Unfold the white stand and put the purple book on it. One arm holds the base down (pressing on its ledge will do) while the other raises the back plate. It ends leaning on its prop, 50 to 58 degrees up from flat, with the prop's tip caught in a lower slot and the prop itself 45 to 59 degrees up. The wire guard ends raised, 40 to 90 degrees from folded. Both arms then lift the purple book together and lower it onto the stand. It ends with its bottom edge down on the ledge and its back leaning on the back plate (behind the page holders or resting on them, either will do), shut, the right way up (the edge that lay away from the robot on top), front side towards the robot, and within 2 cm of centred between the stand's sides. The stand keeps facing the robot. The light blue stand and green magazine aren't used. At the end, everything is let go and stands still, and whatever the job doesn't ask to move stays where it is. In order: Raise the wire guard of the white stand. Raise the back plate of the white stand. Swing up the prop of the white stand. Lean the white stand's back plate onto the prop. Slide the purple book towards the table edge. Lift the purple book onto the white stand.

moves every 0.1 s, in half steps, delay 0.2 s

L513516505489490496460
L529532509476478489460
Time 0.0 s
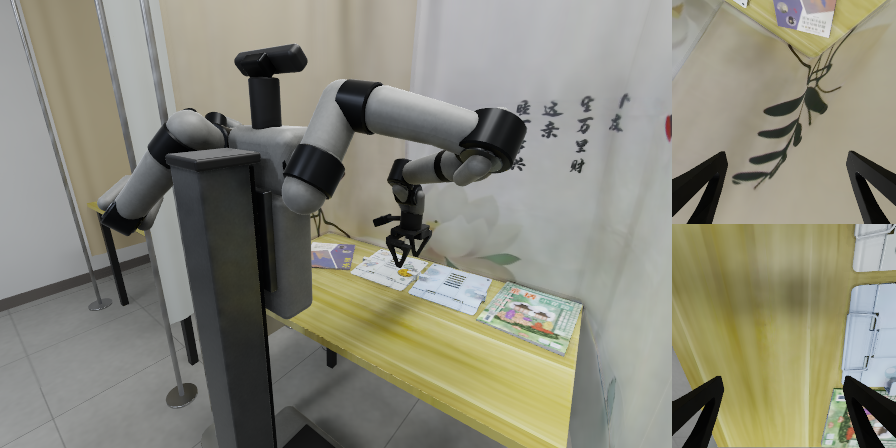C520 R550599459499600498565503576089e560510385 L450538514547561563412541525089e381556433

L532542510473474487470
L533540508475476488490e476448491
Re496482509 L532540510472476489500e464430499
Re496478511 L535544505471478491500
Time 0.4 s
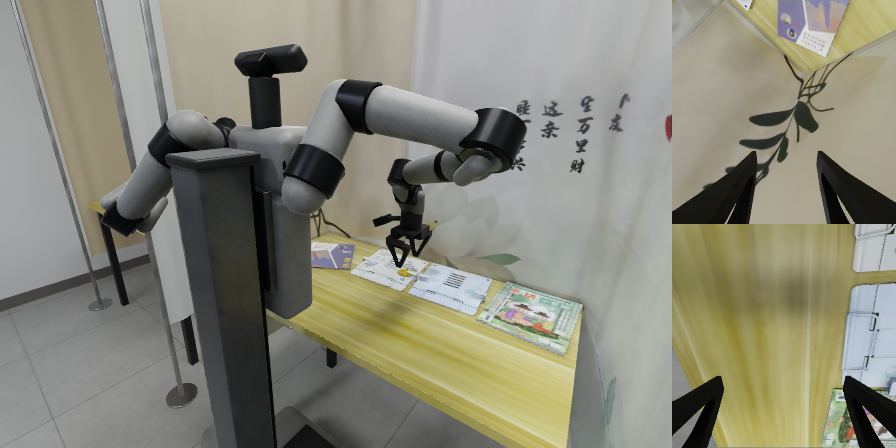C520 R550599459499600498565503576089e560510385 L456545517543567560415553501044e380551434

R503498503 L534542506472478489500
R502498505 L535544505471478491500e453298557
L538552502471480493500e477304588
L539550500471480493500
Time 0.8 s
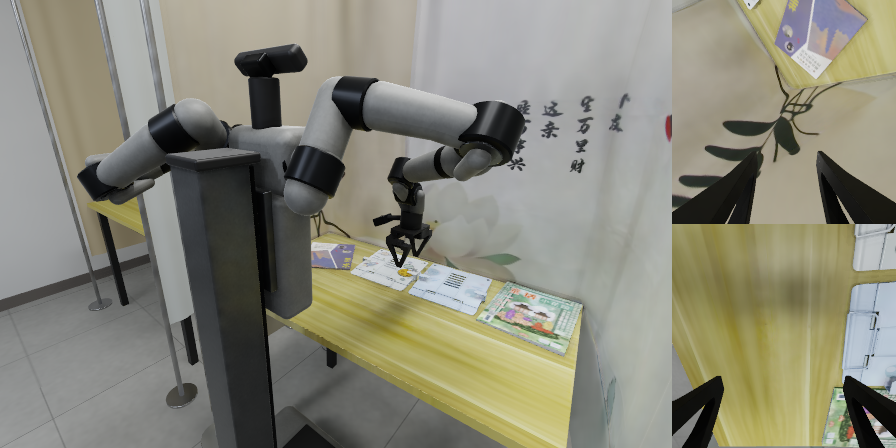C520 R550599459499600498566503575089e559508386 L462552521539574554424559474044e373528440

L538548502471480491500
R499502497e496480509 L536548507471478491500
Re496478511 L532548510471478493500
R503496503 L533548508473478492500
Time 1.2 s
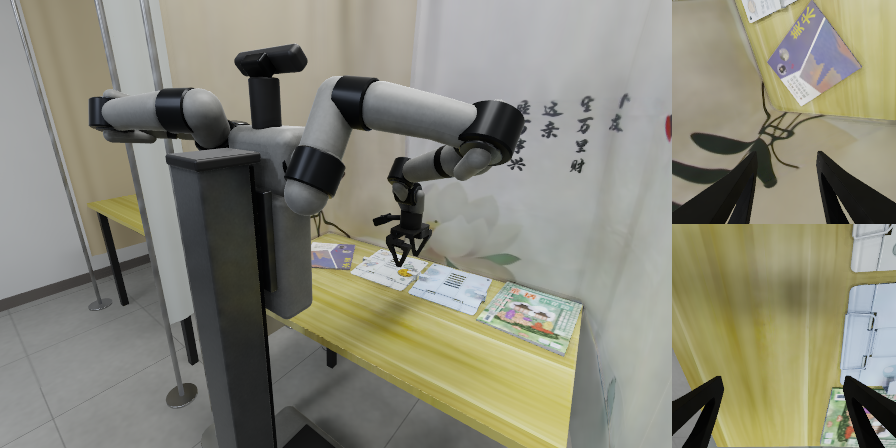C520 R549599458498600497565503576089e559507386 L470561522539581544436558450044e375499459

R503498503 L531554508471476491500
L529554507471474491500
L530550511474474490460
L530550511474472490460
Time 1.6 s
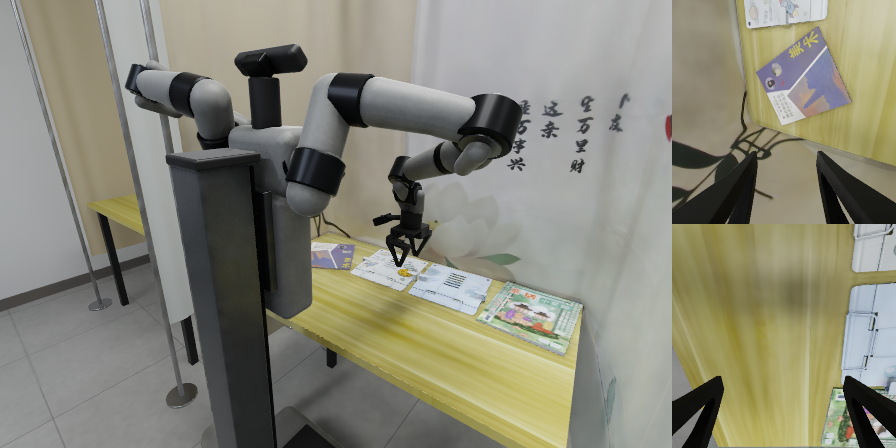C520 R550598459499600498565502576089e559505387 L477568525539585536452552430044e388485479

Re496484509 L530546516476468491471
Re495482509 L533546515478468491491
R503496503 L533546515478470490500
R503498503 L530546516478468490500
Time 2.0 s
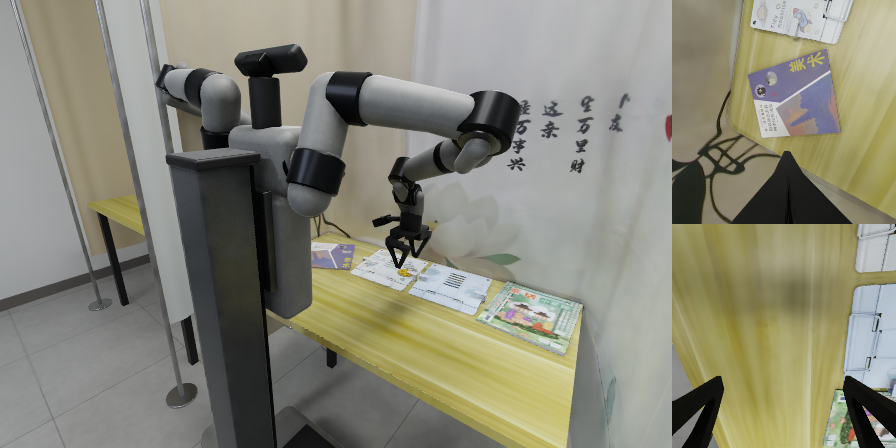C520 R549599458498600497565503576089e558504388 L484575529540586531474543413000e398486493

L532544517478468490500
L537542514478470490500
L536542513478470490500
L535542515479468488500
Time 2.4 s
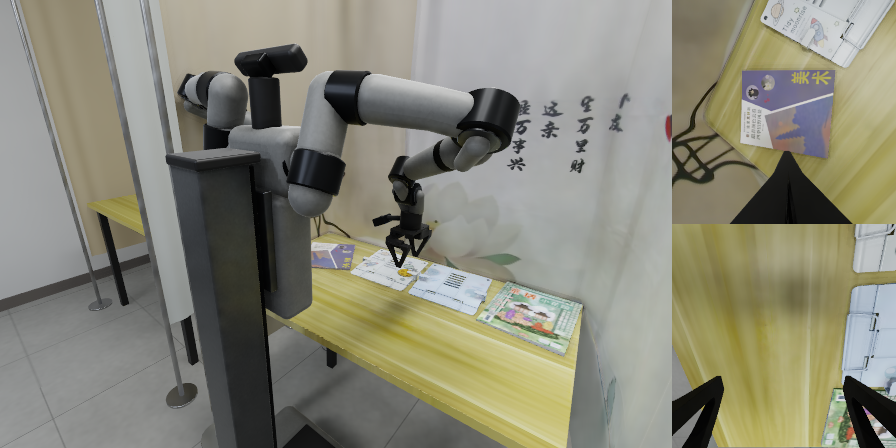C520 R550599459499600498565502576089e558503388 L491582534540587527498531405000e406491504

L535542515479468488500
Re495486507 L535542515479468488500
Re495486507 L537540514479468488500
R503496503 L537542514478468490500
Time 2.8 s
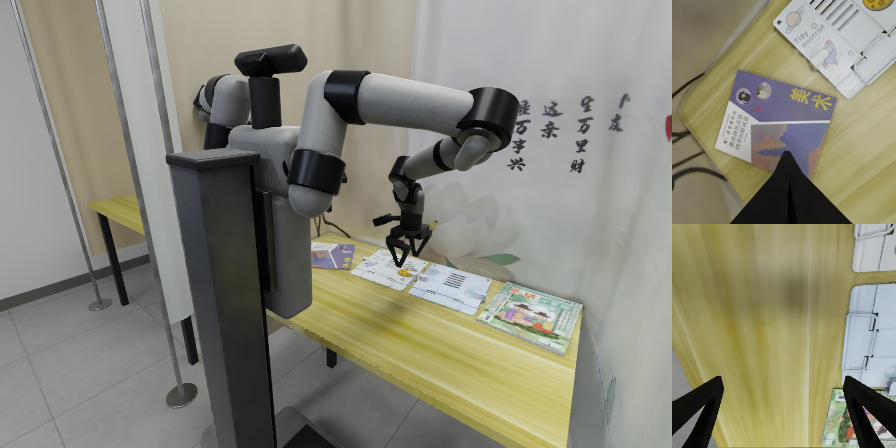C520 R549599458498600498566503575089e558503389 L498589538543587525523516404000e412498511

R503496503 L536542512476470489500
L533542508477470487500e538526519
L525544497475472488500e532520512
L521542484472478489500
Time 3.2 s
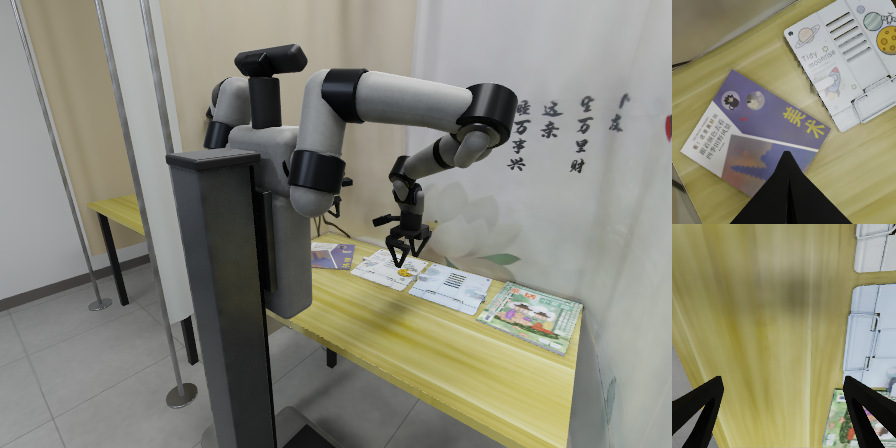C520 R550599459498600498565503576089e558502390 L505597542546586521545498411000e418505515

R496514526500500500460 L523534479472480485500
R491528552501498498460 L514544469467482485500
R487522544502498501460 L504534474478490491500e512510502
R484524541501498503460 L506530479478488491500e512506502
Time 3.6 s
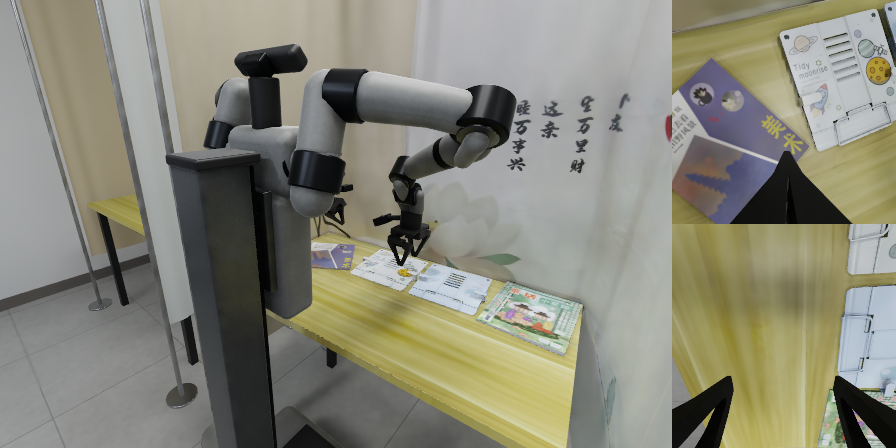C520 R550601464500600499565501576054e559504393 L508604539552585511556476421000e421508517

R493528553501500498474 L516526476475486488500
R490520543501500498490 L517518483481490488500
R483522545 L505532474478490491500
R495528554501500498500 L508536473471484487500
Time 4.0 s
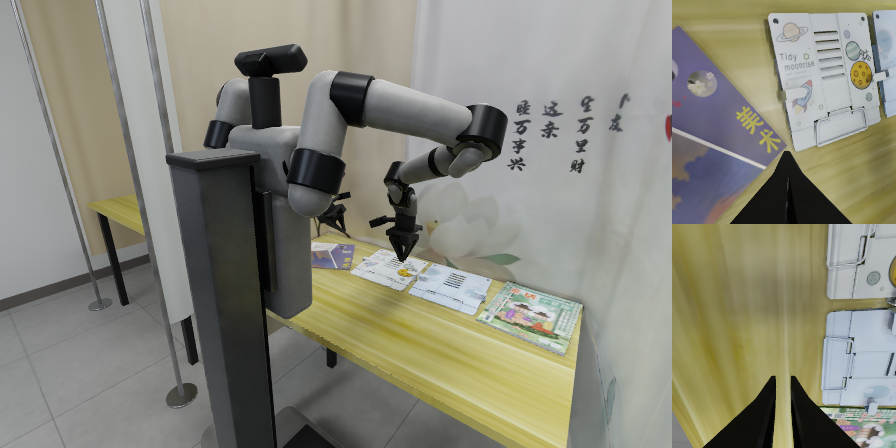C520 R547605474499600500563500578011e561511403 L509608536557582504560462429000e422512517

R490522543 L506528479478488491500e507516503
R484522543 L504530478479488492500e509518504
R492526555501500498500 L514530475475486488500
R494520543 L515522482480490490500
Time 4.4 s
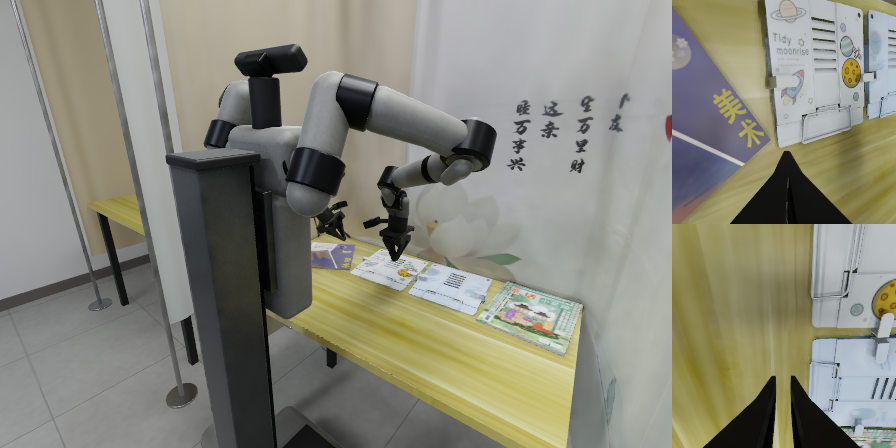C520 R546609482500600501563499578011e562517412 L509615531562578496562447442000e422516518

R484520543502498501500 L506532472478490491500
R490528554 L511534470471484487500
R493522540 L509530478478488491500
R481518538499496502500 L507530477479490492500e488546498
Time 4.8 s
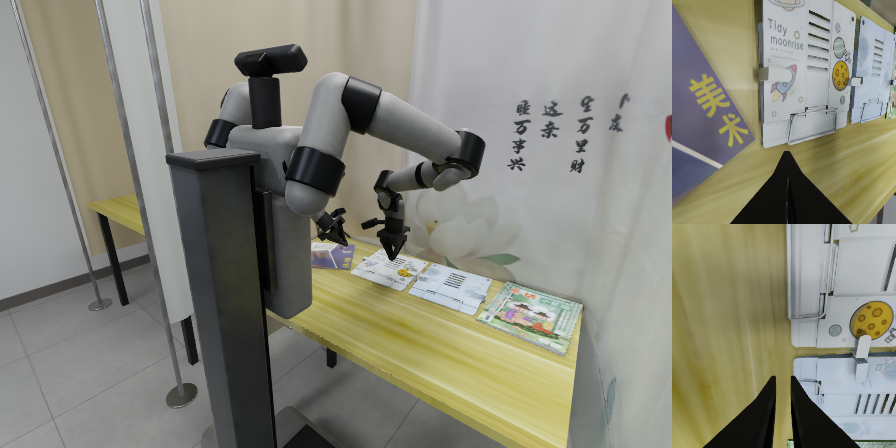C520 R546614493502600503563496578011e560522420 L512619528570571490561433458000e422521518

R488520543 L512524479478488490500e486550497
R492522544 L501532468476490491500
R484512526 L492528469482494497500
R490510520502498501500 L502516484488494498500
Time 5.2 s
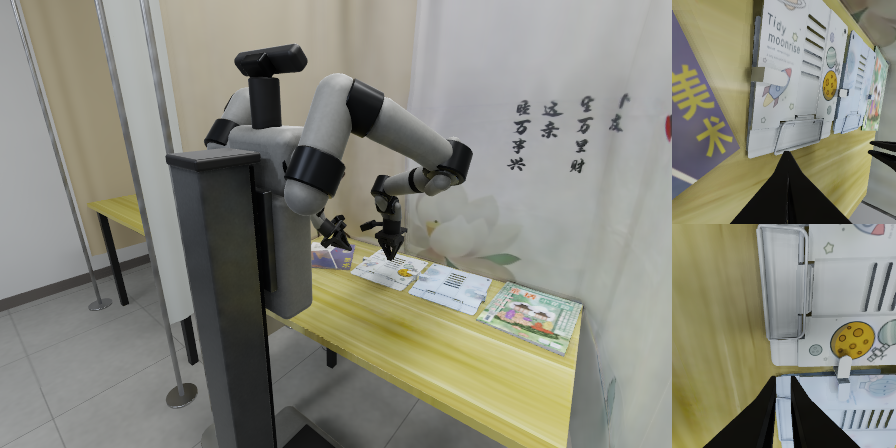C520 R545618501503600503562496578011e558526427 L514624524575564486559425471000e421528518

R494510521 L507510492489494496500
R493512523 L506514489488494493500e488536493
R490508520 L502516484489496496500e484538492
R492508514 L496518477490498498500
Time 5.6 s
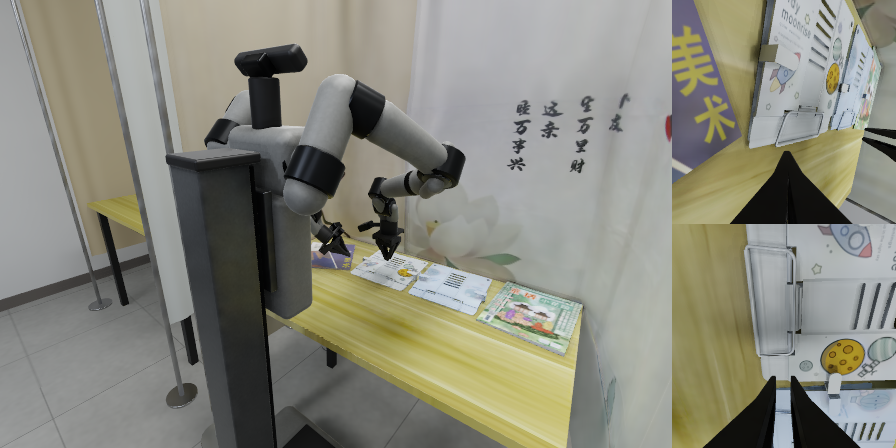C520 R544620505503600504561495579011e556529431 L515625524578561486557421479000e420532518

R496506511 L493518480491498501500
R496506511 L502508488492498499500
R494504511 L505504491493498497500
R495506509 L504506491493496497500e488526493
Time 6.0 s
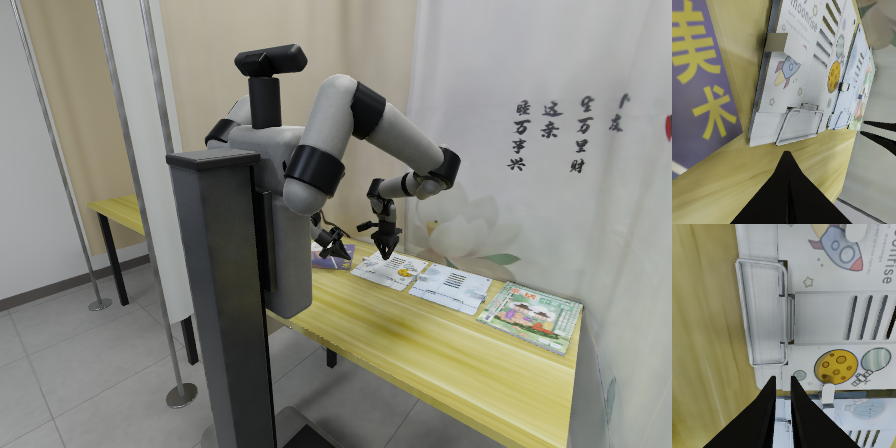C520 R543621508503600504561495579011e555530433 L514628521579559484557420483000e418537517

R495506509 L502510490494496500500e486530492
R496504505 L496512481493500502500
R495502502 L494512483
L498504493
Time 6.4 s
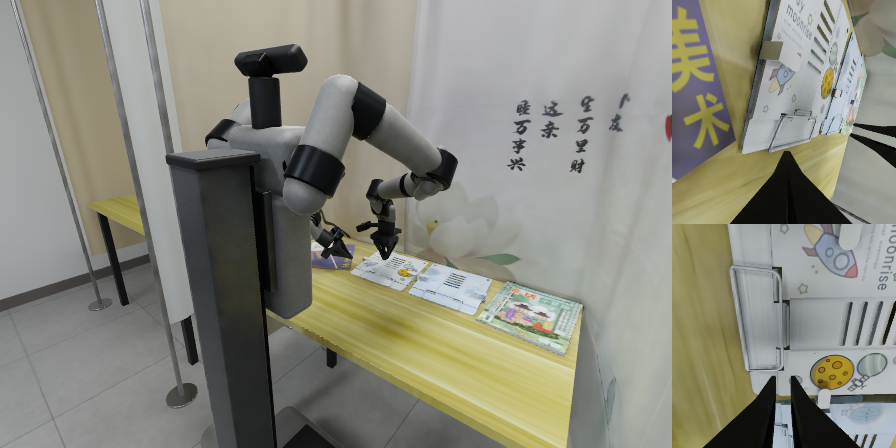C520 R543622509503600504561495579011e554531435 L515628521580557484556418487000e417539516

L501500496
hold
hold
L500502496
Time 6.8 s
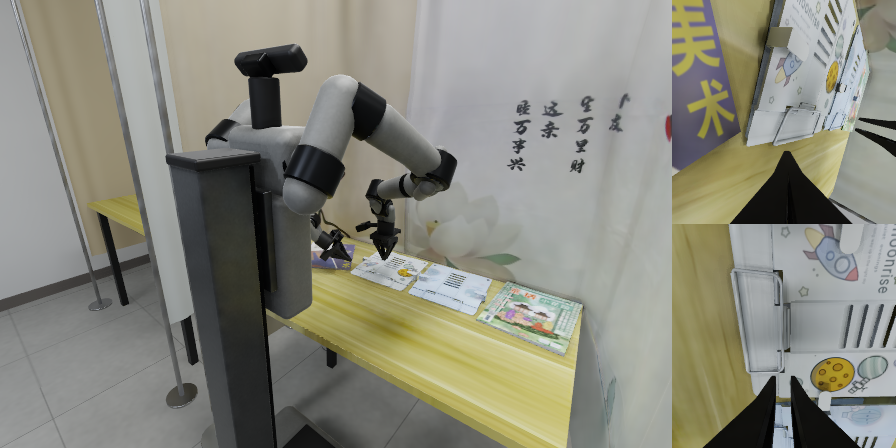C520 R542622509502600503561496579011e554531435 L515629521580557483556418487000e417540516

L500502496
hold
hold
hold
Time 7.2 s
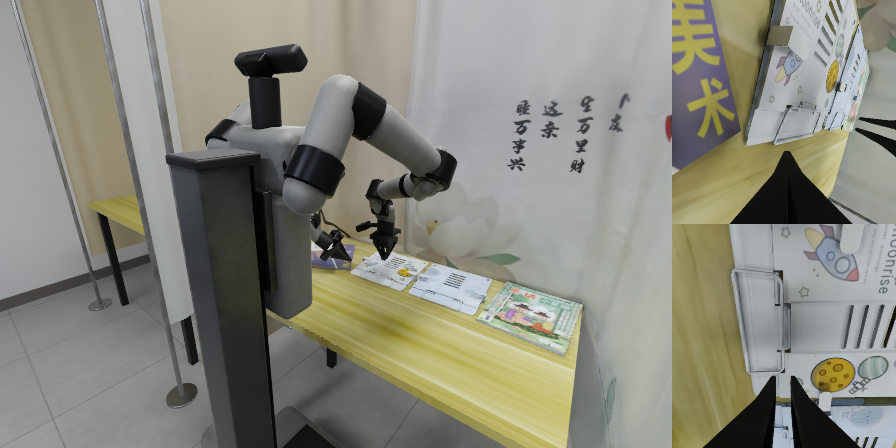C520 R542622509502600503561496579011e554532435 L515629520580557483556418488000e417541516

R496518505501498498500 L507512498
R492538510 L517524496
R484550509 L520530493500498500500
R486546508 L518526492
R492528505 L511518498e501530492
R494522504 L507514505e497526490
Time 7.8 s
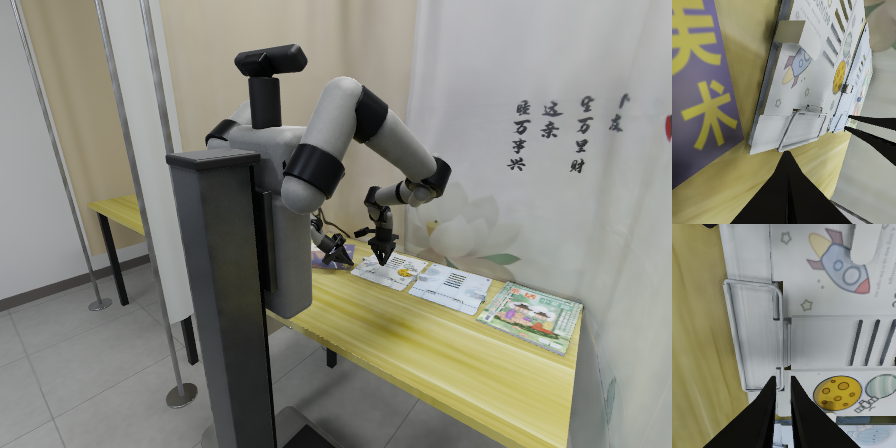C520 R541630511502600503561497579011e552536437 L518633519580557483556418489000e419544515

R497522507503498499500 L502516494
R496522505 L501514487
R499516504 L502512494
R500512504 L500512500
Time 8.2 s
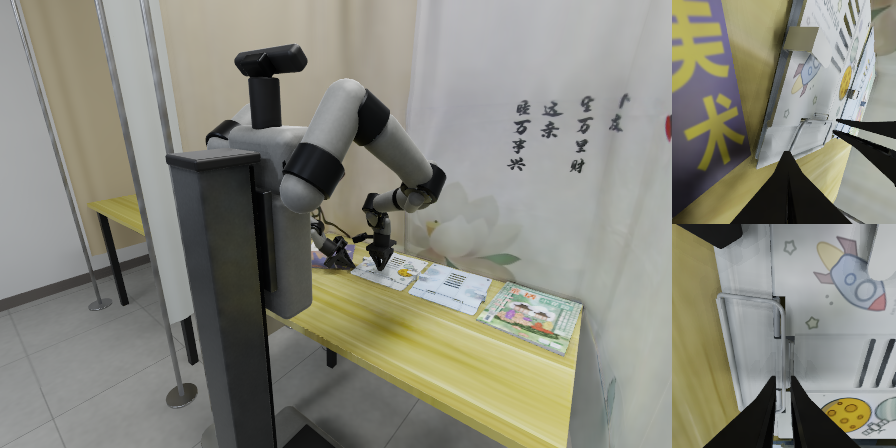C520 R540635511502600503560497580011e550539439 L519636519580557484556418489000e419548514

R501510503 L500510500
R501506503 L503504499e494516493
R501504503 L504502501e492518493
R502504505 L498506493
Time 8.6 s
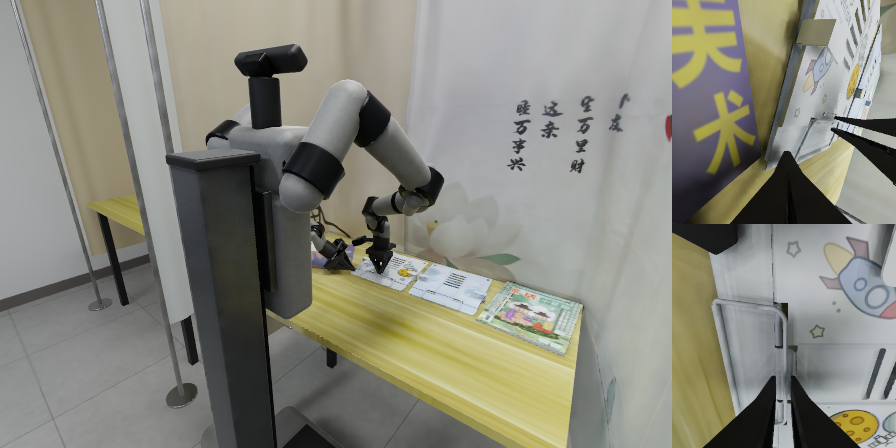C520 R539637511502600503560497580011e549541439 L519637521580558484557418488000e420550514

R503504503 L497508490
R501502503 L501504496
R501502503 L501504498
R503504503 L503502497
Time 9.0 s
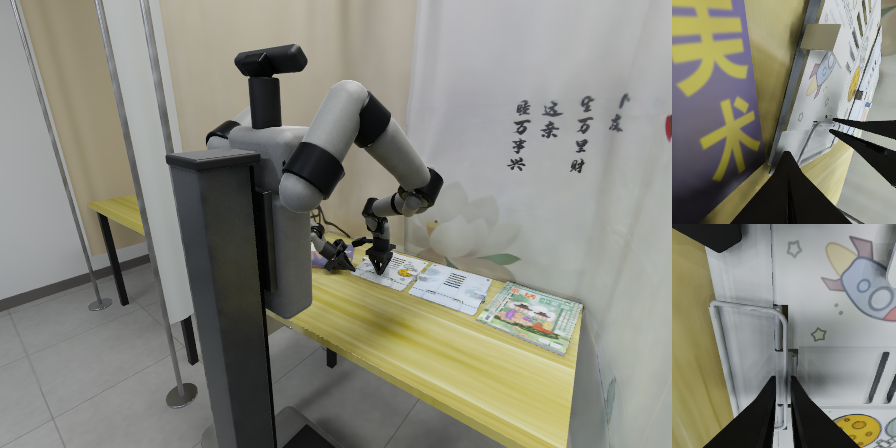C520 R539637512502600503560497580011e549541439 L518638520580558484557418489000e419551513

R502504501 L501504498
R502504501 L500506500
L500506500e496514494
L500506500e495516492
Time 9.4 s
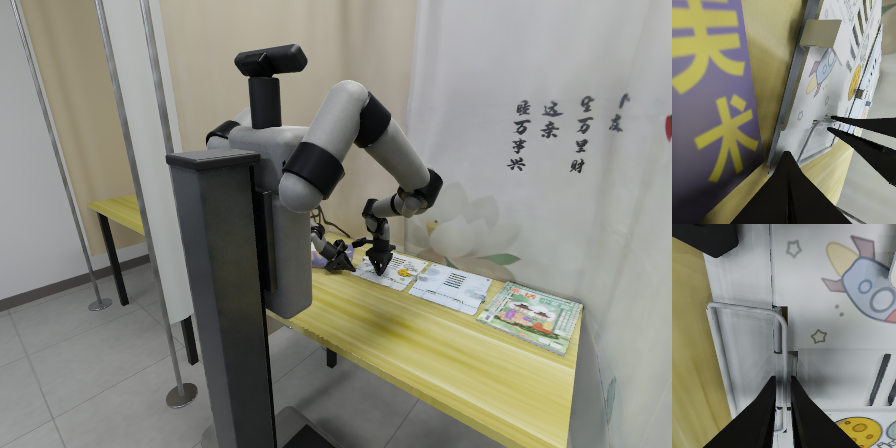C520 R539638512502600503560496580011e549542439 L519639519580558484557418488000e419552512

L500508496
L498506495
L498506493
L498506493
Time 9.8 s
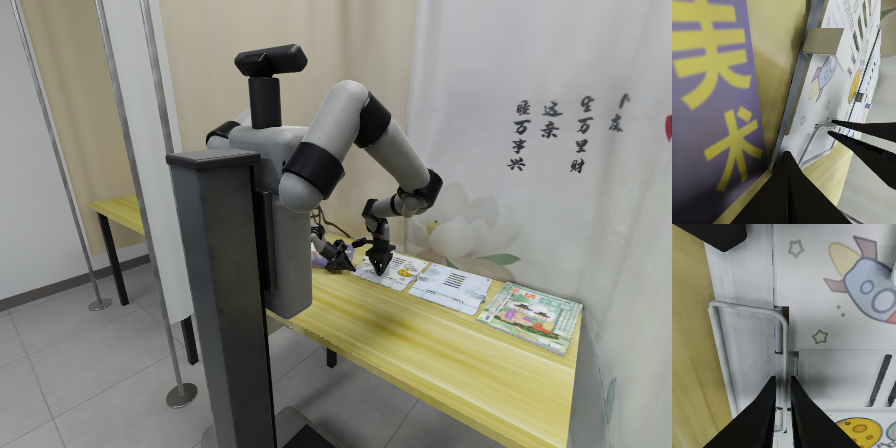C520 R540638512502600503560496580011e549542439 L519639521581557485556418488000e419554512

L498506493
L498506493
L498506493
L498504493
L498504493
L498506495
L498506495
L500504494
L500502494
L501502492
L498504493
L498504493
R500502500 L498504495
R500504500 L498506495
R500506500 L498504495
R500506500 L500504494
R499506497 L498504495
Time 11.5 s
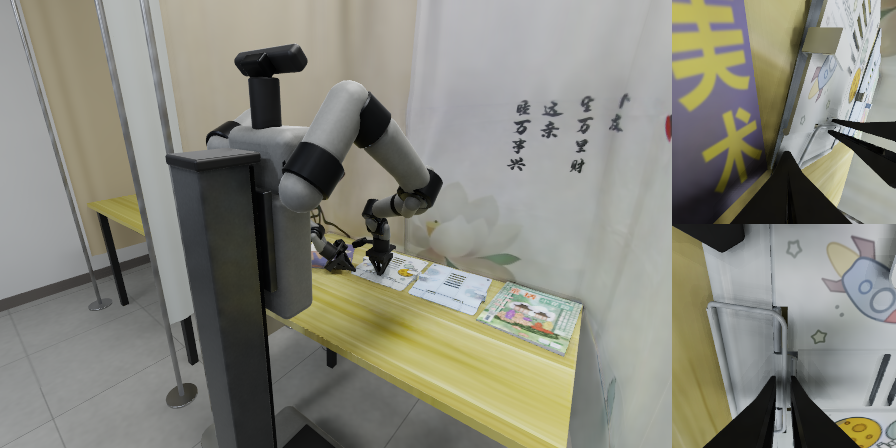C520 R540638512503600504560495580011e549542439 L519639521581557485556418488000e419554512

R499506497 L498504493
R499506497 L498504493
R499506497 L498504495
R499506497 L498504495
R499506497 L498504495
R499506497 L498504493
R499506497 L498504493
R499506497 L498504495
R499506497 L498504495
R499506497 L498504495
R499506497 L498504495
R499506497 L498504493
R499504497498498499495 L498502493
R499502497499498502495 L498504495
R496500494497500501495 L498504495
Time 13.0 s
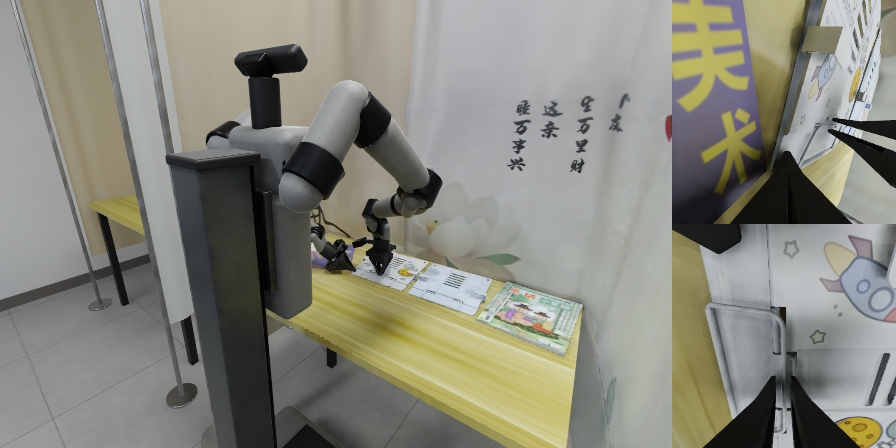C520 R540638513503600504560495580007e549542439 L519639521581557485556418488000e419554512

R493498495 L498504495
R495498496 L498504495
R497498497 L498502495
R497498497500500500508 L498502493
R497498497 L498504495
R497500497 L497504497
R496500499 L498502495
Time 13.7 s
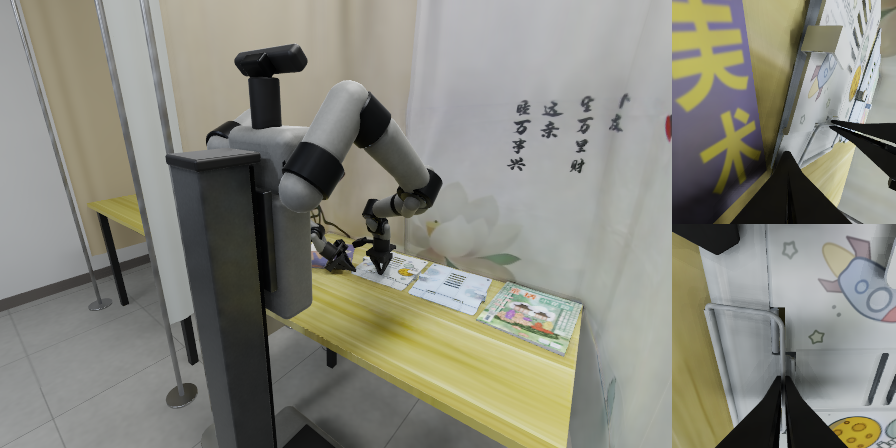C520 R540638513503600504560495580003e549542439 L519639521581557485556418488000e419554512

L498502495
L498502495
L498502495
L498502495
L497504497
R498496499 L497504497
R498494499 L498502495
R498490499 L498502495
R498488499 L497502497
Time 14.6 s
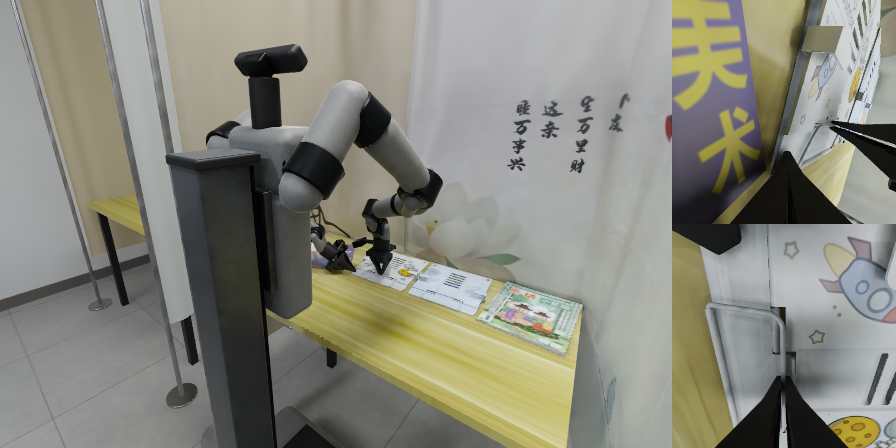C520 R540638512503600504560495580003e549542439 L519639520581557485556418488000e419554512

R497484497
R497482497
R495484496
R495484496 L497502501
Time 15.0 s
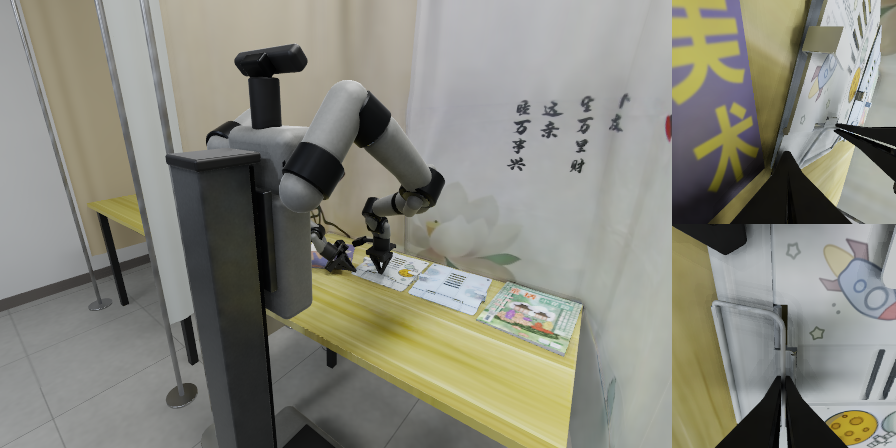C520 R540636511503600504560495579003e550541438 L519639520581557484556418488000e419554512

R497492497499498502514
R500500500499498502512
R502508501498500499507
R504514501
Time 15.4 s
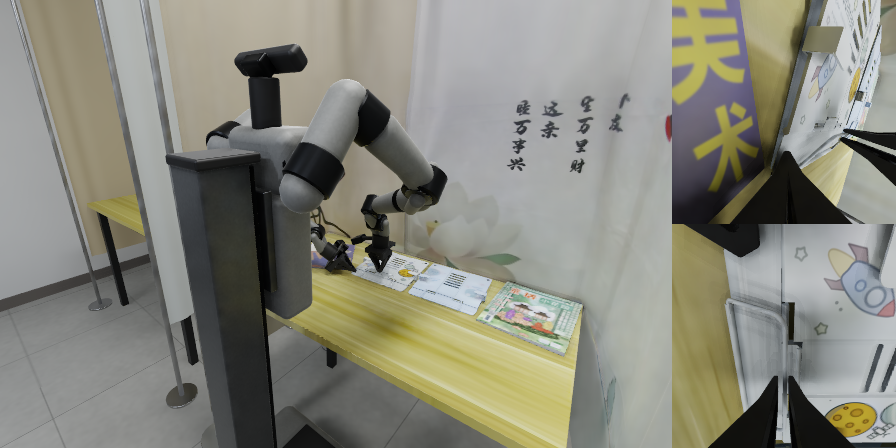C520 R539634510502600504560496580014e551540438 L519639520581557484556418488000e419554512

R500504496
R497494486
R494486487
R492486486
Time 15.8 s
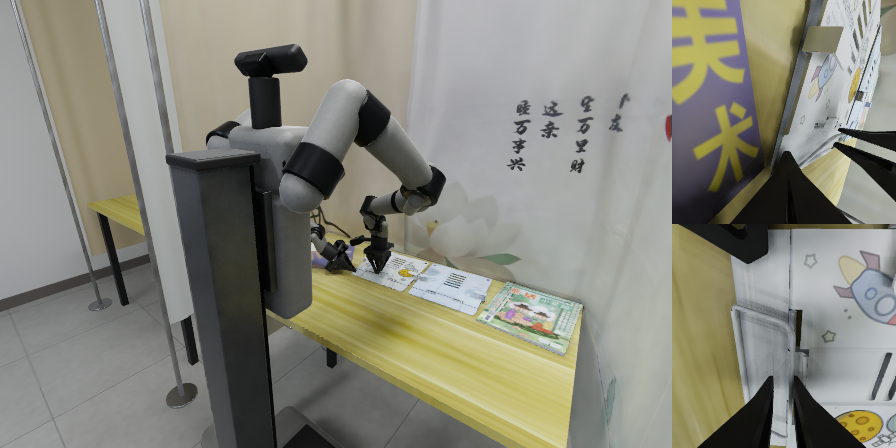C520 R537635510502600503560496580014e550540438 L519639520581557484556418488000e419554512

R493488485
R494490483
R497492484 L497502501
R501494487
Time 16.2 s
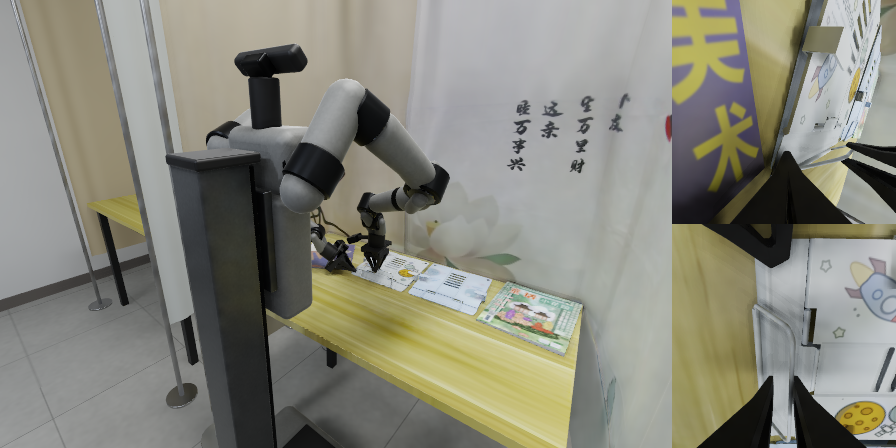C520 R534632507502600503559496580014e552539436 L519639520581557484556418488000e419554512

R504496491 L497502501
R503496493
R503496493
R507496494
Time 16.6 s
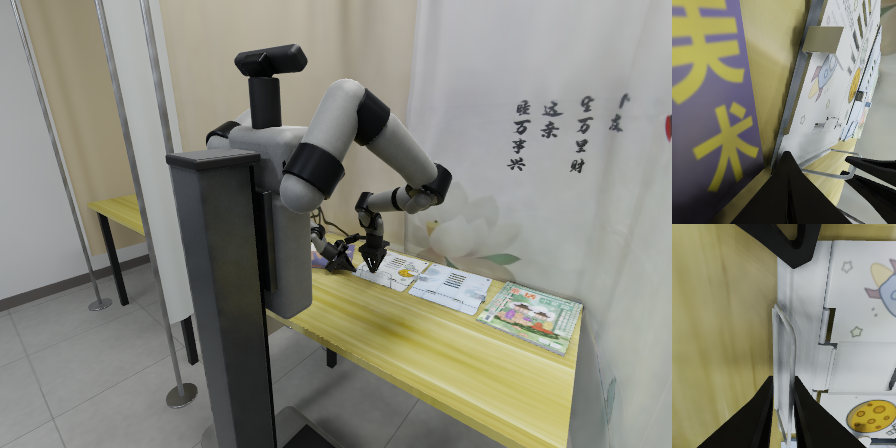C520 R532631505501600503559497580014e553539435 L519639520581557484556418488000e419554512

R506498496
R506498496
R507498498
R508498501 L497502501
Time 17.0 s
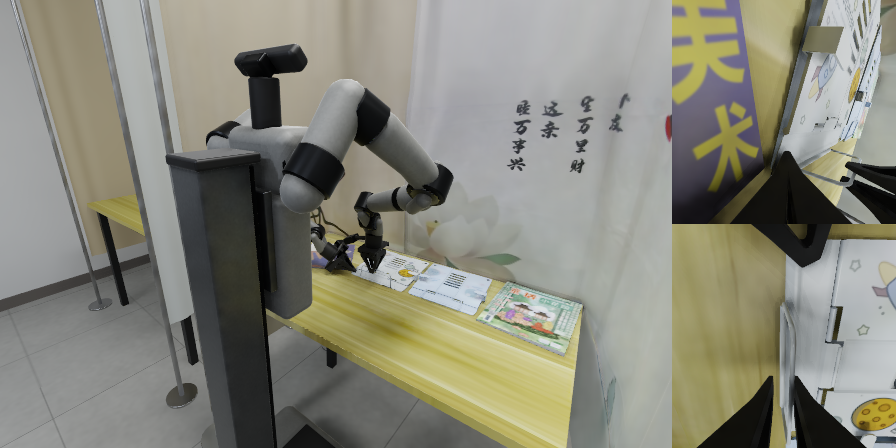C520 R532631503501600503559497580014e553538434 L519639520581557484556418488000e419554512

R508500501
R508500501 L497502501
R510498502 L497502501
R508500501
R506500500 L497502501
R504500501
L497502501
L497502501
hold
L497502501
hold
R504496506 L497496501
R507494509 L497490501
R509478505503500499500 L495484502
R508462501505500498500 L499476508
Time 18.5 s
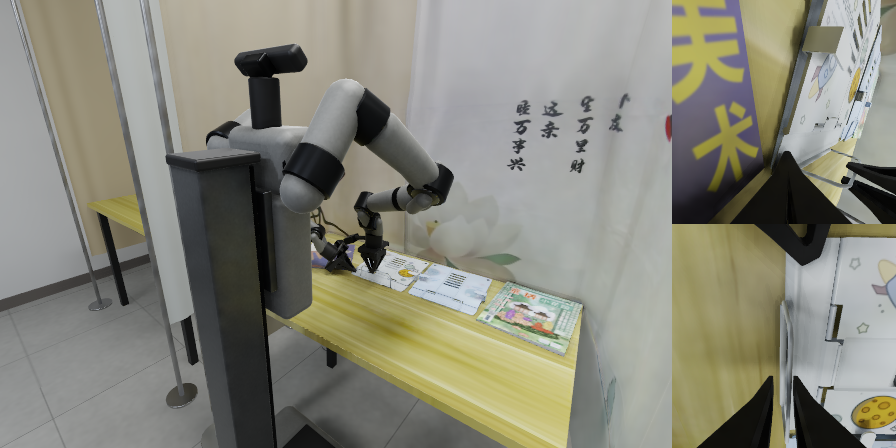C520 R533631504503600503560496580014e553538433 L519639519580558484556418488000e418554512

R515468493514500492486 L491466535503492497530
R525484490521500484486 L485456556504488495530
R532502478524502481500 L490458577505480493522
R530514471527500480500 L503460587504472489505
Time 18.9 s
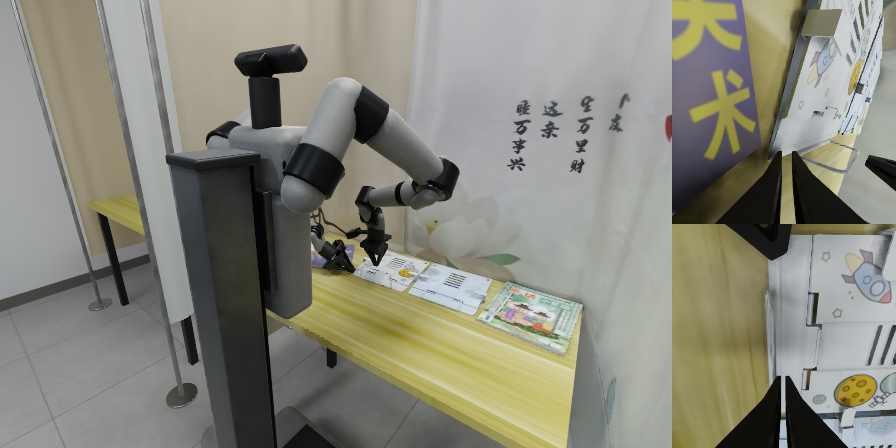C520 R537624504509599513559484579000e556536429 L516637518580558484557419491025e416552512

R531520465527500480500 L520456589505466487500
R531520465527500478500 L521460585503464486500
R529516468527500478500 L527468576502470488500e498522493
R525518469527500480500 L532472574504476491500e507530492
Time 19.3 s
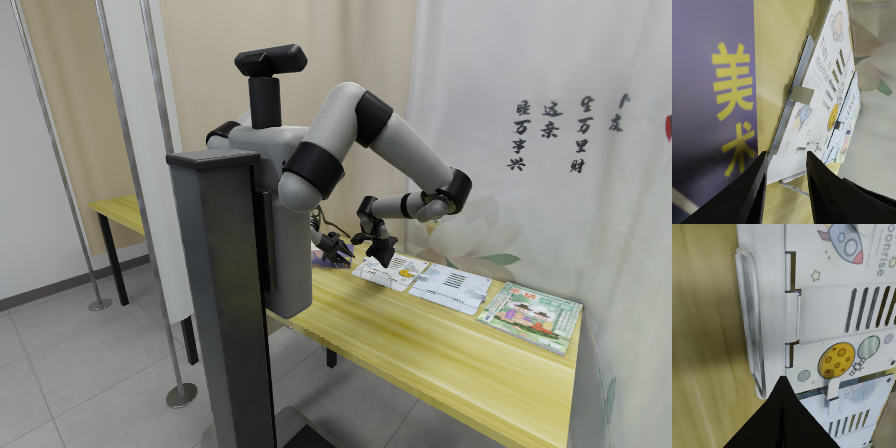C520 R545626500525591534555458572000e558540418 L517632533584554502554416502029e414551512

R526516471527500480500 L545480562503486493500
R523516472529498481500 L552488556500492494500
R517524479523498485500 L552488567501494496500
R513532483517498489500 L561476570505498493500
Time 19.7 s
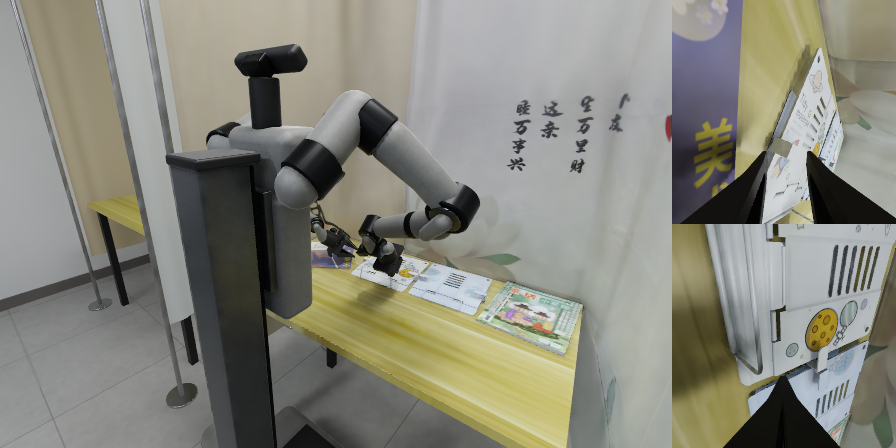C520 R552628494539577551546436561000e557546408 L522633542584552511552415508029e418556511

R508540497510498495500e481546476 L566472568507500494500
R501542503e479548483 L558476561507498494500e563514503
R493542495499500502500 L546474547505498493500e547512501
R491528496 L535478537502498494500
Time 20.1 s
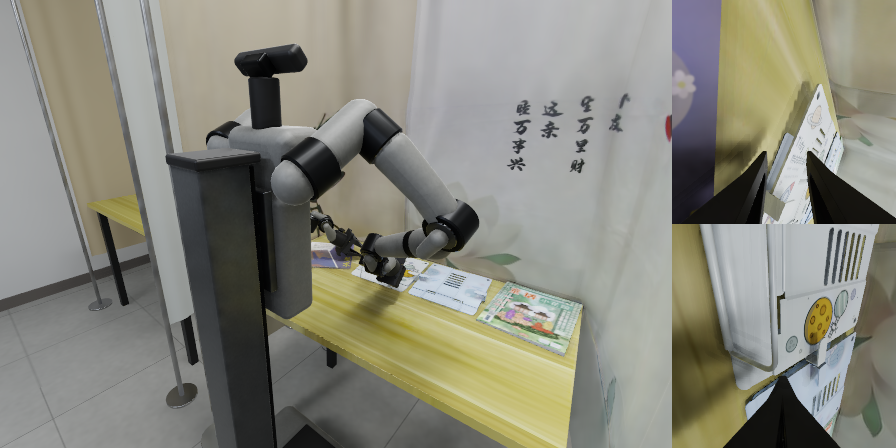C520 R554633494543569558541428555000e555552403 L532634552585552512551415508029e429560511

R492508505 L527486536
R496500509 L526478540
R498500506e493514489 L529464543507498494500
R497500507e492516488 L526466538505498493500
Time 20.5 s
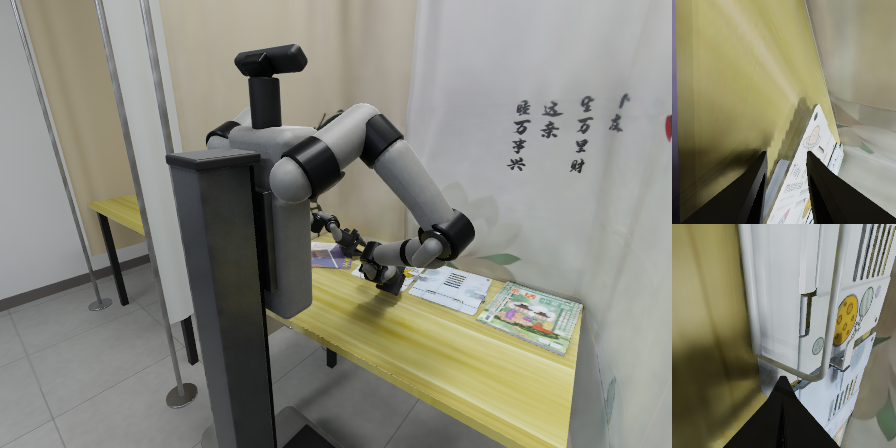C520 R554637492543570556542429556000e554556402 L536636555584553511552415509029e437562510

R489506500 L521472534505498493500
R493506497 L518472531505498493500
R497504501 L515470527504498495500
R498506499 L512468526504498495500
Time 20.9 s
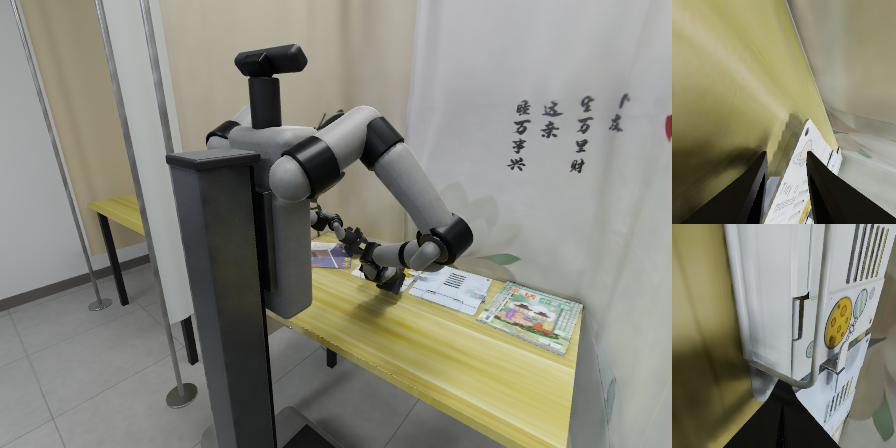C520 R554637493544569558542428555000e553557401 L538636557584553511552415508029e442561511

R500506500 L507470526504498495500
R500504500 L505472526504498495500
R499504502e492516488 L505472527504496495500e497500501
R502504501e490518488 L506478519504498495500e498502499
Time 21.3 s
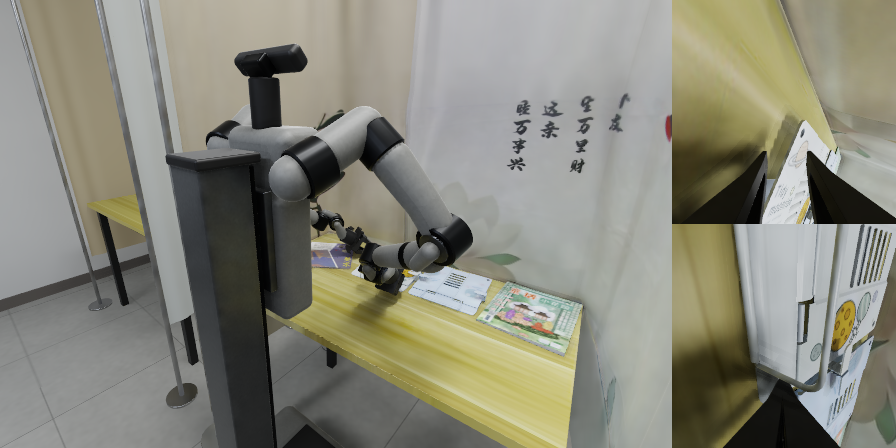C520 R553638493543570558542428556000e552558401 L539635558585552511551415508029e443561511

R500506500 L505492504
L500504496
R505500504
R507500505
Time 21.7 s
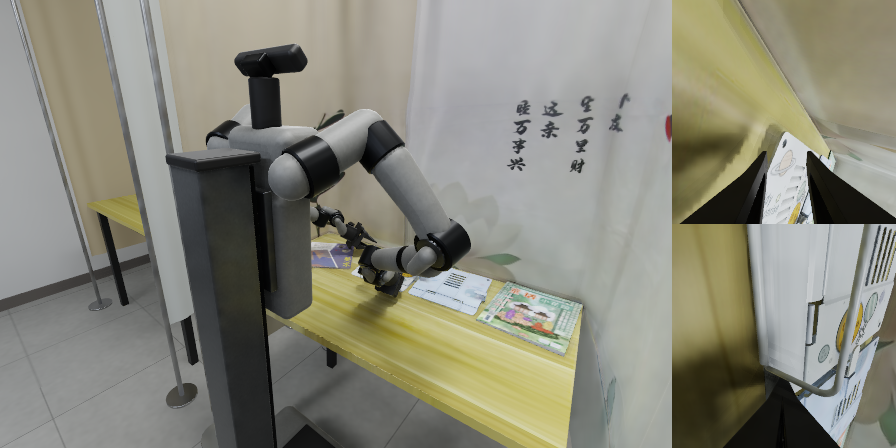C520 R553639492543570557542429556000e552560400 L540631561586550513550413507029e443561511

R506500502
R506500502
R506500502
R505498504
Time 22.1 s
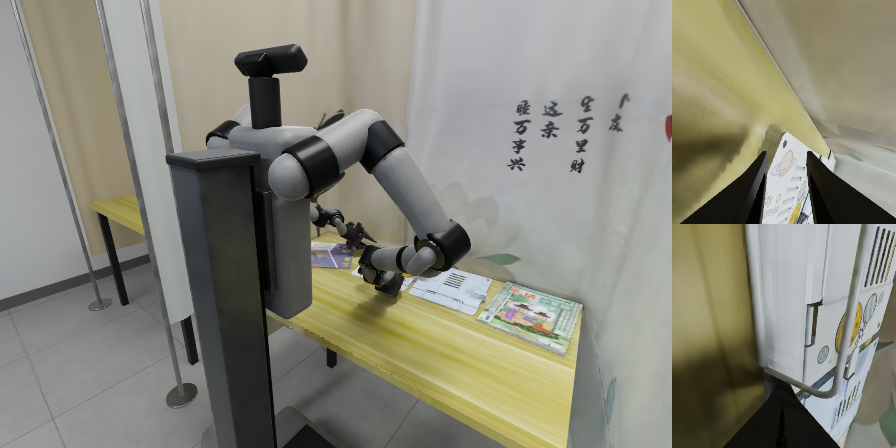C520 R553639493542570557542429556000e551560400 L540631561586550513550413507029e443561511

R506498502
hold
hold
hold
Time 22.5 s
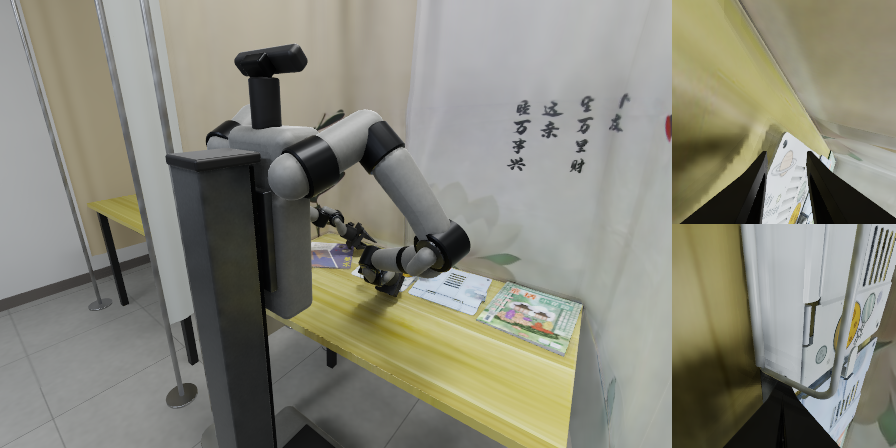C520 R553639493543570558542428556000e551560400 L540631561586550513550413507029e443561511

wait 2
R500502500
hold
R500502500
R500504500
R500504500
R503504499
R503504499
R503504497
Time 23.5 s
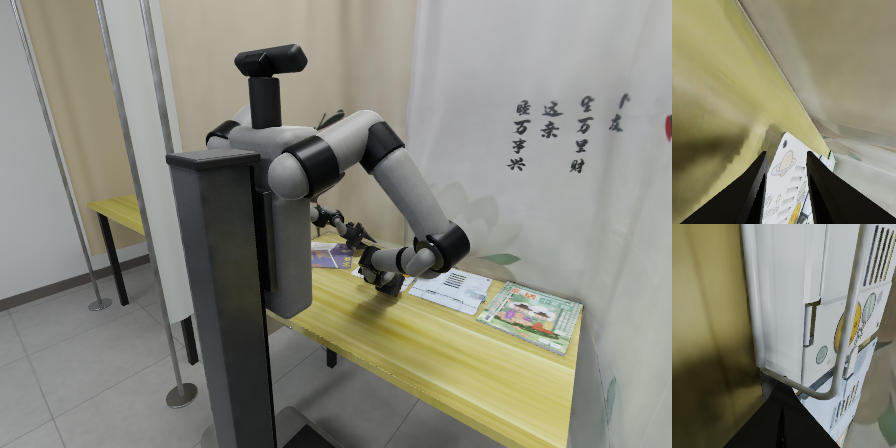C520 R553639493543569558541428555000e551560399 L540631561586550513550413507029e443561511

R501504496
R501504496
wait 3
L507508492
L516518487
L516522485
L510518491
L505510498
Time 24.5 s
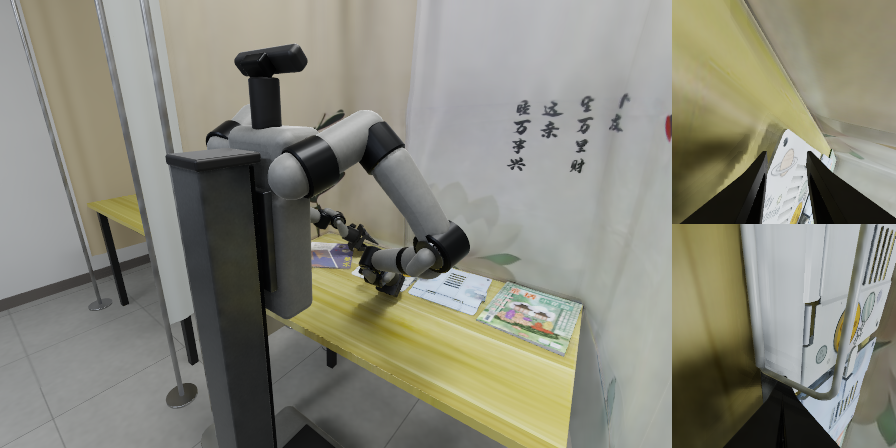C520 R554639493543569558541428555000e551560400 L543634558586550512549413506029e445562510

L507508498
L510506495
L514504492
L511498493503500497500
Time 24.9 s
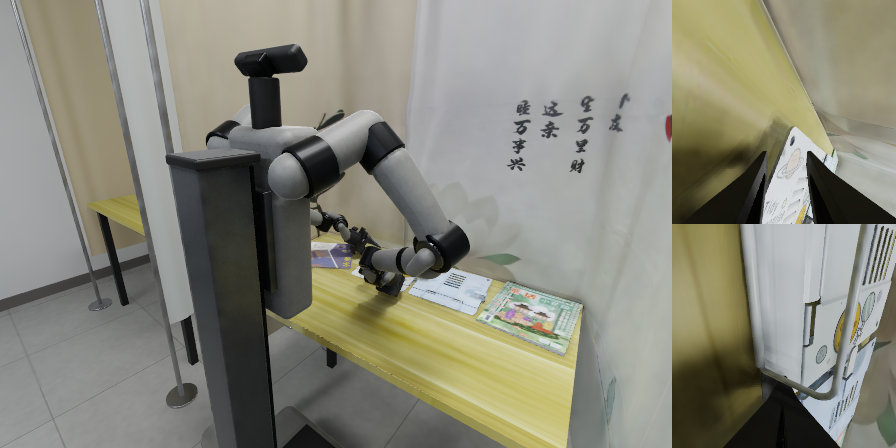C520 R554639493543569558541428555000e551561400 L544635557586550512549413507029e447562509

L510492491507504492500
L504482489515510484500
L503470486519516477500
L501470485519516479500
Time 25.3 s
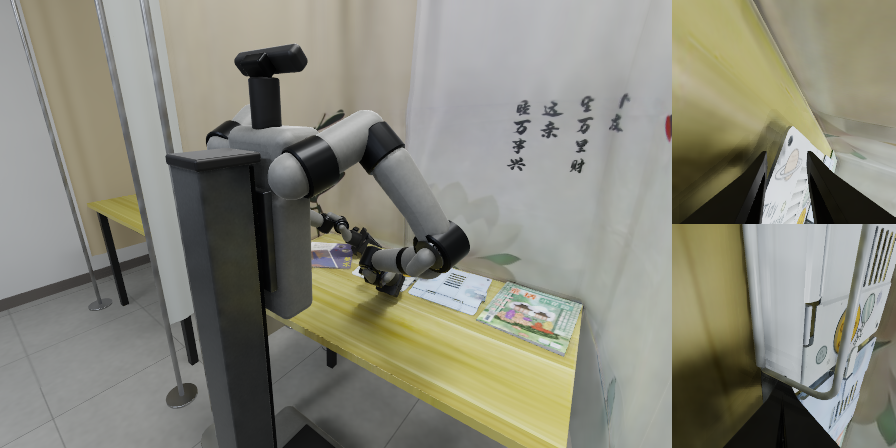C520 R554639493543569558541428555000e551561400 L545634557589544513544410500029e446563509

L501474485515516482500
L501474485515516484500
L502476484515518484500
L500472483517520483500
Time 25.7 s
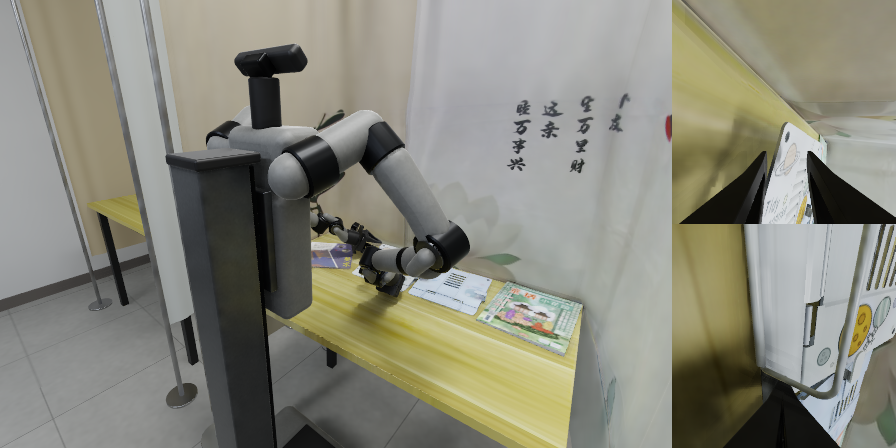C520 R554639493543569558541428555000e551561400 L545628556595530508531406485029e442563510

L499472480517522483500
L497470480519522484500
L497466484521522484500
L497464484524522488500
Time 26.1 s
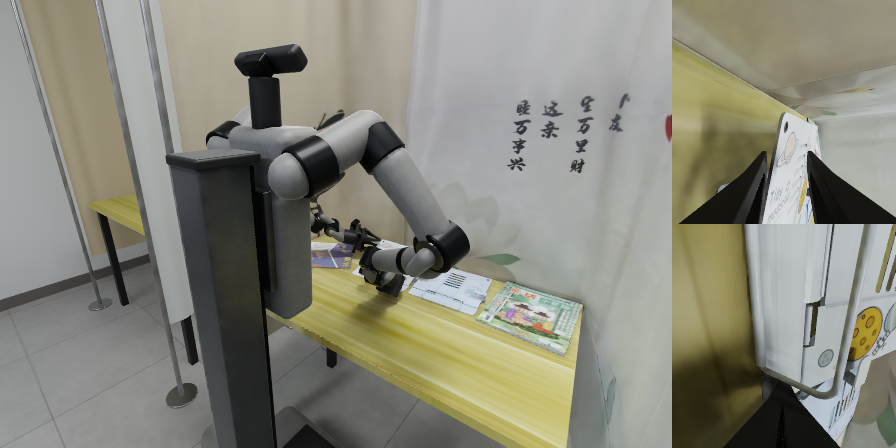C520 R554639493543569558541428555000e551561400 L544624552598518498517406470029e440562511

L496462483525522490500
L496460483525522490500
L496462483525520490500
L492462482529522492500
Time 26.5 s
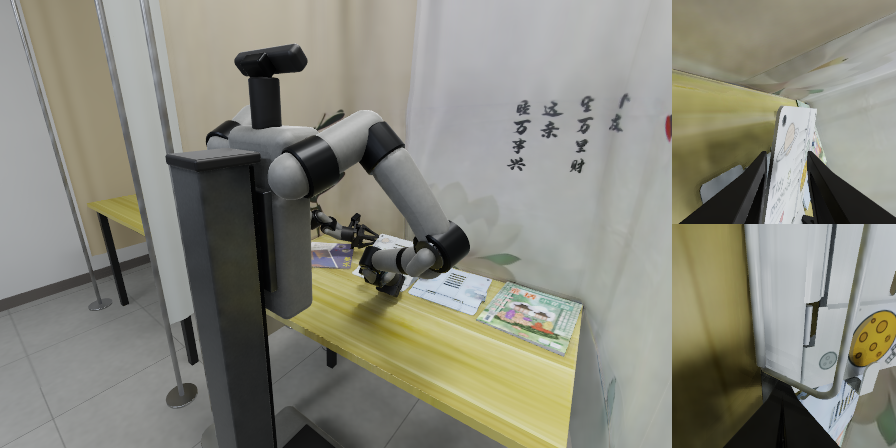C520 R554639493543569558541428555000e551561400 L542618549598513485505412453029e437559512

L491462479533522493500e481466516
L488462481534522496500e481462516
L487462482532522495500
L487464482535522498500
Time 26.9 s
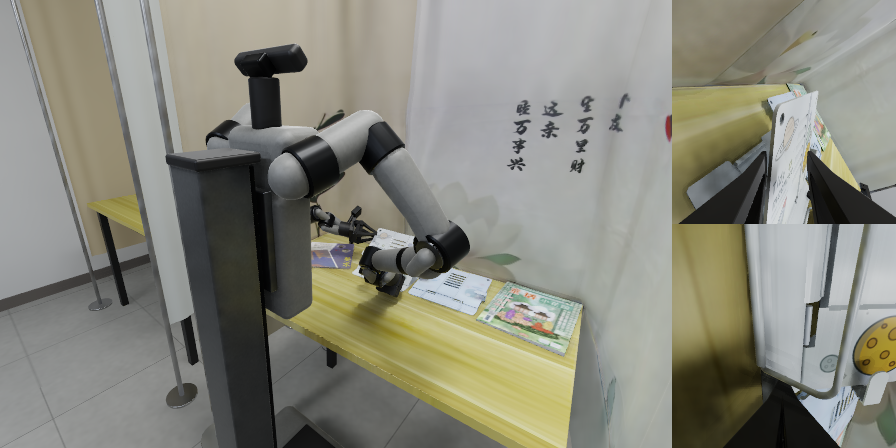C520 R554639493543569558541428555000e551561400 L539613544595514473493423436029e433554515

L486468480538520502500
L487466478537518503500
L483470483537516503500
L486474486535514503500
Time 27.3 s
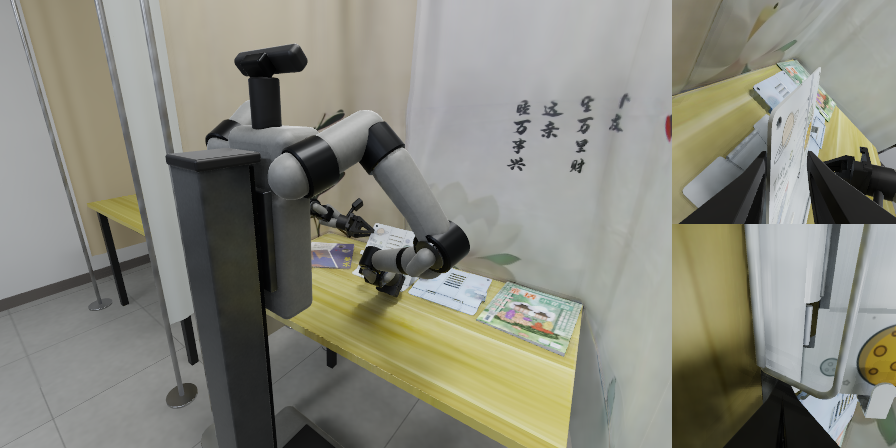C520 R554639493543569558541428555000e551561400 L536608539590523463483440422030e428548517

L489478489531510503500
L489480489528508504500
L487480489528508504500
L487480489529508502500
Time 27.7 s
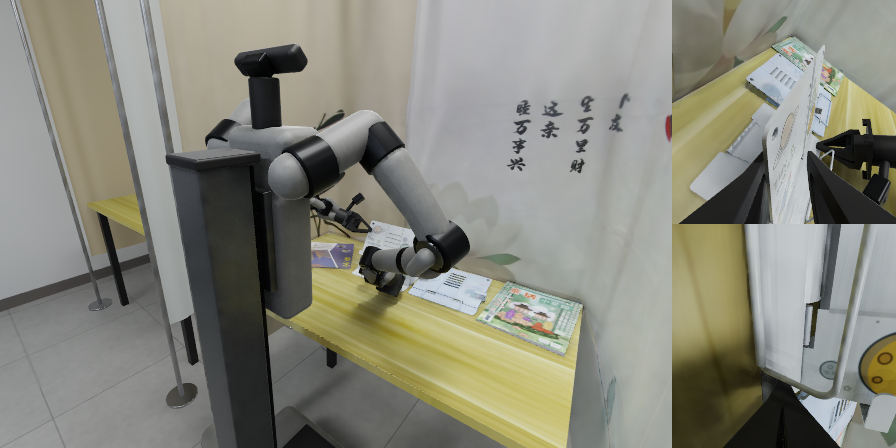C520 R554639493543569558541428555000e551561400 L534605535586534461477457412030e424541518

L487482489527508502500
L488484487528506504500
L488486487528506504500
L489486485529506502500
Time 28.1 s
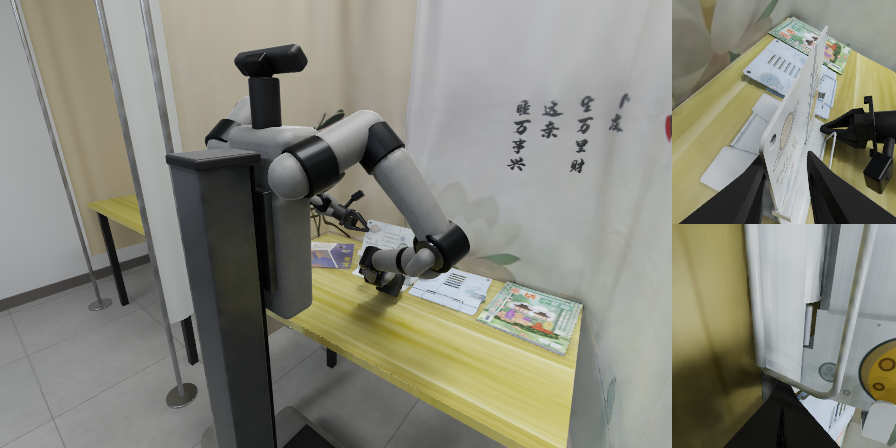C520 R554639493543569558541428555000e551561400 L531604531582544464473474407030e420536518

L486486486529504502500
L487486484528504504500
L489486485528506504500
L485488484531504503500
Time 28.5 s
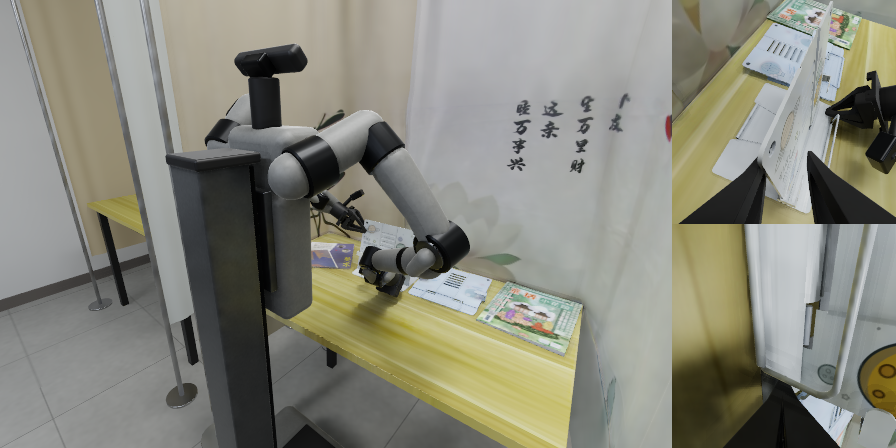C520 R554639493543569558541428555000e551561400 L528602527579553470470492405030e417530518

L483490477532502501500
L484490475532502499500
L483490477534502500500
L486492475530502501500
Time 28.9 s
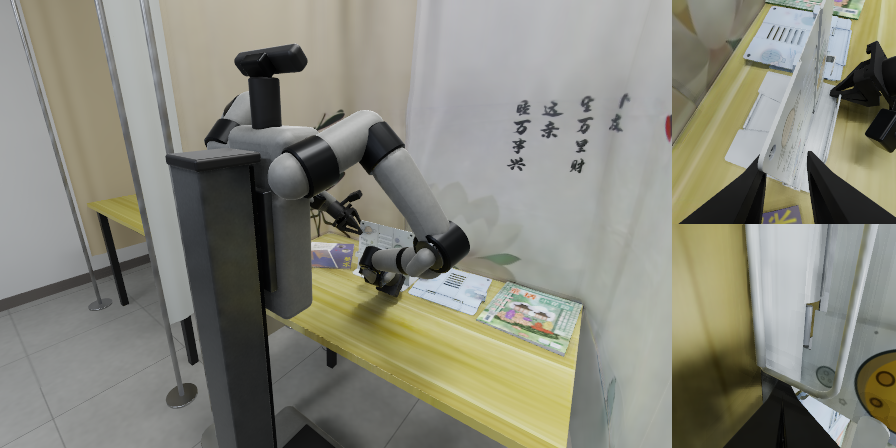C520 R554639493543569558541428555000e551561400 L524602524577561482468512406030e414525517

L488492474526500499500
L490492475524500498500
L489494472524500498500e501484496
L491494473524500498500
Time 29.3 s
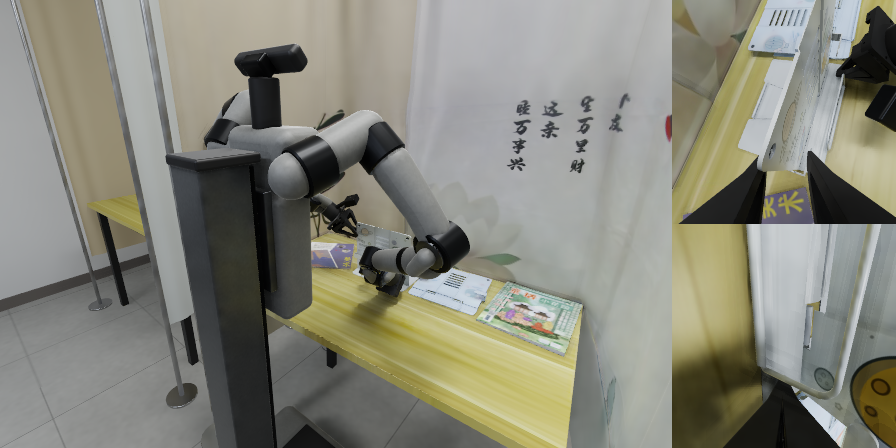C520 R554639493543569558541428555000e551561400 L520603520576565496469531410030e412522516

L497494475522500498500
L504490478519502496500
L502492477511502498500
L504492478510502497500
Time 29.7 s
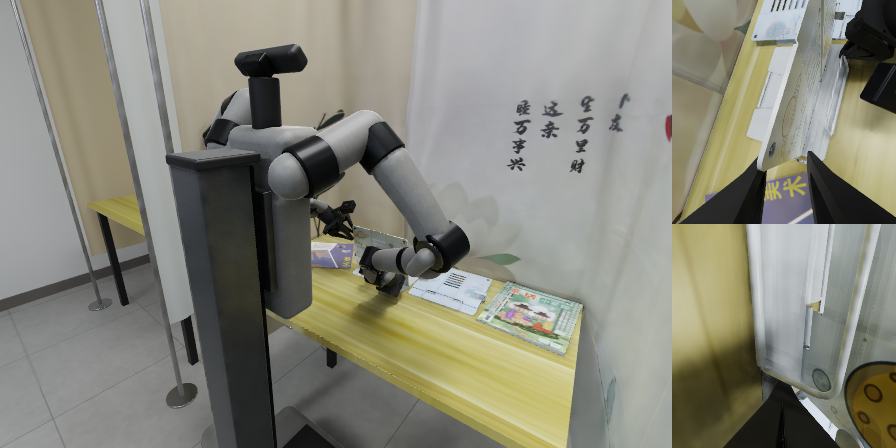C520 R554639493543569558541428555000e551561400 L516604517575565508470545416030e412521516

L500494489511500498500
L496498494511498500500e491516496
L497498492511498500500e489520496
L493504489507498498500
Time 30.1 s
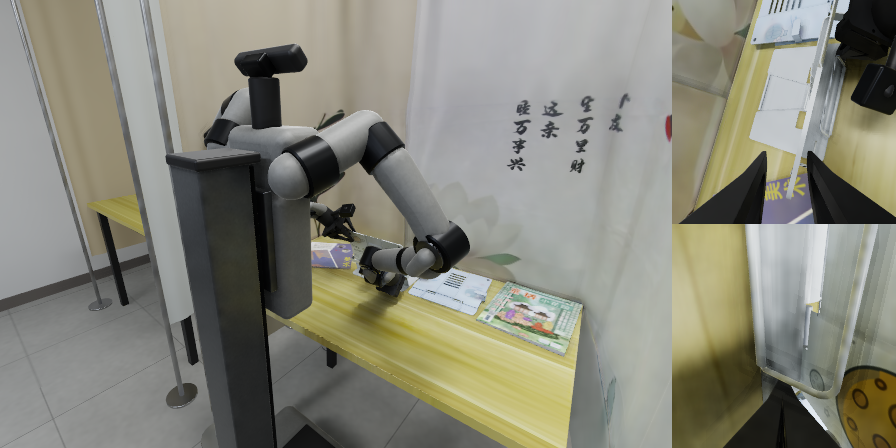C520 R554639493543569558541428555000e551561400 L517603514576564511469551420030e412522516

L489508496
L494500498
hold
hold
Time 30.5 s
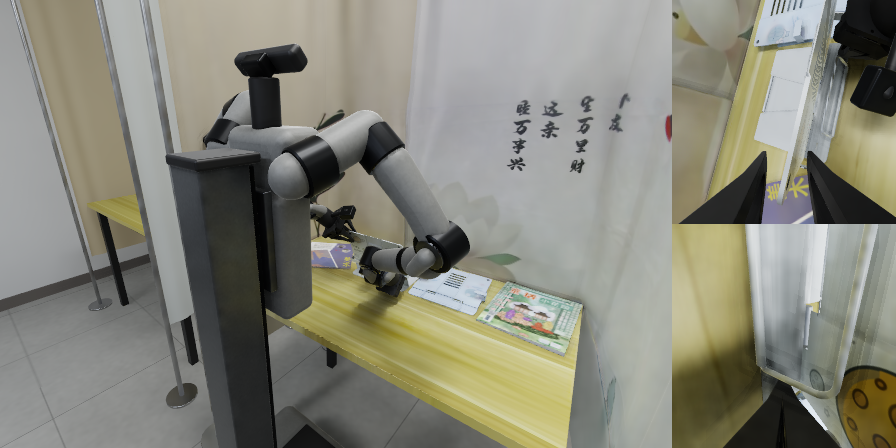C520 R554639493543569558541428555000e551561400 L517603513576563514469554422030e411524516

hold
hold
hold
hold
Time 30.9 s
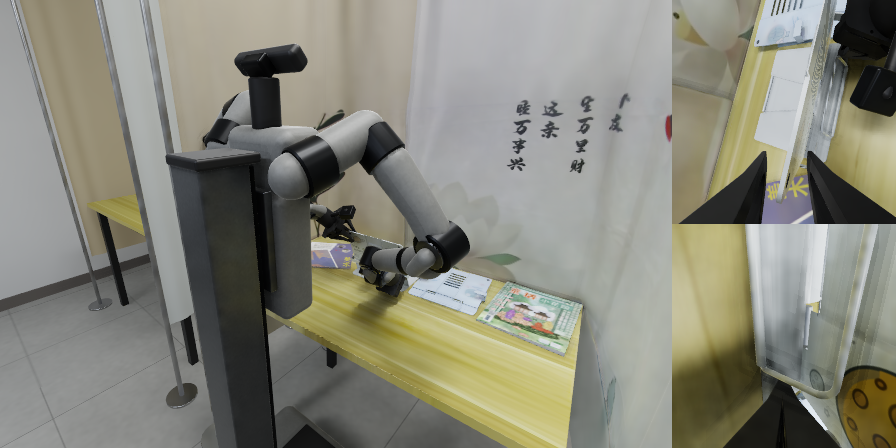C520 R554639493543569558541428555000e551561400 L517603513576563514470554421030e411524515

hold
L477502515504498501500
L455502528506498500500
L455504534500494506540
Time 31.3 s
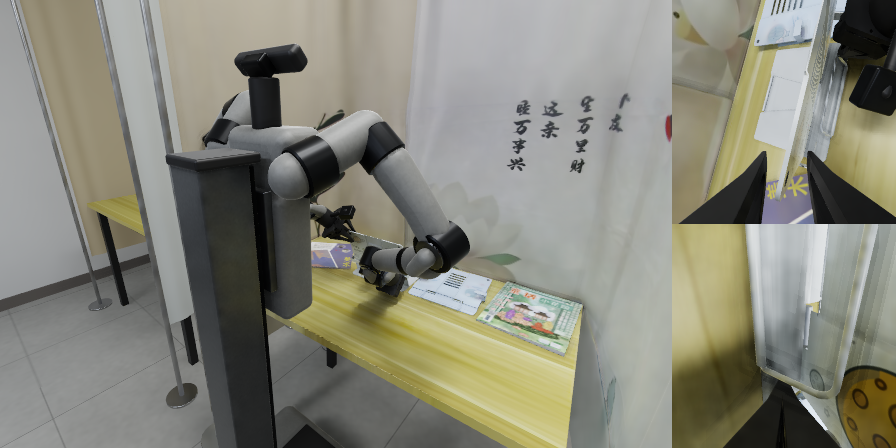C520 R554639493543569558541428555000e551561400 L515603513576563515470555422030e410523515

L468502533494490511540
L492500527484488515526
L506496524478486519507
L512494524475486520500
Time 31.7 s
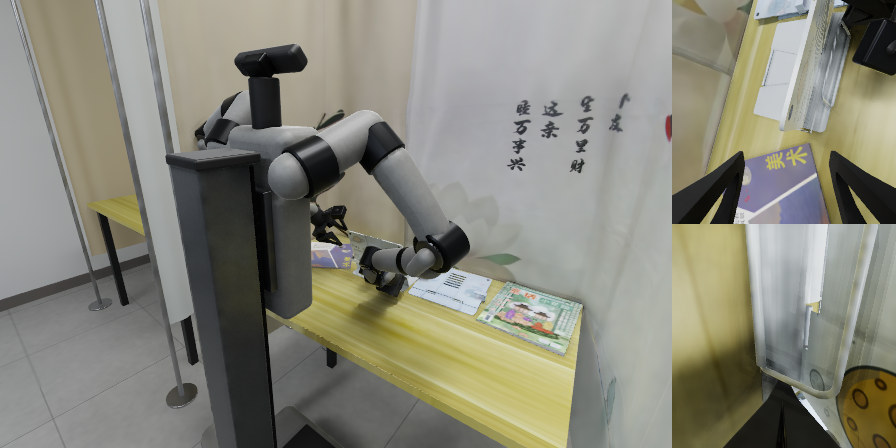C520 R554639493543569558541428555000e551561400 L507605519570570516471548417069e407519514

L517496517473486520500e517506511
L516498519473486520500e523510513
L511502517471484521500
L508508512470484523500
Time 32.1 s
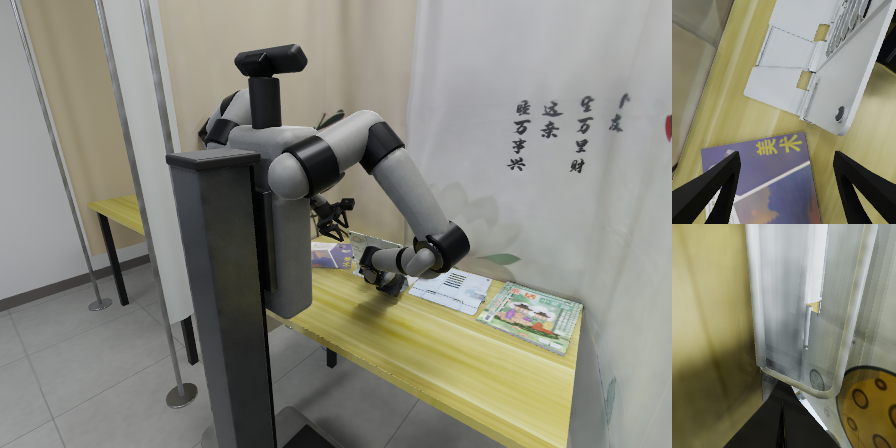C520 R554639493543569558541428555000e551561400 L510603524558581511475530408069e411519516

L517496522475484520500
L520494520473486520500
L517496517471486519500
L516496519473484520500
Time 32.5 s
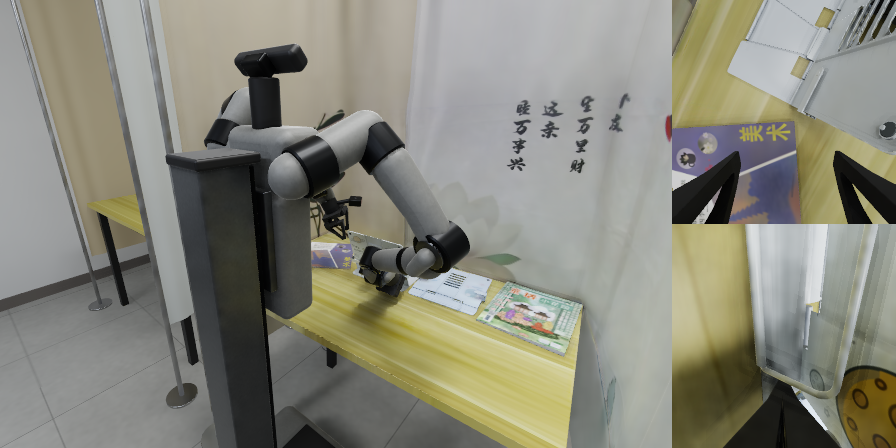C520 R554639493543569558541428555000e551561400 L510605527542591498484506401069e417521519

L519494518473484520500
L520494514471484519500
L520494514471484519500
L522494515471486519500
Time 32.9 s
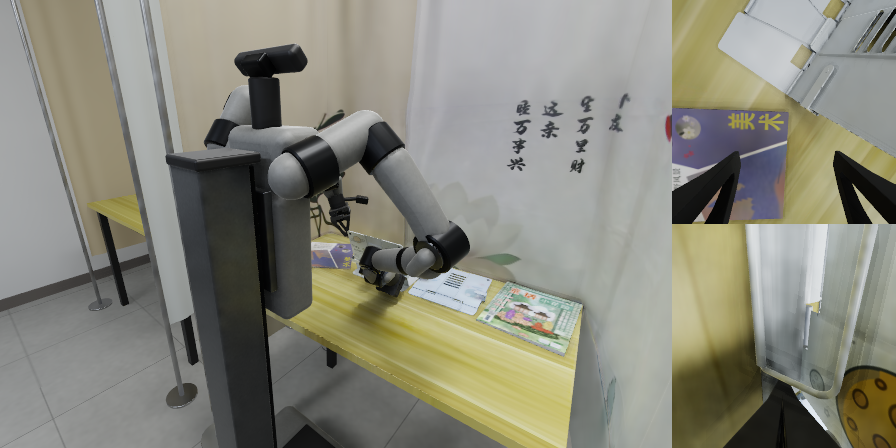C520 R554639493543569558541428555000e551561400 L511606532527595485497485401069e428523521

L522494515471486519500
L524492516476484519500
L525492514478484519500
L535500503488482515500e579494489
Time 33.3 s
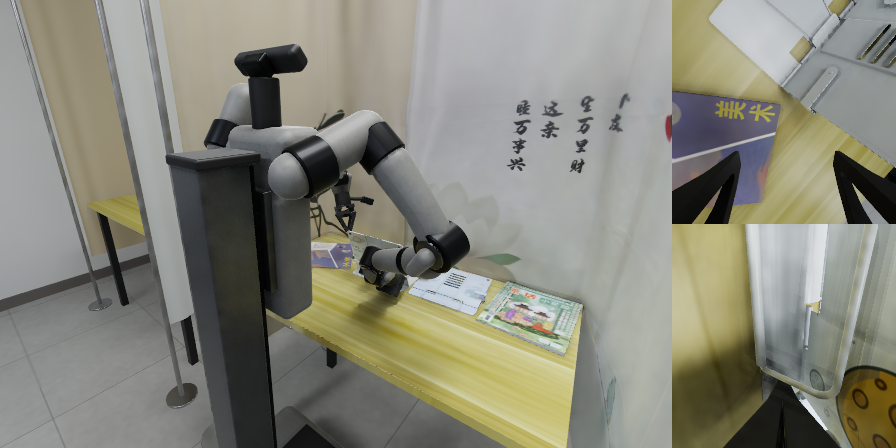C520 R554639493543569558541428555000e551561400 L513607535515594469513467407069e441524521

L544506495499482513500e571502486
L553518479511480511500
L560524471521478506500
L554536459522478509500
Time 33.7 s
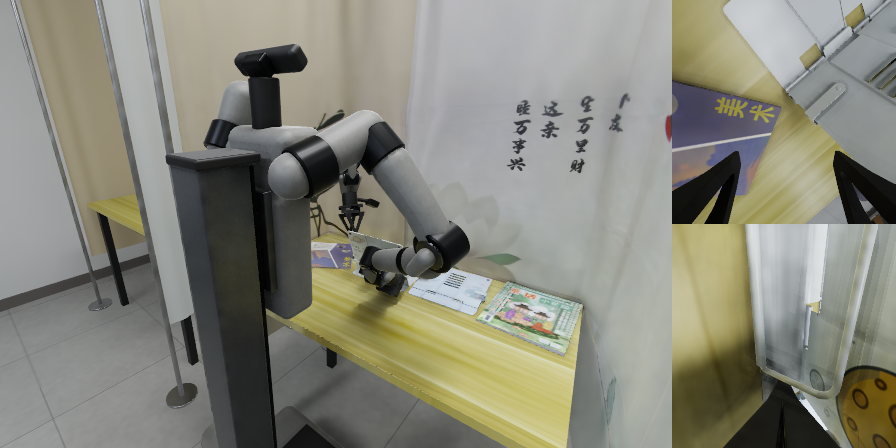C520 R554639493543569558541428555000e551561400 L520607538509596472531471409069e454525519

L549544456522478510500e564478471
L556538466523478507500e598416450
L566514489530476505500
L584500493529482498500
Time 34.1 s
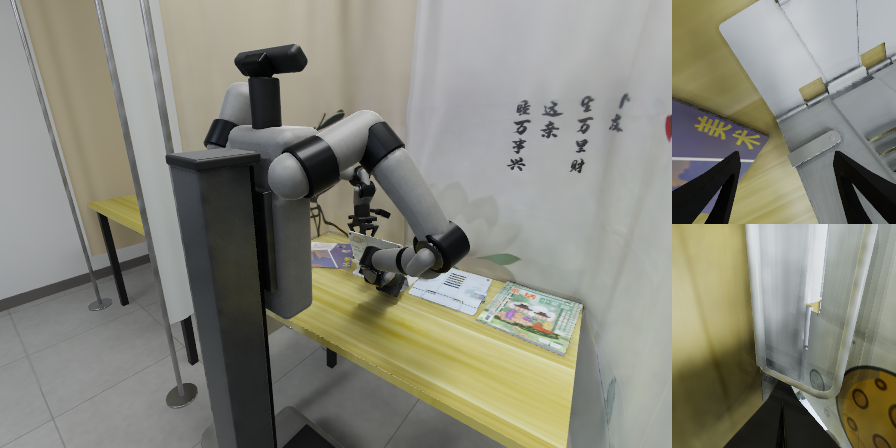C520 R554639493543569558541428555000e551561400 L526620527502599487546487412069e465528513

L580514468517494496500
L555526461507496498500
L540530468
L533526476
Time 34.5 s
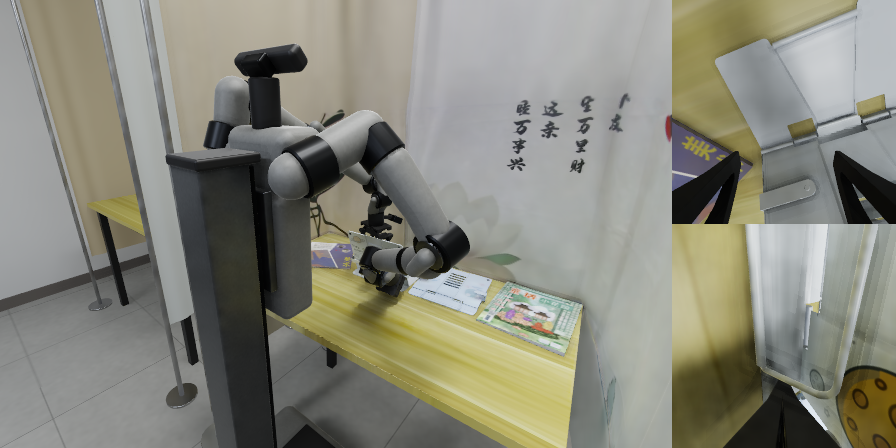C520 R554639493543569558541428555000e551561400 L539622525503600502553500415069e481522502

L526526478
L520522480
L519516477
L515512482
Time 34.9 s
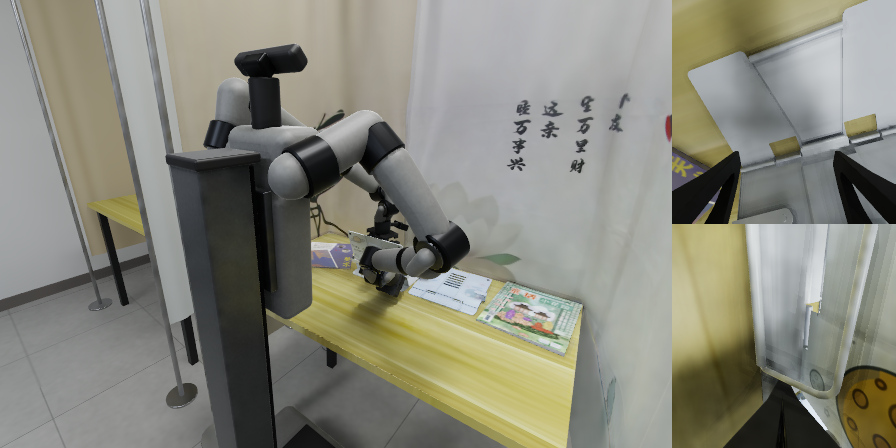C520 R554639493543569558541428555000e551561400 L543627523503600504554502416069e487526496

L514510486
L511510487
L511510487
L511508487
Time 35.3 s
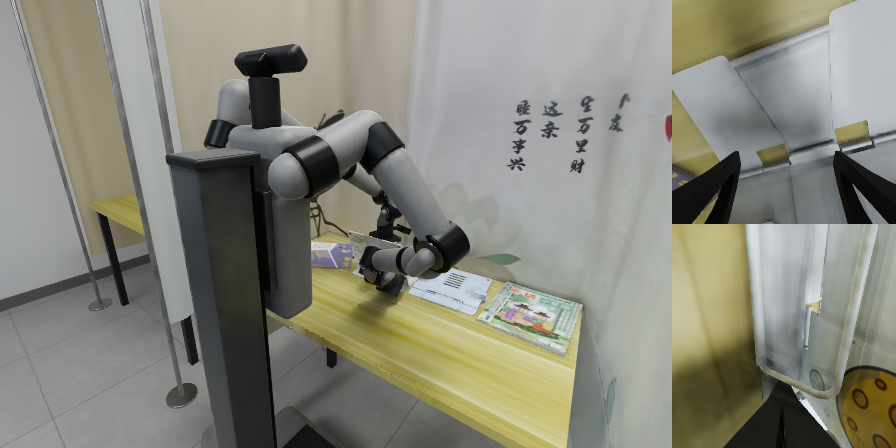C520 R554639493543569558541428555000e551561400 L544629521503600504554502416069e489529493

L511508487
L511506487
L508504490
L505502493
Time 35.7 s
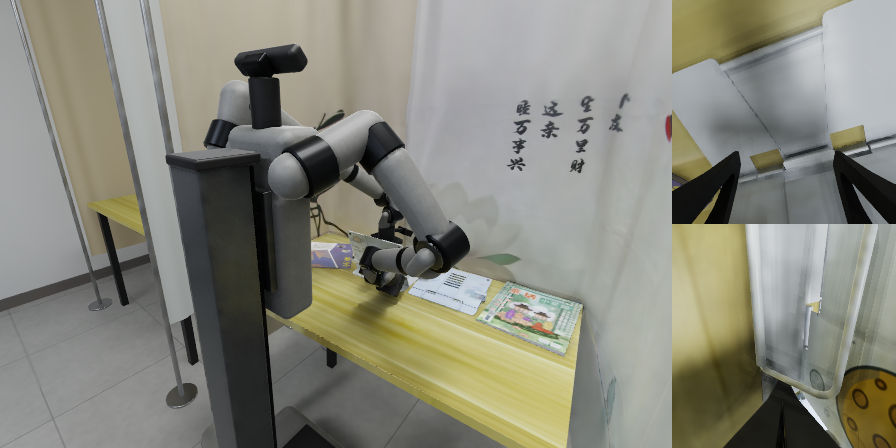C520 R554639493543569558541428555000e551561400 L546631520503600504554502416069e491530490

L504500495
L504500495
L505500498
L503500497
hold
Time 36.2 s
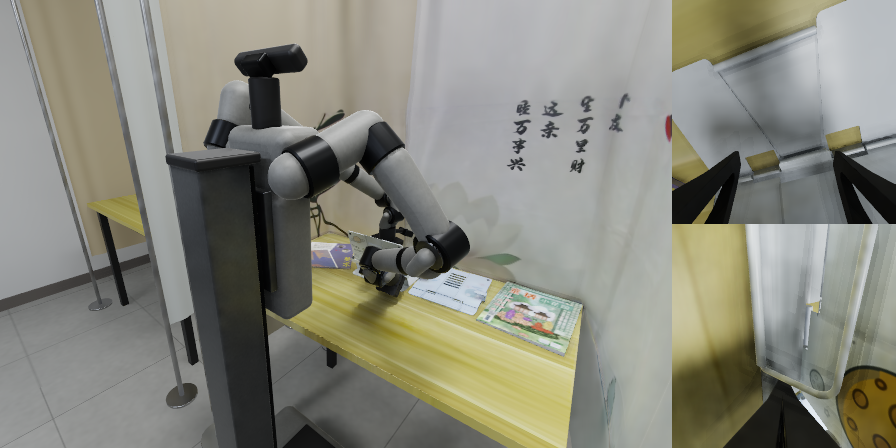C520 R554639493543569558541428555000e551561400 L546631519503600503554501416069e491531489

hold
hold
hold
L501510503499500502500
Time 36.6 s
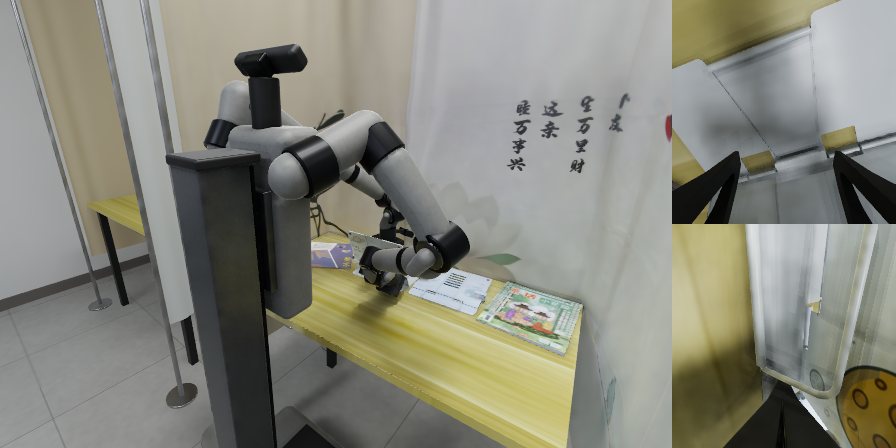C520 R554639493543569558541428555000e551561400 L546631518503600503554500416069e492531488

L499518502
L501516487
L506510479
L506502496497502503500e490496550
L502512505498502506500e474518580
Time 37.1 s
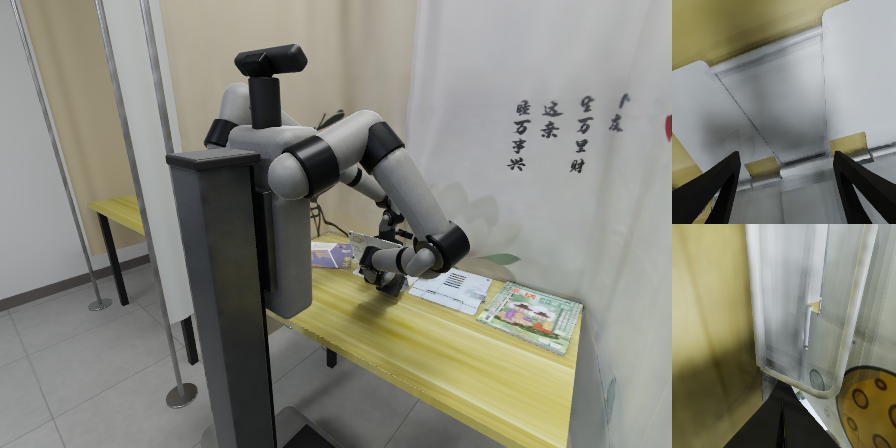C520 R554639493543569558541428555000e551561400 L547633518503600503554500416069e494533486

L501518515e475536572
L499520525e482540549
L496520526503498503500e487538529
L489522511
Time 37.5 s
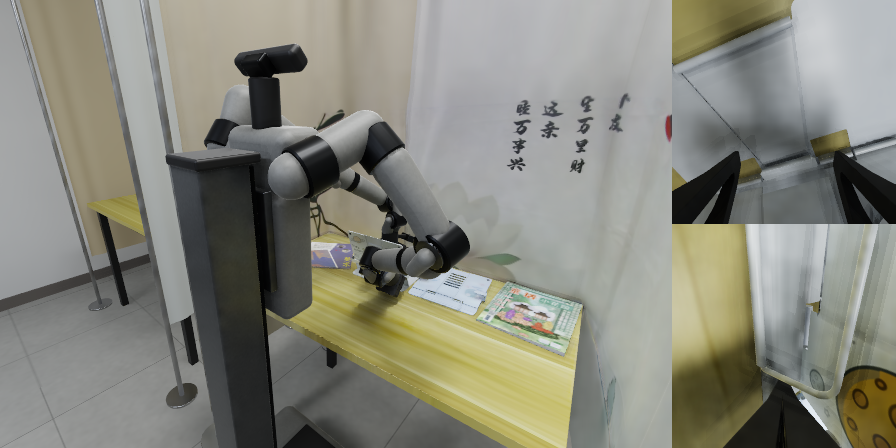C520 R554639493543569558541428555000e551561400 L548635517502600501553499415069e493535491

L491522495
L498512493
L503506497
L503504497
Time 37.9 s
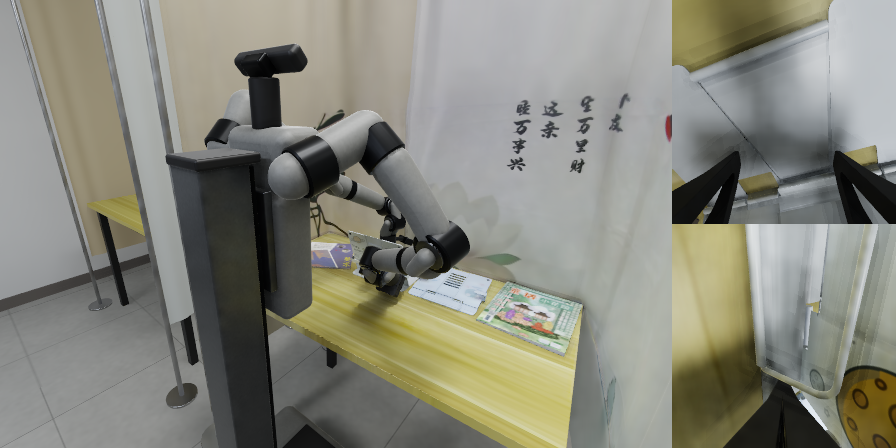C520 R554639493543569558541428555000e551561400 L546638519500600501554501416069e491539495

L501506496e508496495
L499506497e510492495
L501506492
L501504496
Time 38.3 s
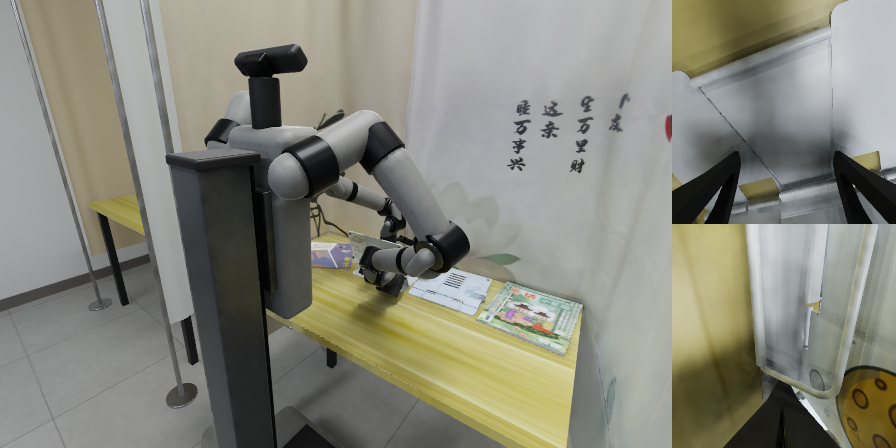C520 R554639493543569558541428555000e551561400 L546639519500600501554501416069e491540494

L501506498
L500506500
L498506499e505496498
L496506500e508492497
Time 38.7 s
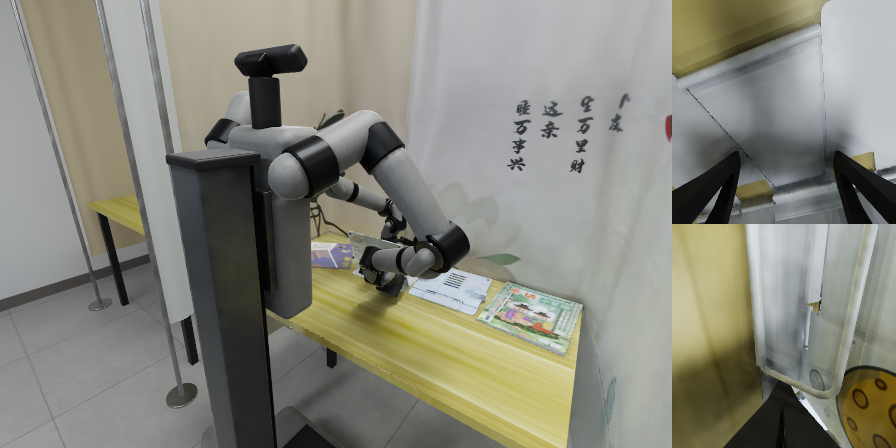C520 R554639493543569558541428555000e551561400 L548640518501600501553500415069e491540494

L495506496
L497504497
L497504497
L497504497
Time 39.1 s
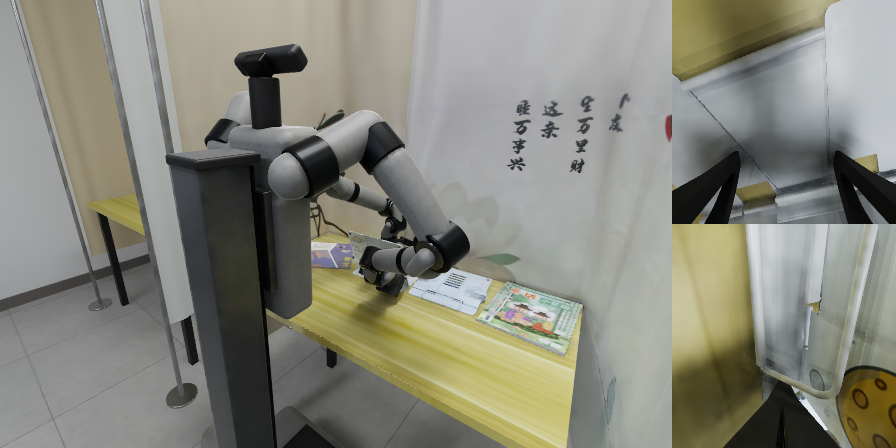C520 R554639493543569558541428555000e551561400 L547640519500600501553501415070e492540494

L497504497
L497504497
L497504497
L497504497
L497504497
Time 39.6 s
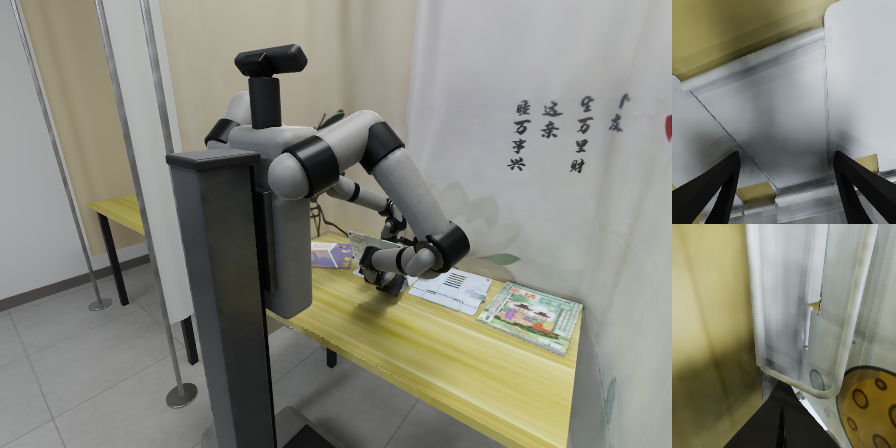C520 R554639493543569558541428555000e551561400 L547640519500600502553501415070e492540494

L496504499
L496504499
L499504497
L497504497
L499502497498500499495
L499500497497500501495
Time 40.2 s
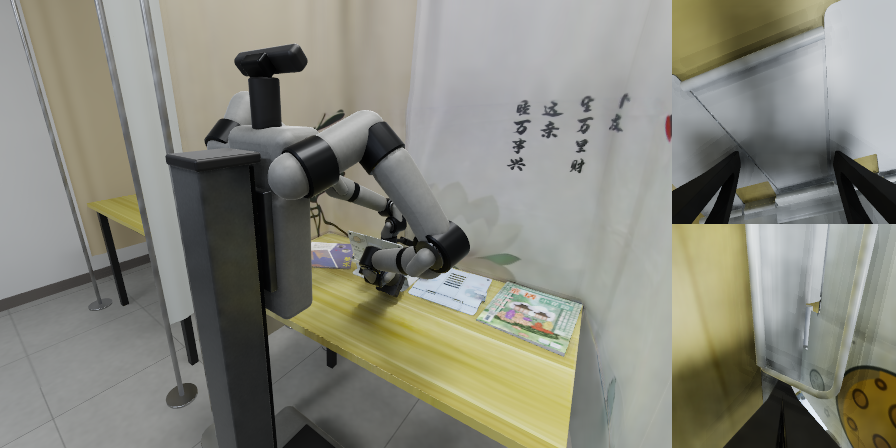C520 R554639493543569558541428555000e551561400 L547640519500600502553501415070e492540494

L498500499499500502493
L499502497500500500493e503496499
L502500501501500498495e504492500
L500500500500500500493
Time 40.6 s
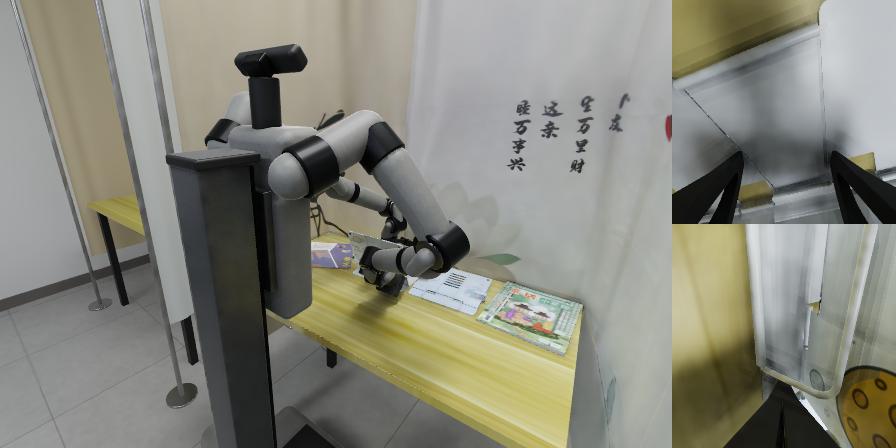C520 R554639493543569558541428555000e551561400 L547640519500600501553501415062e492540494

L500500500500500500495
L500500500500500500495
L500498500500500500506
L500496500
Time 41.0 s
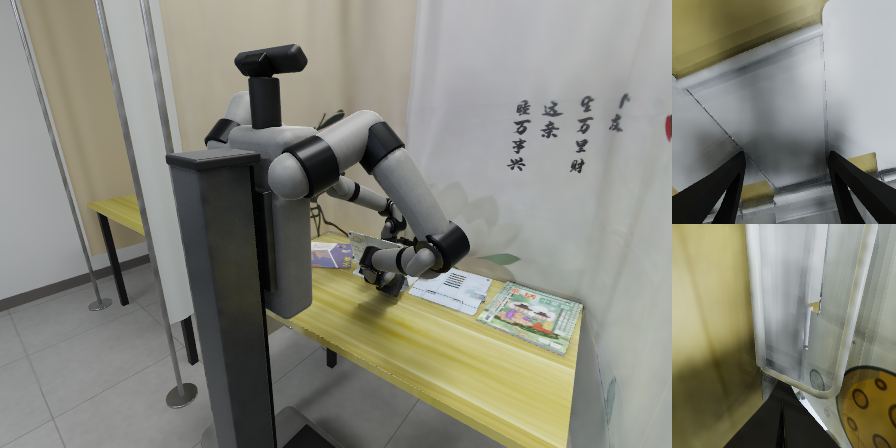C520 R554639493543569558541428555000e551561400 L547640519500600501553500415062e492539494

L500494500
L499492502
L499490504
L499488502
L500488500
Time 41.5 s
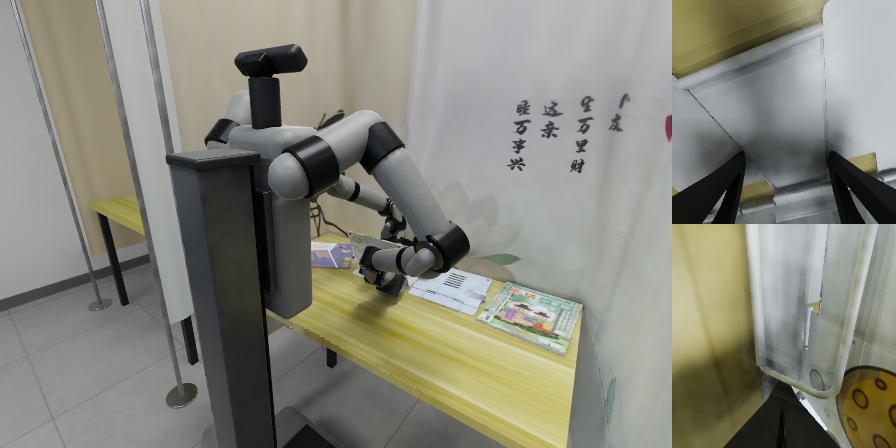C520 R554639493543569558542428555000e551561400 L547640519500600501553500415062e493538494

L502486501
L502486501
L502486501
L502484501
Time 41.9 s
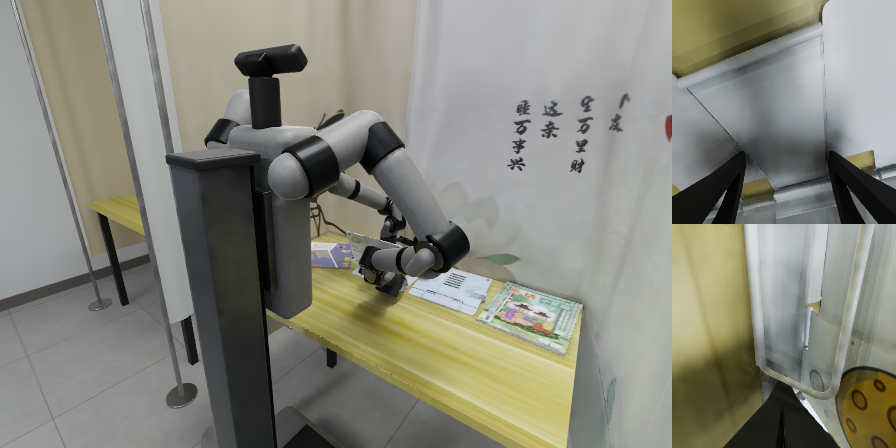C520 R553639493543569558542428555000e551561400 L546639519500600500554500416062e493536493

L502486501
L502488501
L502490501
L502490501
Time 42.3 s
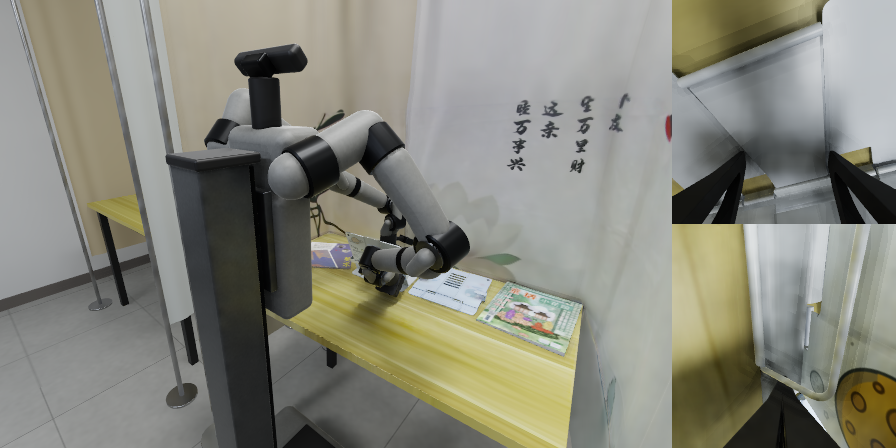C520 R553639493543569558542428555000e551561400 L546638519500600500554500416061e494534493

L502492501
L502492501
L502494501
L502494501
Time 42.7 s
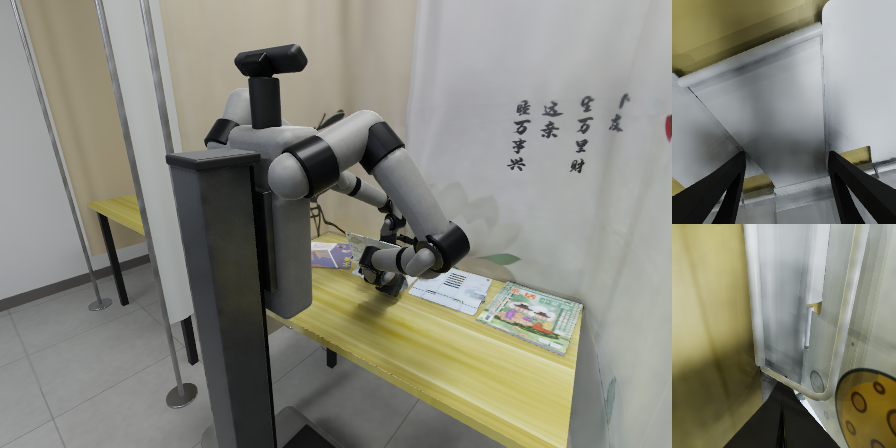C520 R553639493543569558542428555000e551561400 L546637519500600500554500416061e494534493

hold
L500500504500498500506
L500500504
L505498504e502494501
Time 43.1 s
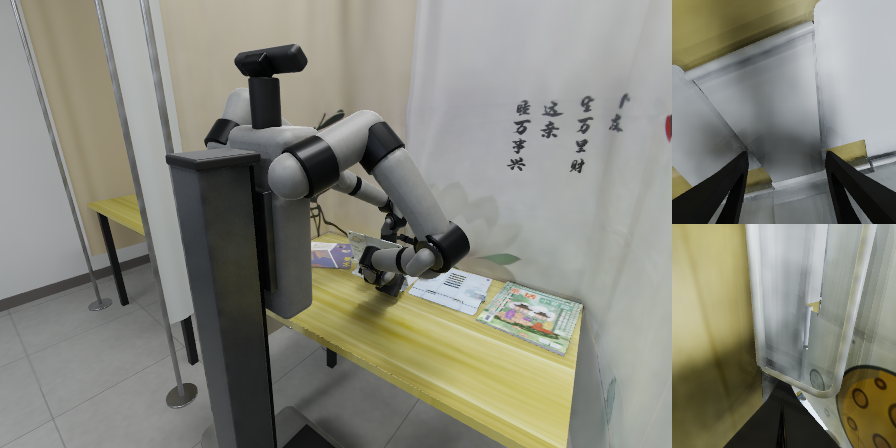C520 R553639493543569558542428555000e551561400 L546636518499600500553501415056e494533493

L500500500500500500506
L500500500500500500500
L505498498
L504498501
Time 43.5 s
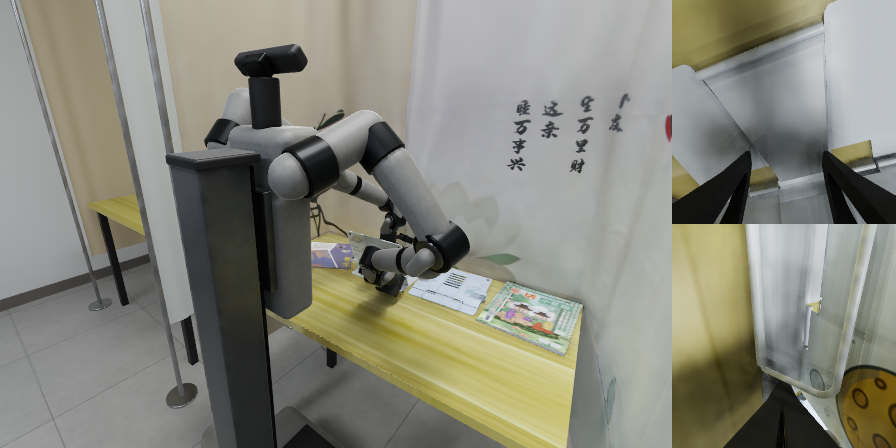C520 R553639493543569558542428555000e551561400 L546636519499600500553501415051e494533493

hold
L504500501499498497524
L504498501501498498524
L502498501500498500513
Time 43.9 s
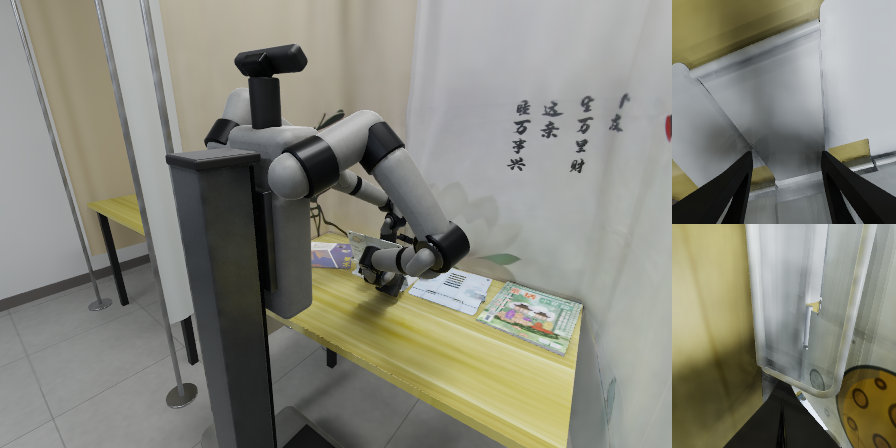C520 R553639493543569558542428555000e551561400 L546636519499600500553501415061e494533493

hold
hold
hold
hold
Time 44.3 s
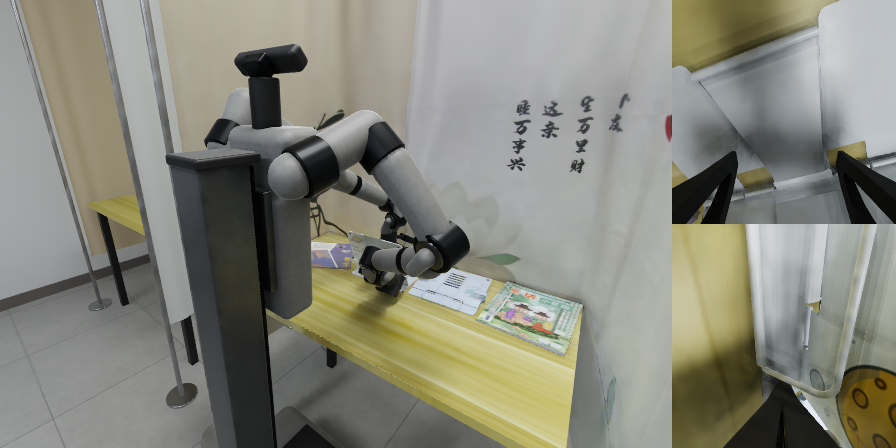C520 R553639493543569558542428555000e551561400 L547636519500600500554500416074e494533493

L500480500
L500460500
L506446502
L512442502
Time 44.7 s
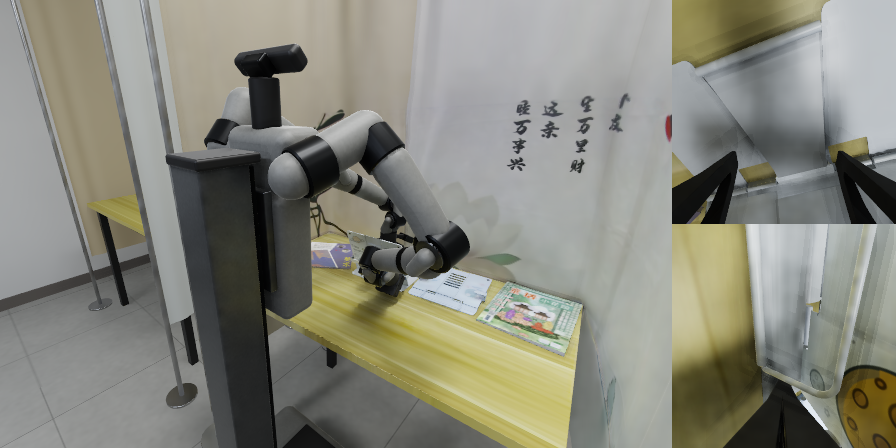C520 R553639493543569558542428555000e551561400 L545633519498600500554501416074e495529493

L507446498
L503448499
L504468500
L504488500
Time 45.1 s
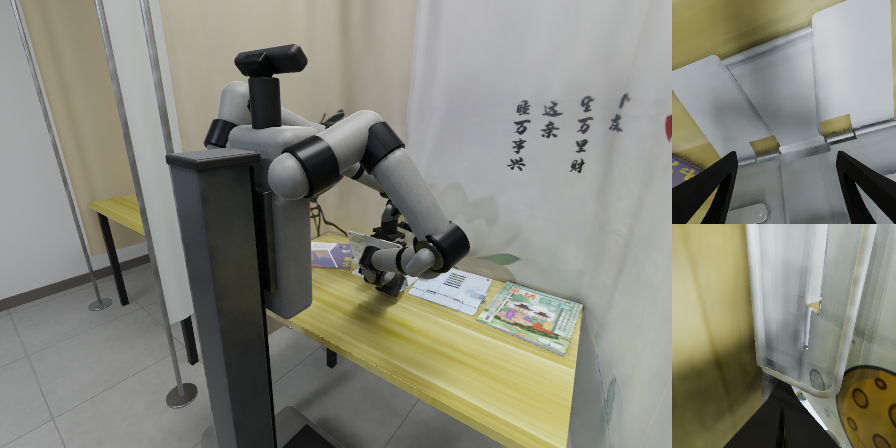C520 R553639493543569558542428555000e551561400 L546622519498600501554501416074e497519491

L502502494
L500504494
L500504496
L500504494
L500504496
hold
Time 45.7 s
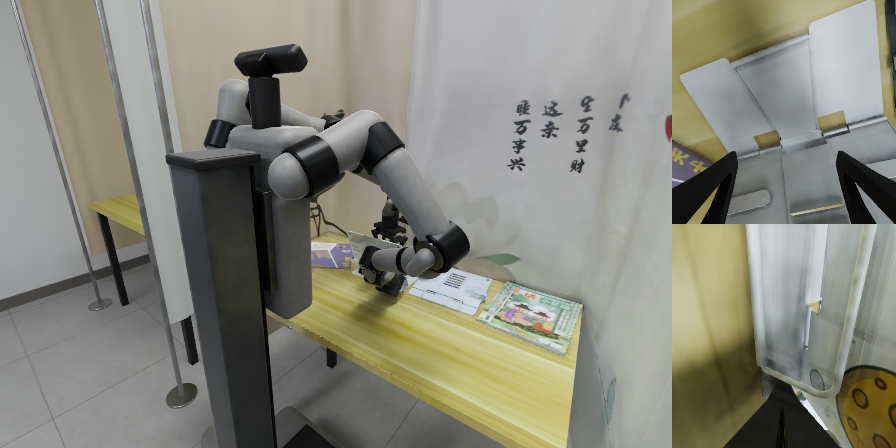C520 R553639493543569558542428555000e551561400 L547620520499600501554502416074e498516490

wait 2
L501500503e500500500
L506500513500496496500e496504505
L512498530501492492500e492508514
L517494551501486485500e485514522
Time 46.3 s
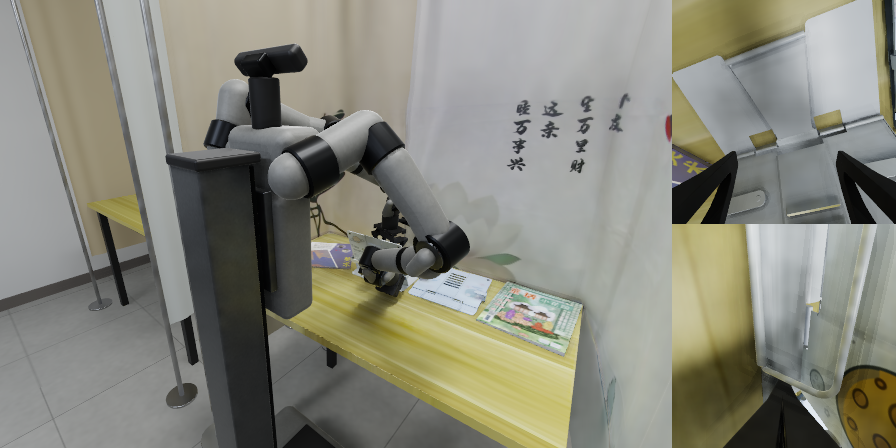C520 R553639493543569558542428555000e551561400 L547621519500600499555499416074e497517491

L518494565502482484500e481518527
L516492577503482482500e477526532
L516490581501480479500e472530534
L515488585502478477500e467534537
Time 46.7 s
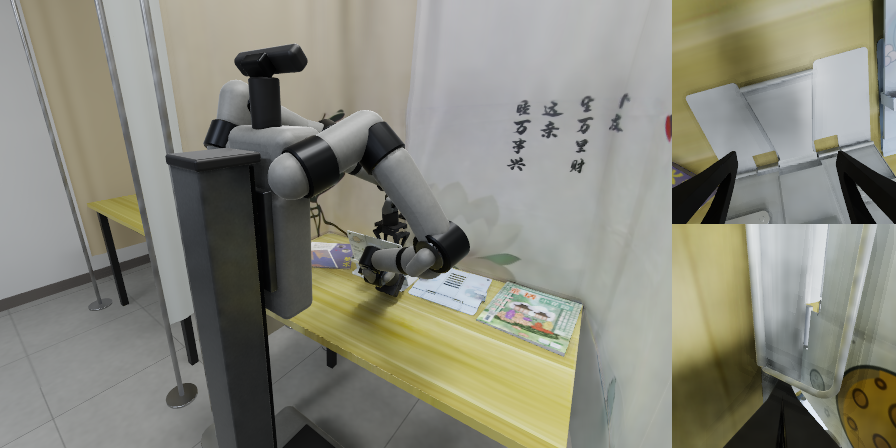C520 R553639493543569558542428555000e551561400 L553619529513599500563491423074e494520495

L512488586503480475500e462538539
L506486581500482477500e455540541
L499486575498482476500e450542541
L496488562496482477500e445542539
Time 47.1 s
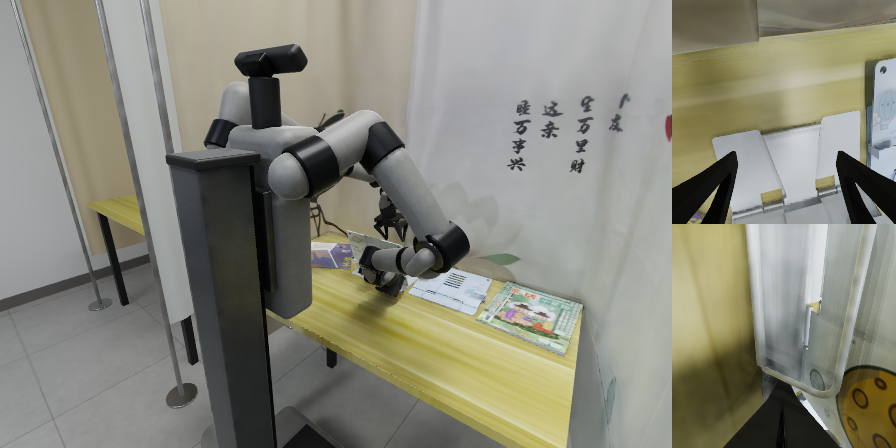C520 R553639493543569558542428555000e551561400 L557616544532595502570478432074e487527502

L490490550495486479500e442542536
L487492534493490478500e438540534
L481498516492492482500e435538531
L474504501489494485500e434538526
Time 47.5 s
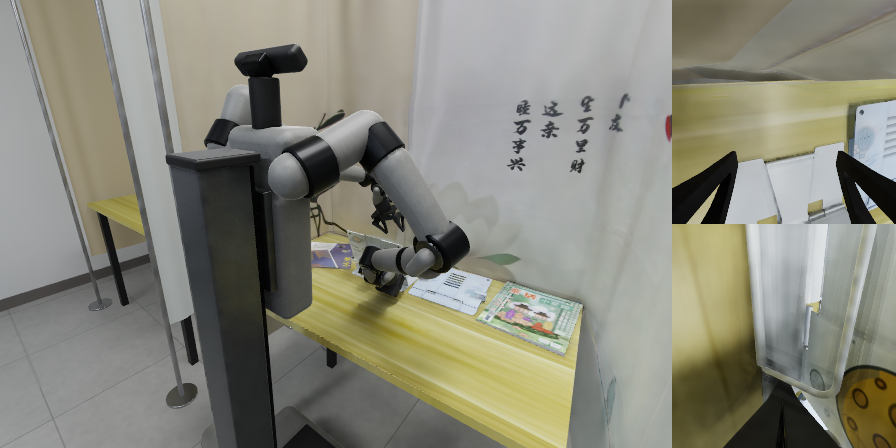C520 R553639493543569558542428555000e551561400 L558612553549587500571461441074e476535510

L470508484483496487500e434536522
L466512470481498488500e435532518
L464514459479500492500e437528514
L462516449478502496500e440524511
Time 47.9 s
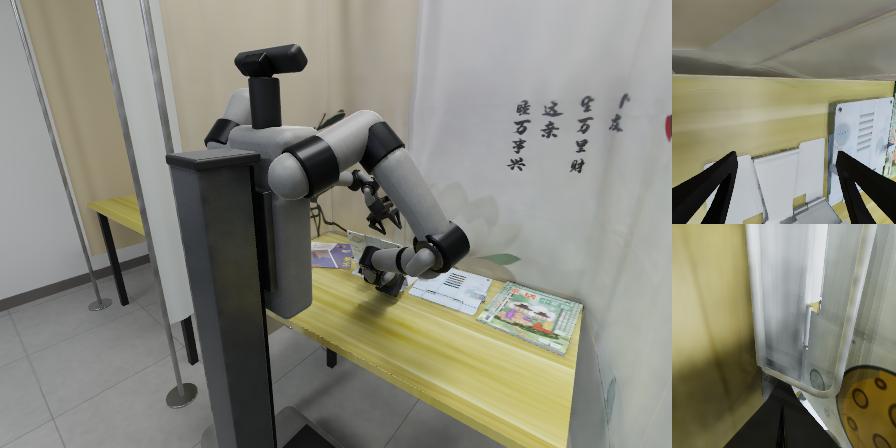C520 R553639493543569558542428555000e551561400 L555612549560580492566445449074e463542514

L461516445478502496500e441520510
L460516442479500499500e444516507
L459514446480500501500e448512506
L463512450482502502500e458508503
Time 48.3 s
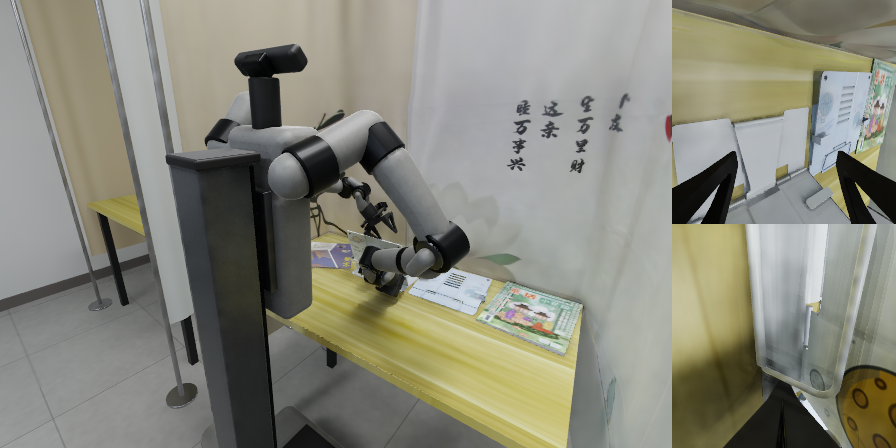C520 R553639493543569558542428555000e551561400 L549614537563574478563434459074e452546516

L471510459485502501500e467506502
L476508467489500502500e474504501
L484504481495500502500e483502500
L490502492e491502501
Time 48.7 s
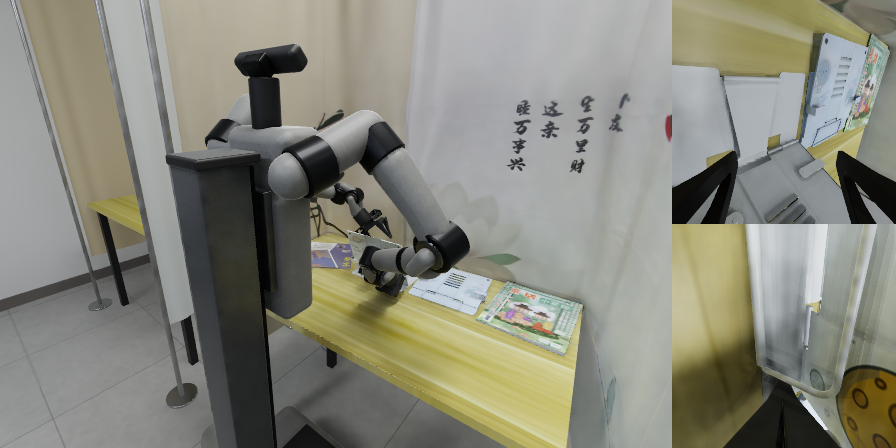C520 R553639493543569558542428555000e551561400 L544616528564570469563429468074e446548517

L496502499
L497502497
L497502497
L497502497
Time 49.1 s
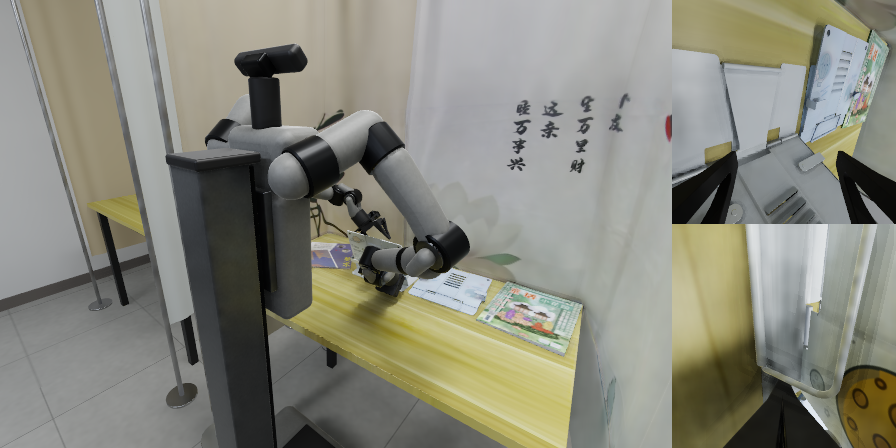C520 R553639493543569558542428555000e551561400 L543616527564570469563429468074e444548517

hold
hold
hold
L503524493500500500486
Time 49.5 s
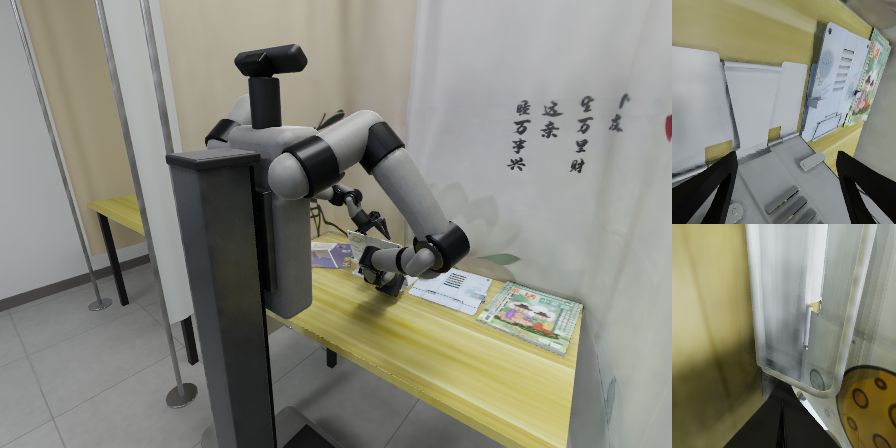C520 R553639493543569558542428555000e551561400 L543616527563571469563429468074e444548517

L508544486500500500486
L508552479498500499493
L506532485e519486501
L505522491e520474503
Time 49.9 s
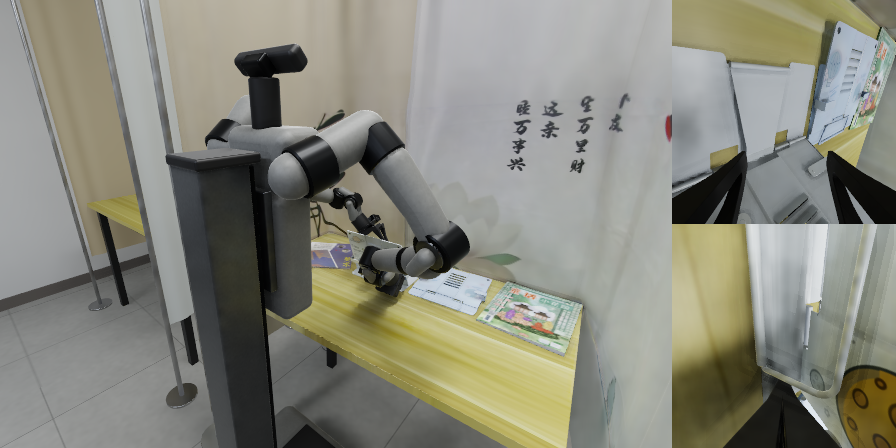C520 R553639493543569558542428555000e551561400 L543622525563571469563430467059e446549516

L509510504
L515504506
L510514495
L505516498e518490498
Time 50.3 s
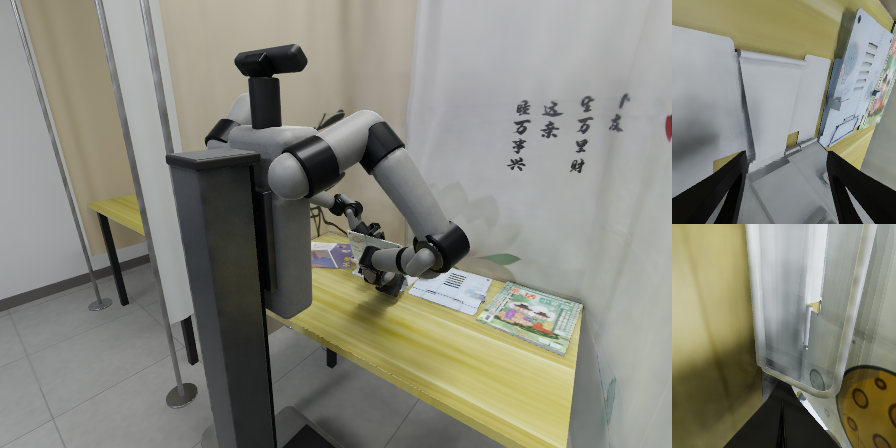C520 R553639493543569558542428555000e551561400 L544627523563571468563430468059e449548516

L504514495e517488500
L505508498
L513498505
L508502501
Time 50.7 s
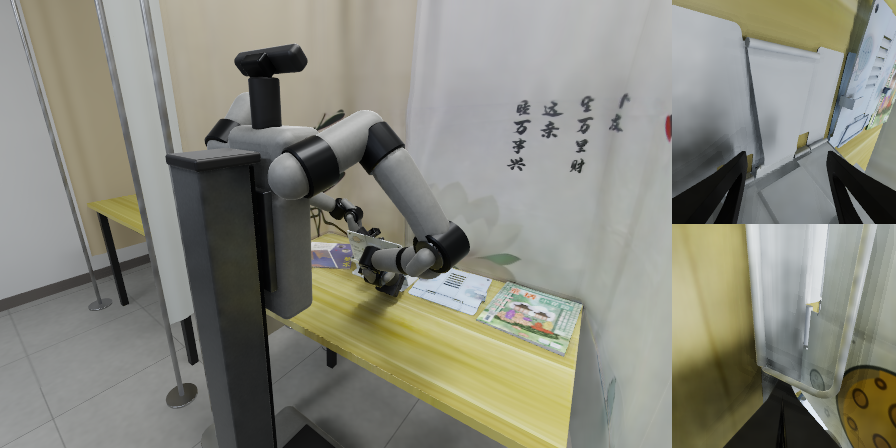C520 R553639493543569558542428555000e551561400 L543631522562572468564430467059e451548515

L506506500
L504504501
L506502502e509492499
L503500503e508492501
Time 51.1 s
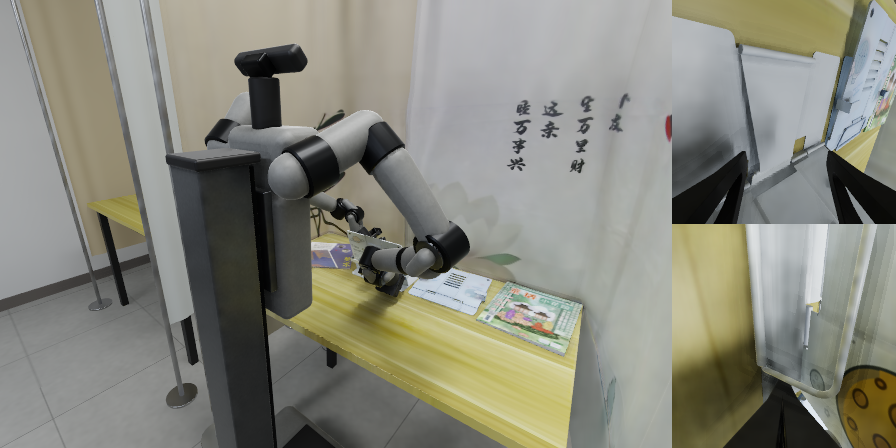C520 R553639493543569558542428555000e551561400 L544631522562571468563430467059e452547515

L504498501
L507492505
L507494505
L506494502
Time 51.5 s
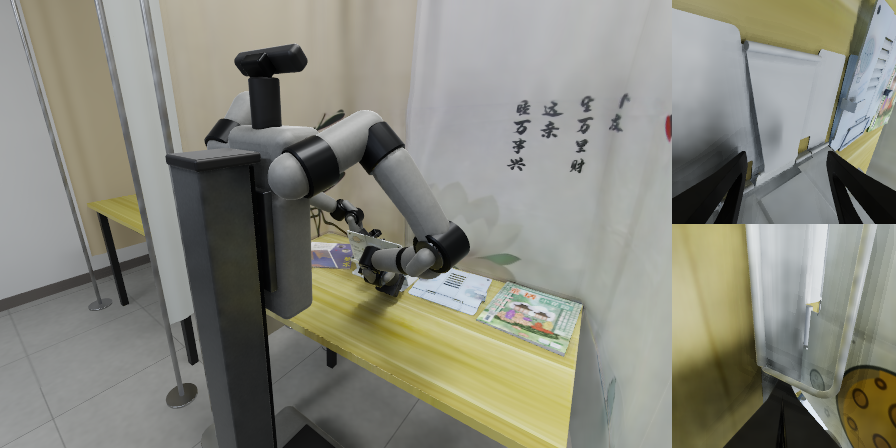C520 R553639493543569558542428555000e551561400 L544632521562572468564430467059e452547515

L503496503
hold
hold
hold
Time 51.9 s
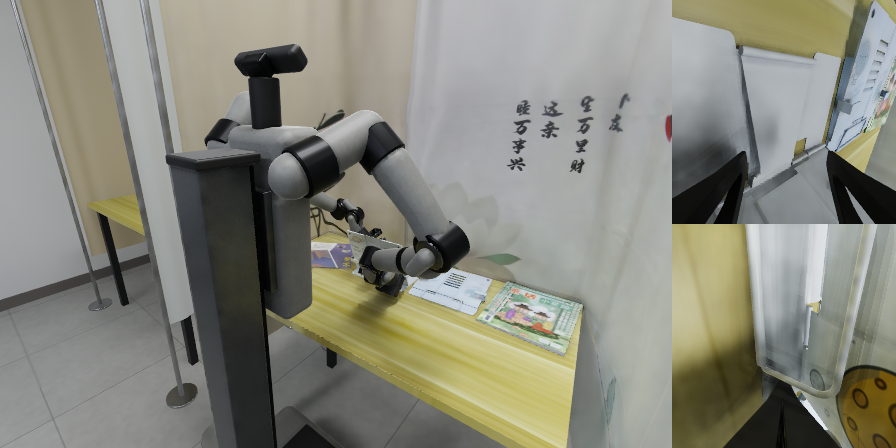C520 R553639493543569558542428555000e551561400 L544631522563571468563430467059e453547515

R502502501 L502504501
L504510501
R503504499 L503510497
R505506498 L503512493
R503506497 L503510493
R503506497 L500510494
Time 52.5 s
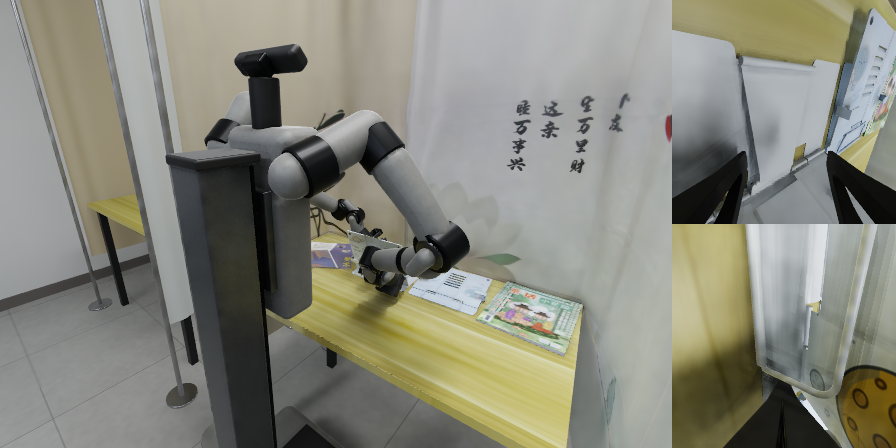C520 R553639493543569558542428555000e551561400 L546632522564571469563429468059e454547514

R501504498 L501510492
R503504499 L501510492
R503504497 L502510488e510494497
R503506497e495510492 L502508488e510494497
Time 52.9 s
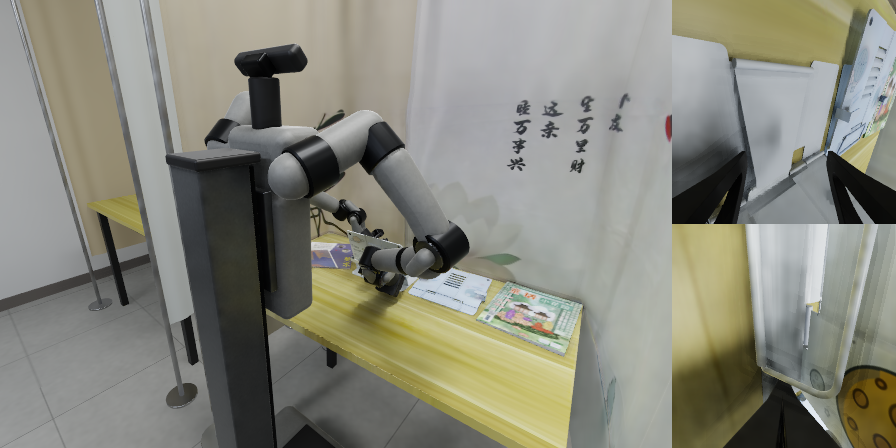C520 R553639494543569558541428555000e551561400 L547633522564571469563429468059e456547514

R503504499e495510492 L504502491
R496504499 L507498494
R497504497 L505498493
R497504497 L507496494
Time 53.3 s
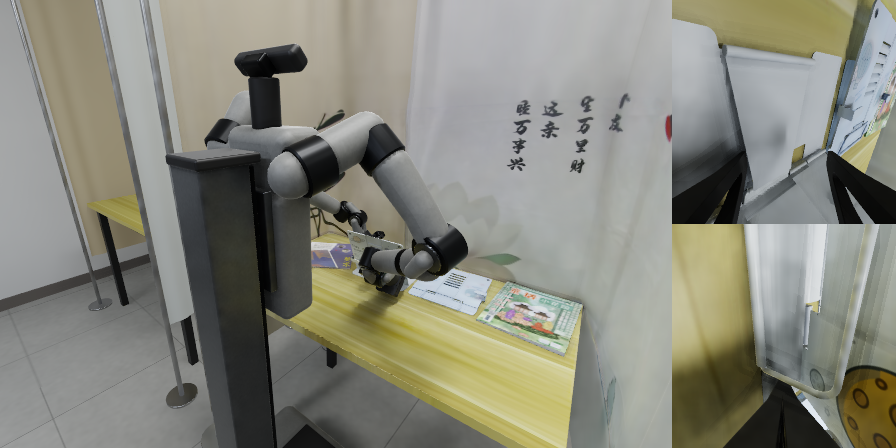C520 R554639494544568558541427555000e550562399 L547634520563571468563429468059e457547513

R497504497 L505494493
R497504497 L505490493
R497504497 L507482494
R497504497 L507474494
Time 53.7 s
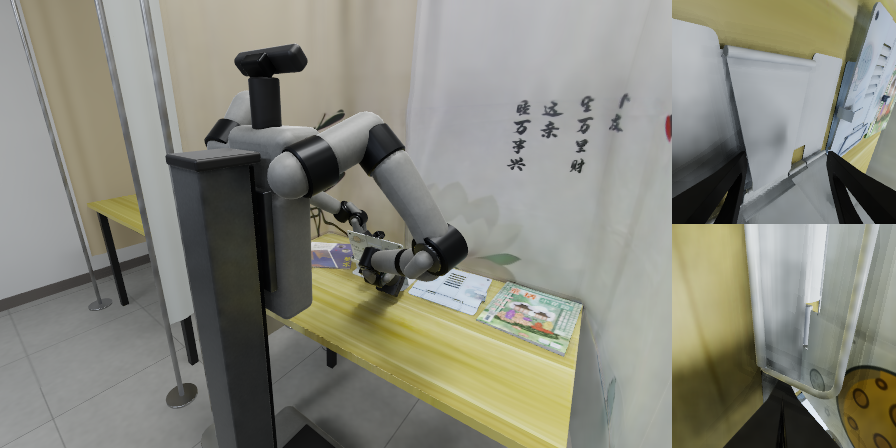C520 R554639494544568558541427555000e550562399 L548633520563571469564430468059e456547514

R497504497 L508470497
R497504497 L509470499
R497504497 L506480496
R497504497 L506482496
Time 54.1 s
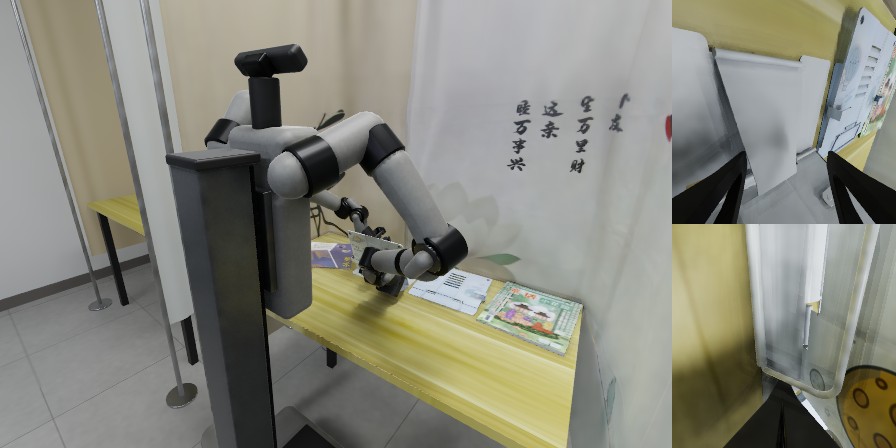C520 R554639494544568558541427555000e550562399 L549629521563571470564430468059e456545514

R497504497 L505482498
R497504497 L507482498
R497504497 L505484498
R497504497 L505486498
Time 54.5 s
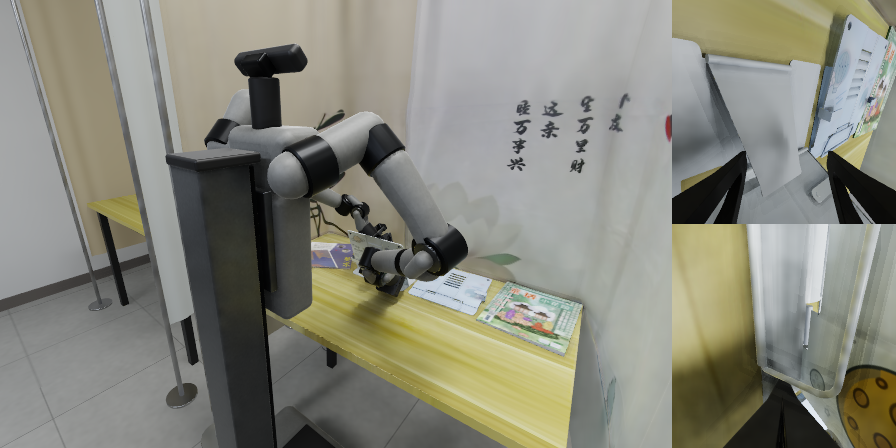C520 R554639494544568558541427555000e550562399 L549626522563571470564430468060e456544515

R497504497 L507486498
R497504497 L507486498
R497504497 L507488498
R497504497 L508488497
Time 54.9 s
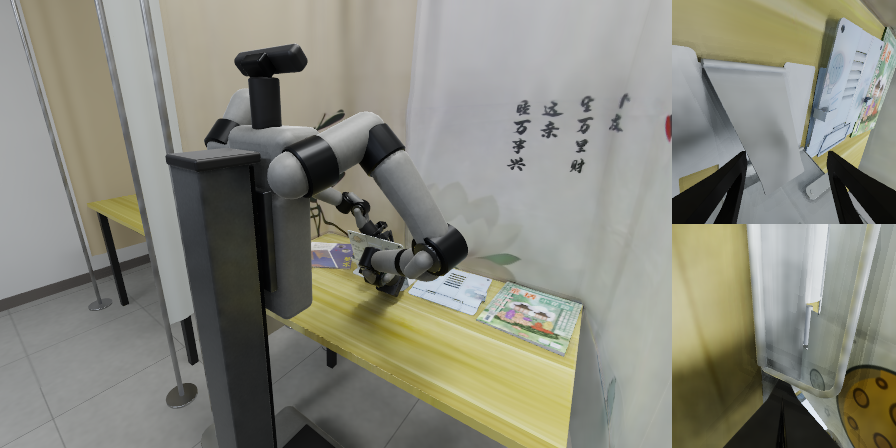C520 R554639494544568558541427555000e550562399 L550624523563571470564430468060e456543515

R497504497 L507490494
R497504497 L505494493
R497504497 L502496494
R497504497 L502496494
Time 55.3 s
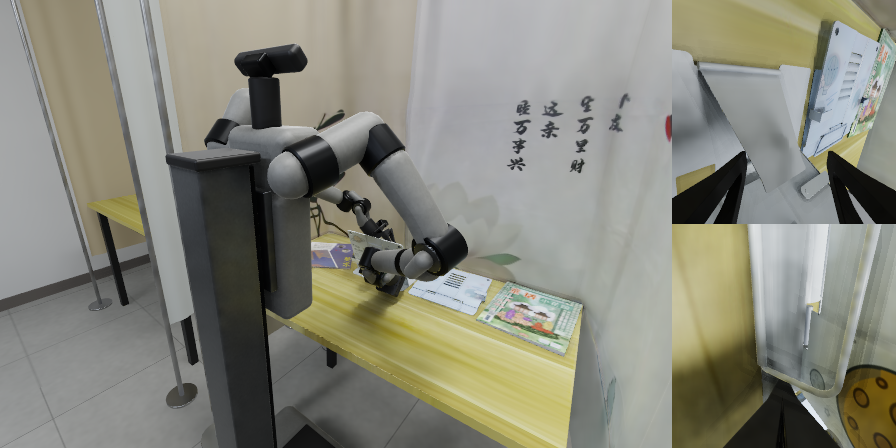C520 R554639494544568558541427555000e550562399 L551623523563571470564430468060e456542515

R497504497 L502496494
R497504497 L501498496
R497504497
R497504497
R497504497
R497504497
R495504496
R495504496
R497504497
R497504497 L504496501
R497504497 L505492504
R497504497 L504492506
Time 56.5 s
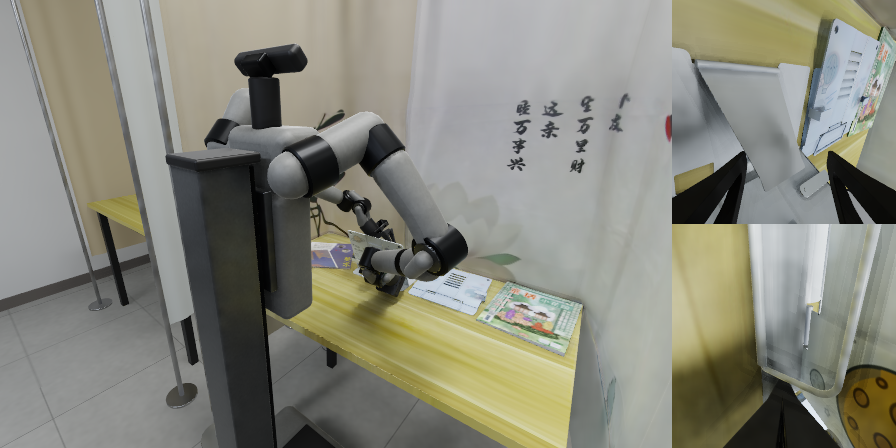C520 R554639494544568558541427555000e550562399 L551623523563571469563430468060e456542515

R497504497 L504496506
R495504496 L500500504
R495504496 L499502504
R495504496 L498504506
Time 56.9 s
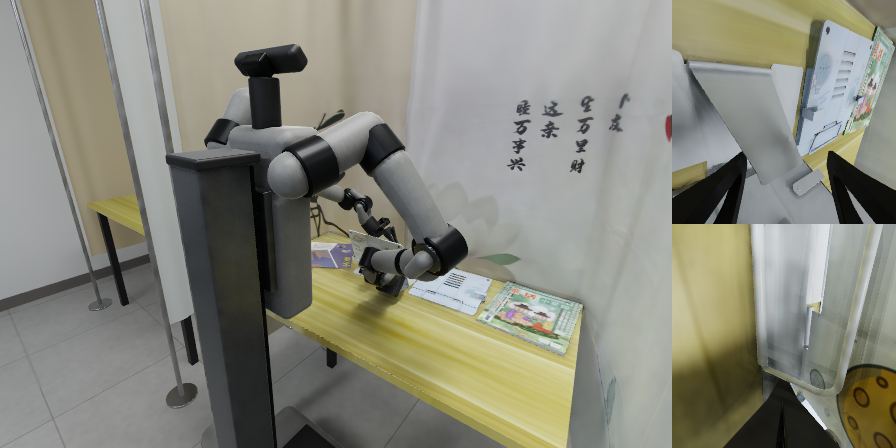C520 R554639494544568558541427555000e550562399 L552621523563571468563429468060e457542515

R497504497 L496504505
R495504496 L499504504
R495504496 L496504505
R497504497 L497504503
R495504496 L497504503
R495504496 L497504503
R495504496 L497502503
R497504497
R497504497
R495504496
R497504497
R495504496 L501498503
R495504496 L501498503
R497504497 L501498503
R495504496 L502496501
R495504496
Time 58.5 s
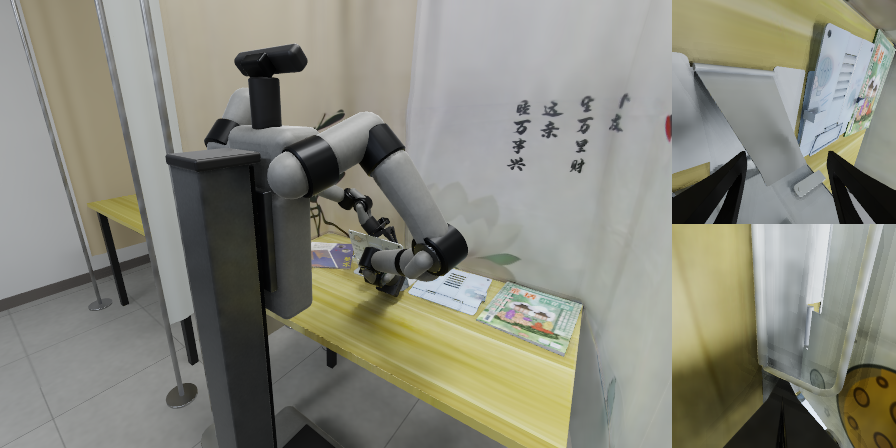C520 R554639494544568558541427555000e550562399 L552621524563571469563430468060e457541515

R497504497
R497504497
R495504496
R497504497
R497504497
R495504496
R495504496
R495504496
R497504497
R495504496
R495504496
R495504496 L502500501
R495504496 L504498501
R495504496 L504496501
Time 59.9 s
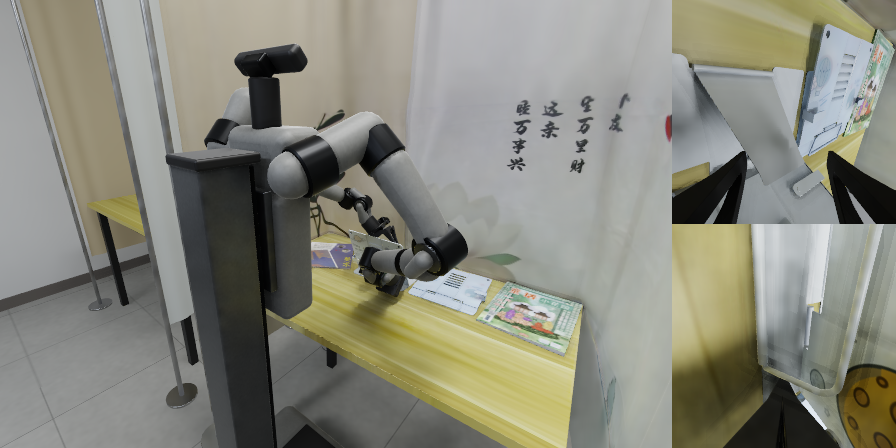C520 R554639494544568558541427555000e550562399 L552621524563571469563430468060e457541515

R495504496 L504496501
R495504496
R495504496
R497504497
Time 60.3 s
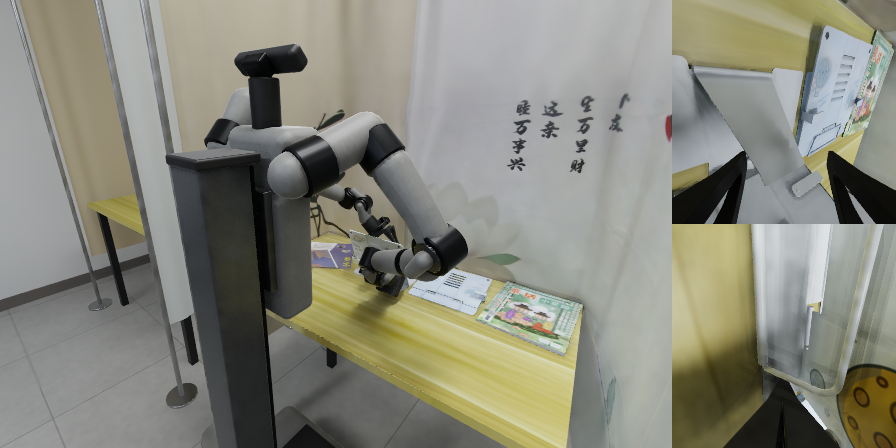C520 R554639494544568558541427555000e550562399 L552620524563571469563429468060e458541515

R497504497
R497504497
R495504496
R497504497
R495504496
R495504496
R495504496
R495504496
R497504497
R497504497
R495504496 L492502503
R497504497 L485502507
R495504496 L478502513
R495504496 L474502518
R497504497 L491496522500504500500
R495504496 L510492525500510500500
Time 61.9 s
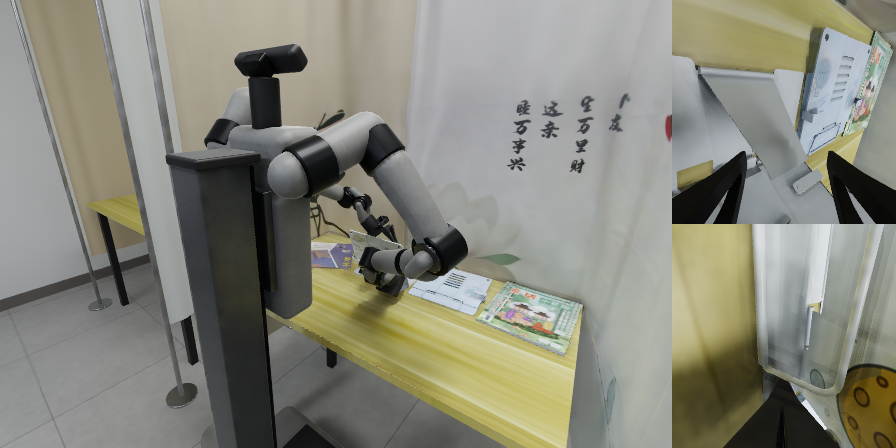C520 R554639494544568558541427555000e550562399 L550620526563571469563429468060e458540515

R495504496 L524484522
R497504497 L529482502
R497504497 L525490490
R495504496 L519500490e523490490
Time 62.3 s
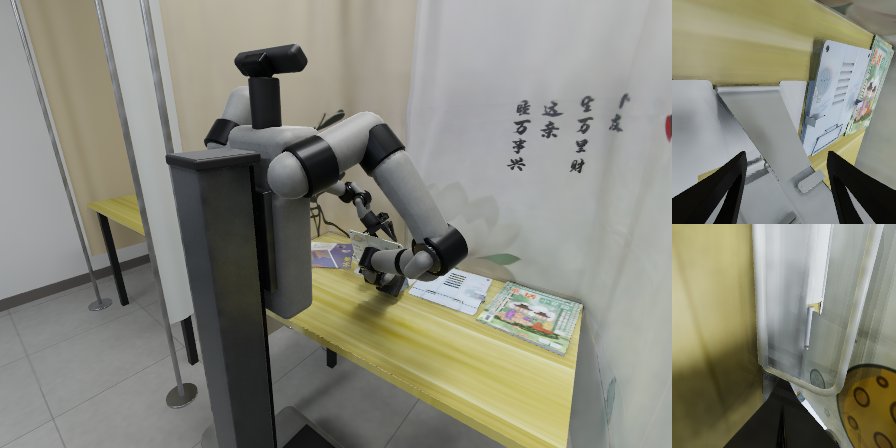C520 R554639494544568558541427555000e550562399 L553617530562571466562429465060e463538514

R495504496 L509504493e517490494
R495504496 L510502491
R497504497 L509500493
R497504497 L505506491
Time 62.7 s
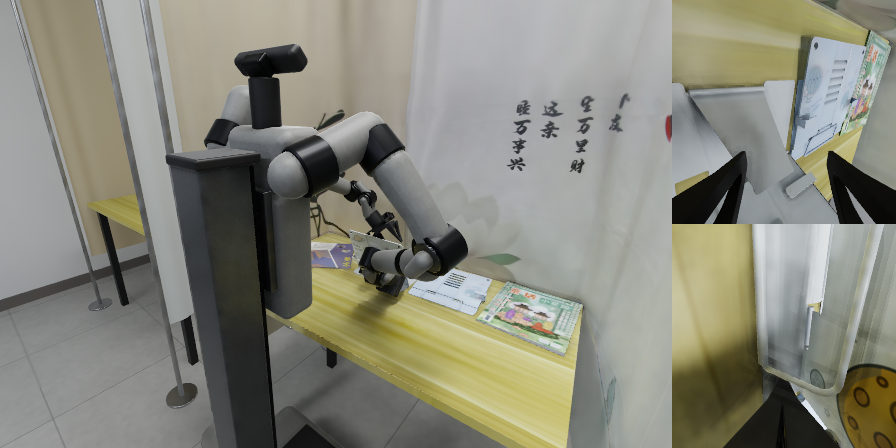C520 R554639494544568558541427555000e550562399 L556617528562571465561429465060e467537513

R495504496 L501508496
R495504496 L498508493
R497504497 L494510493
R495504496 L491510495
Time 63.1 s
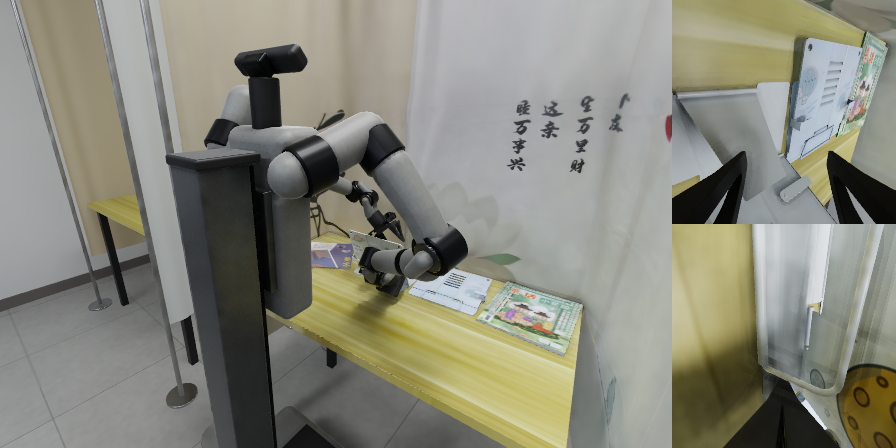C520 R554639494544568558541427555000e550562399 L558617527562571466561429465060e468537512

R495504496 L489510500
R495504496 L489512500
R495504496 L491512496
R495504496 L491512496
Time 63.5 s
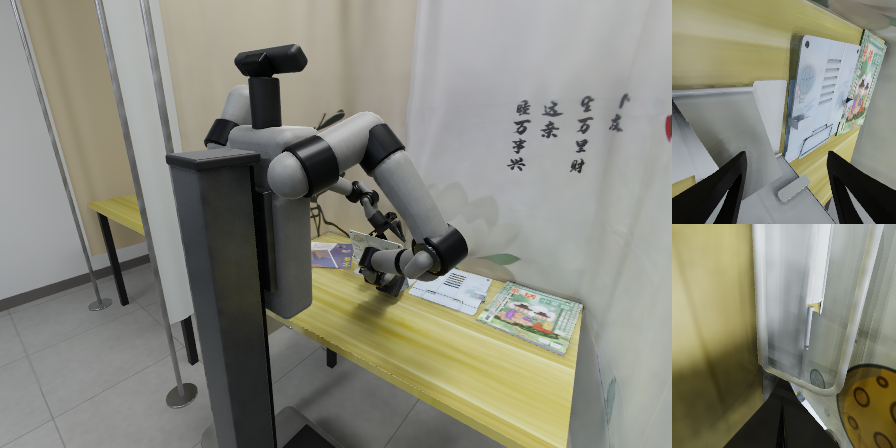C520 R554639494544568558541427555000e550562399 L557617526562570466561429464060e467537513

R495504496 L490512498
R497504497 L491512501
R497504497 L494510500
R497504497 L494510498
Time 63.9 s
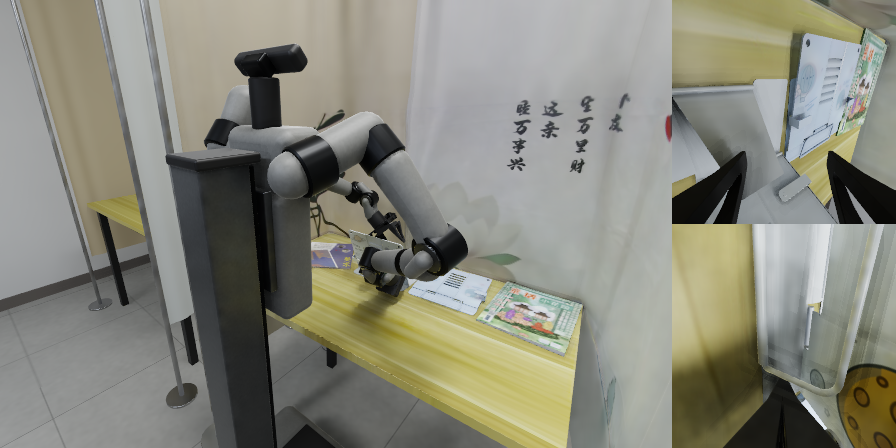C520 R554639494544568558541427555000e550562399 L557617526562570466561429464060e466537513

R495504496 L494508500
R495504496 L496504500
R497504497
R495504496
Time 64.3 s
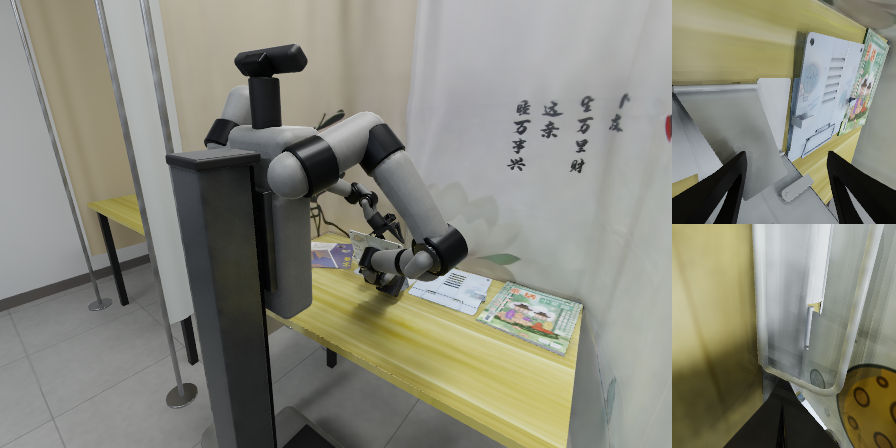C520 R554639494544568558541427555000e550562399 L556618526562571466561429465060e466538513

R495504496
R497504497
R495504496
R495504496
R495504496
R495504496 L502496505
R495504496 L502492511
R495504496 L489490524
R495504496 L479490528
R497504497 L469490531
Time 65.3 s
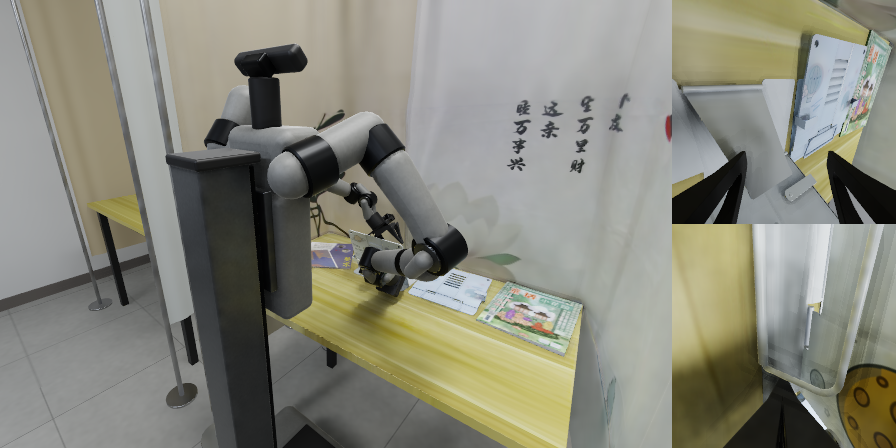C520 R554639494544568558541427555000e550562399 L555618526562571465562429466060e465538513

R497504497 L460492532502502501500
R495504496 L449488521504514501485
R495504496 L445484515506522502485
R497504497 L436478516506528502492
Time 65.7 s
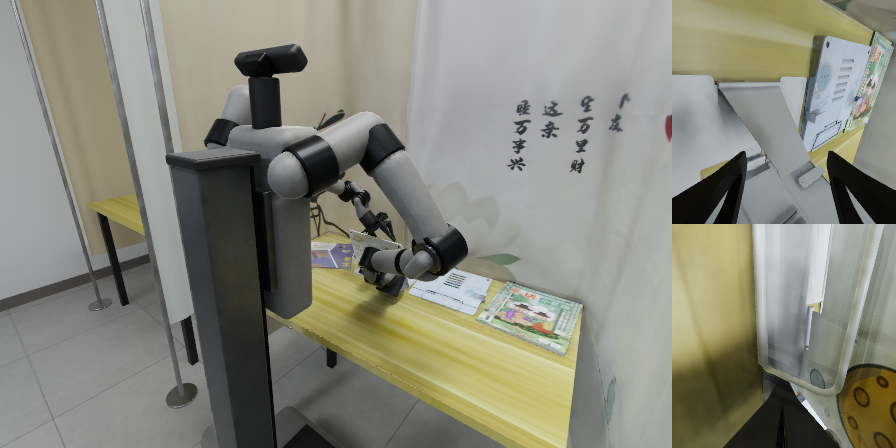C520 R554639494544568558541427555000e550562399 L547618531560571463561430463052e462536515

R495504496 L429478518507534505500
R495504496 L454484515505522504500
R495504496 L459480512504522501500
R497504497 L441478508506530502500
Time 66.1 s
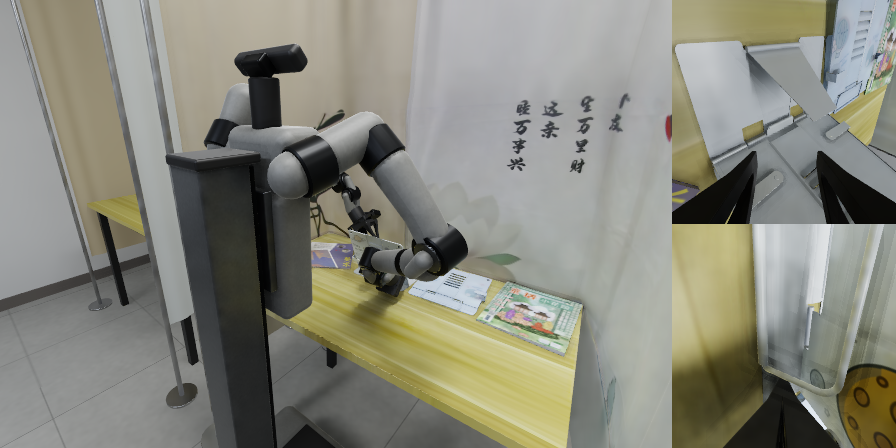C520 R554639494544568558541427555000e550562399 L534616533549575455555433450044e458531518

R495504496 L459480512506520502500
R495504496 L462484516511518500500
R497504497 L462486505514524497500
R497504497 L472484500523524491500
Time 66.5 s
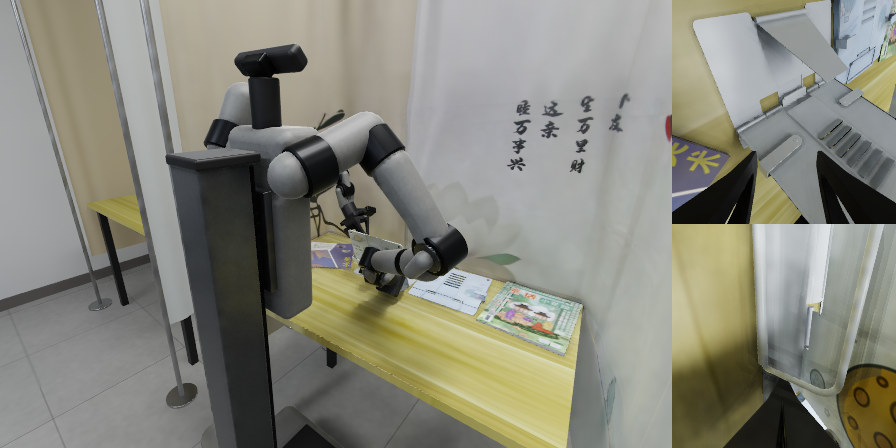C520 R554639494544568558541427555000e550562399 L525614533540577450546436439044e453528519

R495504496 L481484506530518488500
R495504496 L485484499531516486500
R495504496 L487486499531516486500
R497504497 L489486502531516486500
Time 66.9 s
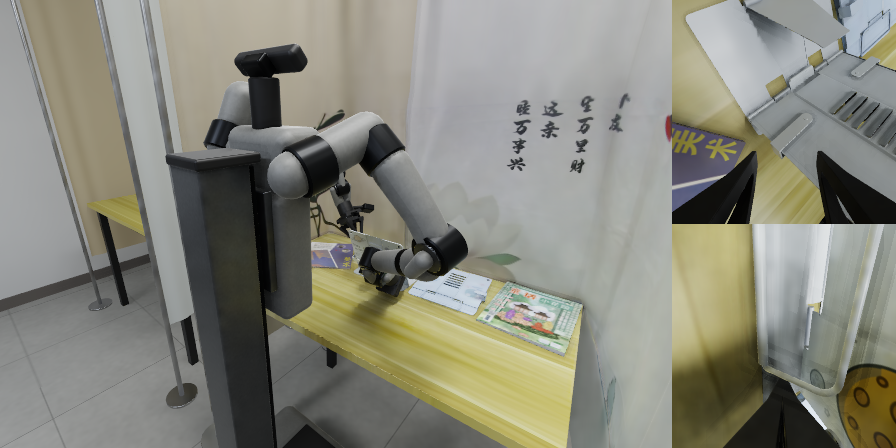C520 R554639494544568558541427555000e550562399 L521612530539582458530445422044e443523521

R495504496 L489486502534516485500
R495504496 L489486500534516485500
R495504496 L489488500533518487500
R495504496 L489488502533518487500
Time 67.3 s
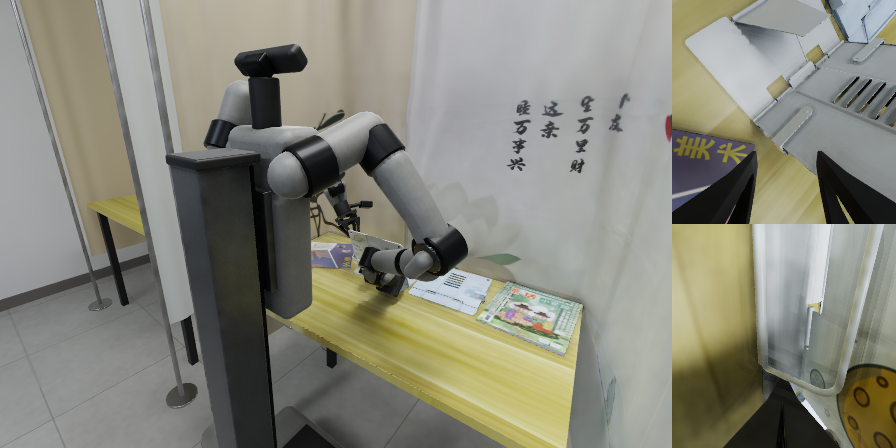C520 R554639494544568558541427555000e550562399 L519611528544585471515461409044e434519520

R495504496 L491486501534518485500
R497504497 L489486500534516485500
R495504496 L489486500534516485500
R495504496 L492486499531518486500
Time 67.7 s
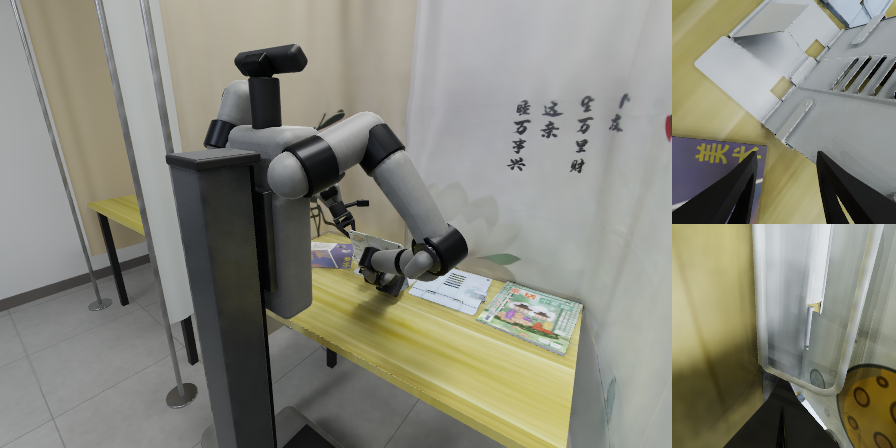C520 R554639494544568558541427555000e550562399 L517610526549585484499482402044e427516519

R495504496 L491488496531518486500
R497504497 L491488495531518486500
R495504496 L490490492531518486500
R497504497 L492488493531518486500
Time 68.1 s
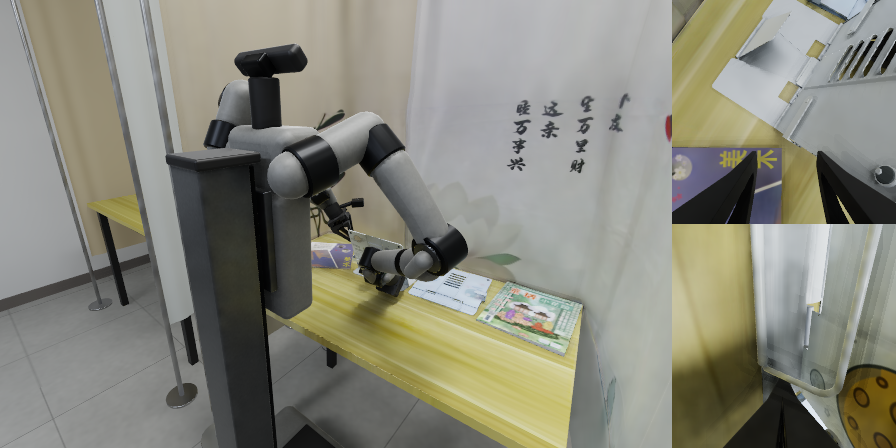C520 R554639494544568558541427555000e550562399 L515608524557582496486504401044e422513518

R497504497 L491490490531518486500
R497504497 L493490491531518486500
R497504497 L491490490531518486500
R497504497 L491490490531520486500
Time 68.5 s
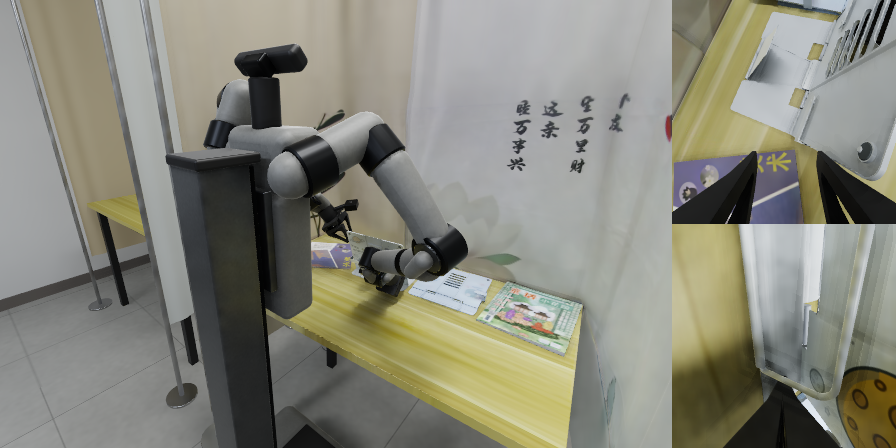C520 R554639494544569558541427555000e550562399 L513607522565576506476528407044e419512517

R497504497 L493488491532518484500
R497504497 L497484497534518485500e482510495
R497504497 L497486492531518486500e478514496
R497504497 L504496489518508492500
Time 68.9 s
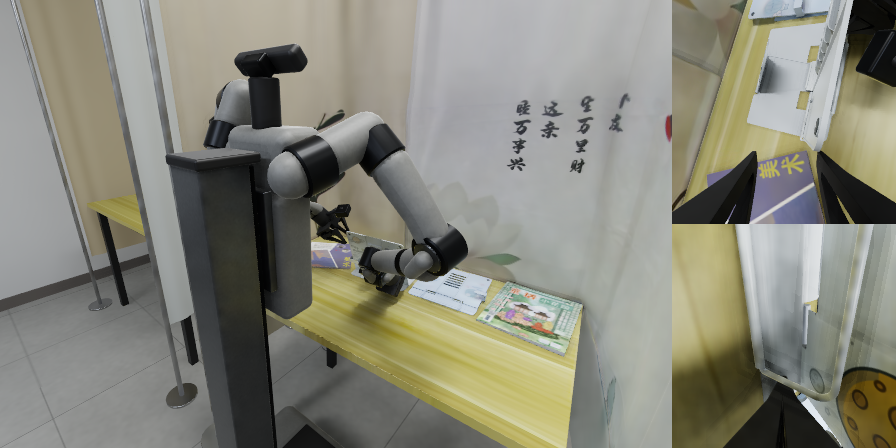C520 R554639494544569558541427555000e550562399 L511605519574566511467551420044e417513516

R497504497 L509504486
R497504497 L518498486
R497504497 L519496488
R497504497 L517498494500502500495e491522501
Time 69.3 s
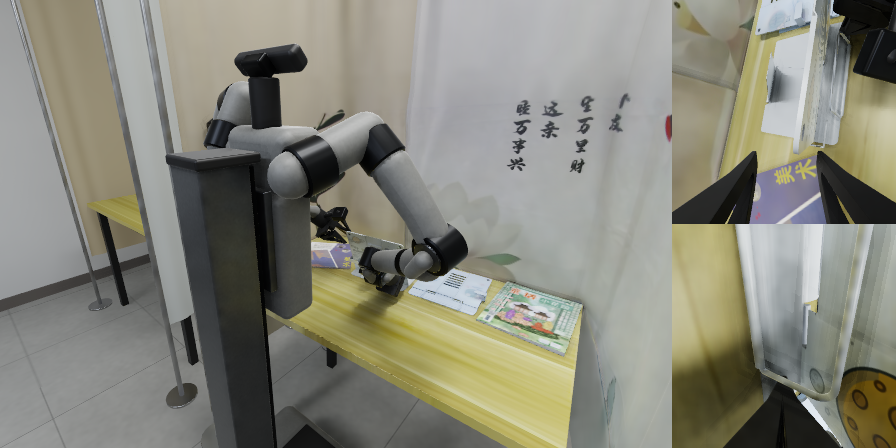C520 R554639494544569558541427555000e550562399 L512604516577562514467558425044e415515516

R497504497 L516498497500502500495e485526501
R497504497 L506502496497502501500
R497504497 L500508500
R497504497 L510498502499500502500
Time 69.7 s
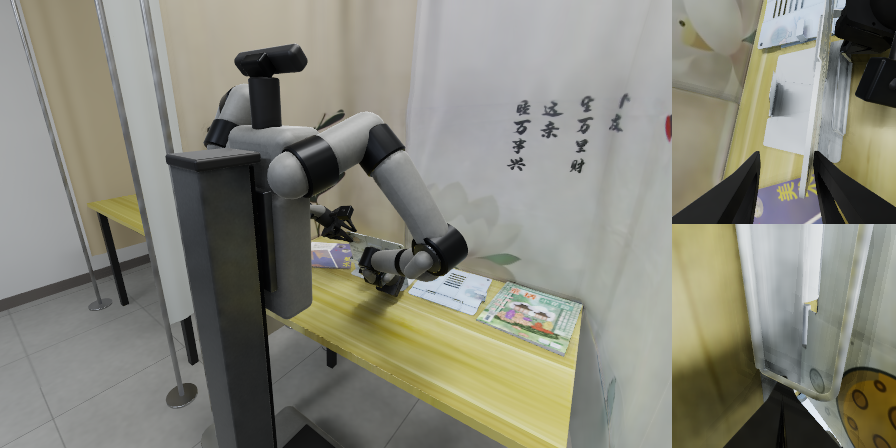C520 R554639494544569558541427555000e550562399 L516604514578562512467557425039e415518516

R497504497 L512496502
R497504497 L509496499e492514499
R497504497 L504498500e490514498
R497504497 L498504499
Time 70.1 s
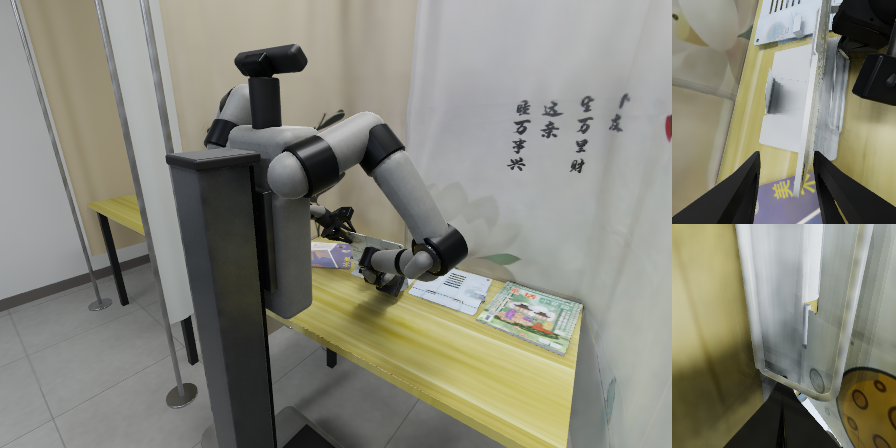C520 R554639494544569558541427555000e550562399 L517603514577562512467556424039e415519516

R497504497 L496506505
R497504497 L498502506
R497504497 L500500504
R497504497
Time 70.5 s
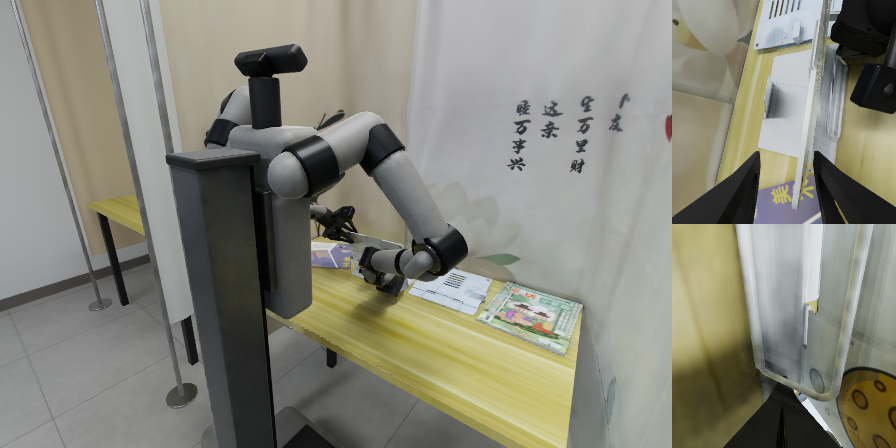C520 R554639494544569558541427555000e550562399 L517604514577562512466556424039e414521516

R497504497
R497504497
R497504497
R497504497
R497504497
R497504497
R497504497 L508492514491502501482
R497504497 L514486525483504500482
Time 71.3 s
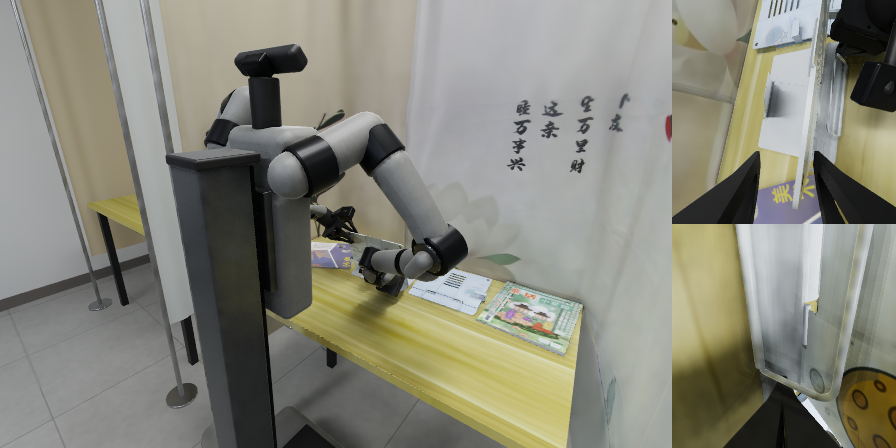C520 R554639494544569558541427555000e550562399 L517604514577563512466556424039e414520516

R497504497 L520484538475502499492
R497504497 L523486536468502501500
R497504497 L520490531468502501500
R497504497 L517494523472500500500
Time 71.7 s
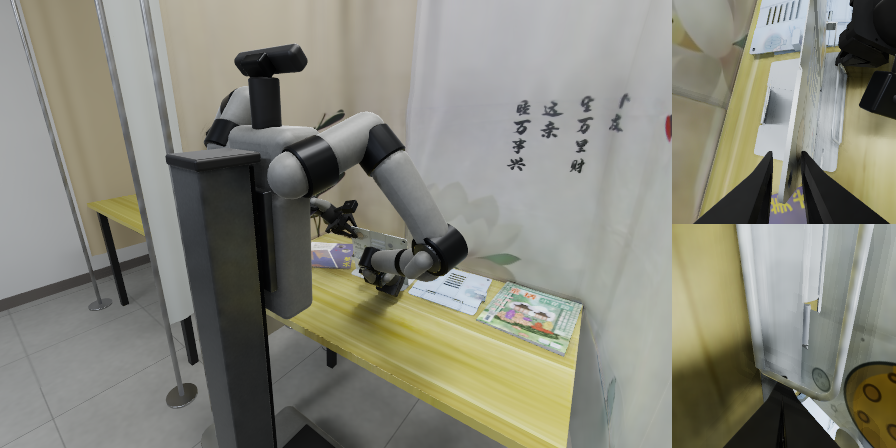C520 R554639494544569558541427555000e550562399 L521601519576565498463541417021e414520517

R497504497 L514498518474500501500
R497504497 L517500513472500500500
R497504497 L520500516471500498500
R497504497 L521502517469500497500
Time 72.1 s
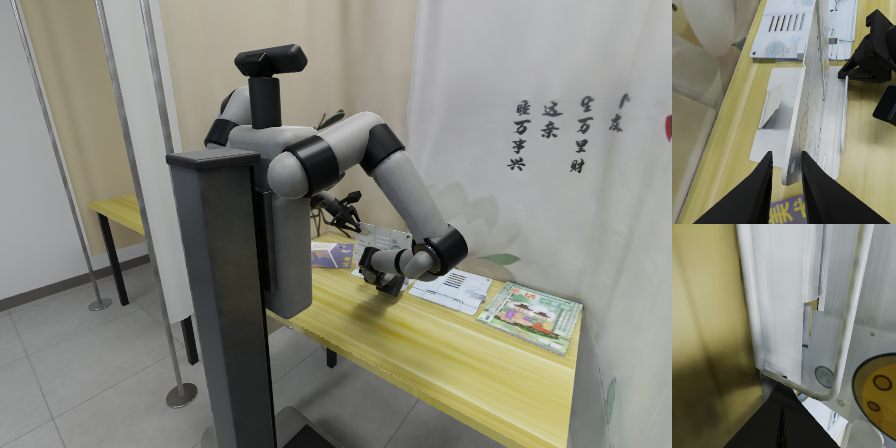C520 R554639494544569558541427555000e550562399 L524600525576564486462525411021e416521518

R497504497 L521504517468498499500
R497504497 L520504514470498501500
R497504497 L522504515468498499500
R497504497 L521506517465496495500
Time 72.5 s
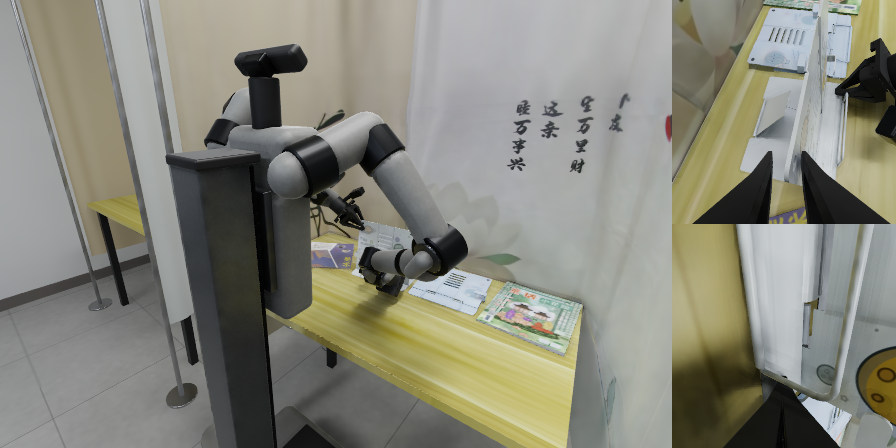C520 R554639494544569558541427555000e550562399 L528600529576559473463506407021e419525519

R497504497 L520512516465494495500
R497504497 L518512513465494495500
R497504497 L521510512466494494500
R497504497 L520510514468492494500
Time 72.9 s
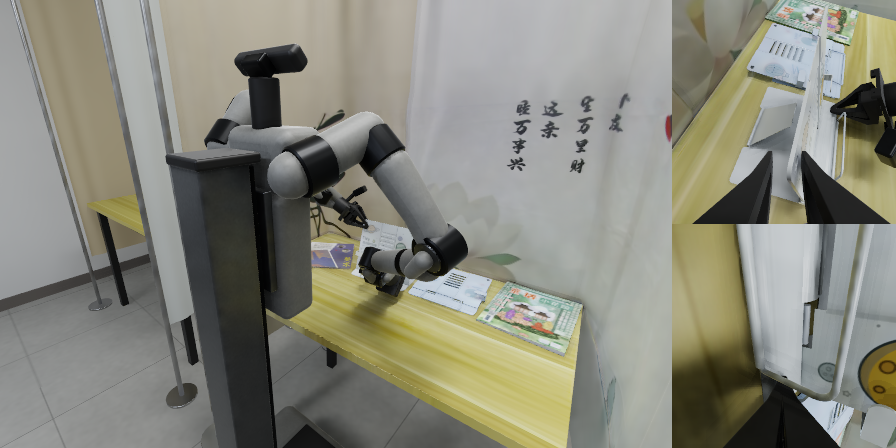C520 R554639494544569558541427555000e550562399 L532601534578550463466485407021e423531520

R497504497 L517514511469492497500
R497504497 L517514511469492497500
R497504497 L518516513465490495500
R497504497 L520518514464488495500
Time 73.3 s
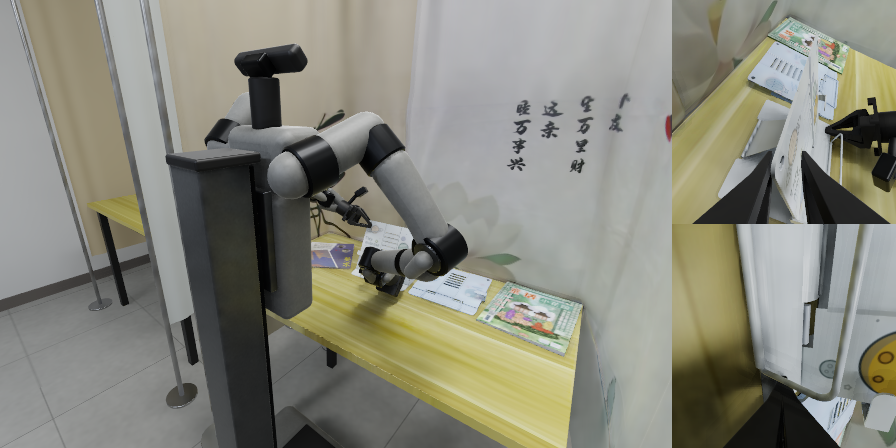C520 R554639494544569558541427555000e550562399 L535602538582539458470467411021e428537520

R497504497 L513514505477492498500
R497504497 L513512501480494497500
R497504497 L512510507478492496500
R497504497 L510512508482492497500
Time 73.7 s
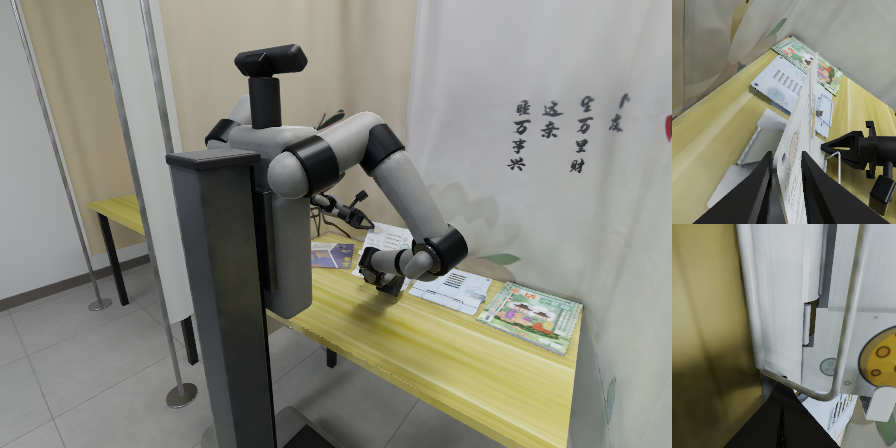C520 R554639494544569558541427555000e550562399 L538604541585529457474452416021e432542519

R497504497 L507512503483494500500
R497504497 L509508505485494499500
R497504497 L509508505488494498500
R497504497 L506510507489492500500
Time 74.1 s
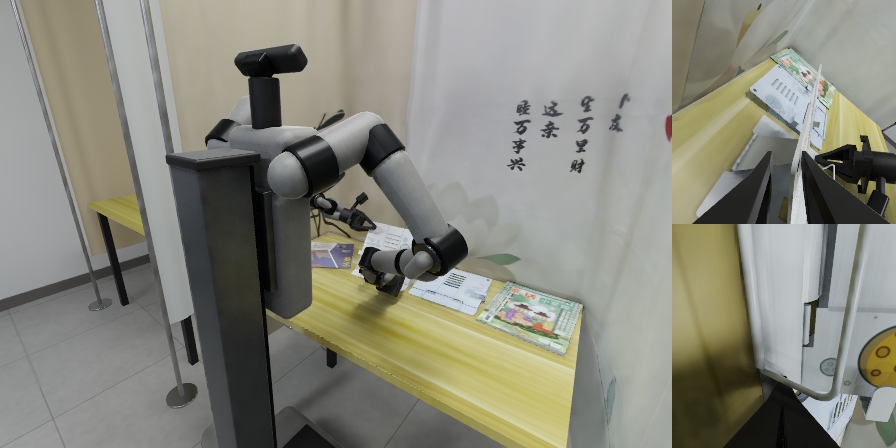C520 R554639494543568558541427555000e550562399 L540606542587523457476443421021e435545518

R497504497 L503512508489492500500
R498504495 L503514510489492500500
R498504495 L501518509489492502500
R498504495 L498516506495494502500
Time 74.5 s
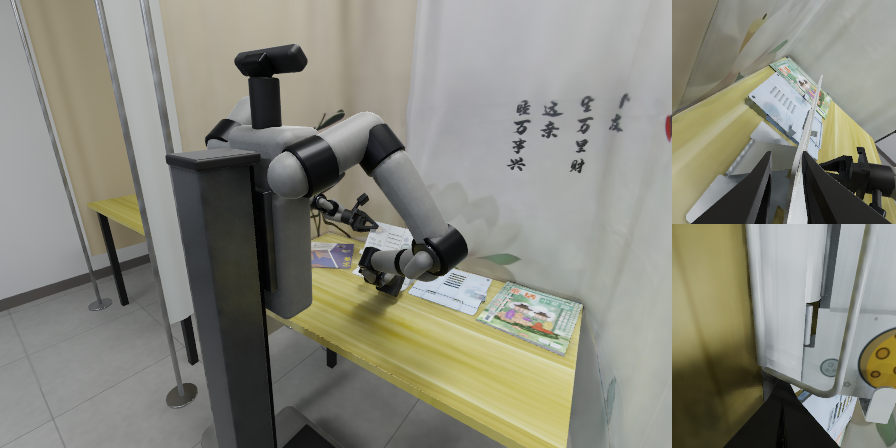C520 R554639494543569559541427555000e550562399 L542605543589518458477438425022e437547518

R498504495 L494516504
R498504495 L495516502
R498504495 L495516502
R500504496 L493516502
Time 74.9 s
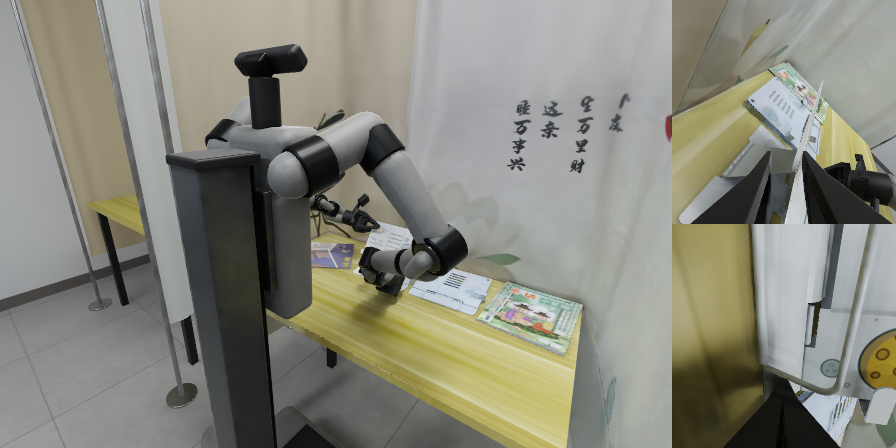C520 R554639494543569559541427555000e550562399 L542606543589517458478436426022e438548517

R498504495 L495516502
R498504495 L494514504
R500504496 L494514504
R498504495 L494514504
R498504495 L494512504
R498504495 L494512504
R498504495 L494512504
R498504495 L494512504
R498504495 L494512504
R498504495 L494512504
R500504496 L494512504
R500504496 L489504496509502505507
R498504495 L483498487518506505507
R498498495 L477494498512506502500
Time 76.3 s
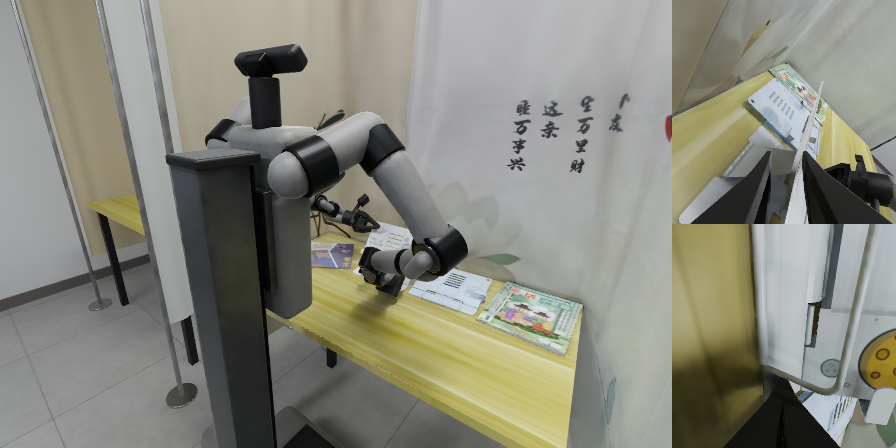C520 R554639494543569559541427555000e550562399 L542607543589519460479437425025e437548517

R500492496 L484484513505504498500
R497486497 L476486523
R501478498 L468484533
R494466476500502500500 L467488537
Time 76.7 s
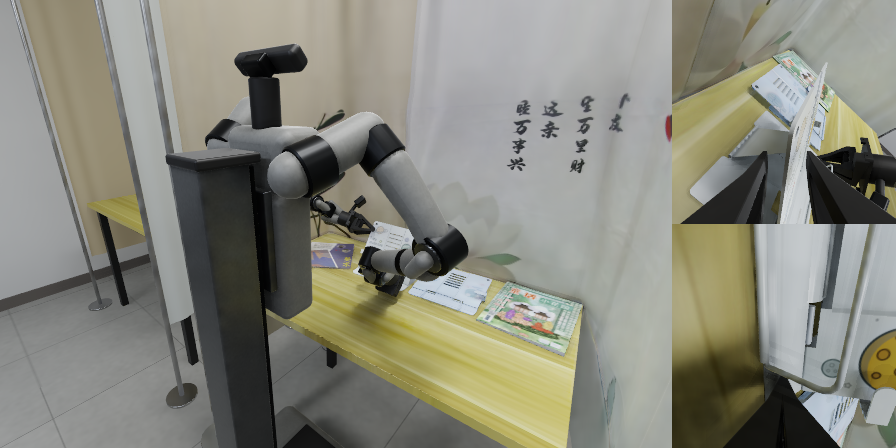C520 R553639493542570558542428556000e551561398 L537608543588522458478440423028e433546518

R488452457502504501500 L471488532
R494450466 L481486521
R502456477505508504530 L469494531506502500471
R500462483502512511530 L456502543511504504471
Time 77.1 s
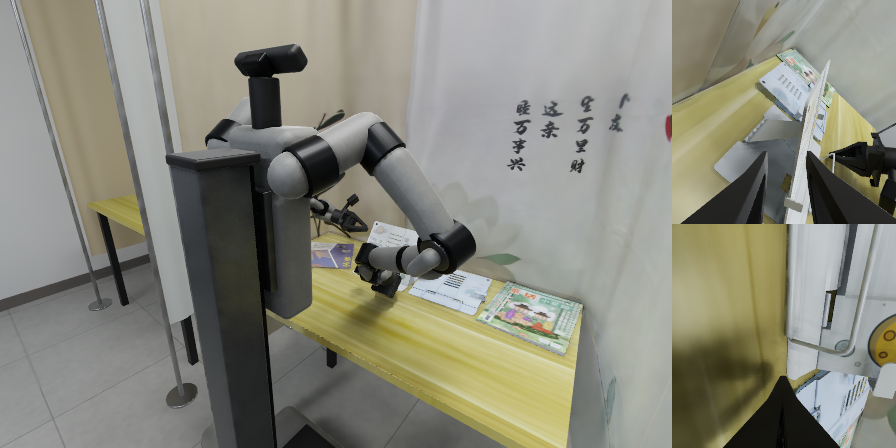C520 R549636485540574555546432558000e552558394 L530608549588523458479440423028e432545518

R507466498504510506523 L464500538509502504485
R513472505505514510505 L482498532516504508500
R509476504503520520500 L489504528524508516500
R506476502502522524500 L494502532528508517500
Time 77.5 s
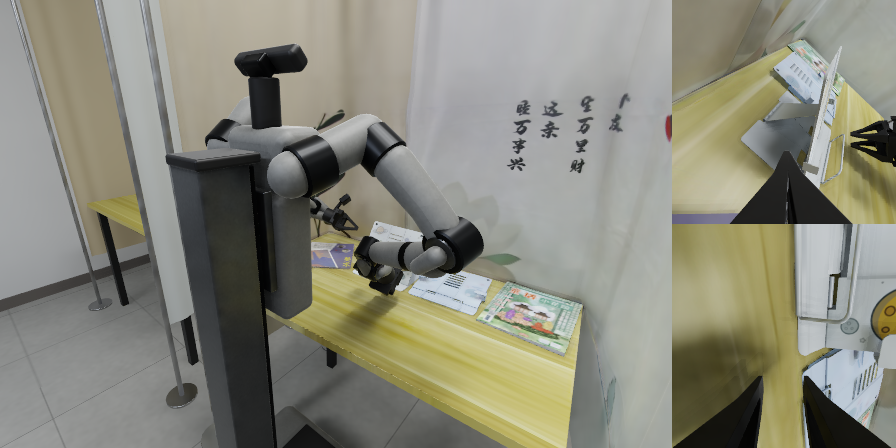C520 R546634480535579550557439555030e553556389 L521612556586531459482445419000e431543519

R504480500499520525500 L496506533529508520500
R503480499499520525500 L497512531531510520500
R507478498500522523500 L499510532529510520500
R505480498500522523500 L499508530529508520500
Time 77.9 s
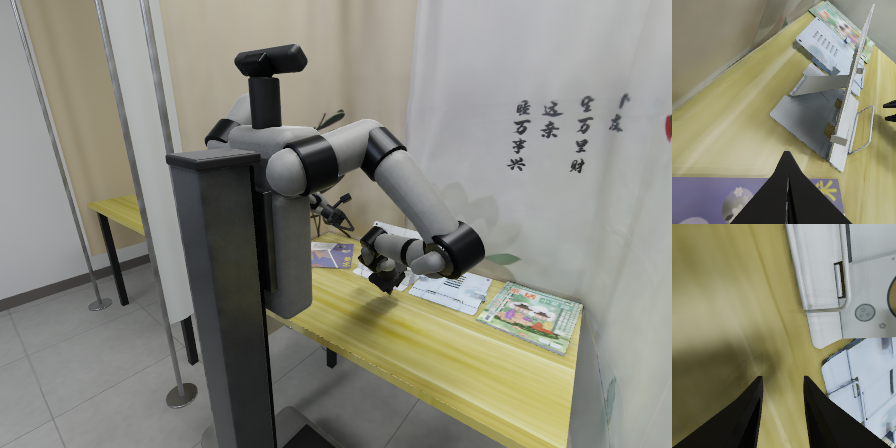C520 R545633478524587543577456547030e552557386 L518616562577552464485459410000e434540520

R505482498497520525500 L498508529529508520500
R505482498497520525500 L497508531528510521500
R506480500500522523500 L494510532530508522500
R503482499500522523500e504498495 L497510531530508522500
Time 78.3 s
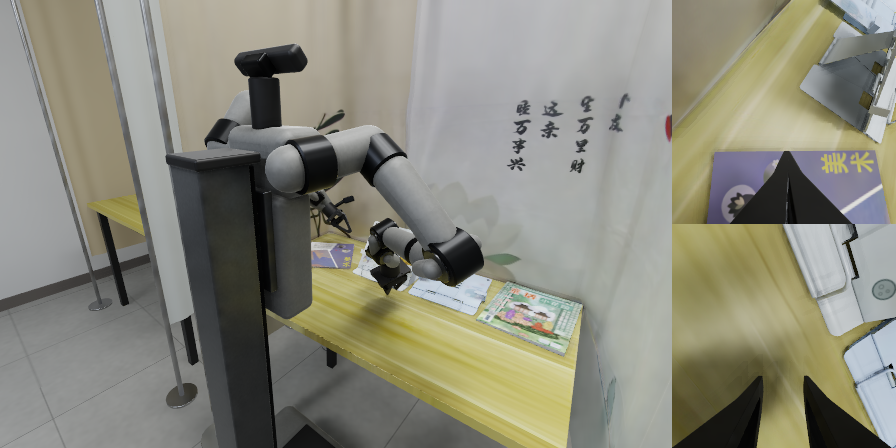C520 R543632476509593536591477535030e551559384 L515621569565570472485476404000e437537521

R501484496497520525500e507492498 L498512529528508521500
R513480501499520521500 L501510530528508521500
R525482501497522518500 L499510530528510521500
R505490491495522524500 L499510532528510521500
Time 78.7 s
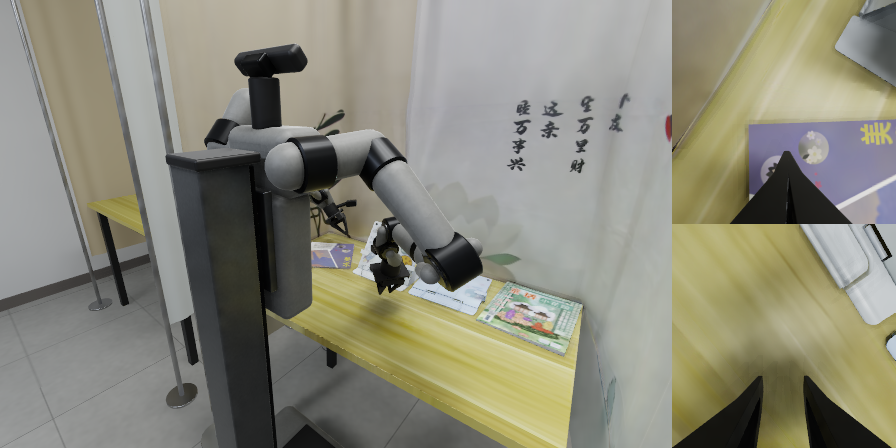C520 R541630474493594533598499522030e550560382 L512625575551585486484494402000e442535521

R503492493495520524500e503498497 L497510531528508521500
R508488497498520523500e509490499 L497512531528508521500
R515486499499522521500 L499512530528508521500
R523486502497522518500 L499510530528508521500
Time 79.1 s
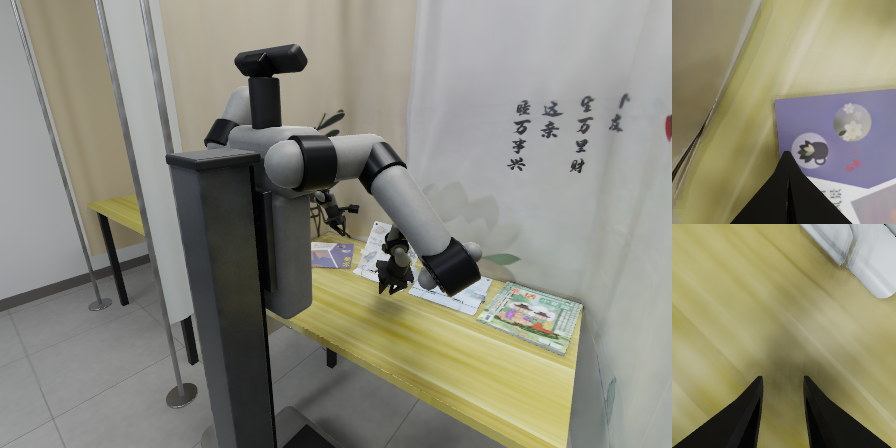C520 R536631470473592529596525508030e549562381 L509630582535593502478510403000e447535520

R512492496494522521500 L499510530528508521500
R508492495494522521500e505494498 L504502517517506511500
R510492495497520520500e510486497 L512494502
R513492494495520519500 L511492500e511492498
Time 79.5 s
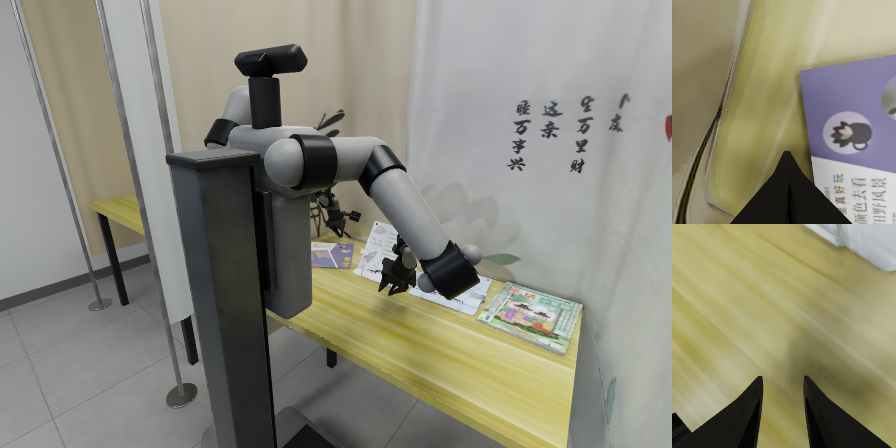C520 R535629469459586531589545491030e549562379 L507634587523596518472524407000e453536518

R520490497495522519500 L510490502
R513494494494520521500 L512488502
R510494491494520521500e507488494 L517486500
R508496490494520521500e509484493 L511492500
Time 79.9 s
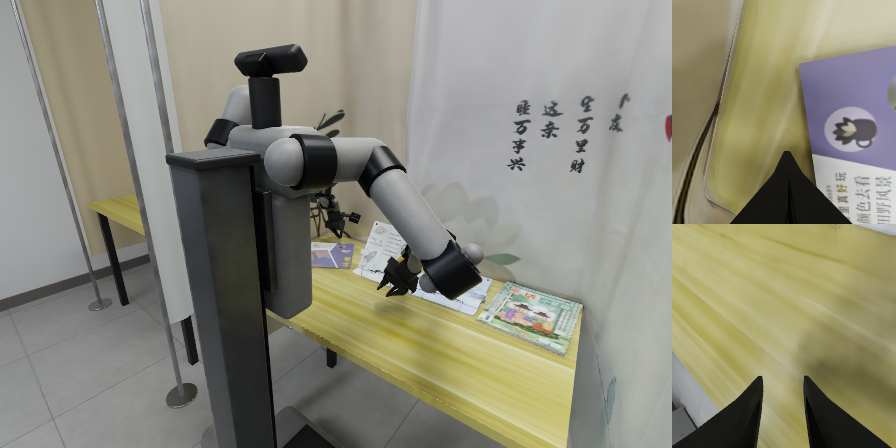C520 R534628467447577535575562477030e549561378 L506634588522596518472524407000e454535518

R511500489493518519500 L507496498
R504506491496512509500
R498508493500506500500
R500508496499502497500
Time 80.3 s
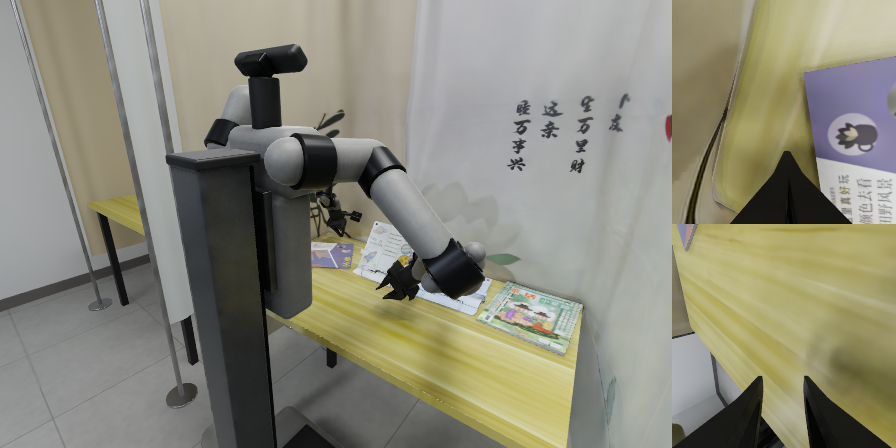C520 R532628464438568539559573466030e549561377 L507633588523596518471524407000e454535518

R504500501
R505498504502500494500
R506500502502502494500
R504500501e509488499
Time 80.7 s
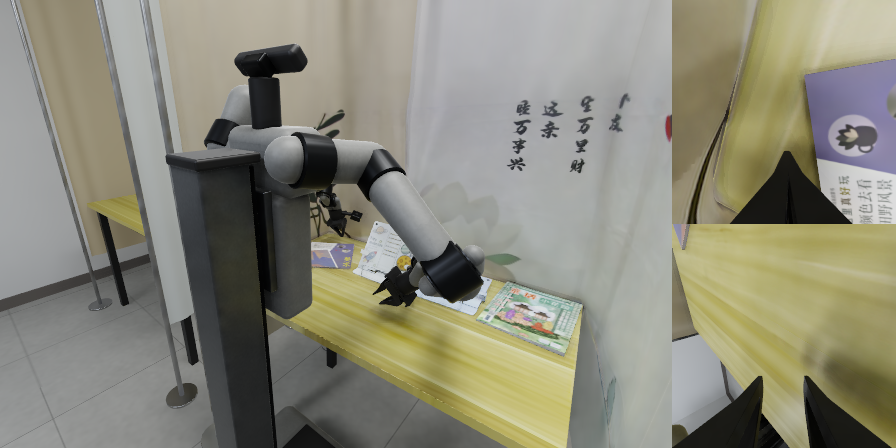C520 R530631463437567540556574464030e548561375 L508633588523596518471524407000e454535518

R507498503500500494500e510486502
R505496504501498496500
R514494508502500494500
R514496508501500492500
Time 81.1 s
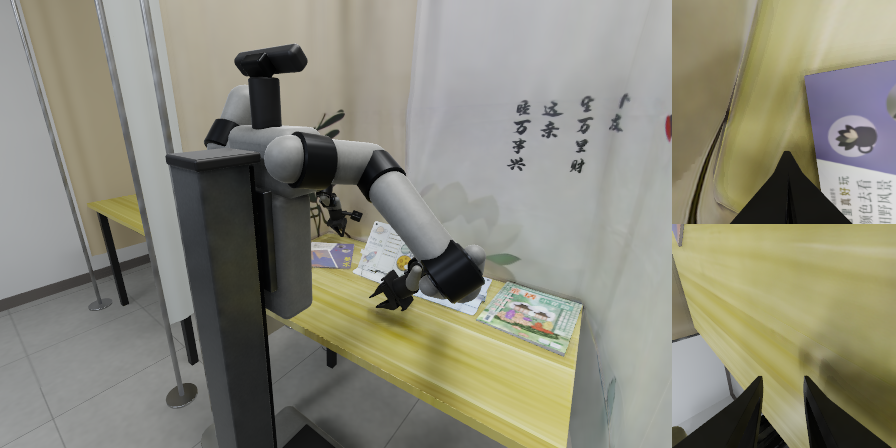C520 R528632461436566540554575463030e548560374 L508633588523596518471524407000e454535518

R514496508501498492500
R514496508501498492500
R513496505501498492500
R513496505501498492500
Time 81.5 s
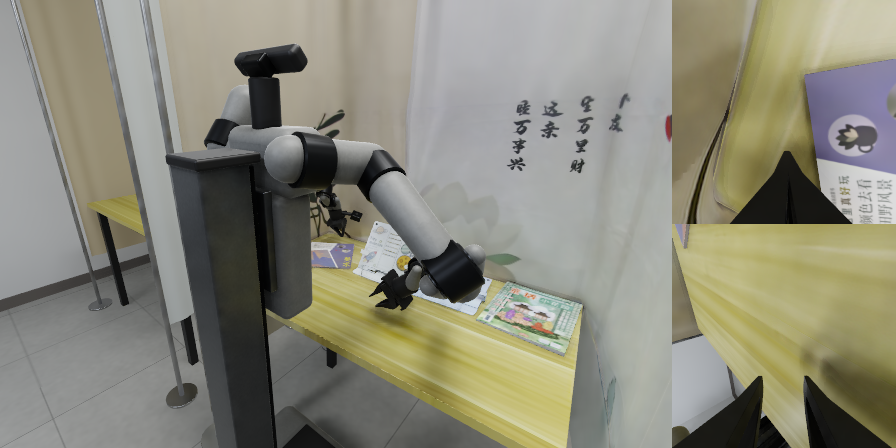C520 R528632462436565541554576463030e548560374 L508633588523596518471524407000e454535518

R513496505500498494500
R509496505
R507498503
hold
hold
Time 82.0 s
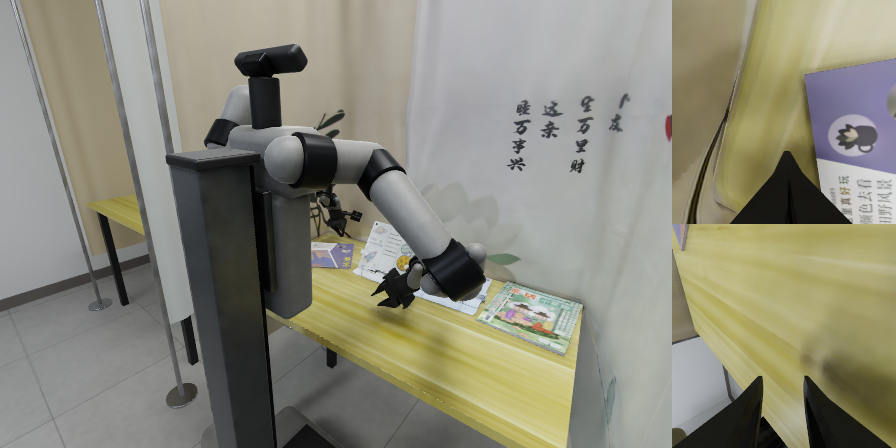C520 R529631462438567540556574463030e548560375 L508633588523596518471524407000e454535518

hold
L502496484487490499500
L505492465475480497500
L508488462473476498500
L510488461474478496500
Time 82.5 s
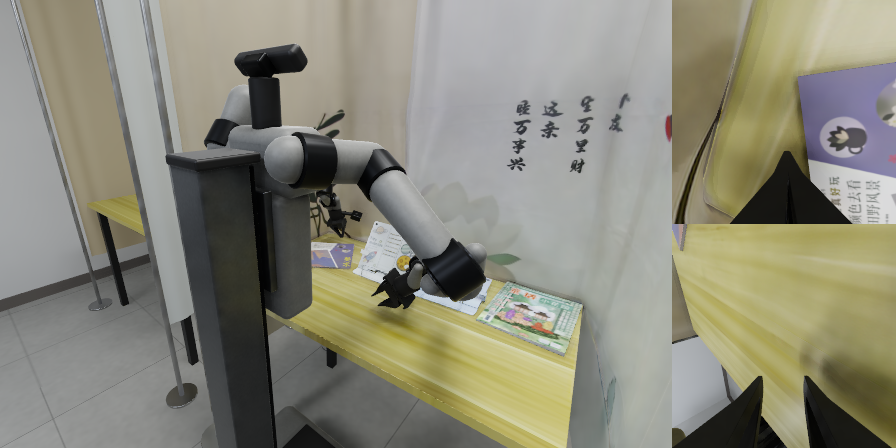C520 R530631462438567540556574463030e549560375 L508633584523597511479516404000e454534518

L508488462474478496500
L508488462472476496500
L507486464471476498500
L507486464473476498500
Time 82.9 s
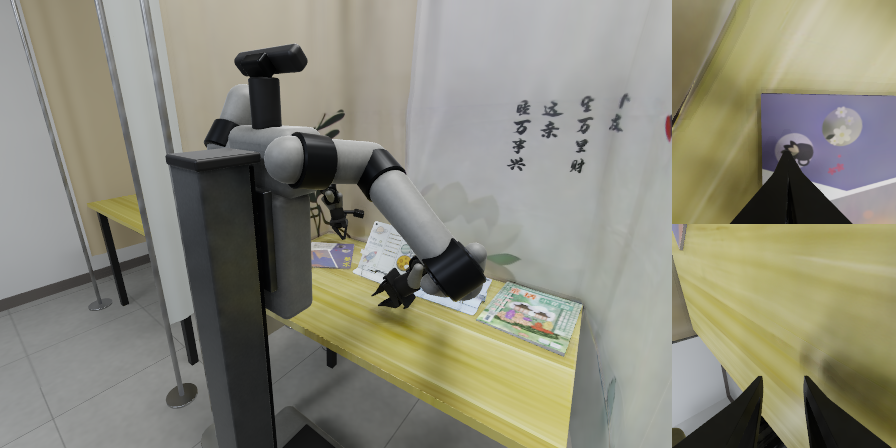C520 R530631462438567540556574463030e549560375 L510631575525597495495496400000e454533518

L508488462474476496500
L510490461472478496500
L512490462472478496500
L509494465471476498500
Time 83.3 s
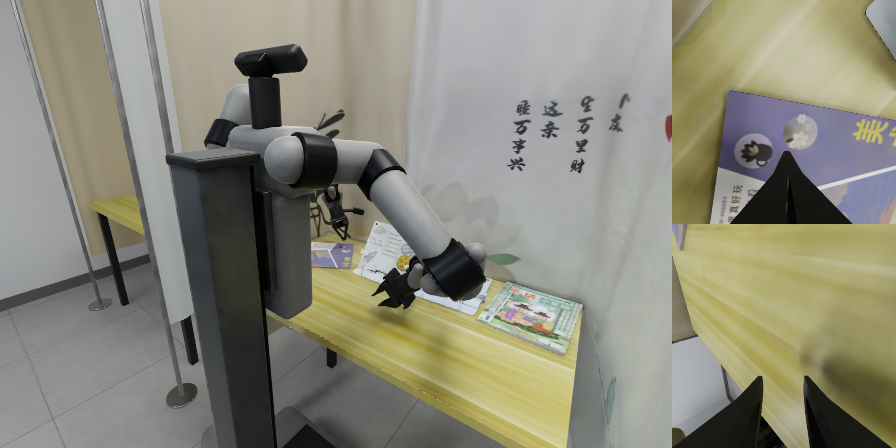C520 R530631462438567540556574463030e549560375 L511628568529594480511476404000e455532519

L514496469471476498500
L518498470471476498500
L519500467471476498500
L516504463470478499500
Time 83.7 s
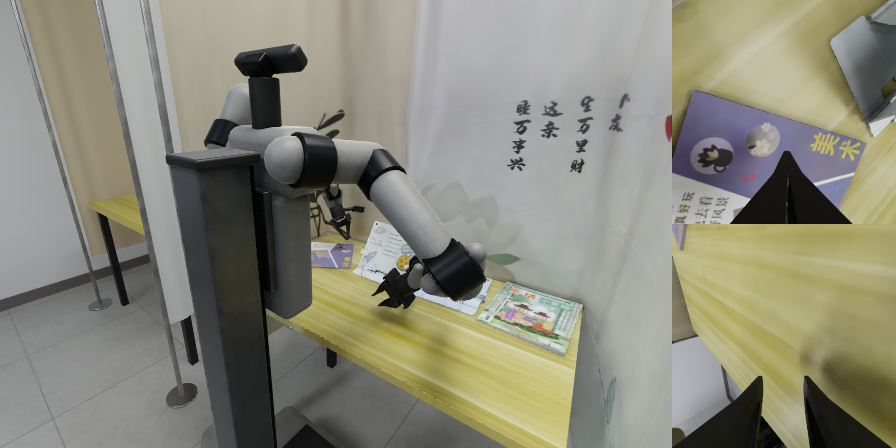C520 R530631462438567540556574463030e549560375 L514625563537587467527456414000e459532518

L515506465470478499500
L515506465470478499500
L508510473480488501500
L505512476483490500500
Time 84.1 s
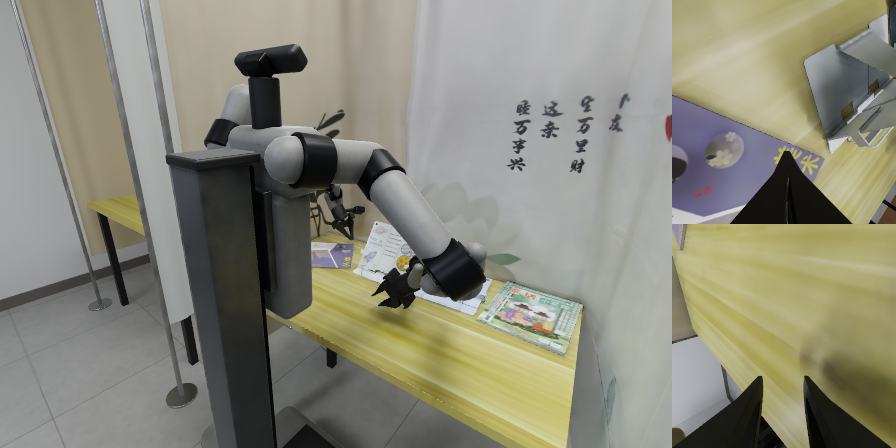C520 R530631462438567540556574463030e549560375 L518624557545578457539440431000e464534517

L510504478481486499500
L510502478483486500500
L506506483489492500500
L505504487490494498500
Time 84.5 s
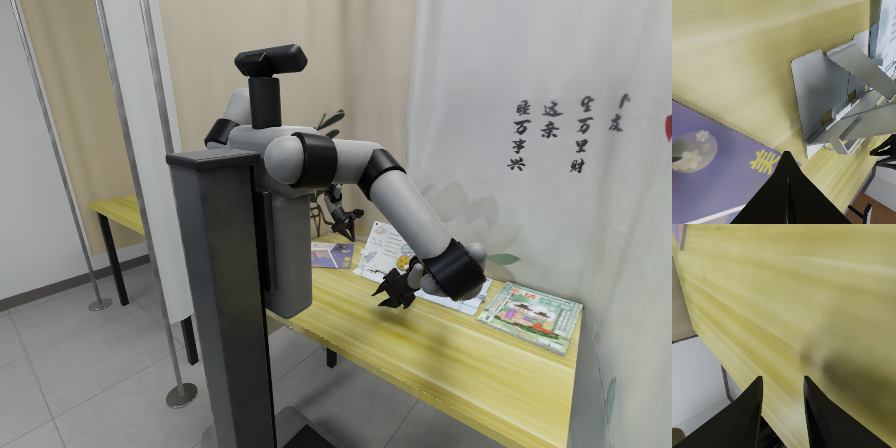C520 R530631462438567540556574463030e549560375 L519625554549573453544432441000e464539516

L502504490489492500500
L504506489489492500500
L508506486489492500500
L508504486489492500500
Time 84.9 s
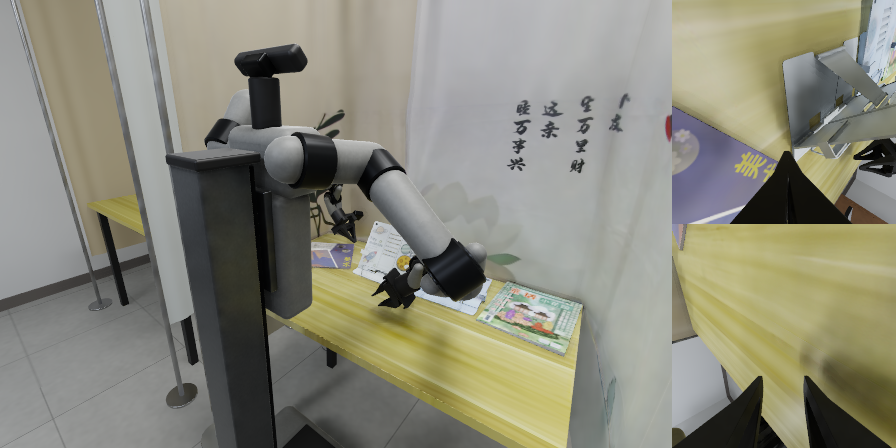C520 R530631462438567540556574463030e549560375 L521624552553569451547428449000e464542516

L505504487492494499500
L502504494
L499504497
L496504499
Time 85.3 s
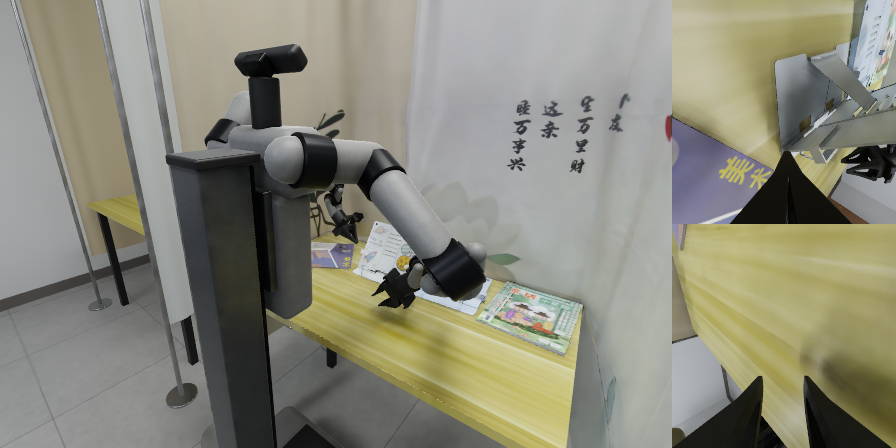C520 R530631462438567540556574463030e549560375 L522624550556566449547425454000e465544515

L496504499
L496504500
L496504500
L496504500
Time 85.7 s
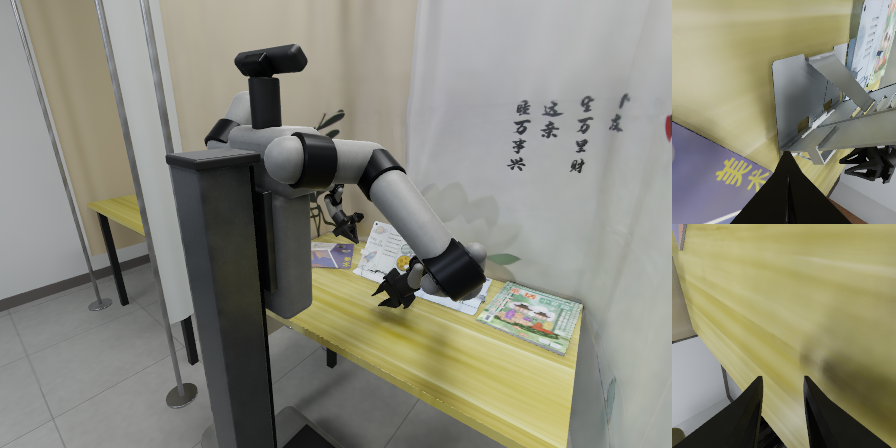C520 R530631462438567540556574463030e549560375 L522624550556565449547424455000e465544515

hold
hold
hold
hold
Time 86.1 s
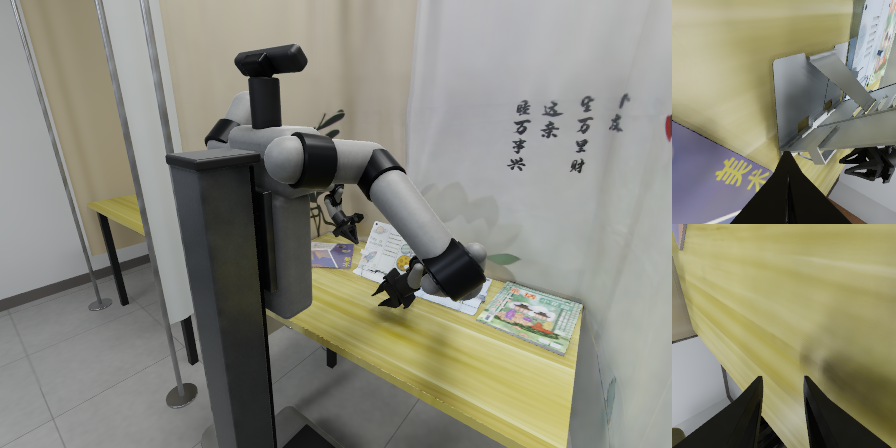C520 R530631462438567540556574463030e549560375 L522625549555566449548424455000e464544515

L492502510512510502500
L485504522525520503500
L481500533529522502500
L477494545532520501500
L480494542532522501500
L480498535531522503500
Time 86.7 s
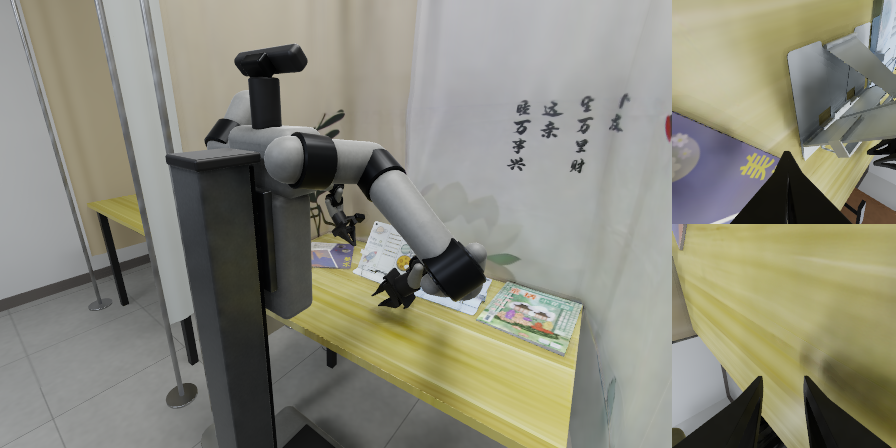C520 R530631462438567540556574463030e549560375 L519627553546576453541435436000e460543516

L480500535531522503500
L481500533530522501500
L478506530529522502500
L476508529528524504500
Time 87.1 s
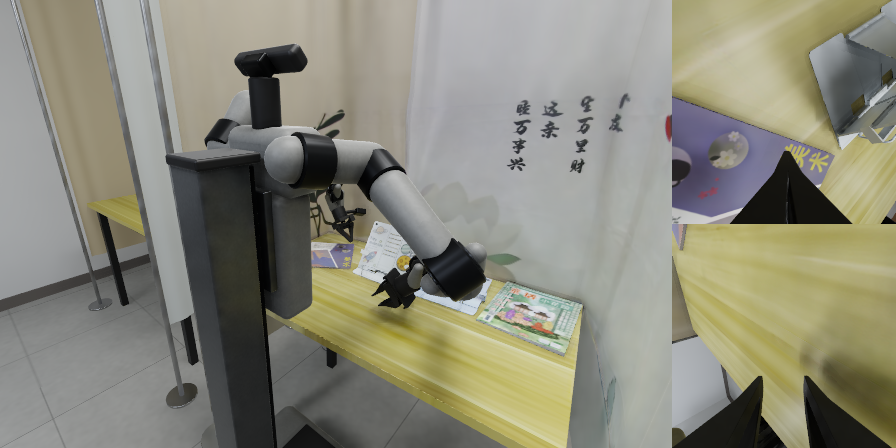C520 R530631462438567540556574463030e549560375 L516626560537586464529453417000e453542518

L479508533529524502500
L484508537529522502500
L484510541529522502500
L489512541528524504500
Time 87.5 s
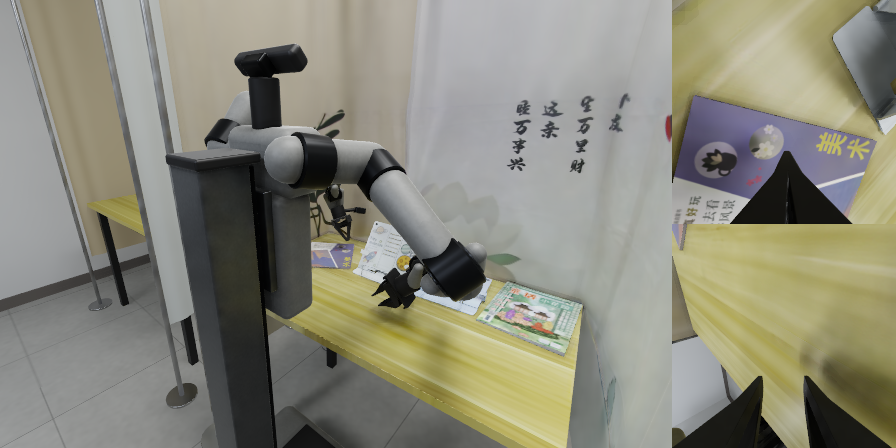C520 R530631462438567540556574463030e549560375 L512628566531592477515471406000e448542519

L493510542529524502500
L494508543529524502500
L489508545531522503500
L487510546530522505500
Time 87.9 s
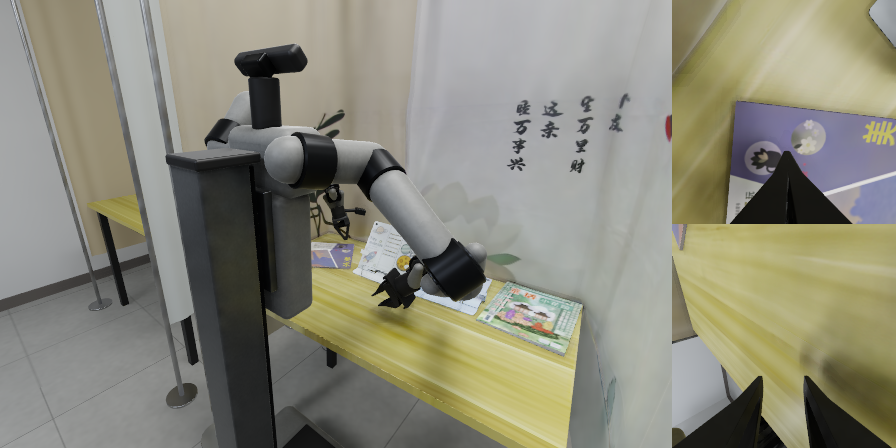C520 R530631462438567540556574463030e549560375 L512630573526596491498491400000e446542519

L489510541526522504500
L490512532522518504500
L493510525518514503500
L492508514510506502500
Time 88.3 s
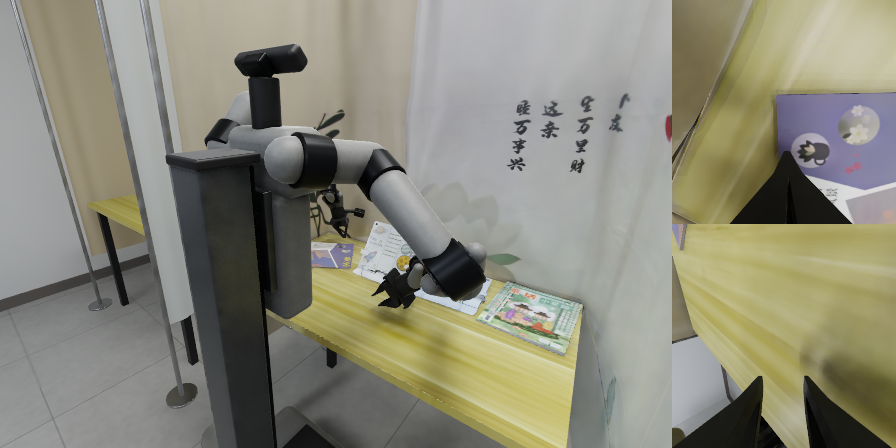C520 R530631462438567540556574463030e549560375 L510631582523597506483511402000e446542519

L495506509506506500500
L495506513508508501500
L492508514510508502500
L491508512507506503500
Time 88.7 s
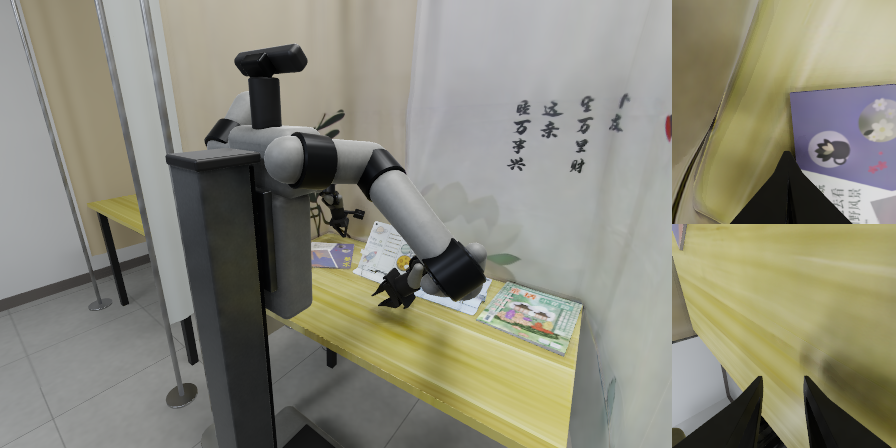C520 R530631462438567540556574463030e549560375 L510632584524596512477517404000e446543519

L495506509507506503500
L495506513508506501500
L498504512508506501500
L493506506
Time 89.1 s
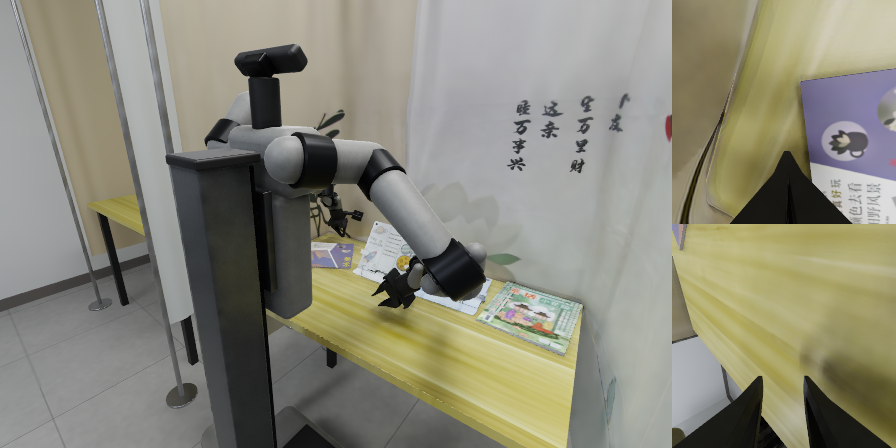C520 R530631462438567540556574463030e549560375 L509632587523596516473523407000e446543519

hold
hold
hold
L499518497
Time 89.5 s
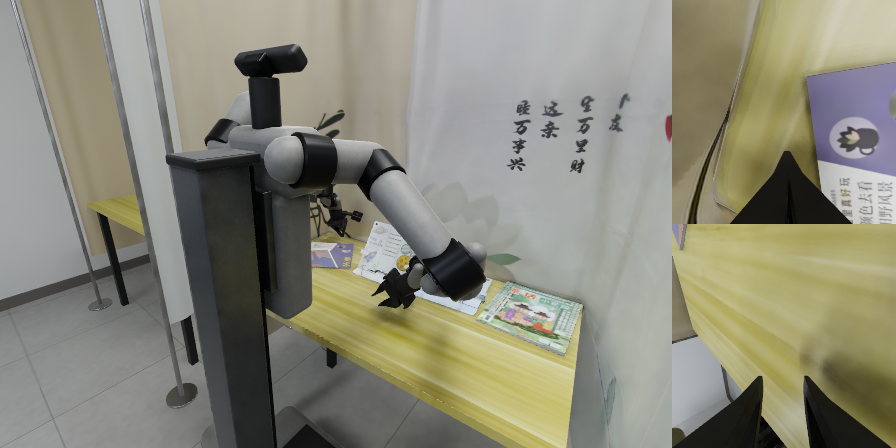C520 R530631462438567540556574463030e549560375 L508633588522596518472524407000e446544518

L500532496
L499536491
L502528490
L499512485
L495502479
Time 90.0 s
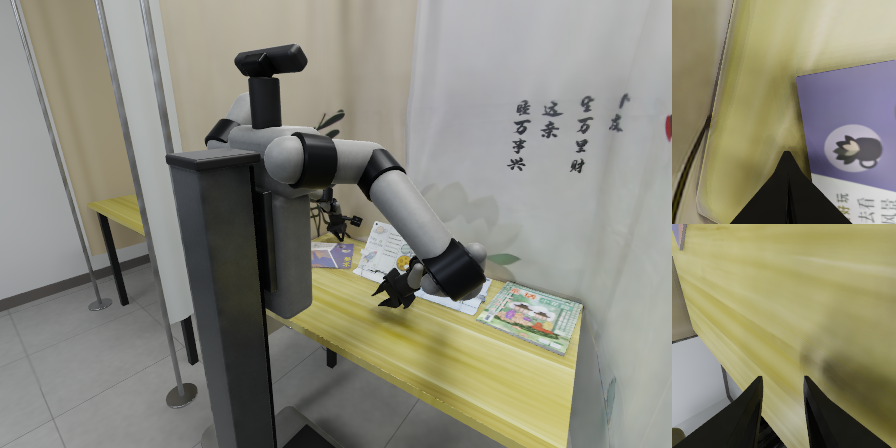C520 R530631462438567540556574463030e549560375 L508639586522596518471524407000e447546518

L491498469
L480498467
L479502454
L479504443
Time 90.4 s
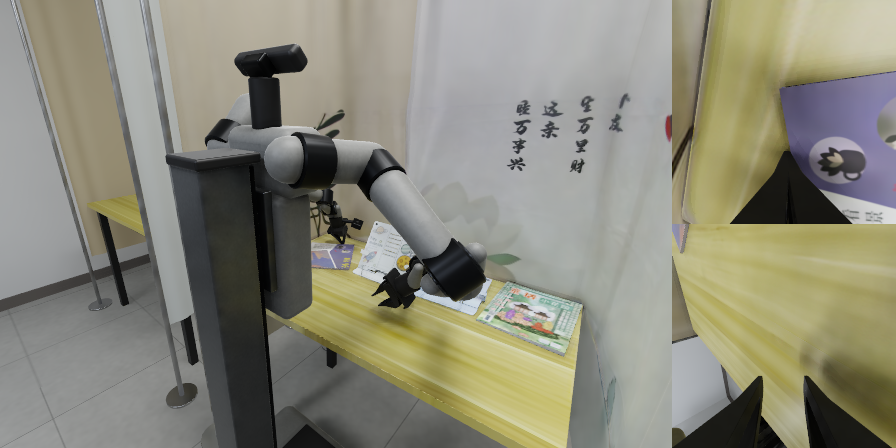C520 R530631462438567540556574463030e549560375 L508639580523595519471525408000e442546518

L480506435
L481506433
L478506434497502501500
L477506431497504501500
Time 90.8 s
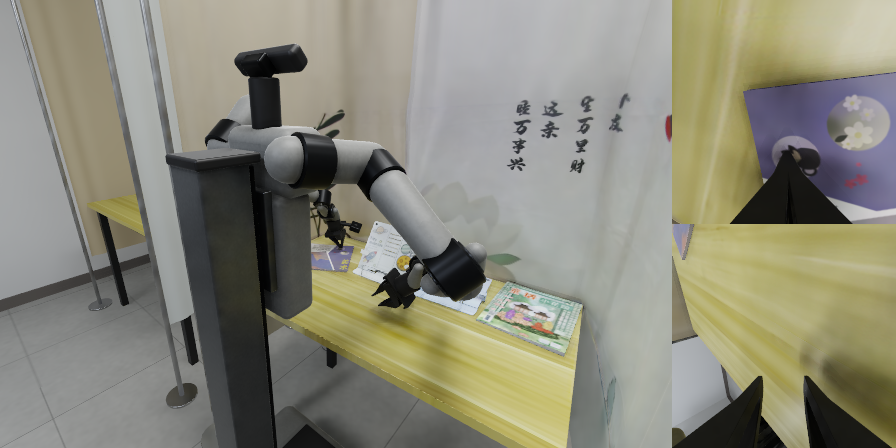C520 R530631462438567540556574463030e549560375 L506638568523595519471526408000e433544518

L474506434499506504500
L474506434500510504500
L472506432500512504500
L471506431499512504500
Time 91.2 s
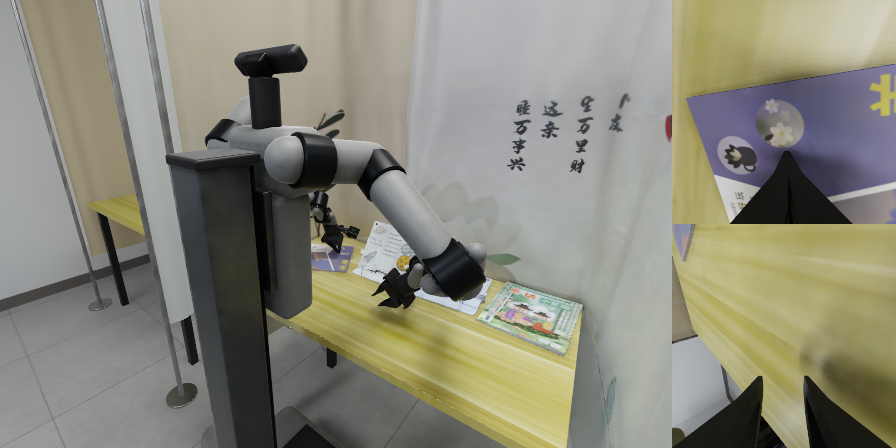C520 R530631462438567540556574463030e549560375 L503638556524595519465527410000e427542518

L468506432498514506500
L465506435500514506500
L466506438500514506500
L463506439500514506500
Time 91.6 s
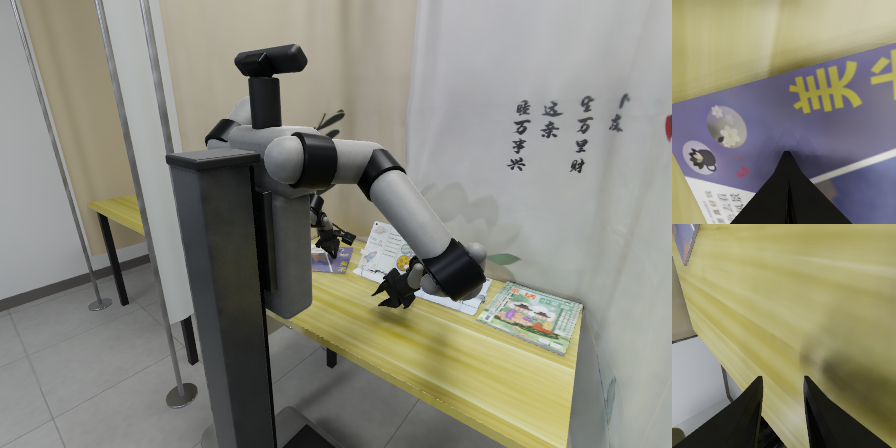C520 R530631462438567540556574463030e549560375 L499638543524595518456528415000e421539517

L466506449500512506500
L467506457499508504500
L469506463499506504500
L469506465498506506500e494482500
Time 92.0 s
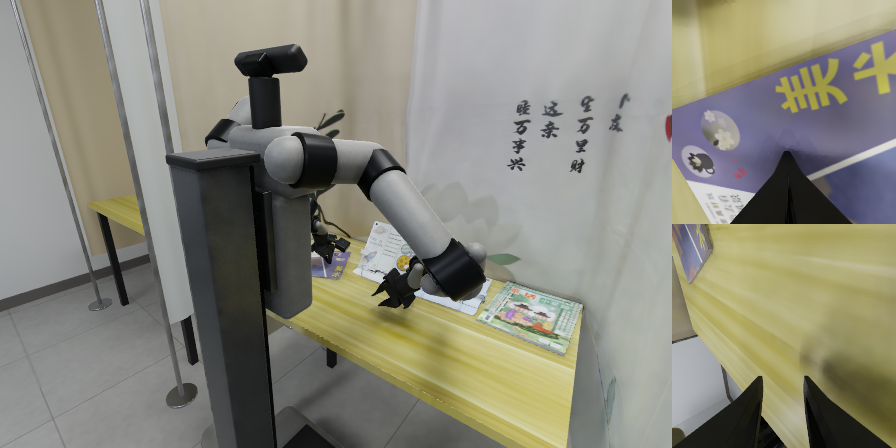C520 R530631462438567540556574463030e549560375 L494639533524595518448528419000e418536517

L476492478498504506500e497474501
L483476494496500505500
L467472502495500507540
L450472509496498509540
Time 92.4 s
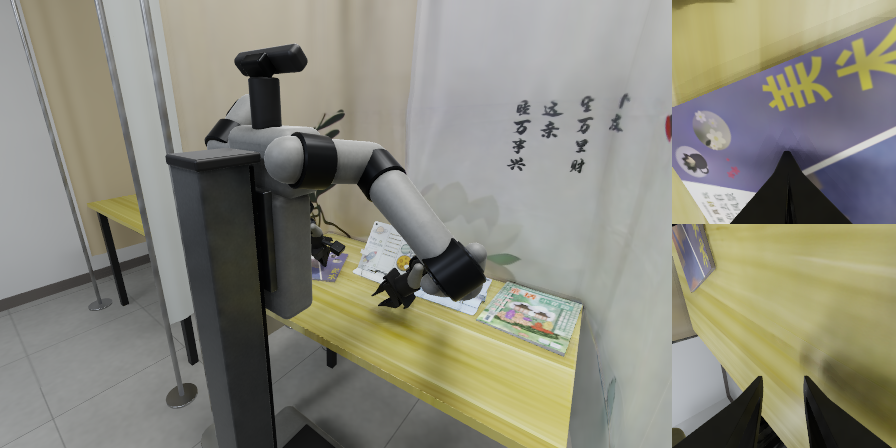C520 R530631462438567540556574463030e549560375 L489638528522596515444525421000e416532516

L428484505495498513540
L424494497495498513540
L434494499496498511532
L436492499496498511517
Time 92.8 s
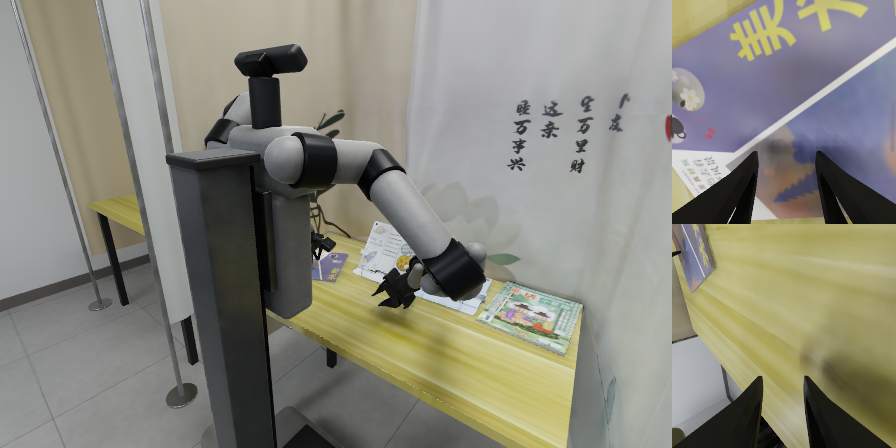C520 R530631462438567540556574463030e549560375 L477635528514598513444519419057e411526515

L434490499496500511500
L435492501496500509500
L435492501496500509500
L435492501496500511500
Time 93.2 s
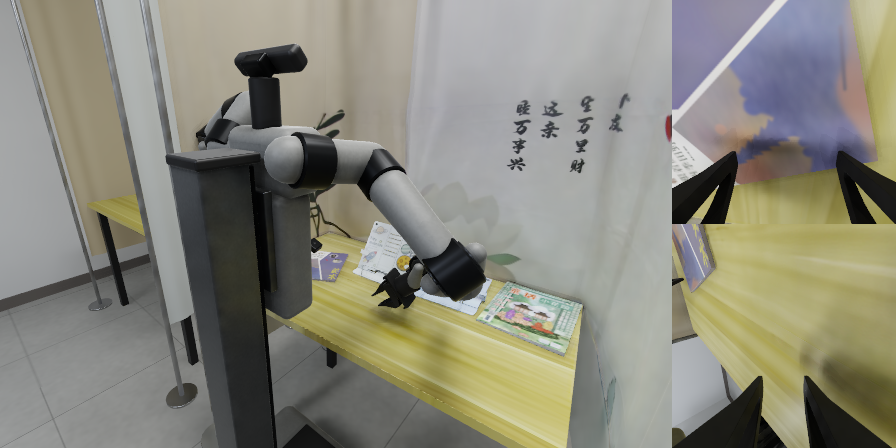C520 R530631462438567540556574463030e549560375 L463635527506599509443511419074e406520513

L441492499496498509500
L467492502
L473492503499500504500
L474494501498502506500
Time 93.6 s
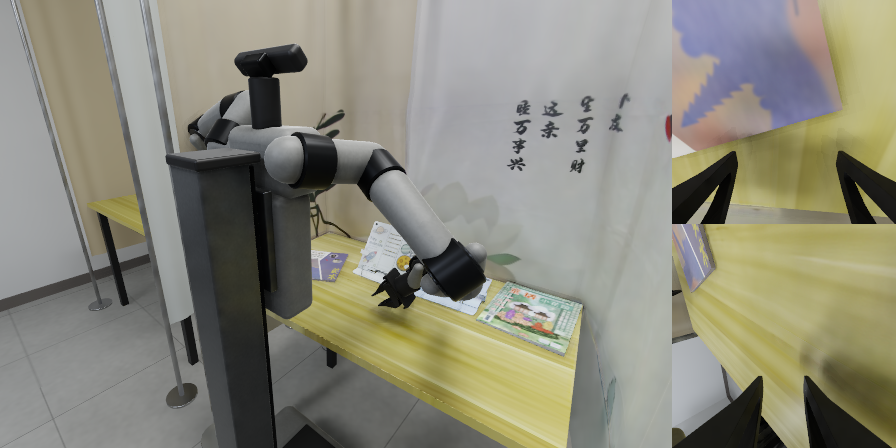C520 R530631462438567540556574463030e549560375 L451635526500600507444506418074e403516511

L470494501498500506500
L476494502
L480494503499500504500
L484496503
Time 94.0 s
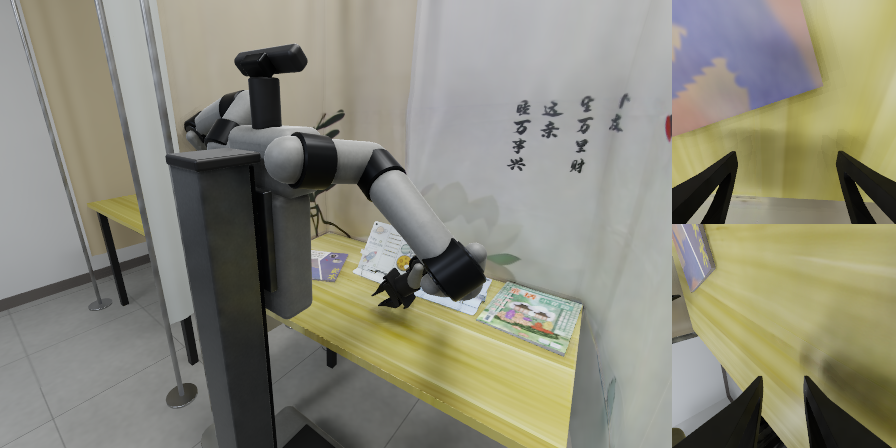C520 R530631462438567540556574463030e549560375 L447634526497600505443503418074e401514510

L488496504
L488496504499500502500
L488494504
L490494505501500503500
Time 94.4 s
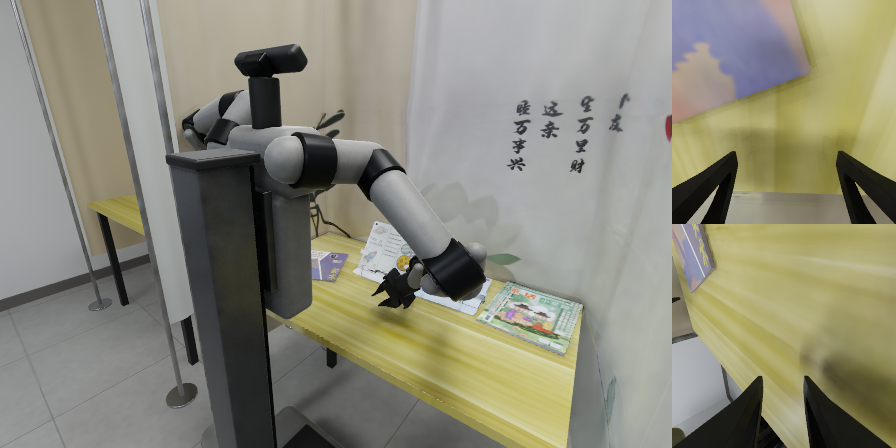C520 R530631462438567540556574463030e549560375 L444634525496600504443501418074e400513509

L488496504
L492496503
L496496505
L496496505
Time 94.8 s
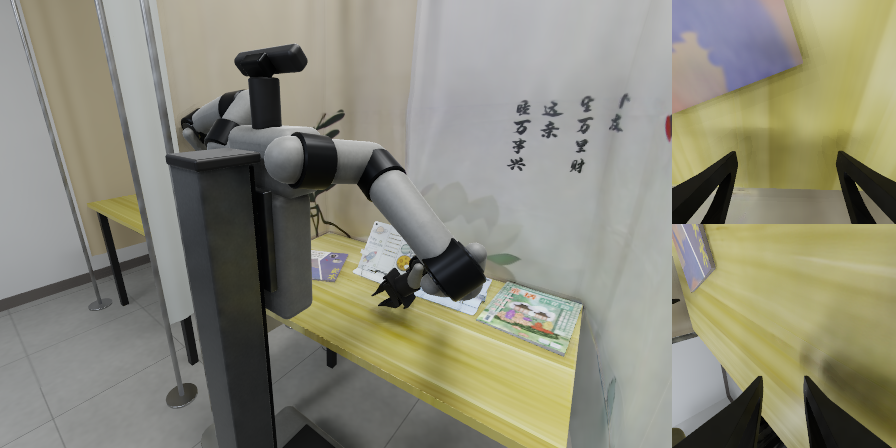C520 R530631462438567540556574463030e549560375 L443634525495600504443501418074e400512508

L498496506
L498496506
L499496504
L499498504
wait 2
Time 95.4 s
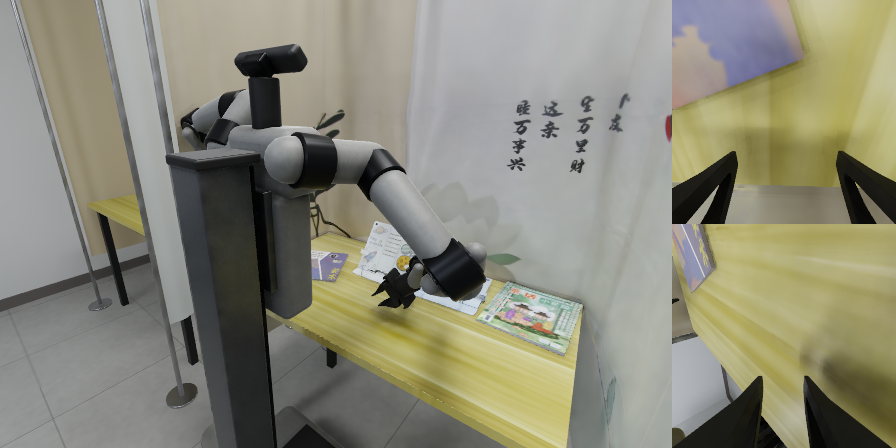C520 R530631462438567540556574463030e549560375 L442634526495600505443501418074e400512508

hold
L526498516499496497460
L553498531498492495460
L570500541499492491460
L548504520498494495461
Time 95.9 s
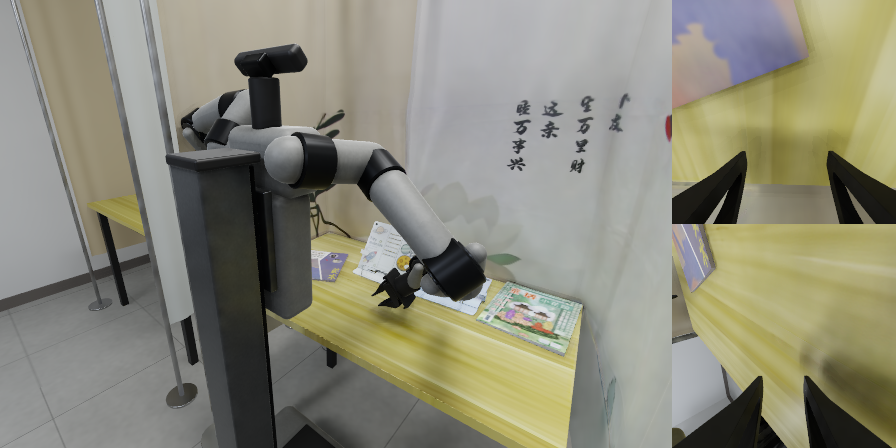C520 R530631462438567540556574463030e549560375 L446633529496600504445501417039e401513509

L542506518498492495476
L550506525496490494495
L564504535498492493500
L545504517498494495500
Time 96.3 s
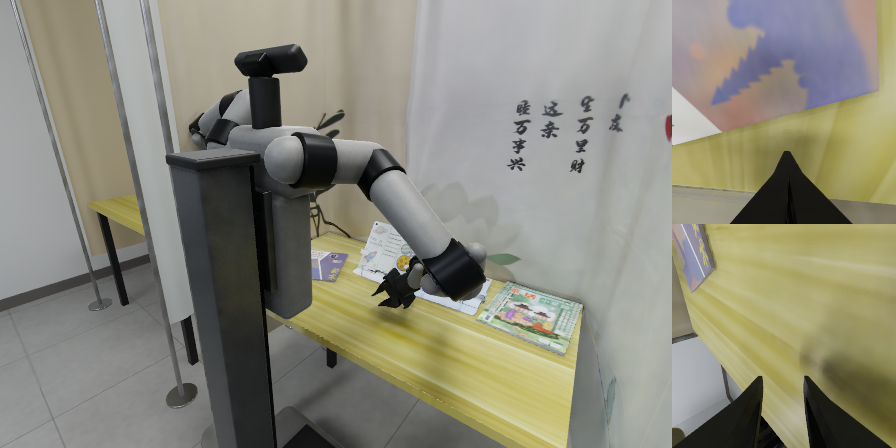C520 R530631462438567540556574463030e549560375 L457633536501600504449504414000e405516512

L543508512496494494500
L549510523496490494500
L564506535497490492500
L549506517496494494500
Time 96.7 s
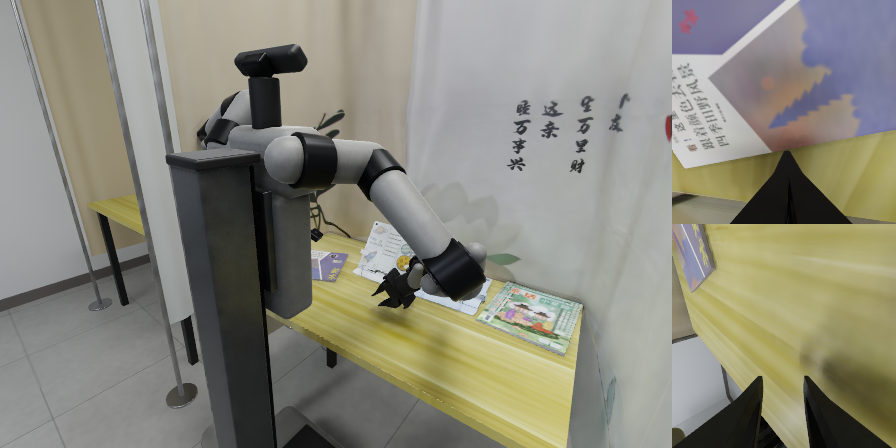C520 R530631462438567540556574463030e549560375 L467633543505600504454506412000e409520515

L544508513496494494500
L550510519496492494500
L563506532498490493500
L550504515496494494500
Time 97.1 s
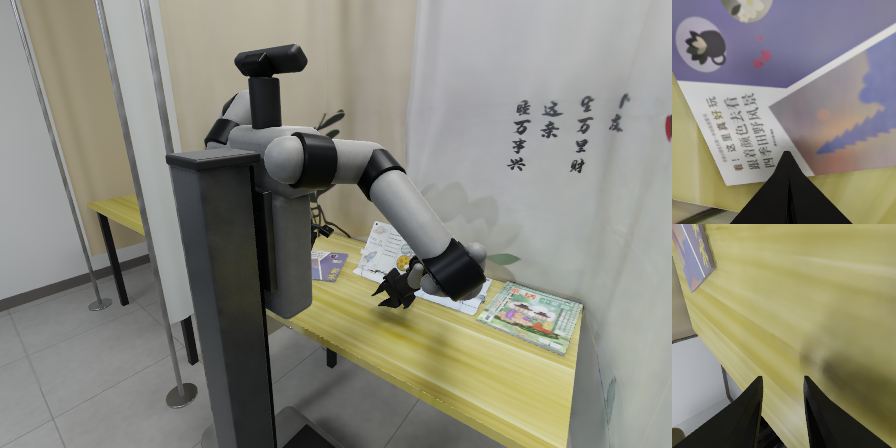C520 R530631462438567540556574463030e549560375 L477633549509600504458507410000e415525517

L546508513496494494500
L552510522496490494500
L563506532497488492500
L551506511496494494500
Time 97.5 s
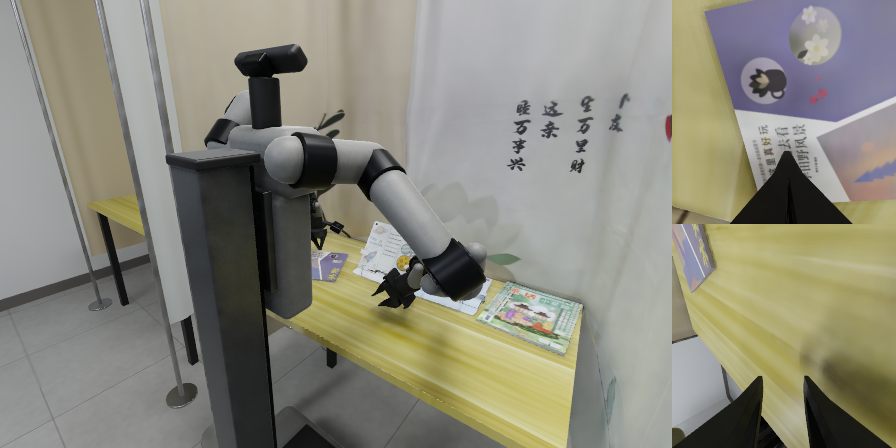C520 R530631462438567540556574463030e549560375 L487632556513599504463509407000e421529519

L544516513496496494500
L547522529496494494500
L537518527498494495500e542520501
L531522508e535516498
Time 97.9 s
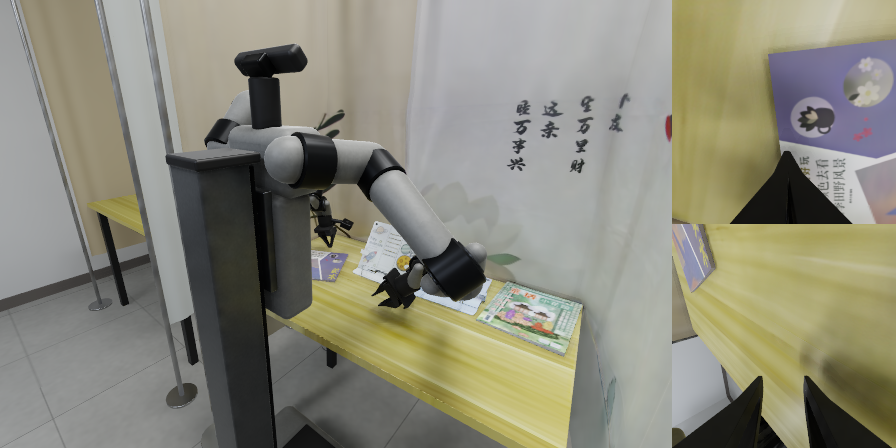C520 R530631462438567540556574463030e549560375 L497634562517599504469509406000e428534520

L519530505
L511526504
L504526489
L499520474
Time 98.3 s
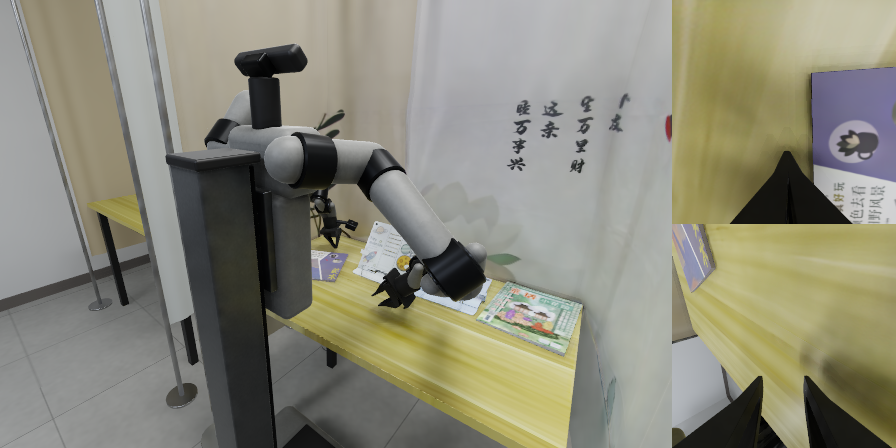C520 R530631462438567540556574463030e549560375 L501637565518598504469509405000e434537520

L497512469
L498506461
L492506459
L489508455498504499500
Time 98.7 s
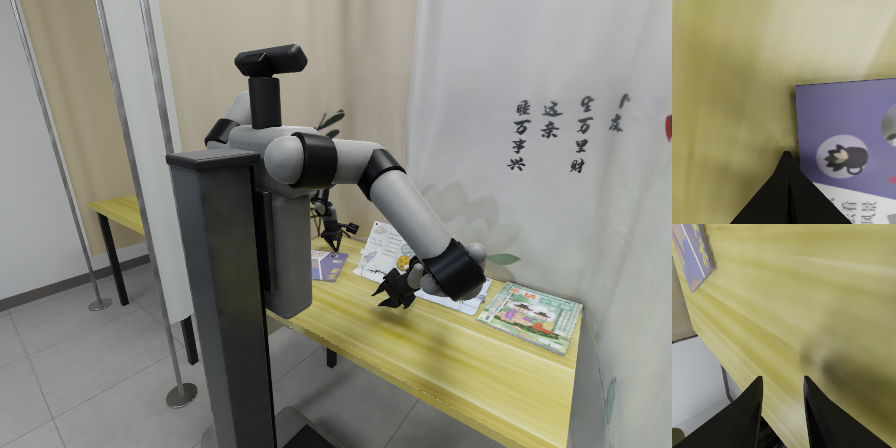C520 R530631462438567540556574463030e549560375 L502638560519598503468509406000e433538519

L489508449498508499500
L488508448499508502500
L488508446499510502500
L487508444497512501500
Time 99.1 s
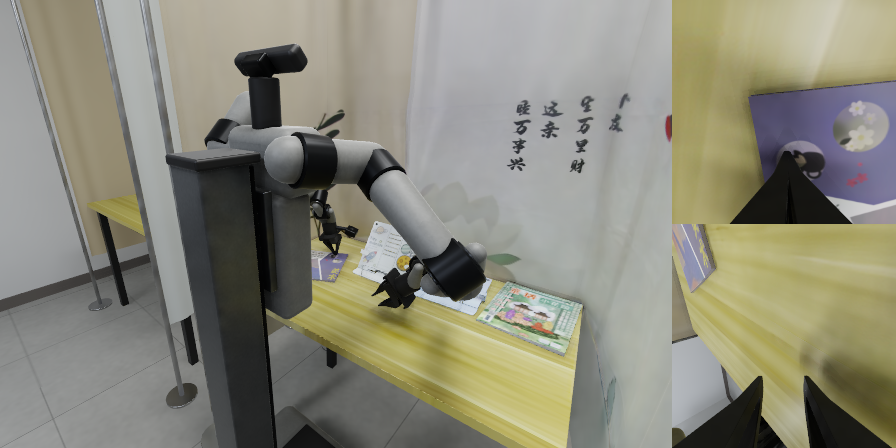C520 R530631462438567540556574463030e549560375 L500638552519598504464510407000e429537519

L485508443497514501500
L483508444499514502500
L482508446499514504500
L480508445497514503500
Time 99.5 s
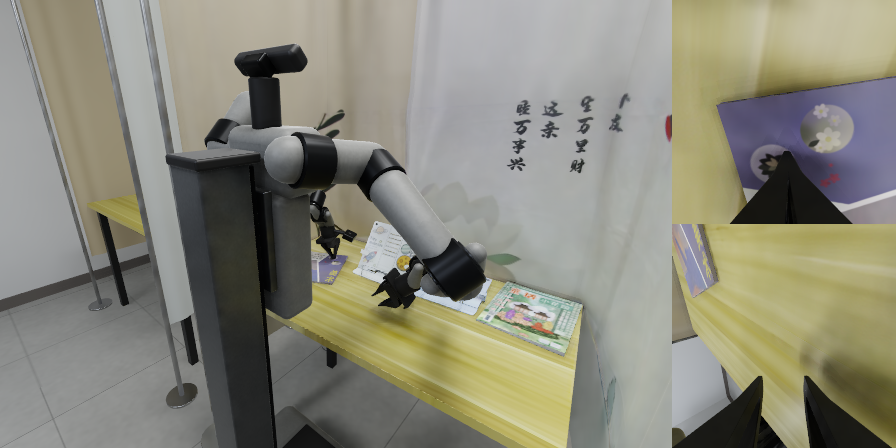C520 R530631462438567540556574463030e549560375 L498639543519598502455511411000e426535519

L480508445497514501500
L477508448497514501500
L477508448497514501500
L479508454497512501500
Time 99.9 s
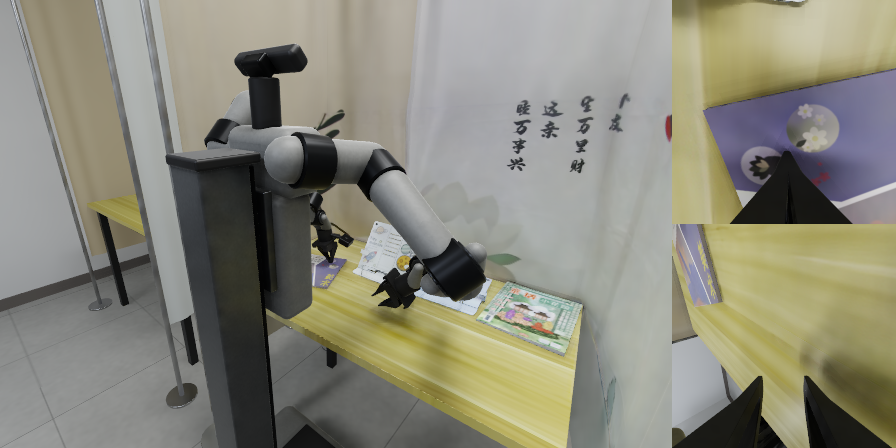C520 R530631462438567540556574463030e549560375 L495639534518598501446510416000e423533519

L481508459497508503500e496488499
L484508468497506503500e500492500
L494504481
L500502489
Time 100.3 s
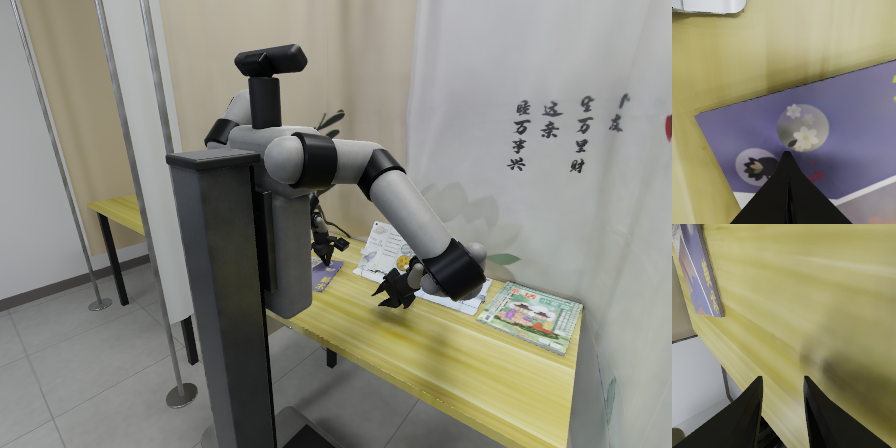C520 R530631462438567540556574463030e549560375 L492639529517599501441511420000e422530518

L501488492
L497474497
L501478498
L501490503
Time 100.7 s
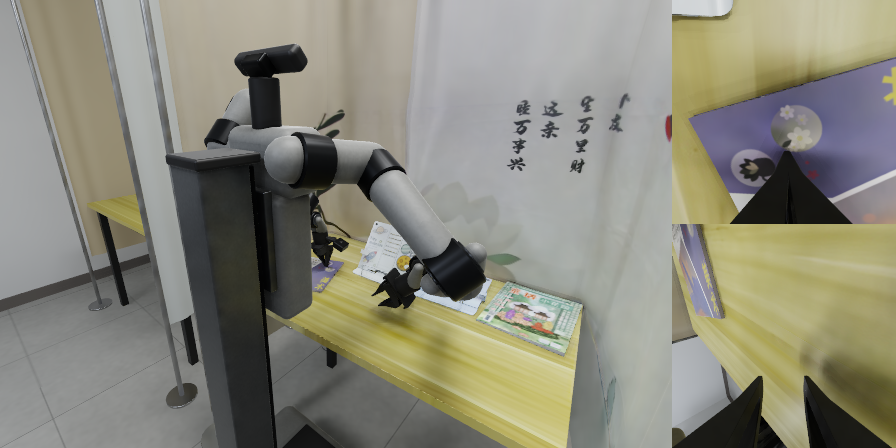C520 R530631462438567540556574463030e549560375 L492637528516599499440509421000e422529518

L500500494
L500500494
L500500494
L500500496
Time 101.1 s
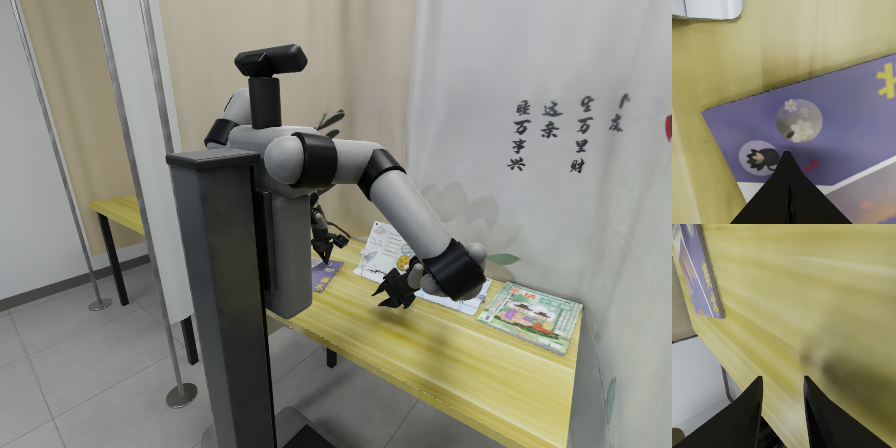C520 R530631462438567540556574463030e549560375 L492635528516599499440509421000e421528518

hold
hold
hold
hold
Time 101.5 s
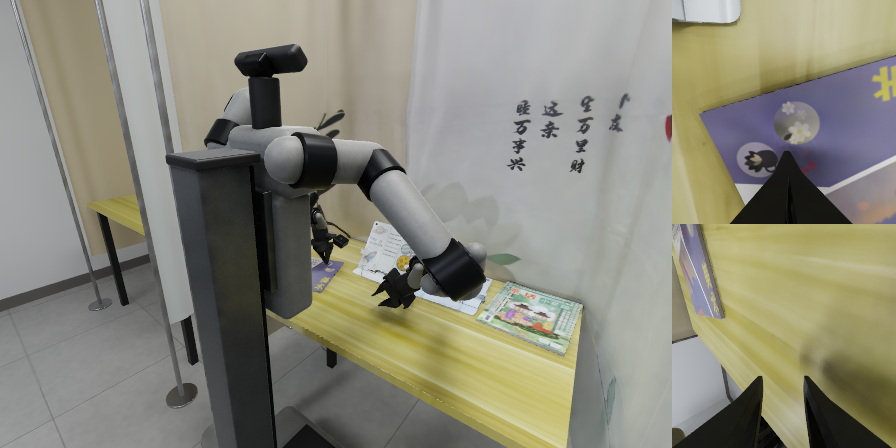C520 R530631462438567540556574463030e549560375 L492635528516599499440509420000e422528519

L502500524490492505500
L506500547477484510500
L508498574476478512500
L511500560474482512500
L515504551477484510500
L515504551479484509500
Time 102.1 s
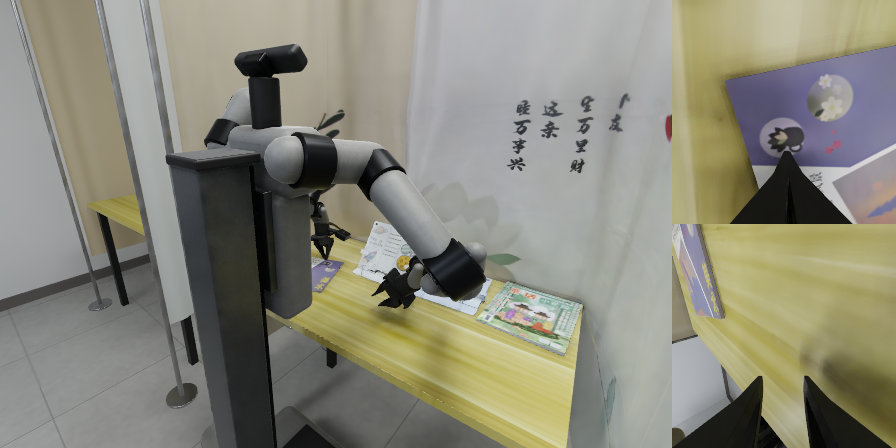C520 R530631462438567540556574463030e549560375 L492635539508598482451488414000e426529520

L513512533485490507500
L510522519490496503500
L506526502
L501524498
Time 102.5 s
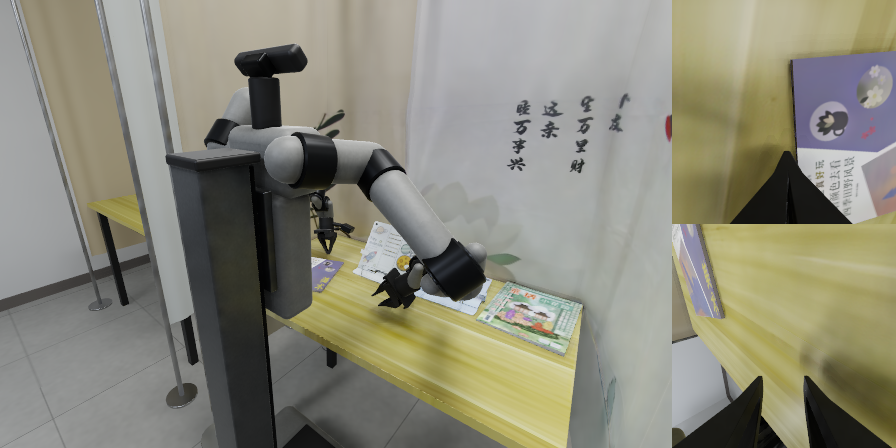C520 R530631462438567540556574463030e549560375 L494636547506596472459477412000e433533520

L500516496
L500512496
L498508489
L496506483
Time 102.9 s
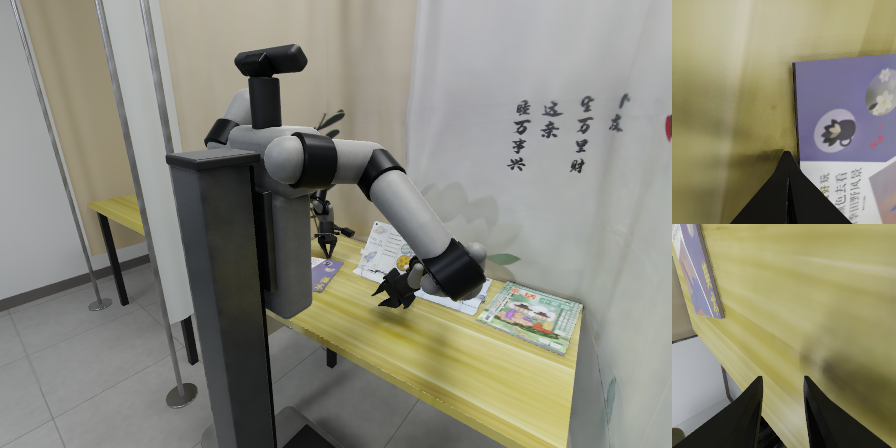C520 R530631462438567540556574463030e549560375 L494639546506595471459475412000e434535520

L497504473
L493504478
L492504476501502503500
L495504474
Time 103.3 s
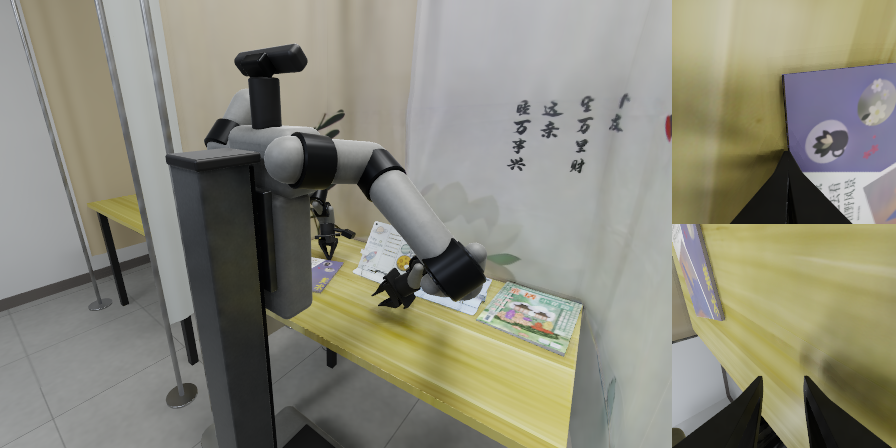C520 R530631462438567540556574463030e549560375 L494639542506596471458476412000e433535520

L497502473500504500500
L498500476500506500500
L494502476502508501500
L496502477502510501500
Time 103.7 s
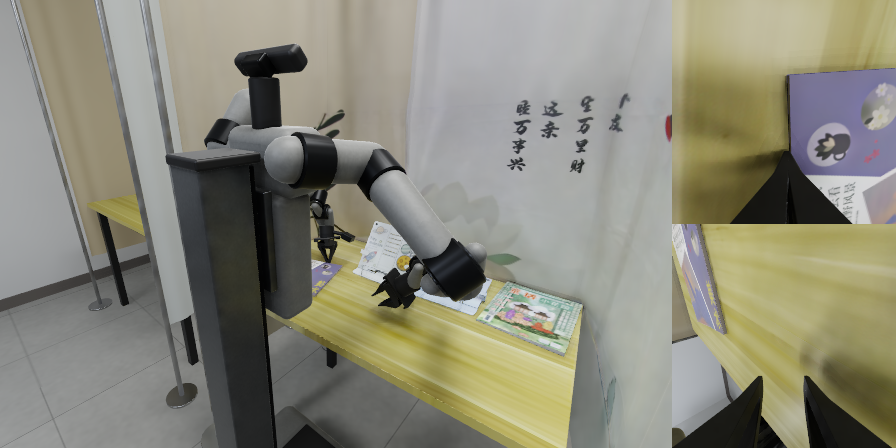C520 R530631462438567540556574463030e549560375 L494640536504595470456475414000e431534520

L495500479502510501500
L496500477503510499500
L495500479503510499500
L494500481502510501500
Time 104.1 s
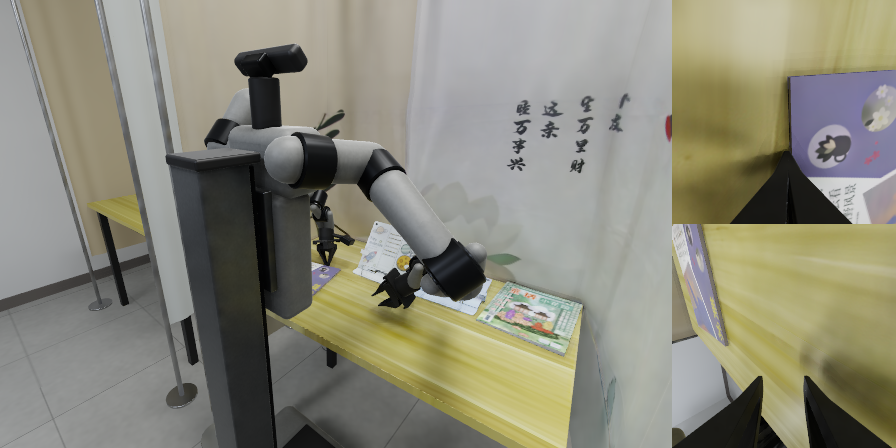C520 R530631462438567540556574463030e549560375 L493640530503595470450475417000e430533520

L496500481502510501500
L496500481503510499500
L500498496503506499500
L503496508
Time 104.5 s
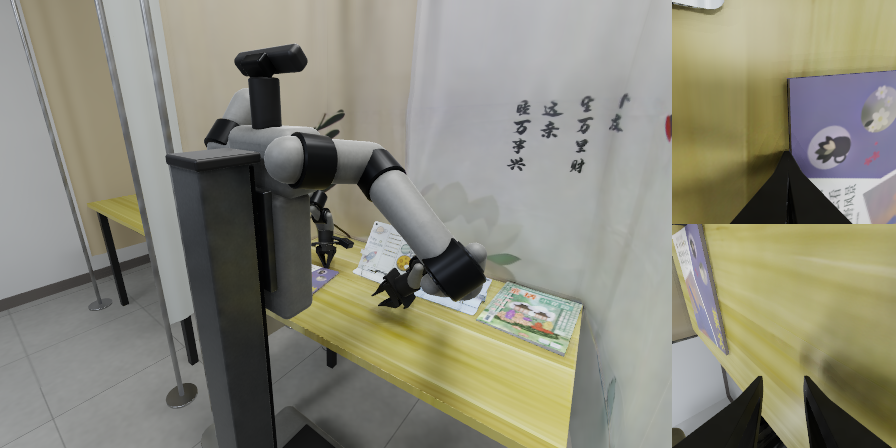C520 R530631462438567540556574463030e549560375 L492640525500595470445475420000e429533519

L506480519
L505464521
L503472520
L502488511
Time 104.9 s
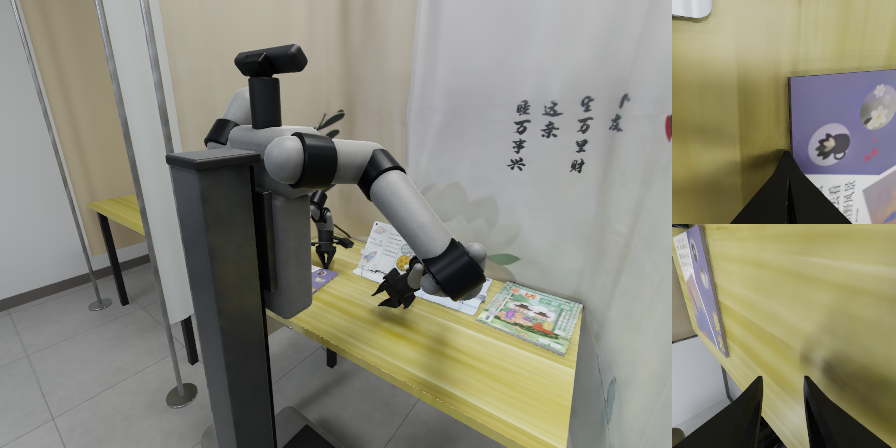C520 R530631462438567540556574463030e549560375 L492637526500595470444475421000e429531520

hold
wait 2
L472498496506500502540
L442496491512500502540
L424498491516498504540
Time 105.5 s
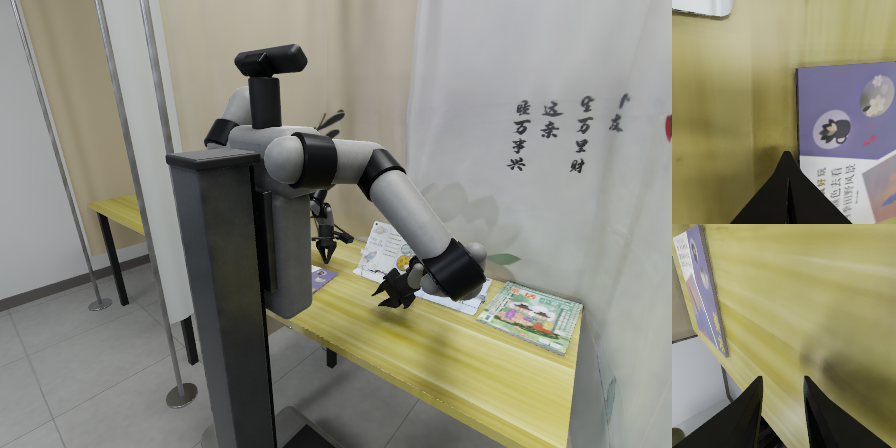C520 R530631462438567540556574463030e549560375 L491635527500596472444477421009e427528519

L425496499518496505540
L432492498518498503532
L436492495516500502517
L430494497518498503500
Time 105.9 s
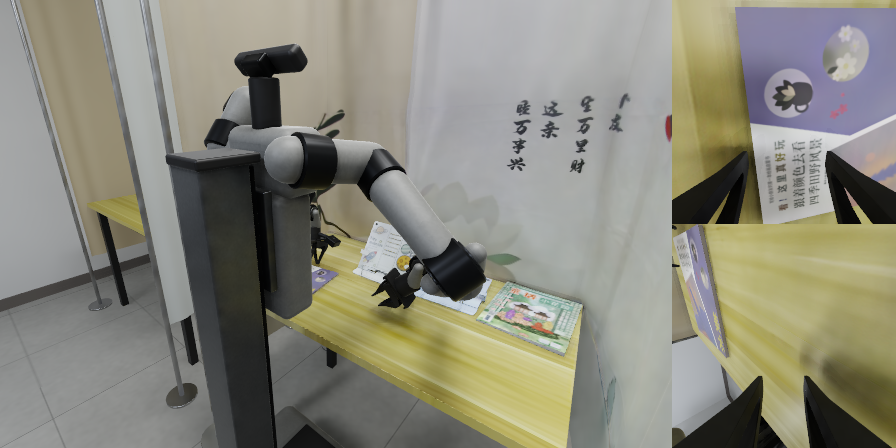C520 R530631462438567540556574463030e549560375 L477635523498598481445483418070e418523518

L427492500520498503500
L430492497518500503500
L432494500516500502500
L431494502518498503500
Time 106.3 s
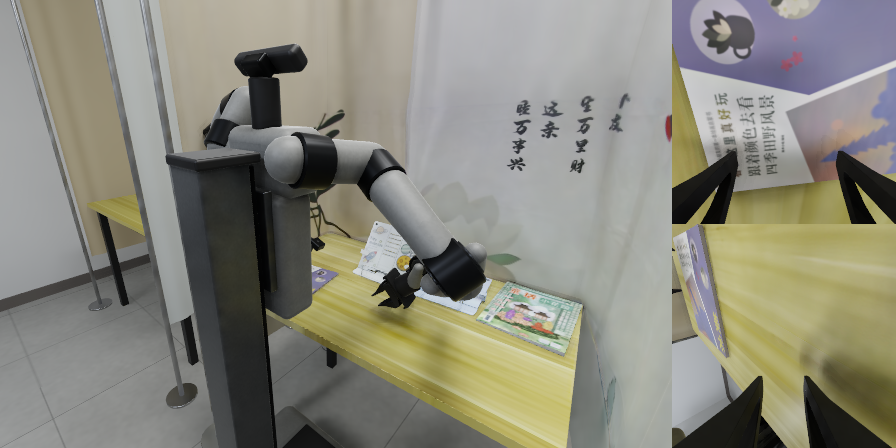C520 R530631462438567540556574463030e549560375 L462634520496600491446491417074e411518515

L437496502516498504500
L447504504512500502500
L452512509513500501500
L465520508508500501500
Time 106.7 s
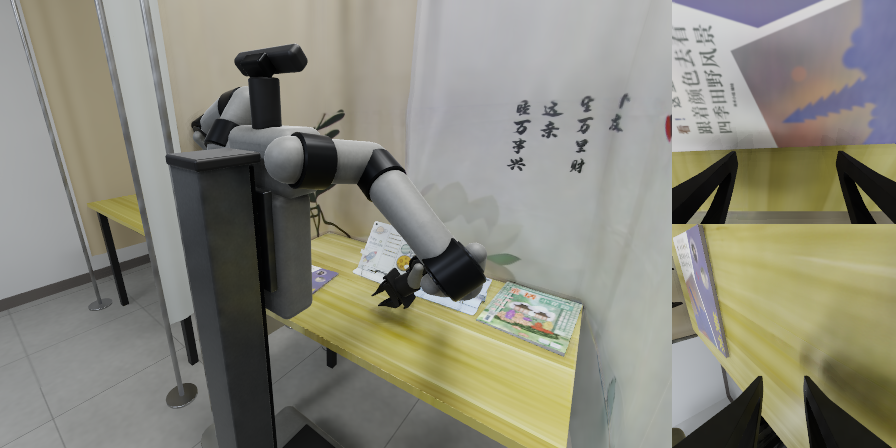C520 R530631462438567540556574463030e549560375 L450634520494600501447498415074e405515512

L480530501
L497528503
L506522500
L519512494
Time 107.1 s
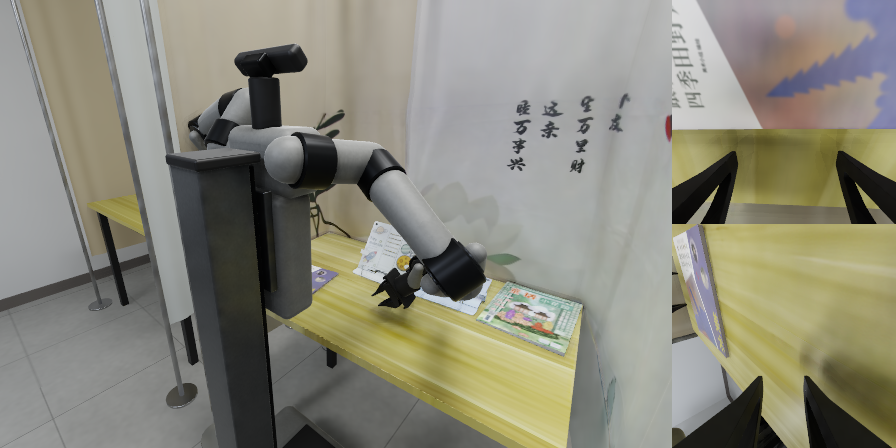C520 R530631462438567540556574463030e549560375 L444638520493600503448499415074e404515511

L523506490
L534502483501504498500
L542502473
L551502466499506497500
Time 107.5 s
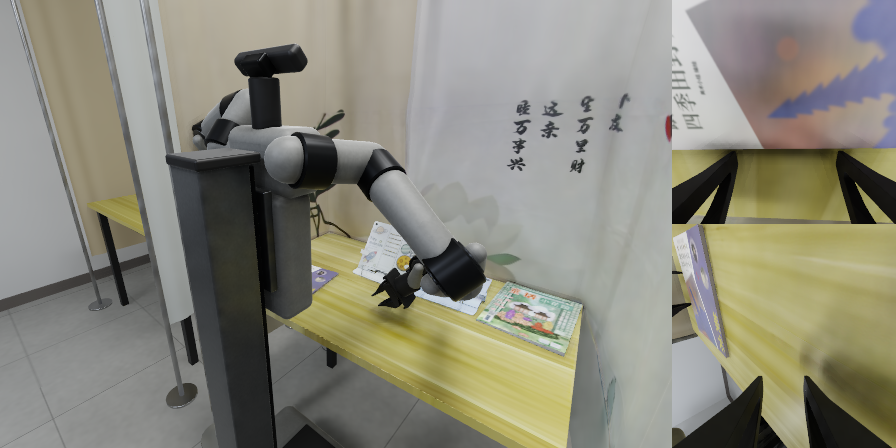C520 R530631462438567540556574463030e549560375 L448640519493600504447500415074e406519512

L561502459499508497500
L562502455499508497500
L561504457499508497500
L559504458499506497500e543526512
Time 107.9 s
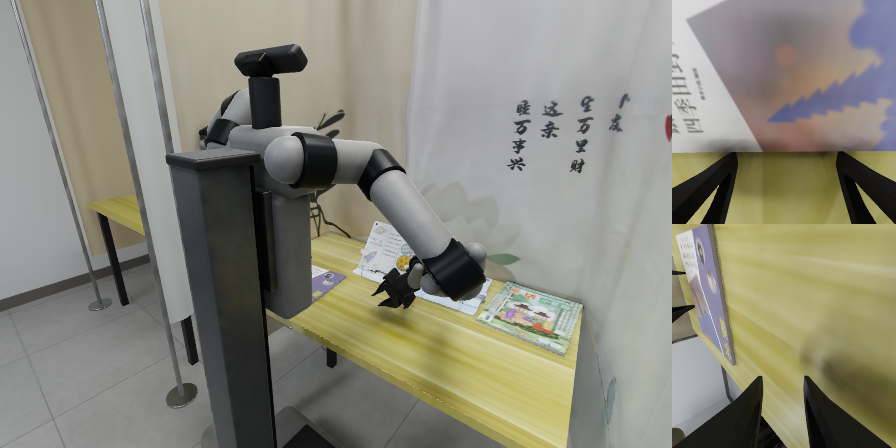C520 R530631462438567540556574463030e549560375 L457639513493600505444500417074e411523514

L559502458499506497500e544526513
L559502458499510497500
L555500467501508498500
L554500465501506498500
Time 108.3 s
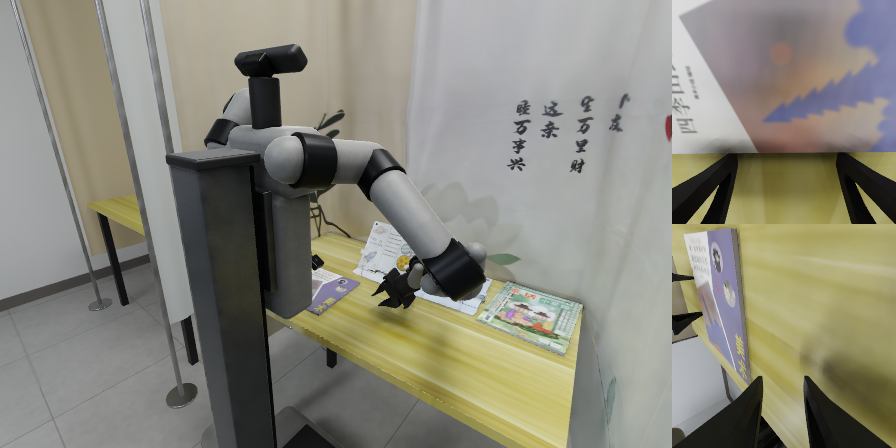C520 R530631462438567540556574463030e549560375 L468640505494600504440499420074e418529516

L554502465501506498500
L536502473
L530502477
L526502482501502498500
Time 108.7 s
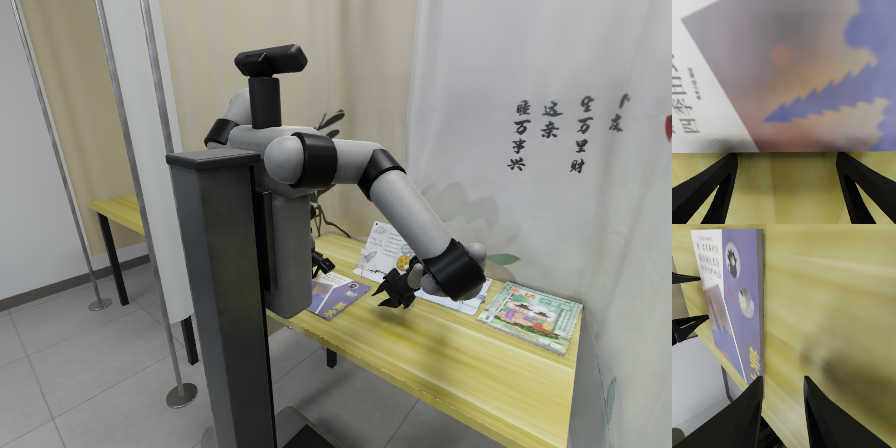C520 R530631462438567540556574463030e549560375 L477640500494600505437500422074e425533517

L529504481
L523504485
L517504489
L515504489
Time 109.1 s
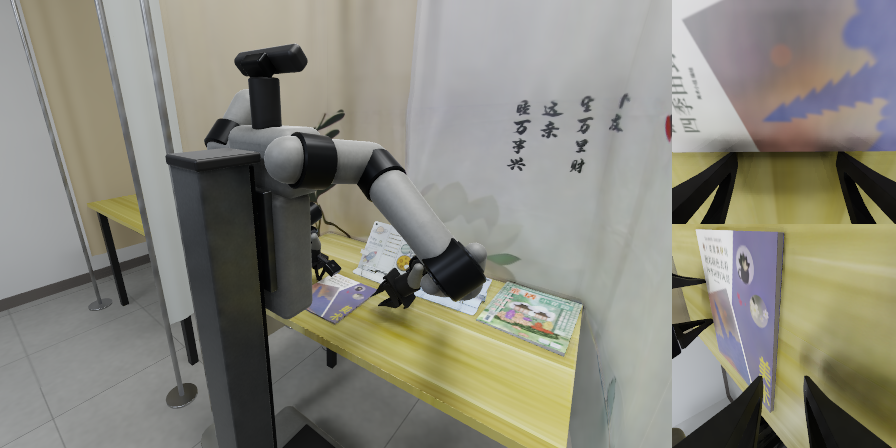C520 R530631462438567540556574463030e549560375 L481639497494600505437500423074e428536517

L512504490500502500500
L512504490
L512502490
L511502489
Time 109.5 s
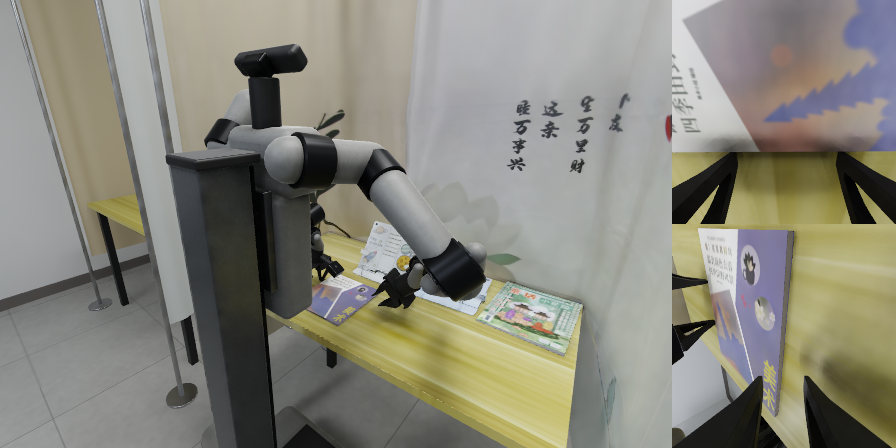C520 R530631462438567540556574463030e549560375 L483639496494600506436501423074e430538517

L508504490
L505504493
L502504494
L501504496
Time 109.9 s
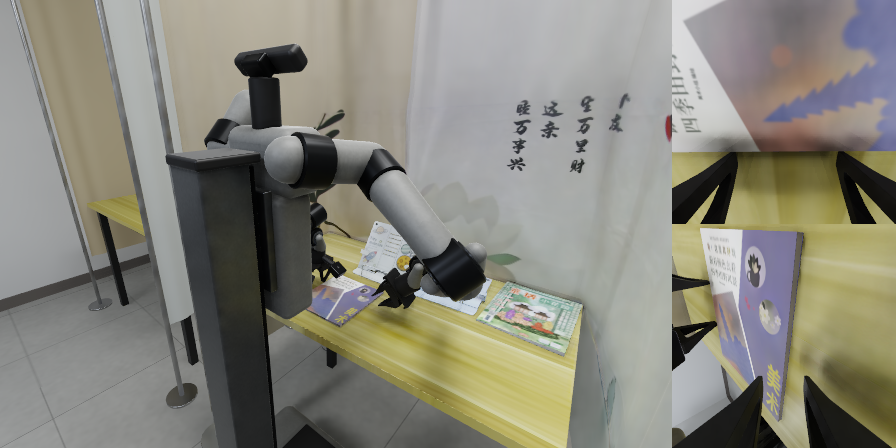C520 R530631462438567540556574463030e549560375 L484639494494600505436500423074e431539517

L501504496
L501504498
hold
hold
hold
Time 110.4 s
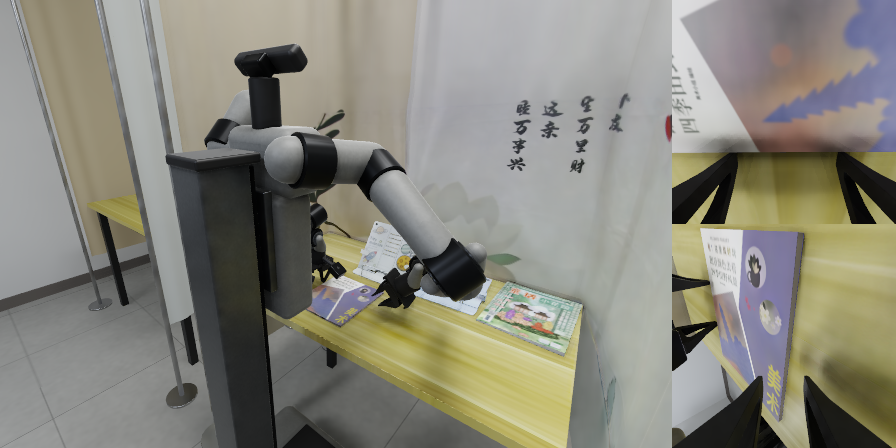C520 R530631462438567540556574463030e548560375 L484640494494600506436500423074e431539517

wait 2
R485512511
R475522520
R468524522
R482518514
R488516510
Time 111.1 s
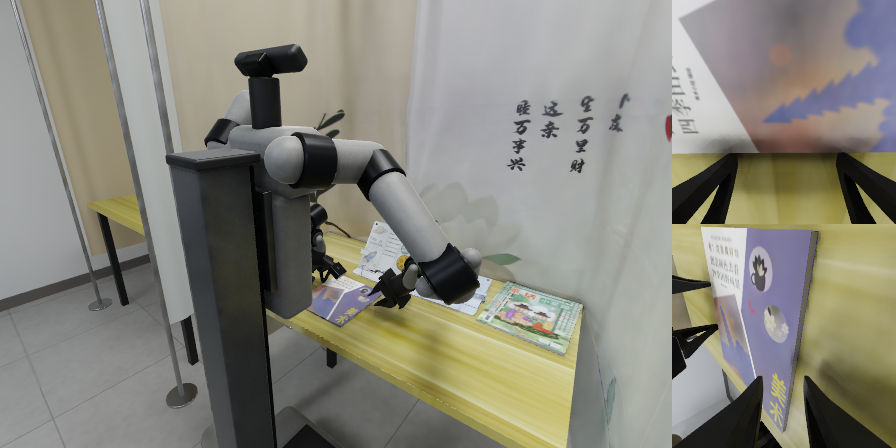C520 R526634465437567540556574464030e547563377 L484640494494600505436500423074e431539517

R490518509e500504511
R491516507e503500510
R499508508
R501504509
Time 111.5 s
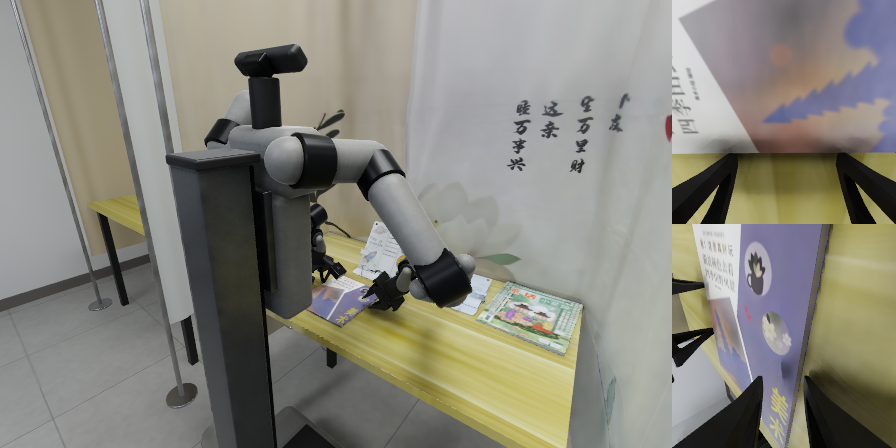C520 R523637466437567539556574464030e546566378 L484640494494600505436500423074e431539517

R495506509
R493506506
R496504505
R493502506
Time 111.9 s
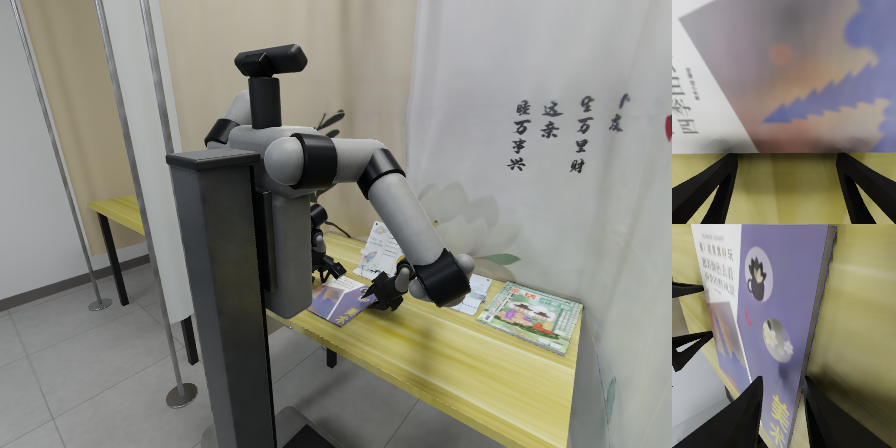C520 R523637468437567540557574464030e546566379 L484640494494600505436500423074e431539517

R491502507e507494505
R491502507e507492505
R493502508
R492500510
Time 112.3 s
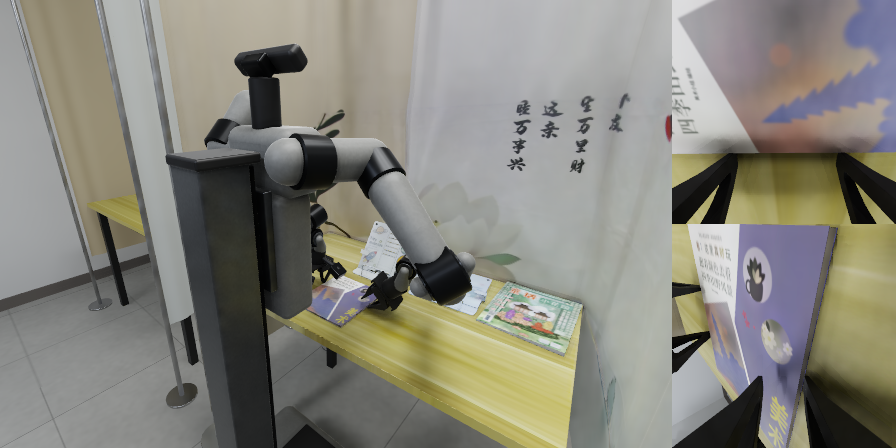C520 R523637468438568539558573464030e546565380 L484640494494600505436500423074e431539517

R492500510
R492500510
R492500510
R492500510
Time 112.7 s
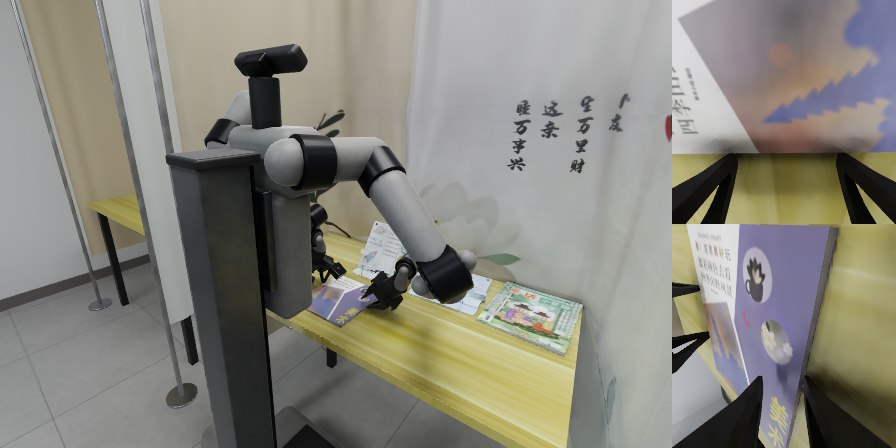C520 R523637468438569539558573464030e547565380 L484640494494600505436500423074e431539517

R492500510
R492500510
R492500510
R492500510
R492500510
R492500510
R492500510
R492500510
R492500510
R493498508
R496498505
R496494505510498502500
R497492503516492502500
R496488499524484505500
R496484499531480508500
R496478500535482509500
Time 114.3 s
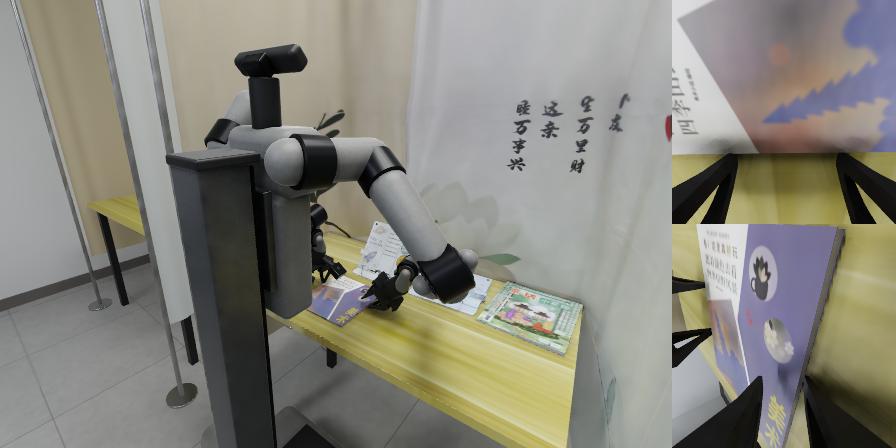C520 R523637468435564541559576474030e548563379 L484640494494600505436500423074e431539517

R494478500535484509500
R494482500529488509500
R491486501523490507500
R494488500520492503500
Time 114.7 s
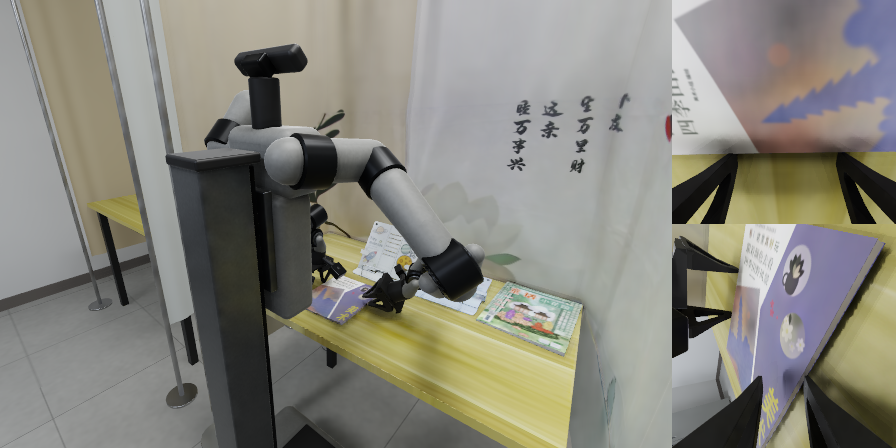C520 R523634467427551546557582499030e549560376 L484640494494600505436500423074e431539517

R494488500520492503500
R492486499529492502500
R491486501535490503500
R488492498528500500500
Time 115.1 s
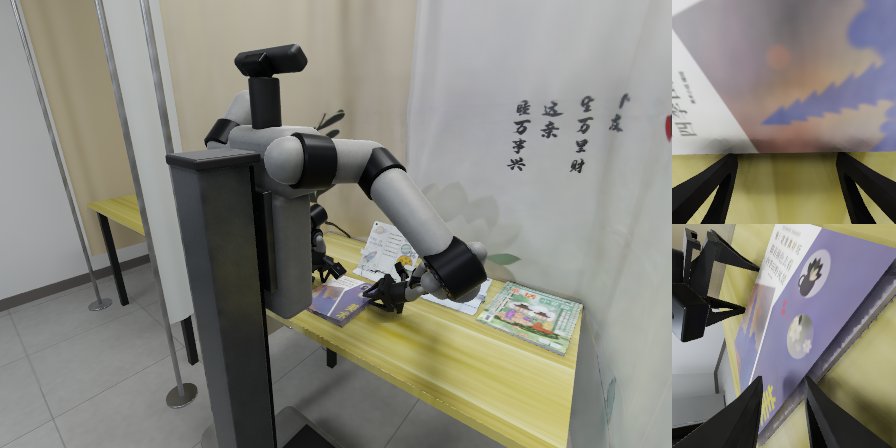C520 R523632467424543549556581515030e548559374 L484640494494600505436500423074e431539517

R487494499522512498500
R485496501511526500500
R485498501503534503500
R485498501500538504500
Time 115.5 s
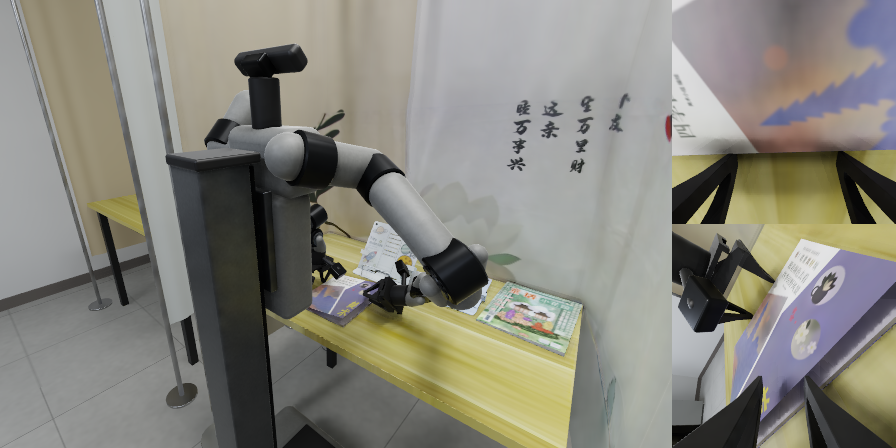C520 R523631467429537561560576524030e546558369 L484640494494600505436500423074e431539517

R485498501500538504500
R482496502500538504500
R484496503501536503500e492488482
R484496503502536505500e490494486
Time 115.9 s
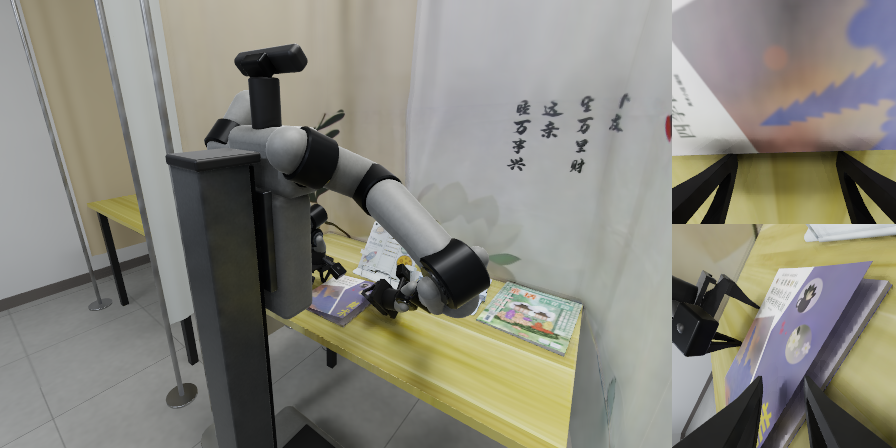C520 R523631468449536578564576506030e544556363 L484640494494600505436500423074e431539517

R485496501500536504500
R485496501496530516500
R488496498491524529500
R502496501488520532500
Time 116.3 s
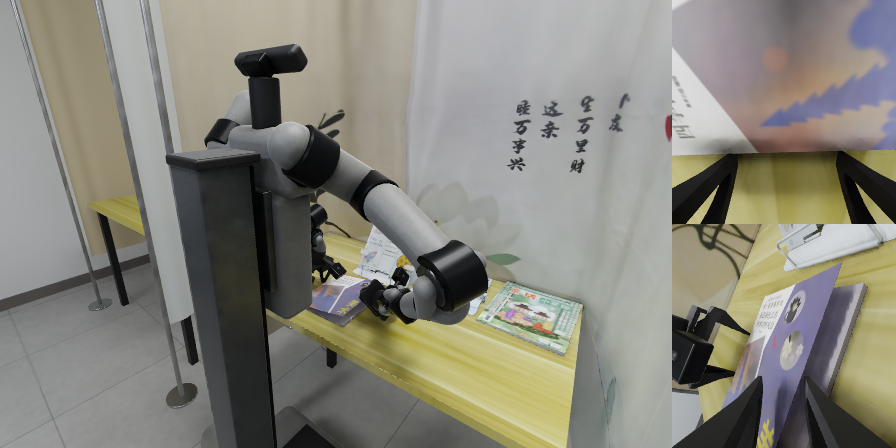C520 R521630469468534588560579491030e542555361 L484640494494600505436500423074e431539517

R501496503489516534500
R497500501489510534500
R499498502487508534500e518488515
R501500503490500532500e521490519
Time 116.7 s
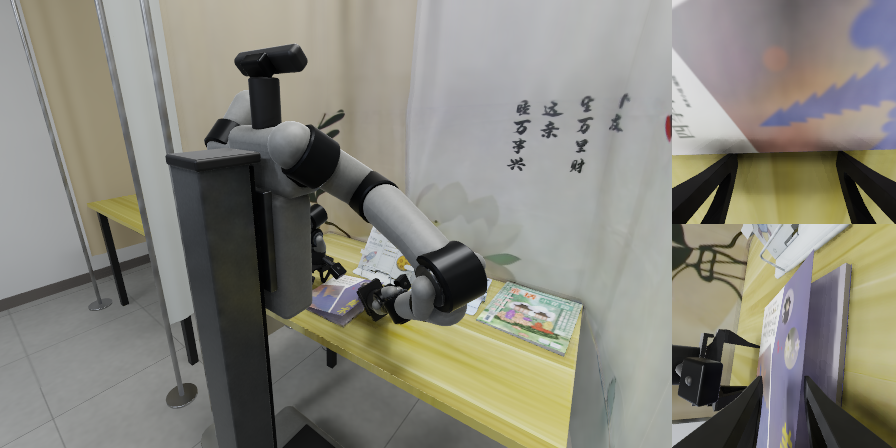C520 R521629470471534590538590479030e542555361 L484640494494600505436500423074e431539517

R507502505493494529500
R511500506495484524500
R502498507496476522500
R505498508502470511500
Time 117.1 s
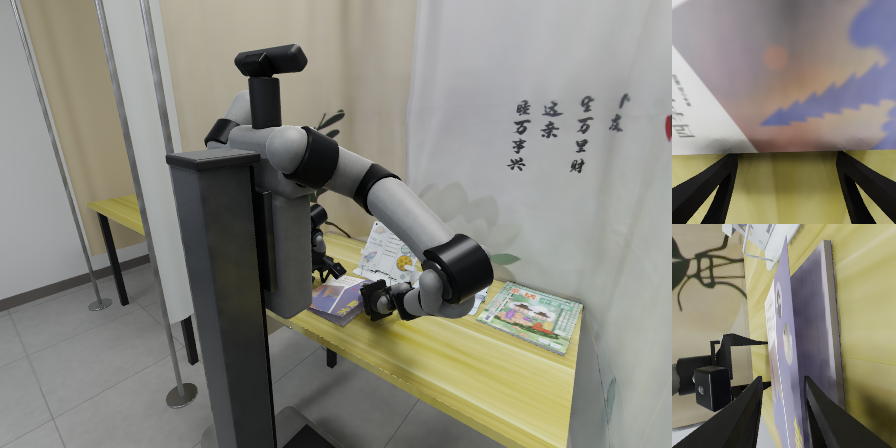C520 R520631469459533585519594472030e545554364 L484640494494600505436500423074e431539517

R507494511511466506500
R505496508511464506500
R505496508509464505500
R507494511507480503500
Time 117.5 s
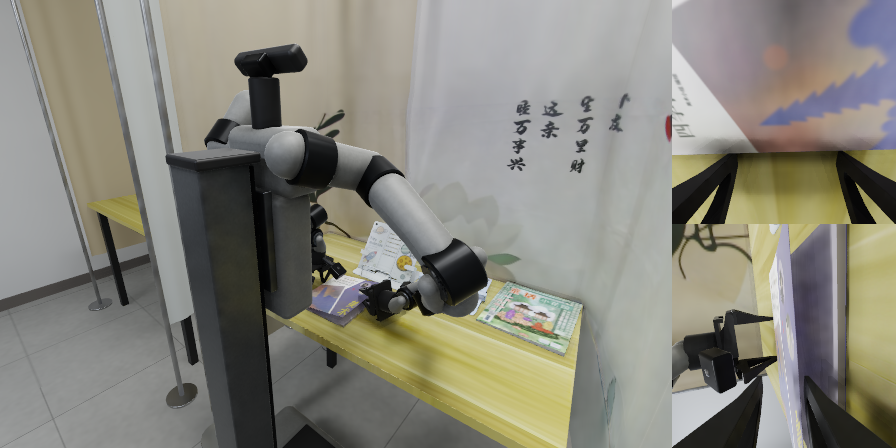C520 R520631468437527572517596479030e546558370 L484640494494600505436500423074e431539517

R507492511504496500500
R503498503
hold
hold
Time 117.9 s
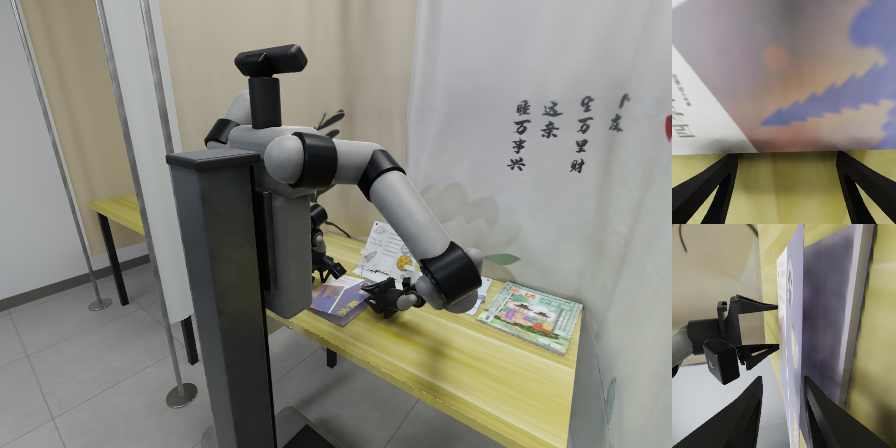C520 R521630470430525567519597484030e547561374 L484640494494600505436500423074e431539517

R505506498491494490500
R510514497482486480500
R511512498480484475500
R510508502480486475500
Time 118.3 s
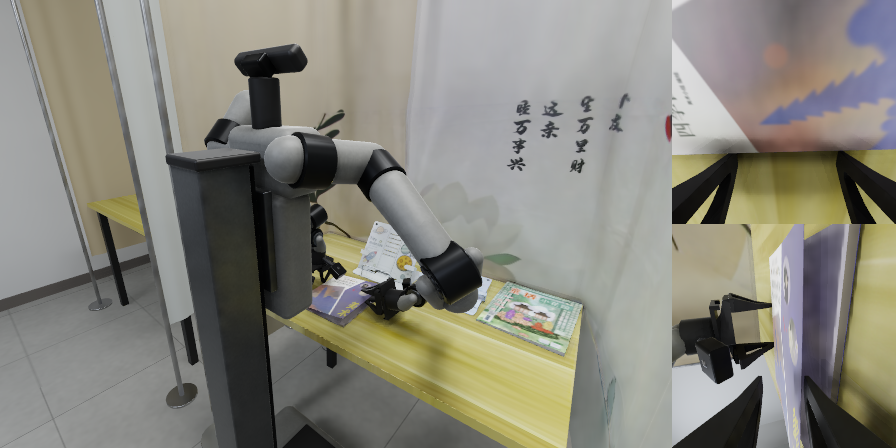C520 R522633468430534562526594477030e548560375 L484640494494600505436500423074e431539517

R504508495480486475500
R504504495481486476500
R504502495483488477500
R503502497486490480500
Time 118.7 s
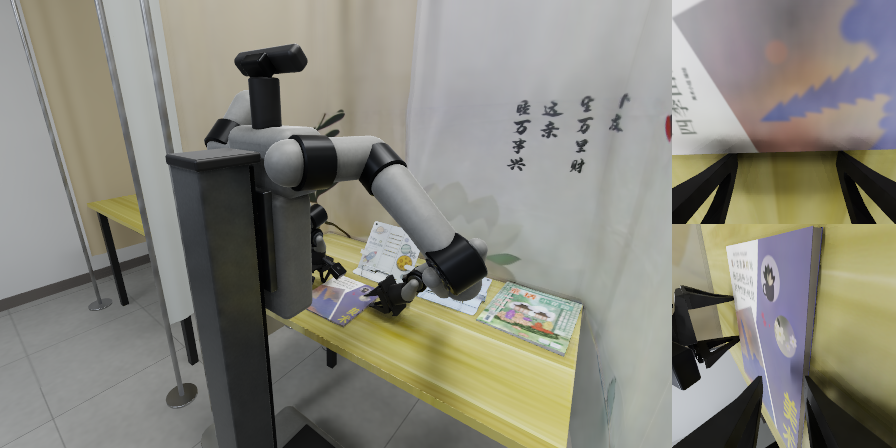C520 R525636467434556549546583467030e550558378 L484640494494600505436500423074e431539517

R500500496489492485500
R497498497495494492500
R494498500
R494502500
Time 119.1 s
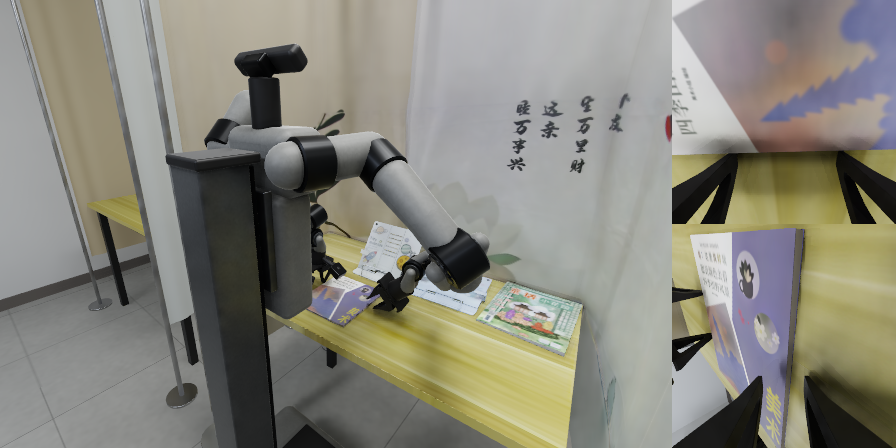C520 R527636466439567541556574463030e552557380 L484640494494600505436500423074e431539517

R494504498
R494504498
R494504498
R494504500
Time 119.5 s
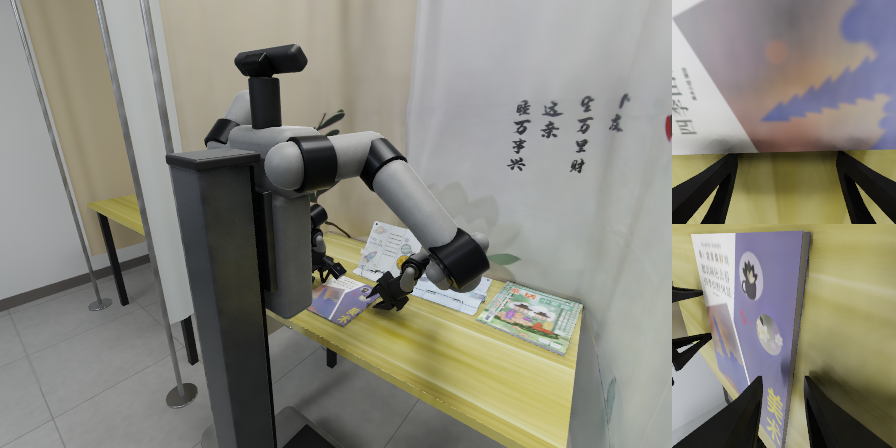C520 R526636467439568541557574464030e552557380 L484640494494600505436500423074e431539517

R494506498
R495508496
R495506496
R494502498
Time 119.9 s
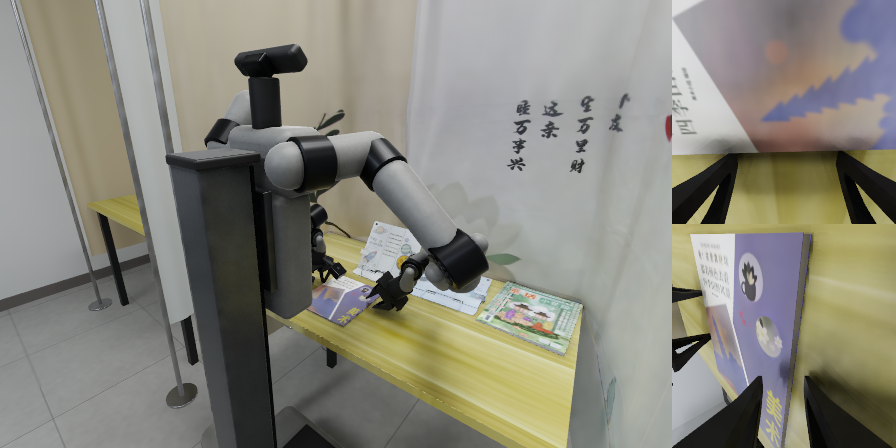C520 R526637467439568541557574464030e552558380 L484640494494600505436500423074e431539517

R494502498
R495502496
R495502496
hold
hold
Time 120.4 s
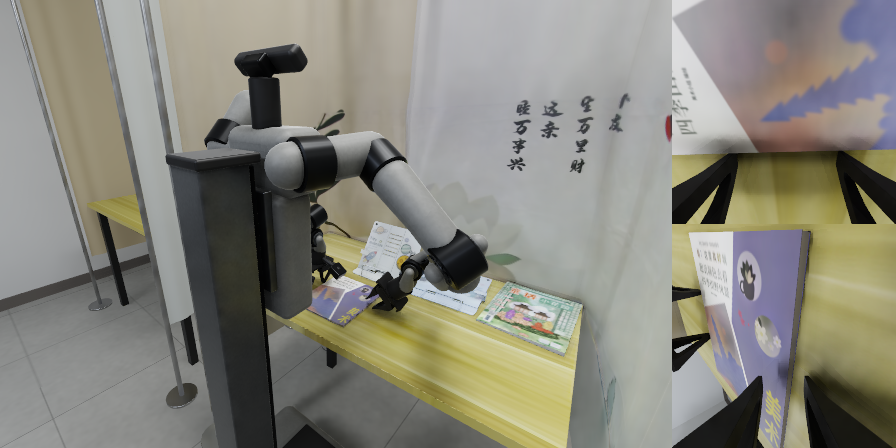C520 R526637467439567541557574464030e551558381 L484640494494600505436500423074e431539517

hold
hold
hold
R500502500
R500504500
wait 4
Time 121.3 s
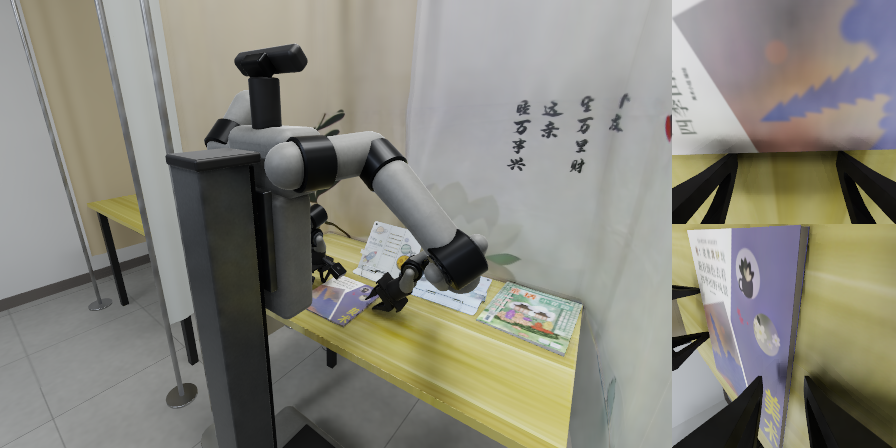C520 R526637467438568540557574464030e551558381 L484640494494600505436500423074e431539517

hold
R496500500
R488498498500496500500
R488498498
R487500501
R484500503
R483498504
R488500504
R487500506
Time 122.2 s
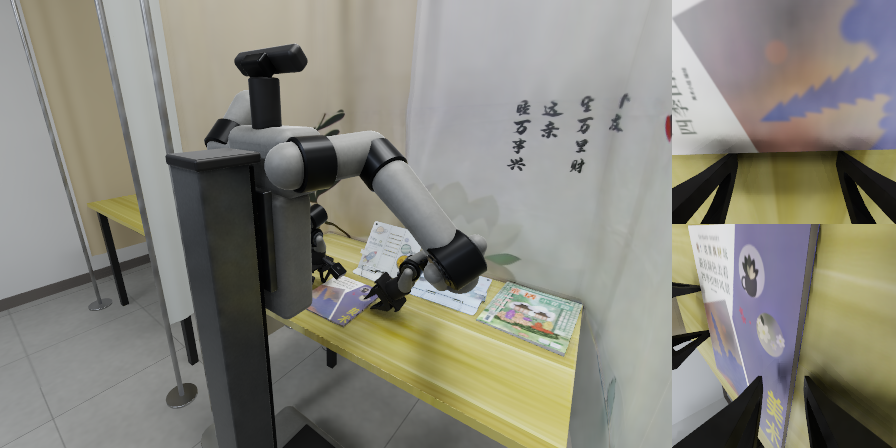C520 R525637467438567540558574465030e551559381 L484640494494600505436500423074e431539517

R485500505
R483500506
R483498506
R492498505
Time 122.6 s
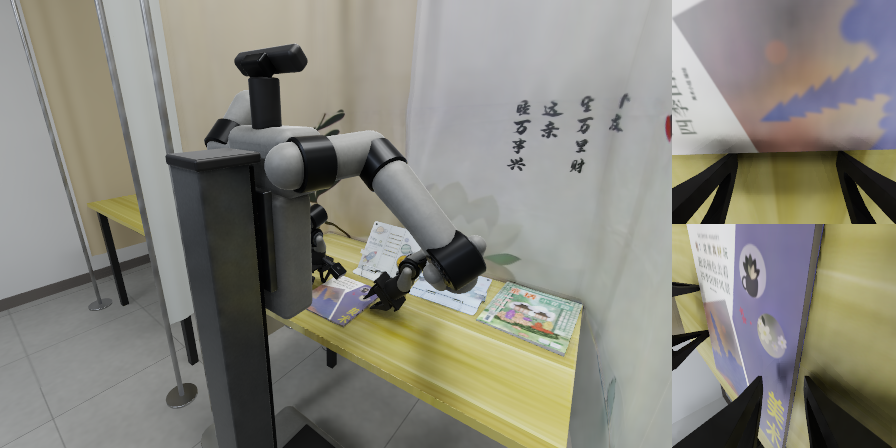C520 R523637468437567539558574465030e551559382 L484640494494600505436500423074e431539517

R492500505
R492500503
R492498505
R492498505
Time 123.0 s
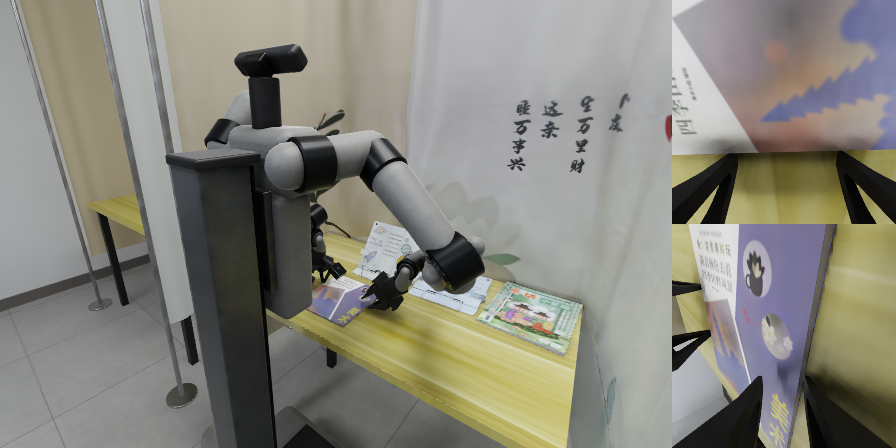C520 R523637468437568539558574465030e551559382 L484640494494600505436500423074e431539517

R492498505
R492498505
R492500503
R492500503
R492498505
R492498505
R492498503
R492500503
R492500503
R492498505
R492496505
R492496505
R492498505
R492498503
R492498503
R492498503
R492498503
R492498503
R492498505
R492498503
R492498503
R492498503
R492498505
R492498503
R492496505
R492496505
R492494503508496501500
R492490503515490501500
R493486502526484505500
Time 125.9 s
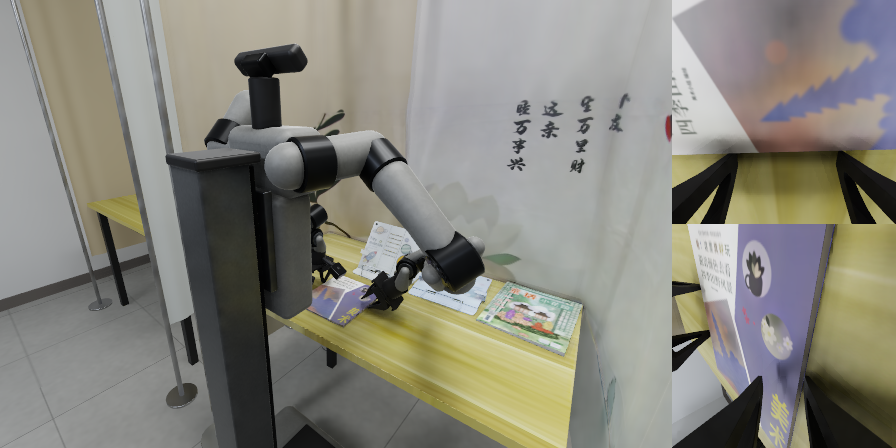C520 R523637468437568539559574466030e551559381 L484640494494600505436500423074e431539517

R494480500532480510500
R494476500534482511500
R495472502535486509500
R496476505529490507500
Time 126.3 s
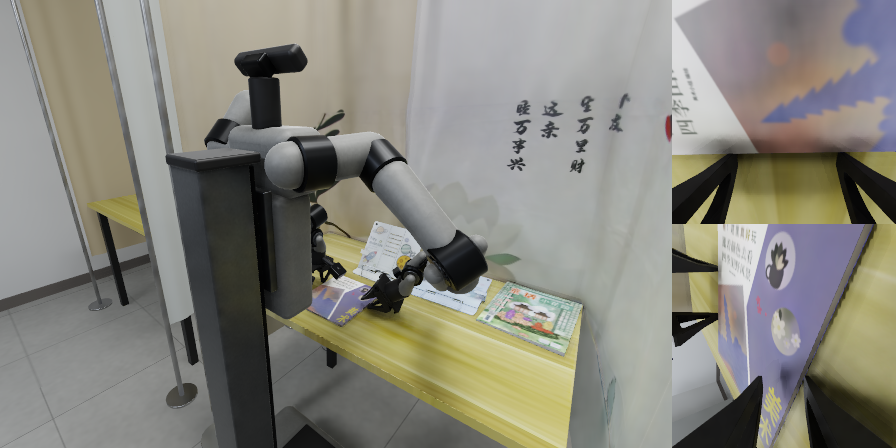C520 R522636466429558541559580489030e551558380 L484640494494600505436500423074e431539517

R494480504525492507500
R495480507524492505500
R495480507522492504500
R495480507530492505500
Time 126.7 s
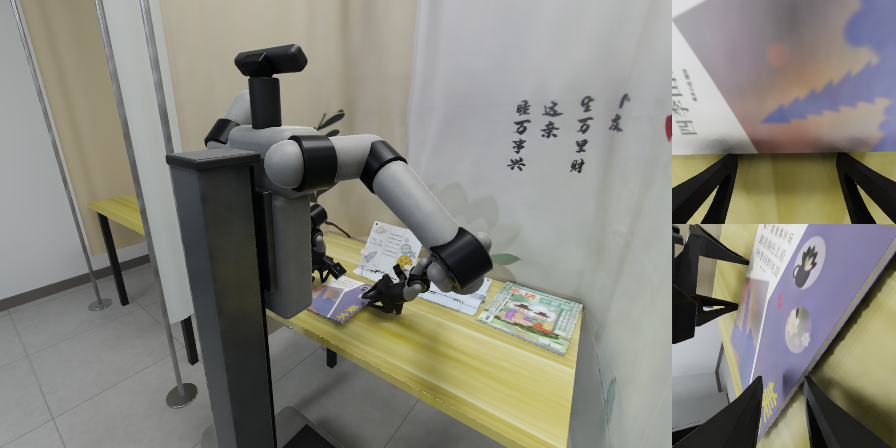C520 R522634466425548545556582507030e551556377 L484640494494600505436500423074e431539517

R493478506537492503500
R492484503532502501500
R490488505524512498500
R489488507513526499500
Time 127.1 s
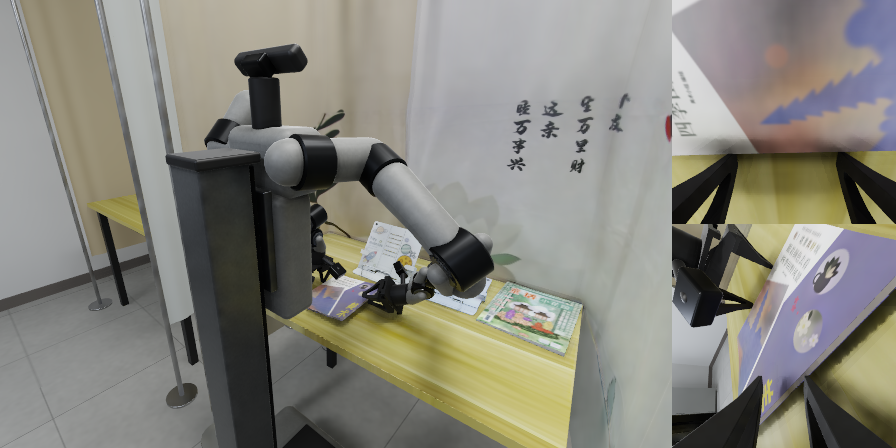C520 R522632466423538551556579525030e550555374 L484640494494600506436500423074e431539517

R488488508506536502500
R488488508503538503500
R488488508503538503500
R488488508503540503500
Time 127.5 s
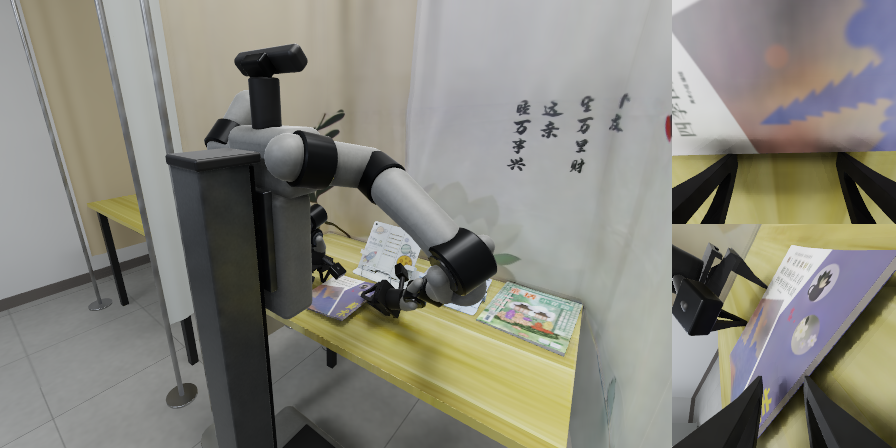C520 R522632467437537568562576516030e548553368 L484640495494600506436500423074e431539517

R488488508503540503500
R486486510502538505500
R486486510502538505500
R488484508498530516500
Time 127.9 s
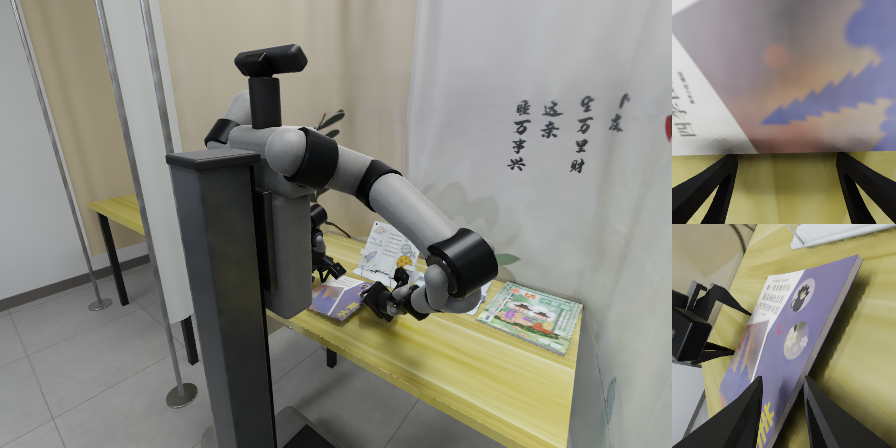C520 R522632467459537583565576498031e546552364 L484640495494600506436500423074e431539517

R487482506495524530500e505492504
R491482507493518536500e512488509
R495486509491512535500
R499488508491510535500
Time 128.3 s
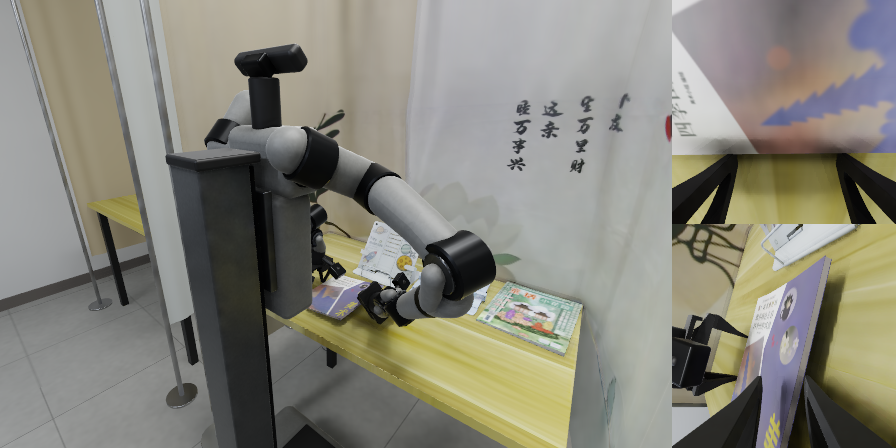C520 R521631468471536588551584482031e545551363 L484640495494600506436500423074e431539517

R503488510491510535500
R501490509492502533500
R503492508494494532500
R505494508496484526500
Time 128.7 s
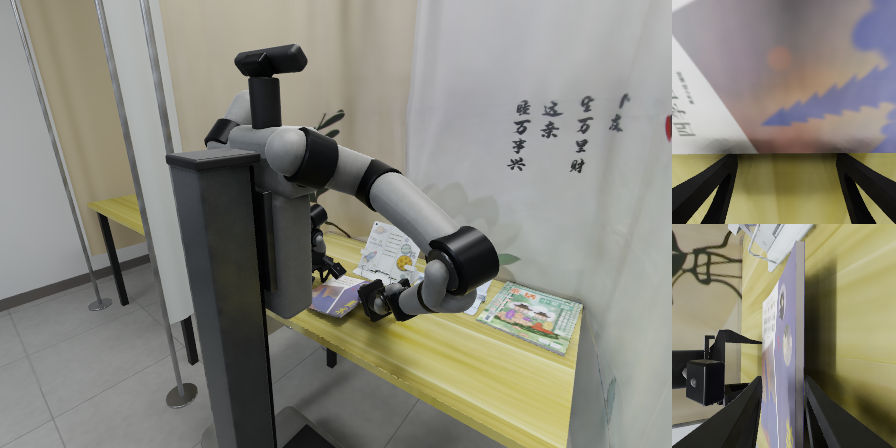C520 R520630468466535587528592473031e547551365 L484640494494600505436500423074e431539517

R508492512499478521500
R510490514504472512500 L497500503
R510490514511466506500
R510490514511464504500
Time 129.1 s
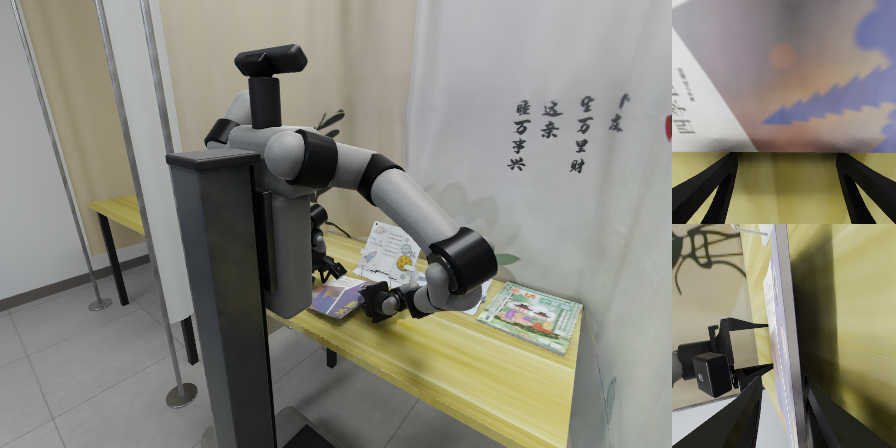C520 R519631468446531578516595473031e548554369 L484640494494600505436500423074e431540517

R510490514511464506500
R510488514507480503500
R511488517
R505490508
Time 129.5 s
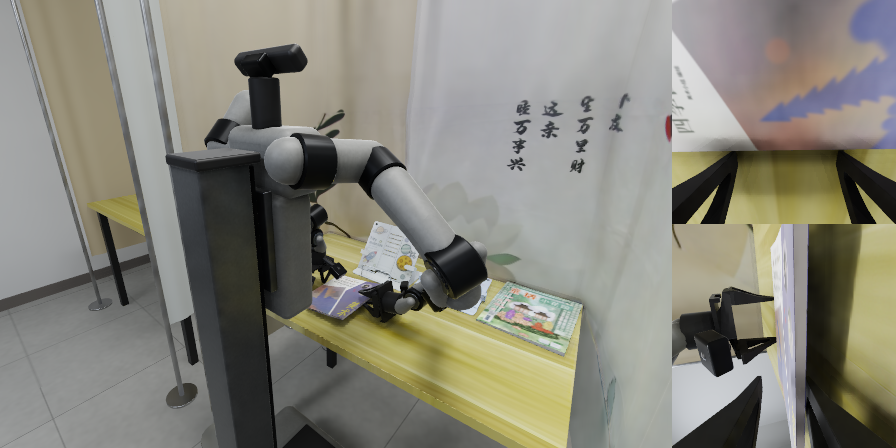C520 R520632468429526565519597482031e549558375 L484640494494600505436500423074e431540517

R506490507
R506490507
R506490507
R504492506
R502494505
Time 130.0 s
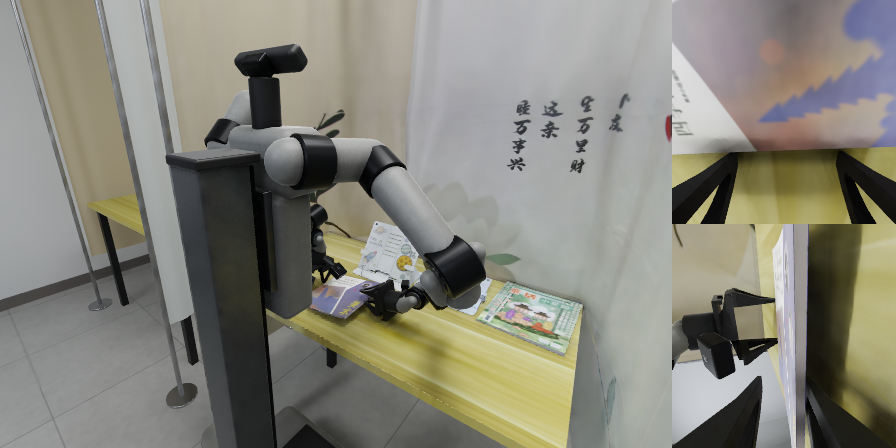C520 R520631469429525566518597483031e549559376 L484640494494600505436500423074e431540517

R501496503
hold
hold
hold
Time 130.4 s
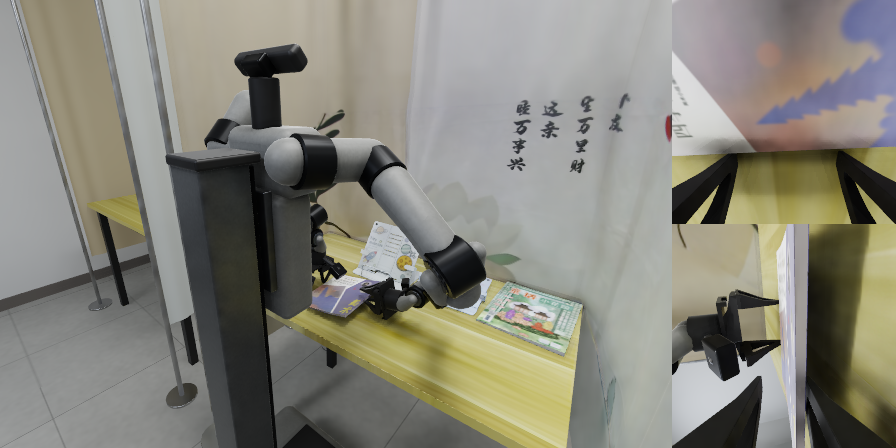C520 R520630469429524566518597483031e549559376 L484640494494600505436500423074e431540517

hold
R503506499500500500492
R503510499500500500492
R503512497501500498485
R501514496500500500486
R501510496500500500489
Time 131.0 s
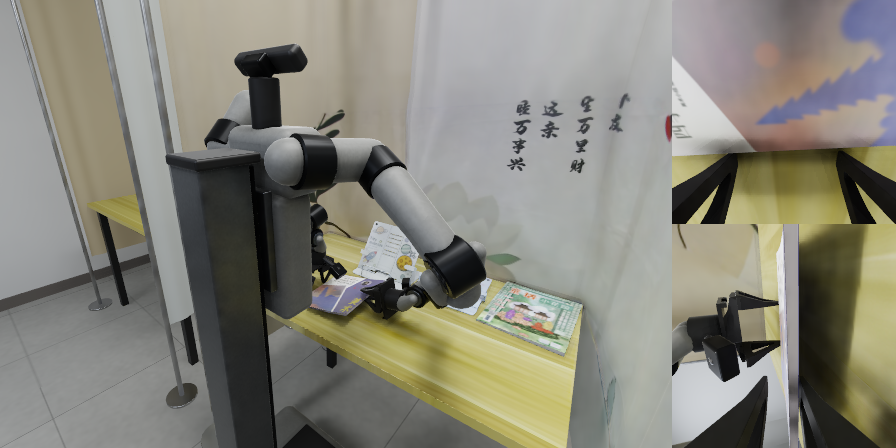C520 R521631469429525566519597483018e549559376 L484640494494600505436500423074e431540517

R499508497500500500494
R499504497500500500495
R499504497
R499506497
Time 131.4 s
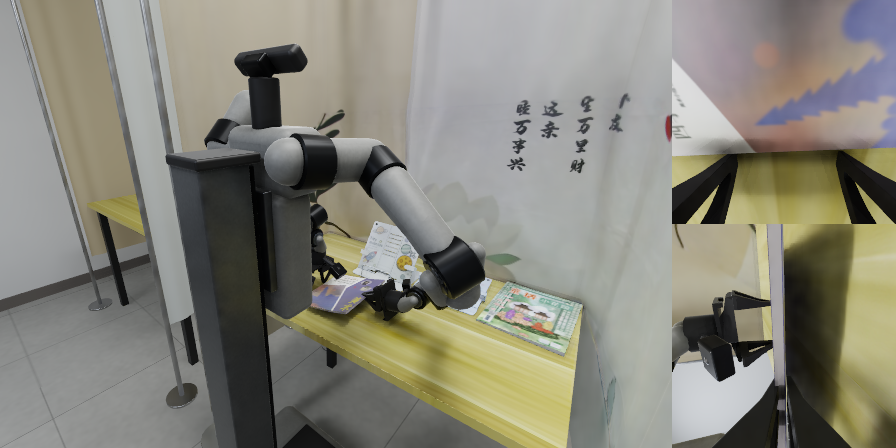C520 R521631469429525566519597483005e549559376 L484640494494600505436500423074e431540517

R499504497
R499504497499500502514
R499504497499500502496
R498502499500500500494
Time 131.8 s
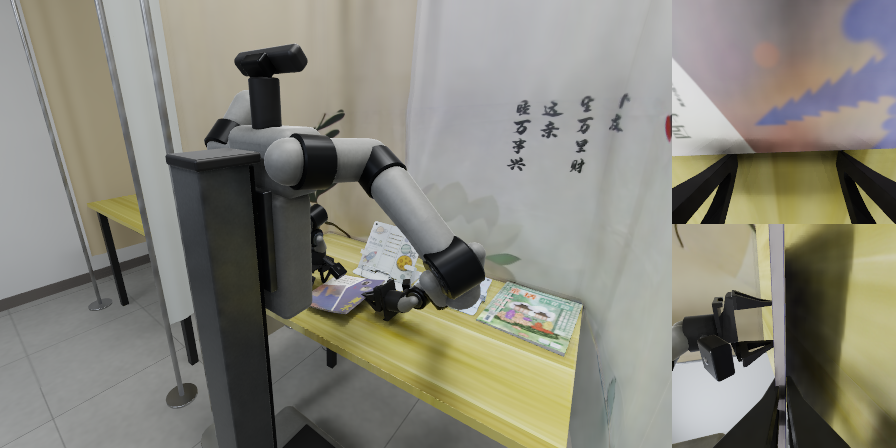C520 R521632469429525566519597483006e549560376 L484640494494600505436500423074e431540517

hold
hold
hold
L482488514495498496476
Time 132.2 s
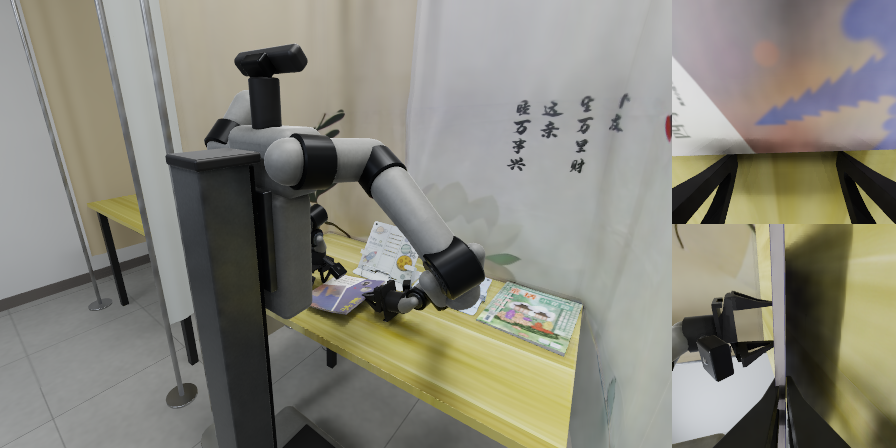C520 R521632469429525566519597483005e549560376 L484640494494600505436500423074e430538517

L463476531489494494476
R505490493513500494496 L464476533484490492487
R509478486528500489496 L479482522477486487500
R512476479533500487496 L494486504472484483500
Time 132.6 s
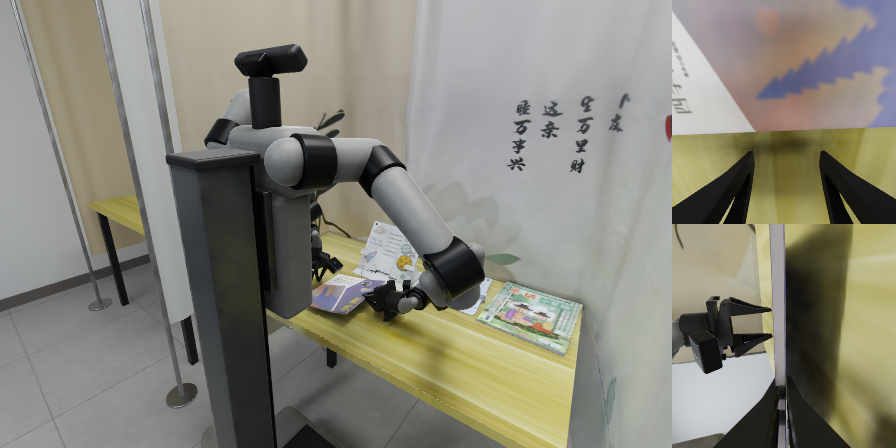C520 R521631469429524567520597487005e549559375 L480637498499600498439498421048e424533517

R510480478531498486496 L499486502472484483500
R510480480530498488496 L496490499470482484500
R509478482530498488496 L494494493470482484500
R509480482531500486496 L493494497470482484500
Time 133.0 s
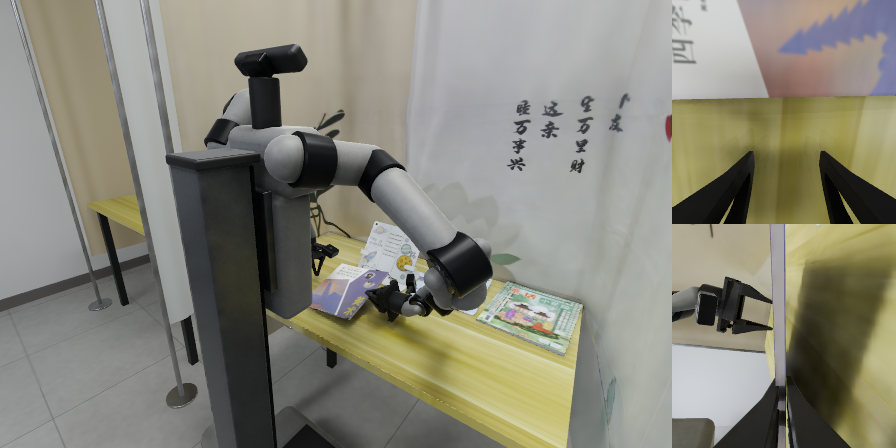C520 R524627466431514571529595509005e548555370 L482633498515596478446489416048e414526516

R506482485533498487496 L492496499469482486500
R502484490533498487496 L492496499470484484500
R500484494533500487496 L495494496470484484500
R500486496531500486496 L493494497469482486500
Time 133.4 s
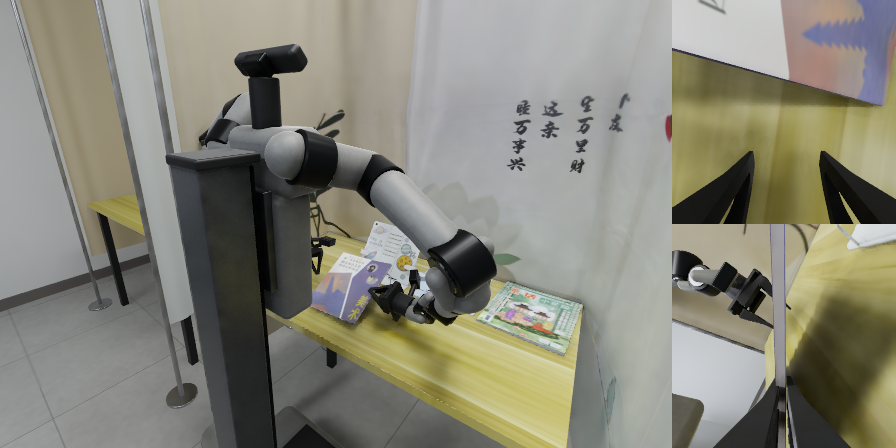C520 R525623463431505572539587531005e547554367 L483631498531587461453478414048e408524514

R499488497531498486496 L496494499470482484500
R501494498520498493496 L494496498470484484500
R502500501507502498496 L493496495470484484500
L497494497470484484500
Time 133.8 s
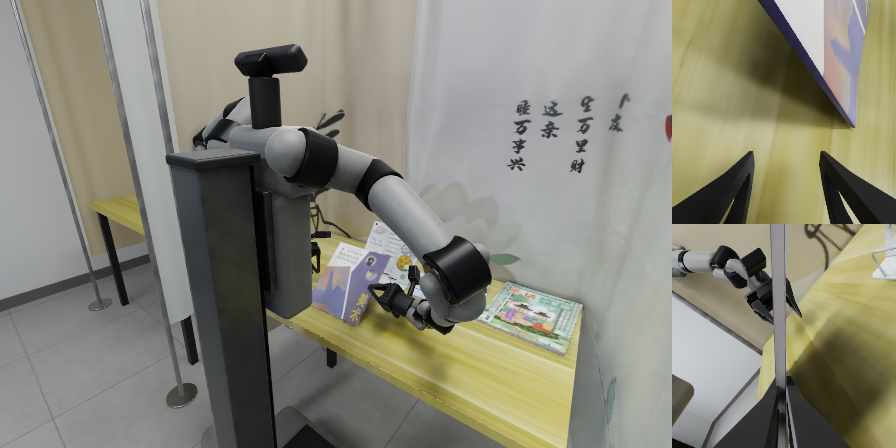C520 R525620463430497572545576547005e546556366 L483629498546572448460465416048e404525513

L497494497470484484500
L498494499470482484500
L497494497470482484500
L497494497470484484500
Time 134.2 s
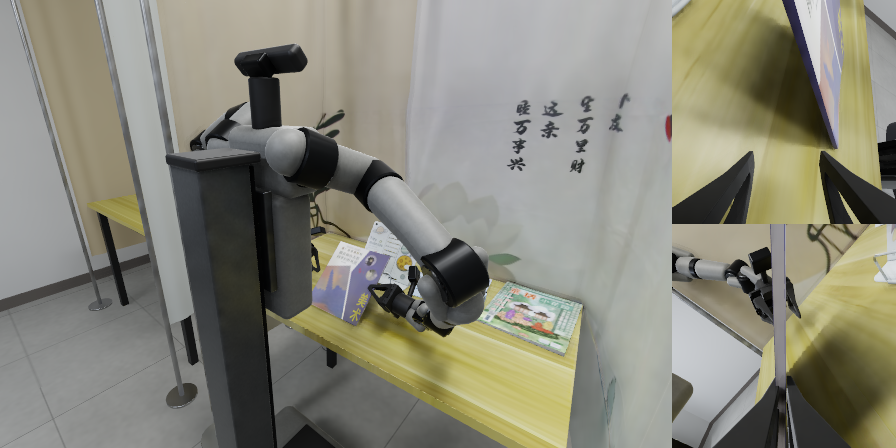C520 R525621462431496572545576547005e545556366 L485626497561553441464452420048e402529512

L497494497470484482500
L499494497470484482500
L500494496470484484500
L502492494470484482500
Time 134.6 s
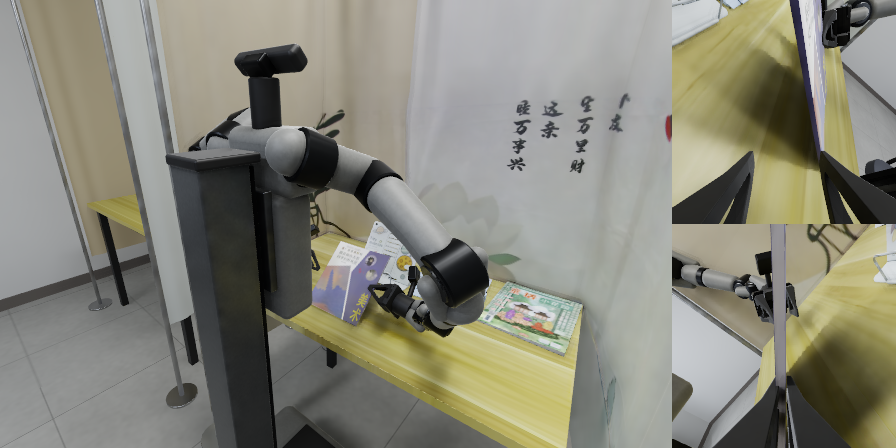C520 R525621462431496572545576548005e545556366 L484624498573532440466440427048e401534510

L504492495468484482500
L502494494468484482500
L502494494470484482500
L508496490479490488500
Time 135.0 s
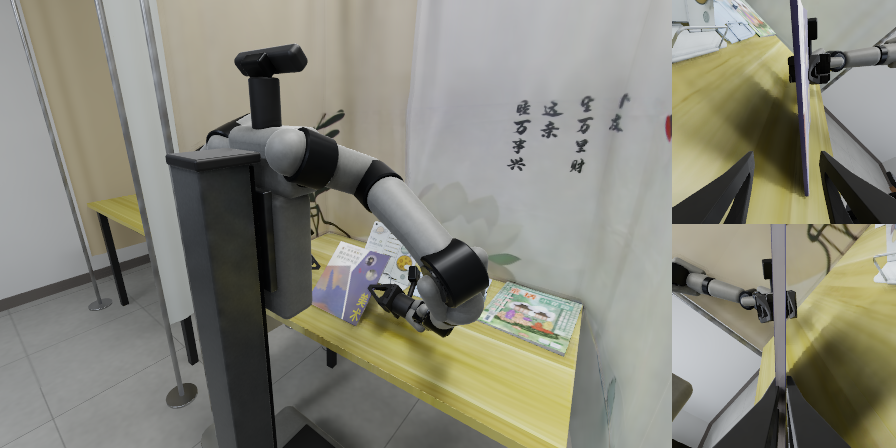C520 R525621462431496572545575548005e545556366 L485621498583509444465430437048e401540509

L511500487489496494500
L514498490495496496500
L511498493495496496500
L507500492495498496500
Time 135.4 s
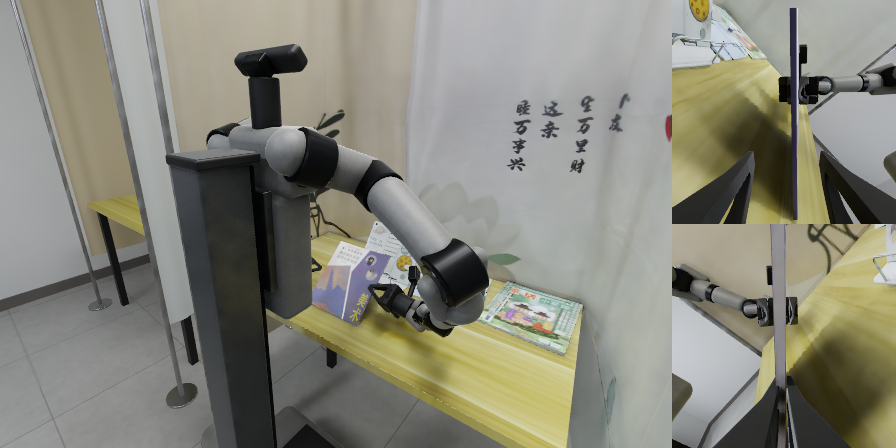C520 R525621463431496572545575548005e545556366 L487621496585498448464427443048e401544507

L510498491495498496500
L510496491495498496500
L509498493
L507500494
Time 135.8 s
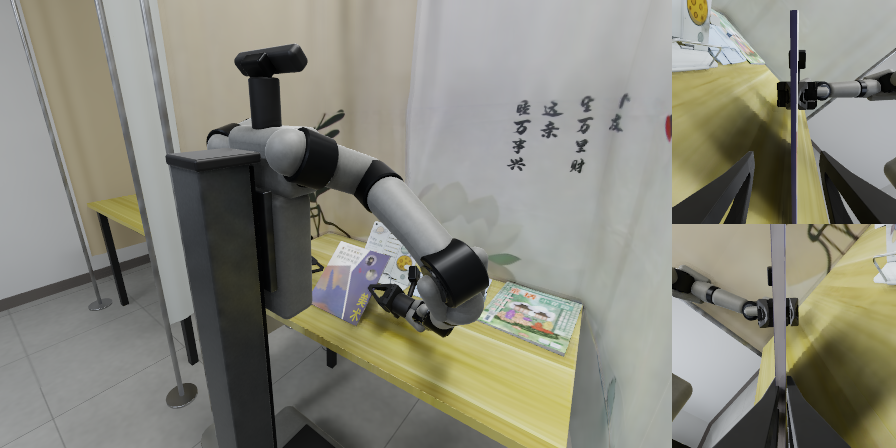C520 R525621463431496572545575548005e545556366 L488621495586496449463426444048e401546507

L503500497
hold
hold
hold
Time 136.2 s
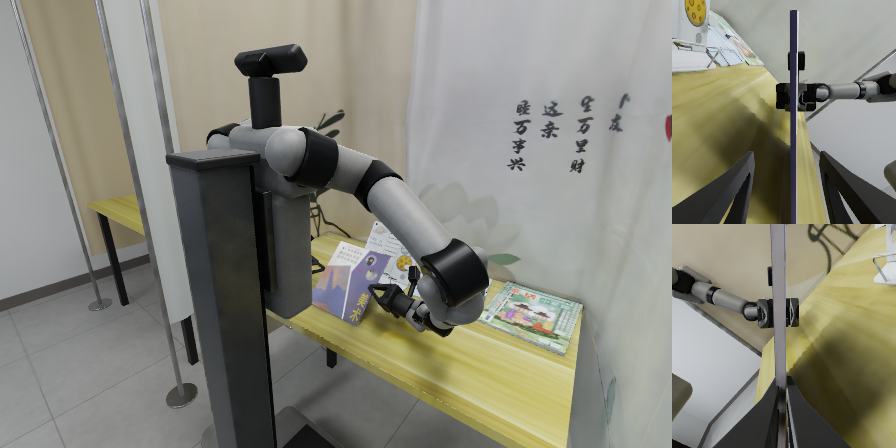C520 R525621463431496572545575548005e545556366 L489621495586495449463426445048e402547507

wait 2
L512500490498498499500
L522500483
L522498483
L515498482
L511500483
L512498481
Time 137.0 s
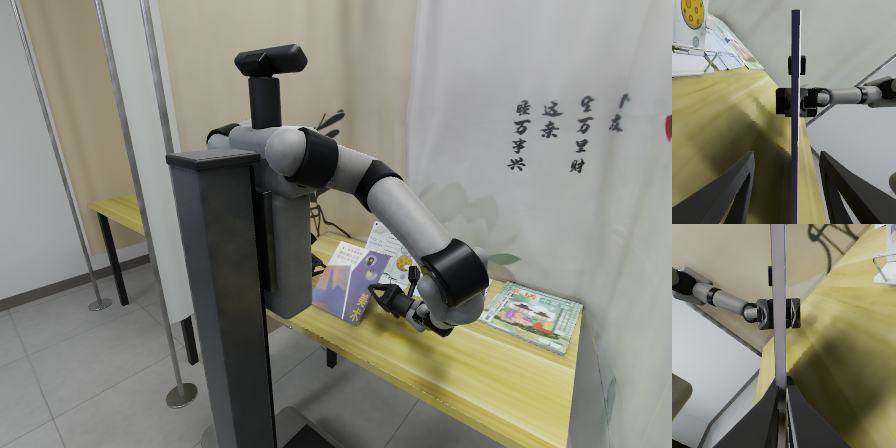C520 R525621463431496572545575548005e545556366 L493620493587494451464425444048e402548507

L510498485
L506498489
L506498489
L507498488
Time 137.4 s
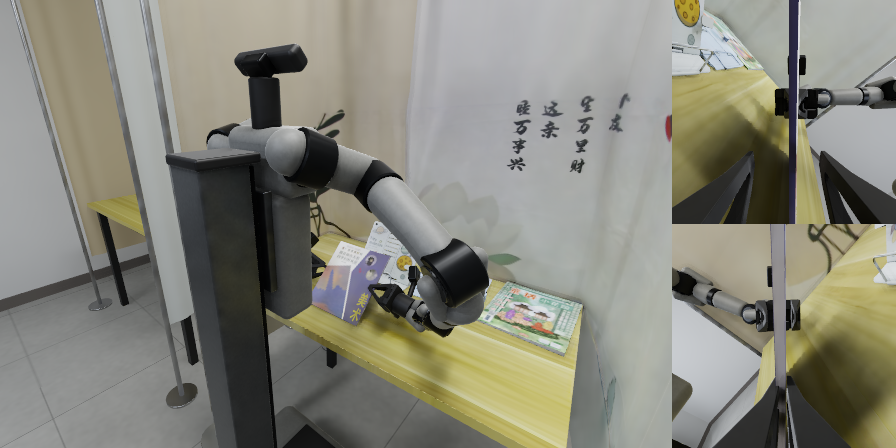C520 R525621463431496572545575548005e545556366 L495620490587494451464425445048e403549506

L509498488
L505498491
L503498493502502501460
L500498494502502501460
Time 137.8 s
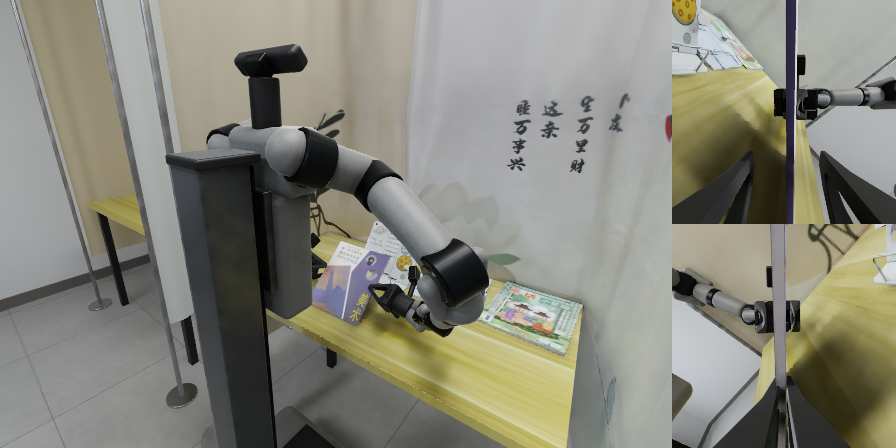C520 R525621463431496572545575548005e545556366 L496620489587494451464425445048e403549506

L500498496500502500466
L499498497502502501486
L498500499502500501494
L498500499502500501494
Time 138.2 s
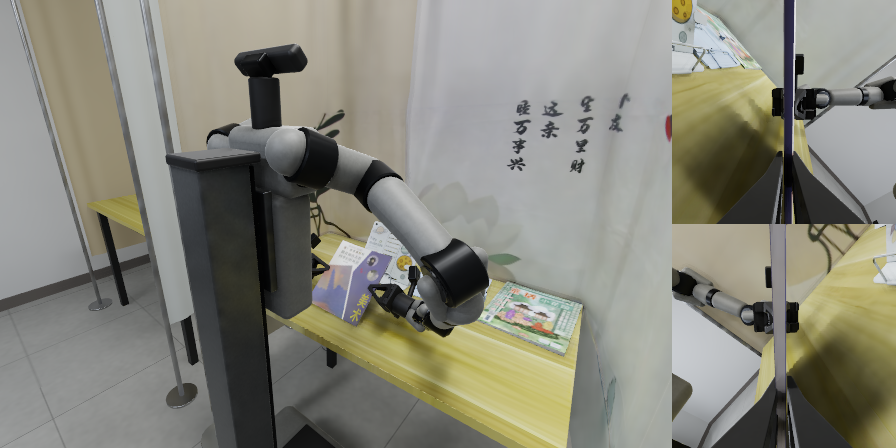C520 R525621463431496572545575548006e545556366 L496620488587493451463425445006e403549506

L498500499500500500494
hold
hold
hold
hold
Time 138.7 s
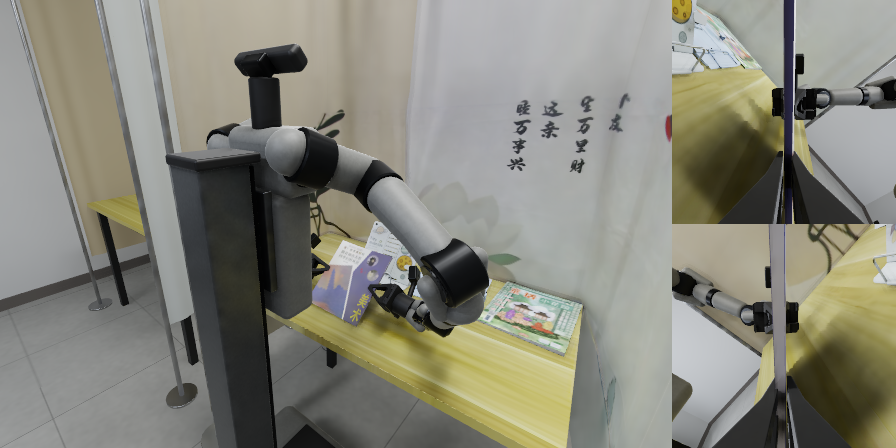C520 R525621463431496572545575548005e545556366 L496620488587494451463425445005e403548507

R508476507 L506476507503502499495
R513452516503500497496 L513452516503502497495
R524440528504500495496 L527438531507500494495
R533440536505500493496 L534440541507498494496
R544444549505502493496 L544446553506500496496
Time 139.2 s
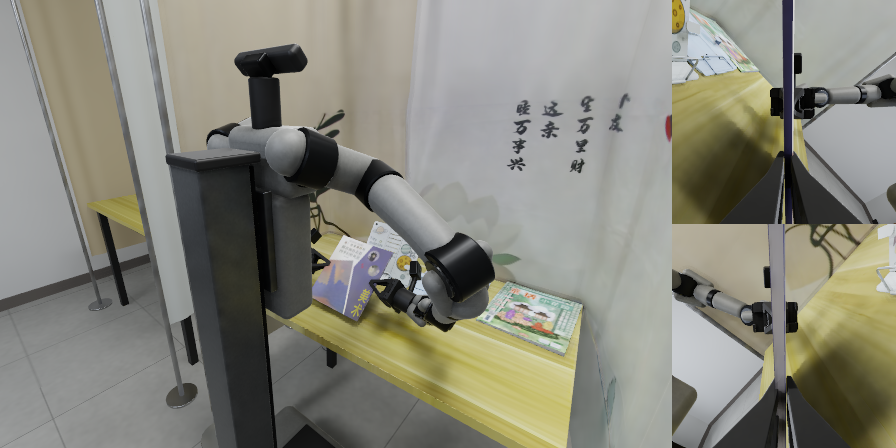C520 R527614465431496572546574549005e547553366 L498612490586493450461427443004e402545508

R551446562505502493496 L552448565506500496496
R553450563505502493496 L553450569508500495496
R547456556507500494496 L548456559507500494495
R537468544 L539468545504500495495
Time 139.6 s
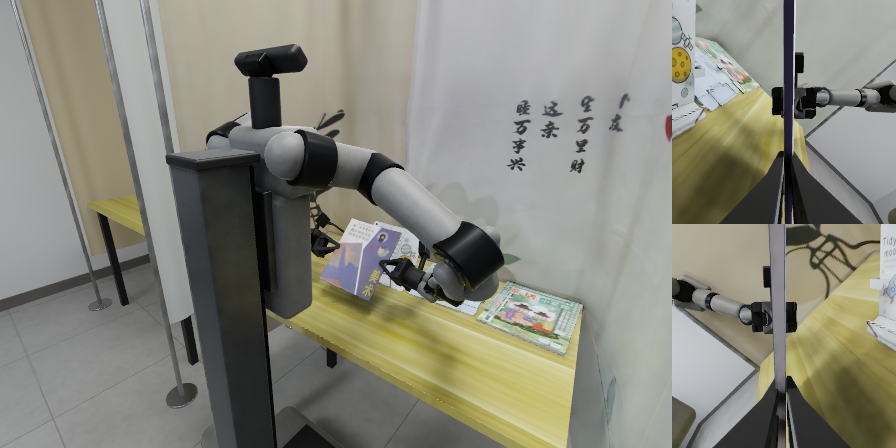C520 R536603476431496572550569552005e551551369 L507602501586493450459431440005e404541511

R537470544503502497496 L538470547504500495495
R539466549504502495496 L543466550504500495496
R536468546504500495496 L540468547506500496496
R539476549504500495496 L541474550504500495496
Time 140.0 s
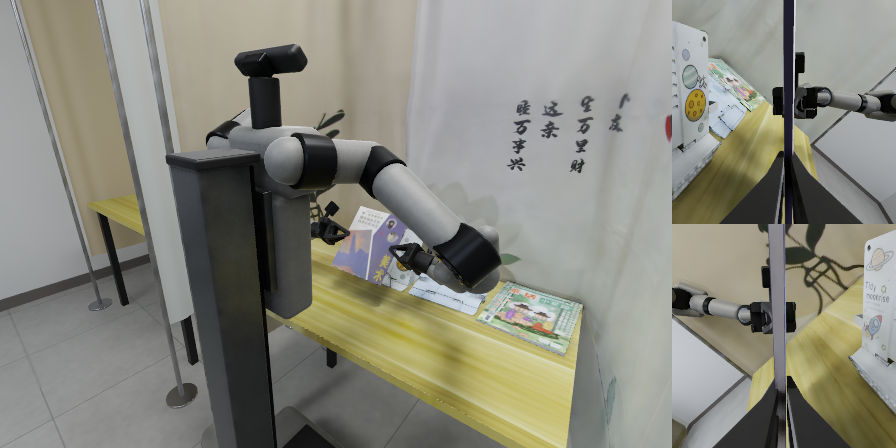C520 R544597485432496573553567552005e552553374 L515596510586492450458434438005e408540513

R544484553503500497496 L544482553503500497496
R535486543 L537486544
R536484546505498498496 L538486547504500495496
R538490551505498498496 L542490552
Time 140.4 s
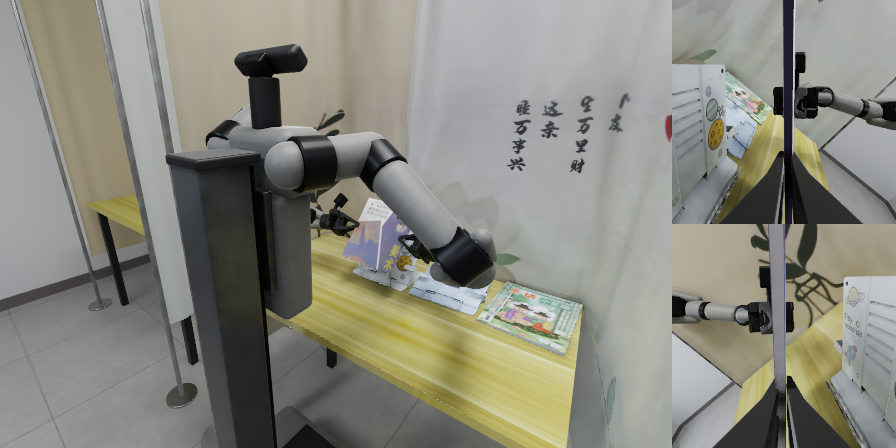C520 R552594494432497574555564553005e553557382 L523592519586492450456437436005e414542515

R535490543 L535492548503500497496
R528492539 L532494540
R526502533501498498496 L529500537
R525504531 L525506535501500498495
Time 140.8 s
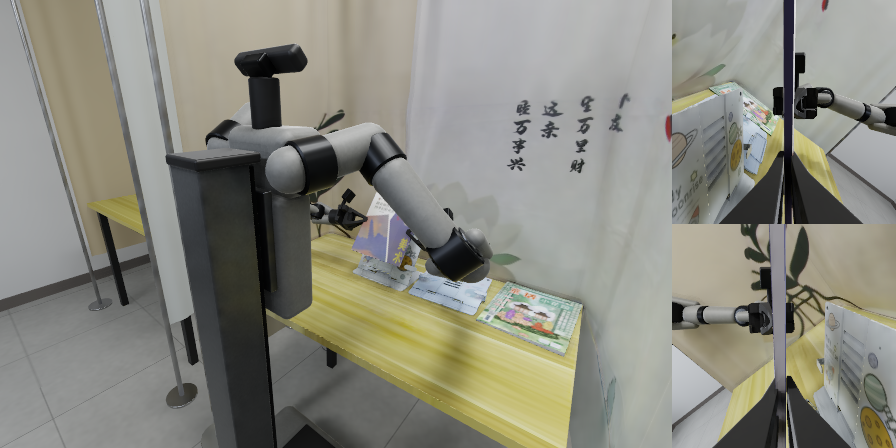C520 R559592502432496573556562555005e554560391 L530591527586491449455439435005e421545516

R514500520 L517500522
R509502516 L513500518
R510504514502500501496 L513502518
R511504515 L512504519503498499495
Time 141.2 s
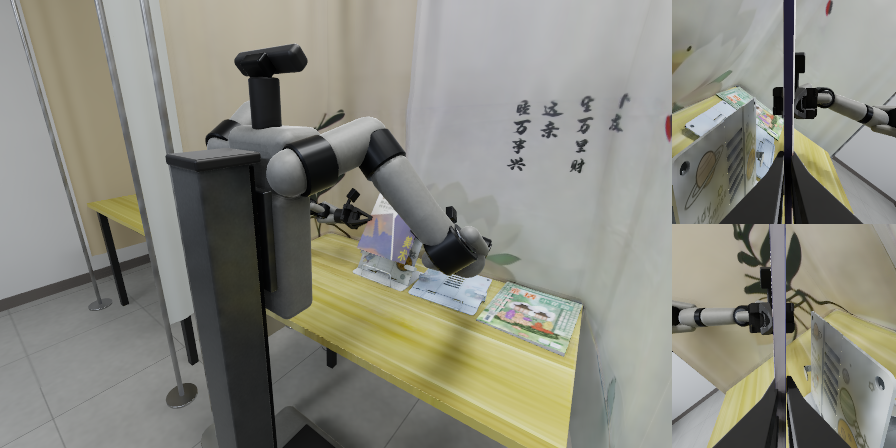C520 R563594507432496573557561556005e554561398 L534592532585490449454440435005e427548517

R510502512 L511500517
R511498511 L510498514
R509498510 L508498514
R509498510 L508496514
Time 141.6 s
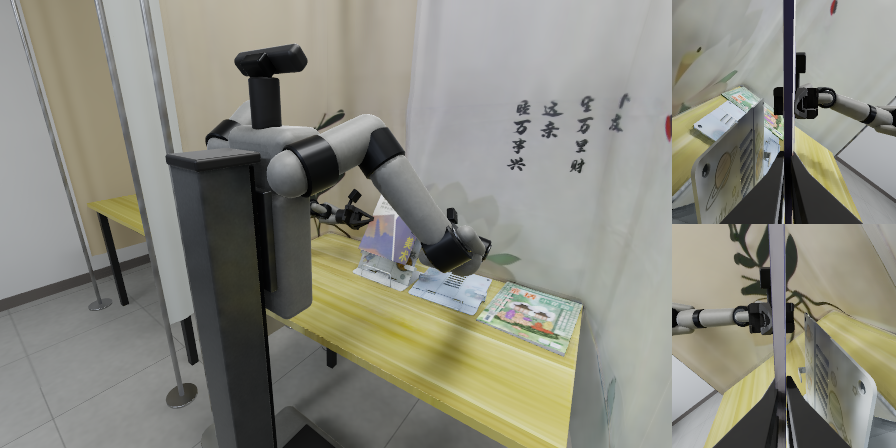C520 R565595509432496573557561556005e554561402 L536594534586491450455440434004e429549516

R507496509 L508494514
R510496508 L508496512
R507496505 L507496509
R505496504 L503494508
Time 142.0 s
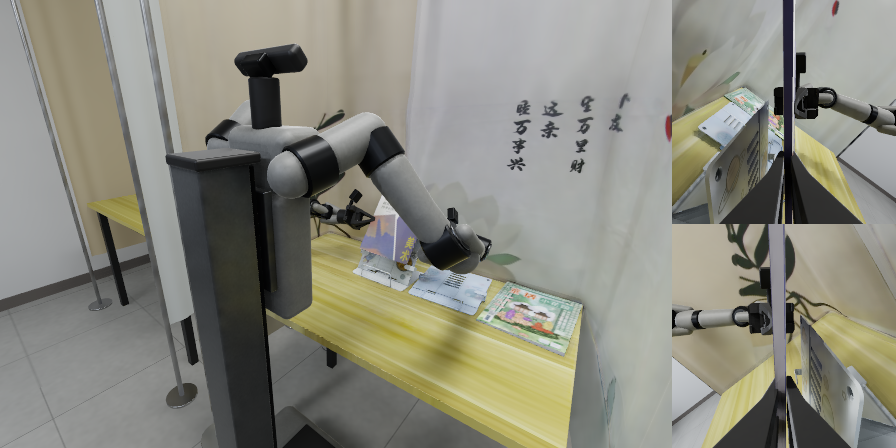C520 R566596511432496573556561556005e554561404 L537594536586491450455440434004e431550516

R502496501 L502494507
R502496501 L502494505
R502496501 L502494505
R502496501 L502494505
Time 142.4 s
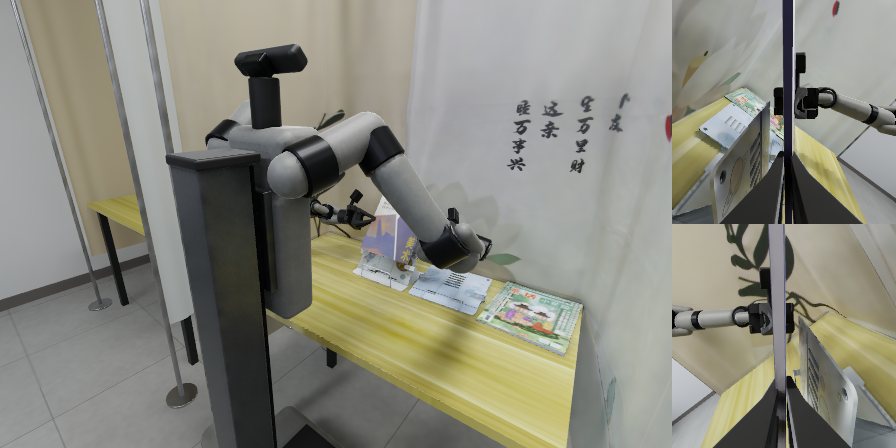C520 R566596511432496573557561556005e554561405 L537594536586491450455440434004e432550516

L500494504
L500496504
hold
hold
R499514497 L496510500
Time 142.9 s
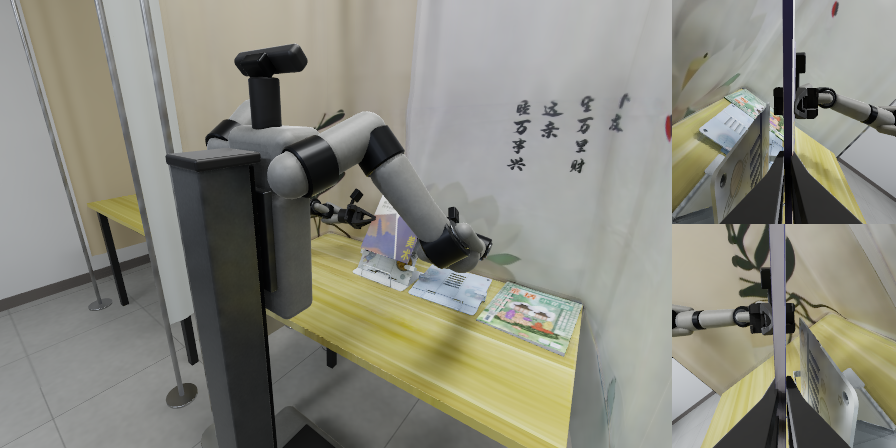C520 R566595511432495573556561556005e554561405 L537594536586490449454440434004e432550516

R494524498 L494522500
R491536495 L489536496
R489542489 L488544491
R487548484 L488548487
R488546487 L488546487
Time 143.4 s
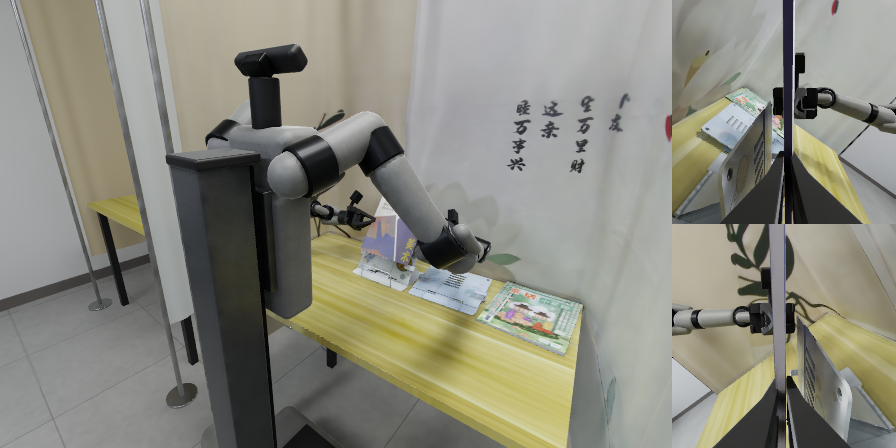C520 R566599511432495573557560557005e553563406 L537598536585490449454441434004e434552516

R487542489 L487542489
R487540489 L487542489497500501496
R488538487497500503496 L488540487
R488534487 L488536487497500503496
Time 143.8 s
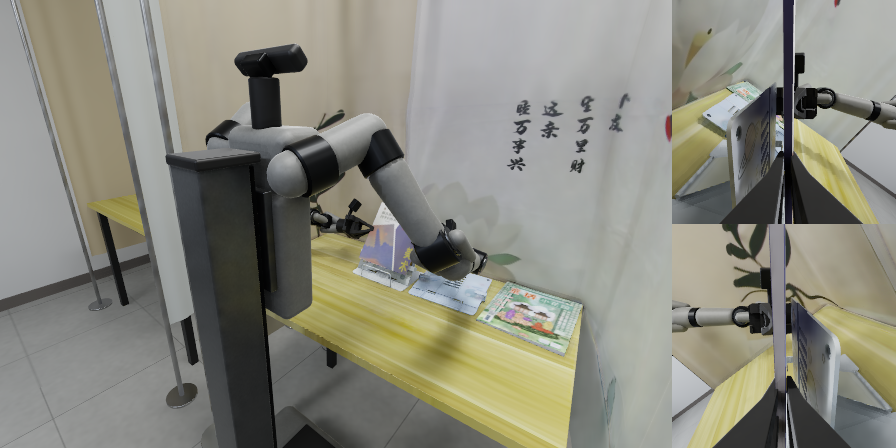C520 R564606509432495573557560556005e551565407 L536605534585490449454441434004e435555514

R490524492 L490524492
R491520495497498501496 L491520495
R491520495 L491520495
R492522493 L491522495497498501496
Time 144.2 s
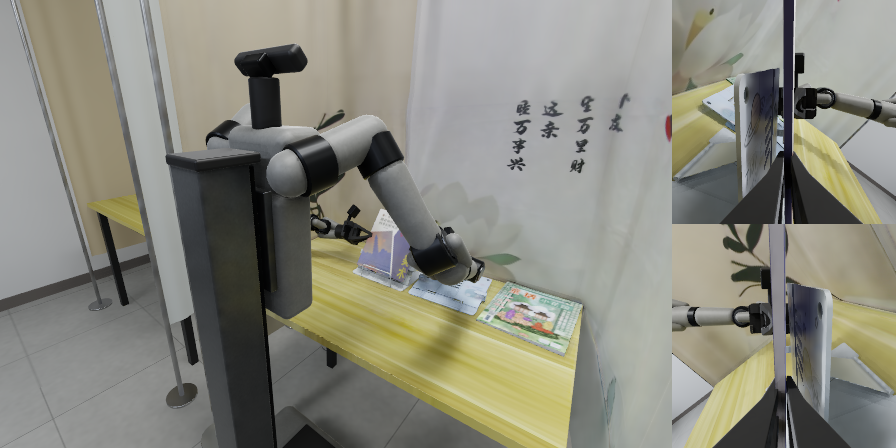C520 R563611508432495573556561556005e550567407 L534609533585491449454439435004e436558513

R494516493 L495516496
R496514494497500501496 L496514494
R495514496 L493516495
R496516494 L493516497497500501496
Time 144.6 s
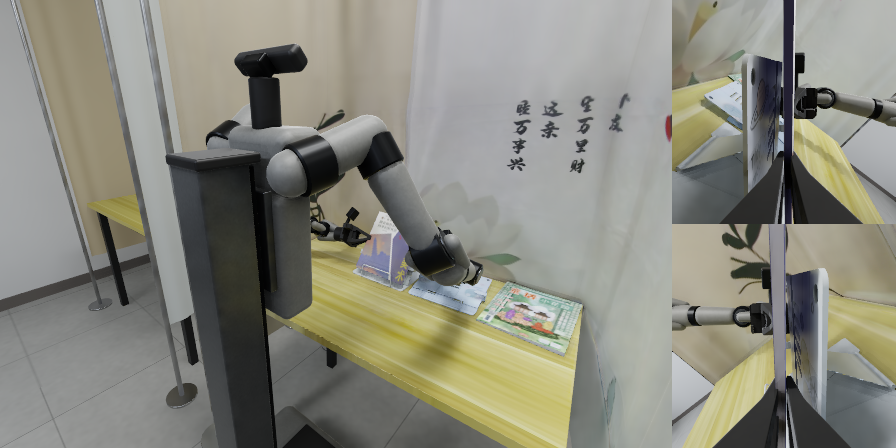C520 R562613507432495573555562556005e550567408 L534611532586491449455439435005e436559512

R496516494496500500496 L493516497
R495514496 L495514496497500503496
R495512496 L495512496
R495510496 L494512498
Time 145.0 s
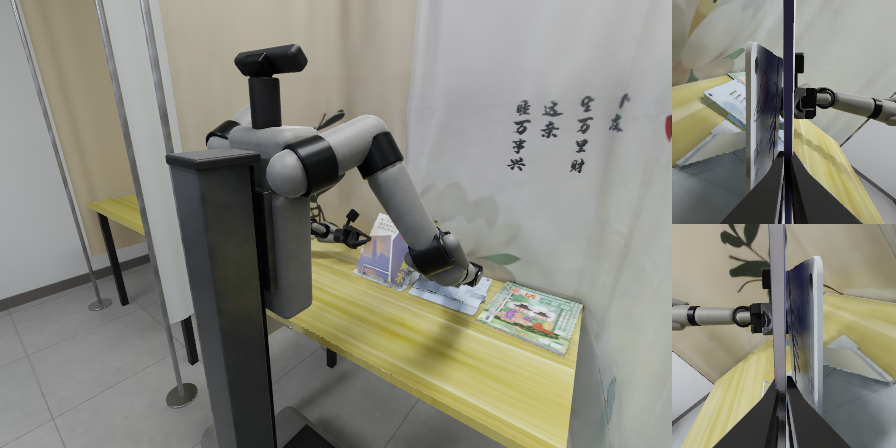C520 R562614507432495573555562555005e550567408 L534613532585490449454438436004e437559512

R497510497 L494512498
R497510497 L495510496
R497510497 L495508496
R495510496 L495508496
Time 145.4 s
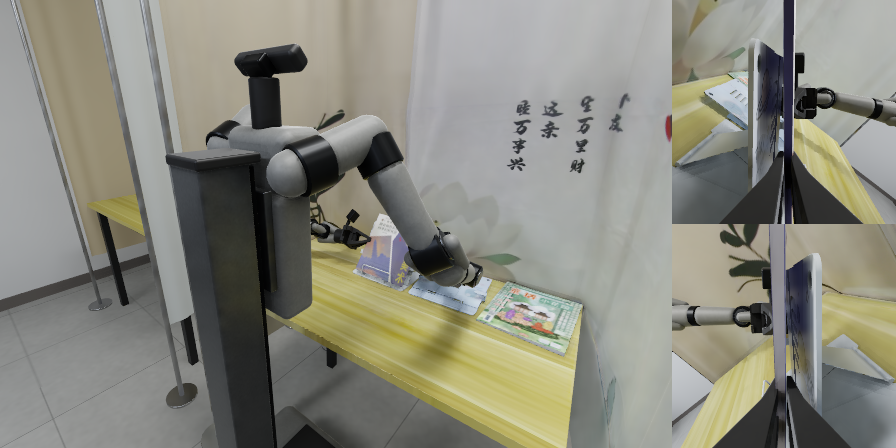C520 R562614507432495573555562555005e550567408 L534613532585490449455438436005e437559512

R497506497 L496506499
R496504499 L496506499
hold
hold
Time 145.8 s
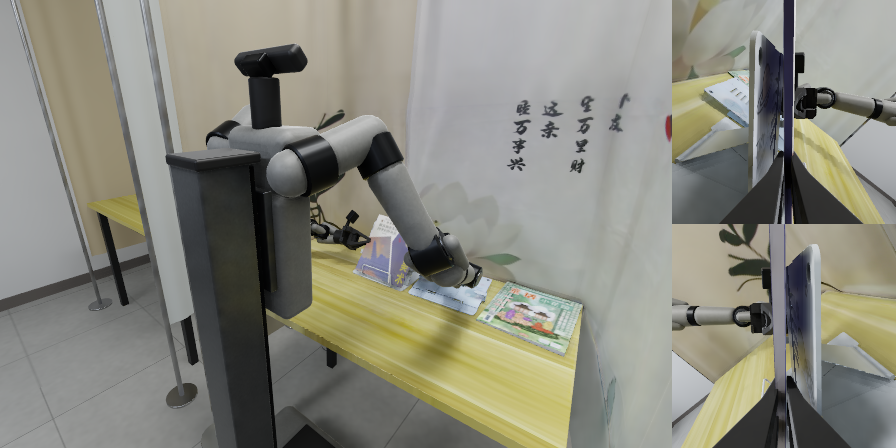C520 R562615506432496573555563555005e549568408 L533614532585491449455438436005e437560512

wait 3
R500500500499500502514 L501498498500500500514
R498498499499500502506 L501496498500500500505
R499494497499500502509 L498496499500500500508
R498496495 L500494494
R498494493502500501508 L500492496500500500507
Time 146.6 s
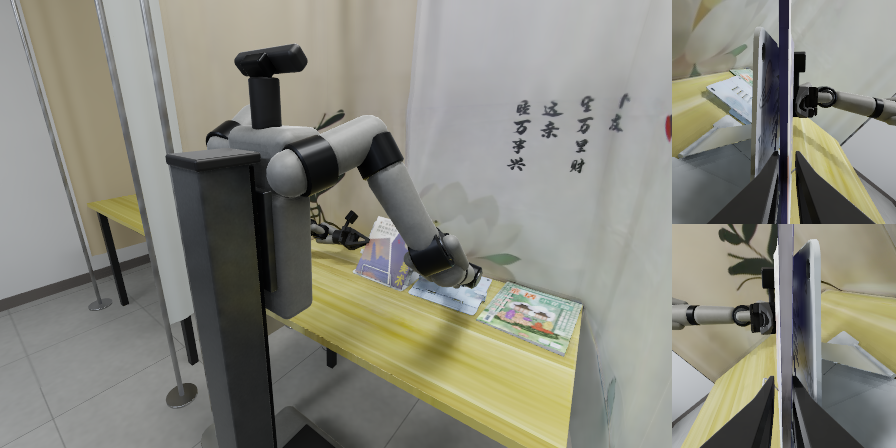C520 R562615506432496573555563554013e549568408 L532614532586491449456437436012e436559512

R498494493502500501506 L497492497500500500506
R507496488501500503505 L490494503501500498505
R516496485 L486496510
R527494478 L476496519
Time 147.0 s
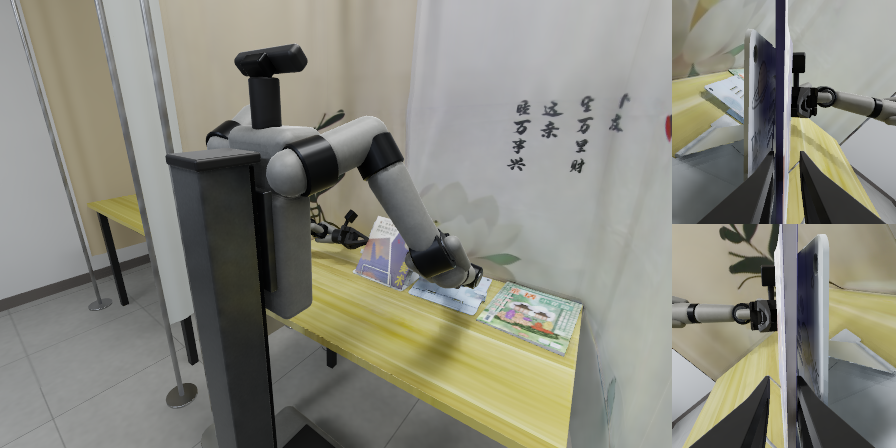C520 R561615505432497573555563554020e550567407 L531614532586492449456437436020e435559512

R537494469 L467494524
R543492467 L463498531
R542490469 L463498531
R531478463 L471488519
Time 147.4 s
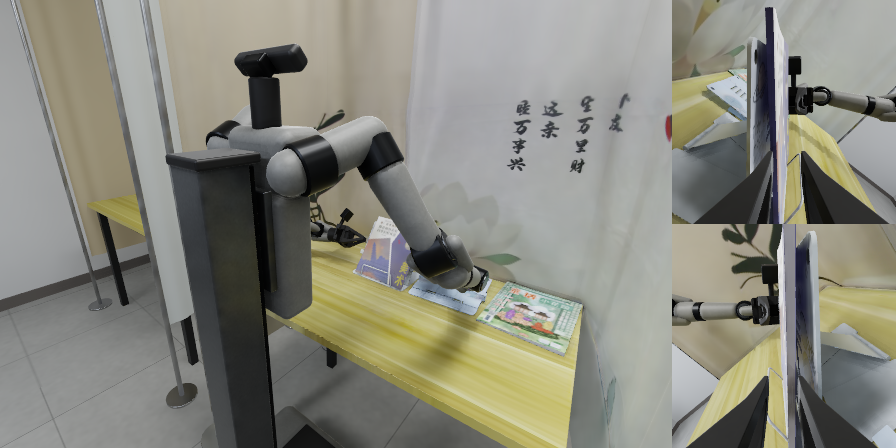C520 R566616500432496573554565554021e551566405 L525613536585491449455438436020e433558513

R517470460 L479482509
R510472468 L489480507
R502484473 L496484499
R497486475e509480465 L500484496
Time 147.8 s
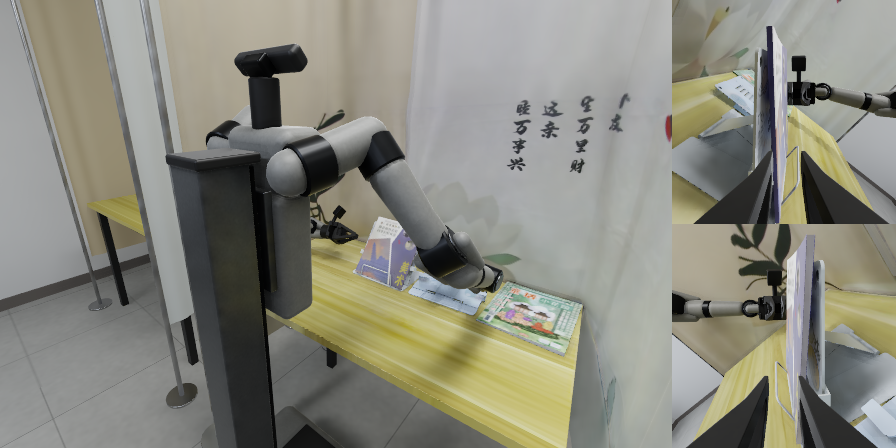C520 R571610493432496573555562555021e553563400 L520611539586492450456437436020e429556514

R498484478e509478469 L501484498
R503484482 L500488500
R504482489 L501488498
R503484493 L503488497
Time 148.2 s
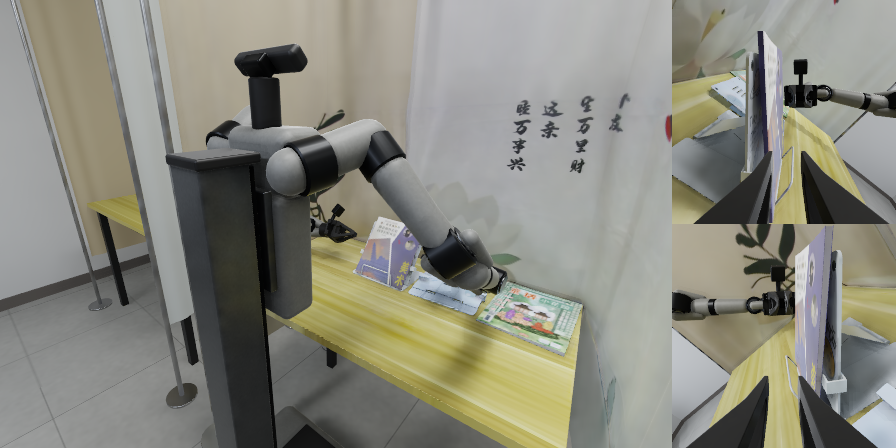C520 R570609488431496573554564554021e554561394 L519609539586491449456437436020e427555514

R499490491 L504488500
R499490491 L503490499
R501490492 L503488499
R500490494 L504488500
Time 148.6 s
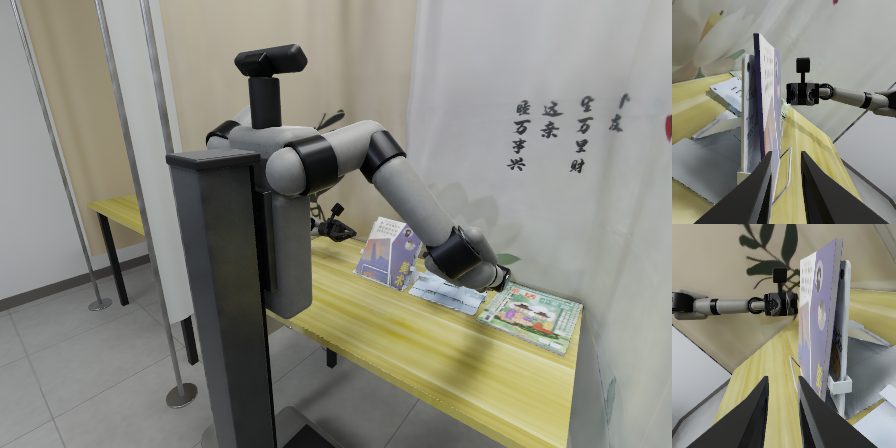C520 R570607487431496573554564554021e555559392 L519608538586491449456437436020e426554514

R500492496 L504490500
R501494498 L506492500
R500496500 L506492500
R500496500 L506492500
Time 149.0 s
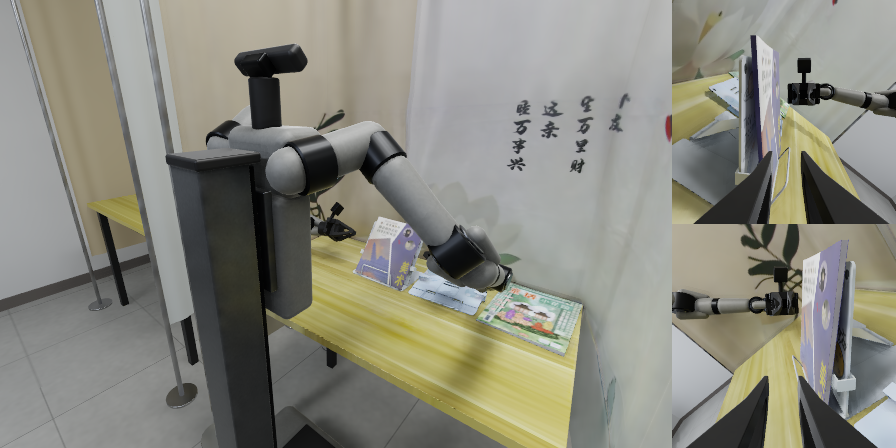C520 R570606486431496573554564554021e555558390 L518608538586491449456437436020e425553514

R499494502 L506492500
R499496502 L504494500
R500496500 L503496499
R500498500
hold
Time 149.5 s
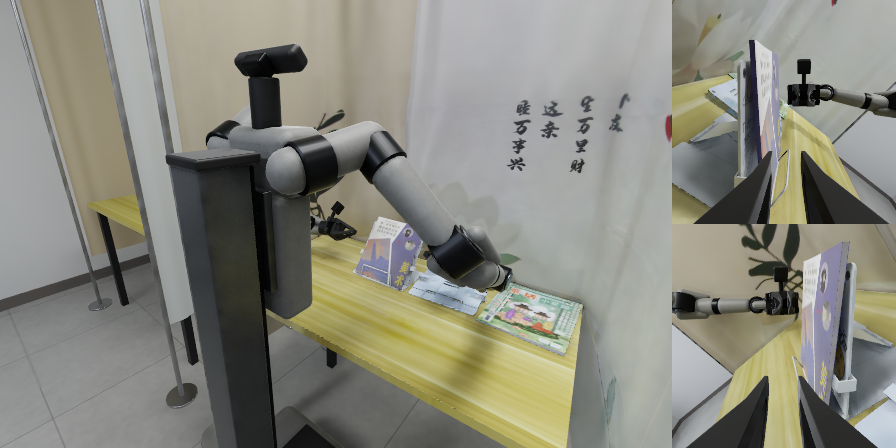C520 R570606486432496573554564555021e555558390 L519607538586491449456437436020e425553514

hold
hold
hold
hold
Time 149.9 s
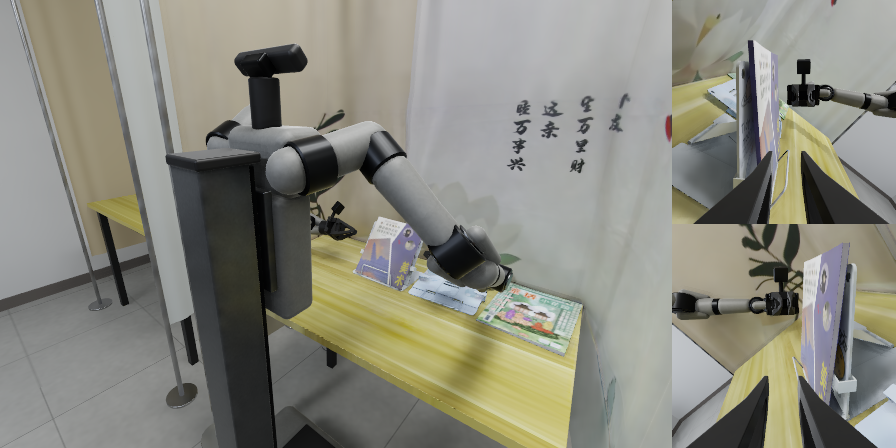C520 R570605486432496573554564555021e555558390 L519607538586491449455437436020e425553514

hold
hold
hold
hold
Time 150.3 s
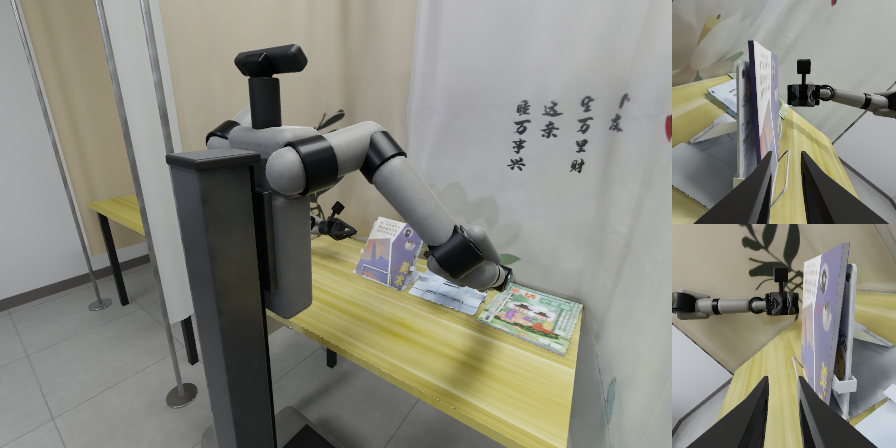C520 R570605486432496573554564555021e555558390 L519607538586491449455437436020e425553514

hold
hold
hold
hold
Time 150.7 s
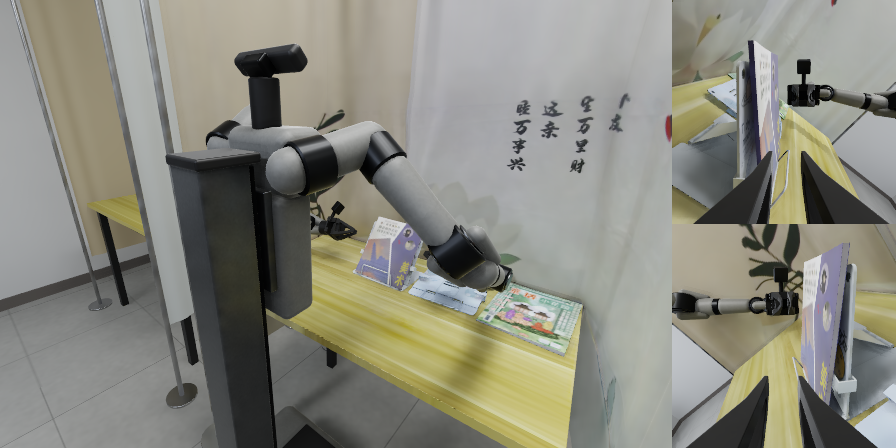C520 R570605486432495573554564555021e555558390 L519607538586491449455437436020e425553514

done
